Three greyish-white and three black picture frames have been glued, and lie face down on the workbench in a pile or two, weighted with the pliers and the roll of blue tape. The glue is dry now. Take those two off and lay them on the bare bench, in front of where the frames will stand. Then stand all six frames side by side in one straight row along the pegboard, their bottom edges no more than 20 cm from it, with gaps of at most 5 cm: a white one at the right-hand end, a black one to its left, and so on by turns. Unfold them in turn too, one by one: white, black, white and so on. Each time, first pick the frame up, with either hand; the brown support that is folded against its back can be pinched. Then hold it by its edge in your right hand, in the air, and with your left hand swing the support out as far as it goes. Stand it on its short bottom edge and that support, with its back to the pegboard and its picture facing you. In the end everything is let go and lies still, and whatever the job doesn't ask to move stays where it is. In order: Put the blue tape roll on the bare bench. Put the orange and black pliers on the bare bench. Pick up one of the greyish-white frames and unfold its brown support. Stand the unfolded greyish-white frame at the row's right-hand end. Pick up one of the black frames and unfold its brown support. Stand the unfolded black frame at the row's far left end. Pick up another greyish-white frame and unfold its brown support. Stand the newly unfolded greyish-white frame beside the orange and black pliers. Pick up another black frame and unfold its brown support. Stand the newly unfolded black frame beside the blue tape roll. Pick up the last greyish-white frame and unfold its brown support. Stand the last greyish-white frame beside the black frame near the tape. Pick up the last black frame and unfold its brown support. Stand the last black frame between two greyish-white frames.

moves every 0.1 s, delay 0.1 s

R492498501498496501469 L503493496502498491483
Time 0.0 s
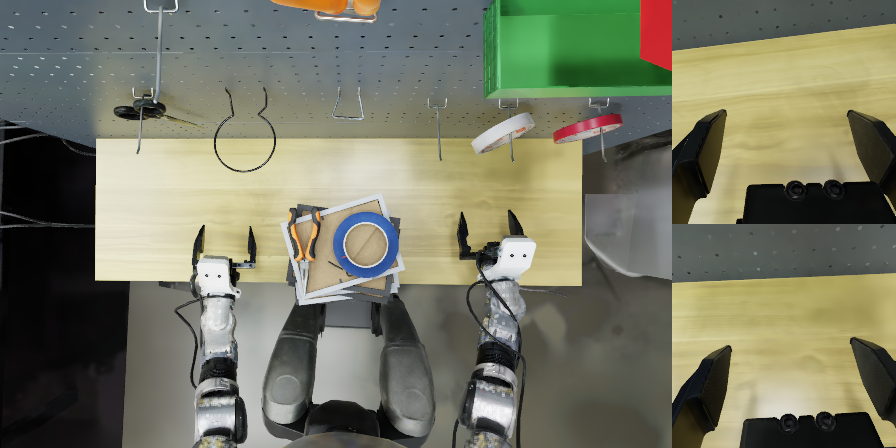C592 R563699254494542591600503505083e551648183 L441700246497540592599516497083e452650174

R484496501496493502469 L505487492503496482484
R475492501493489503482 L506478492504493474491
R470490502491488504500 L508472494503492470500
R466487500490487503500 L512472495499493469500
R467485499489487502500 L516472496495495470500
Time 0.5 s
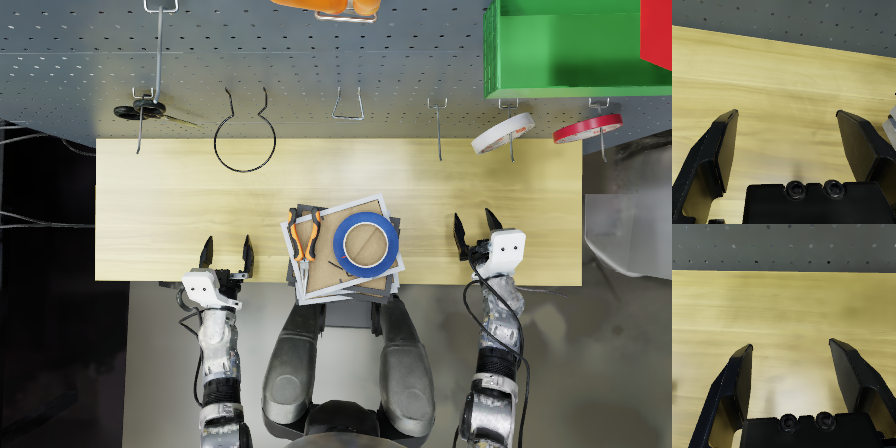C592 R553697254480550584598507519053e551649179 L444693240502540592598481506067e454650164

R466485496489487500500 L521475497490498475500
R465485495488487499500 L525478497486499479500
R464485492488486497500 L531482496482502487500
R464485491488485495500 L534484494480504493500
R462483491489484493500 L539488491478507503500
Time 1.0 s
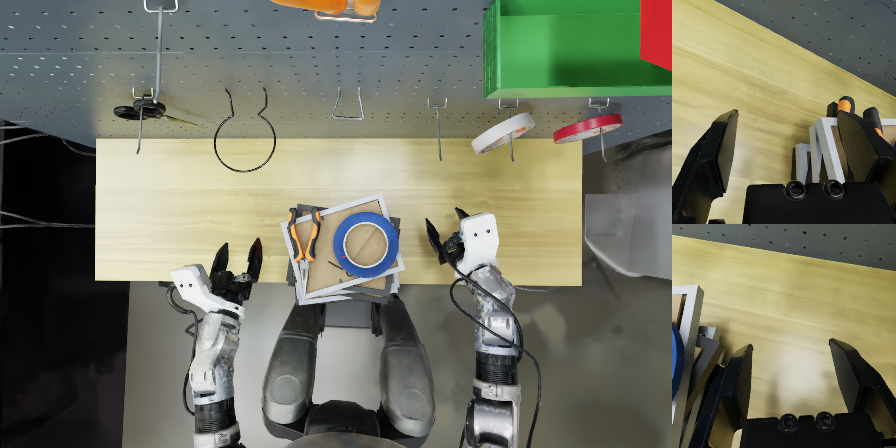C592 R539691252467563570593509536053e552649178 L453686239511555583590459515067e455649158

R462483489489483491500 L544490490478510510500
R463483486490483488500 L547492487481513518500
R463484485491482487500 L548495484482516523500
R468486485493484488500 L542496484486516525500
R474489486494487489500 L536497485490515525500
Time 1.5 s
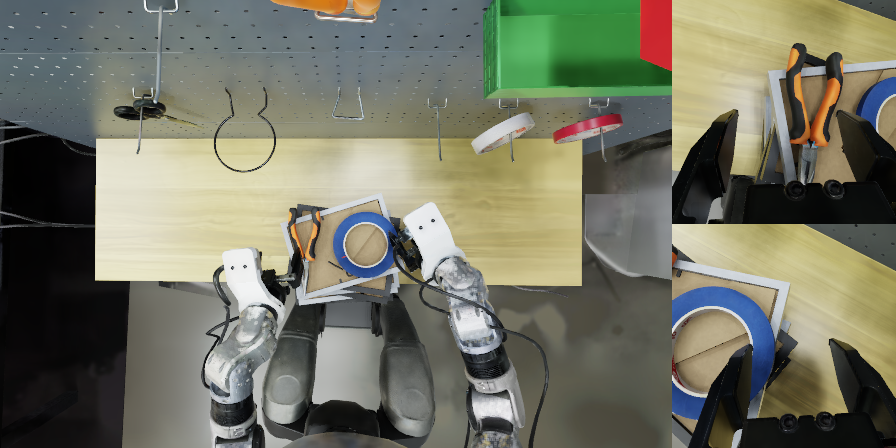C592 R520683247461579548580503561053e552647187 L473681234506580560599486508067e460652166

R486494491496493493500 L520499489495510516500
R495496497498497497500 L509499495498505508500
R500498500 L503498499
R500497503 L502498501
R501496503 L504497501
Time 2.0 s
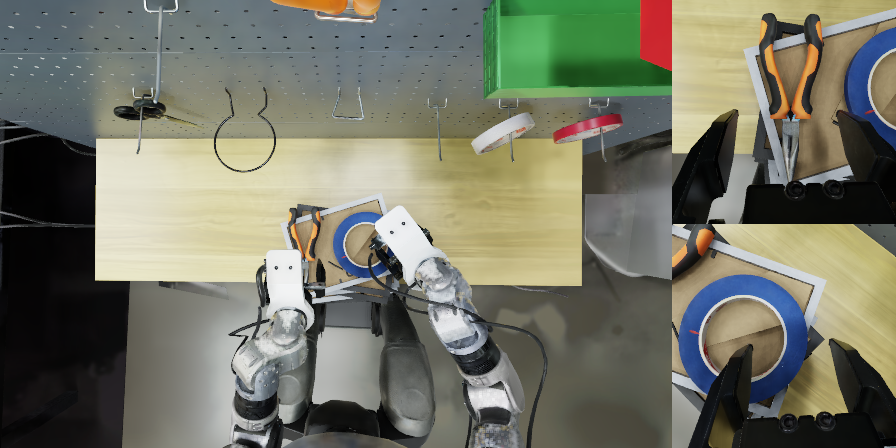C592 R517682244462583541575501566053e551645191 L478681231499583555600501501067e465652170

R501496503 L504497501
R501497503 L502498501
R501497503 L502499501
R501498502
hold
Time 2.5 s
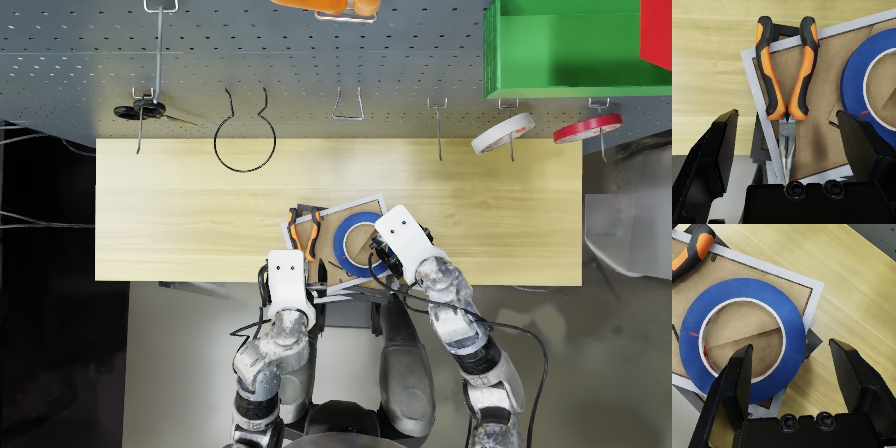C592 R517682244462583542575501566053e551645191 L478681232499583556600501500067e465652170

hold
hold
R500516503499500498500 L501516504
R500532506497500496500 L502532507499501500500
R499538504497500496500 L501538505
R499534501 L500534501
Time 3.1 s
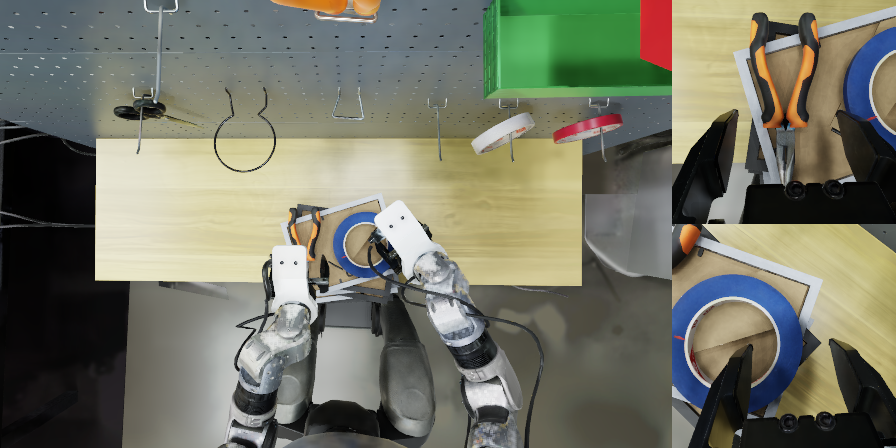C592 R517689246465585540576501565053e550646191 L479689233500583555600501499067e463652170

R499520499500499499460 L499519500500499500460
R499511498500499500460 L497509499500499500460
R498504497500499500462 L496503499500499500460
R499504497499500500477 L497502498499500500461
R499504496499500500477 L498502498499500501461
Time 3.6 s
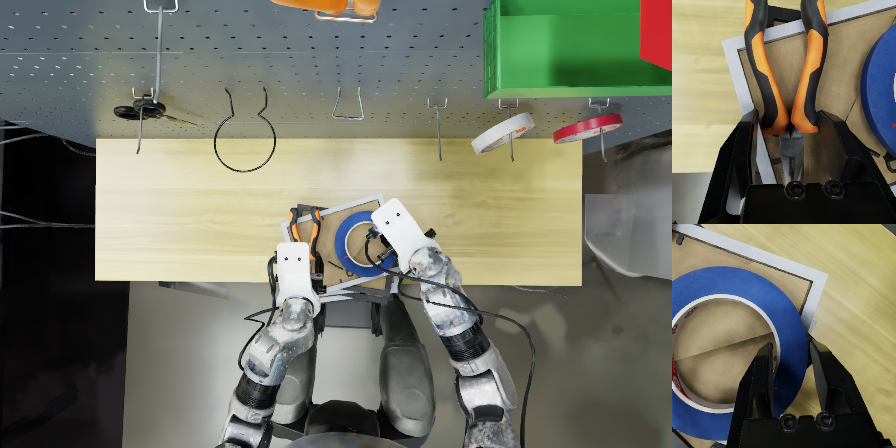C592 R517693247465584540575500566025e548646191 L480693234500583556600500499041e461652170

R499504496499500500477 L498502498499500501461
R498499497 L499497498
R498494497 L500492498499501500490
R499486497 L499485499
R499480499 L500479501
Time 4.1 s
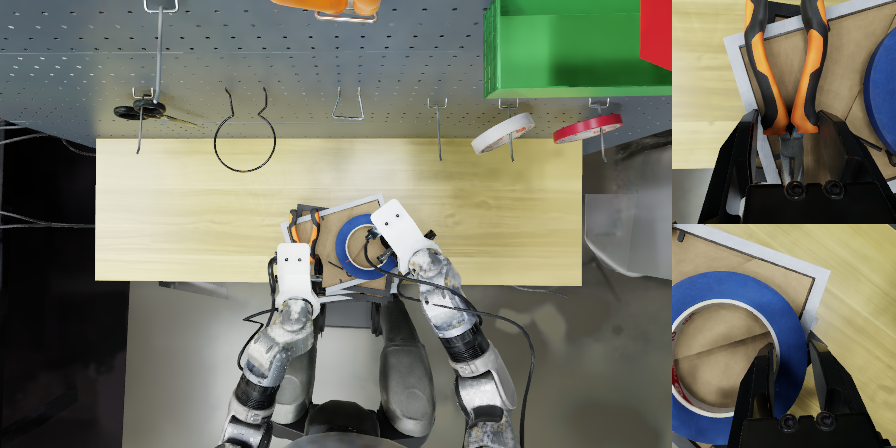C592 R517692245466585539576500565023e550646190 L479692232500584554600501497041e462652169

R520479500500502504490 L477482505504487501490
R541481499499506508490 L455489507507475502490
R557490497499510509490 L436502507507465503490
R556497495500511511490 L430510506507461503490
R558505494501513508490 L431519502505459502490
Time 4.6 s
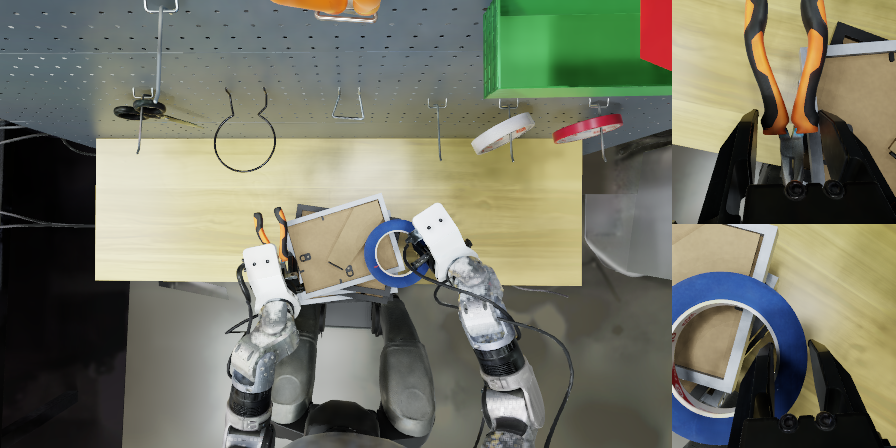C592 R536689242465585539582507557023e558644185 L462691233480582554595503531041e463652168

R561511493502515506490 L431524497503458501490
R557519490503515501490 L436525494501458499490
R555525489503515498490 L442524492501457498490
R549532487503514494490 L451524487500457497490
R546539486503514492490 L458526483499456496490
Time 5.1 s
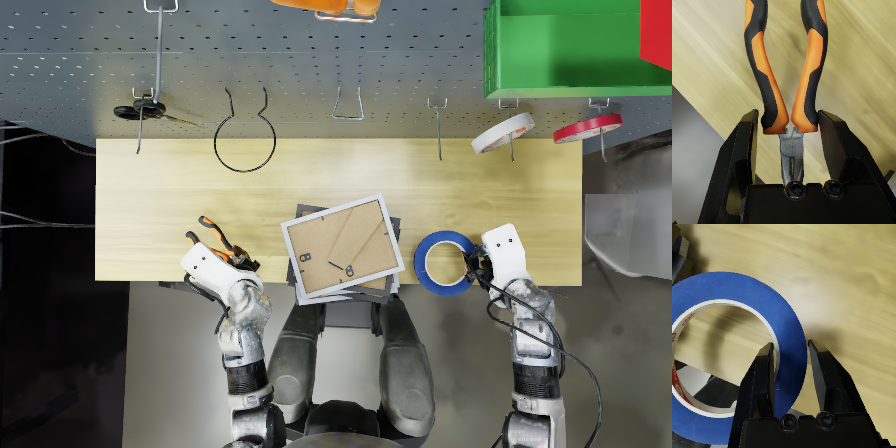C592 R557698235472585545591509540023e563643176 L439701231455582536564502577041e466652172

R532535488503510493490 L472524486500467497490
R523528492503507495490 L483521489500478498490
R513518497502503497490 L491516494500489500490
R508513501 L494511500501495501490
R504509502 L496507504
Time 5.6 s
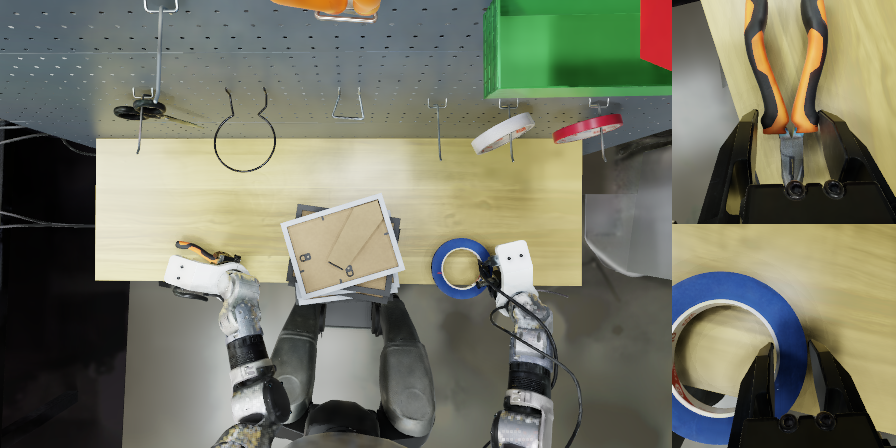C592 R567712231484585550596501529023e560645176 L431711226449585515531502595041e467651181

R501508501 L496505505501501503490
R500506501 L497504504
R500504501 L499504503
R501503500 L500504502
R501502499 L501503501
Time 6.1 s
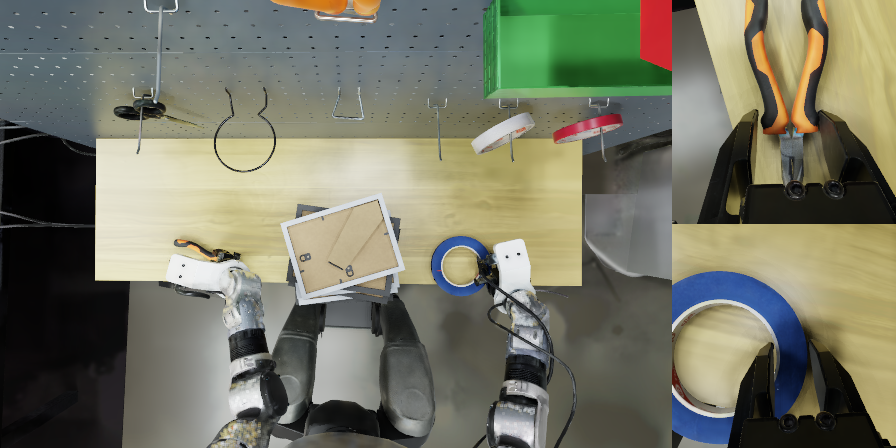C592 R568715232484585551596500529023e559645178 L429713227446583516530501596041e466651183

L502503499
L503503499
L503503499
L502503499
L503503499
L503503499
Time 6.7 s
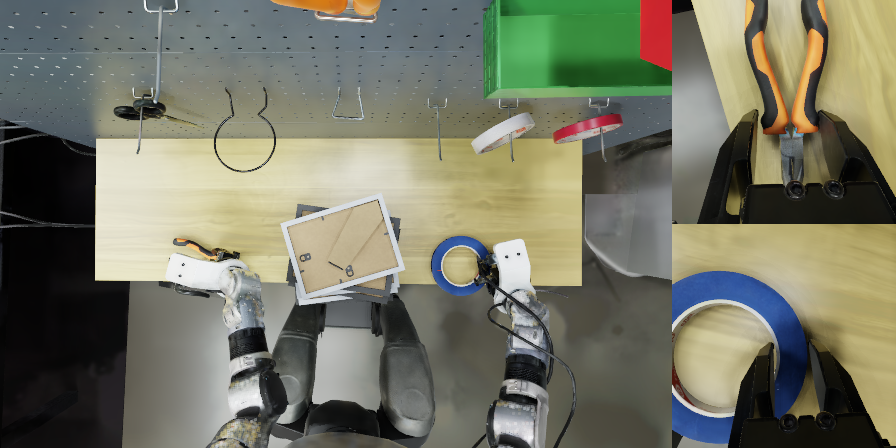C592 R568715232484584551596500529023e559645179 L429713227446582516530501595041e466651184

L503503499
L503503499
L503503499
L503503499
L503503499
R501501499499500500530 L503503499499502499527
R501501499499500500530 L503503499499502499527
R500501498499500501524 L502503498499501499523
R499499501501500501506 L500500501500500500505
R500498502
R501499502 L500499502
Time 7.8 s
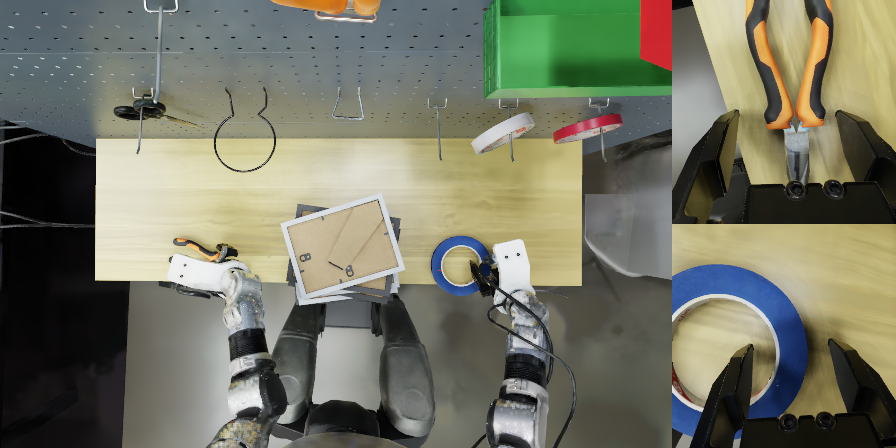C592 R568715231484585550596501529052e559645179 L430715226448584515531502595066e466651184

L499498503
R501498501 L499497502
R501497502 L499496502
R501485502 L498484501
R502474499 L499475498500499500500
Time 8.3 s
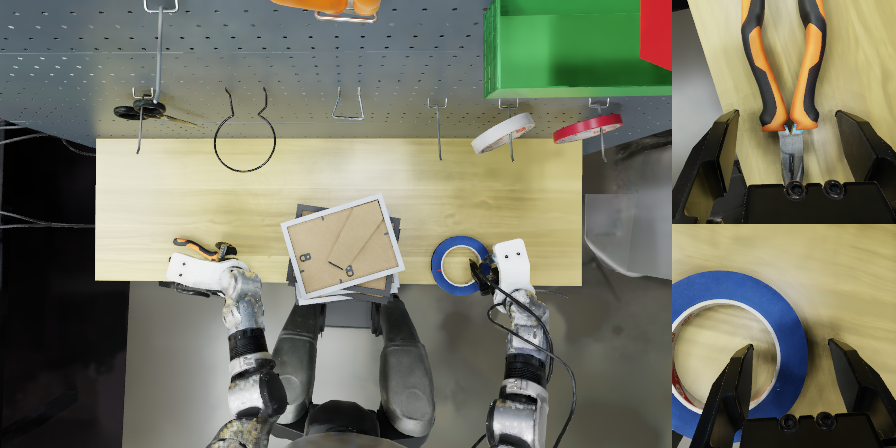C592 R568715232484585550596501530052e559645178 L429713227447583516531501595066e466651183

R500463501501500500500 L508467503500508499506
R497459504501498501500 L517465510500517499506
R498462504502497501500 L531469516500529498500
R499467504502496501500 L542474520501536498500
R500473504503496501500 L552480519501540498500
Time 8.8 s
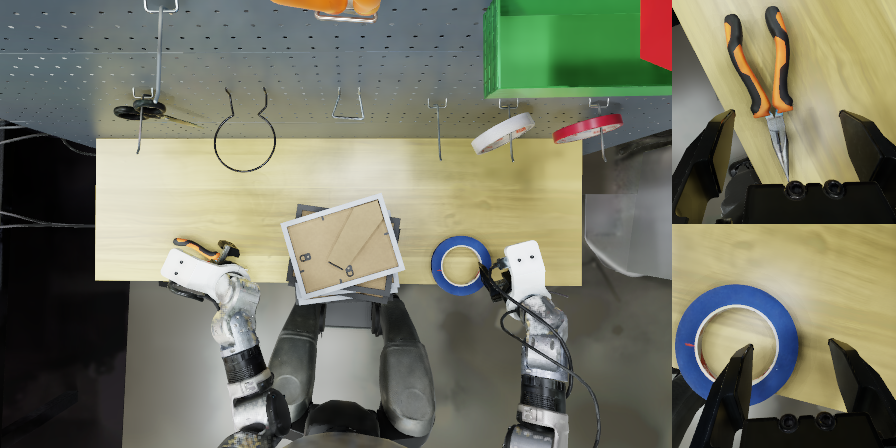C592 R568701232483585550595500533052e565642171 L435700230452584527551501586072e467652176

R501476504503496501500 L555482519501541499500
R502479503502496501500 L559484516501541499500
R502480504502496501500 L561486514501541499500
R502481504502496500500 L564489510500541499500
R503482504501496500500 L565490508500541499500
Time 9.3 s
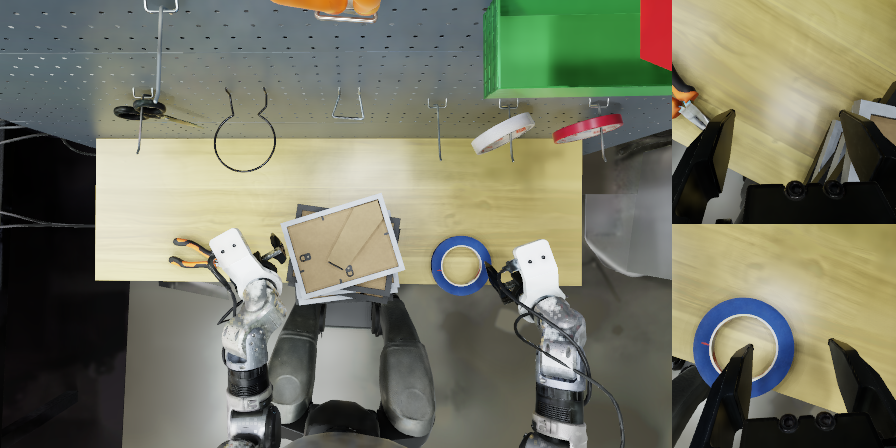C592 R568691233478583552592499540052e568639170 L458693238478583551591499541072e464652173

R503483503501495500500 L565490506499541499500
R503483504501496500500 L564490503499540500500
R502482506502496500500 L563491500499540500500
R502481506501496500500 L562491498498540501500
R502482506501496500500 L556492495497537502500
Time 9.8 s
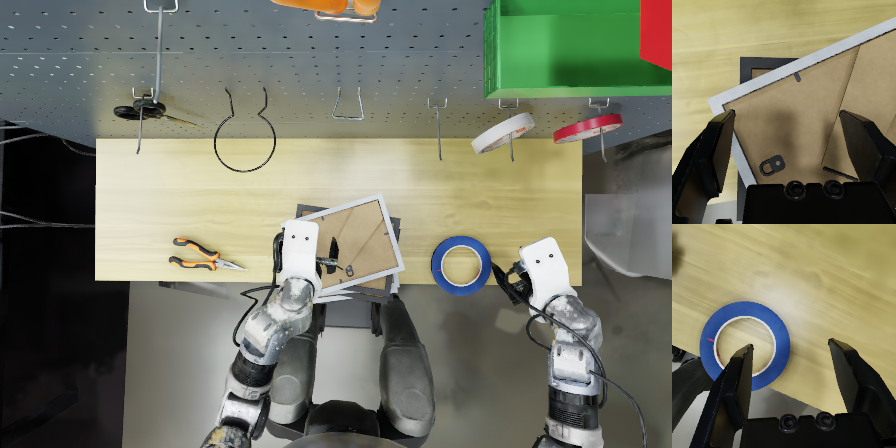C592 R568684235474583550588499548052e571635171 L489687242515582555596500474072e460651182

R502483505501497500500 L550493492496534502500
R502489504 L529498492497521501500
R503493503 L512501494497509500500
R503495503 L502501497
R503495503
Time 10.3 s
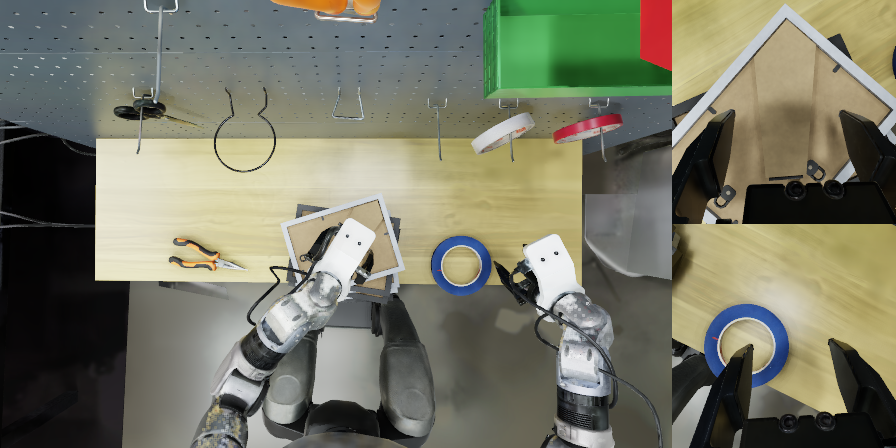C592 R568681235472583548586499551052e573633172 L501685240528585545584501446072e460648190

R503495503
R503495503 L500499502
R503496503 L500499502
R502498502
hold
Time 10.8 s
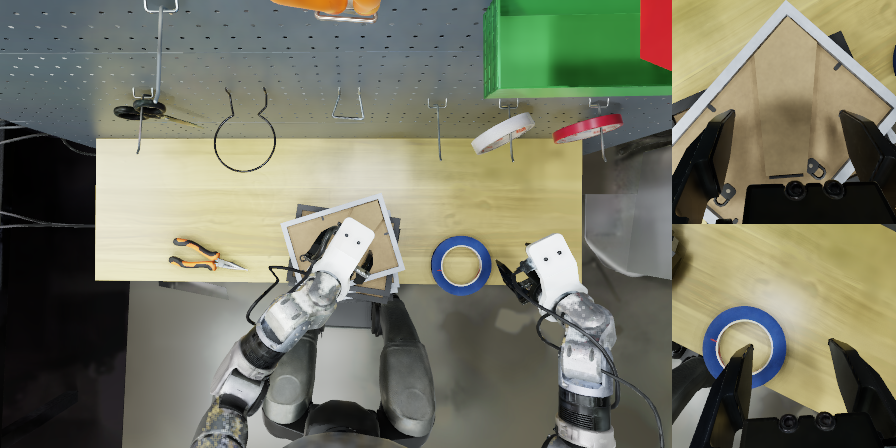C592 R569680236473582550586498550052e573633172 L500685241528585545584500446072e460648191

hold
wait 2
L503513501497500499500
L505525503495500498500
L503528503496500498500
L499525502
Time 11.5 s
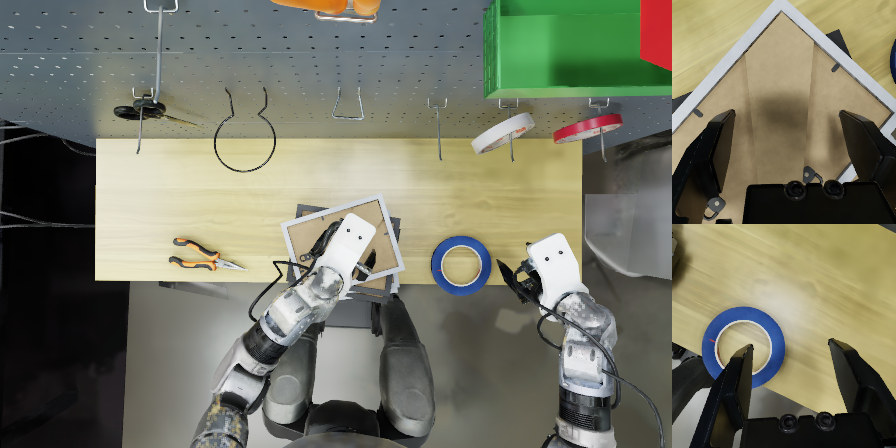C592 R569680236473582550587498550052e573633172 L503691241531586540584495446072e461648191

L499517501
L497513501
L497508500500500502460
L497505500500500502460
L497503499500500501460
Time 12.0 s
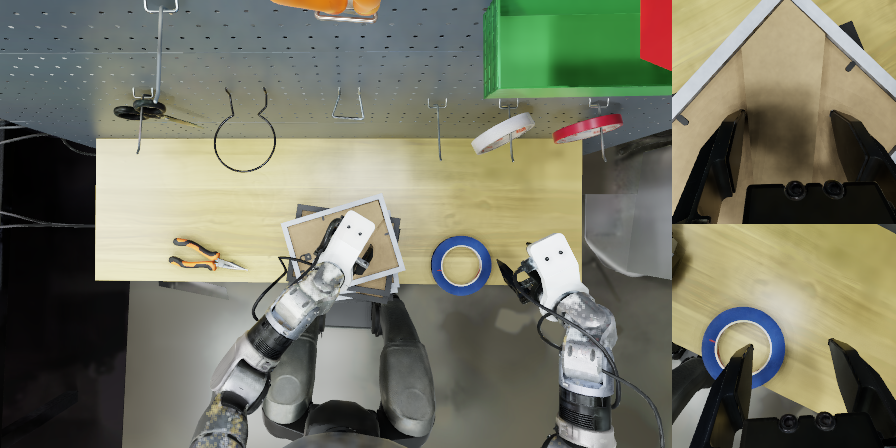C592 R569680236473582550587498550052e573633172 L503695242531586541585495447053e461648192

L498503498500500501460
L498503498500500501460
L498503498499500501460
R498498500502497501500 L497500498501505501490
R496495500505495502500 L495497499502509502490
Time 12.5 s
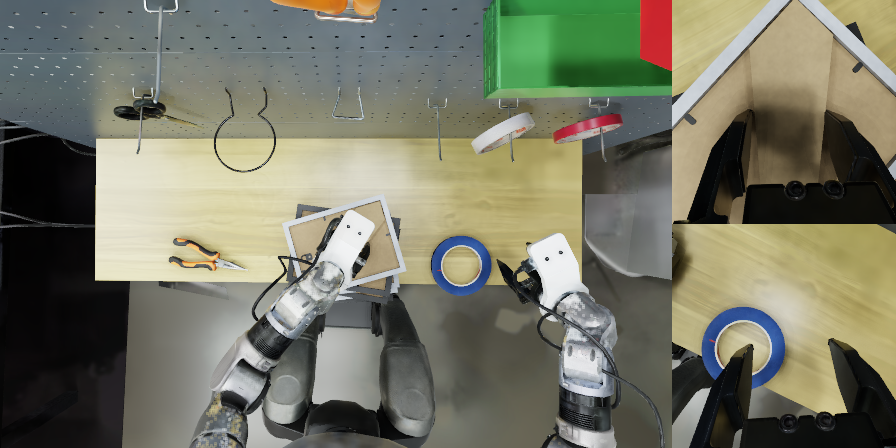C592 R569680236472582550586498551052e573633171 L502695242531585542584495446048e459647193

R492491498508492504500 L495492500505518502490
R489488497510490506500 L493489503507524503490
R487485498511490507500 L494486505509530503490
R487484499511492507500 L497484505510533503490
R488485498509494508500 L498483503510534504490
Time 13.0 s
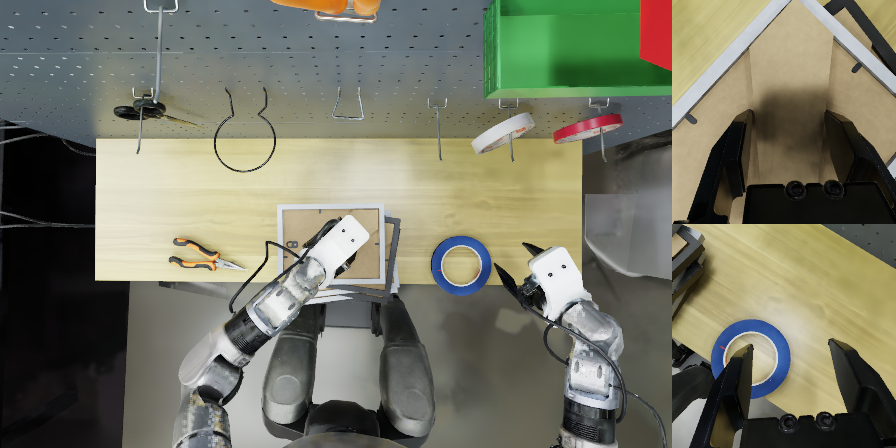C592 R566676236461574555580497560052e573633168 L497694242539585535563503423048e451643196

R489485498507495508500 L497482503510534505490
R490486498506497507500 L497482503510533507490
R490486497505497507500 L496483502510533509490
R490487497504498507500 L496484502510532511490
R491487497504498507500 L495485503511532512490
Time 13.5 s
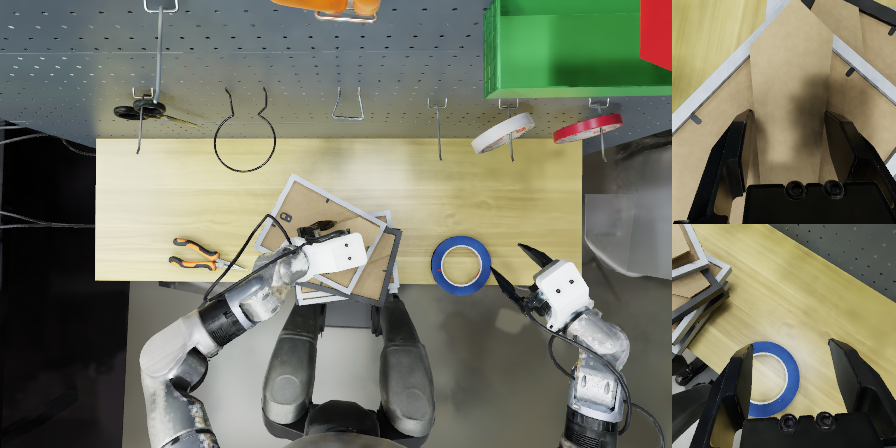C592 R562669235451564560576498565052e573633165 L494688242544587524517518403048e443633203

R491487497503498507500 L496485505513531512490
R492487497503498507500 L496485506514530512490
R491486498502498507500 L498484509517529511490
R492487497502498507500 L500483511519529509490
R491487497501498507500 L503481512521529506490
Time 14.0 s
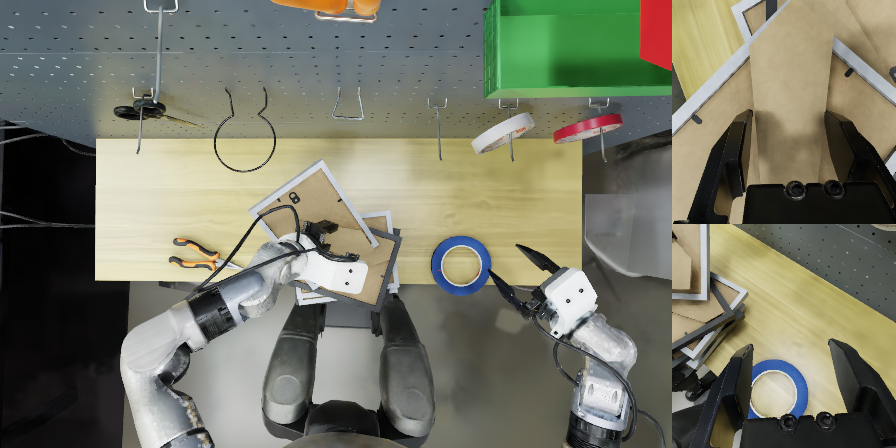C592 R558662235443555561574501568052e573633164 L492684242537591520463534414048e441625208

R492486497500499507500 L506480512521530504490
R491484498500498507500 L511477510520531502490
R491482498499498507500 L515476509518532500490
R490481499499497507500 L518476507517532499490
R488480499498497507500 L519476506517532499490
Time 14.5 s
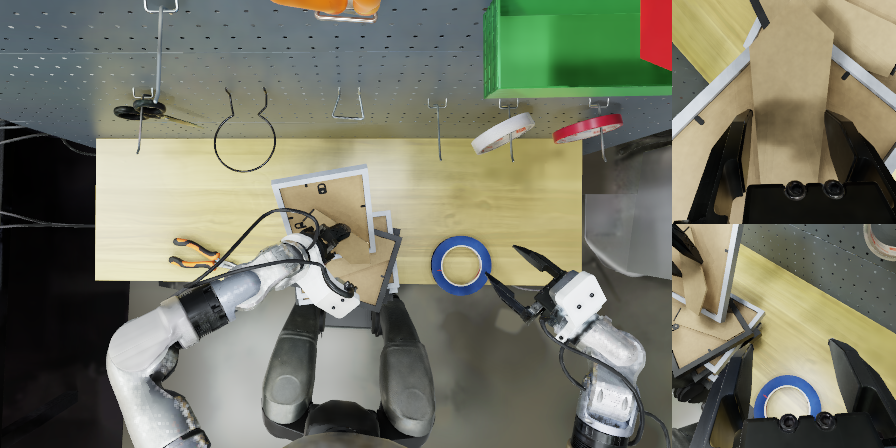C592 R554655235436549560571507570052e573631165 L497677242544587521428549451048e441620210

R488480500498497507500 L523477504517531499490
R488481500497497507500 L526479503517531499490
R488481502496497506500 L530481503518531499490
R488482502494496505500 L530482504520530500490
R487483502493497504500 L533484504522528501490
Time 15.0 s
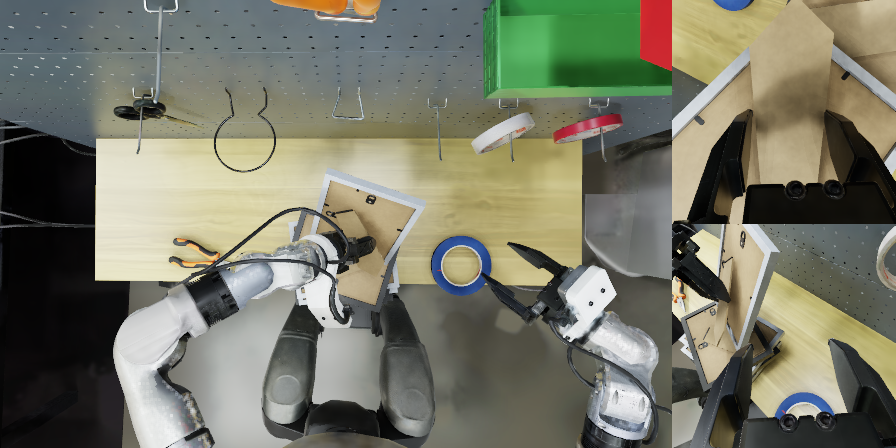C592 R550647236430546555567514573052e575629168 L506672240552584517415553497048e445617214

R487486501492497504500 L534486504523527502490
R486488501491497504500 L536486505524526502490
R487488502491497503500 L536487507525525502490
R492494500493498502500 L524488509518515500490
R497501499495500502500 L512489510510505499490
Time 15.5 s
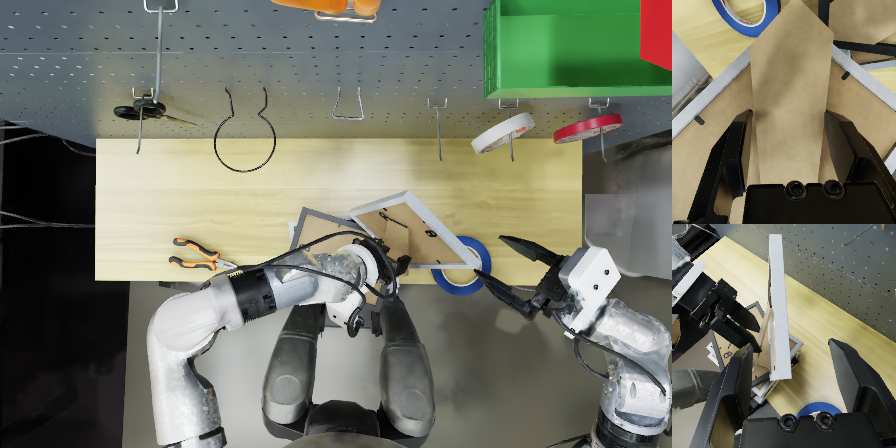C592 R544638238426547547562523575052e577625175 L521671236556581518424541551048e455616218

R499504498497501501500 L504489511504499498490
R500503499 L505488510503499497490
R499503499 L506488509503499496490
R500502499 L507488509503499496490
R500502499 L505490508502499497490
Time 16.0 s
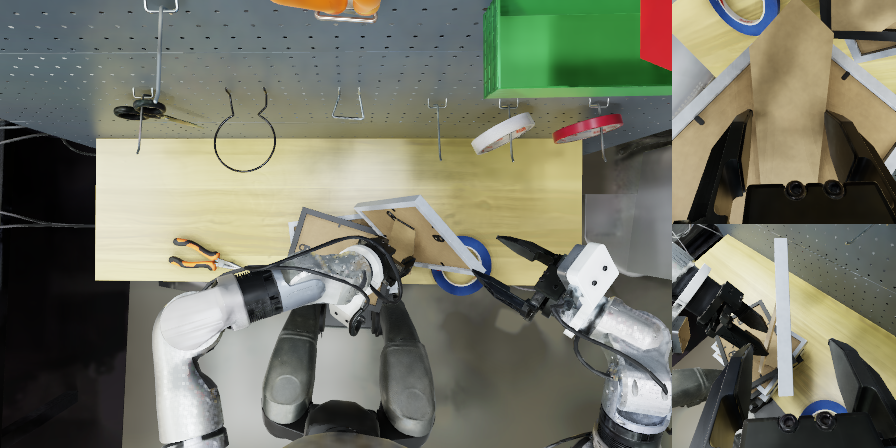C592 R544639238426548547562524574052e577624176 L521670238556580520424540552048e456616219

R500502499 L503493506
L502497502
hold
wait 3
R488510508
R476521517
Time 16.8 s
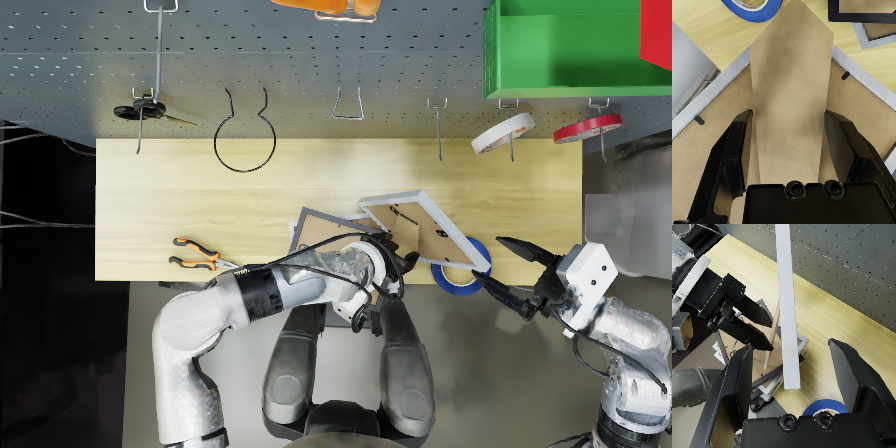C592 R543640239426548547563525574052e577625177 L522668239557579521425540552048e457615219

R472522518
R476521515500499497500
R486512508500499497460
R494505504501500497460
R500501502501500498462
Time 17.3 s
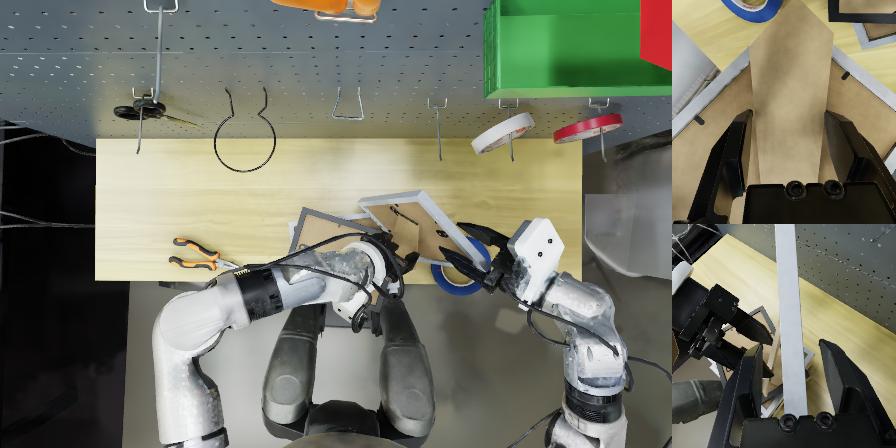C592 R534647244425548546562526574019e573630182 L522668239557579521425540552048e457615219

R500499501501500499481
R500499501501500499488
R500499501501500499488
R500499501501499499488
R500501500506498496490 L499501499498503501490
R500503498511497492490 L498503497495507502490
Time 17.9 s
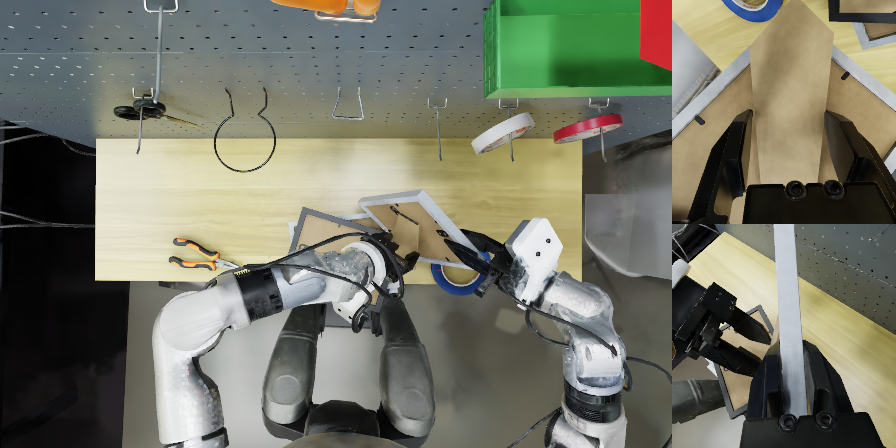C592 R534647244426549546562524575013e573630181 L522668239557579521425540552048e457615219

R500505496516496489490 L496504494493510504490
R499505494518495487490 L495505492491512505490
R499505493519494486490 L495504492491512506490
R500504492519494485490 L494503492491513507490
R500504492519495486490 L494503493492512508490
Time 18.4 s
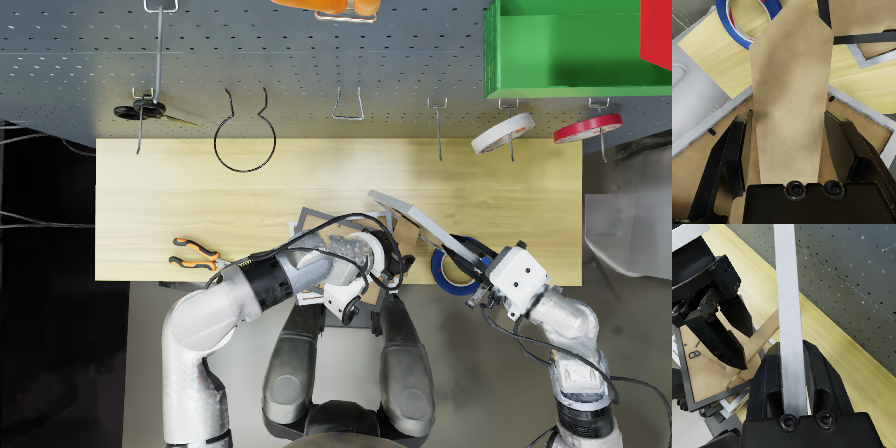C592 R534650242432550553558492581013e574631174 L520670237553585502431541560048e462612220

R500504491519495486490 L494502493493512508490
R499503492516495489490 L494502494494510507490
R499501493513495491490 L494501495495508506490
R499500495508497495490 L496500497497504504490
R499500497504498497490 L497500497497502502490
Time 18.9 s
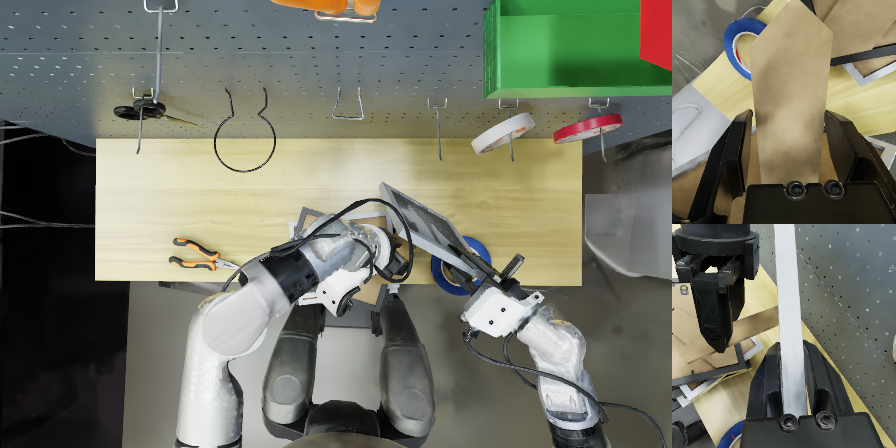C592 R534651239435548559549466580013e574631168 L519670235544589489436540566048e470609221

L497500497
L498500498
L498500497
L498500498
L498500498
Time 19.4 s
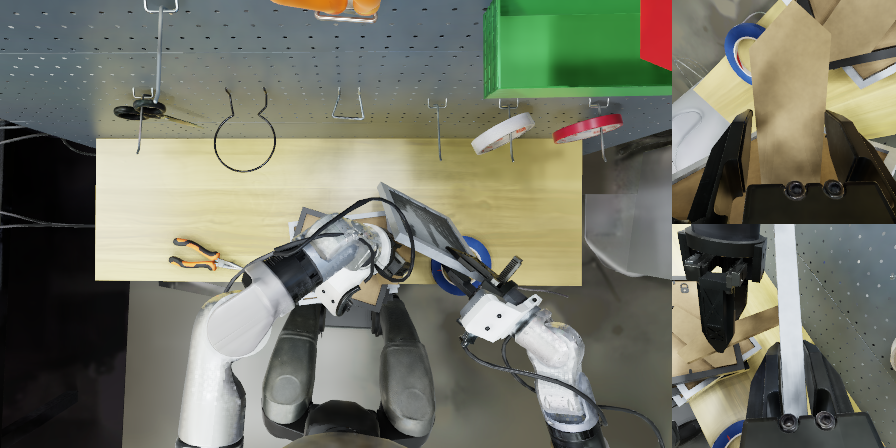C592 R534651238435548559548465580013e574631167 L519670235544589488437540566048e471609221

L498500498
R502501500 L499500498
hold
R502501500
R502501501
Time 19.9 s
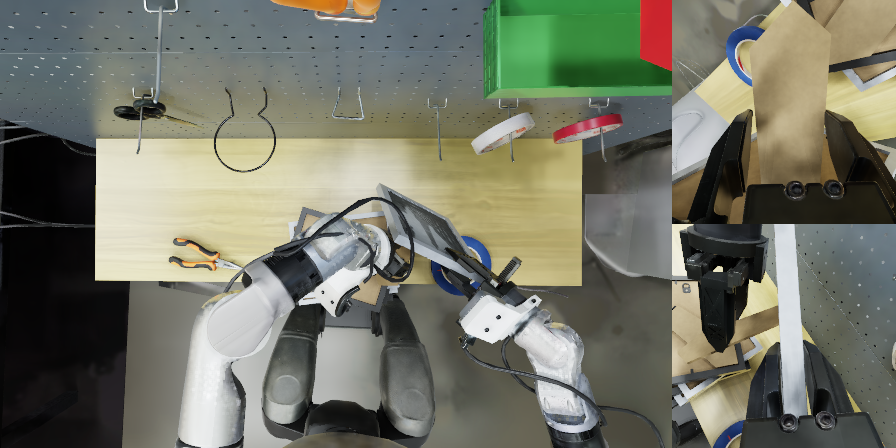C592 R533651238435548559548465581013e574631167 L519670234544589487437541566048e471609221

R502501501
hold
L500500501500500500517
L500500501500500500517
L499500501501500500514
R492493498501497503490 L499503504503499501500
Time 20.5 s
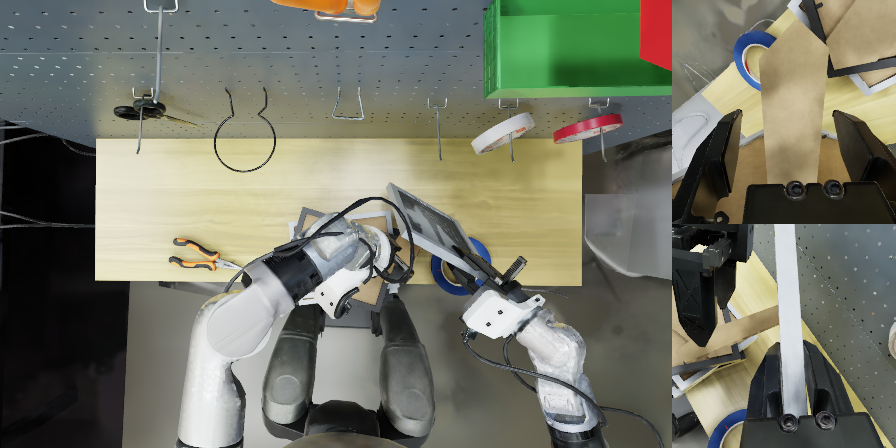C592 R536653239439551561550465579013e574631167 L519669233544588485437542565064e471609221

R492493498501497503490 L499502503
R494494499501498502490 L500502500
R497497500 L500502499
R509506497498505503490 L500502496499499499500
R521515494494511506490 L500501493498499498500
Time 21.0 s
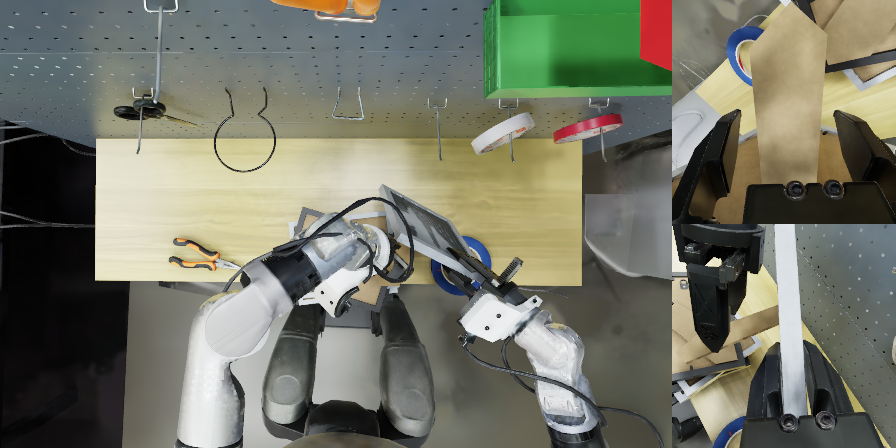C592 R535652238436549560549466580013e573632166 L519670234544589487437541566064e470609221

R532519500494523510490 L499502492494492495500
R537516508496532512490 L497503494492486494500
R538513513497538513490 L497504496489480492509
R540514512496539512490 L499503497489479492509
R539514511497539511490 L500503498488477492505
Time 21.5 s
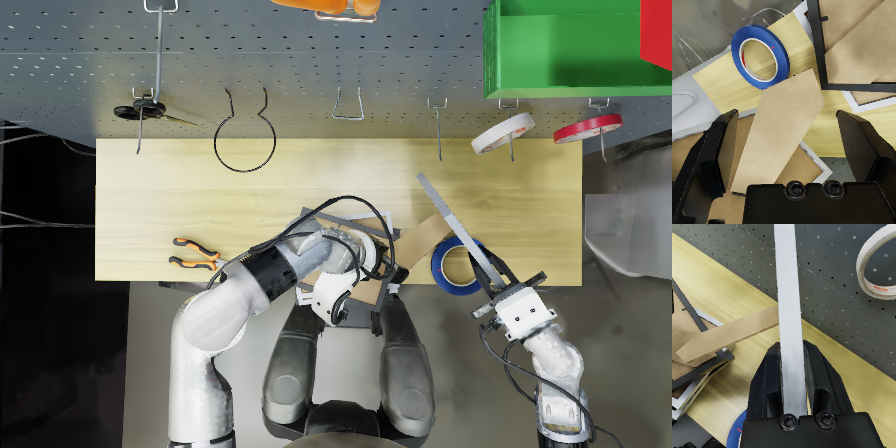C592 R550659240461543582585483550013e567637159 L516673232553584487428553545072e462614220

R538514510498539511490 L500502498487477493500
R537512509498539510490 L499502499486476493500
R536511509498538510490 L499502500486476493500
R536510507497538509490 L499502500486475494500
R535510507498538509490 L499502500485474494500
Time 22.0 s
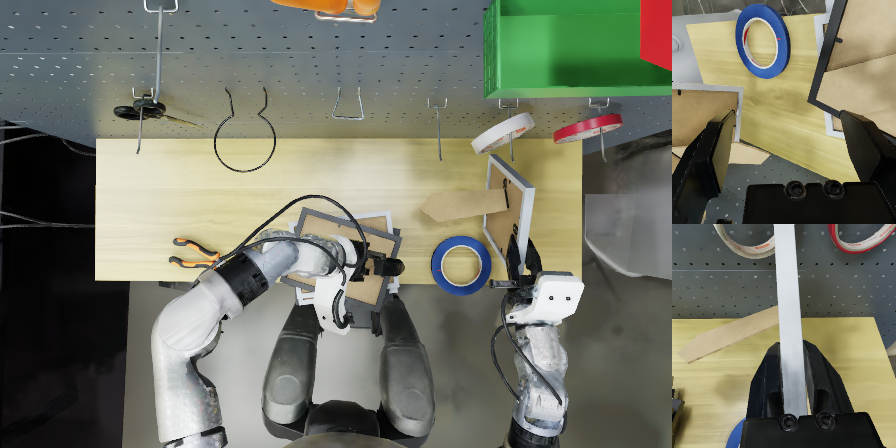C592 R565663245504541591600497497013e558645161 L514676231563577492423563508072e454620216

R534509505496539508490 L498502500485474495500
R533509503495538508490 L498502501484474495500
R531507501494537507490 L498502501484474495500
R529506500493537507490 L498503501483473495500
R527504499492537508490 L497504501483473496500
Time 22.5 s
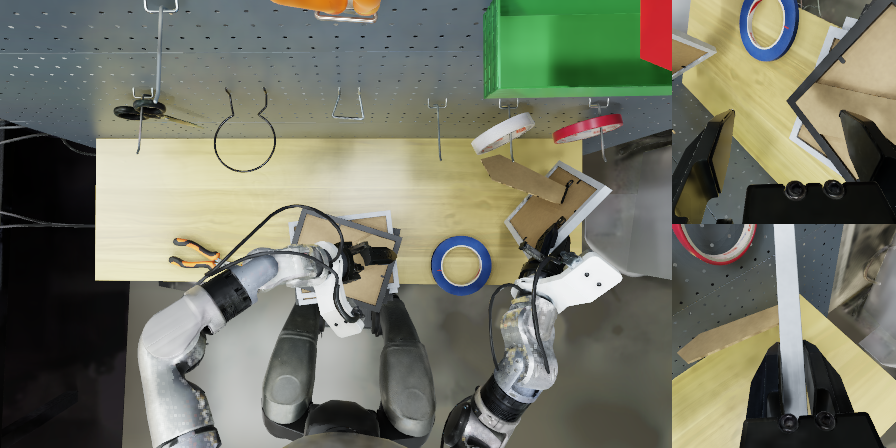C592 R583664248553548569575510435013e546650178 L512679232569573502434563458072e446626210

R525503497490537508490 L497504501483473496500
R522501495488536508490 L496504501482472497500
R519500494487535509490 L495505500481471497500
R515499494487533509490 L495505500481471498500
R512497495487530509490 L495506500482471498500
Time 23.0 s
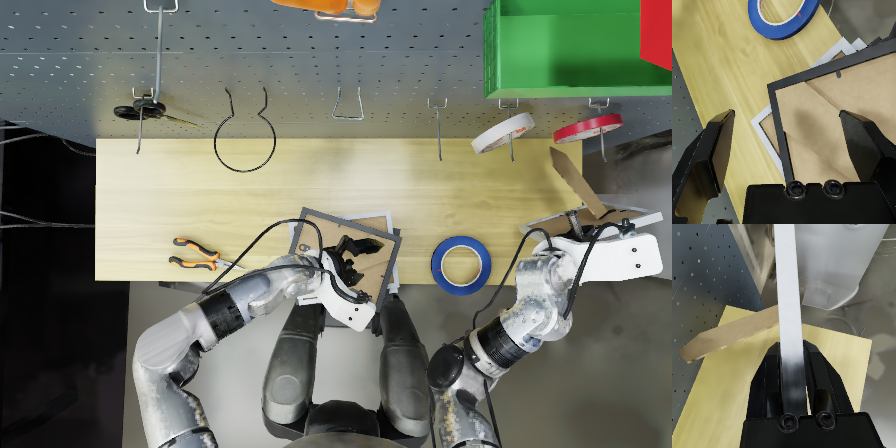C592 R593664246571566523524507403013e540643199 L509683232568573512463547420072e443631205

R509498499488523507490 L494505500482471499500
R505500503489516505490 L494506498482471499500
R500508512491506501490 L495505497481470499500
R498512518493499497490 L495506496480469500500
R499510519495495494490 L495505497482472500500
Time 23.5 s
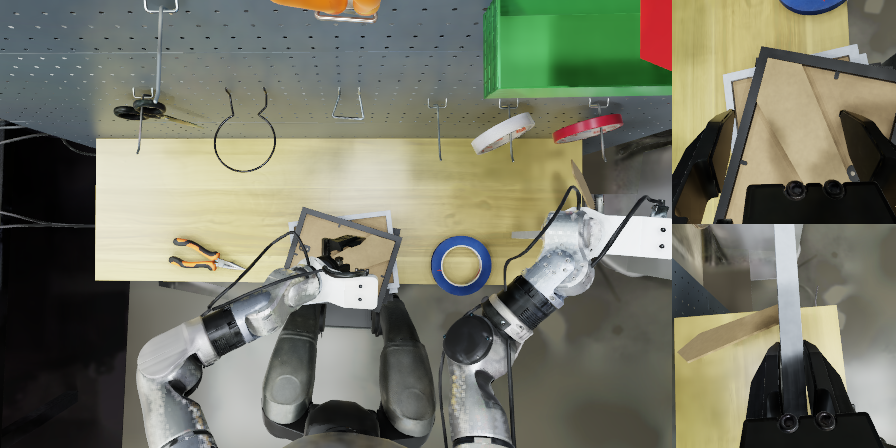C592 R596669245565576494497495400013e544633210 L505687232559578521506521403072e442635200

R500506518497495494490 L495504497485476501500
R501499516498495494490 L495502497488480501500
R502497514498496494490 L496501496489483501500
R501496511498495495490 L497501495491488501500
R499497509498495495490 L498501495493491500500
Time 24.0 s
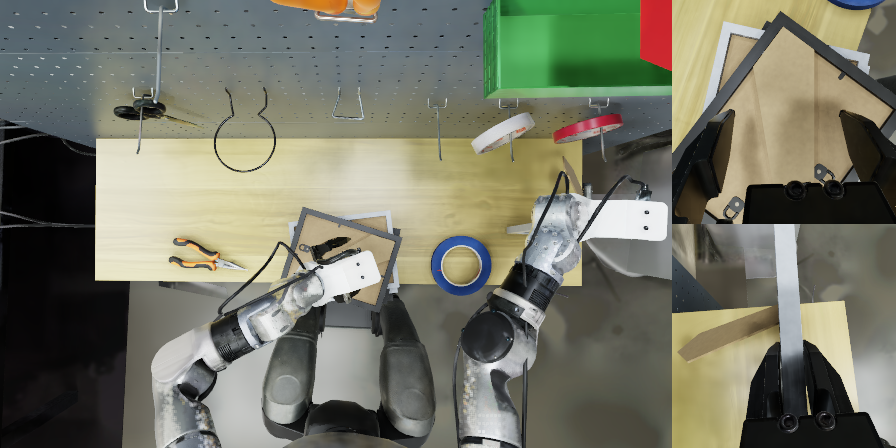C592 R596673249566575493497493400013e547629211 L503689232550583523535505406072e445639198

R499496508499495496490 L500500495496496500500
R499495507499495496490 L502499496
R500495507498494496490 L503498497
R500495506498494496490 L504497497
R499495506498494497490 L504497498
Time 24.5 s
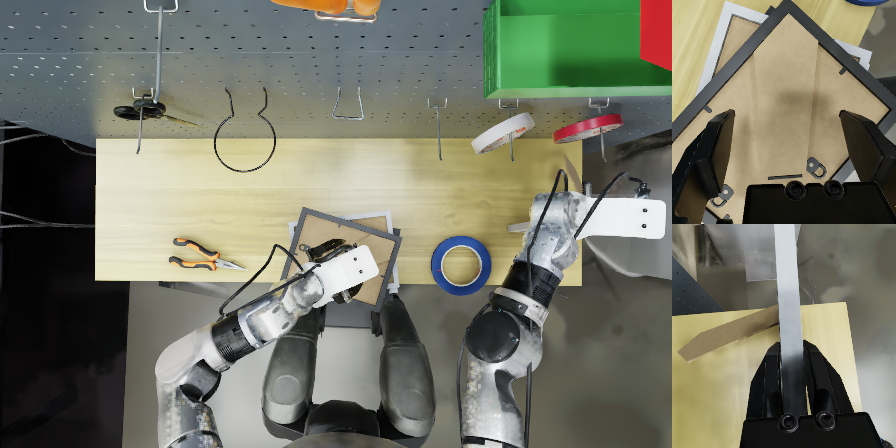C592 R596674249567574493498492400013e548627212 L501689231547585521541500409072e445640197

R500494505499496497490 L505497498
R501495503500498497490 L503498498
R502495502 L502499499
R503496501
R503497500
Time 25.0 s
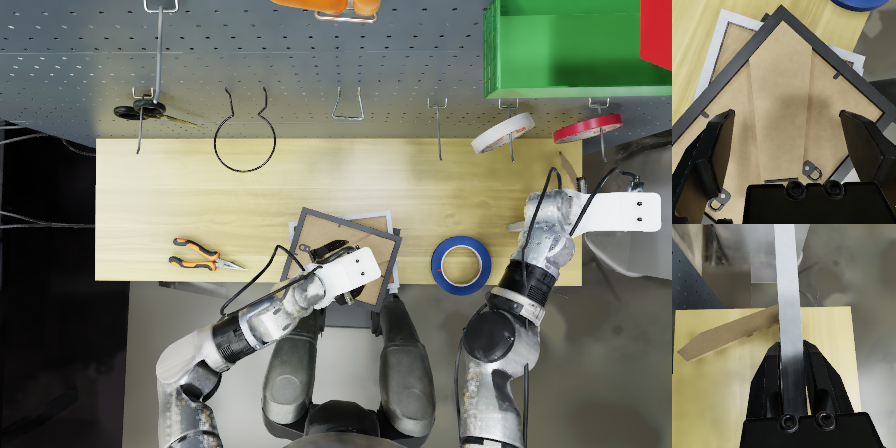C592 R595673251569573495502491400013e547628212 L503688231549585521540500408072e446640197

R502498500
R501498500
R501498500
hold
R499502500
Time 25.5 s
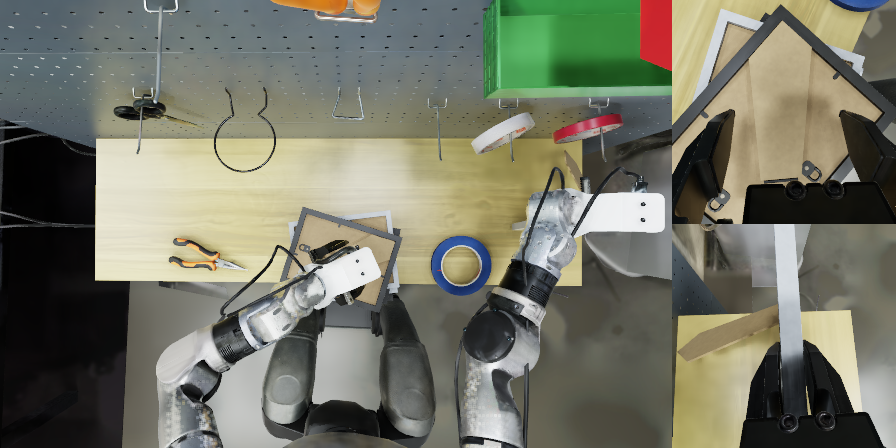C592 R596672251570572495501492400013e547628212 L503688231549585521540500408072e446640197

R499502500
hold
R500498501
R500498501
hold
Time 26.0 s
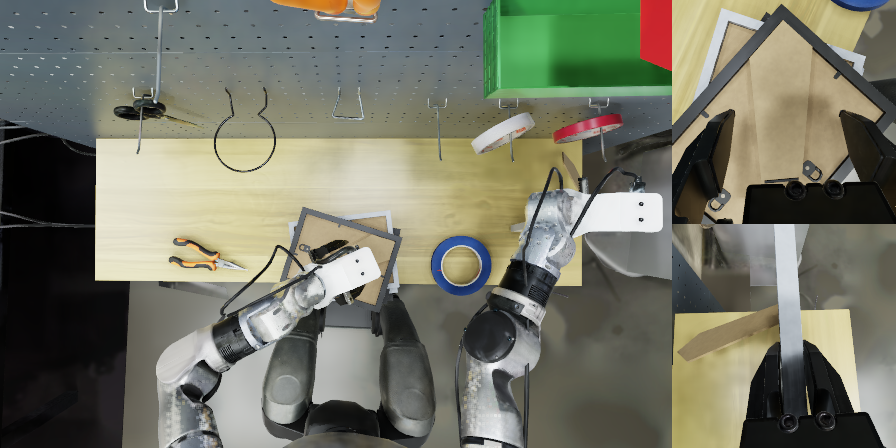C592 R596672251570572495501492400013e547628212 L502689231549585521540500408072e446640197

hold
hold
R499502500499500501520
R499501500499500501520
R499501503502500501515
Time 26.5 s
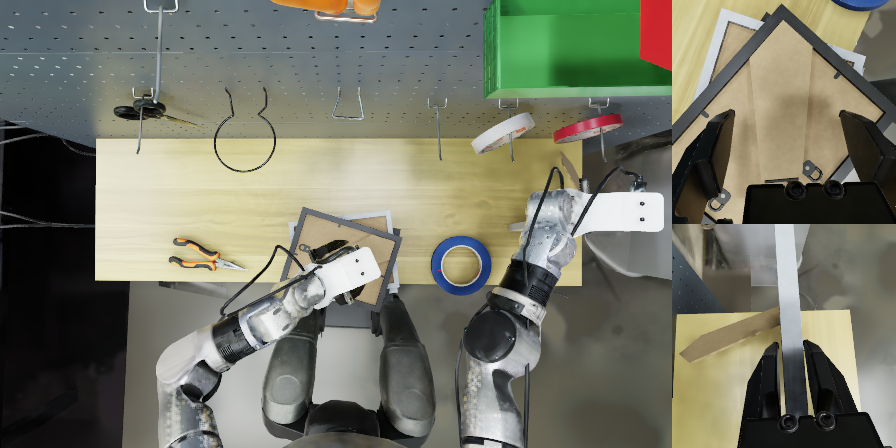C592 R596672251569572495502492400030e547628212 L502689231549585521540500408072e446640197

R499502504505500500500
R499502509510500501500
R499503512513500501500
R500502511514501502519
R500501509512501501519
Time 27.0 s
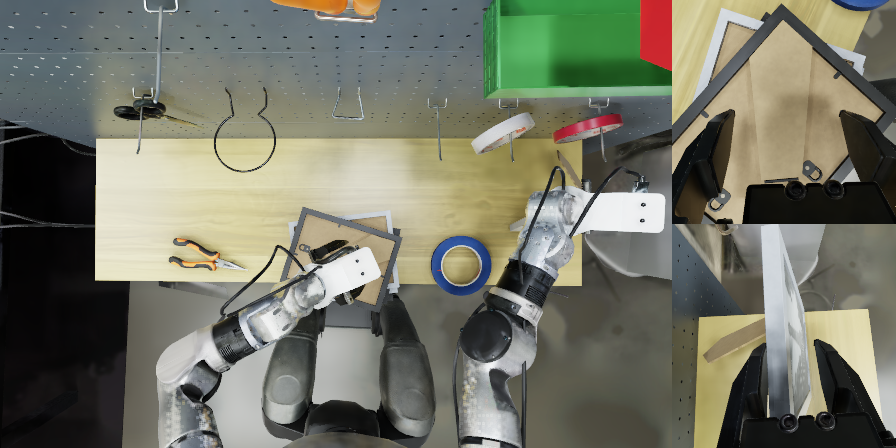C592 R596672255570571505502505400040e546629212 L502689231549585521540500408072e446640197

R500498504509501501510
R500495500507501501500
R500492497506500502508
R500488496506500502508
R500482495505500501505
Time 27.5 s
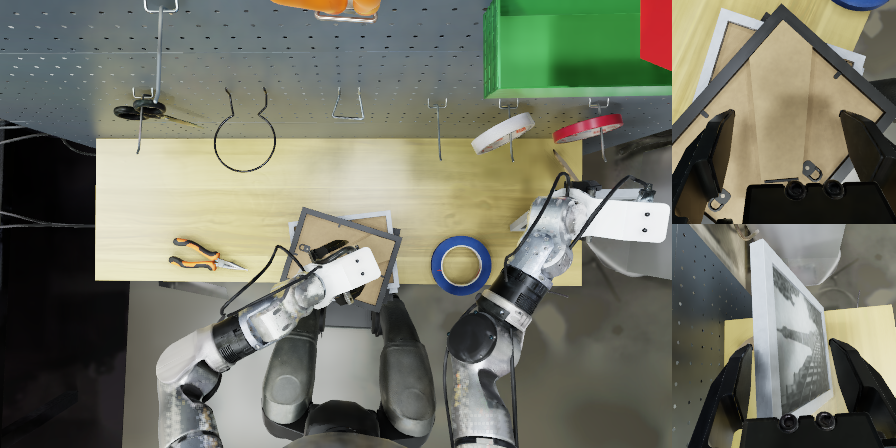C592 R596668256570571513501516401057e543633209 L502689231549585521540500408072e446640197

R500477493503500501500
R494484491499490494500
R487494490496480487500
R479503491494472481500
R476504494495468479500
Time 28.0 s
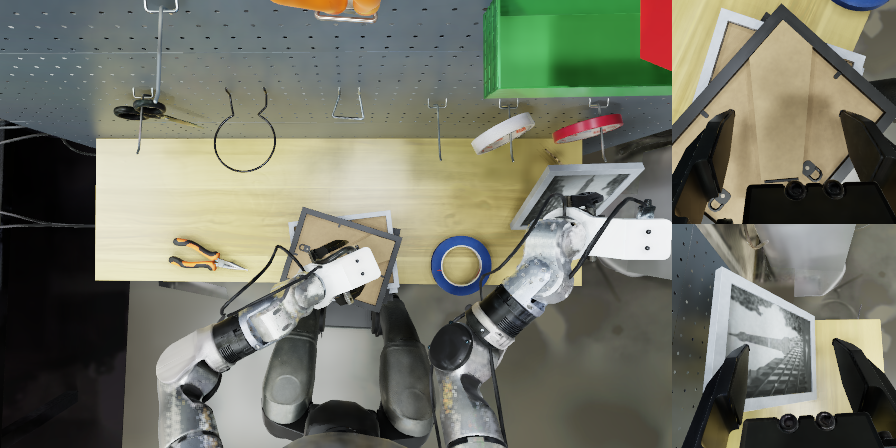C592 R593665251574563523520512403058e539641201 L502689231549585521540500408072e446640197

R472507492494466479500
R469509491493465481500
R465510489493464482500
R462512487492464484500
R463511485493466486500
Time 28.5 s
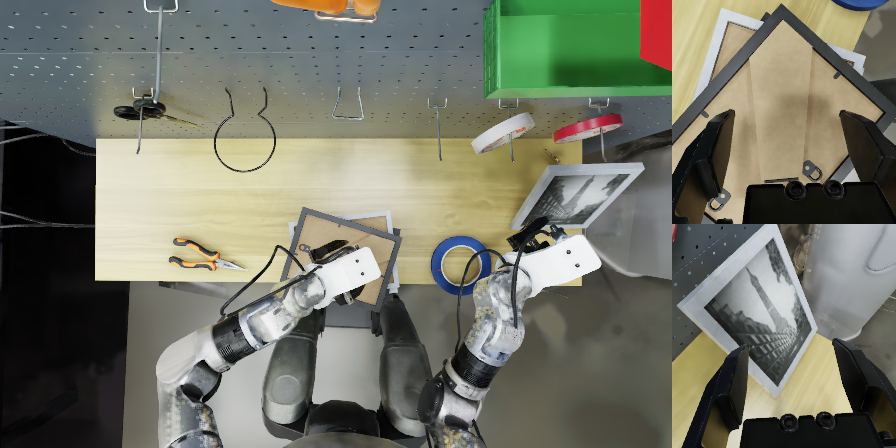C592 R580671244569547555567488426058e538652180 L502689231549585521540500408072e446640197

R466509485493469487500
R479505491496481493500
R490502496499492497500
R500501497
R504503495
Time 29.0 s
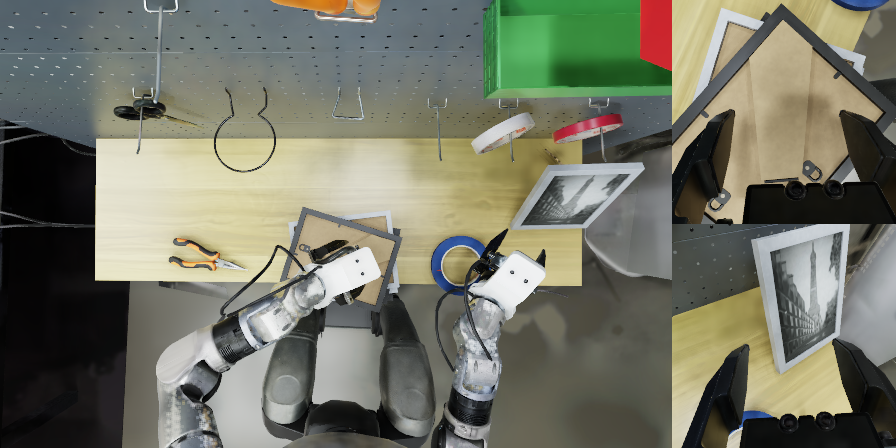C592 R570672242556543571583477449058e541652167 L502689231549585521540500408072e446640197

R505504494
R506505493
R504504495
R504502496
R503501498
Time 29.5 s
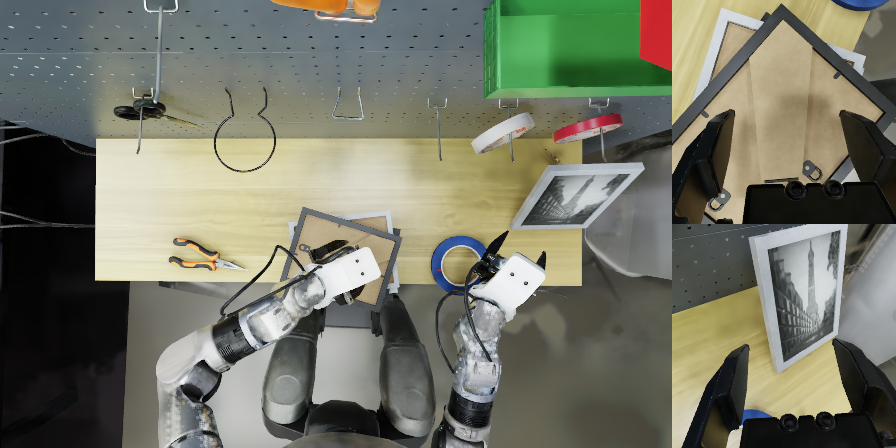C592 R571672241556543571582476449058e541652166 L502689231549585521540500408072e446640197

R501501499
hold
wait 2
L498512500498500502500
L497525501496500505500
L497528502496499505500
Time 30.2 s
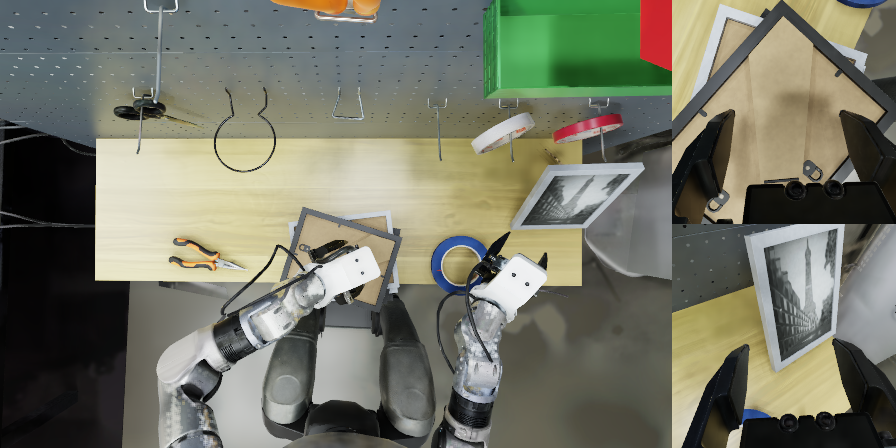C592 R571673241557543570582476448058e541652166 L502692230547586519540499408072e446640197

L497523503499499503500
L499515502
L500511501
L501506500500501500460
L500503500500501500460
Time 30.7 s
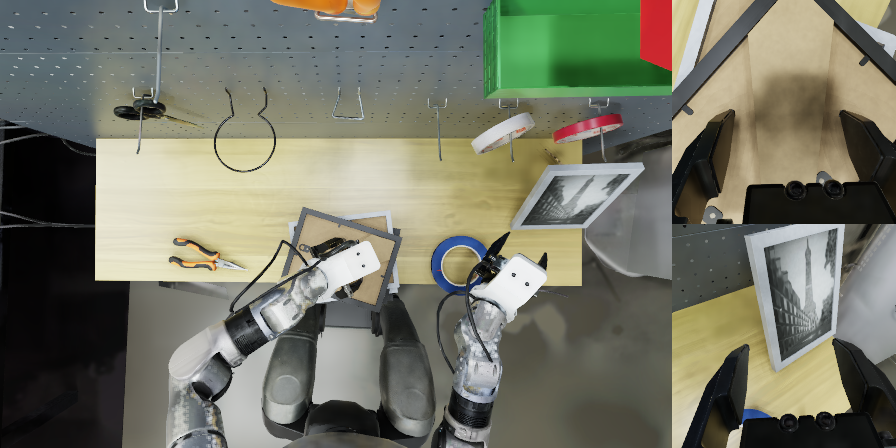C592 R571673241557543570582476448058e541652166 L502699231546587519541499409059e449642197

L499503498499501501460
L498503498499500501460
L498503497499500501460
L498503498499500501460
R495501499501494499500 L498499499498501501490
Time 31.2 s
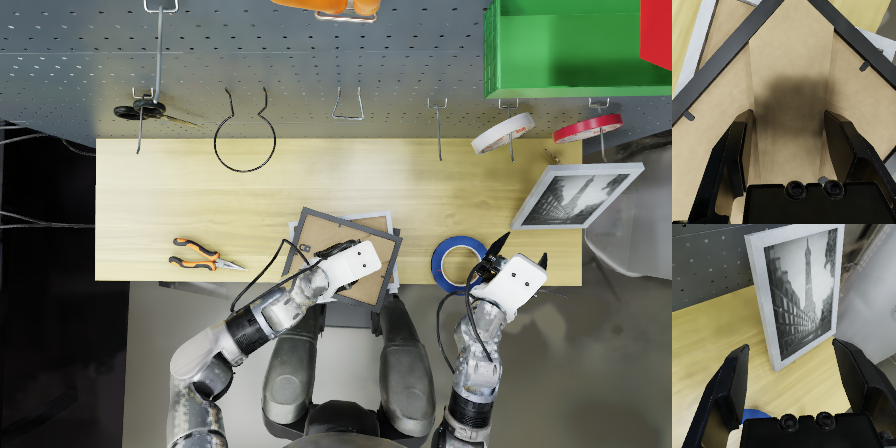C592 R571673241557543570582476448058e542652165 L502699232546587519540499408048e450642198

R490502498502489497500 L498496500497501501490
R479502497503480495500 L498491502494501501490
R472500497505474494500 L498486505493501501490
R466500494505469493500 L499483509488500502490
R462498493506466492500 L500481511485500502490
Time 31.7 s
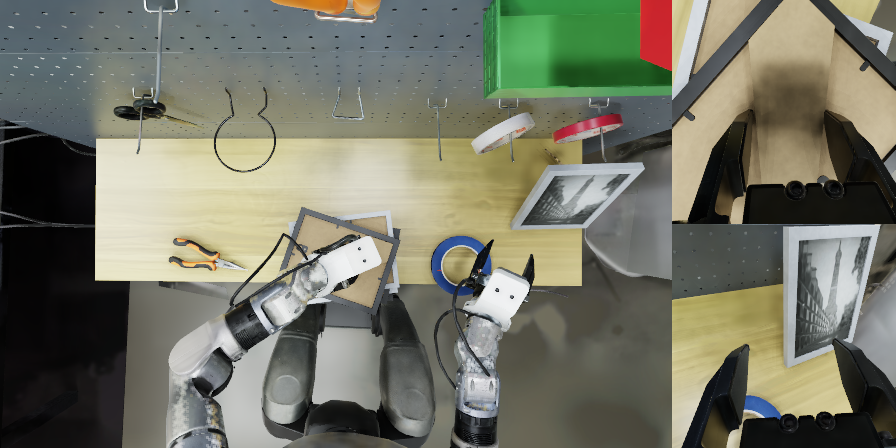C592 R565675239541540582591472468058e546649157 L501697231543590511538493408048e451639201

R460498490505465492500 L499480509480498504490
R459498488505464492500 L501479504475496505490
R459498485504464492500 L502479497471493505490
R460498482504464492500 L503479492468490504490
R460498480504465492500 L503477488468488503490
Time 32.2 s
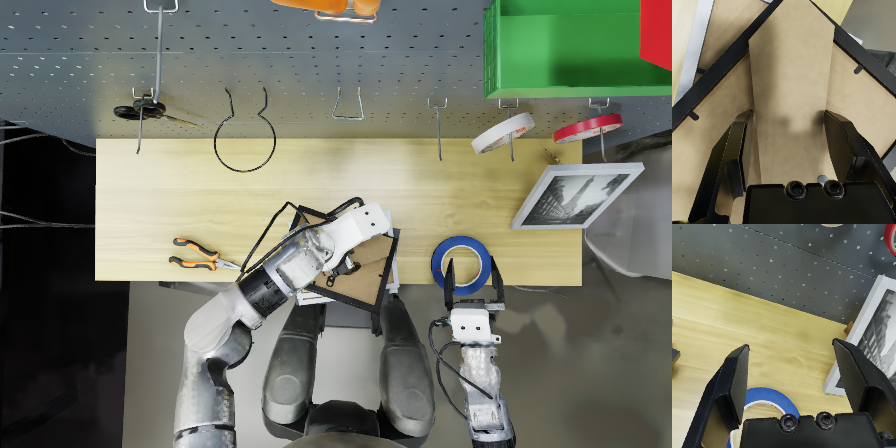C592 R547674234492531595590461521058e556642149 L501688233535591477545462419048e460630213

R460499478503465492500 L503474487470487502490
R461499476503465492500 L498475490477491500490
R462499474503465492500 L494476494483495500490
R463500472503465492500 L491479500492502499490
R464500471503465492500 L488482505498505499490
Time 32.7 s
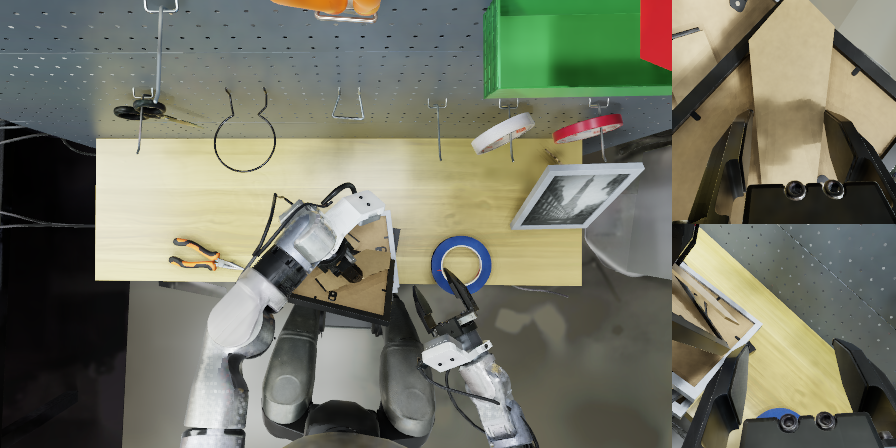C592 R529673225448530580562449559058e563637150 L500679228536579451554439441048e467623217

R465499470504465493500 L488484506502510498490
R466499469504465493500 L489483506503512498490
R479500478502477495500 L494487505503509498490
R491502488500489497500 L498491504502504499490
R499502495 L501494504
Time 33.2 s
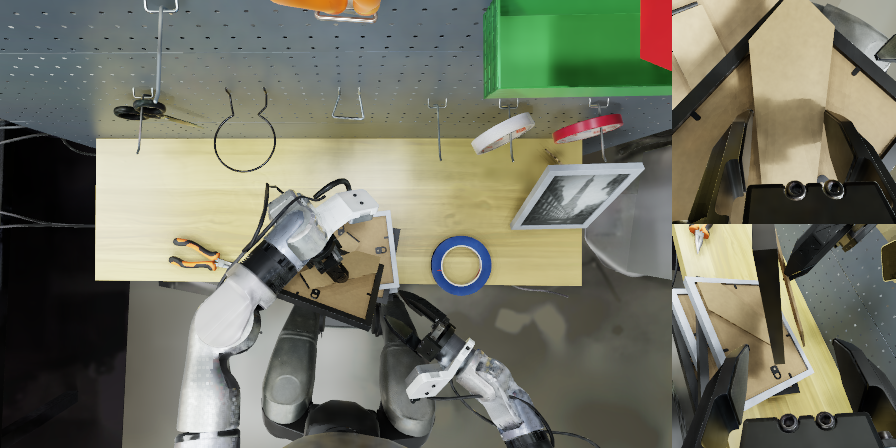C592 R517672216423532555529441575058e568635154 L495676228531579448546439435048e465620218

R501501497 L501494505
R501501498 L501494506
R501501498 L501494506
R501501498 L501496504
L501498502
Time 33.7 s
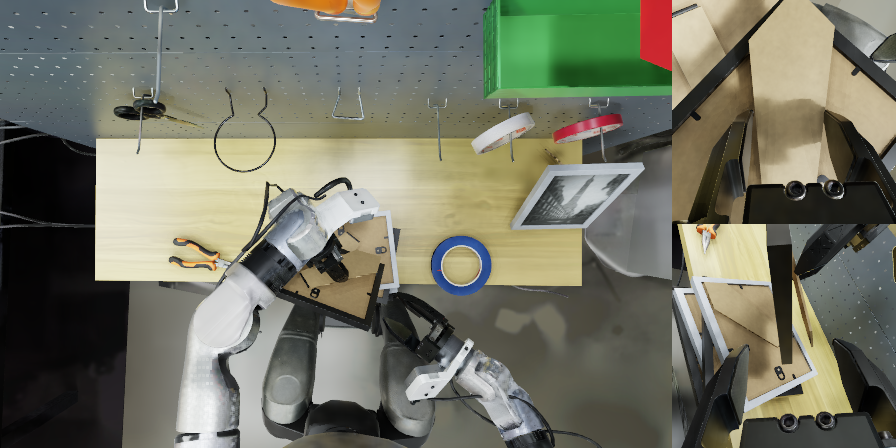C592 R517672215422532554528441576058e568635155 L495675229531580448545440434048e465619219

L501498502
L501499501
hold
hold
hold
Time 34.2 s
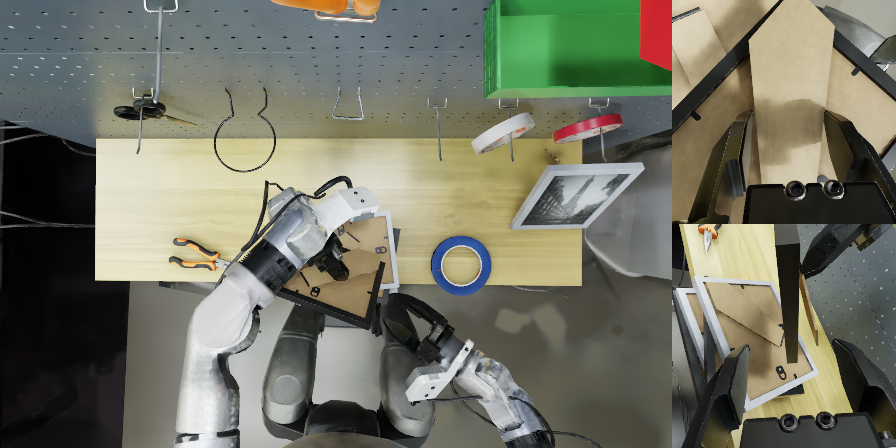C592 R517672215422532554528441576058e567636155 L495674230531580449545440434048e465619219

hold
R485502508501500500500
R469504516503499500500
R464504517
R469504512502498499500
R482503505500499499460
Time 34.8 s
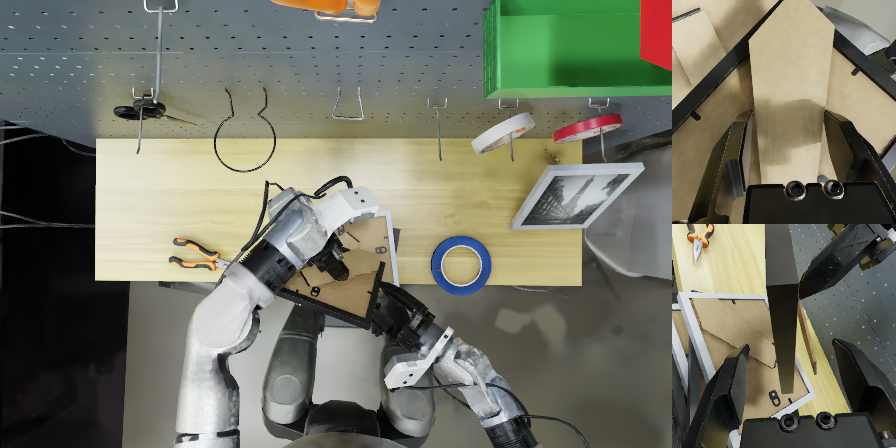C592 R507673221422530554528439574058e563641158 L495674230531580449545440434048e465619219

R491502502500499499460
R497502500499500499460
R496500500500500500475
R496498501501500501488
R496498500501500501488
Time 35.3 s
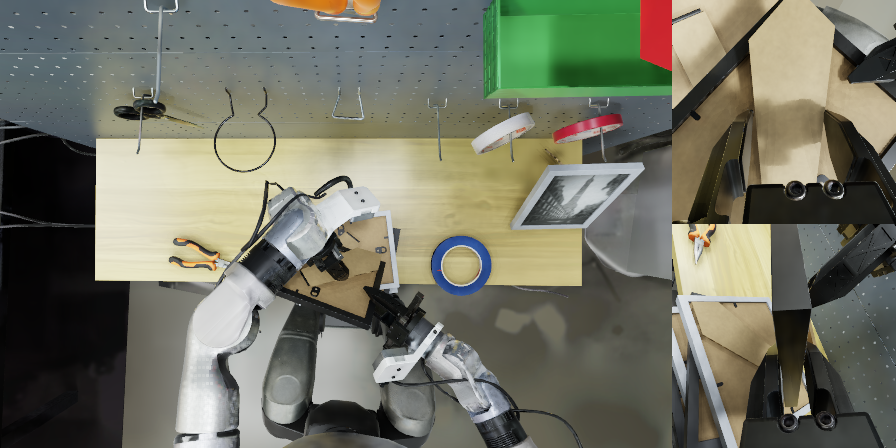C592 R506674221422532554526438574013e561643159 L495674230531580449545440433048e464619219

R497498500501499501488
R496501500498505505490 L503497507504497493490
R495504500495511509490 L505493515509494487490
R496506501493516512490 L508489520514492480490
R496505501493517513490 L510485522516490477490
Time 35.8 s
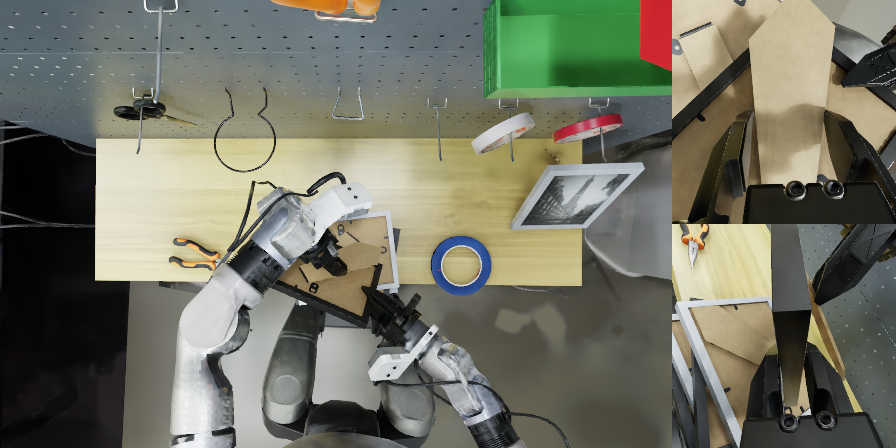C592 R505676221426530560538445574013e558644156 L495673233543580458542441431048e459621217

R496503500493518515490 L511482521518490475490
R497502500494518516490 L512479520518490475490
R497500501496516514490 L510481516516491479490
R498498501497513512490 L509482513513493482490
R499497501499508507490 L507487507508496488490
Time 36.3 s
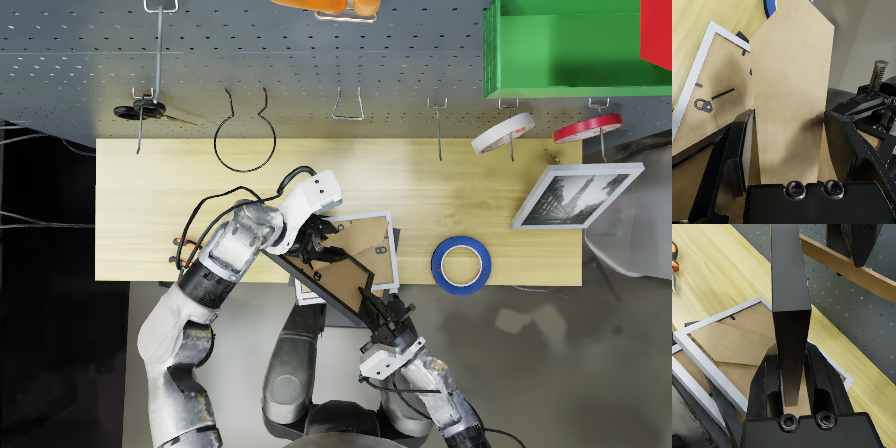C592 R503679220436525573561460568013e551646152 L497669240569570482537444425048e447625212

R499496501500504504490 L506491503504499493490
R499496500501501503490 L504494501502500497490e497496501
R499497500 L503496500e498496501
R499498499 L503496500
R499498500 L503496501
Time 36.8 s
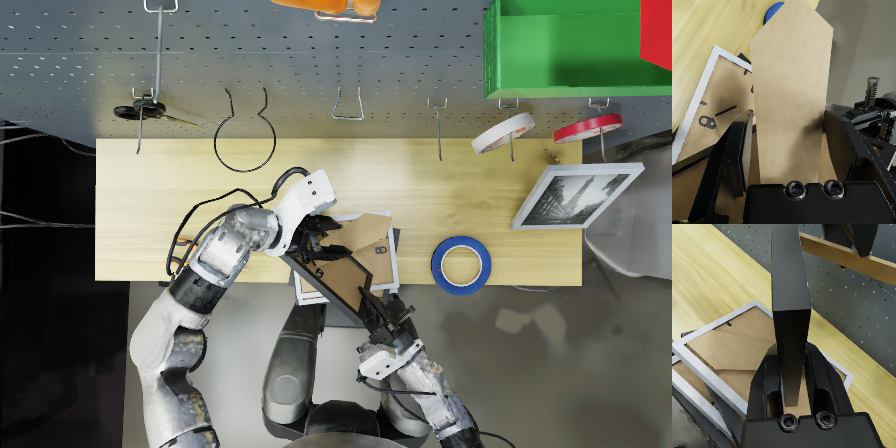C592 R503678220438522575566463565013e550646151 L498667241574566487535446424048e445626210

R499498500 L503496501
L502497500
L502498500
hold
hold
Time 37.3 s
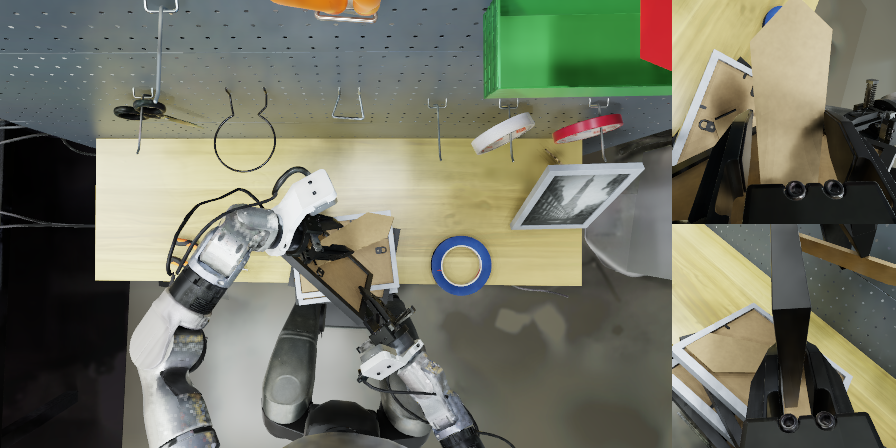C592 R503678221438521576567463564013e550646151 L499666242575565488535446423048e445626210

hold
hold
L500500500499500500517
L500500499499500500517
L500500500500500500514
L498503502
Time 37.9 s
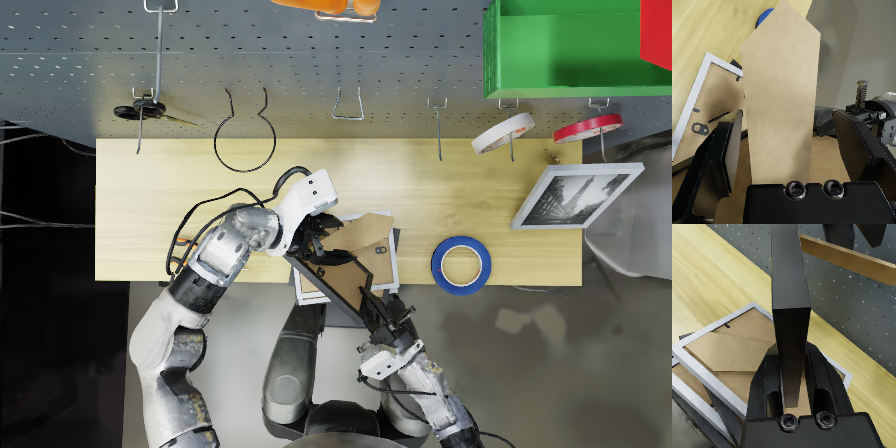C592 R503678220439522576567463565013e550646151 L499665241576564486533444424063e445625210

R499498500 L498503501
R499498500 L498503501
L498502501
R503501503504498497490 L488492505503501501494
R506504505507496494490 L479481508505502501494
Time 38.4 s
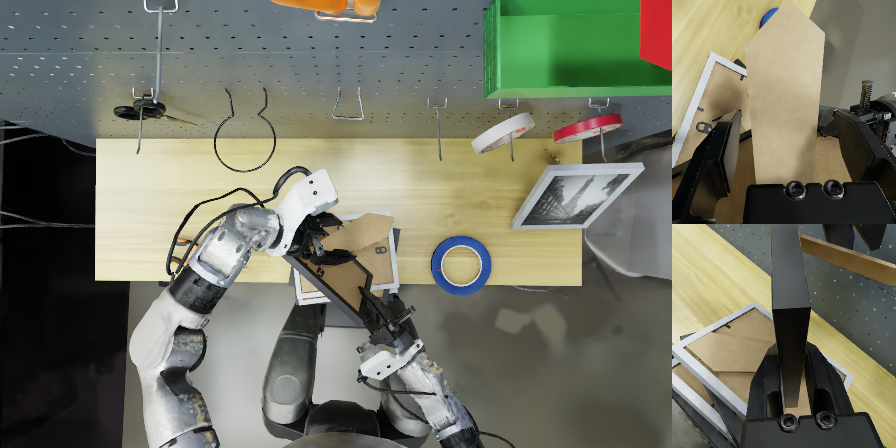C592 R503678221438521576567463565013e550646152 L499665242575565487534446423062e444625210

R507505511504491496490 L469474507515510501500
R508506516499488499490 L464473503523518501500
R508503520494486504490 L463476499528524502500
R508500520491487506490 L465480496529526503500
R508497518489487507490 L466484494527527505500
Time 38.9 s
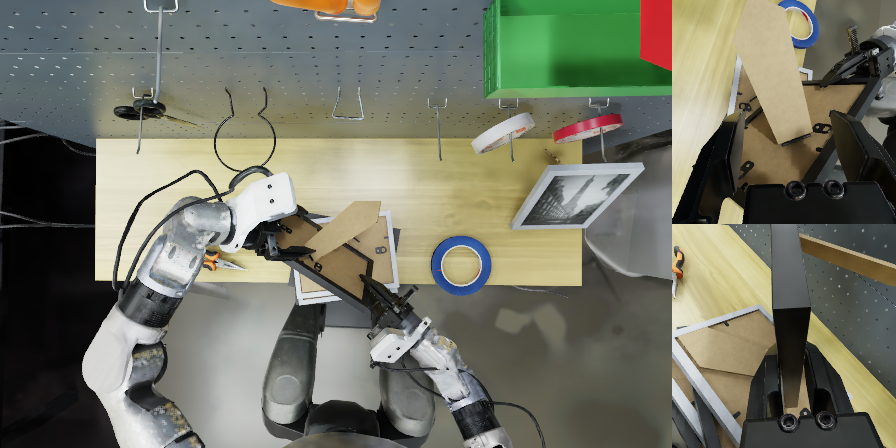C592 R503679226426521563553461576013e554647161 L484655244572569492518470406058e435617207

R508495517489488508490 L465485495526528507500
R507491516490487509490 L465486497525528509500
R506489514491487509490 L464489498524526510500
R505488511493489508490 L468492499520522510500
R505488508495490507490 L473494500517518509500
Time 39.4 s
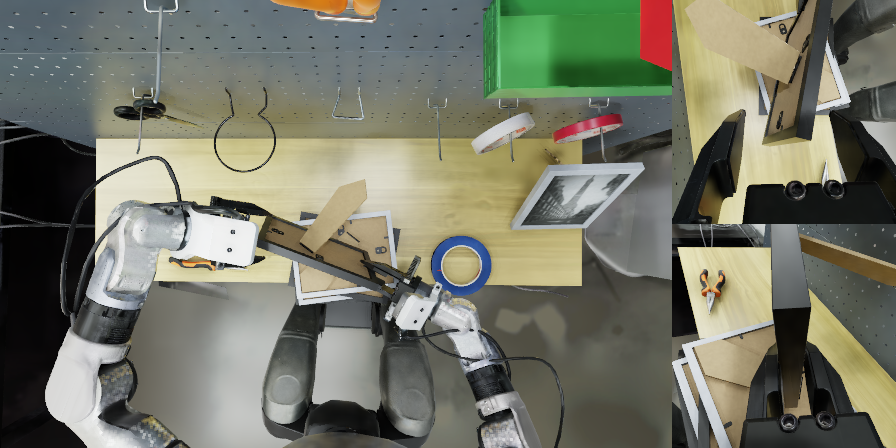C592 R503676231410519539535481592013e557647174 L468649243559581493475509404058e429612202

R506492506498495504490 L490506501509510506500
R506495506 L504516501504504503500
R506497506 L513523500e503503503
R506497507 L515525498e503503503
R506497507 L513522497
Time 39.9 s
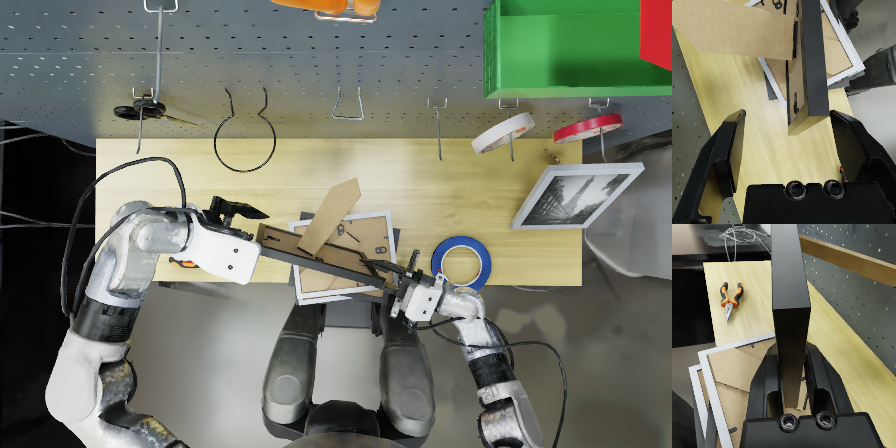C592 R503675231407517533530484594013e557647177 L469655243553584494465515408058e429613202

R506497507 L512518498
R505497506 L506511499500499500460
R503498505 L502505500500499500460
R502499503 L499502500500499500460
L498501500500499500476
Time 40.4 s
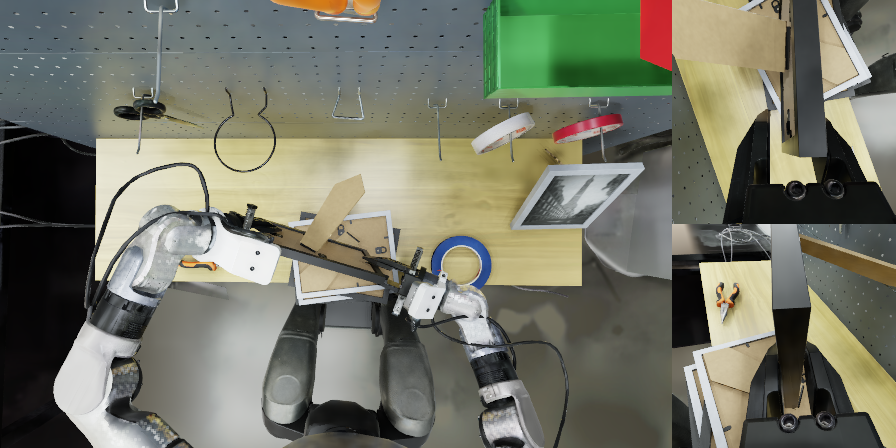C592 R505674233408516535533484593013e557646178 L472659242554584494465516408013e430614203

L498501500500499500488
L498501500500499500488
L498500500500500500488
hold
hold
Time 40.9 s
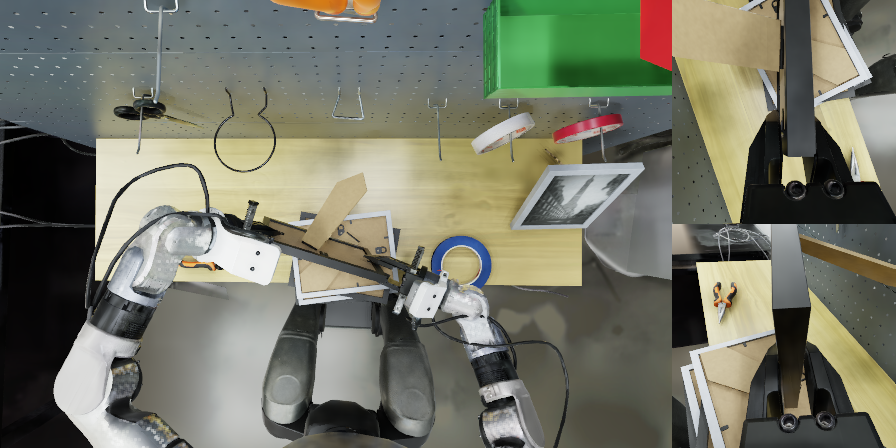C592 R505674233408516535532484593013e557646178 L472659242554584494466516408013e430614202

hold
hold
R500500499500500500532
R500500500499500500532
R501502500498500500524
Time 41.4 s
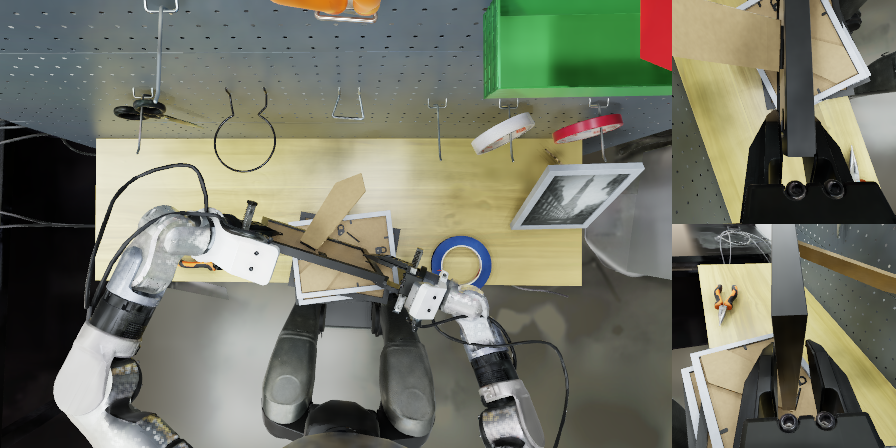C592 R504673233407515534531482593038e557646178 L471660242554584494465515407013e430614202

R501504500498501499506 L503499501
R501504500 L502499501
R501503500 L502499501
R500503499 L502499501
R500500495499499504513 L486493504500500503490
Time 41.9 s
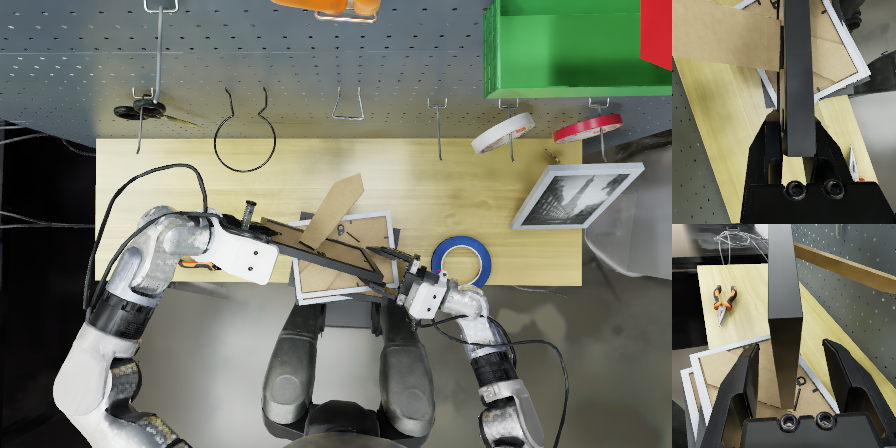C592 R505673233407515535532483593044e557647177 L471660242554584494466515407013e430613202

R499497492498499508513 L469486507499499507490
R501494492498501510507 L447486510499497519490
R505494494498503509500 L434490511500495528490
R509496497498505506500 L427502509499493537490
R511497499499506504500 L427512506498492541490
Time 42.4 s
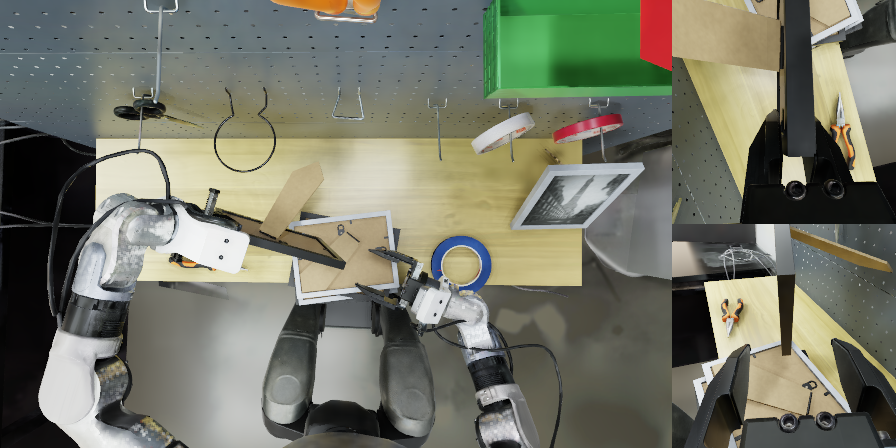C592 R506673230407507536536490593056e557647175 L451655246528596496466506406013e429609203

R513498501499507502500 L428516504499489543490
R516498503499508501500 L428516503501487544490
R518499503498508500500 L429514500504485543490
R520500504498508499500 L428510498506485543490e500499500
R520500504498508498500 L433507493506487539490e499501498
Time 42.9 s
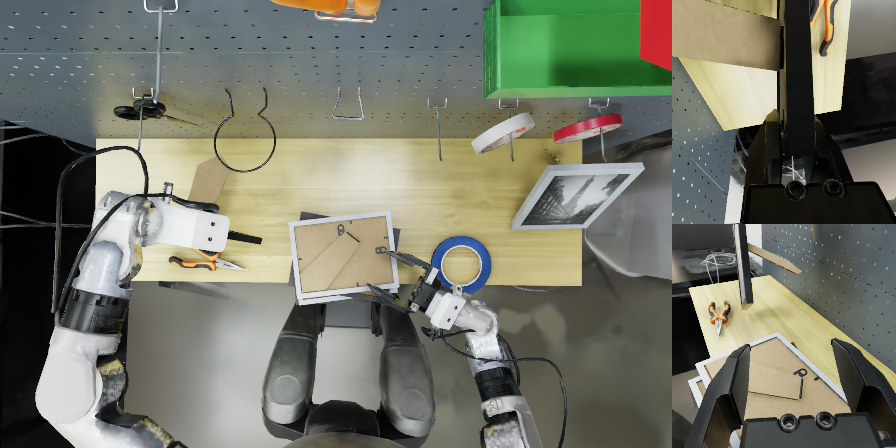C592 R512673231411508546545493589056e558646171 L423662248469595499483494402013e430608204

R520500504498509498500 L434504488505487537490
R518499504498508499500 L445502487505490530490
R516499503498507499500 L454499488504493525490
R514499503498506499500 L466500493503496517490
R514500502498505499500 L471502497501497514490
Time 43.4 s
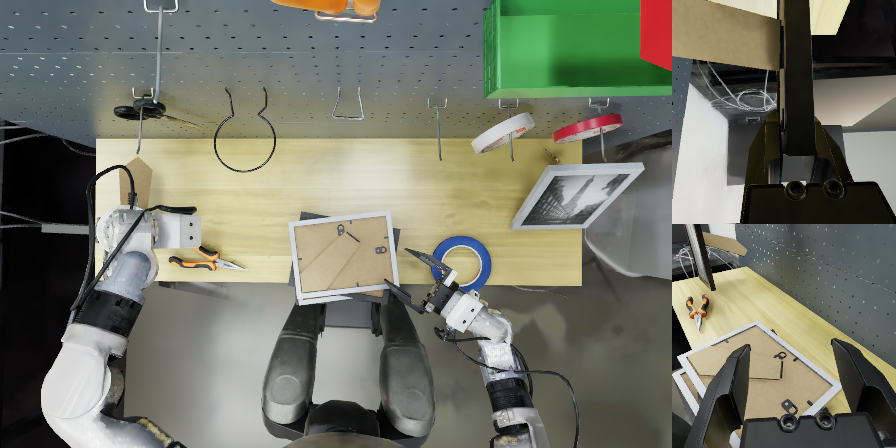C592 R519673232417511554554494584056e561645169 L405665244438578499497496400013e430610203

R514500503499505499500 L480508505499498509490
R515501502499505498500 L486514510497499507490
R514501502499505498500 L488513509496499505490
R513500502498505498500 L487509507497498505490
R511499502499504499500 L486504504498497505490
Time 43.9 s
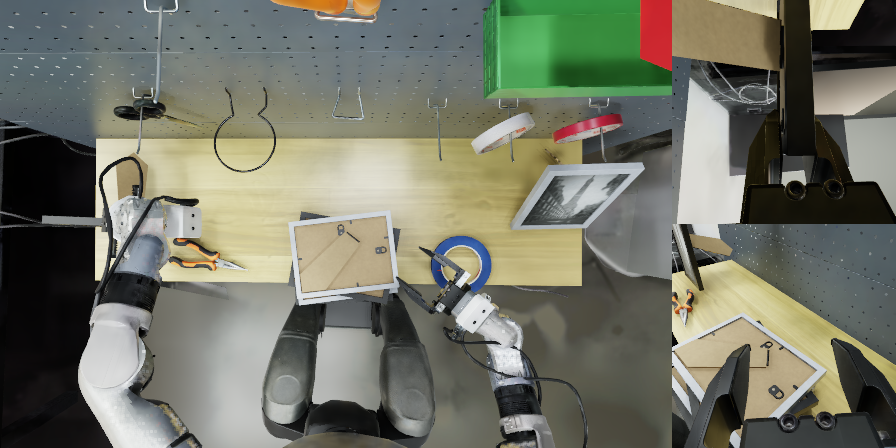C592 R524674233421515560560494580056e562644167 L402672248433574496498493400013e436617208

R510500501499503499500 L487503501499498504490
R508500501 L490503498498499504490
R508500500499503499500 L492503497498500503490
R506501500 L493501496498500503490
R504500500 L494501496497501503490
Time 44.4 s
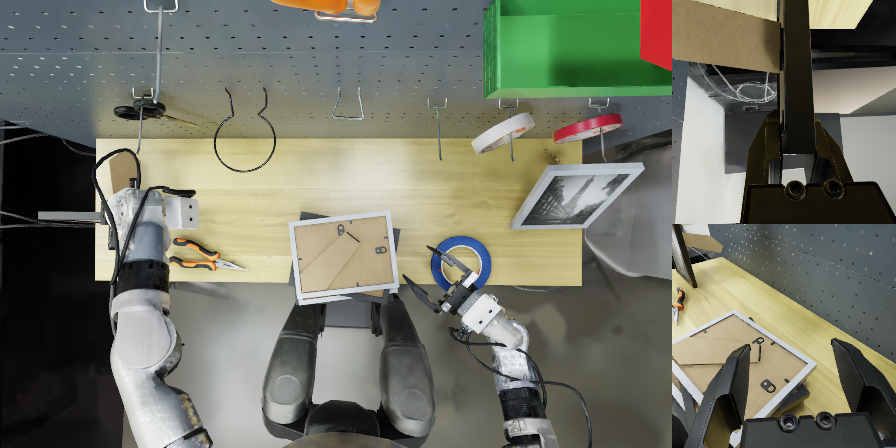C592 R527674233423516562562495578056e563643166 L400673250432573496500494400013e442620212

R503500500 L496501496497501503490
R503499500 L494500496497500503490
R503499500 L495500496497501503490
L494499495498501503490e498501498
L496500496498501503490
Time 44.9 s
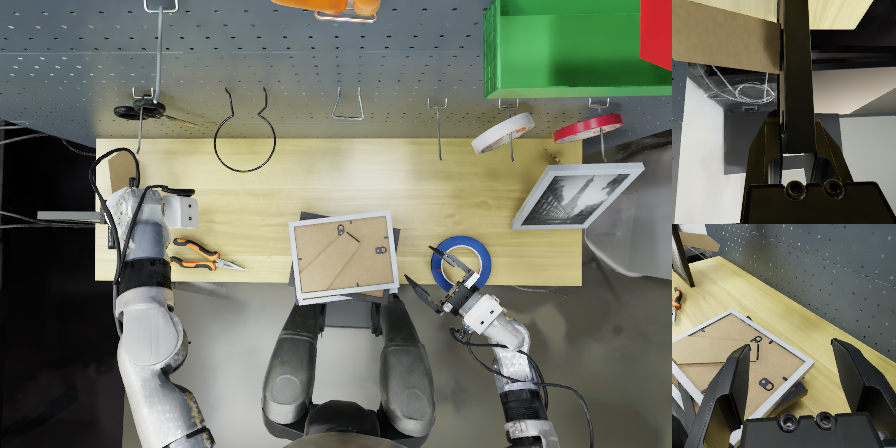C592 R527673233424516563563495578056e564643166 L400673250432573496500494400013e443620212

L497500496497501503490
L496500496498500503490
L497500497498501502490
L497500497
L497500497
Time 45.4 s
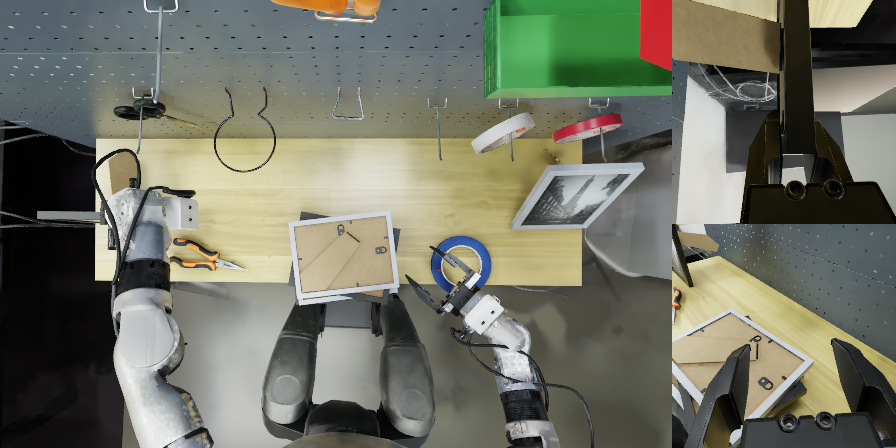C592 R528673233424517563563495578056e564642166 L399673250431573496499494400013e443620212

L497500497
L497500497
L498500497
L498500497
L500501499
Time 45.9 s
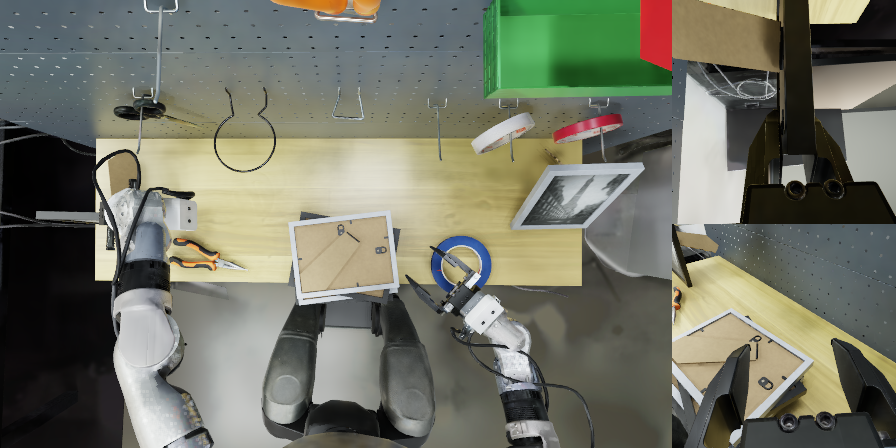C592 R528673233424517563563495578056e564642166 L399673249430572496499493400013e443620211

hold
hold
hold
L502501501
L502500501
R504501500500501500500 L502501501500500500520
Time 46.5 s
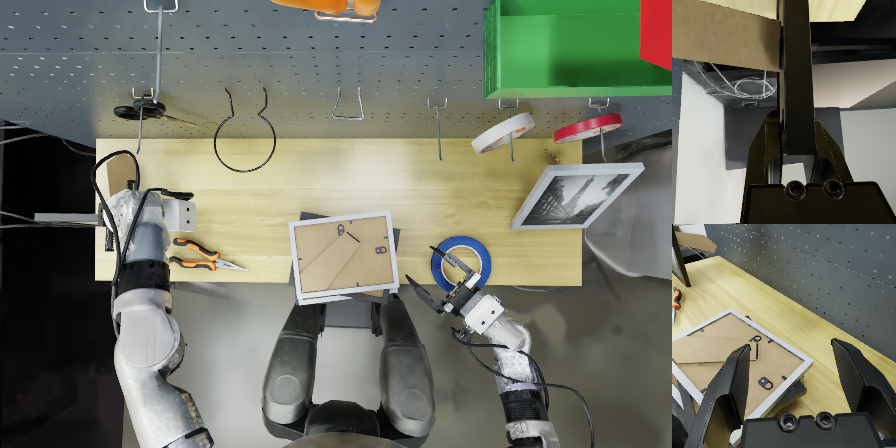C592 R528673233424517563563495578056e564642166 L398673249430571495500492400013e443621211

R508501501499502499500 L501501501500501500520
R511501501499503499500 L499499505504500500515
R511500501499504499500 L498497510509500500500
R510500502499504499500 L499497515515499500500
R509500502499504499500 L500498519519499500500
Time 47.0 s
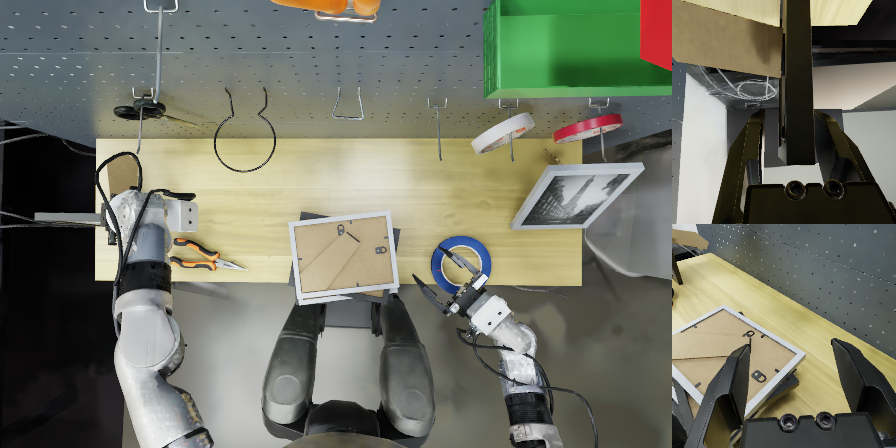C592 R532674233427519566566495575056e565642165 L399675250431572499498497400032e442621211

R510500502499503499500 L500496518519499501519
R510500502499503499500 L498493514517499501519
R511500502498504499500 L499490506513499500510
R512501501498504499500 L501489501510500500500
R514500502498505498500 L503486500510500499509
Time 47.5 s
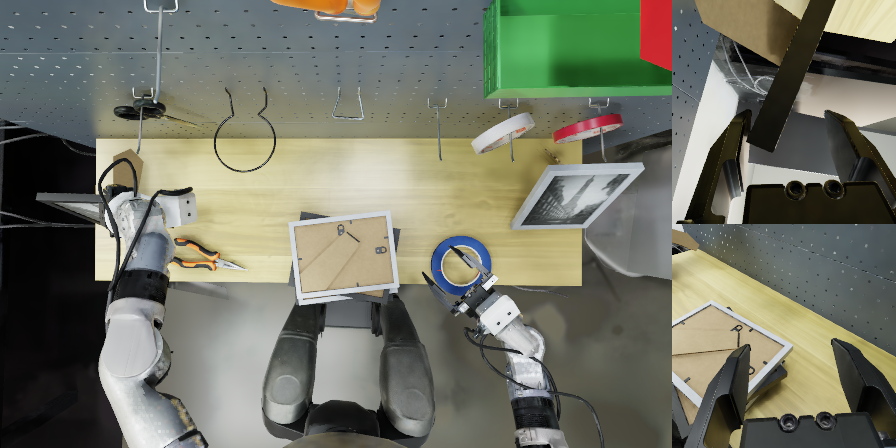C592 R535674234430521569569495572056e566640164 L398673253430570512499516401050e437620208

R516500503498505498500 L505484502510500499509
R521501503498507498500 L507477501508500498519
R524500503498508498500 L508473498506500497515
R526501503497508497500 L530490497507498486508
R526501503497508497500 L554509500510496475500
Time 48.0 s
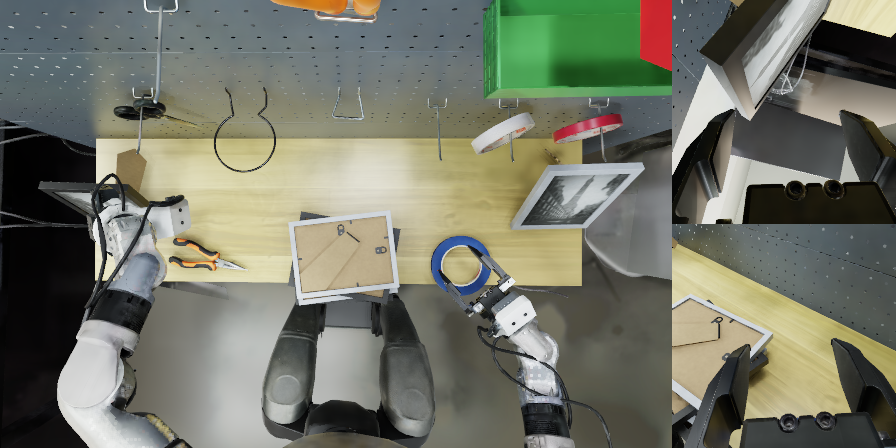C592 R544674235438526574576495565056e568638162 L400666250433572518501525403072e430615202

R523500503497507498500 L568523498510493469500
R522500502497507498500 L568523497510492469500
R520500502498506498500 L568522498510492469500
R518500502498506498500 L569520497509492470500
R518500502498506498500 L569517497509491471500
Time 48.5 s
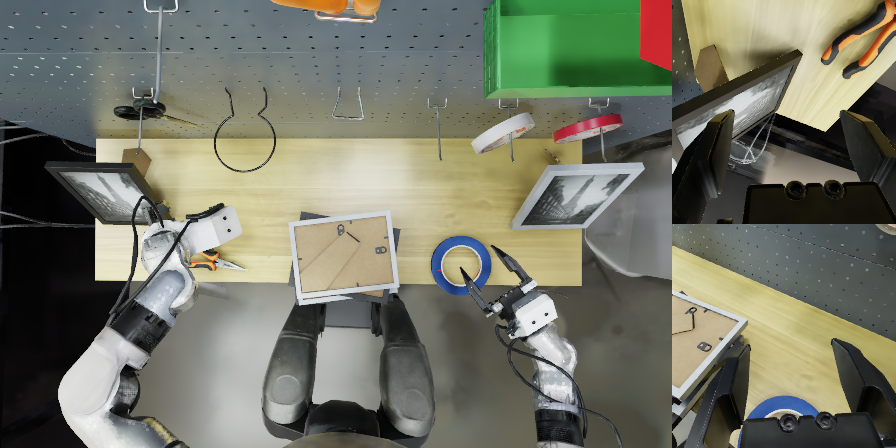C592 R552674235445530578581495559056e569636162 L426678245465592518522527406072e429619199

R518501501498505498500 L569515497509491472500
R517499501498505499500 L568513495509490473500
R518500501498505499500 L567510495508489473500
R518500501498505498500 L566507493508487474500
R518500501498505498500 L565504492507486475500
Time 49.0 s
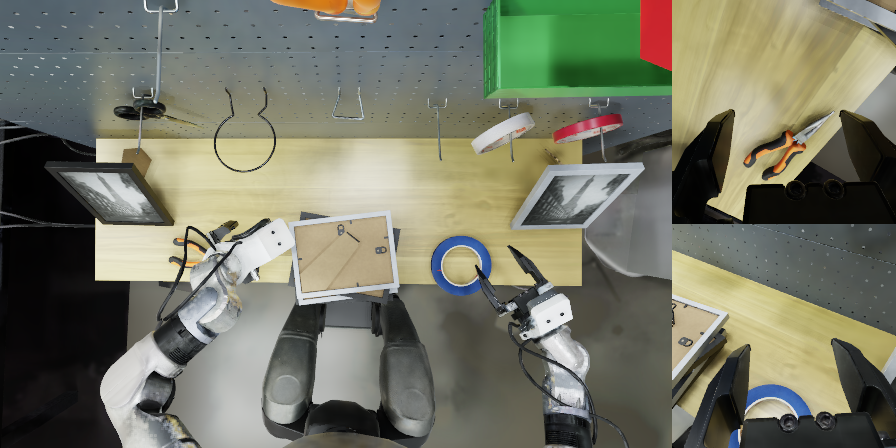C592 R558674236451533581585495553056e571635161 L456689238502598522545519413072e434632194

R518499501498505498500 L564502490506484477500
R518500501498505499500 L563500489506483479500
R517500501498505498500 L557498488504482481500
R516500500498505498500 L551496488503483483500
R511499500499503499500 L528494497503488491500
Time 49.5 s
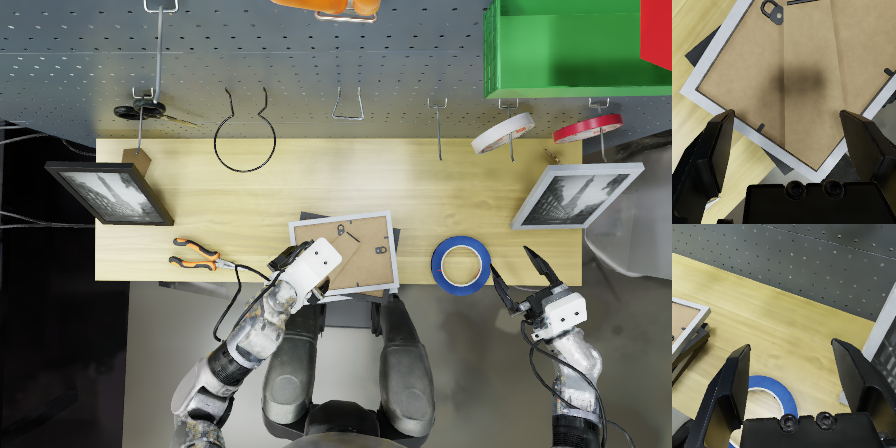C592 R565674236457537582588495548056e571633161 L488694228530591529570499429072e449648184

R507499501 L511494502503494497500
R505499501 L500494505503498500500
R504499501 L503494503
R503498502 L504494503
R503498502 L503494503
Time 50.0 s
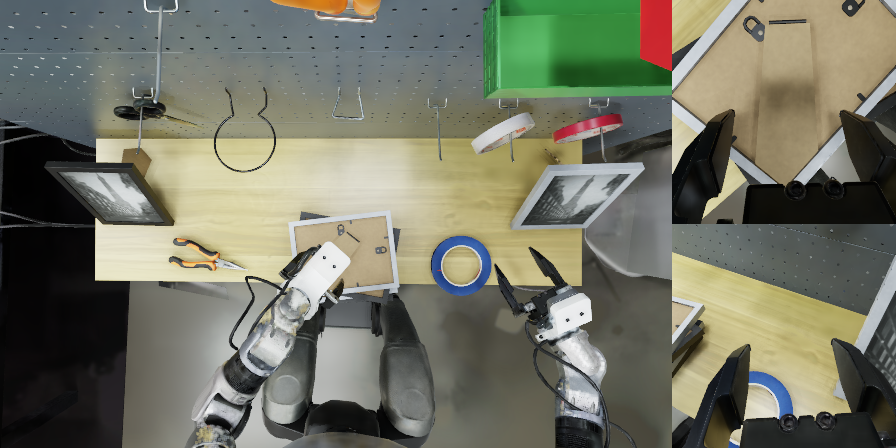C592 R566674236459537583588495546056e572633161 L489693228530590532574499433072e453650180

R503498501 L503496502
R502499501 L502498501
hold
hold
hold
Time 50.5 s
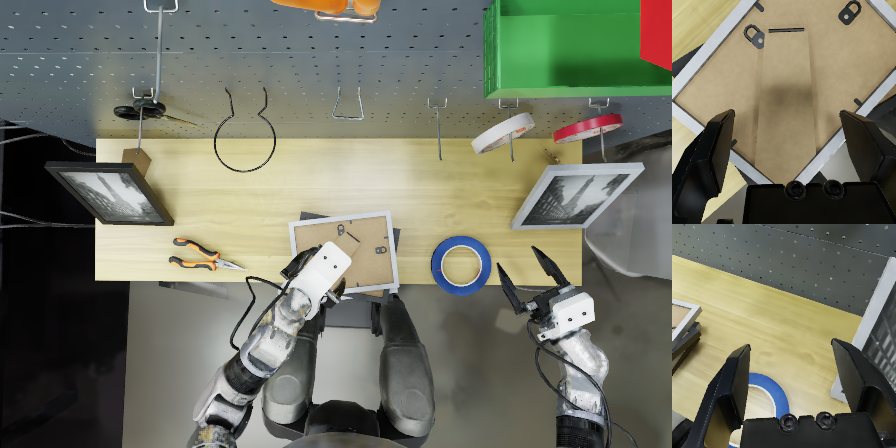C592 R567674236459537583589495546056e572633161 L490692229530589533574499433072e454650181

hold
L501512501496500503500
L503525503492500506500
L502529502493500506500
L499526499495500504500
L498518499
L500513499500501500500
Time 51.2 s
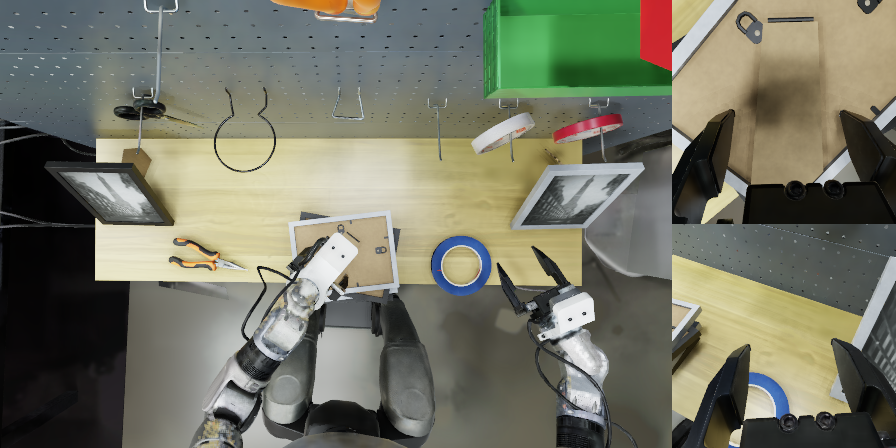C592 R567674236459537583589495546056e572633161 L490701229525593526575498433072e457650184

L501507500501501500460
L501503500501501500460
L499503498499500501460
L498503497499500501460
L498503497499500501460
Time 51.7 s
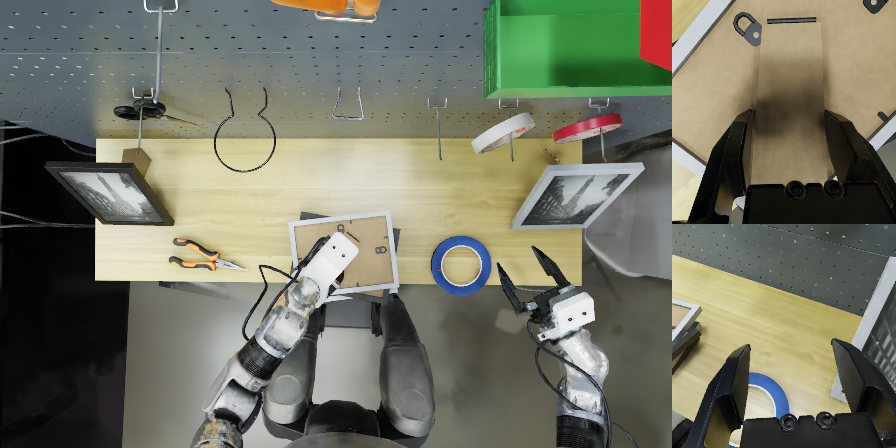C592 R567674236459537583589495546056e572633161 L491702230526592528574499433047e457650183

L498503497499500501460
R495499501501496495500 L498500498500501501490
R490497502503492491500 L497498498501502500490
R480495504506485484500 L498493498503504499490
R472494504509481481500 L498489500505506498490
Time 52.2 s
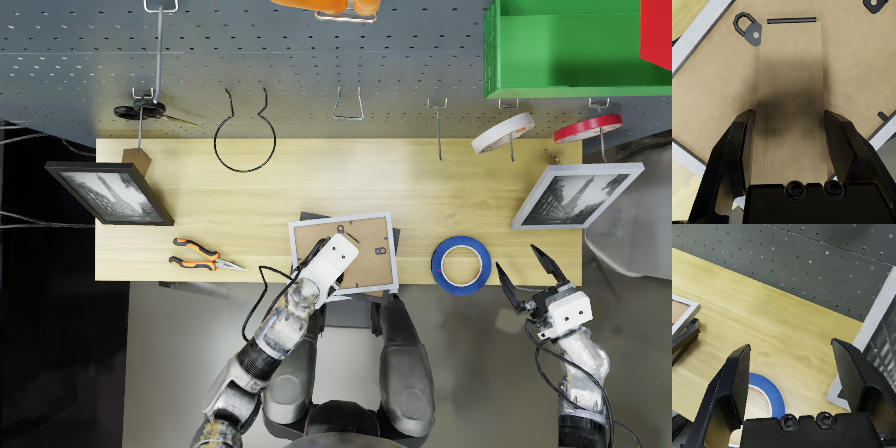C592 R565672237456539581584486552056e573632162 L490702229526592528573500432047e456650182

R468493504510477478500 L499485502509508497490
R467493503511476477500 L501483504512509496490
R467492503512475477500 L502482504515511495490
R467493501513475477500 L503482504517512494490
R468492500513475478500 L503481503519513494490
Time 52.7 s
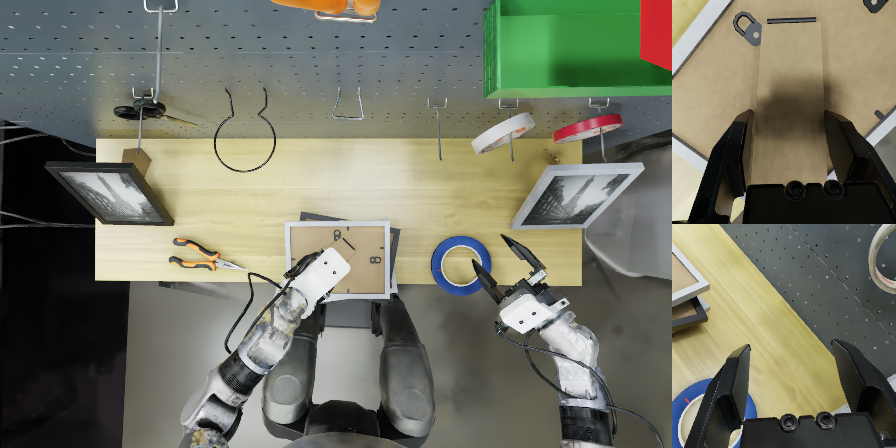C592 R553669240445542572555454570056e574630166 L488699228532588535565507425047e449649178

R468492499513475479500 L504480503520514493490
R469492498514475480500 L504479502521515493490
R470492497514474480500 L504479501522515493490
R471492496515474480500 L504479499522515493490
R471492495515474481500 L503479499522515493490
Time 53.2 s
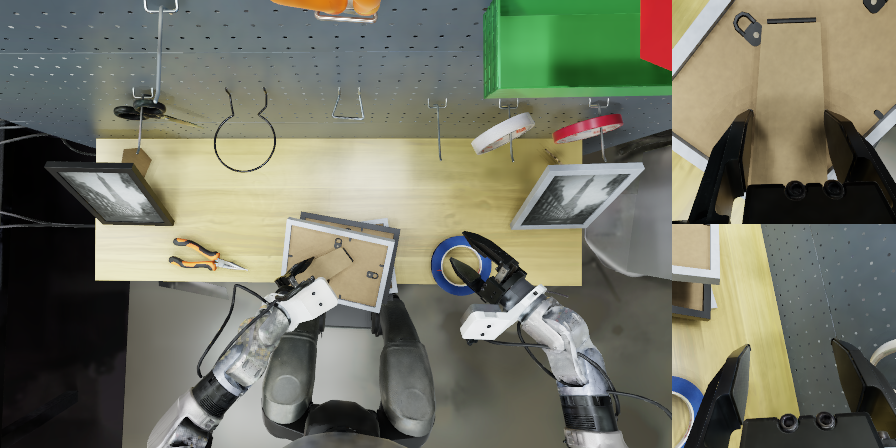C592 R540663241434549557504426568056e576628172 L487693226548572550549525417047e439644171

R472492493515473481500 L500479500522516494490
R474491492514473482500 L499478500522517495490
R475491490514472482500 L502475503522519495490
R476492489514472483500 L504472506522521496490
R477491488514472483500 L508471509521524497490
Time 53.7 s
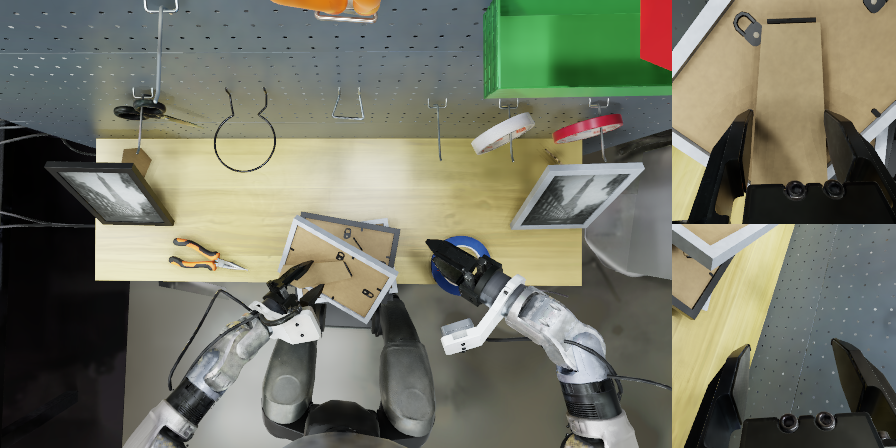C592 R529658239428556541460418542056e576626179 L486685226565553554529548417047e433639171

R479491487513472483500 L511470510520526498490
R480490486512472483500 L513472509517528501490
R482490485512471483500 L511474508515529504490
R484490483511471484500 L511475507513529506490
R486490482511471484500 L510476506513529506490
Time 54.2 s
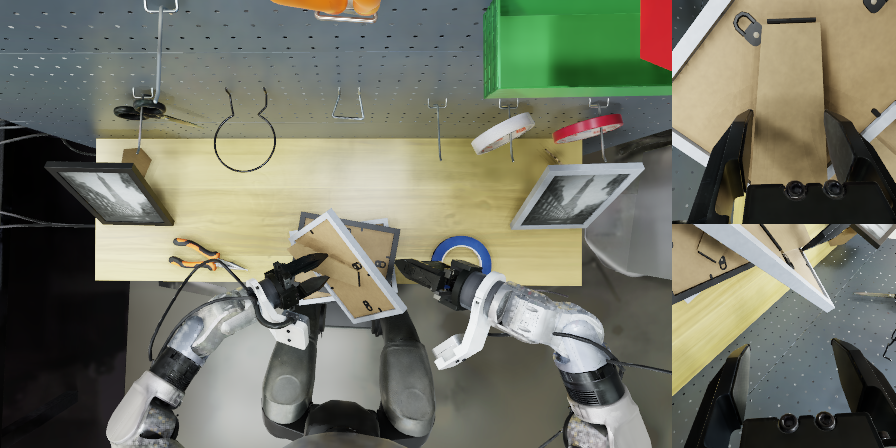C592 R520652234430568523430428501056e575622188 L492674231583545533492569428047e432636183

R487489481510471483500 L509475504513529506490
R488489481510471483500 L508476504513529506490
R492493485505481490500 L504483503508518504490
R497499490500491496500 L500490503504507501490
R498502495498498499500 L499493502
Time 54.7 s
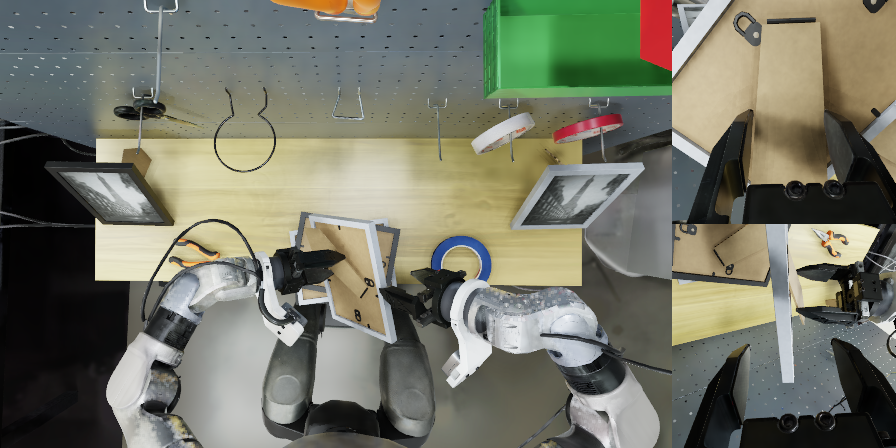C592 R516648229440579511423445468056e573617195 L496669230586550509462575446047e434633194

R498500498 L499491506502499497490
R498499500 L500491506502499497490
R498498500 L499491507502499497490
R498499501 L500491507502498498490
L500493505
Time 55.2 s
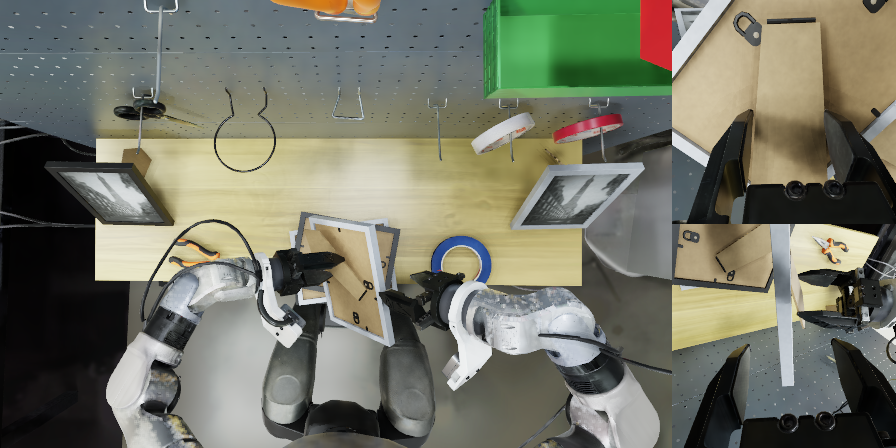C592 R516648228440579510423445468056e573617195 L495668231587549509463576446047e434632194

L501496503
L500498501
hold
hold
hold
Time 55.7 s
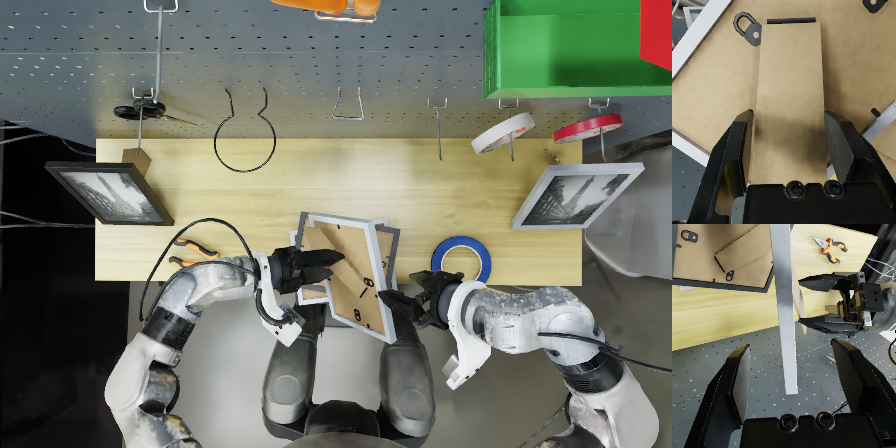C592 R516648228440579510423445468056e572618196 L495666232587548510464577446047e433632194

hold
R493510502499498501500
R485520506498497501500
R483527507498496499500
R485528506498496497500
R488524503498496497500
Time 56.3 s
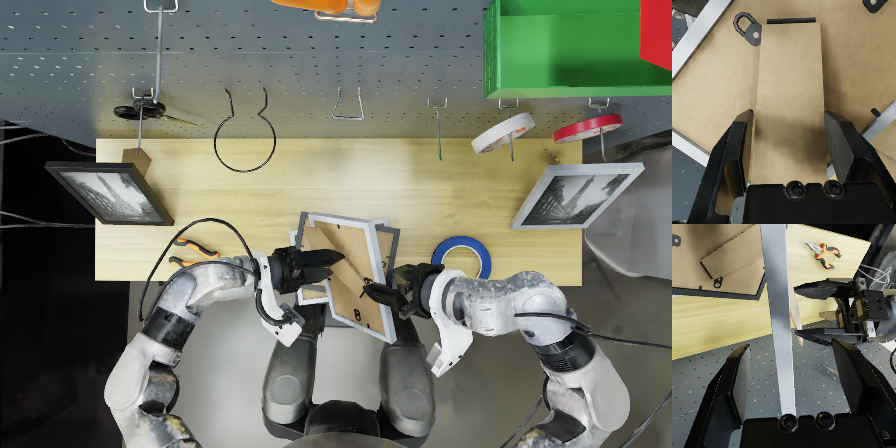C592 R509655230438578504425442467056e568623199 L495666232587548511464577447047e433632194

R490520502499497497500
R496512501500498497460
R499506500501499498460
R501502500501499499460
R500501500501499500477
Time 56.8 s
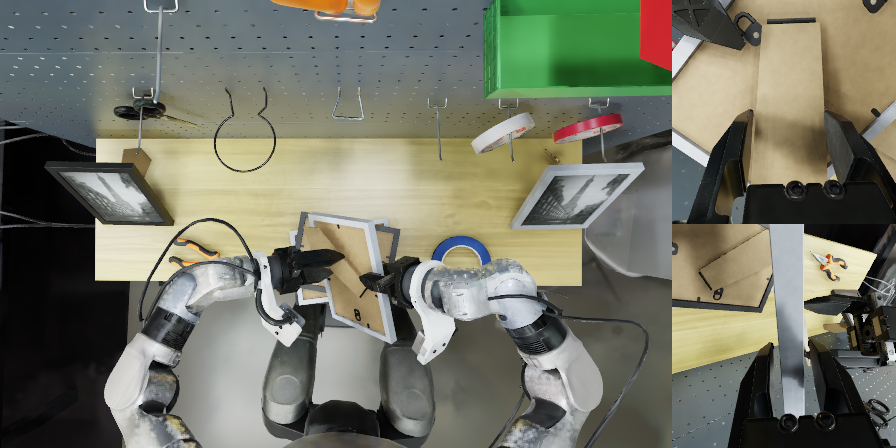C592 R506660230439579502425443466013e564626202 L495666232587548511464577447047e433632194

R500501500501499499488
R500500500501499499488
R501500500501500499488
R501504503497506498490 L498501503500499505490
R501507507494513497490 L495501506501497511490
R503511509489520496490 L494502508501496516490
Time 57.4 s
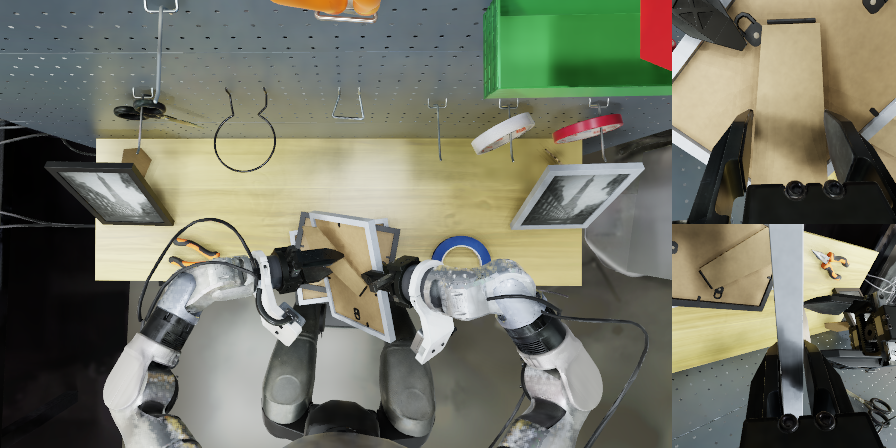C592 R506660231440580503423444469013e564627202 L495666232586551512463576446047e433631194

R504513509487524495490 L495502508502495518490
R504514509486525494490 L494502509503495519490
R503514509485525494490 L493501510504495520490
R502513509485524495490 L493499510505496520490
R502513507484524495490 L494499509506496520490
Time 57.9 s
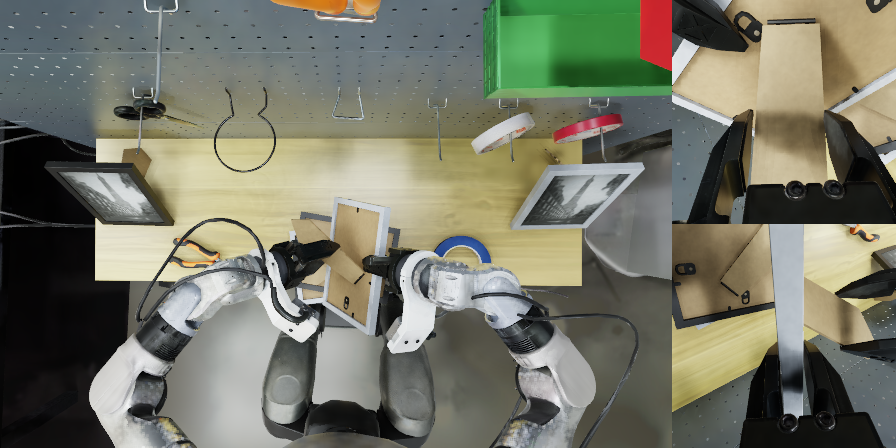C592 R507665235448585507415448507013e563629201 L492666236568570519447566446047e431628195

R501511505486520495490 L495499507506497517490
R502509503488517496490 L496499506506497514490
R502506502492510498490 L497500504504498508490
R502503501496505499490 L499500503503499504490
R503503502498503499490 L501499503
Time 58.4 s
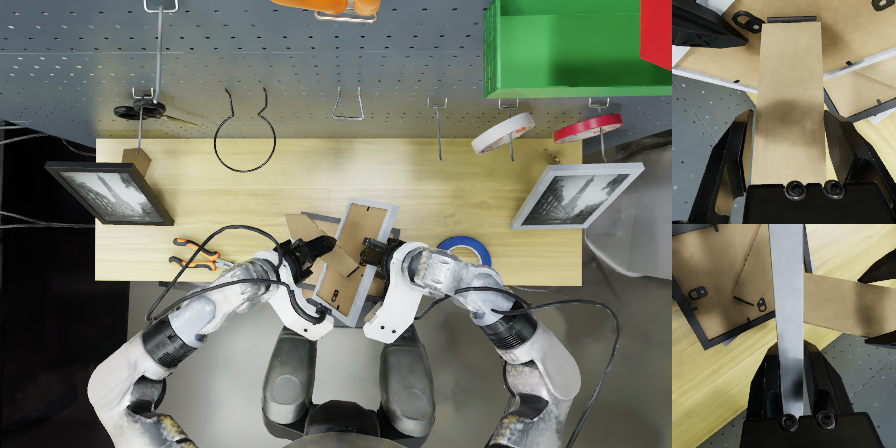C592 R507668237453588504417454533013e560631202 L490667238552581526437557447047e431627197

R504502502499503498490 L501498503
R503502502499503498490 L501498503
R504502502499503498490 L501498503
R504502502 L501498502
R504502501 L501498501
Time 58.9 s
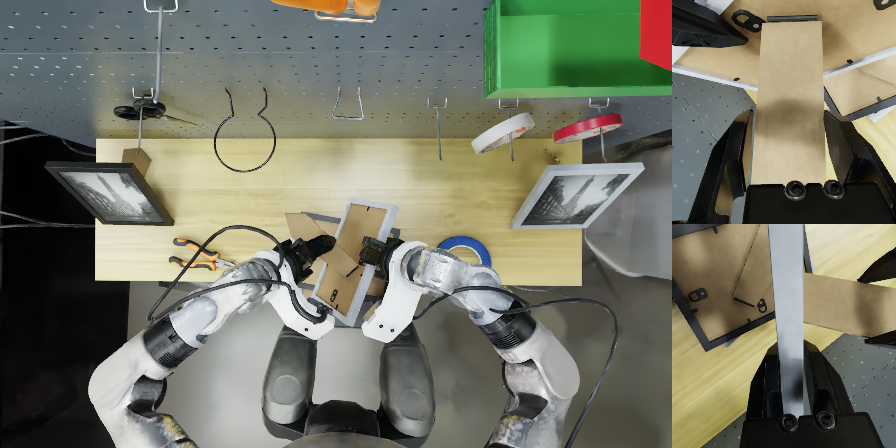C592 R507668237453588504418455534013e560631202 L490667238551582527437557447047e431627197

R503502501 L501498501
R503502501
R503502501
R502501500
R502501500
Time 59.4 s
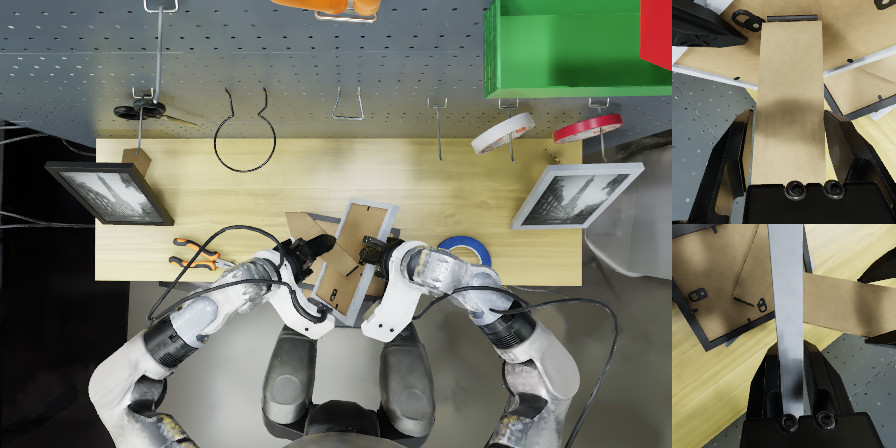C592 R507668237453588504418455535013e560631202 L490666239551582527437557447047e431627197

R502501500
R502501500
R502501500
R502501500
R502501500
R502501500
R502501500
R502501500
R502501500 L500500500500501500517
R502501500 L501500500500501500517
L500501500499500500514
R489494498502496506490 L494509498496497503500
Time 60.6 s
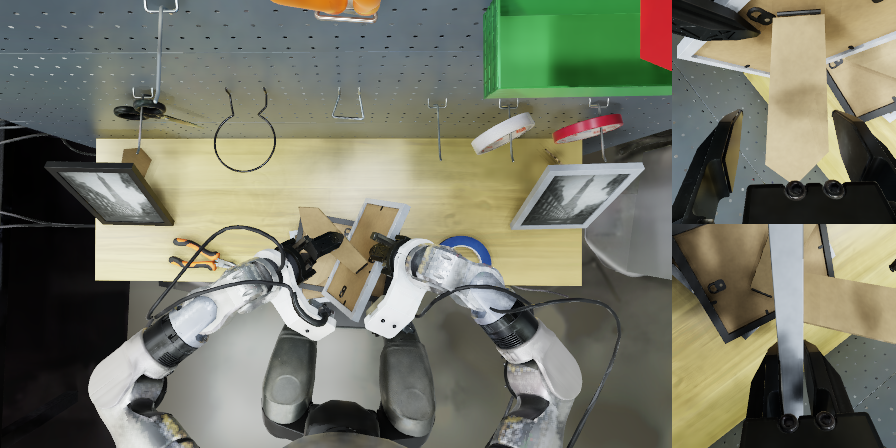C592 R510670238459591505417460539013e560631202 L492664239554579529437560451063e432627197

R490495498501496505490 L494509498497498503500
R493496499501498503490 L496507498498499502500
R496497500 L497504498
R501503501500505507490 L492496495496504501493
R504510500499509513490 L487487491494509501493
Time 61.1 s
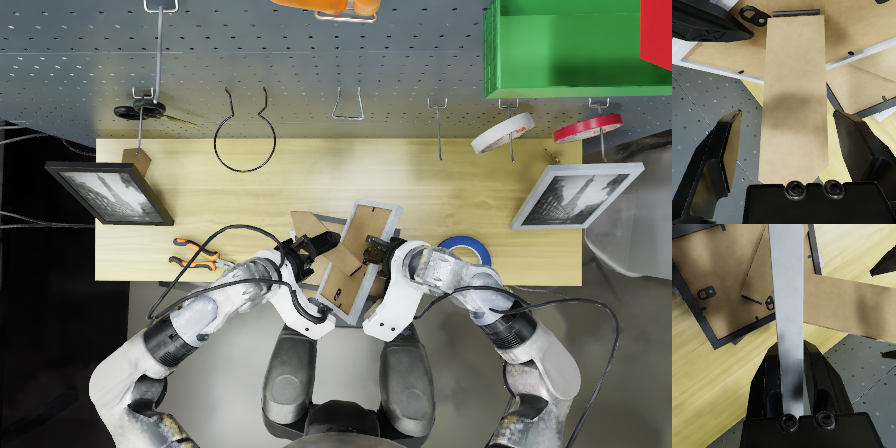C592 R508670237455589504418456537013e561631201 L490666238552581526436557449062e431626197

R506512501495518520490 L486482492492505497500
R506509505493524524490 L489481495491499493500
R504503507491529527490 L491483499491493490500
R502500508491530527490 L491485501491490490500
R502499508490531526490 L492485503491487490500
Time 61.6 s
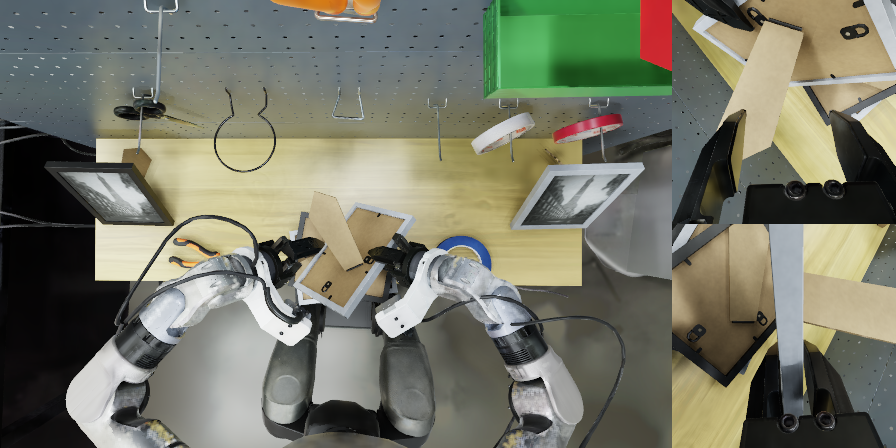C592 R510675237429569517457439567013e564637190 L484660236558580515440554440057e428621195

R501499508490531526490 L493485504491485490500
R501499508489531526490 L493485505491484491500
R500498508490530526490 L493485505491484491500
R500498506491526522490 L494487506493486493500
R501498504492522518490 L495489505494488494500
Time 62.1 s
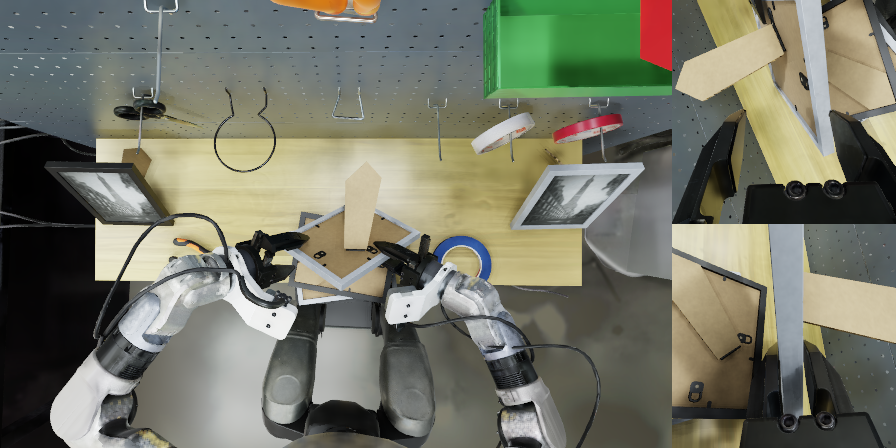C592 R511676239422547541511445583013e562643179 L481655237563576517460550423057e426620193

R500498502496512510490 L504501507497493496500
R498498500499505505490 L512513508498496498500
R497499498 L516521509
R496500496 L515523509
R496500495 L513519508
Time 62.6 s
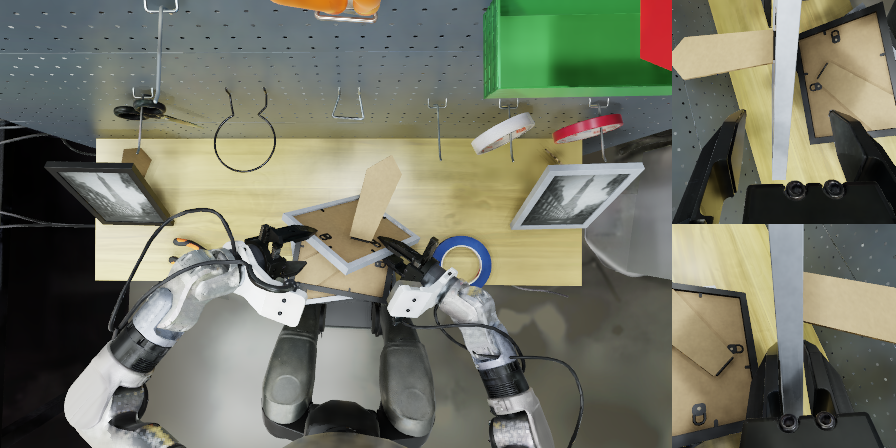C592 R512675241425540552530451582013e560645175 L487660239565574518469548418057e428623194

R496500495 L512515507
R496499496 L506509505502500501460
R497500497 L502503504502500501460
R497500497 L500499503502500501460
R498500498 L501498502501500500477
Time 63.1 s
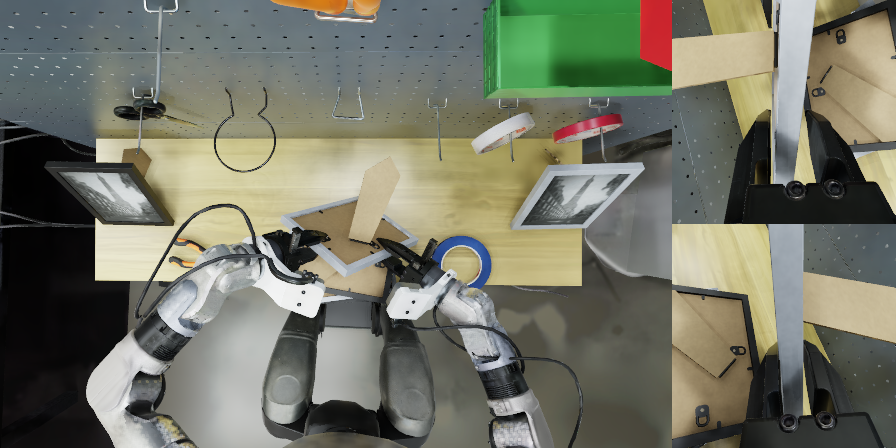C592 R511676240424540551530451582013e560645175 L490664241564574519469548418013e431627197

L500499501501500500488
L501499501501500500488
L501499501500500500488
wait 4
R500500500500499500532
R500500500500499500532
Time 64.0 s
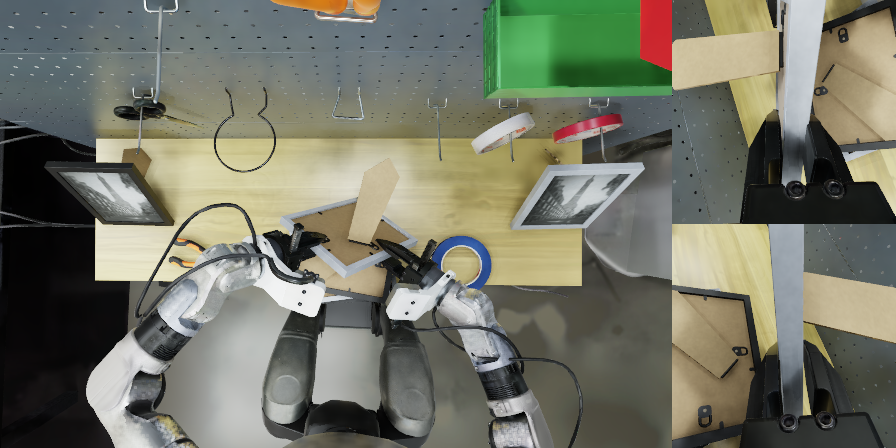C592 R510675240423538551530451582020e560645175 L490664241564575519469548418013e431626197

R501503500499500499524
R503506499497501499506 L501497501
R503505500 L500497501
R502504499 L500498501
R502502500 L500498501
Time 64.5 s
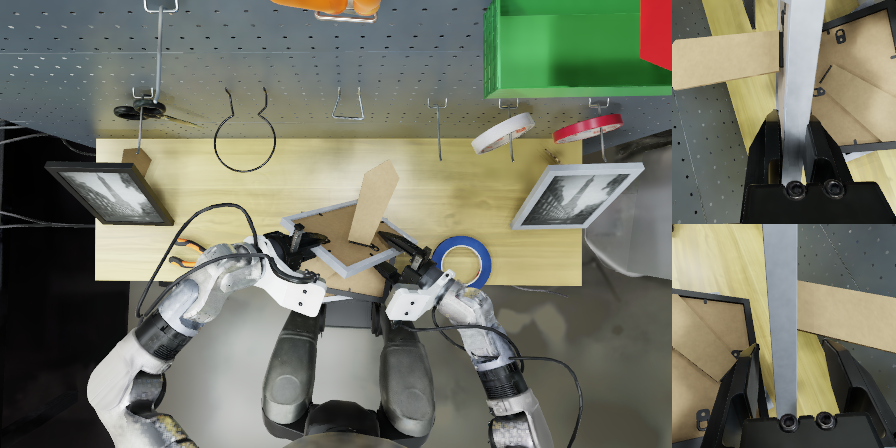C592 R510675240423539551530451582044e561645174 L490664241564574518468548418013e431626197

R506496491498499505513 L483498504499499505490
R510490481497498511513 L466496506497498510490
R515487480497500513507 L447494504490495517490
R518486485498503512500 L438491501485493520490
R520489492498506509500 L432495499481488523490
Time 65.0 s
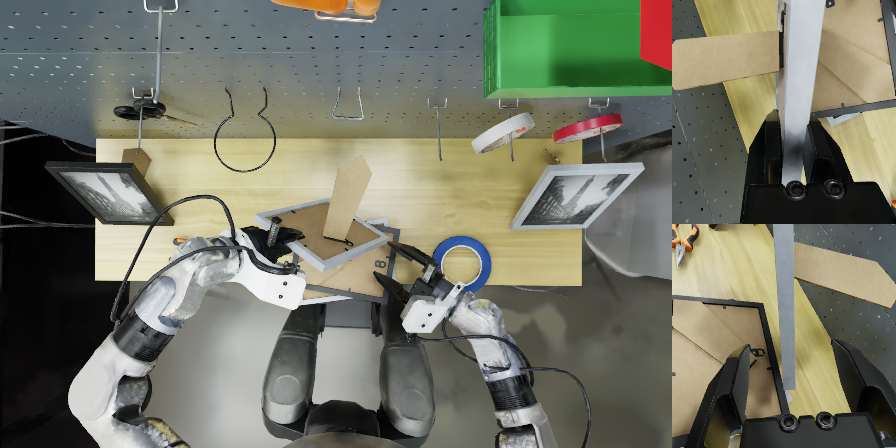C592 R515673233419532549535460585056e563643170 L474662242549586514464535413013e428620197

R521492496498507506500 L430501499480484523490
R522495500498508504500 L428506501482479523490
R522497501498509502500 L426507504484476523490
R520498502498508501500 L434505506489478521490
R518499502499507501500 L444504505491481517490
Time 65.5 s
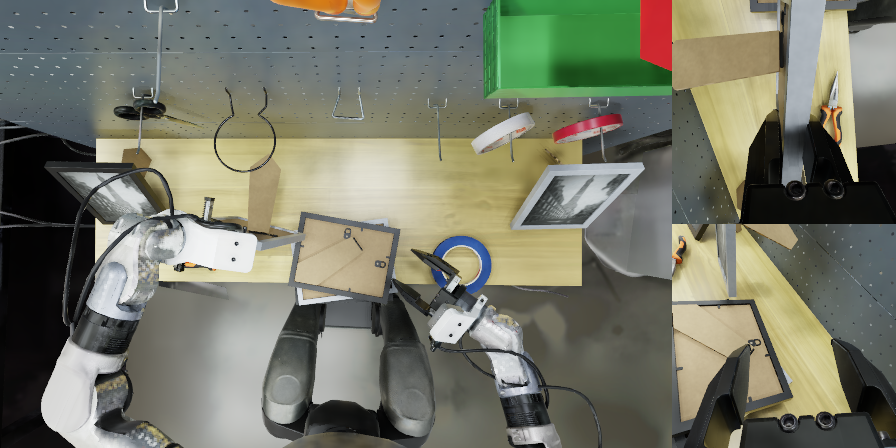C592 R523672232423529557547466582056e565642165 L446662245517598502484505401013e427614199

R515499502499506501500 L459504502493486513490
R514500502499506500500 L467504502494489510490
R513500502499505500500 L475507503494492508490
R513500502499505500500 L479509506494494506490
R513501501498505500500 L485514507494496504490e516500519
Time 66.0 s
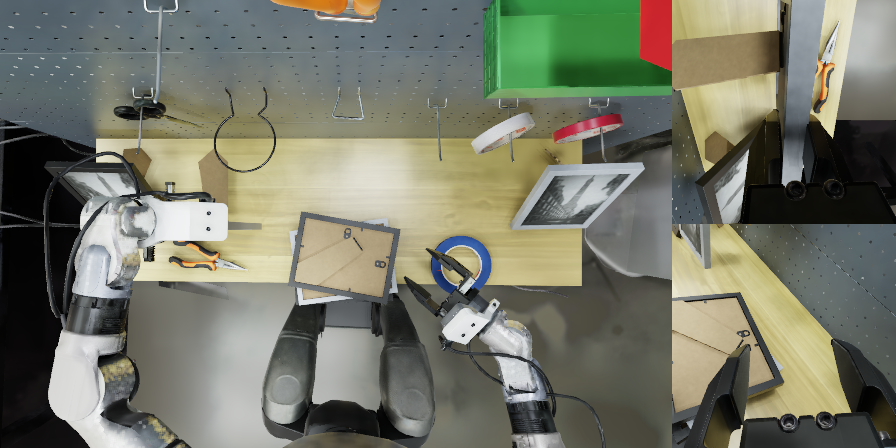C592 R528672233427529562553469578056e565641163 L435664248506600497497497400013e431613204

R514501501498505499500 L488518507494497503490e521501522
R513501501498505499500 L491519502495498503490
R512500501499504500500 L491518497496498503490
R510500501499503500500 L489513494497498503490
R510500501499503499500 L491512495498499503490
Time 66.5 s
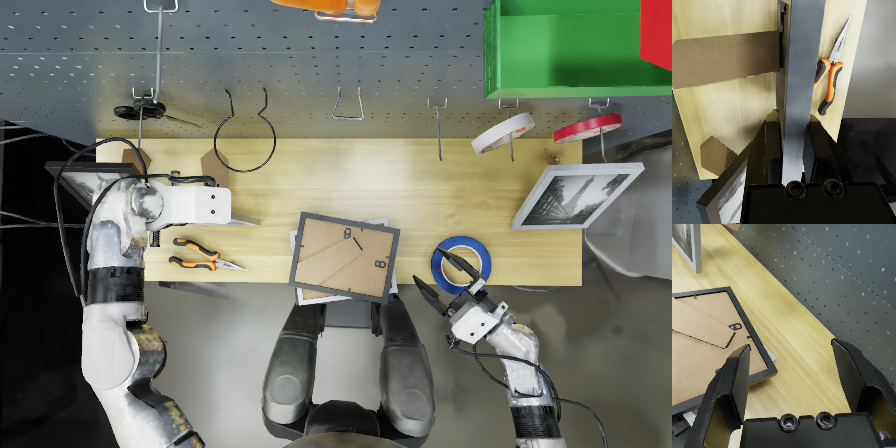C592 R532672233430530565558471576056e566640162 L435671251506600493498493400013e437615210

R508501500 L491510494498499503490
R507501500 L492508494498499503490
R506500501 L492505494498498503490
R505500500 L492505494498498503490
R504500500 L492505494498498503490
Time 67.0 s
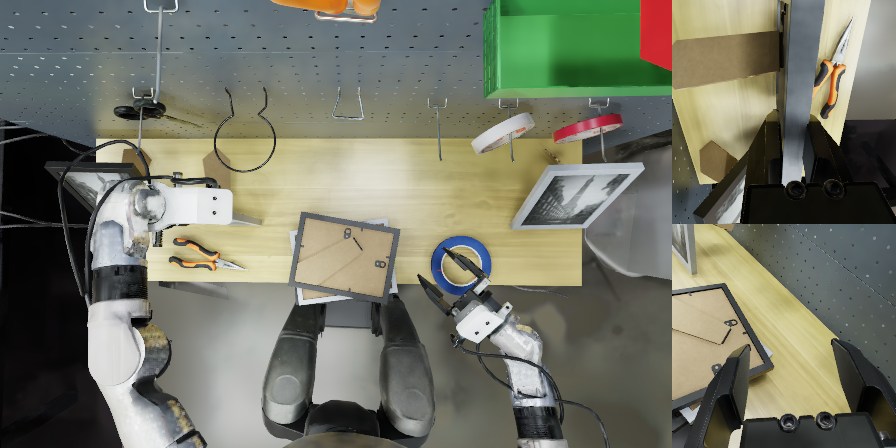C592 R533672233431531566559471575056e566640162 L434673251506600493498494400013e438616210

R503499500 L492505494497498503490
R503499500 L492505494497498503490
R502500500 L492505494497499503490
L494505494497499503490
L495504494497499503490
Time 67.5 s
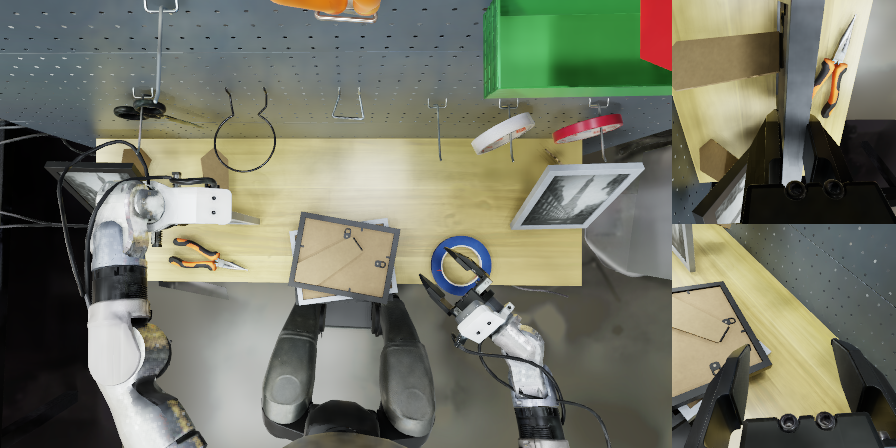C592 R534672233432531566559471575056e566639162 L434673251505600494498494400013e438616210

L496504495497499502490
L496503495498500502490
L495503495
L498502496
L498502497
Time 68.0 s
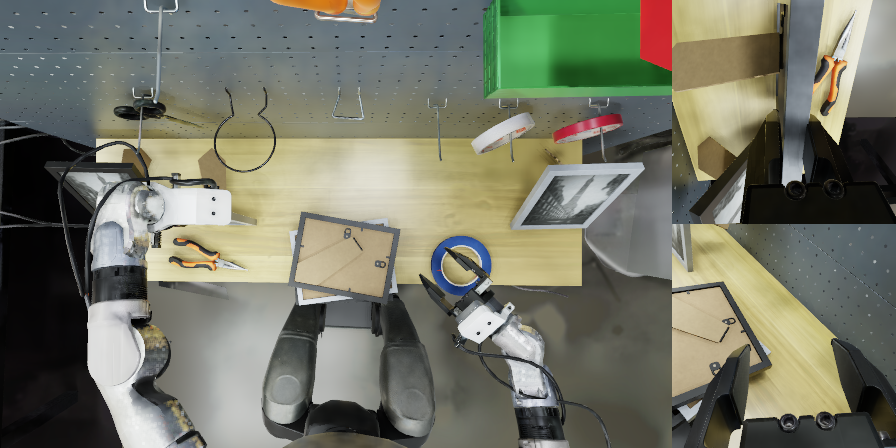C592 R534672233432531566559471575056e566639161 L433673251504600493498494400013e438616210

L498502497
L498502497
L498502497
L499502497
L498502497
L498502497
L498502497
L499502497
L498502497
R504500500499502501500 L498502497498500501520
R507500501499503501500 L498502497498499501520
R509500501499504501500 L500501501501499500515
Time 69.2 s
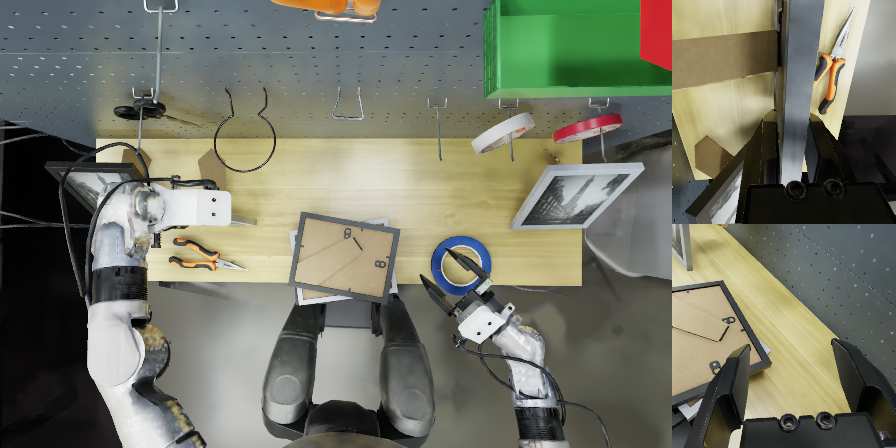C592 R534672233432532566560471575056e566639161 L432674249503600491499491400023e438616210

R510500502499504501500 L503497510505500499500
R510500502499504501500 L502497515509501499500
R509499502499503501500 L501496519512501499500
R509499502498503501500 L502494519512501499519
R509499501498503501500 L501492515511500500519
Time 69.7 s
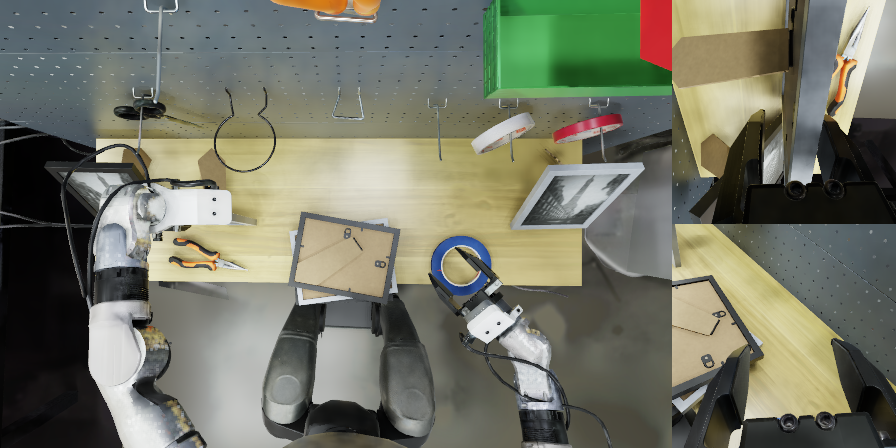C592 R538673234435532569563472572056e567639161 L432675252503600499499499400036e437617209

R509500501498504502500 L501489509508500500510
R510500501498504502500 L502487504507500499500
R512501502498504501500 L504483503507501499509
R513501502498504501500 L506481503507500498509
R516501502497506501500 L507474502506501498505
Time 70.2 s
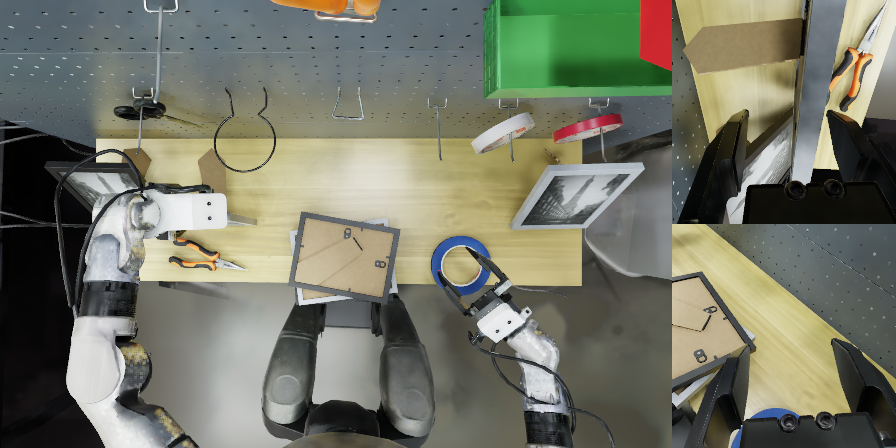C592 R542673234439533571567474570056e567638160 L431672253501600508499508400056e432615205

R519501502497507502500 L506469500504500498500
R523501503496508502500 L526487496503496493514
R527501504496509502500 L547507495502492487514
R526501503495509501500 L559522493502488484508
R523501502496509501500 L560526493502487484500
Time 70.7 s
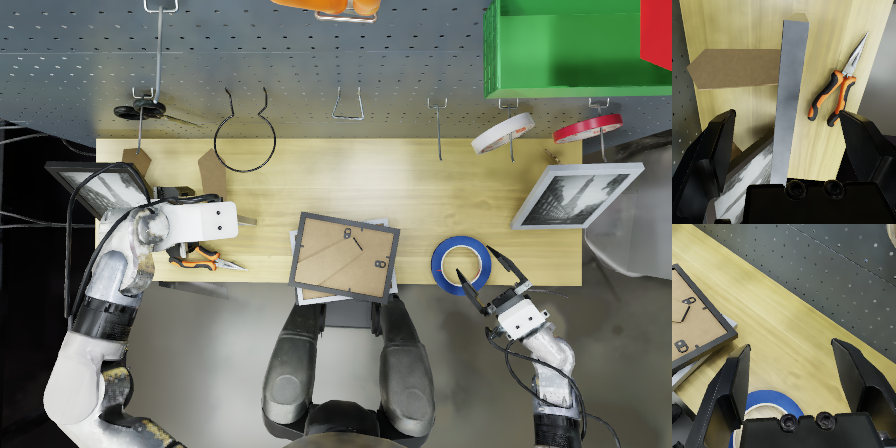C592 R551674235446536576574478564056e568637160 L440670249508599509506509401071e429614201

R520500502496508501500 L559527490502486486500
R520499503497507501500 L558526488502486487500
R520500503497507501500 L557524485502485488500
R519500502497507501500 L556524484501485489500
R518500503497506501500 L558528472496485490500
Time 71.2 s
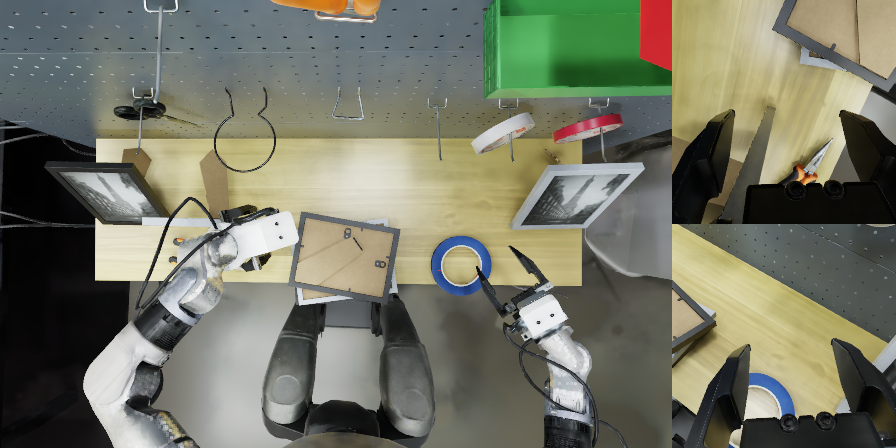C592 R560674235454540579581482556056e570635160 L468683245527594520530512405072e434627199

R518500503496506501500 L555534461492484492500
R518500502496506501500 L540535457490481497500
R500500500500500500500 L500500500500500500500
R500500500500500500500 L500500500500500500500
L488486521509504502500
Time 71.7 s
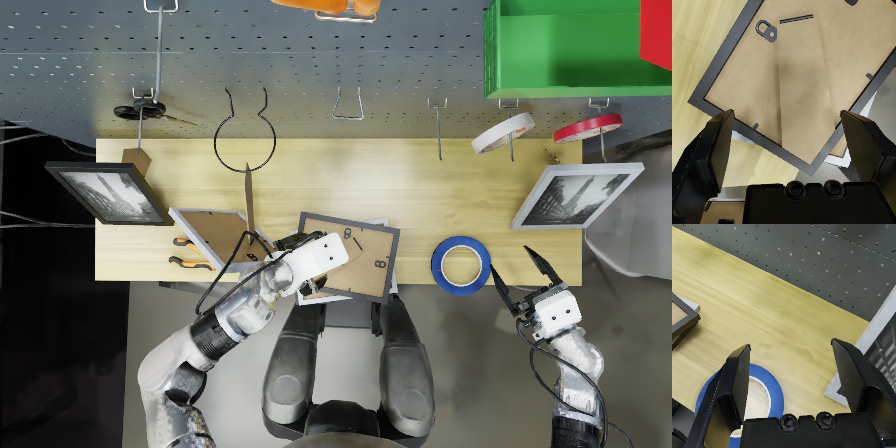C592 R564675236458543580584484553056e570634160 L477688240529594519537508407073e440637197

L517499500503500495500
L504494506503500499500
L504494505
L504495505
L505494505502501498500
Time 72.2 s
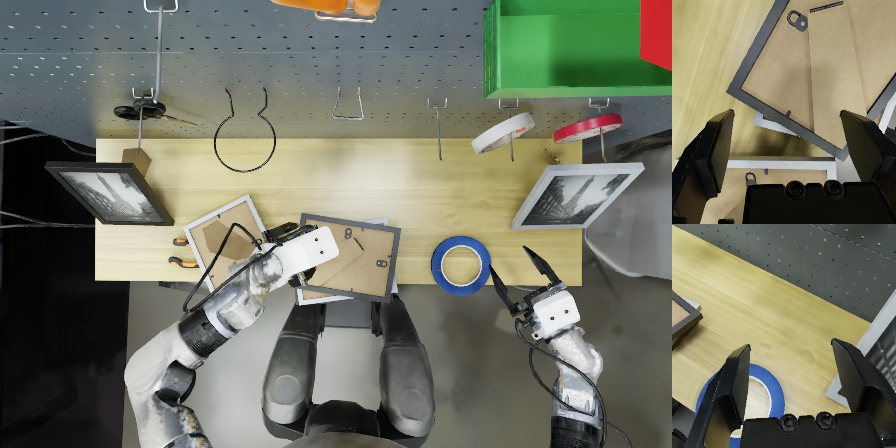C592 R564675236458543580584484553056e570635160 L480689238532593519536506407073e438634198

L505495505502501498500
L503496504
L502498502
hold
hold
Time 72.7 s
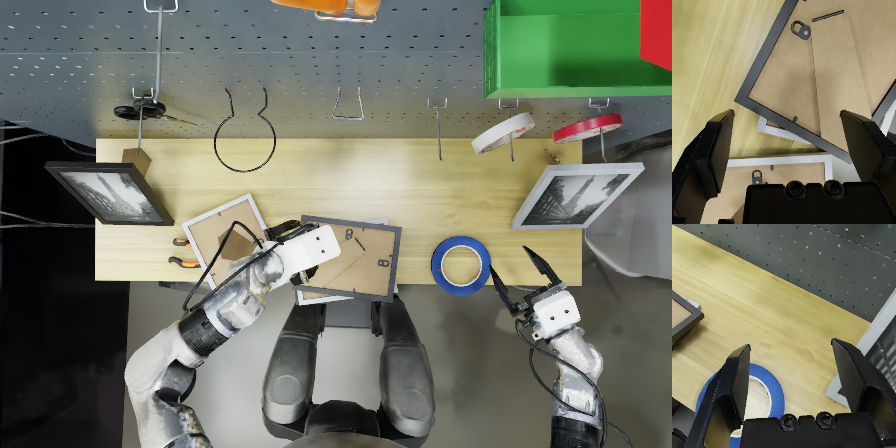C592 R564675236458543580584484553056e570635160 L482688239534592520536507407073e438633198

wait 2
R490501503501496495500 L485495499500506499500
R481503505502492490500 L471490498499513498500
R470506507504488484500 L457485496498522501500
R465507507505485482500 L453484492496528504500
R463507506507484481500 L452482493494531511500
R464507505508484482500 L453483494492531517500
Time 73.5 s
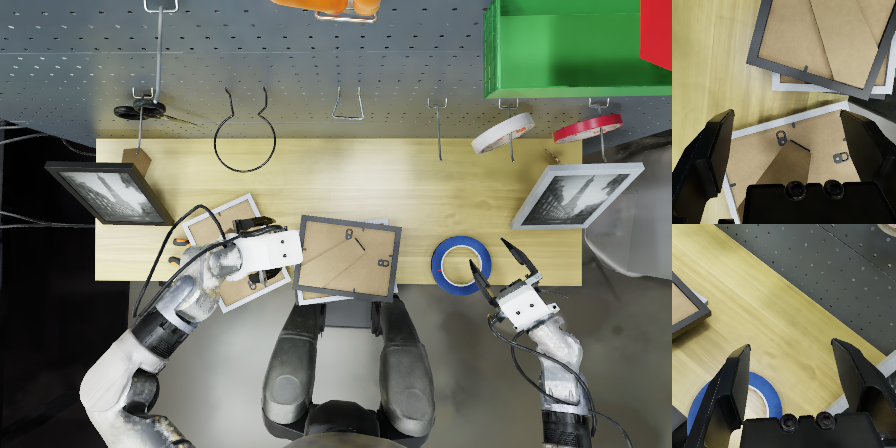C592 R553676239454547575569466564056e570635162 L465681239534594506505505400073e430623198

R466506504508485483500 L456486495490529522500
R467506503508486485500 L456489495489526526500
R473505501507488488500 L462491496489520525500
R477504501507490490500 L468492497490516523500
R485502501504494494500 L480496497494508514500
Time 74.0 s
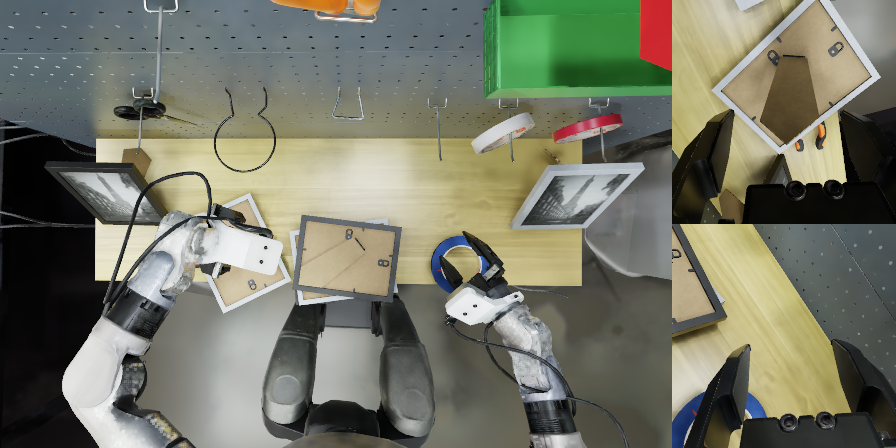C592 R543678240451550572548447570056e569637165 L451675239503599488468490406073e431616203

R490501501503496498500 L488499498497502507500
R495500500 L494501498
R496500501 L495500499
R496500501 L496500500
R497500500 L496500500
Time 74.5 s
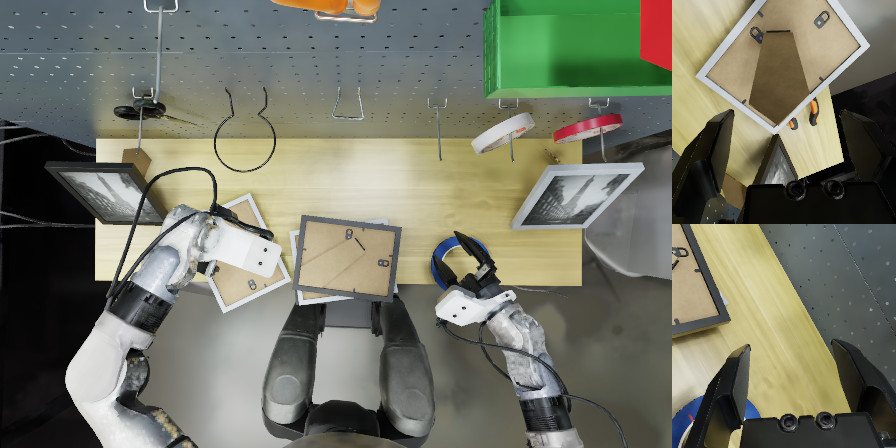C592 R540678240450550571544444570056e569637166 L448674238494599484464483408073e432615205

R498500500 L497500500
hold
hold
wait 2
L496513499500500501500
L493527499499500502500
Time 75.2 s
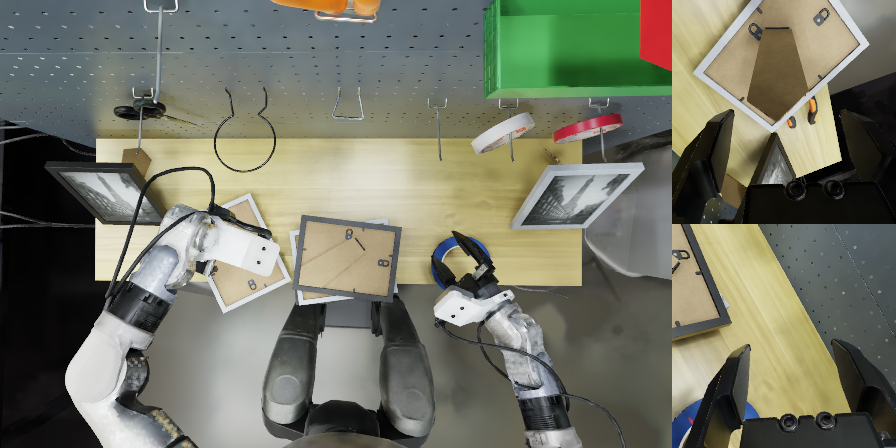C592 R540678240449549571543443570056e569638166 L447675238494598484465483408073e433616205

L493533499
L495532499499501502500
L496525499
L498519499
L499514498
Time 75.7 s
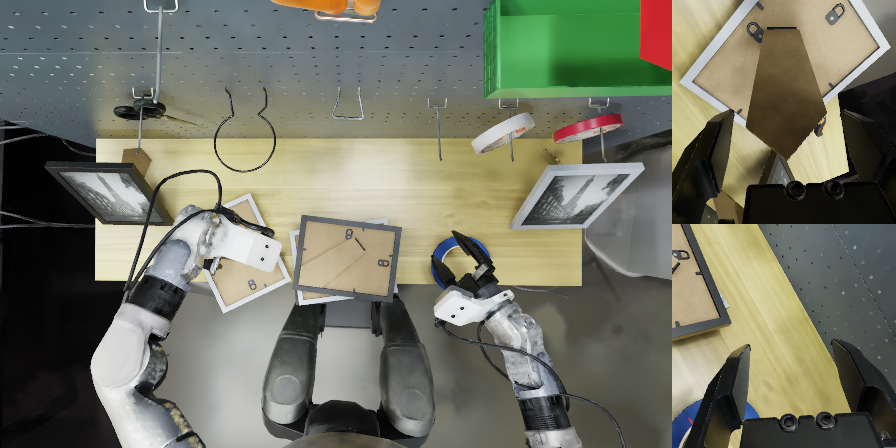C592 R540678240449549571543443570056e569638166 L445687238492598483466482408073e436621206

L500511498
L501508498500500500460
L501505498500500500460
L501503497499501500460
L501503497499501500460
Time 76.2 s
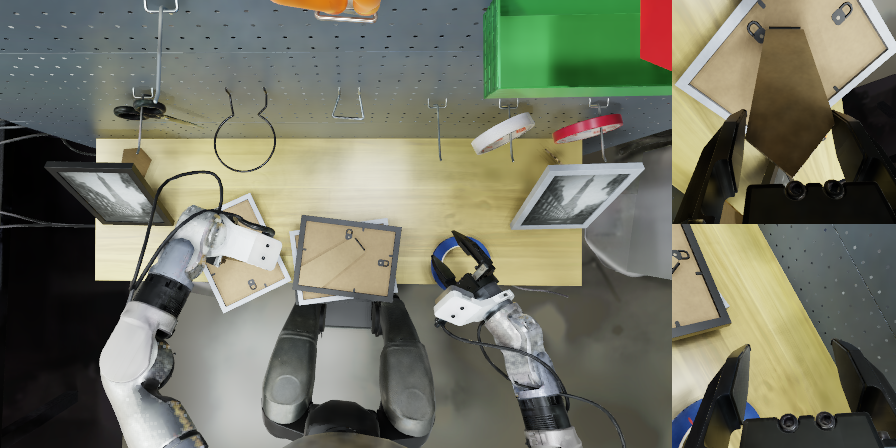C592 R540678240449549571543443570056e569638166 L445689238491598484466482408056e437623206

L501503497499501500460
L501503498499501500460
R495500500501498497500 L499496499500505499490
R491501500503496495500 L497488500500509499490
R483502500506491491500 L496480503502516498490
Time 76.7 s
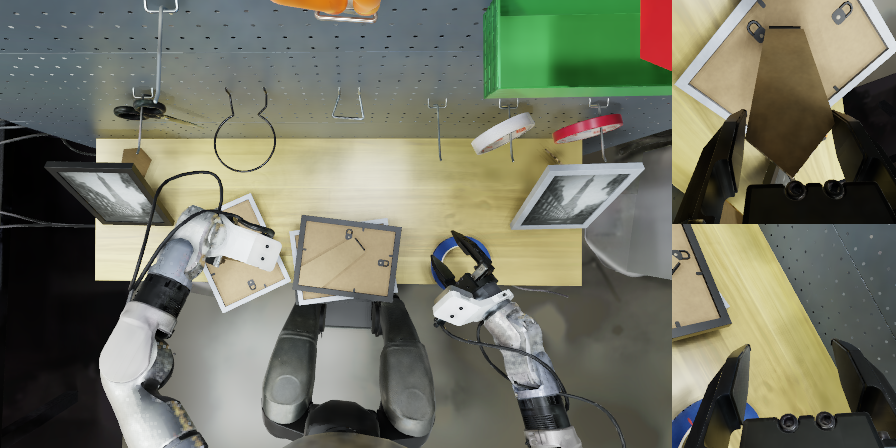C592 R539678241449549571541442570056e569638167 L445688238492598484464482409056e436622206

R479503500508488489500 L494473506504519498490
R472502498512483487500 L497470509506518496490
R467503496514480485500 L500471510506515495490
R464503494516477485500 L501471511505510494490
R464504492517475485500 L501471512504507493490
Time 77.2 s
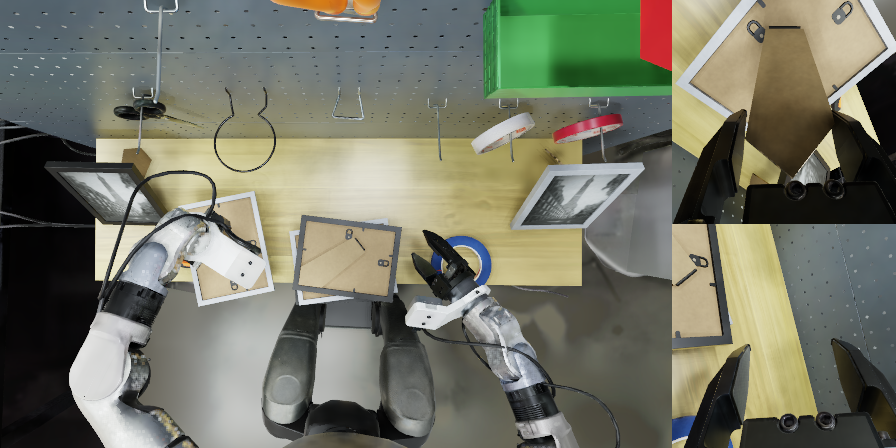C592 R526678241442547566510424564056e567639171 L442678240493599491441489420056e432616204

R465503489517473486500 L508476510503504491490
R466503487517472487500 L514481510504503489490
R468501485516471489500 L528484504502506484490
R471501484516471490500 L540483500501510479490e502494504
R474499482515471492500 L550483494500517476490e503496504
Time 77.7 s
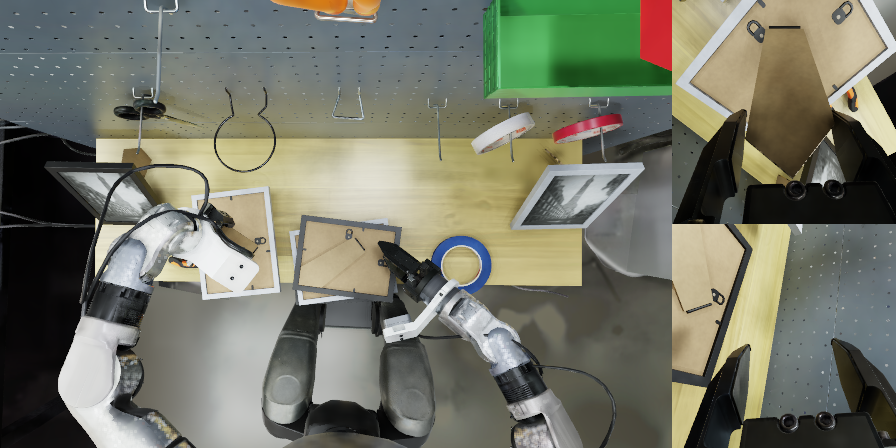C592 R511677237425543550473411537056e566640178 L449671241509599492434500425056e432614205

R477499481514471493500 L556483489500522475490
R480498481513472494500 L554485485501525476490
R483497481511472495500 L553485485504527476490
R491499487506482497500 L535488491504518483490
R497502493502492498500 L518491497503509491490
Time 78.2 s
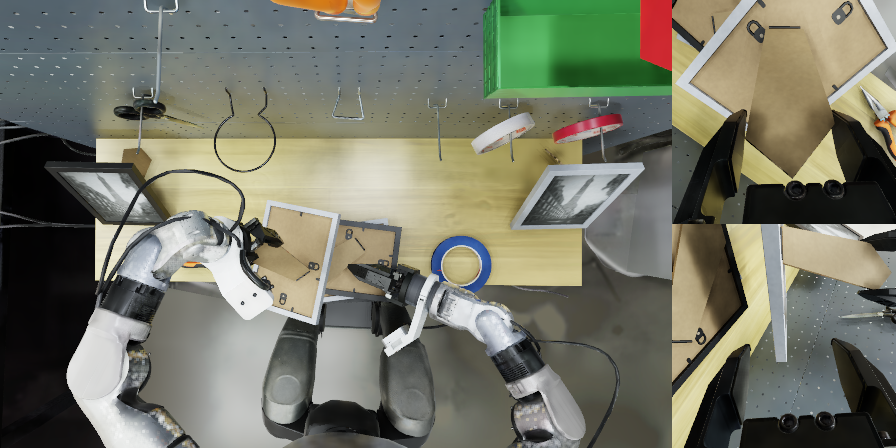C592 R502675231413542527458409507056e566638185 L469668235534593485417522449056e433614206

R501502497 L506493502502502496490
L505494503501500497490
L505494503
L505494503
L504495503
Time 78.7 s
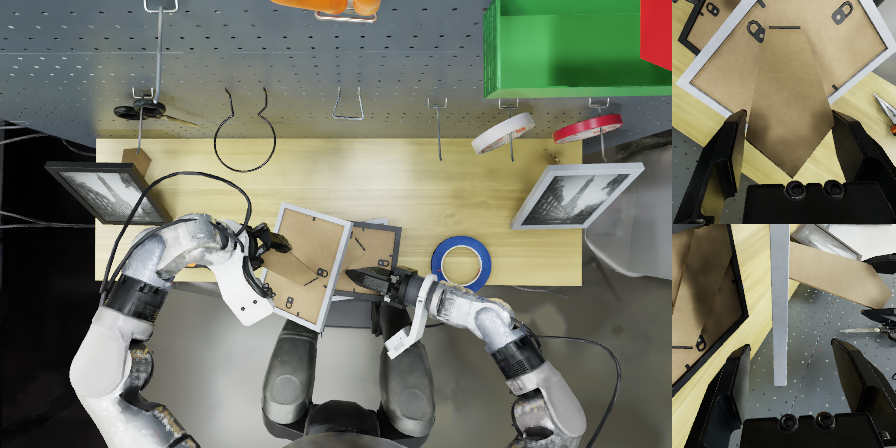C592 R502676230413543523457410504056e566638186 L471667234538591484416526453056e434615207

L503496502
L502498501
hold
hold
hold
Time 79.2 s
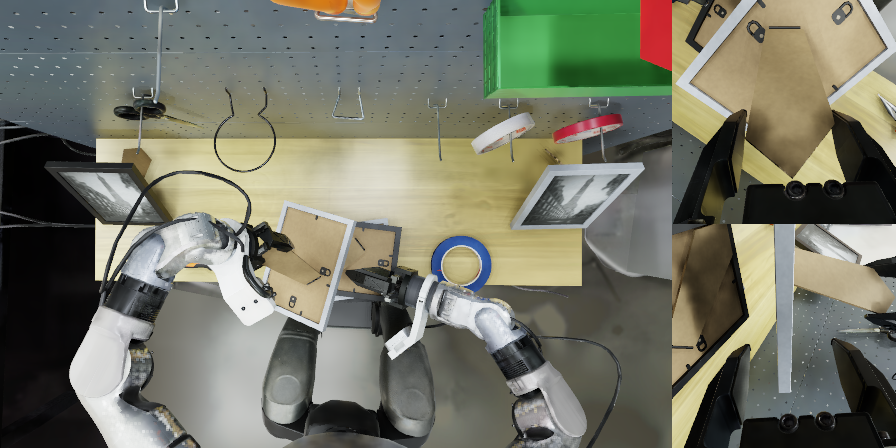C592 R502676230413543523457410504056e564638187 L472666235539591484416528453056e434615207

R484509504498500499500
R469519507496500499500
R466521508496500498500
R474521506497500495500
R486514503499500496460
R494507502500500498460
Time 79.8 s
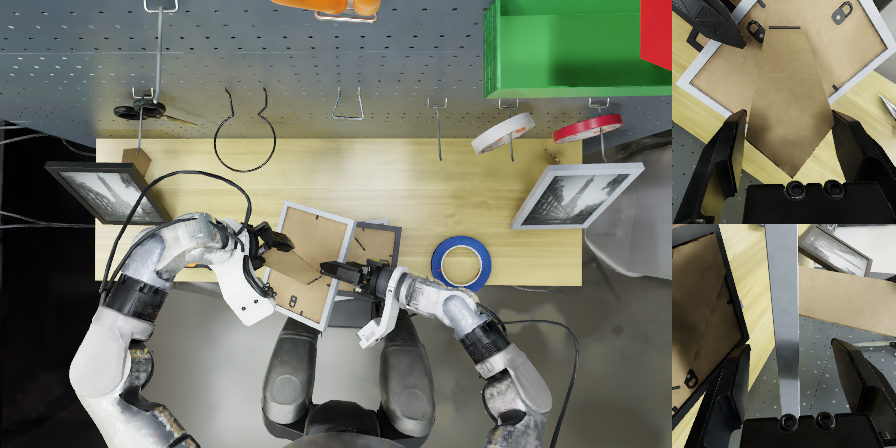C592 R490682232413545521456411509043e557642191 L472666235539591485416528453056e434615207

R499503501501500498460
R497499501501499500477
R499501501501499499488
R499501500500499499488
R499501500500500499488
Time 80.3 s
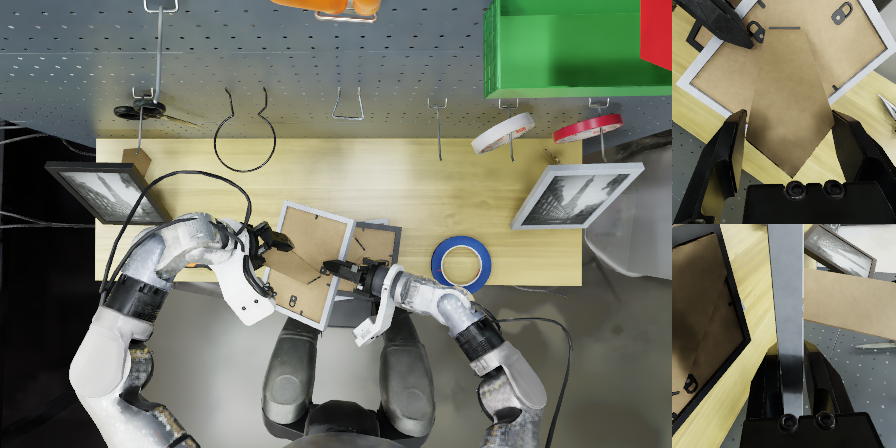C592 R490683232413545521456411509013e556643191 L472666235539591485416528453056e434615206

R509500499502502498490 L510498498505502501490
R519499499504505497490 L520496495510503501490
R516499499503504497490 L518496495509503501490
R508500500502503498490 L511497496505502500490
R504501502 L506498498502502499490
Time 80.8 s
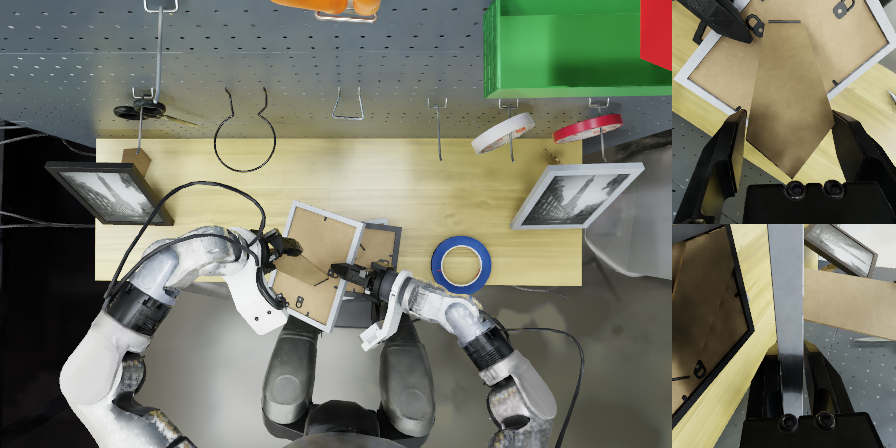C592 R493682231415546525454411507013e559642188 L475665234536593492415529456056e432613205

R504502501 L505499498501502498490
R503502502 L505499498500502497490
R503502502 L504499498
R503502501 L504499498
R503501501 L504499498
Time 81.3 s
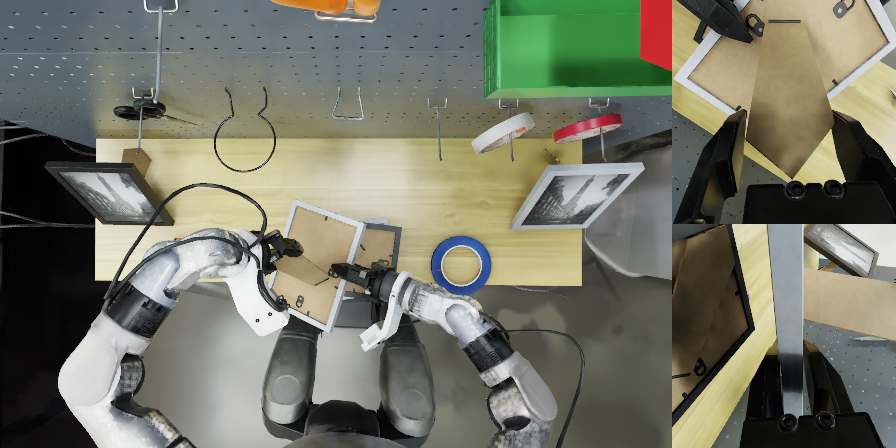C592 R494682231415546526454411507013e559642188 L475665234536593492415530457056e432613205

R502501501 L504499499
R502501502 L503499499
R501501502 L503499499
R501501501 L503499499
L502499499
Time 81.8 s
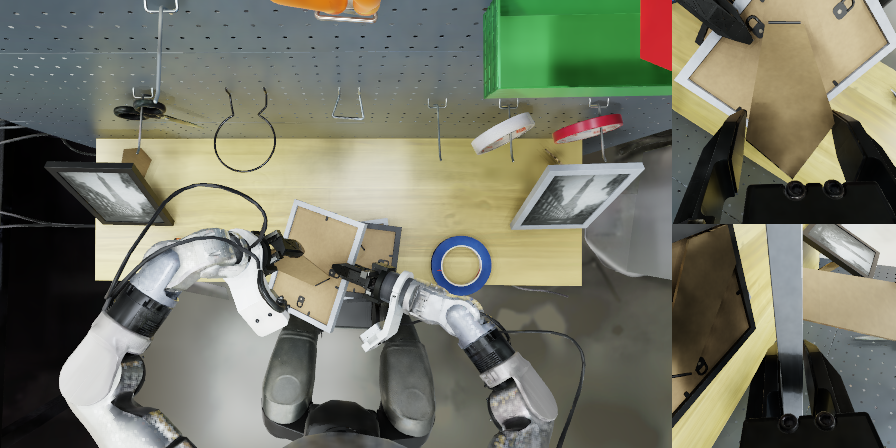C592 R494682231415546526454412507013e559642188 L476665234537592492415530457056e432613205

L502499500
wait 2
L501499500500500500517
L501499500500500500517
L498501501500499502514
R493491497501497505490 L487507503500496507500
R493492498501497504490 L488507503500497506500
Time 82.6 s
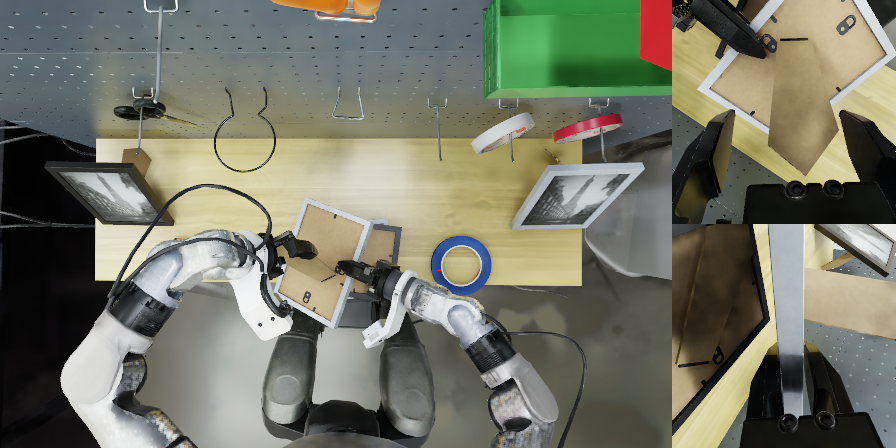C592 R496684232418549528451413509013e559642188 L479663233541591492416534459072e432614205

R495494499500498502490 L492505501500498504500
R497496500 L494503500
R502500501499504503490 L496495499497501498485
R508505502499508505490 L496488497494504495485
R510505505492517510490 L498488501496501491491
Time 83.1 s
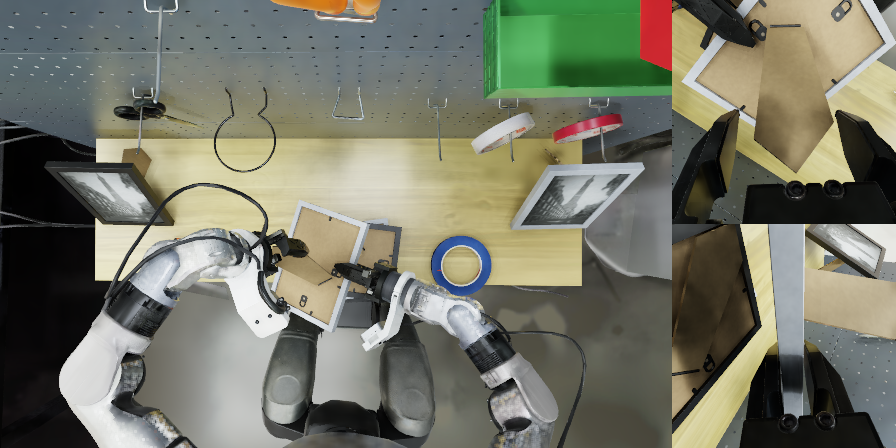C592 R495683231416546529455411511013e559643186 L476663234539591489415531458058e432613205

R509504509486523514490 L501491505499497490500
R507500511482527518490 L501494508502493490500
R506499511481527518490 L500495510503490490500
R506500511480527519490 L499496511503489491500
R505500511480526520490 L499496511503489492500
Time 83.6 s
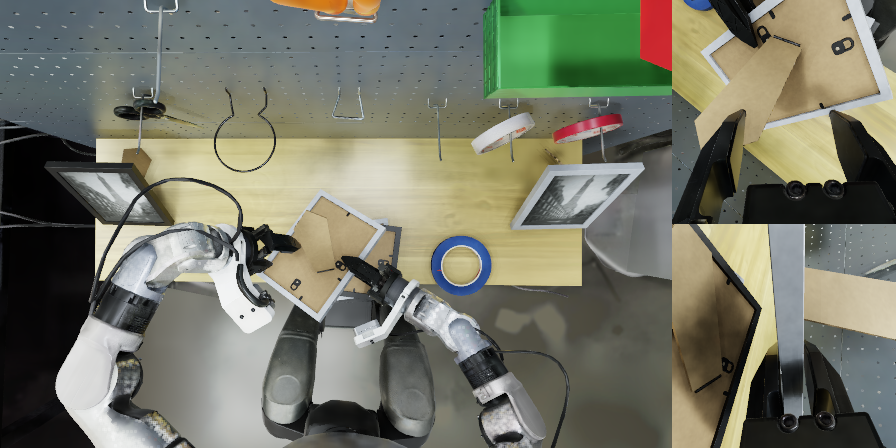C592 R498684235421535550489411544013e556647178 L475661236552585494424543451057e431613204

R505500510480525520490 L497496512503488492500
R505501508479524520490 L496496512502488493500
R505501508479523520490 L496496512502488493500
R503499508480523521490 L496495512502488493500
R502500506483519518490 L497495509502489494500
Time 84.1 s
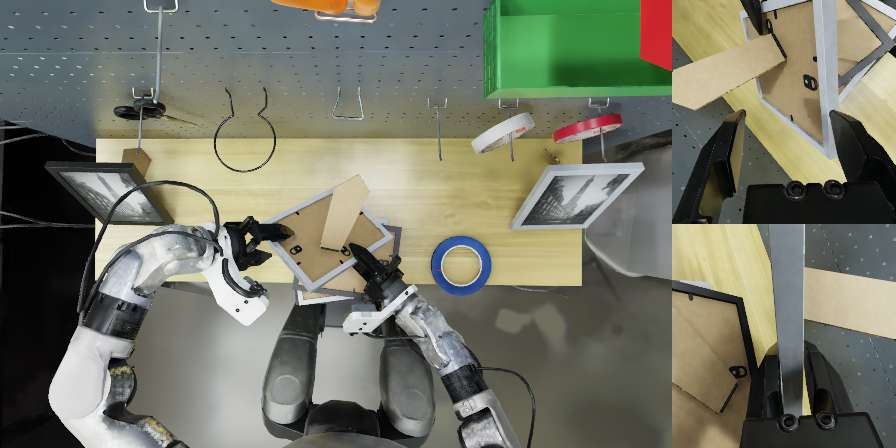C592 R501684240435530570536431563013e550650172 L473660240559580505437550440057e429614201

R501501503486515515490 L498495508502491495500
R499501500492507509490 L506505507501495496500
R497501497496502504490 L514515507500497497500
R495500495 L517522507
R494500495 L516524505
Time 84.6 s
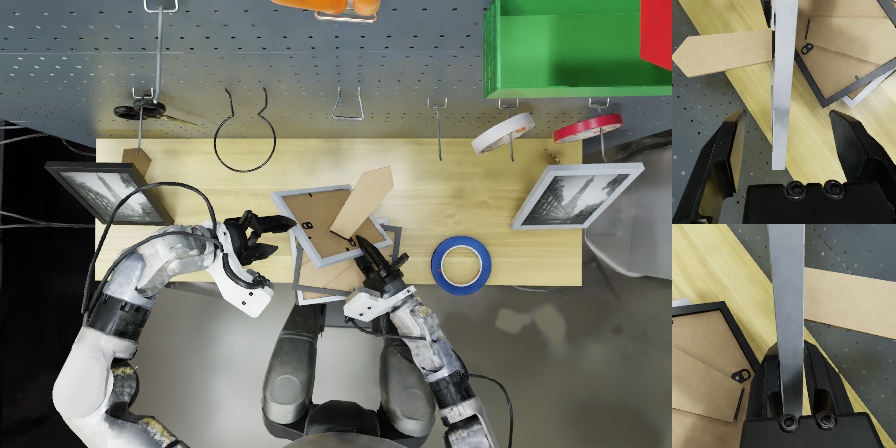C592 R502684242442530576554444563013e546651169 L476663243563577511445554437057e429616201

R493500494500497501490 L514521504
R493500494500497501490 L512518503
R494500495500497501490 L507511502501500501460
R495500496 L503505501500500501460
R497500498 L500501500500500500460
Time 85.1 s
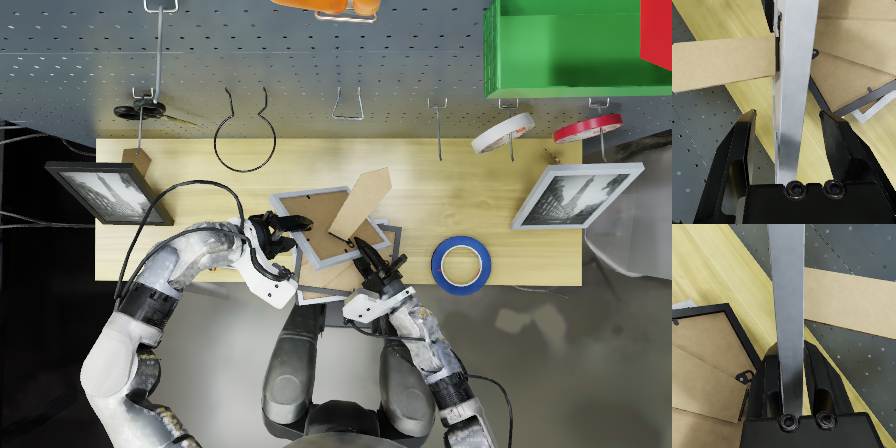C592 R501684241441530575553445564013e546651169 L481670244562578512444554436024e433621203

L501500499500500499477
L502500499500500499488
L502500500500500499488
L502500500500500499488
L502499499
L501499499
L501499499
L501499500
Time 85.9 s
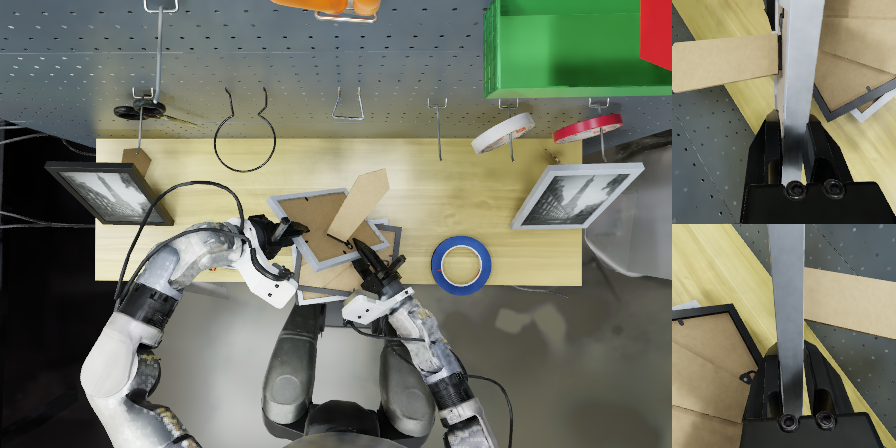C592 R501685240441530574553445565013e546651169 L481670244562578512445554436013e433621203

hold
R500500500500500500532
R500500500500500500532
R501502500499500500524
R502505499498501499506 L501498501
R502505499 L501499501
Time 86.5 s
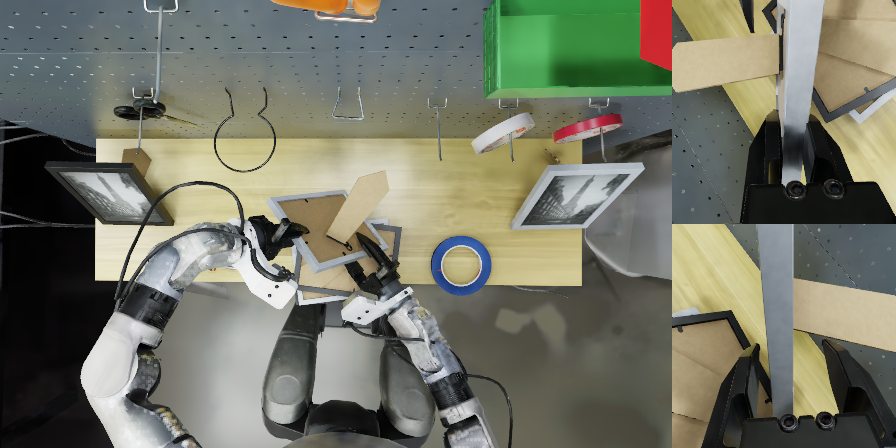C592 R500683241440528574553445564043e546651169 L481671244562578511445553436013e433621203

R502504499 L501499501
R501503499
R504495487499496505513 L485494506499496505490
R507487475498491510513 L470489511498492511490
R513480474498491513507 L451483507491487519490
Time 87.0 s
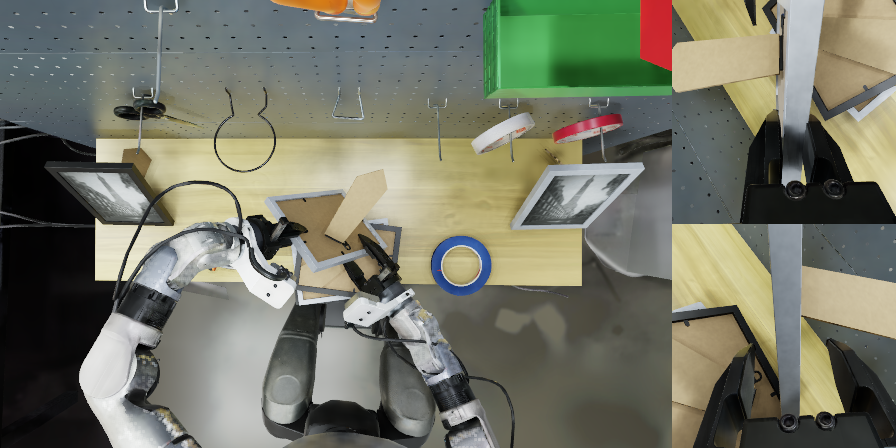C592 R502684236436529571552449568055e548651167 L477669245557581513444550433013e432618203

R518478481499495513500 L441479500485484522490
R521483490499499510500 L440486496481480523490
R524487496499502507500 L443497495479477524490
R525491500498504505500 L444501498481471522490
R526493501498505504500 L440500502484466522490
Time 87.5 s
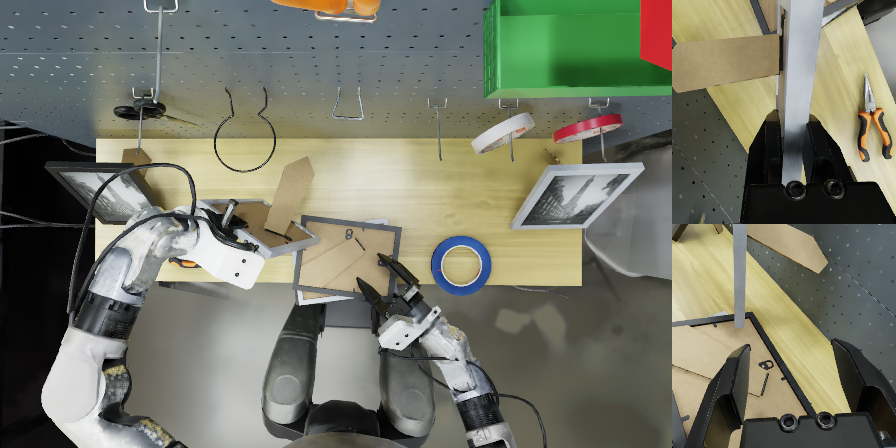C592 R509678231430523568556458572056e554648162 L456664246528596504453517413013e429611202

R524495503498506503500 L447498502489468518490
R522496503498505502500 L453497501492472515490
R519497503498505501500 L463498499494479511490
R517497503499504500500 L467497498496482509490
R516498503499504500500 L474501501496487507490
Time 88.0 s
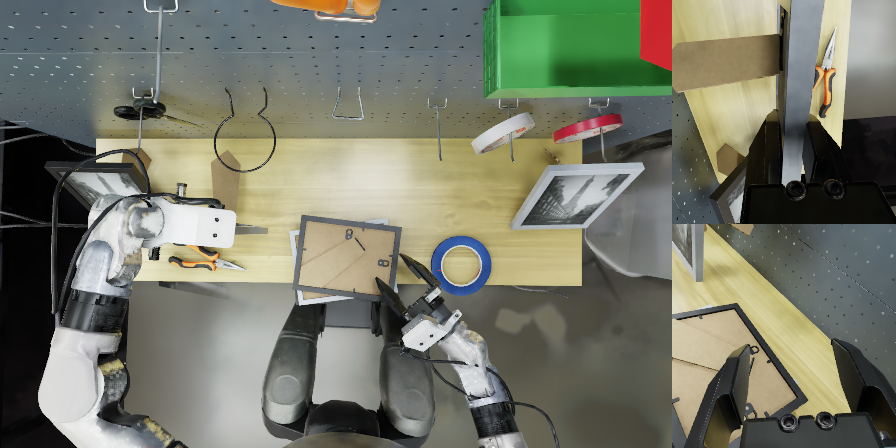C592 R517677231434522571562463569056e557646159 L437663247507600497491497400013e431609204

R517499502499504500500 L479504504496490505490
R517499502498504500500 L484510508496494504490
R518499502498504500500 L488515508495497504490
R516499503498504500500 L490516504496499504490
R515499503499504500500 L487514499497498504490
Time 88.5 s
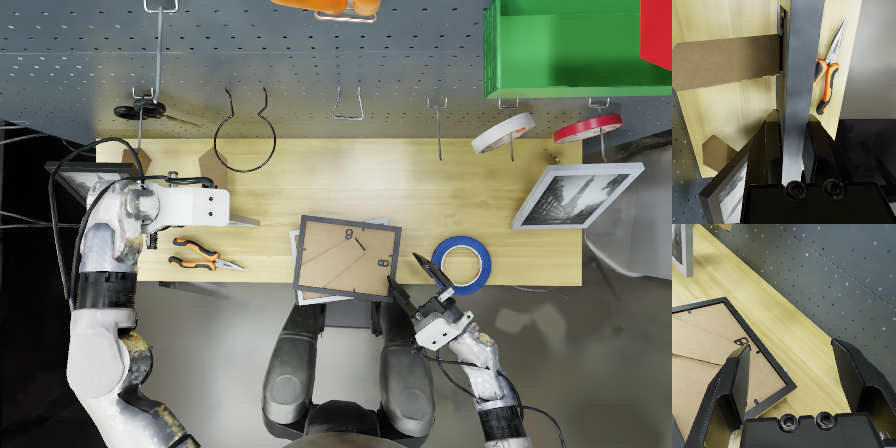C592 R522677232437524574565466567056e559645159 L435669251506600492497492400013e436612209

R513499502499503500500 L487511496498498504490
R512499501 L490511495498499504490
R511500501 L490509494498499504490
R510500501499502499500 L491508494498499504490
R509500501 L492505495498499503490
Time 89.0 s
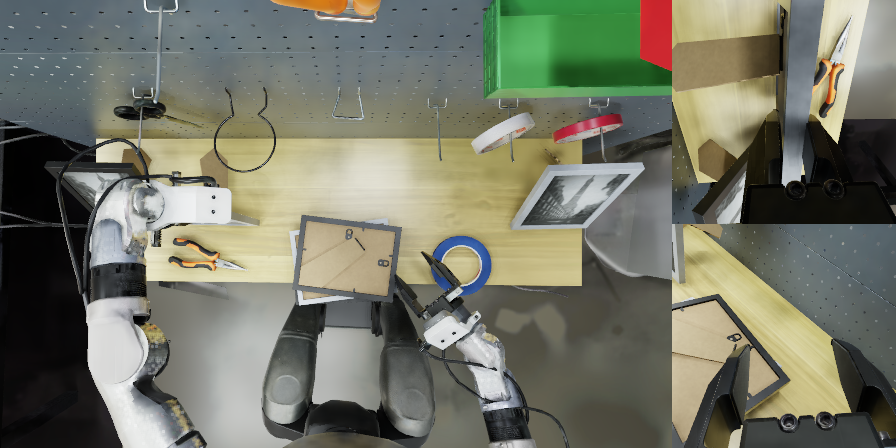C592 R525676232438524574567467567056e559644158 L434672251506600492498492400013e438615211

R507500501 L492504495498499503490
R506500501 L492504495498499503490
R506500501 L492504495498499504490
R506500501 L492504495498499504490
R504500500 L492504495498499504490
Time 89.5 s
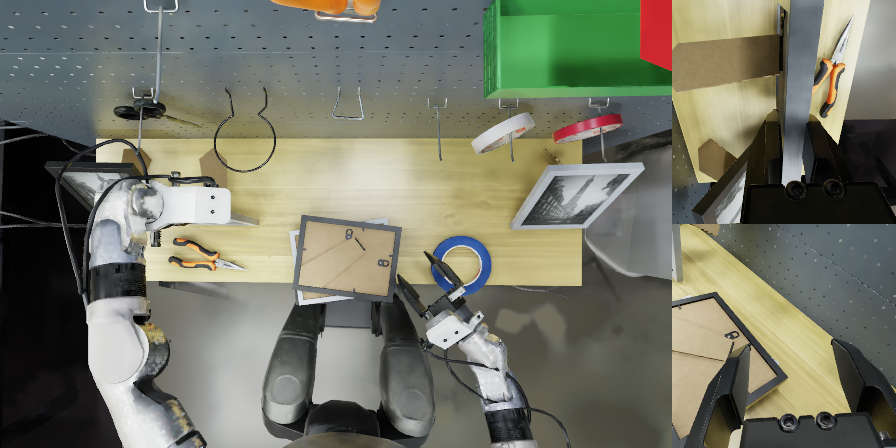C592 R526676232438525575567467566056e560644158 L434672251506600493498493400013e439615211

R503500500 L492504495498499503490
L494503495498499502490
L495502495497499502490
L497501496
L497501496
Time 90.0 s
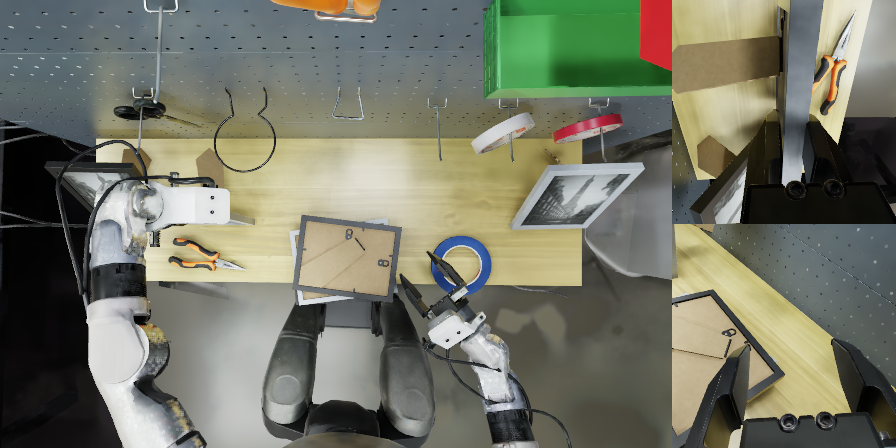C592 R527676232439525575568467566056e560644158 L432673251504600493499493400013e439615211

L498501497
L499501497
L499501498
hold
hold
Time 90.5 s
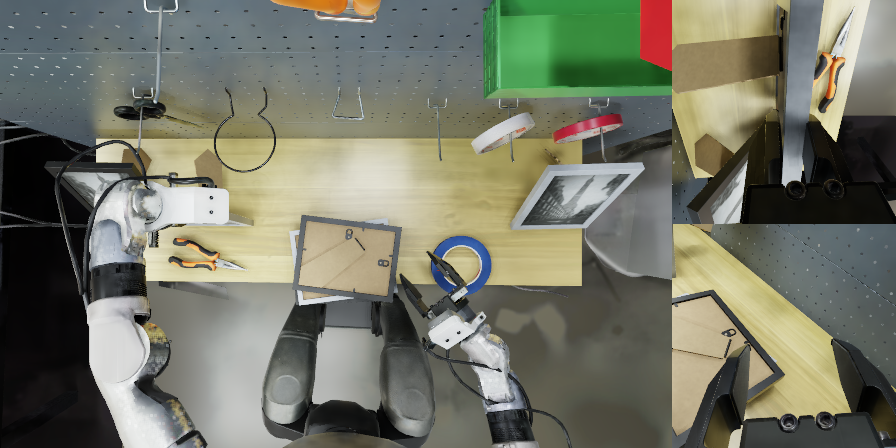C592 R527676232439525575568467566056e560644158 L432673250503600492499492400013e439615211

hold
hold
R504500500500501501500 L500501500500500500520
R508500501499502501500 L500501500500500500520
R511500501499503501500 L501500506503500499515
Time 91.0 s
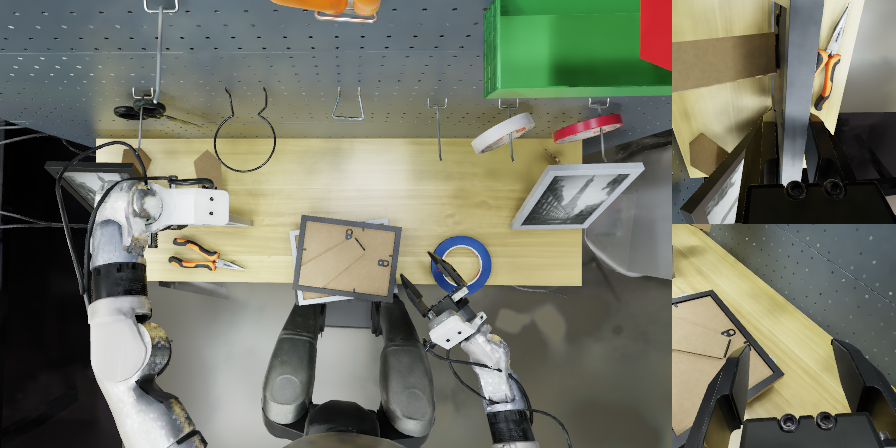C592 R528676232440525576568467565056e560643158 L431674248501599488500488401030e439615211

R511500501499503500500 L502496513507501499500
R510500501499503500500 L501495517510501499500
R510500501499502501500 L501494520512500499500
R511500501498503501500 L500494518511500499500
R513500501498503501500 L500494515509500499500
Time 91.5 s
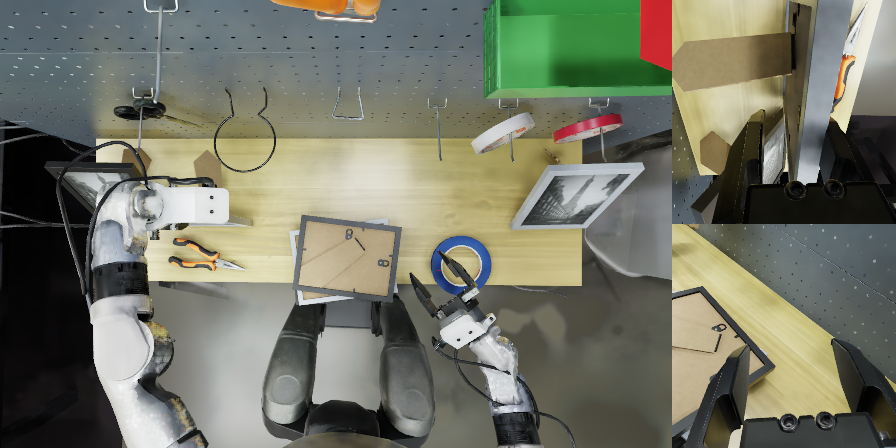C592 R532676233442526577571469563056e561642157 L431675253502600498499498400032e439616211

R513500502498503500500 L500494510506500499519
R514499502498503501500 L500493507505500500519
R514501502498504501500 L501490505505500500510
R514501501498504501500 L502487503506500499500
R515501502498504500500 L504483503507500498509
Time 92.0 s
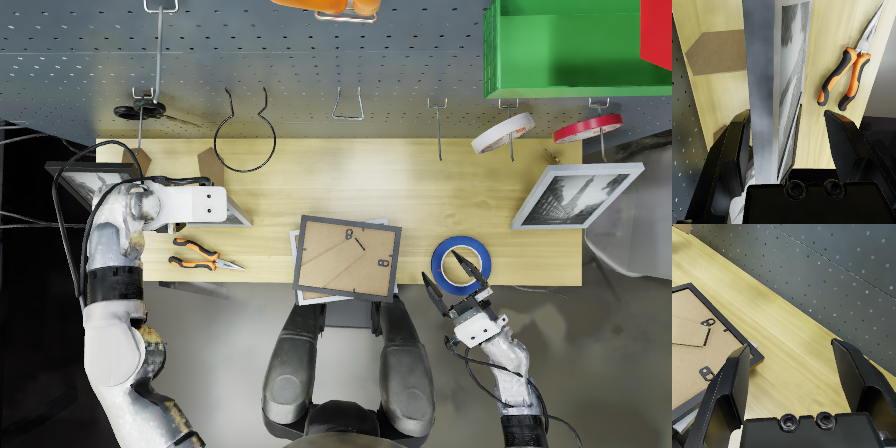C592 R537676233445527579574472561056e563641157 L430673254501600503499503400050e436614209

R517500502498504500500 L507480504508500498509
R522500503497505500500 L511474502506501497519
R525500502496506501500 L514469498504501496515
R524500502496507501500 L538479496501502491508
R522500503497506501500 L561491497501504486500
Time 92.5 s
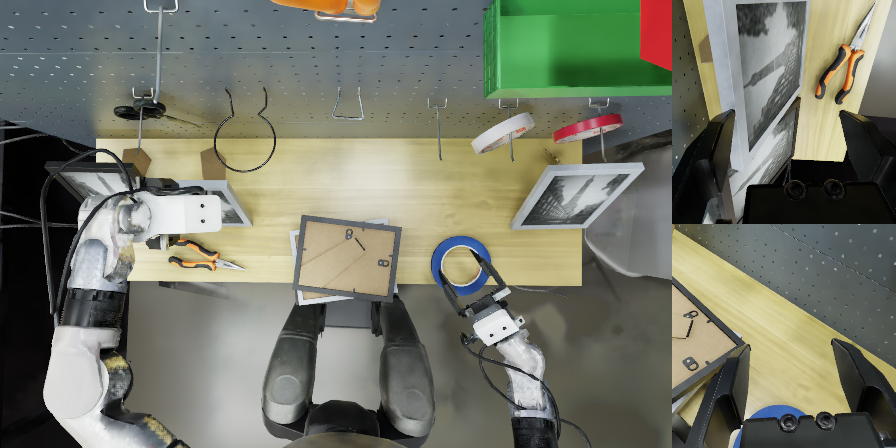C592 R544675234449529581578475558056e564640157 L432665252502600507499507400072e430610204

R520499503498505500500 L574504496501502484500
R520499503498505500500 L575511494501500483500
R521498503497506500500 L571520491501493484500
R523500503496506500500 L565525488502488485500
R524499503496507500500 L559530484502481487500
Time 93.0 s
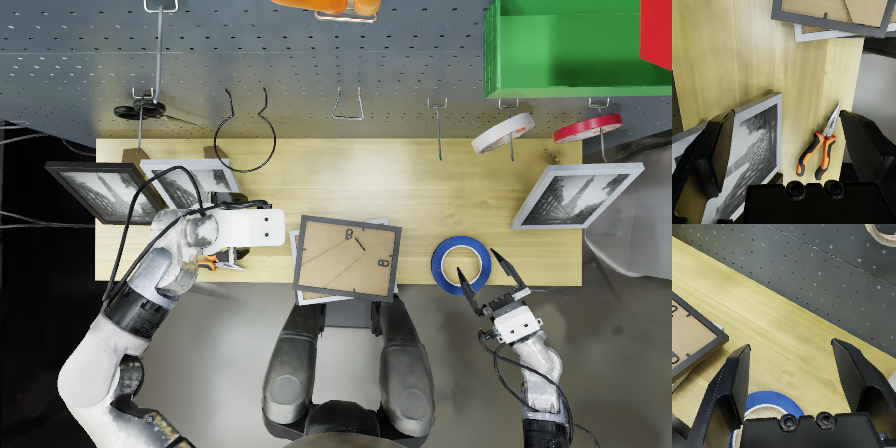C592 R552675235455532583582478553056e566638157 L461673246523597504502504400072e432616204

R525499503497507500500 L555531482502477488500
R526498503497507500500 L550532479501473491500
R528499503496507500500 L546533478501470494500
R526498503496507500500 L539528478500471498500
R525498503496507500500 L533523480500472501500
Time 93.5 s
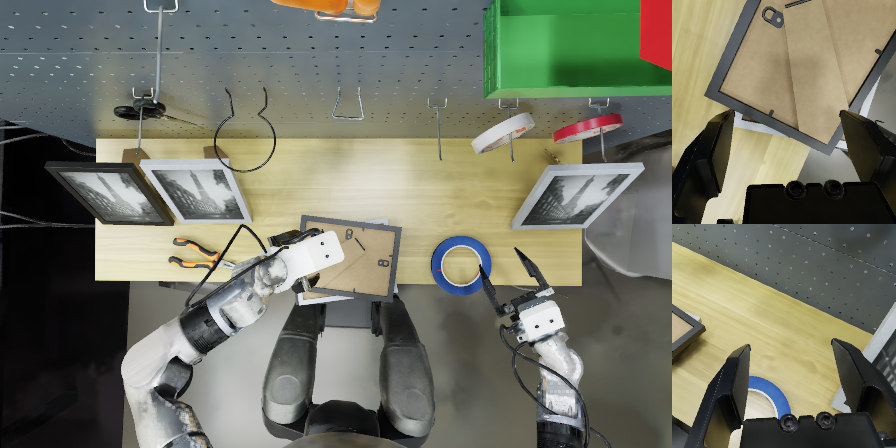C592 R562675235462537585587482546056e568636157 L486693230532594512542497409072e440634199

R517498503498505500500 L517510492502482502500
R511499502499503500500 L506500501502491501500
R506499502 L498495508503497500500
R505498502 L503495505
R505498502 L504495504502500498500
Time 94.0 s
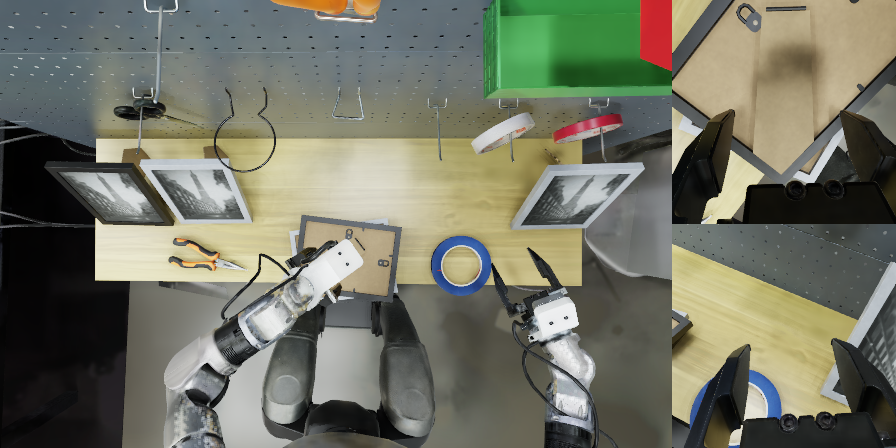C592 R565675236465539585588483544056e569635158 L490697227527595516556498417072e447643194

R505498502 L504495504
R504499501 L503495503
R502499501 L502497502
L502498502
hold
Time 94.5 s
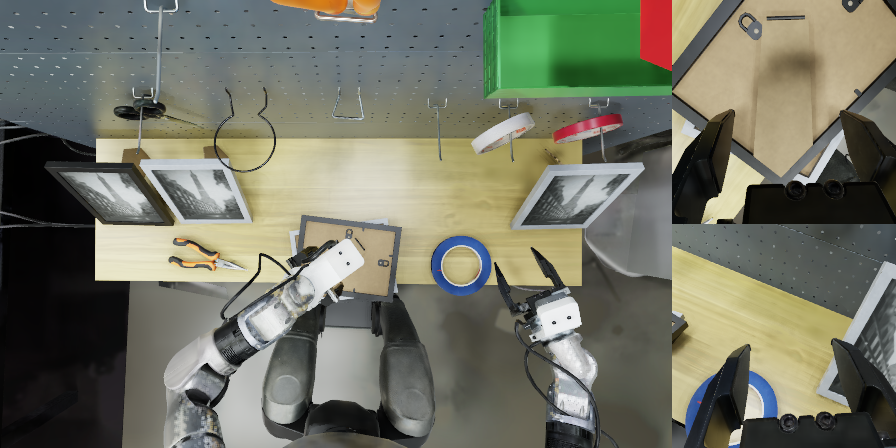C592 R567674236466539586589483543056e569635158 L490696228528594517556498417072e447643194

hold
hold
hold
L501511501499500501500
L502521502498500503500
L501525502499500503500
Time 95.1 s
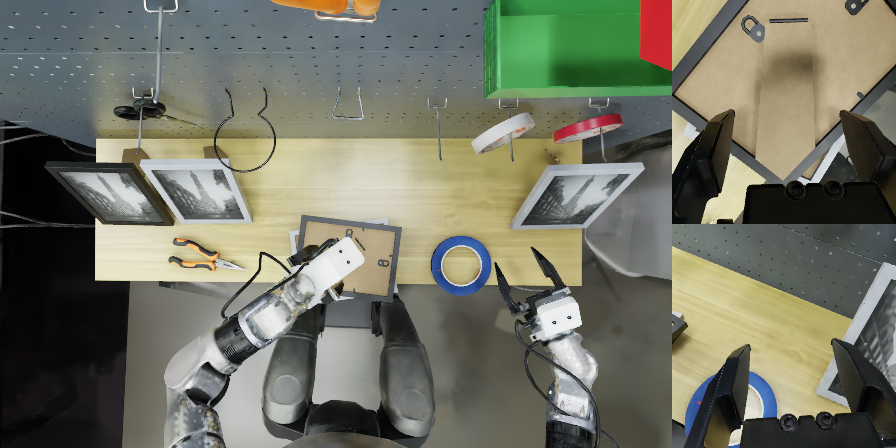C592 R567674236466539586589483543056e569635158 L491698229527595517556498417072e448643195

L499523501499501503500
L498517500
L499514499
L500510500
L500508499
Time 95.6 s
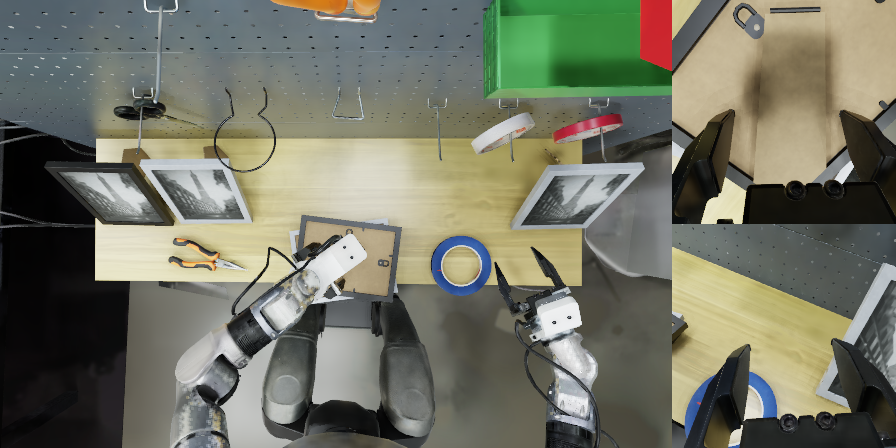C592 R567674236466539586589483543056e569635158 L491705229526595516556499417072e451644196

L500505499501500500460
L500503499501500500460
L499503497500500501460
L498503497499500501460
L498503497499500501460
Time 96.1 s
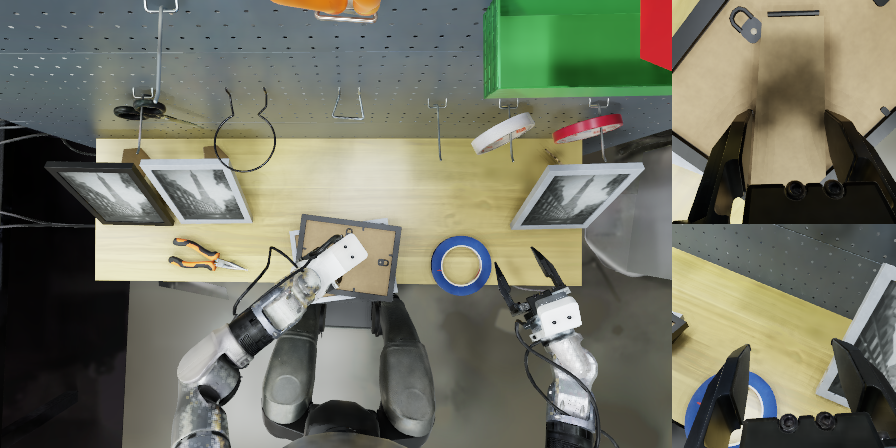C592 R567674236466539586589483543056e569635158 L492706229527595517556499417048e451644195

L498503497499500501460
R495498502501496495500 L498499498499501500490
R489496504502491490500 L498496498499501499490
R479494507504483483500 L498491498498502495490
R471493507505477479500 L499487500498503492490
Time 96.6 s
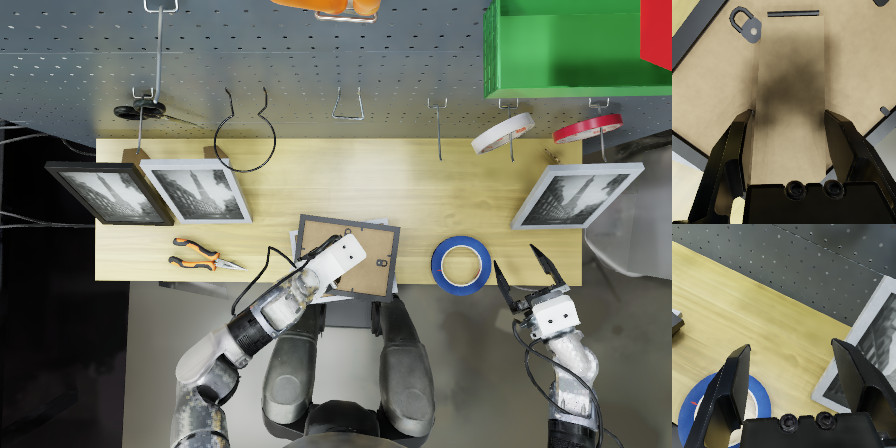C592 R565673237464540584584475548056e570634159 L490706229527595516555498417048e450643195

R467492506506474476500 L502484502499503487490
R466492505507473475500 L506482502499503483490
R466492503508472476500 L506481500498503480490
R467491502509472477500 L506480500498503477490
R468491499510471478500 L505479499498503475490
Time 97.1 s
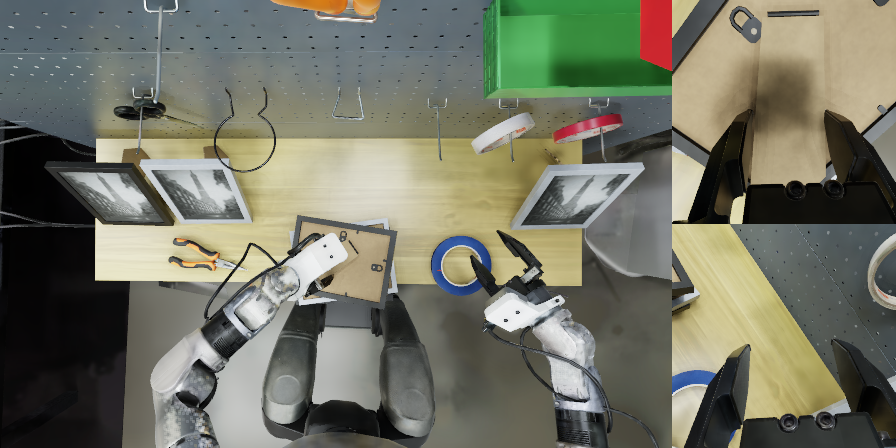C592 R551667242448548570541442570056e574631166 L488701228546588510550483415048e442641193

R468491497510470479500 L504478499498502473490
R469490494510470480500 L503479498498501473490
R470490492510469481500 L503480498498500472490
R471489490509468482500 L505475501498500472490
R473488488509468482500 L505471504498500472490
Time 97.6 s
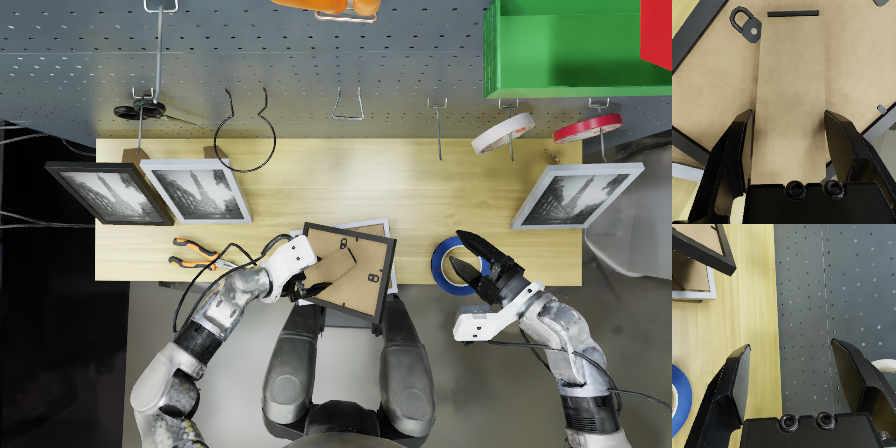C592 R538661241435556552488425566056e576627174 L489695225575566504539461417048e438640189

R475487485507468483500 L510467508498502474490
R475486483506467483500 L513467511499503477490
R477485481505467483500 L514469516501506485490
R478484478503467482500 L514471520502508491490
R480482475501468481500 L515473521503510497490
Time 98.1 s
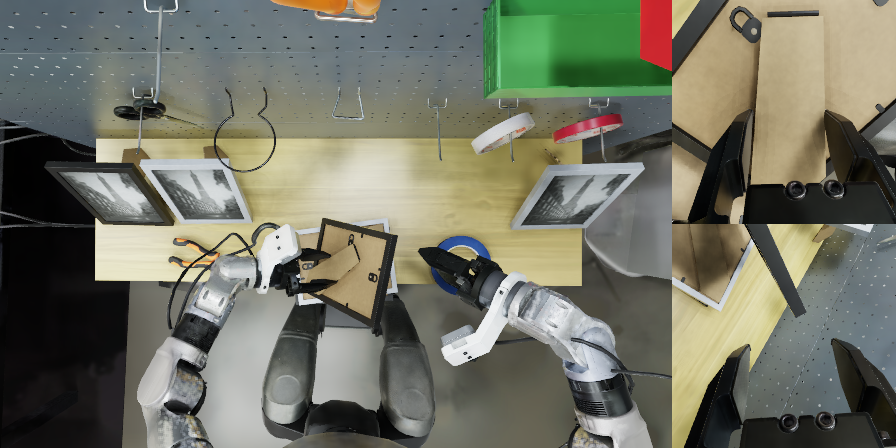C592 R527653235434570525440430539056e577622183 L494683230590544498521451415048e440639193

R480480473500469481500 L515476520502511501490
R488489479498480488500 L509484512501508501490
R495498488497491495500 L504492505500504500490
R500502495497499499500 L501496500
L502494502
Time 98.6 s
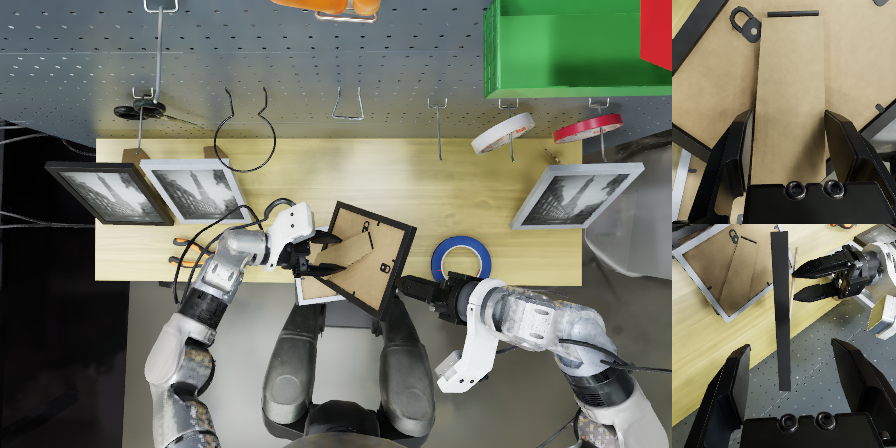C592 R522648228442581508421442519056e576617190 L497678235588546490514452413048e444637200

L502494502
L502494502
L502495503
L502495503
L501496502
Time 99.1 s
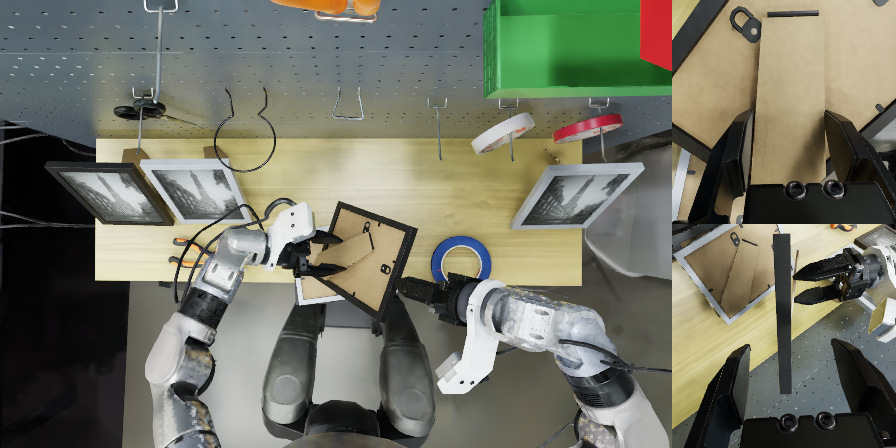C592 R522648228442581508421442519056e576617190 L497678235589545489513452413048e444637200

L501498501
hold
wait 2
R492511501499500501500
R485522501498500501500
R482528502498500501500
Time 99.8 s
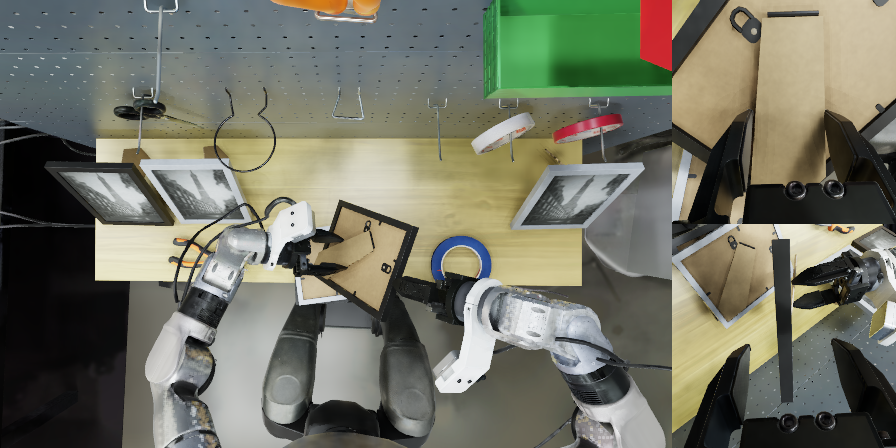C592 R519650228440580506422440520056e574620191 L498677235589544489513453413048e444637200

R483529501
R486525500499500499500
R488520499
R494513499499500499460
R498507499499500499460
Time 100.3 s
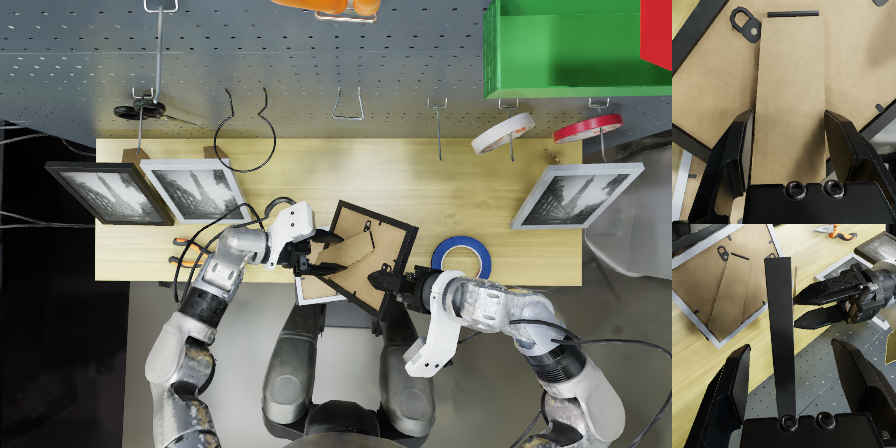C592 R513659228439579505423440521049e570627193 L498677235589544489513453413048e444637200

R501503499500500499460
R500502499500499500477
R499500499501499500488
R499501499500500500488
R499501499500500500488
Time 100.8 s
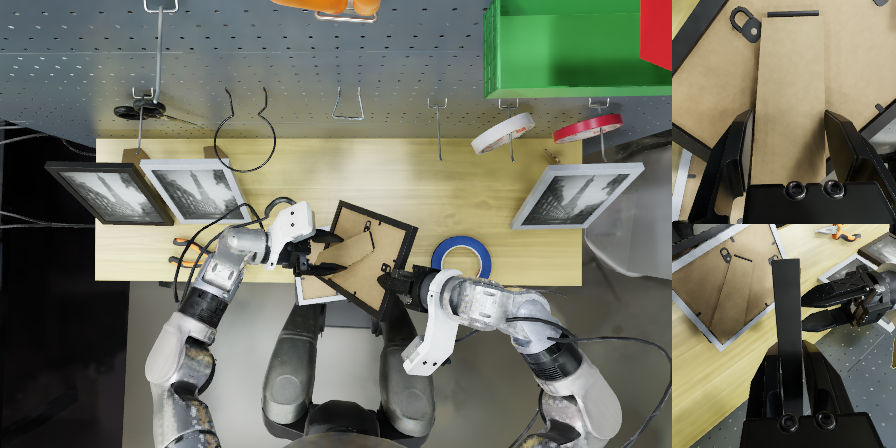C592 R513660228440580504422441521013e570627194 L498677235589544489513452413048e444636201

R504502500502496494490 L501498502500504508490
R508503500505492488490 L502496504499508515490
R513504500507488482490 L503493505498511522490
R515505499507487479490 L505492504497512524490
R515504498507485478490 L505491503496511525490
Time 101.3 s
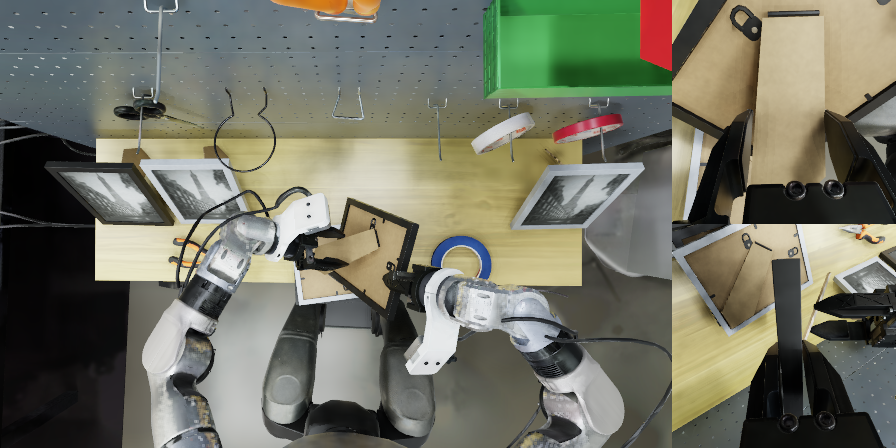C592 R516660229455589505411454508013e569625197 L499674237575562479513455412048e447631207

R514504496506485478490 L504490501496509526490
R512504496505487482490 L504492500496507522490
R509503497504489486490e499484509 L502493500497505518490
R506502499502493492490e501486506 L500497500498502511490
R503502499501497496490 L499498499498501505490
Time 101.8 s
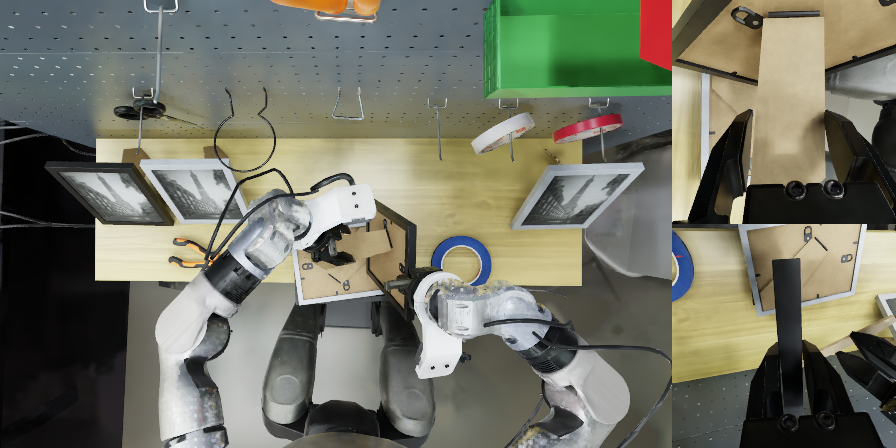C592 R521661229476597506403476489013e568621201 L501670238552580470516456411048e454623216

R502504497
R503502499 L500498501
R503502500 L500497502
R503501500 L500497502
R503501500 L500497501
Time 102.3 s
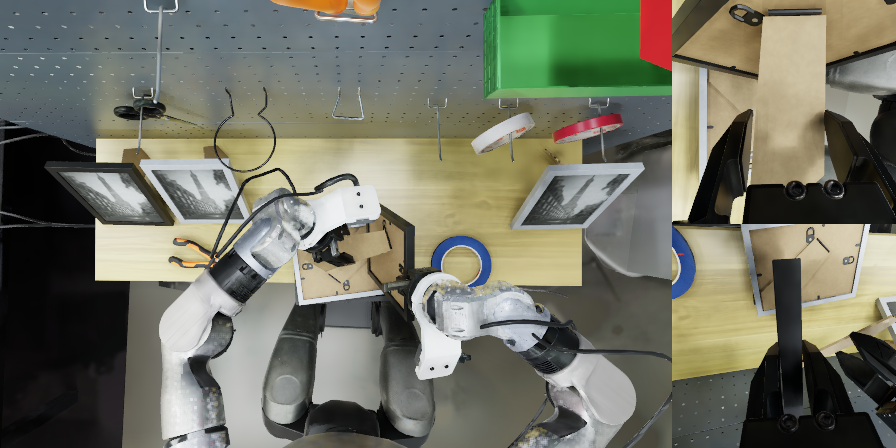C592 R520661228476597506403477488013e568619202 L500671238550581468516455412048e455622216

R502501500 L500498501
R502501500 L500498501
R502501500 L500498502
R502501499 L500498501
R502501499
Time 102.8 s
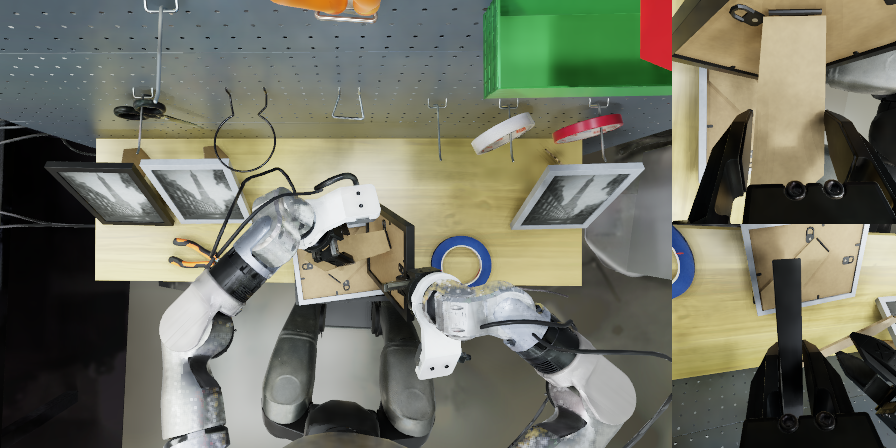C592 R520661228476597506403477488013e568619202 L500671238550581468517455412048e455622216

R502501499
R501501499
R501501499
hold
L500500501501500500517
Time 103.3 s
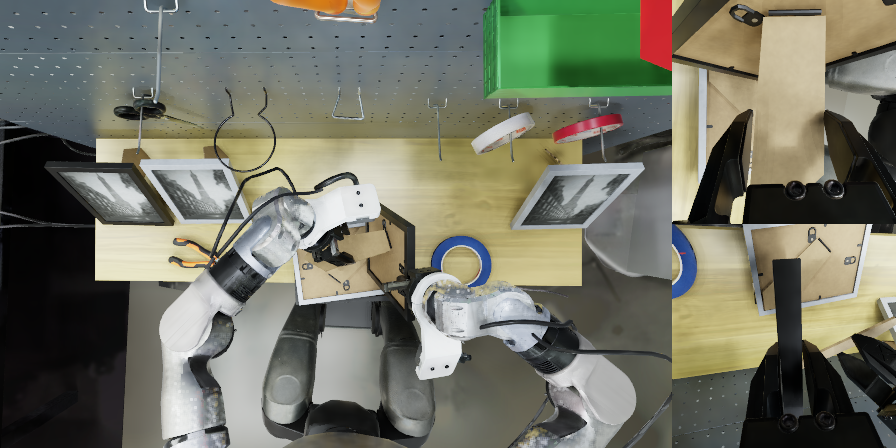C592 R521661228477597506403478488013e568619202 L500670238550581468517455412048e455622216

L500500500500500500517
L500501501500500500514
R493494504501501505490 L496508499500498503500
R494494505501501504490 L495508499499498503500
R496495504501500503490 L498506498
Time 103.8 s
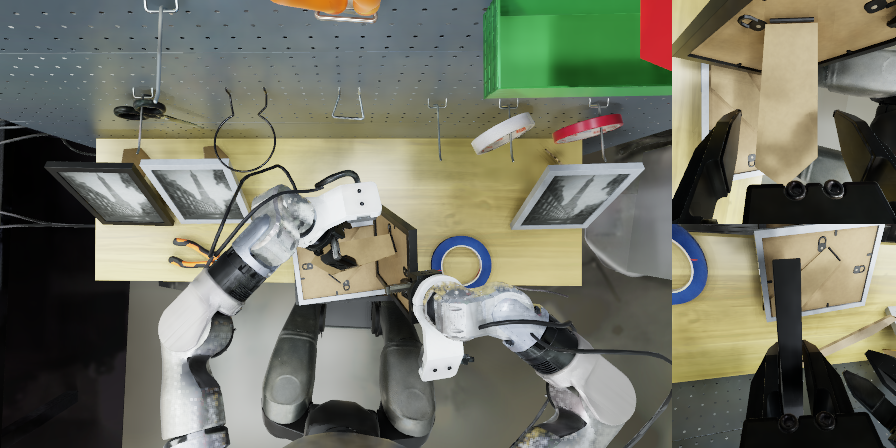C592 R522663227480598505403481487013e569619201 L501669239551580469515456412063e455621217

R497496502 L498504499
R508497497496504500490 L498499503499498494500
R520498494491509499490 L498494507499497487500
R529499498487521500490 L496499509502493486509
R529500502485530501490 L494505509505490488509
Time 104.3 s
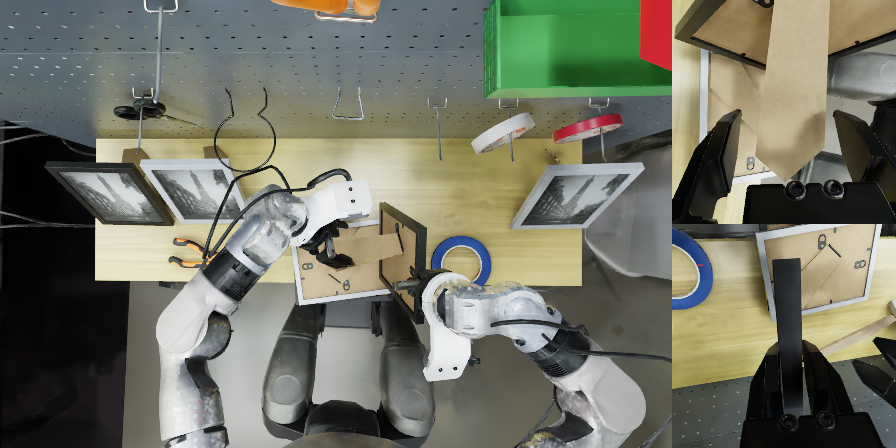C592 R527661227479598500402479499013e571616200 L499670240559575470516453413067e453624215

R527500508486536502490e510485490 L495511507507489491505
R525500512487538503490e508485492 L498511506507489492500
R523502514488539503490 L501513504507488494500
R520502514488539503490 L502514503507487496500
R521501517490540501490 L503514501507487498500
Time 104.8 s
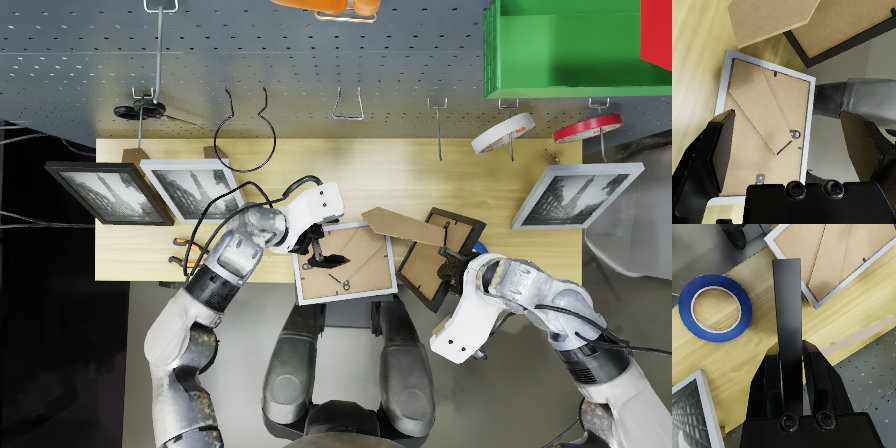C592 R538661232474596496419480555013e574612196 L497678240569571488528458414072e447630208

R523502518490540500490 L503514501506486499500
R524502520490541499490 L504515500506486501500
R524501521490541498490 L505516499505485503500
R522501522491539497490 L508517496505486505500
R523502521491537496490 L507517495505486507500
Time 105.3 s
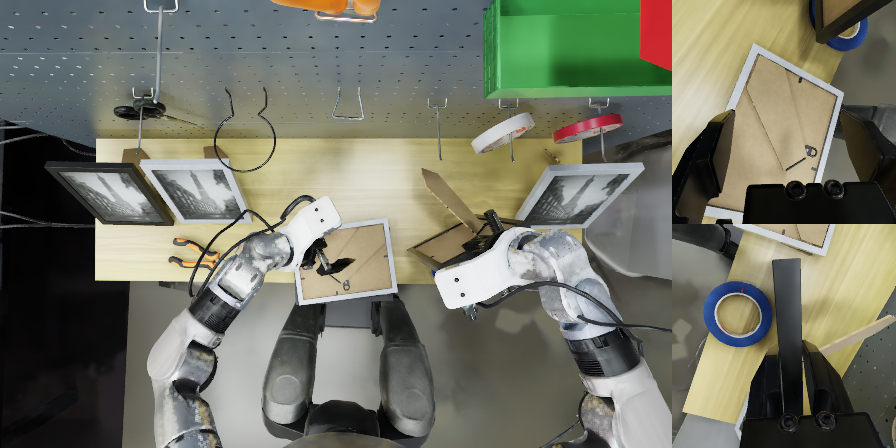C592 R547661241473596499464491593013e573612198 L498687239566574509548467419072e445637200

R521504517492531495490e491496513 L506515494505488507500
R518505514492525495490e491495513 L505512494504490507500
R514508512493517496490 L505511494504492508500
R511512512493513497490 L506512493503492509500
R509515511494507497490 L505513491503493510500
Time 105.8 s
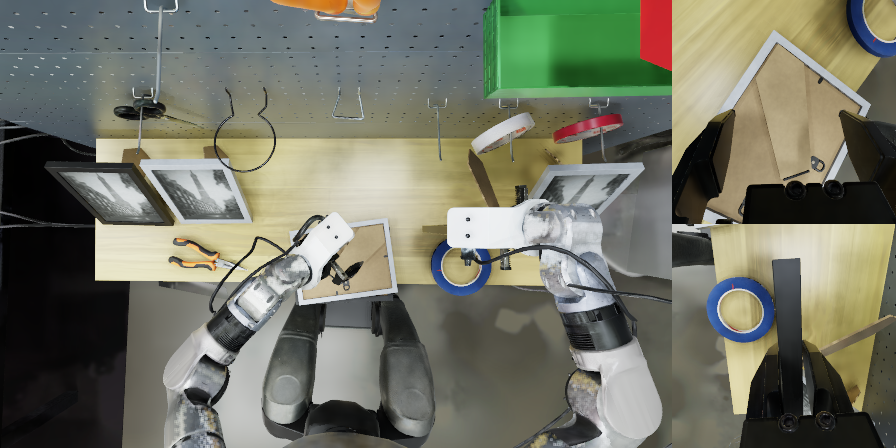C592 R552663248476597497498502600013e568612204 L500693237554581524564479426072e448643194

R509518511495502497490 L504513490504493511500
R509517506497500497490 L502511491504494511500
R509515502499500497490 L502510491504495511500
R508512499500500497490 L503508492503496509500
R505513498499499497490 L503507491502497508500
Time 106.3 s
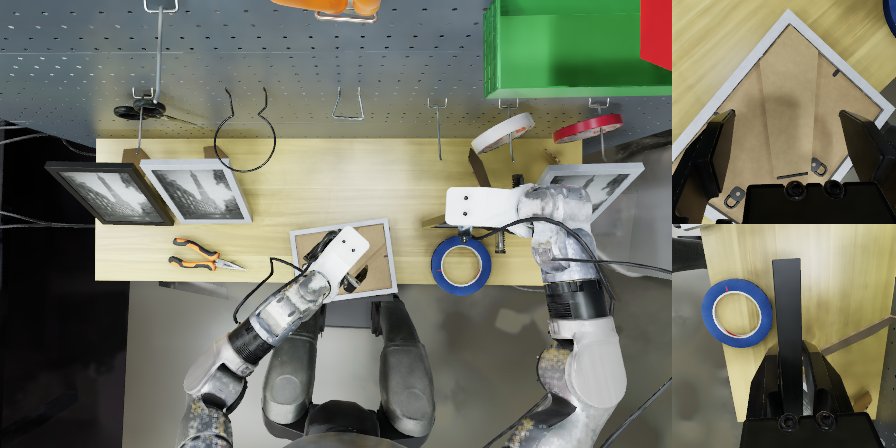C592 R552670251476597494500506600013e563615208 L501698234537587533574494433072e453647191

R505511497499499497490e499498501 L502505492502498506500
R506509497e500497501 L503504493502499505500
R505504497 L503502494
R504502498 L504501495
R504500500 L503501495
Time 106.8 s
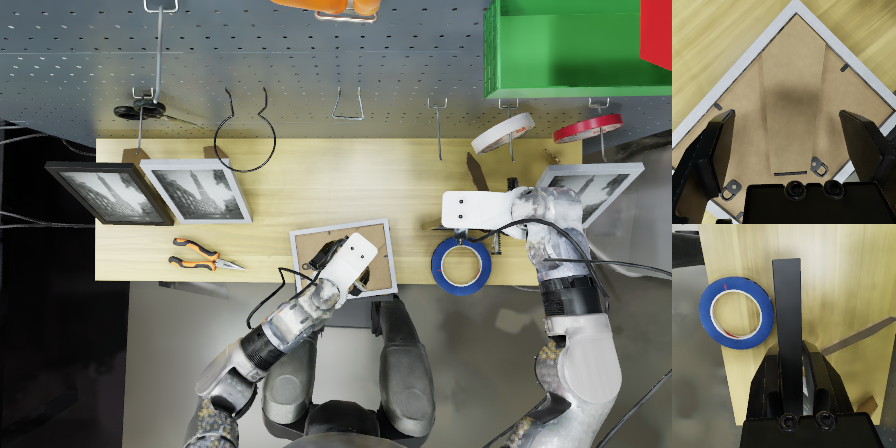C592 R553673250477597493499507600013e563616209 L501699233530588536576501435072e456648189

R504499500 L504501495
R505499500 L504501495
R504499500 L503500496
R504499500 L502500498
R503499500 L502500499
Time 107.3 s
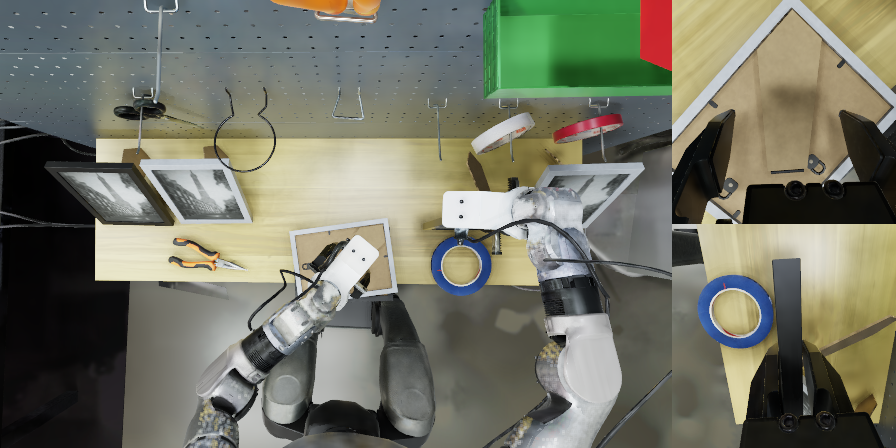C592 R553673250478597493499507600013e563615209 L501699232531588536576500435072e456648189

hold
hold
hold
hold
R500500500500500500520
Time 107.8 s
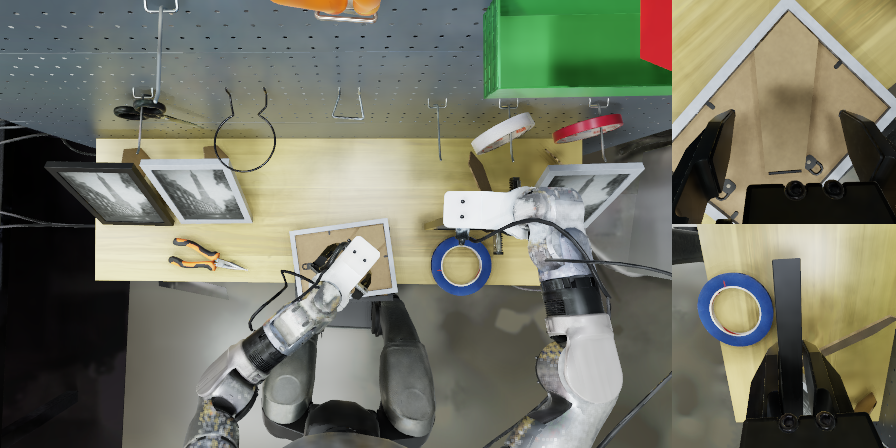C592 R553673250479597493499507600013e563615209 L502699232531588536575500434072e456648189

R500500499500500500520
R499501502502501500515
R499502504504501500500
R498502510508500500500
R499502513510500500500
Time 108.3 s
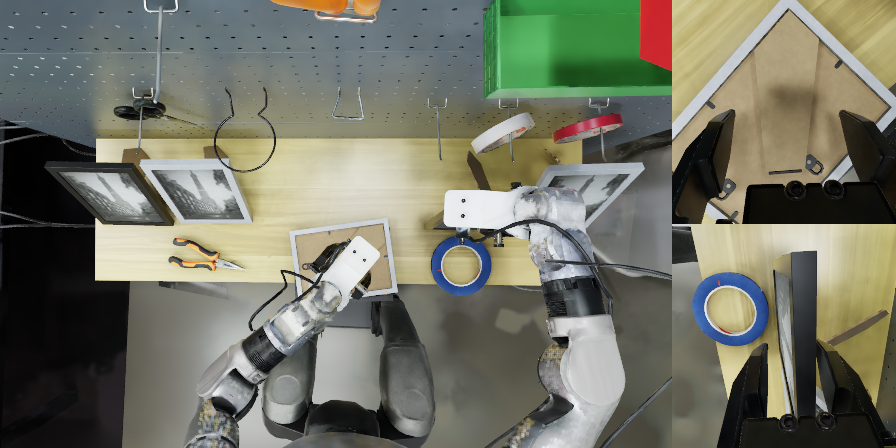C592 R554672252479598498500502600031e563615208 L502699232531588536576500434072e456648189

R499503513510500500500
R499503510508500501500
R499502505505500501519
R499501500502500501519
R500498496502500500510
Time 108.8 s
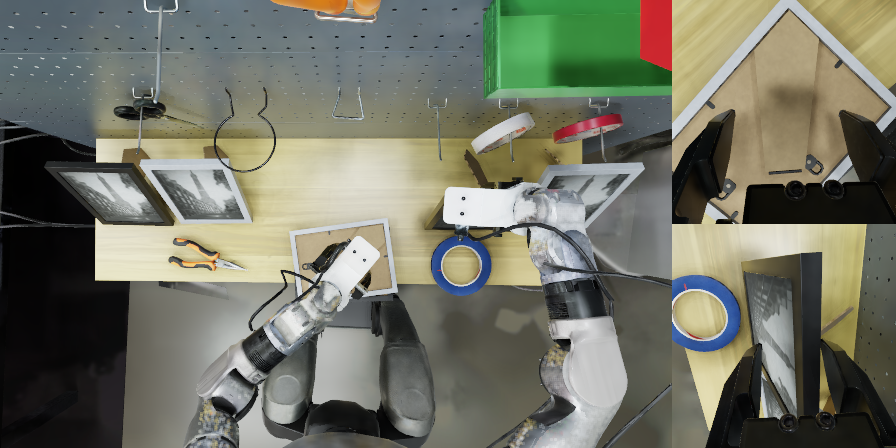C592 R554672256479597509500490600049e565615207 L502699232531588536576500434072e456648189

R499496495503500500500
R498492494505500501509
R495490495505500502508
R494483494504500502505
R494478493
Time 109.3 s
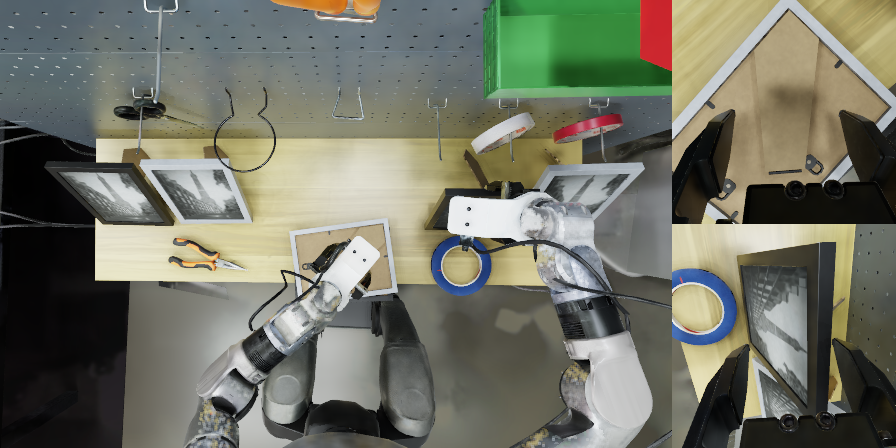C592 R555667255480597516499484599058e570612202 L502699232531588536576500434072e456648189

R493476492503510508500
R490477493505520516500
R491486493506527523500
R493495493506529527500
R501501493508530528500
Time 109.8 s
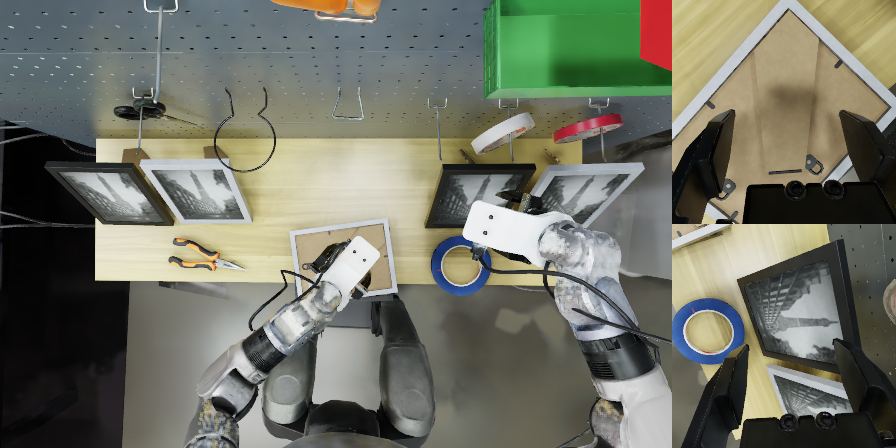C592 R554661251470591528526480594058e575608195 L502699232531588536576500434072e456648189

R508502492509529528500 L500499500
R515499491511525523500
R519496492513522519500
R511493498510513511500
R502493503506506507500
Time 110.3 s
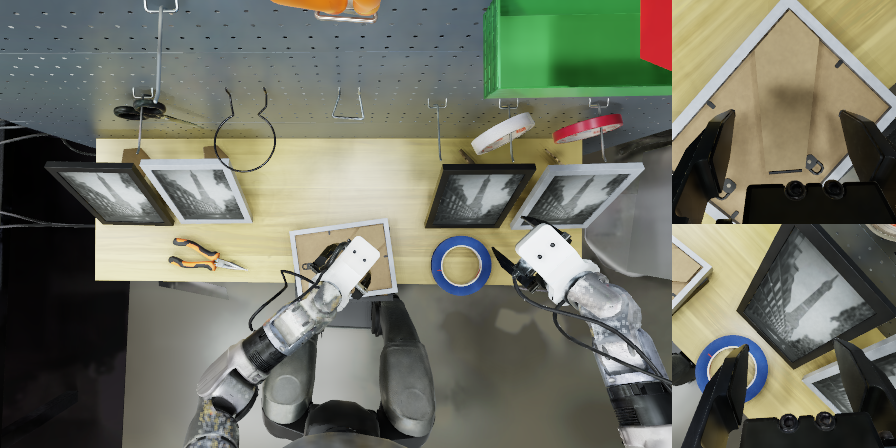C592 R562664245460576551566485574058e580606182 L502699232531588536575500434072e456648189

R498495504503502503500
hold
hold
hold
hold
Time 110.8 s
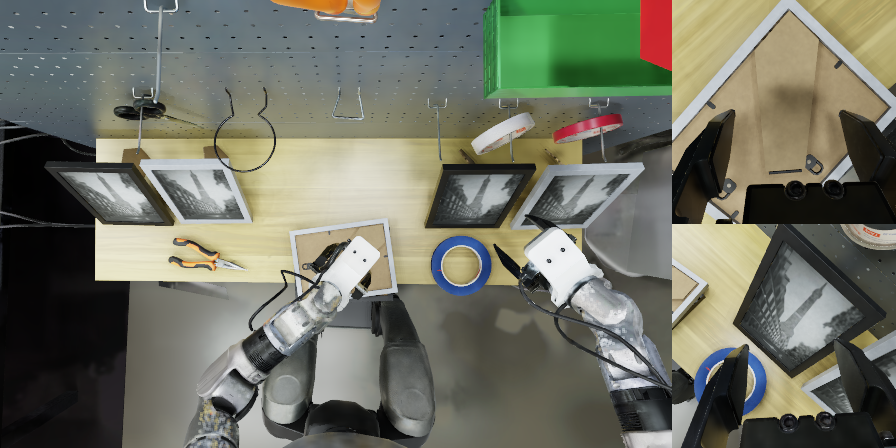C592 R561662246459572556568484571058e580605181 L502699232531588536575500434072e456648189

hold
hold
hold
L500513499500500499500
L500526498
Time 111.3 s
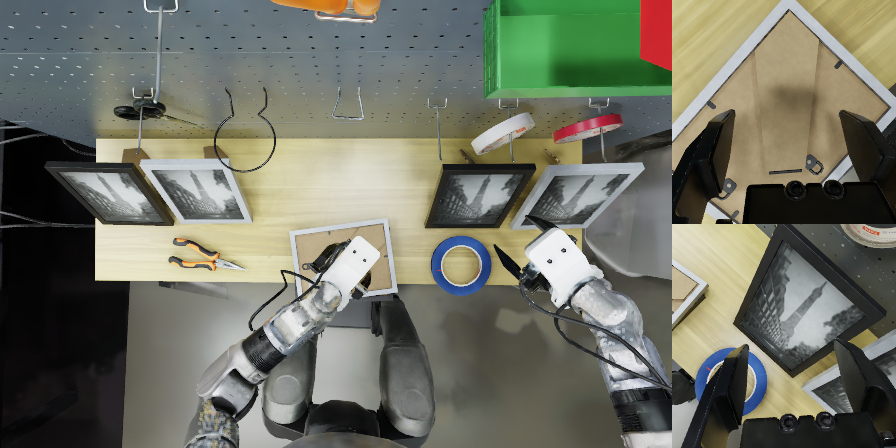C592 R562662245459572556569484571058e580605181 L502700232531588536576500435072e457648189

L500530498
L500526498
L499518499
L499513500
L500506501500501500460
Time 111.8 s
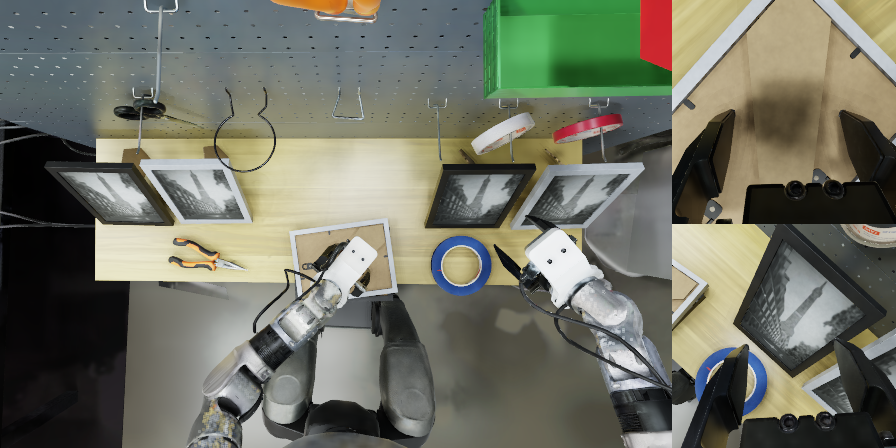C592 R562662245459572556569484571058e580605181 L501710231531588536576499435072e458649188

L500503501500501500460
L499503498499501500460
L499503497499501500460
L499503497499501501460
L499503497499501501460
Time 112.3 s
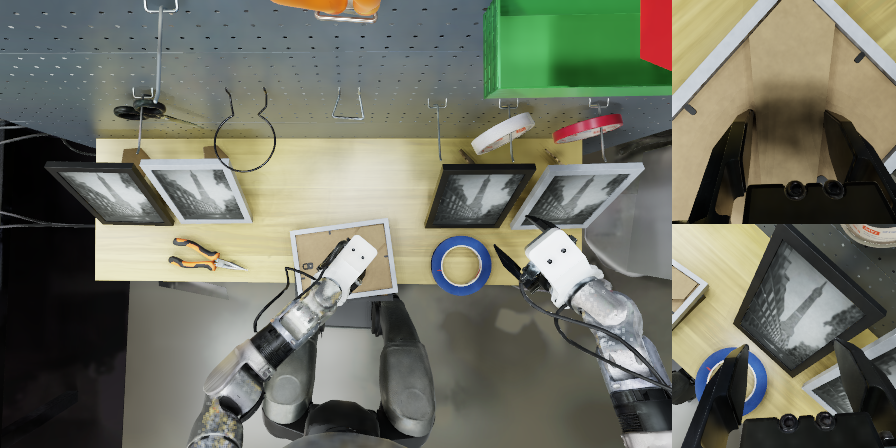C592 R562662245459572556569484571058e580606181 L502710232532587537576499435047e458649189

R495501504502495497500 L499501499500504501490
R489503508505489495500 L499498501500507500490
R480505514509480490500 L500494505501513500490
R474507516512475487500 L501491509502518499490
R471507516513471483500 L503489513504524499490
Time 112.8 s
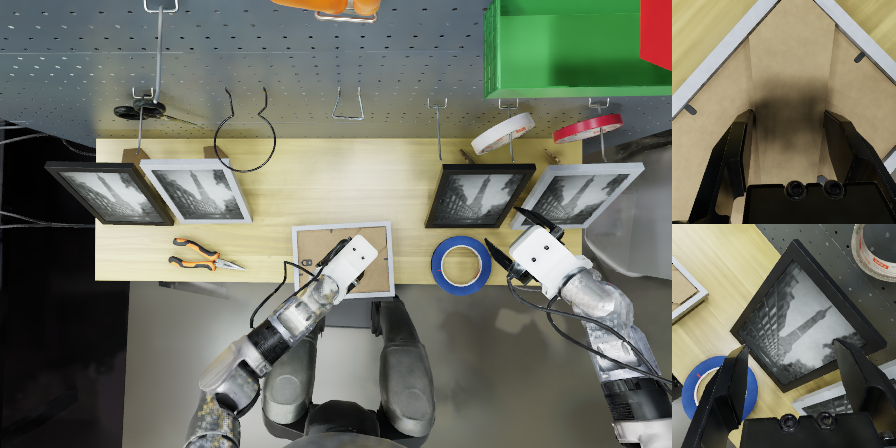C592 R555663250453570555553472580058e579610184 L501709232537588531566499425047e457647192

R471507514513471482500 L505488516506527499490
R473505511513471481500 L506488516507531501490
R474504509513472482500 L506488515508533503490
R476502506512473483500 L505488515509534506490
R477501504511475485500 L504487514510534508490
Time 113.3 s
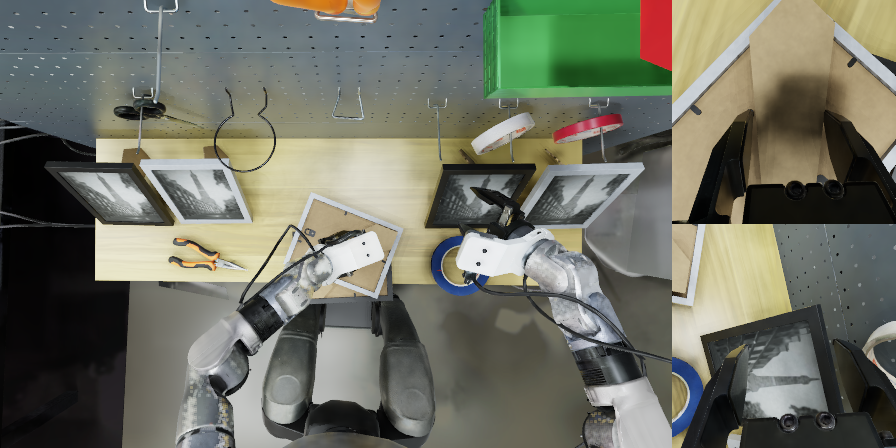C592 R543664256449571548507447585058e576615192 L504705238546587518524507403047e456641202

R479499502511476485500 L503487515511533510490
R479498501510476486500 L504486515512533511490
R480496499510476487500 L504486516515531512490
R480496498510476487500 L506486516516531512490
R481495496510476488500 L507485517519530510490
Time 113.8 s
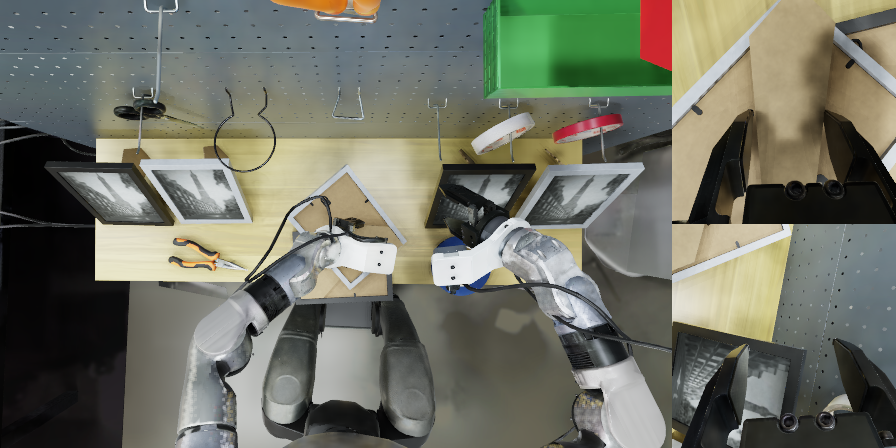C592 R535662257448575542468438571058e573615196 L505700243537592512473523407047e459634210

R481494495510476488500 L506485519521529509490
R482493493510476489500 L506482518523529505490
R482492492510475489500 L504479520525528502490
R481490490509474489500 L502476517525529499490
R482489489509474489500 L502474513524530497490
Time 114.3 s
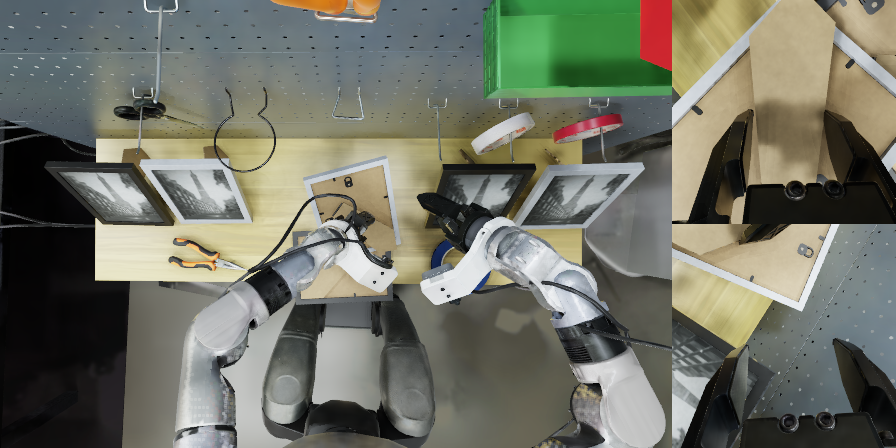C592 R529658255447578535437437545058e572613199 L506695248537590524434543438047e458629213

R483489486508474489500 L499473506521532496490
R484489485507474489500 L497473500519533496490
R484489484507473489500 L495474494517534498490
R485488483506473490500 L494475490516535499490
R486489482505474490500 L494477488515535500490
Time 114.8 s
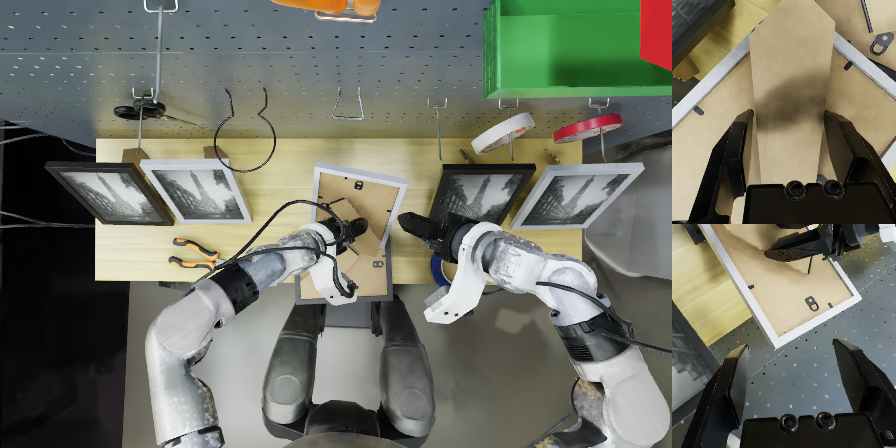C592 R523652249449582524417445510058e570610202 L501687246550583524416554489047e450622214

R486489481504474490500e492497510 L493478486515535501490
R486491481504475490500e491497511 L494480487515535502490
R486489483504476491500 L495480487515534503490
R488488484504477491500 L497482488515534503490e492486499
R487491482501477492500 L496483489515534504490e493487499
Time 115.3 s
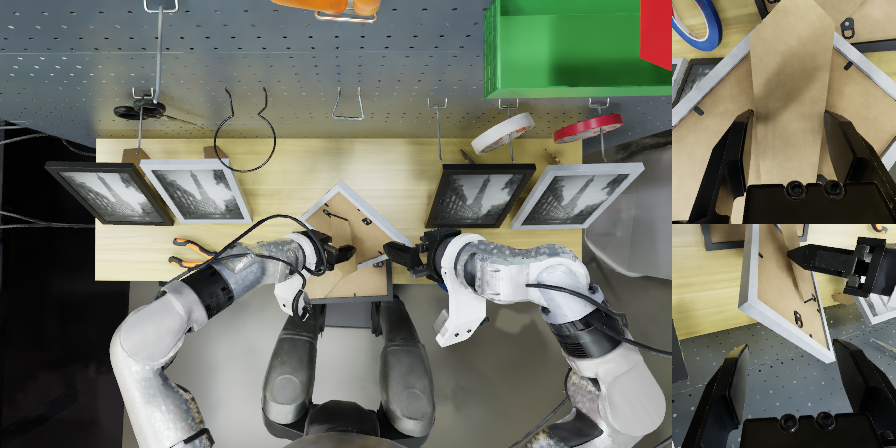C592 R518648242455589511412458476058e567607206 L496682237555583511422546543047e444614215

R487493480500478492500 L498483491515534504490
R488493481500478492500 L499482493516533504490
R492496487500486494500 L500486498511521502490
R495498493499493497500 L501491502506510500490
R497500497 L503492507503502498490
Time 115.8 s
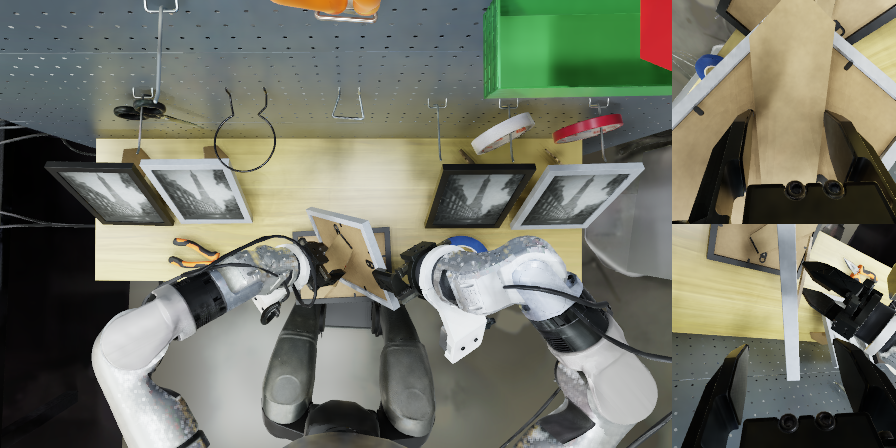C592 R514645236462592501417466455058e563604210 L494679231551586502444532576047e443610215

R496499499 L504491509502500497490
R496499499 L505491509502499497490
R496499500 L504491510503499497490
R497499500 L504493508502499498490
L503495505
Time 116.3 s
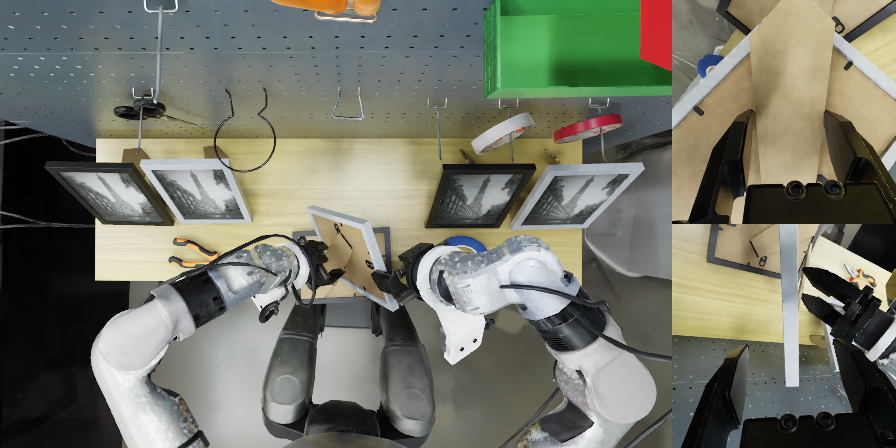C592 R514645235462593500418466454058e563603210 L494677233553585503445532577047e443610215

L502497503
L502499500
hold
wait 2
R494517501497498499500
R487534501494496497500
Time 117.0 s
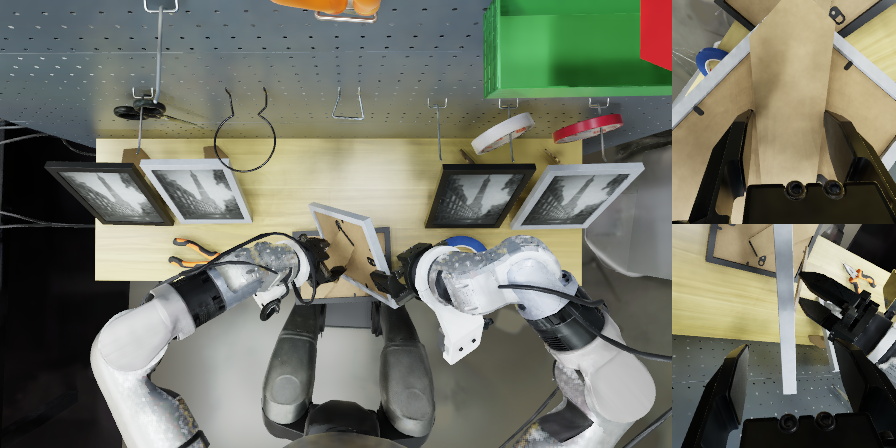C592 R513646235462593500418466454058e562604211 L495677233553585503444532577047e443609215

R487540501494496496500
R492534502495498496500
R498520502497500497460
R501509502499501498460
R503503501500501499460
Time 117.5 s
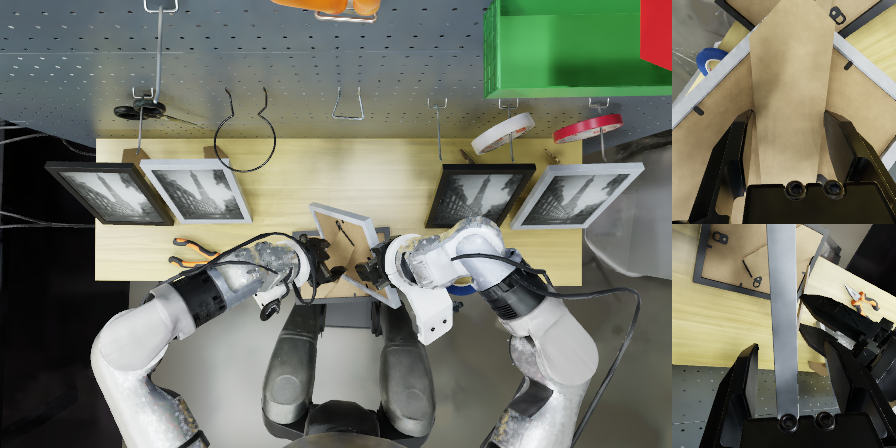C592 R508658235466593490419465454026e554612215 L495677233553585503444532577047e443609215

R502502500500500499475
R502502499500500500488
R502502499500500500488
R502502499500500500488
R502500499505497493490 L499497499497502503490
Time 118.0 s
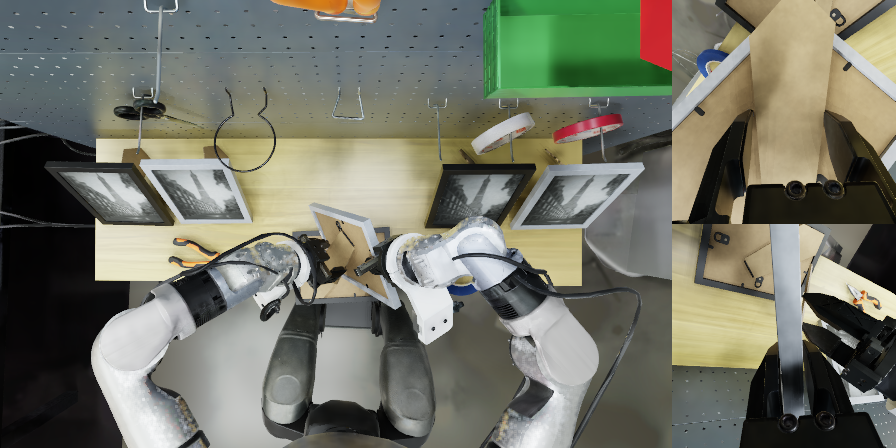C592 R508659235465593490419465454013e554611215 L495677233553585503444532577047e444609216

R503499499508494487490 L498495497492505507490
R503498496512492482490 L496493494488507512490
R503499494513491480490 L495493491486508514490
R501499491513490479490 L494493490485508515490
R501499491513490480490 L493492490485507515490
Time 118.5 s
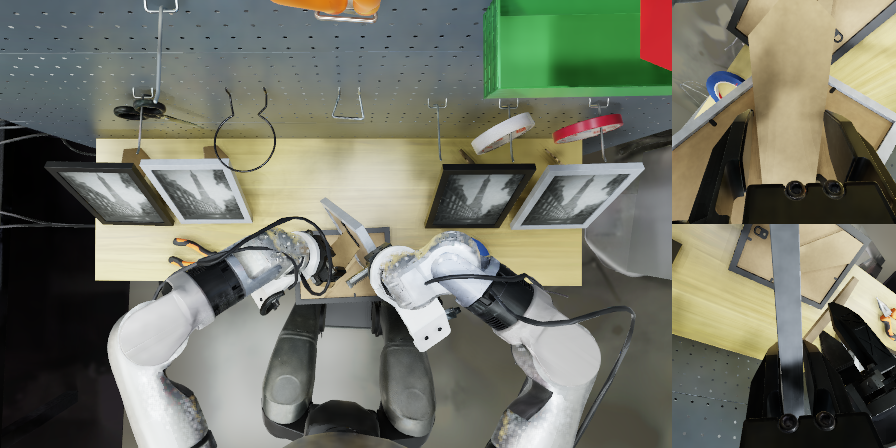C592 R509658234491599506420496440013e552607216 L494674232538591486447534578047e452605219

R501499492512491483490 L493493492488506514490
R500499493510493487490 L494493494491505512490
R500499495506496492490 L495496496494503507490
R501500498503498496490e496491501 L496497498497500503490
R502502499e498493501 L498497499
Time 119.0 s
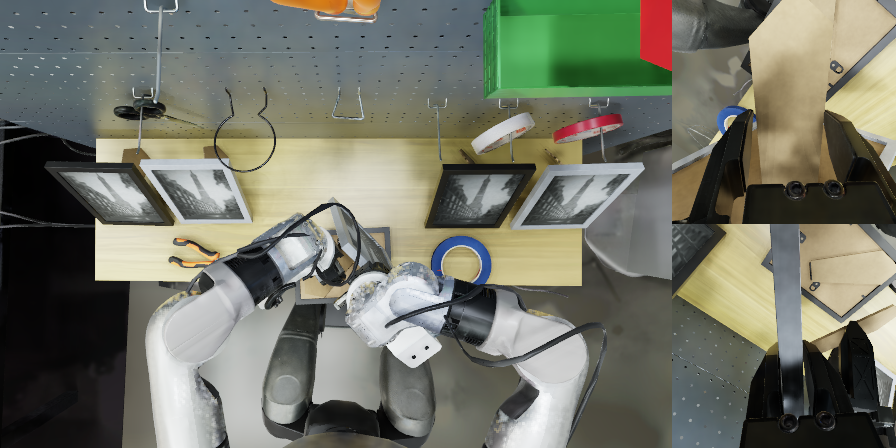C592 R509657232506598518426516434013e548604218 L493672229524593473448536578047e461603221

R502502500 L498498499
R502502500 L498498500
R503502500 L498498500
R502502500 L498498500
R502502500 L499498500
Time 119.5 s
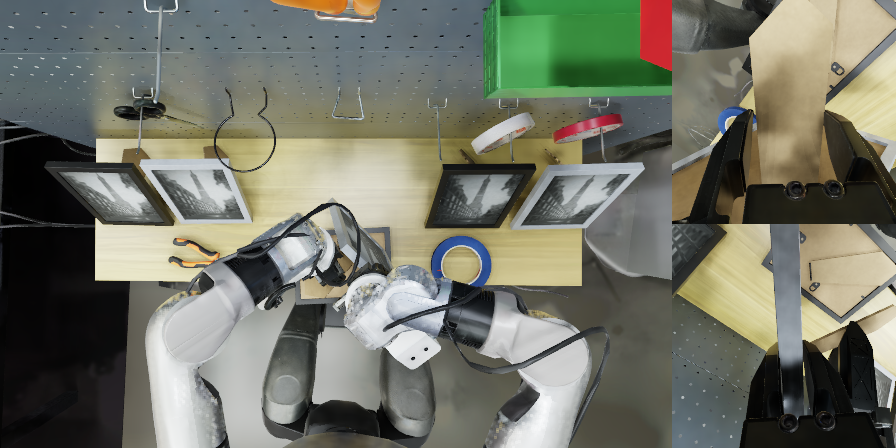C592 R508657232506598518427516434013e547602218 L493672229524593473448536578047e461603221

R503502500 L499498501
R502502500
R502501500
R503502500
R503502500
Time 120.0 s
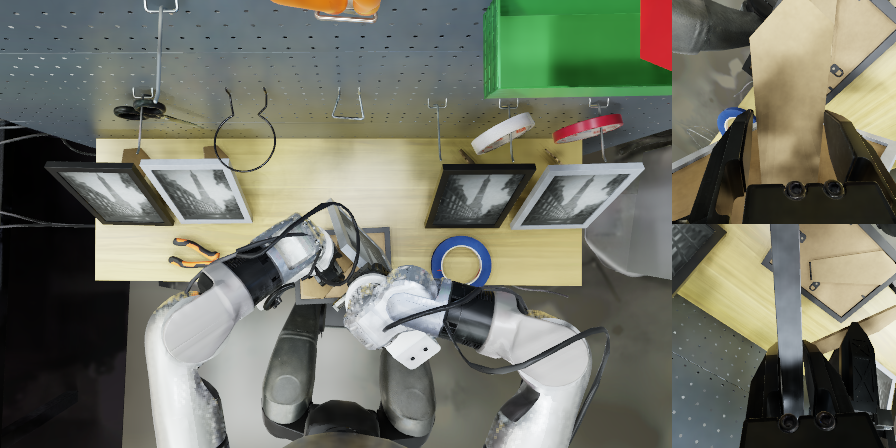C592 R508657232506598518426516434013e547602218 L493672229523593472447536577047e461603221

R502502500 L500499501500500500517
R502502500 L500500500500501500517
R502502500 L500501501500501501514
R496497501 L496506500
R496496501 L496506499
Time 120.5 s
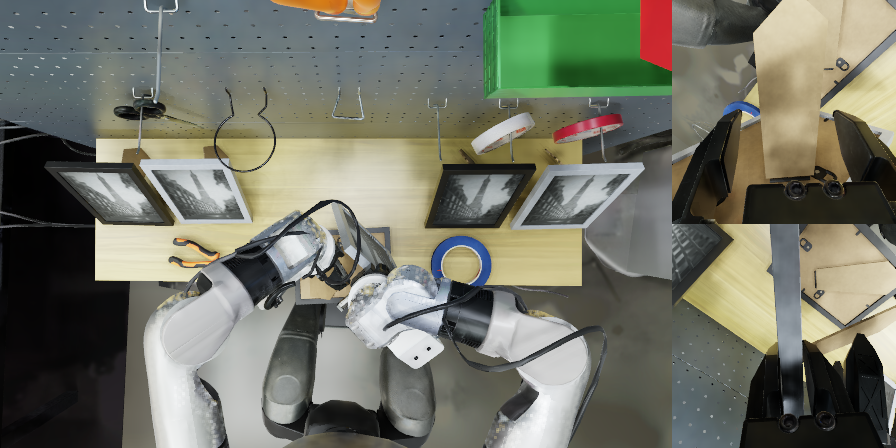C592 R510658231509598518428518433013e548603218 L494670230525593472448537577063e461602221

R497497501 L497505497
R497497501 L498504498
R504503496499508502490 L496499501502505499500
R510510491498516503490 L493494504504508497500
R512512494495527505490 L494495503505507496510
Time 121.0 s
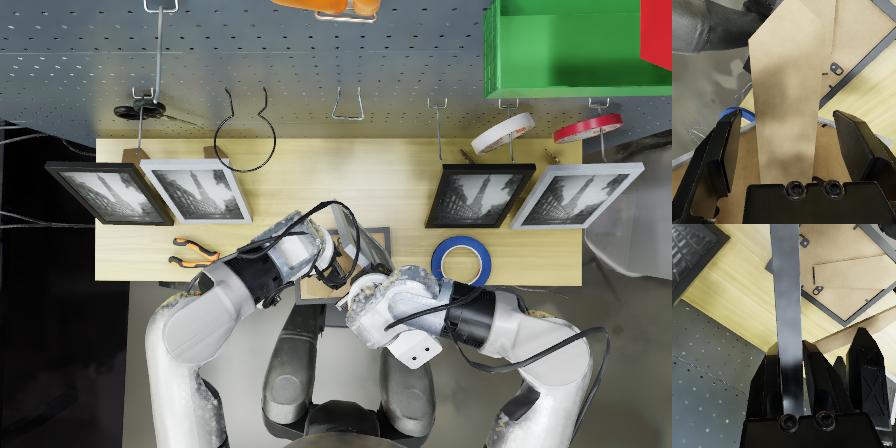C592 R510658231507598517424517437013e549603218 L492671230523593472450536578063e461602221

R509511500494534506490 L496497502505505497510
R507507508493538507490e510500496 L498501500505502499505
R506506510493540507490e508498496 L499502500505500499500
R505506511492540507490 L501505498504499499500
R503505512492540508490 L502507496503499498500
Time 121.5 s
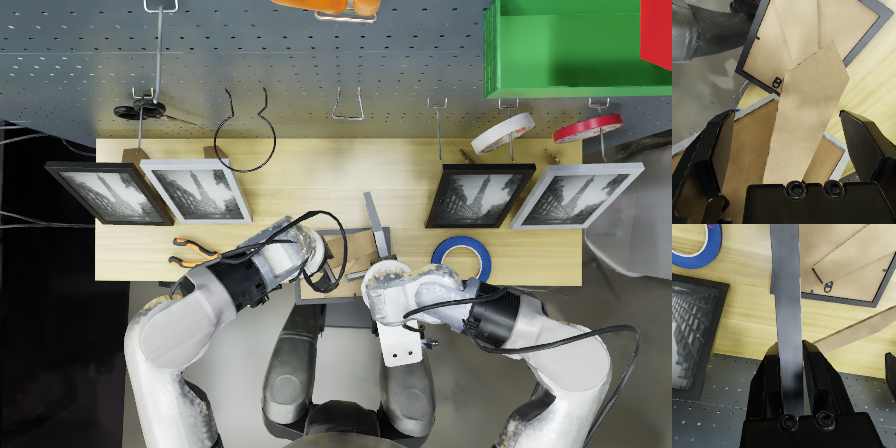C592 R514662233504600506402505482013e554605216 L490671230523595478454531584072e456601220

R501504513492541509490 L503510497503499499500
R499501515493541510490 L503511498503498499500
R497500515493540510490 L504514498503497499500
R497499515493540510490 L505515497503497499500
R497499516493540510490 L505517497504497499500
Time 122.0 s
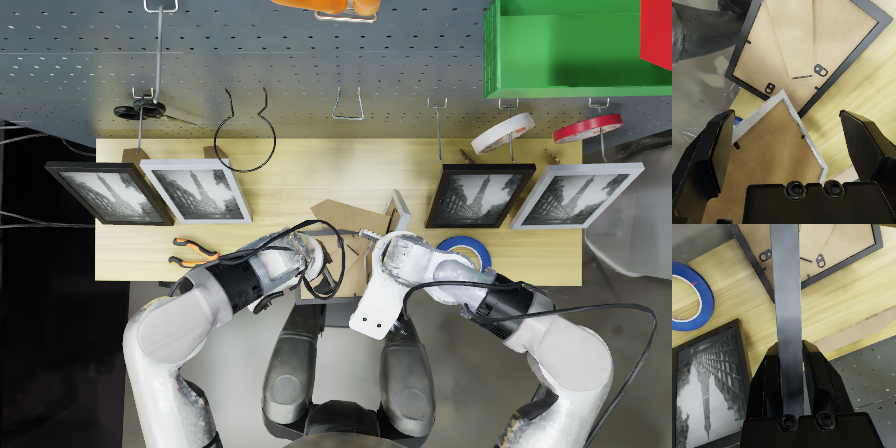C592 R514663239490599496412493546013e556608215 L489678229523596484451526583072e455605220

R496498516492540510490 L506517497504497500500
R497498516492540509490 L506518497504497500500
R496497516492540509490 L505518497504496500500
R498498516491540507490 L504520498505495501500
R499498517491540506490 L505520498505495502500
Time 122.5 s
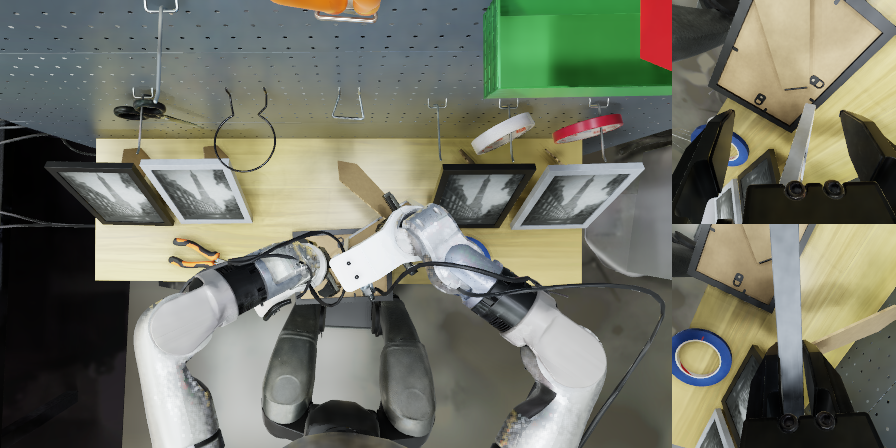C592 R514663246475597495455493589013e555610215 L490687228522597492447519583072e455611219

R503500516491536503490 L506519498504495502500
R507501514492532501490 L504517499504494502500
R508505512493524499490 L503516499504494503500
R508507511495519498490 L503515498504494504500
R505513509496510499490 L504515497504494504500
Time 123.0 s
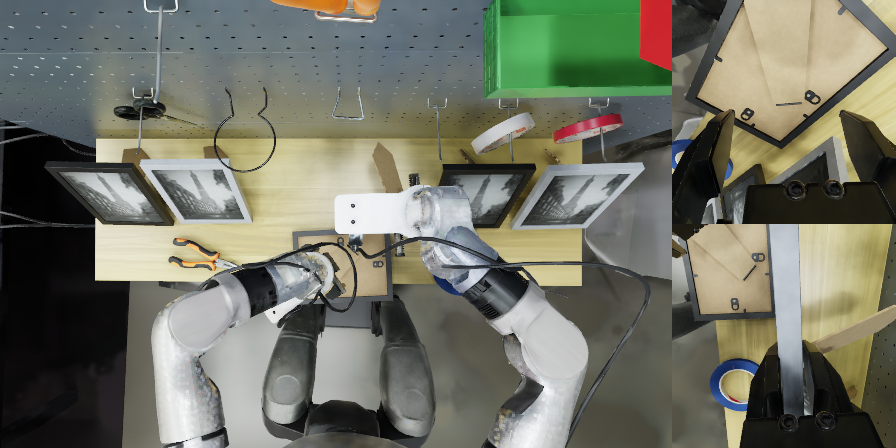C592 R516665251473596496497504600013e551612216 L491695226517599500441510580072e457618218

R503517508496503500490 L503515496503493504500
R501517506 L503513497503493504500
R503515504 L502511497503494504500
R505512502 L502509497502495503500
R503510501500499498490 L502508497501496502500
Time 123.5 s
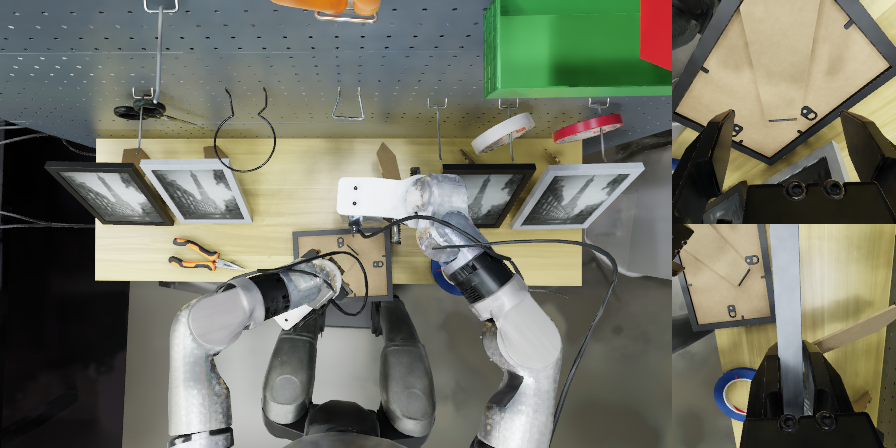C592 R516671253471595493501508600013e547615217 L491701225509599506434502575072e460623217

R503508501 L502506497501496502500
R503507500 L502505497500497501500
R503505500 L502503497
R502503500 L502501497
R502502500 L502500496
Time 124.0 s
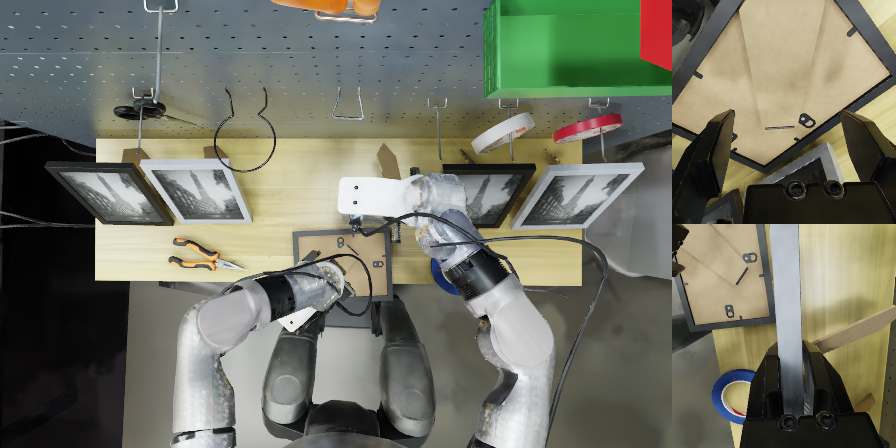C592 R516673253471595492501508600013e546616217 L491702225507599508432499573072e461624216

R502501500 L502500496
R502501500 L502501496
R502501500 L502500498
hold
hold
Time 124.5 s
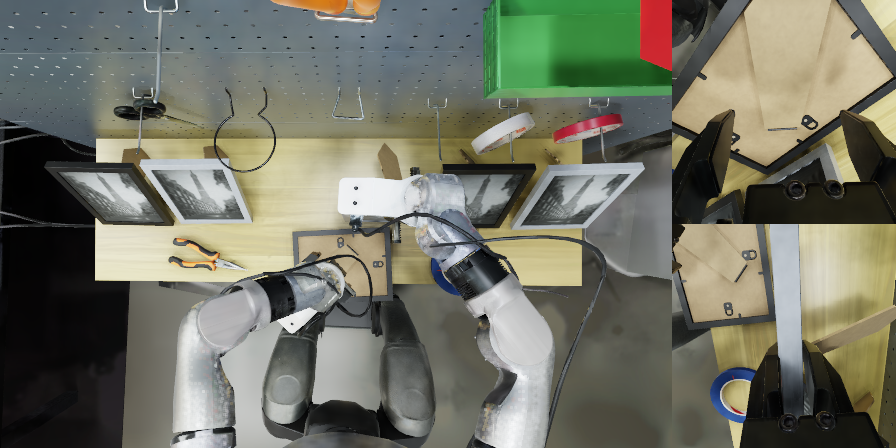C592 R516673253472596492500508600013e545616217 L492703224507599507431500573072e461625216

hold
hold
R500500501499500500520
R500500501499500500520
R501500504501501500515
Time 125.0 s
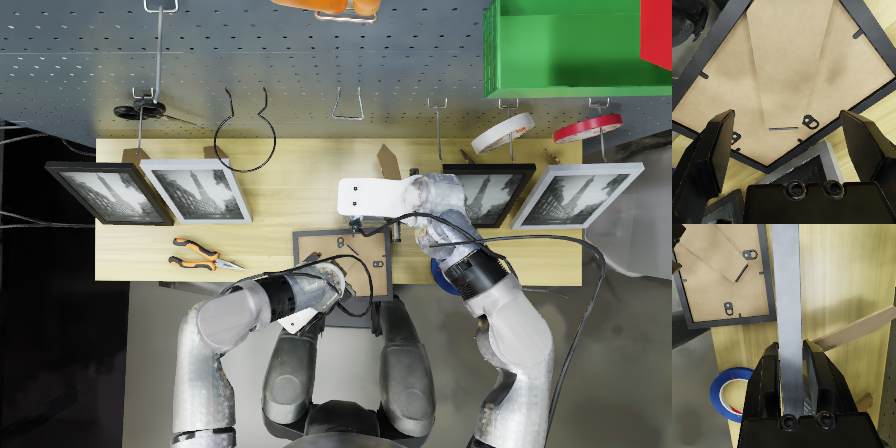C592 R516673253472596492500508600023e545616217 L492703224508599507431500572072e461625216

R500500506504500500500
R499500510507500500500
R499499513510500500500
R500499512509500501500
R499499510507500501500
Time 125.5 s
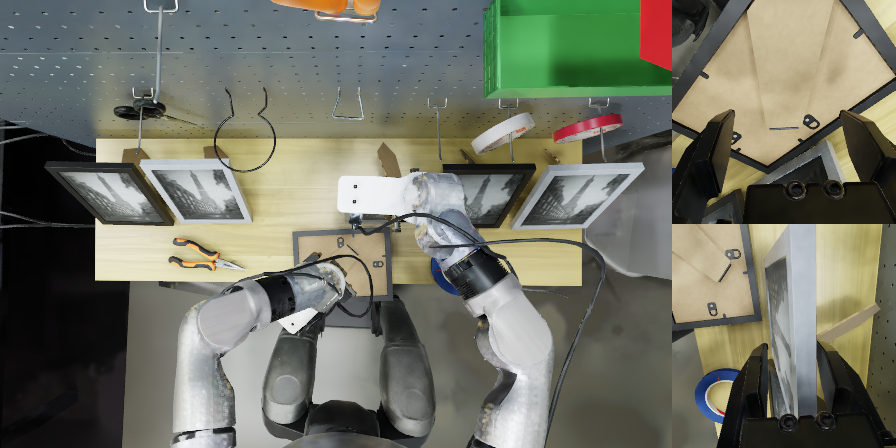C592 R516673257473596500499500600032e545616217 L492703224508599507431500573072e461625216

R499500505503501501519
R500499501502501500519
R499496499502501500510
R499493498503500501500
R499489497504500501508
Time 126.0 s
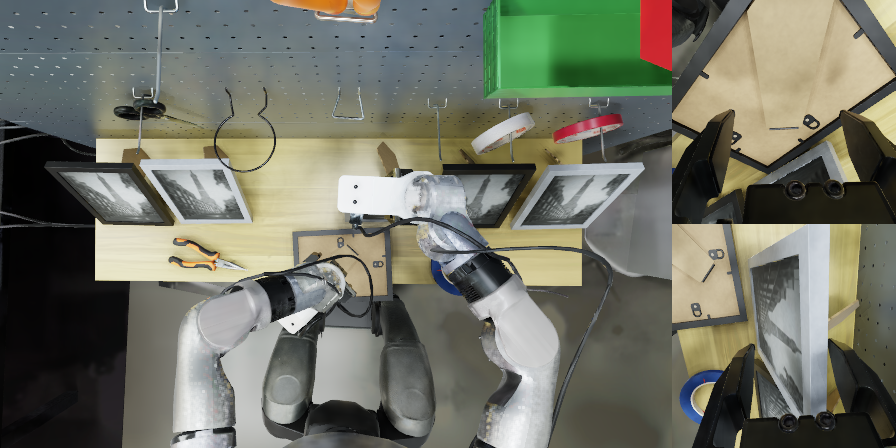C592 R516671259473596507499492600050e548615217 L492703224508599507431500573072e461625216

R498485497504500501508
R498478493502501501505
R499471492
R522477487498511508500
R544487483496520514500
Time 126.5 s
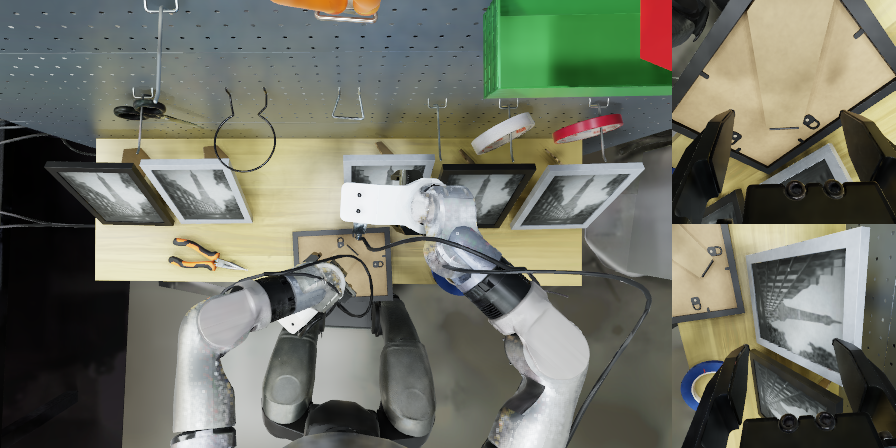C592 R519663257473596512501488599058e554612214 L492703224508599507431500573072e461625216

R557502480495526516500
R551509481496525515500
R550515482497525513500 L500500500
R552516482497527511500
R549516482498526509500
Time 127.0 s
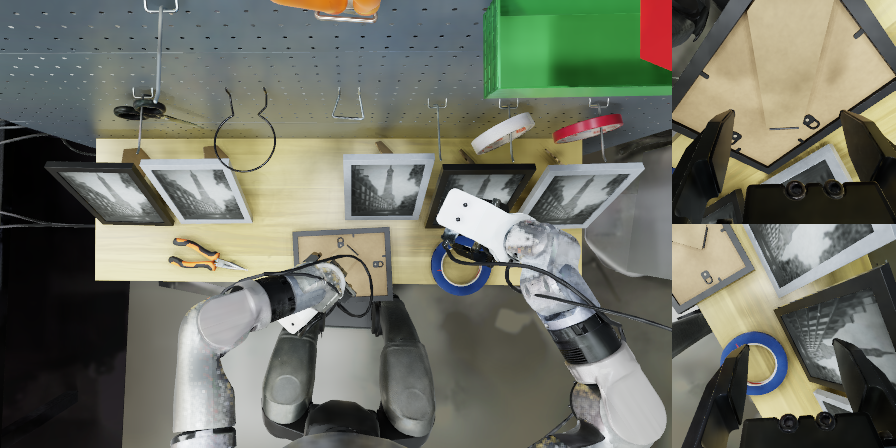C592 R546668247465592517542499591058e572612199 L492703224508599507431500573072e461625216

R547514484499526508500
R527507492500516506500
R511500499501508504500
R502498502501502502500
R502499501
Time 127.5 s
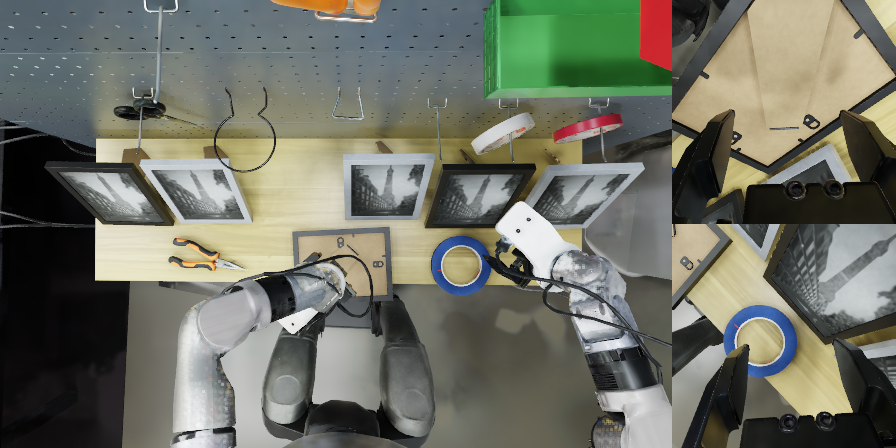C592 R560673241463590524563505578058e577612190 L492703224508599507431500573072e461625216

R503499501
R502500500
hold
hold
hold
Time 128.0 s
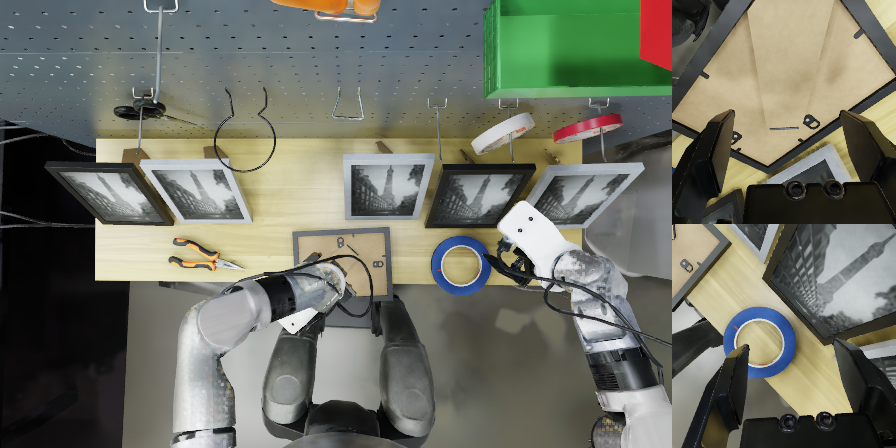C592 R560672241463589525563505577058e577612190 L492703224508599507431500573072e461625216

L498511500501499500500
L497522501502499500500
L495526503503499501500
L494523504503499501500
L494517503
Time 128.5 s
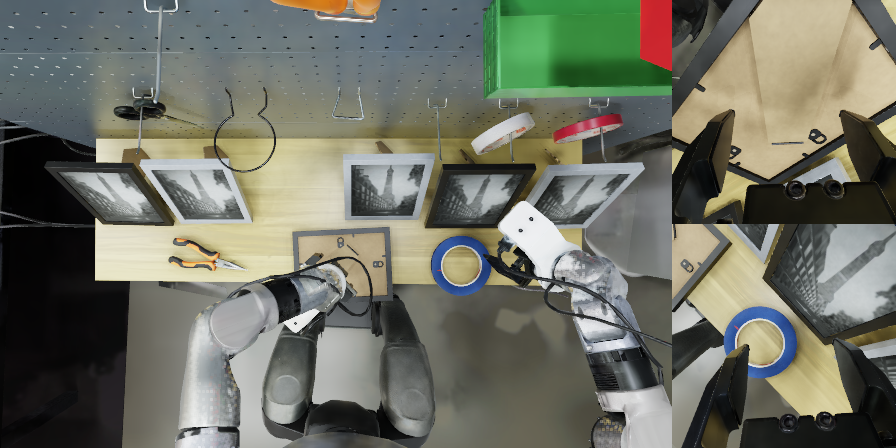C592 R560672241463589525563505577058e577612190 L492709224508599508430500572072e463629214

L495514502
L495511501
L495510501
L496506500500501501460
L495504500500501502460
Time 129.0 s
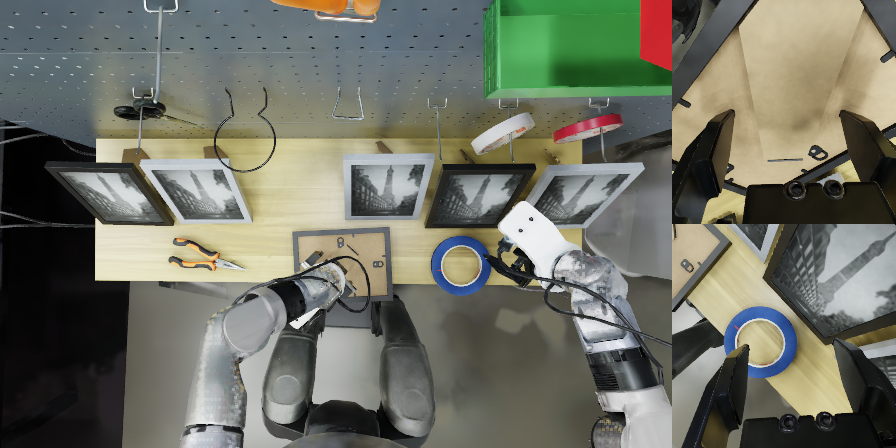C592 R560672241463589525563505577058e577612190 L492713225508599510430499571059e465632212

L497504496499501501460
L494504497499500502460
L494504497500500502460
L494504497500500502460
R495501502502495499500 L496501495499500501490
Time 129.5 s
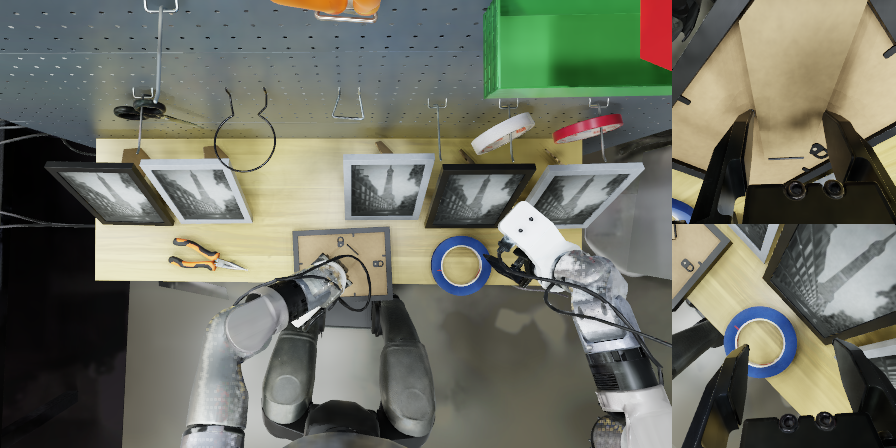C592 R560672241463589525563505577058e577612190 L493713225509599509430500572046e465631212

R491502505504490498500 L497498495499499500490
R483504508508481495500 L499494494498498498490
R476505510510474494500 L503490495498497496490
R472504510511469493500 L506488498499496493490
R471503509512468493500 L508487502500495491490
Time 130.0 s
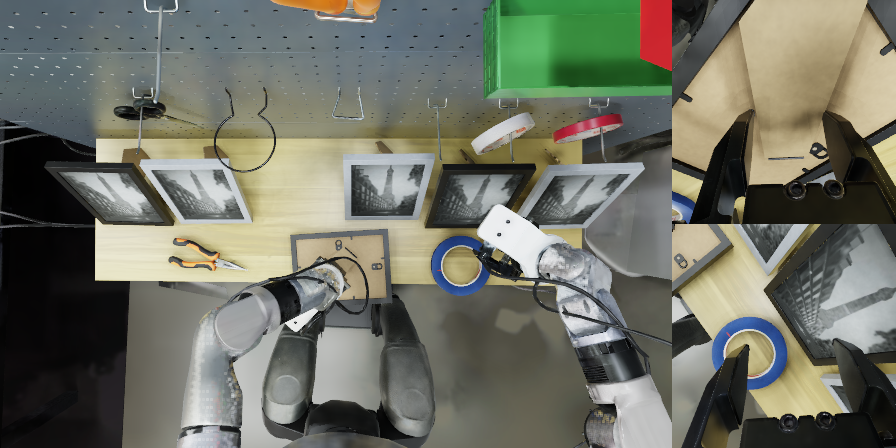C592 R552673245460588524541493591058e575614193 L492710223512599508428503570046e462630213

R472502507513468493500 L509487504501495487490
R472501505513468493500 L510486505502495485490
R472499503513467494500 L510486506504496482490
R472497501514467495500 L511486505504497481490
R473495499514467496500 L510486505505498478490
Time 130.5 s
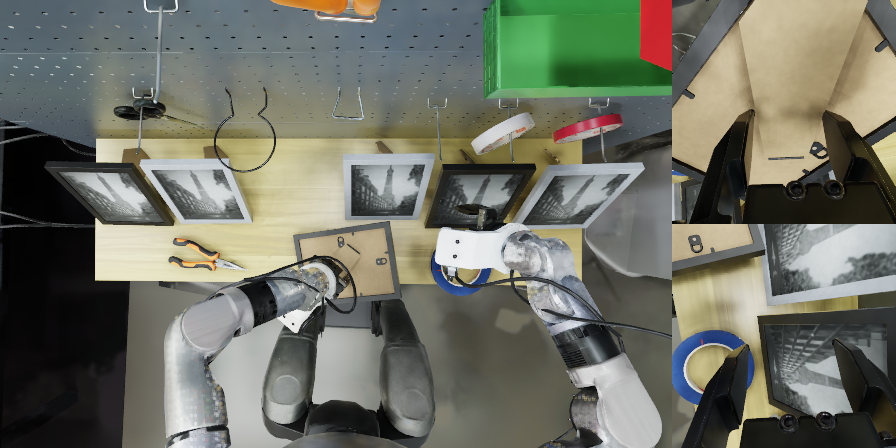C592 R542673248457588522499475597058e573616196 L494705225529595511425515564046e454628213

R473493498514467497500 L511485506506499477490
R473490495513466498500 L508484506506500475490
R474489493513466498500 L508481506506502474490
R475486489512466500500 L505476506505505474490
R475484486510466500500 L504471505505508474490
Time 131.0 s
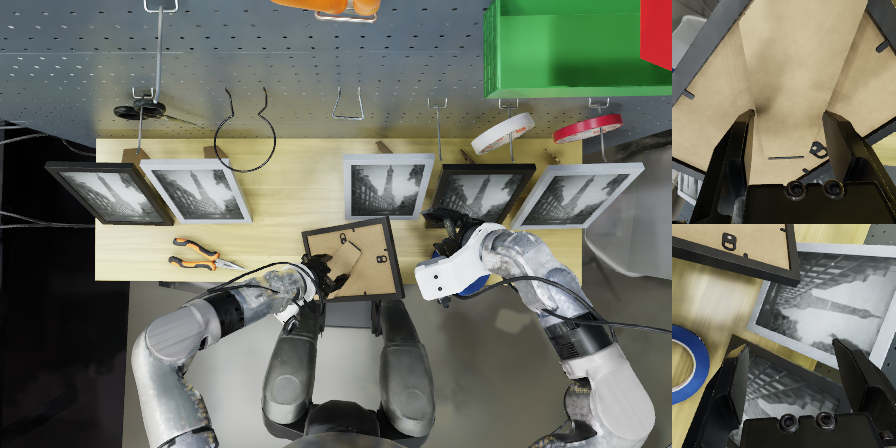C592 R530669246450585516450456575058e571616199 L496698227562577517434539565046e443627208

R475480484509465501500 L500468504506512477490
R475478481508465502500e493500509 L496468502506514481490
R477475478506465502500e492499510 L492469500507519487490
R478471478505465503500 L490470499507522492490
R479467477504465503500 L488472499509526497490
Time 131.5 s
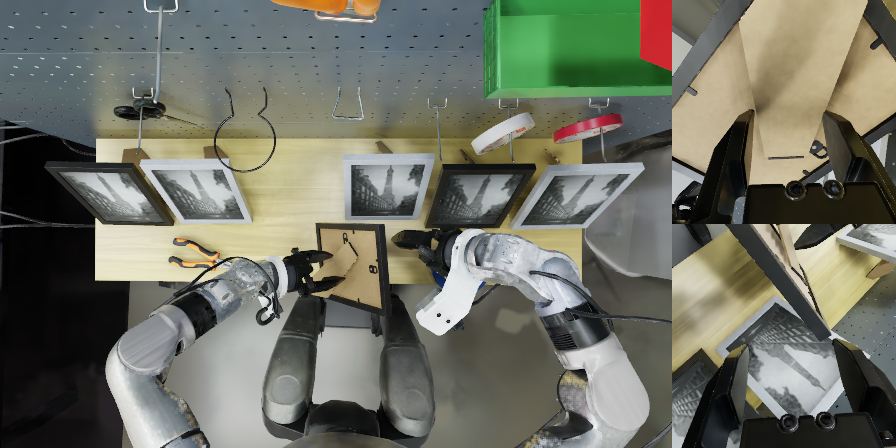C592 R521659239445583497422449536058e569615203 L494685229582557505462547580046e438623207

R478465474502465504500 L485475496509529501490
R486477481500477503500 L489485496506520501490
R492490489499489502500 L493494498503509501490
R497498496499497501500 L496499499
R496499498 L498499501
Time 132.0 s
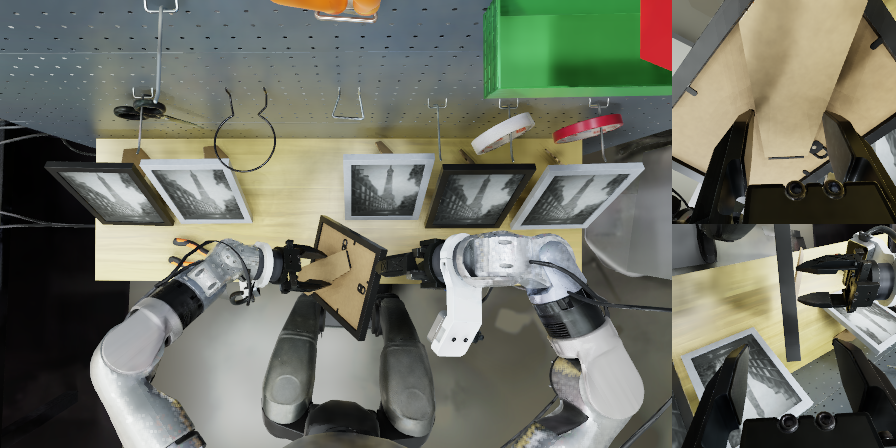C592 R516650233445581483417446512058e566612207 L491679227581558489484541590046e437618209

R496499498 L498499501
R496499498 L498499501
R497499499 L499499501
R498499499
hold
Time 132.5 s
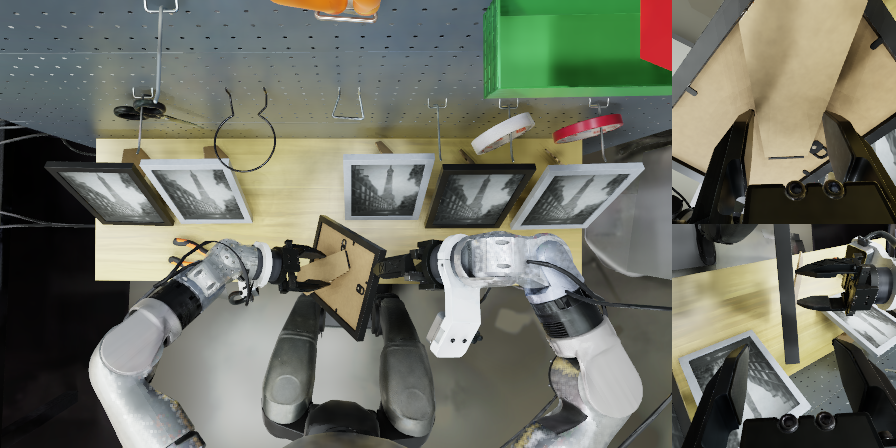C592 R515650232444581482417445511058e565612207 L490679227581558489484540590046e437618209

hold
hold
hold
R492511498499498499500
R485523496498497499500
R483531494498497498500
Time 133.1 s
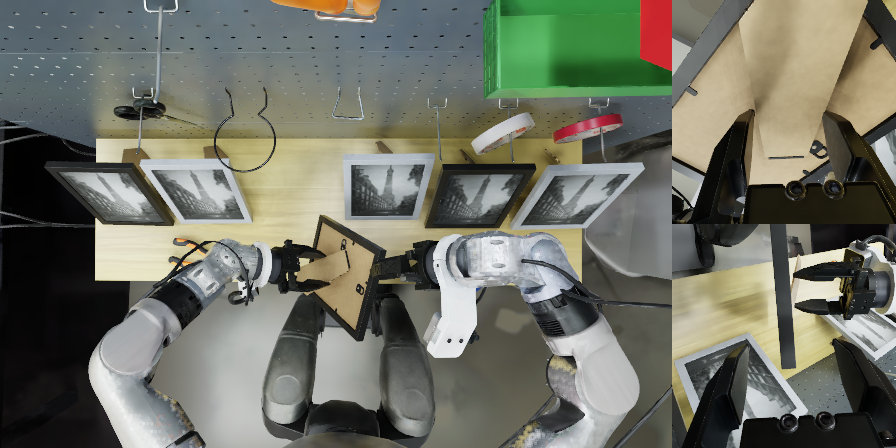C592 R511653231444580479417445509058e564614208 L490679228581558489484540590046e437618209

R486532494498498497500
R487525495 Le504494506
R489521496499499498500 Le505493507
R495513498500499499460
R499507499500500499460 L500502498
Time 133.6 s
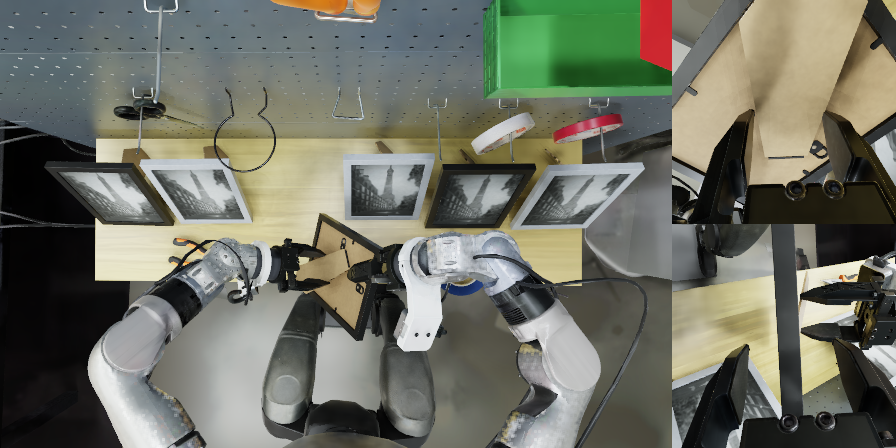C592 R505662229446581475416447508051e559619210 L490679228581558489484539590046e438616210

R502504499500500499460
R501503499500500500475
R501503499500500500489
R501502499500500500488
R501501500500500499488 L501498502
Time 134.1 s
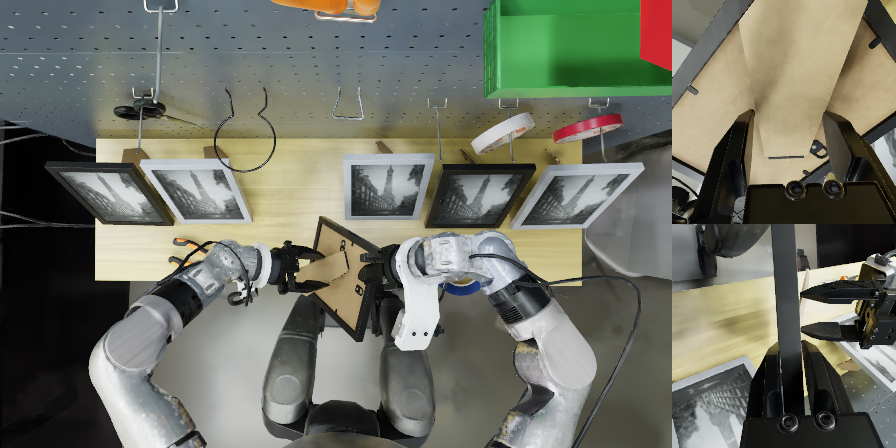C592 R505663229447581475416447507013e558620210 L490680227581558489484540590046e439615211

R501499500501497494490 L499494502499502506490
R501496501503493490490 L497490502498505513490
R500493499504490485490 L497486501496507519490
R500493497504488482490 L496485499494508522490
R500493495505487480490 L496484497494508524490
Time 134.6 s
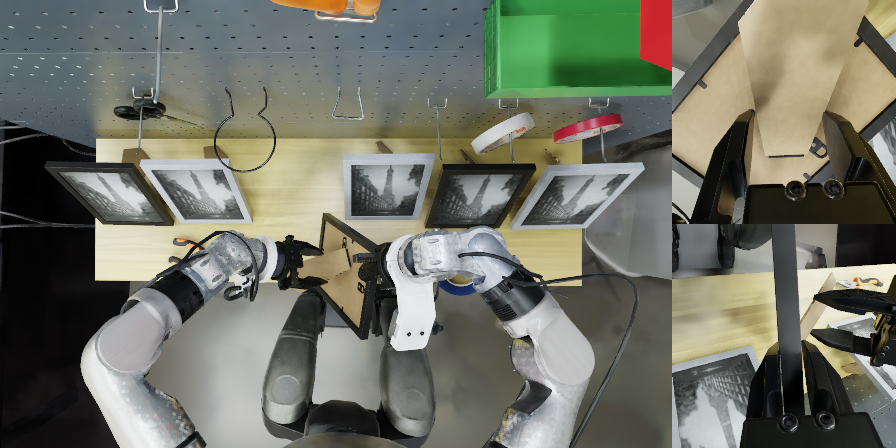C592 R505660230462590476408460495013e555616213 L489675229566572481483539590046e442608214

R499493494505487480490 L496484496494507525490
R499493493505489483490 L497486496495506521490e525473511
R500494494504492486490e487478508 L497488497495504517490e525478509
R500497496502496492490e492483505 L497493498496502510490
R501501497500498495490 L498497498497500504490
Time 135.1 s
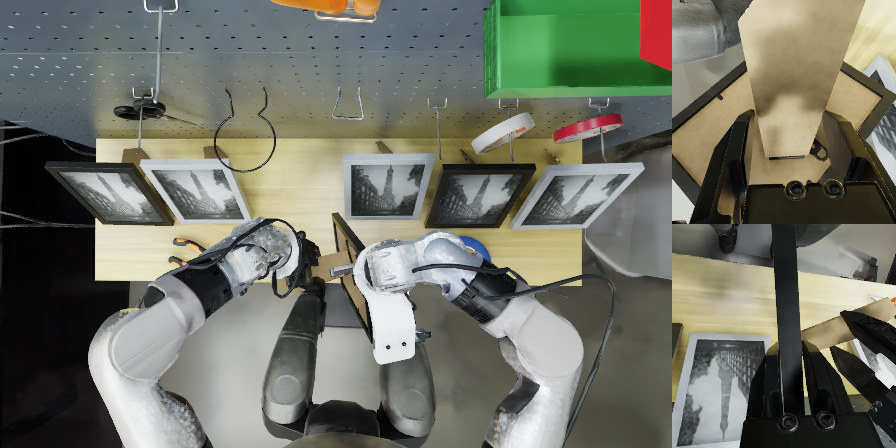C592 R505656229487597481404483478013e550610217 L489669228540587472480538590046e450597218

R502504497 L499498498
R502503499 L500498501
R503502500 L500498501
R503502500 L500497502
R503502500 L500497502
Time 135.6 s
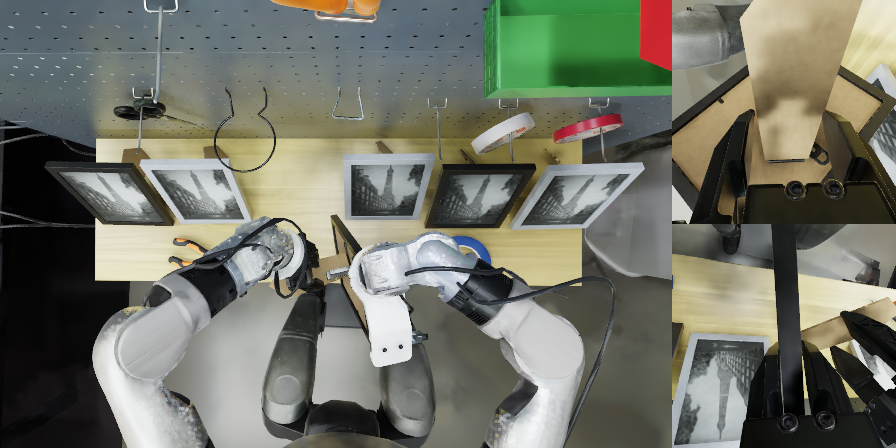C592 R504656228487597479404482478013e549608218 L488669227540587471480540589046e452597219

R503502500 L500498502
R503502500 L500498502
R503502500 L500498502
R503502500 L500498501
R503502500 L501498501
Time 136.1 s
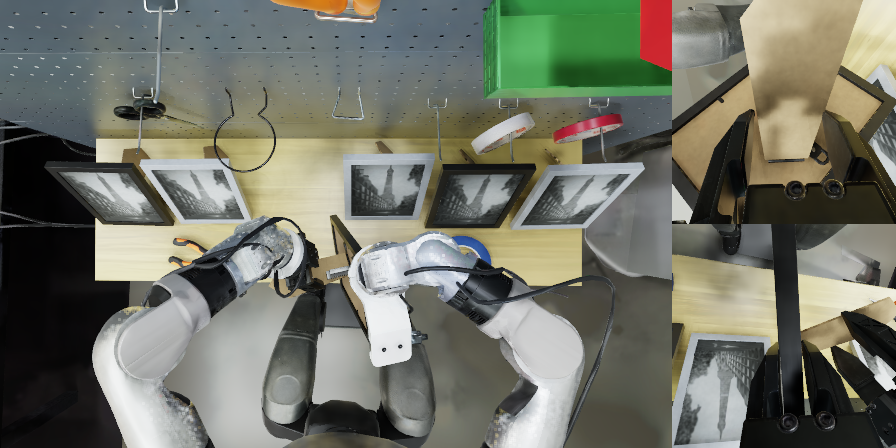C592 R504656228487597479404483479013e549608218 L488669228540587470479540589046e452597219

R503502500
R503502500
R503502500
R502502499 L501500500500500500517
R502503499 L501500500500500500517
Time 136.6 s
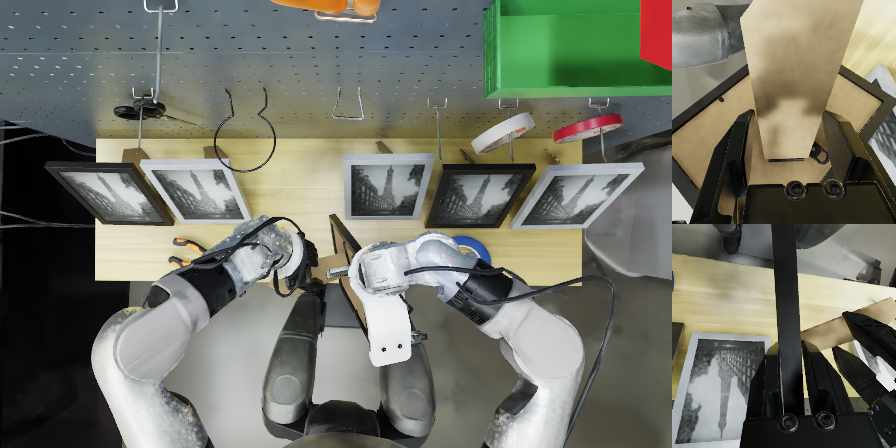C592 R504656228487597479404483479013e549607218 L488669228540587471479540589047e451596219

R502502499 L500500500500500500514
R495496501500500504490 L493507498499499504500
R495496501501500503490 L493508497499499503500
R496496501 L495506497
R498497501 L498504498
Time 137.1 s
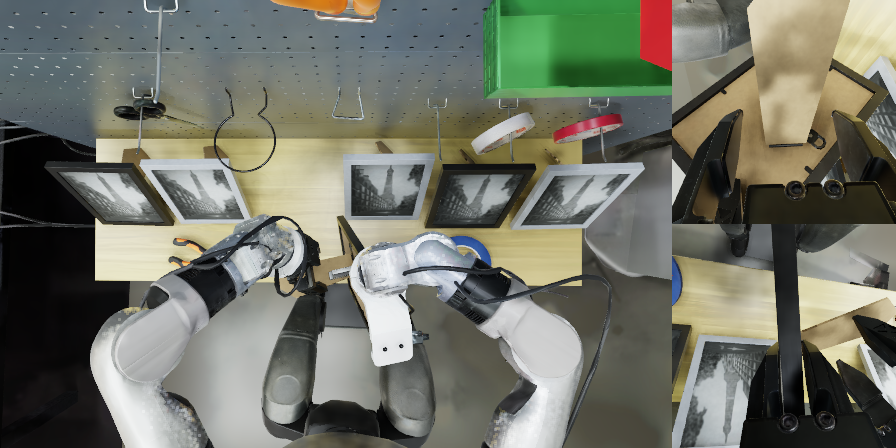C592 R506658228490597479403486478013e549608218 L489668228541587471479540589061e451596218

R497501501501506501490 L490497507500503497505
R496505501501511500490 L482492516500505492505
R487507501497523503490 L482492528502497488500
R480507501493532505490 L486495533503488486500
R474505504490538507490e499503500 L490497533503481485500
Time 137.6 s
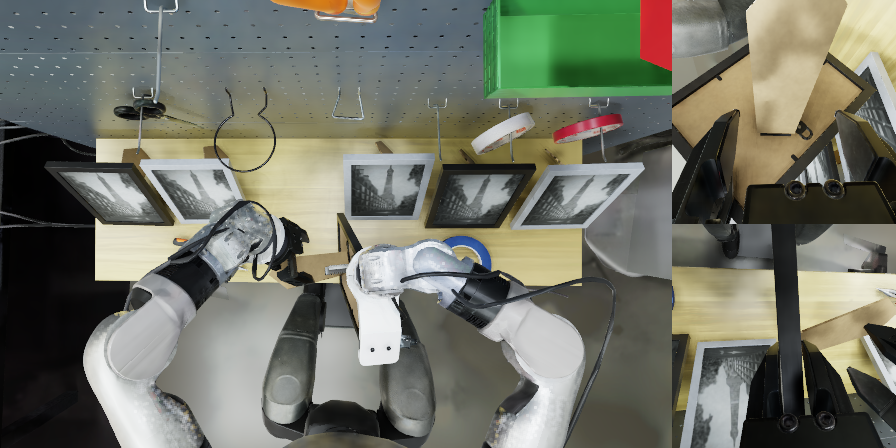C592 R502660228482596480402482501013e549609217 L483667235551582472481542589066e448599217

R472503505488540508490e497503501 L493495533503479485500
R474504506487540506490 L492494531503478486500
R475504507487539505490 L491494531503477486500
R476503511487539503490 L488494528503477487500
R477502514488540502490 L487493527502477487500
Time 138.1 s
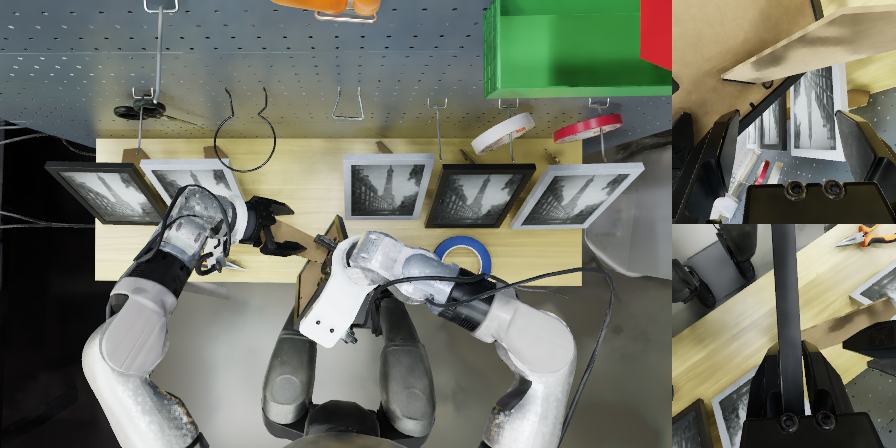C592 R490661232462590481422479559013e547612218 L479667247571570495461546580066e443606215

R480502517488541501490 L484492525502477487500
R484503519488541500490 L482493524501476487500
R486503521488540500490 L481493522500476487500
R487502522488539500490 L480494520500476486500
R490502520490534500490 L482496517499478487500
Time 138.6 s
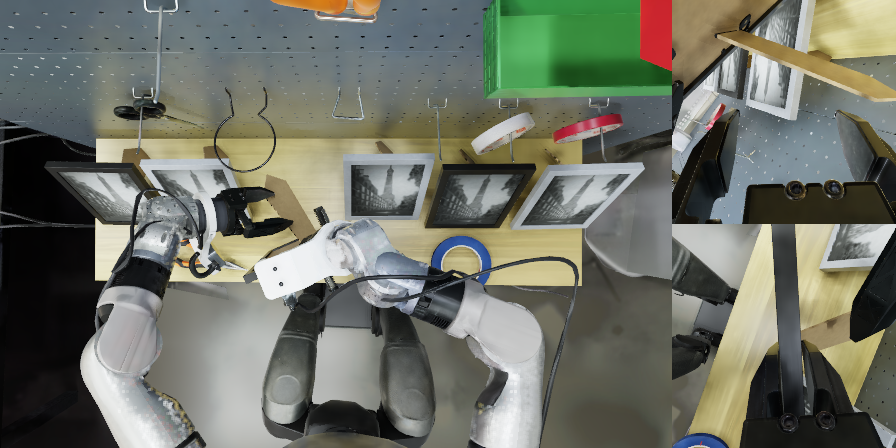C592 R482662240453588493470492595013e540614219 L471666255580557520445555563066e439611212

R492503518492528500490 L484497516499479488500
R494506516493521500490 L487497514499481488500
R494509515494515500490 L489499513499481488500
R497515516495508500490 L489500512499481488500
R501519520497504499490 L491500510498482486500
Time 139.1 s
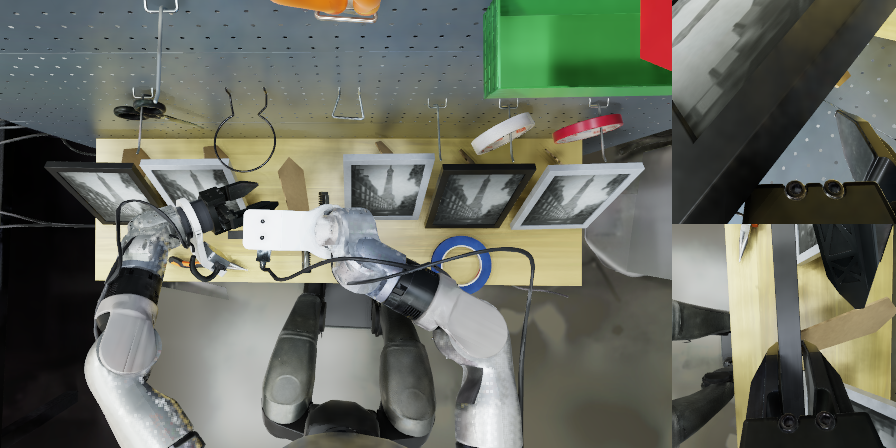C592 R479664244451587495498504600013e532616218 L466667260579546541439565546066e437616209

R505518522 L495500506497485486500
R509517523503502497490 L498501503496487486500
R510514521505502497490 L503501500496490487500
R510512520505503496490 L504502498496492487500
R507506513504501497490 L501504499497494491500
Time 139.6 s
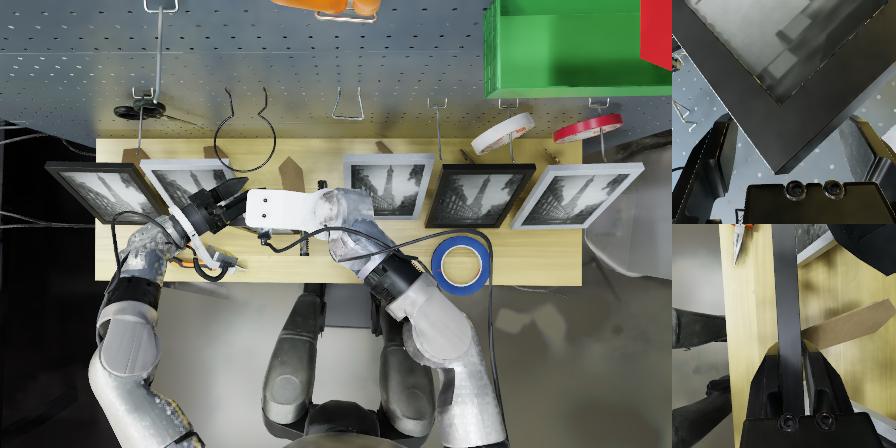C592 R480672251450587496503507600013e524618217 L463669262575535556443577528066e436620207

R500504501 L496500504499493495500
R500503501502497498490 L496498503500495497500
R502502501501498498490 L497499501500497498500
R502501500501498498490 L496499501
R501499500502497498490 L496499501
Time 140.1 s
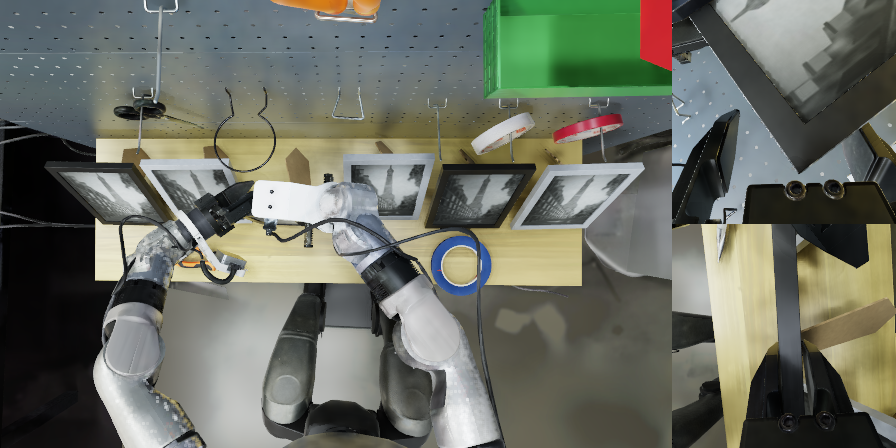C592 R479673252450586495503508600013e522618216 L463669263574532560445580525066e436621206

R500499499502497498490 L497499501
R501500500502498498490 L498499501
L498499500
hold
hold
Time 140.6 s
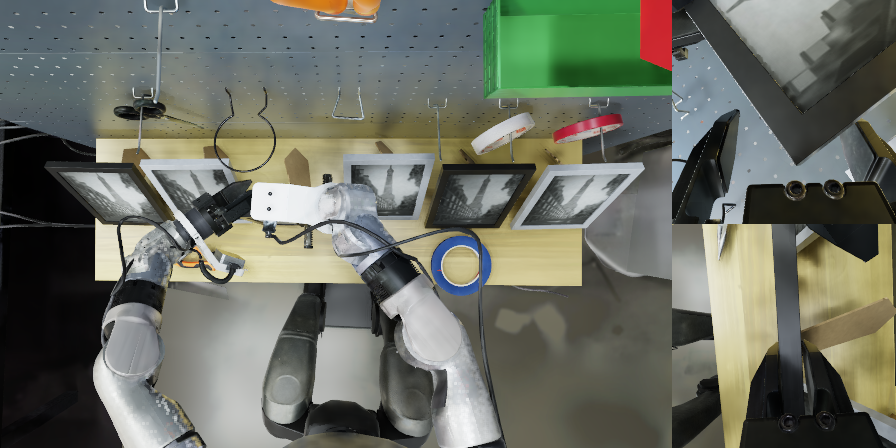C592 R479673251451587495501506600013e522618216 L462669263573531561445580524066e436621206

hold
hold
hold
L492497493
L484494486
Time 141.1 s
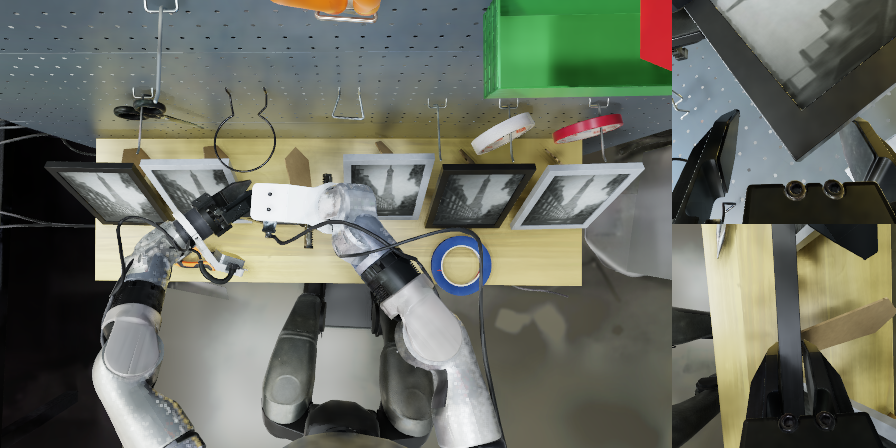C592 R479673251451587495500506600013e522618216 L461668263573531561445580524066e434620205

L474491476
L472491469
R500500500500500500520 L467492464
R500500500500500500520 L465493462
R500501503502500500515 L465496462
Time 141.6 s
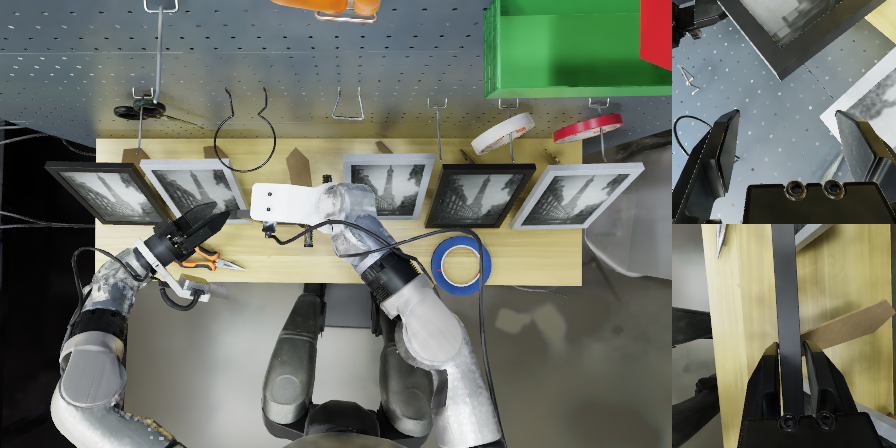C592 R479672251451587495500506600030e522618216 L446663250572531562445580524066e427615198

R500502506504500500500 L466499464
R501502512508500500500 L470501471
R500502515511500499500 L474502476
R499501512510499500500 L480502482
R501502509508500499500 L486503486
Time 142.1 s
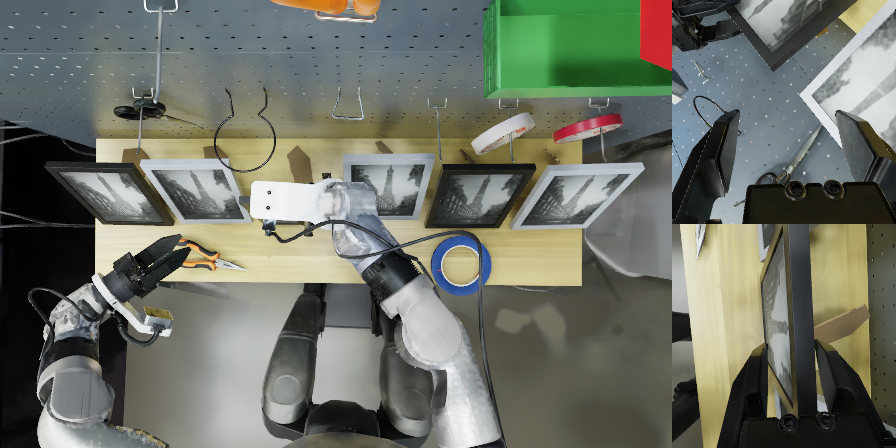C592 R479672257451587505500494600031e523618217 L433663238573530561446580525066e424616193

R499500503505499500519 L492503492
R499501499502500500519 L496503495
R501499495502500499510 L498503497
R501497492502500499500 L498504497
R500492491503500500509 L498504497
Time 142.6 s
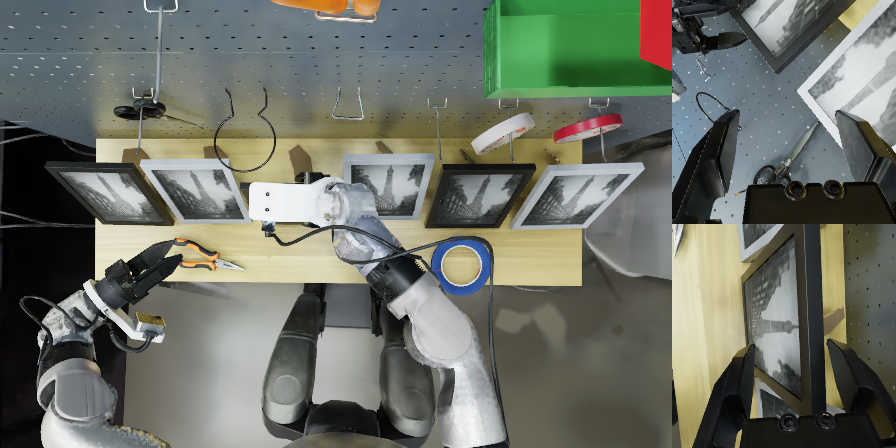C592 R480670258451587512500486599050e526618217 L432663237573529561447581526066e424617192

R498489490503500501509 L498504497
R501481489501501502505 L499503497
R504475487498501502500 L499502498
R527481486492506505500
R548489486488510509500
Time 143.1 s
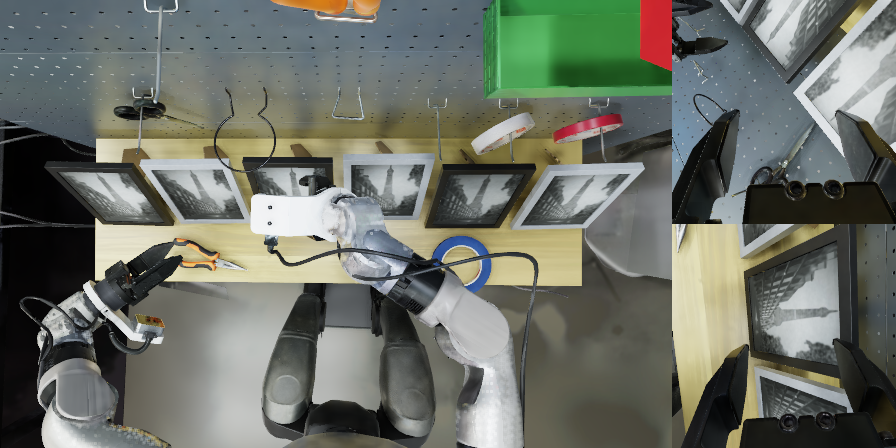C592 R484662255452586515502483599058e539616217 L432663237573531561446581524066e424617192

R561501485486513510500
R557505484488513510500 Le499502495
R556508485490514509500 Le499503495
R557508488492516508500
R558509488494517506500 L500497503
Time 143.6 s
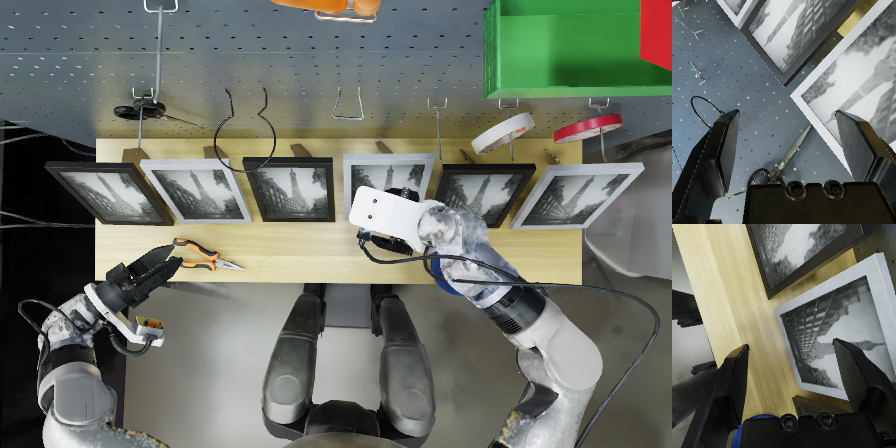C592 R516667250448585513528502596058e561617208 L432664236573531561446581524066e424618191

R559509489495518505500
R561509488496519503500
R562508488497519502500
R559507489498519501500e519497469
R555506489499519500500e514498472
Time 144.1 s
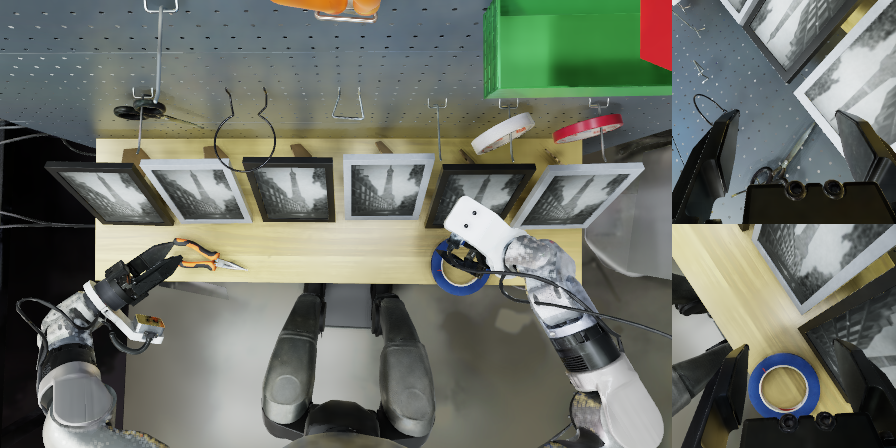C592 R543672243452586520552509585058e574616195 L432663237573530561446581525066e424618191

R534502495500512501500
R517497502502506501500
R504497503501502502500
R502499500
R502500499
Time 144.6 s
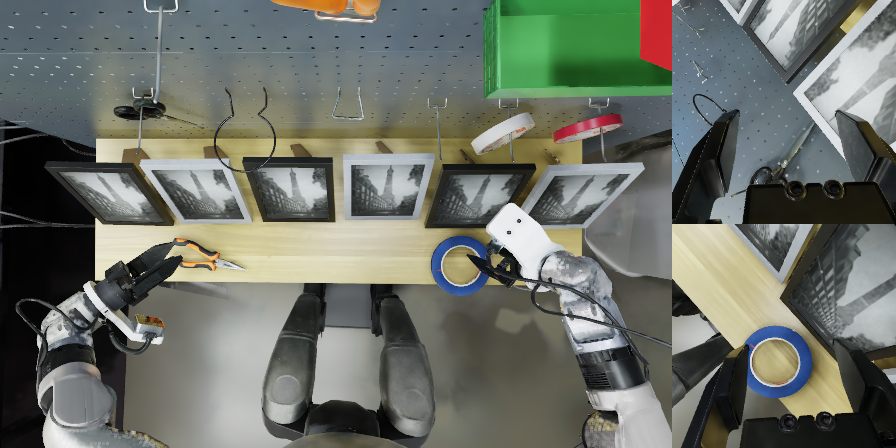C592 R553673241455586525561509578058e577615189 L432663237573530561446581524066e424618191

R502500500
R502500499
hold
hold
hold
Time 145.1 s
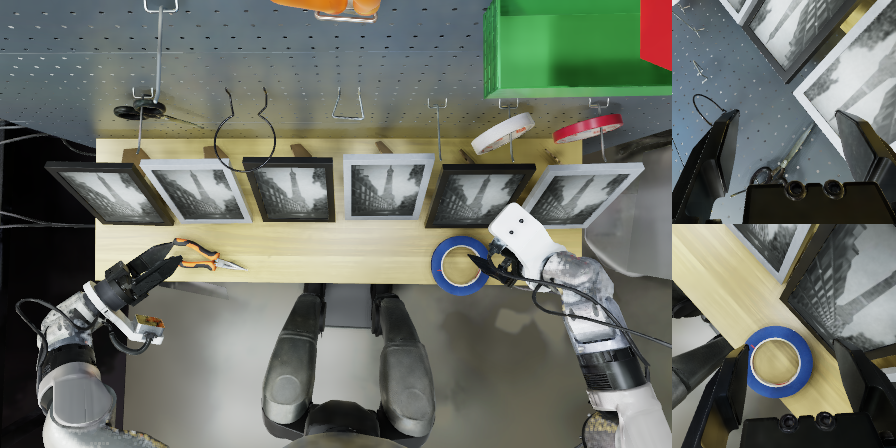C592 R554673241455585526562510578058e577615189 L432663236573531561446581524066e424618191

hold
hold
hold
hold
hold
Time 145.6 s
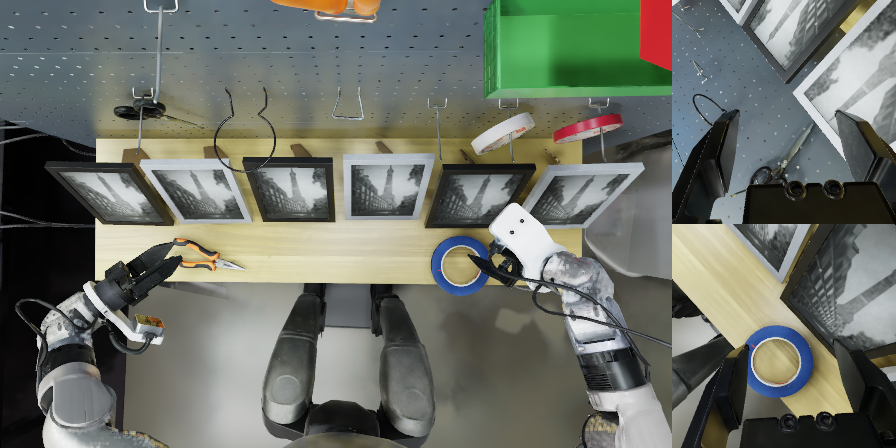C592 R554673241455585526562510577058e577615189 L431663236573531561446581524066e424618191

hold
hold
hold
hold
hold
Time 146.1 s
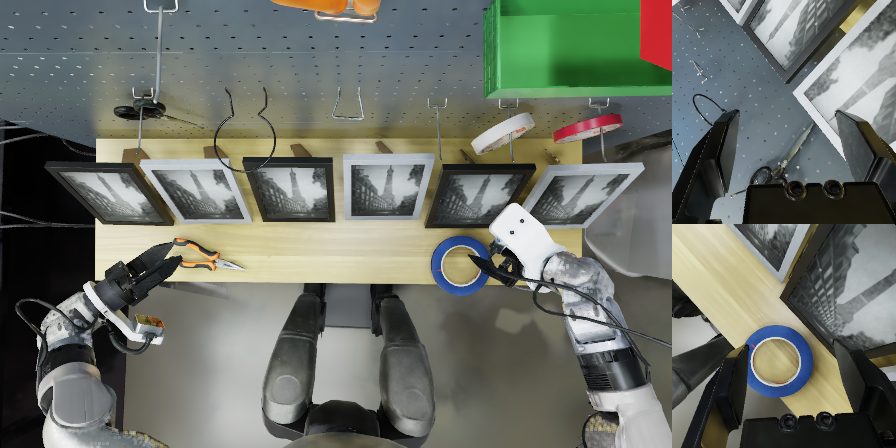C592 R554673241455585526562510577058e577615189 L431663236573531561446581524066e424618191

hold
hold
hold
hold
hold
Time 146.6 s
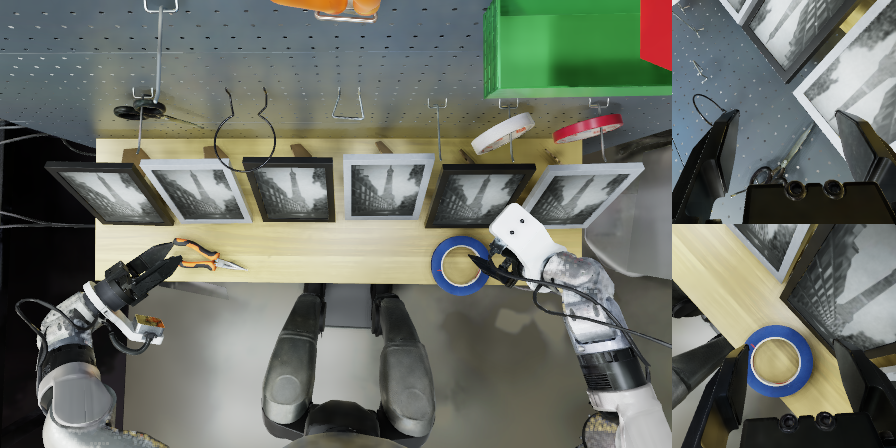C592 R554673241455585526562510577058e577615189 L431663236573531561446581524066e424618191

done
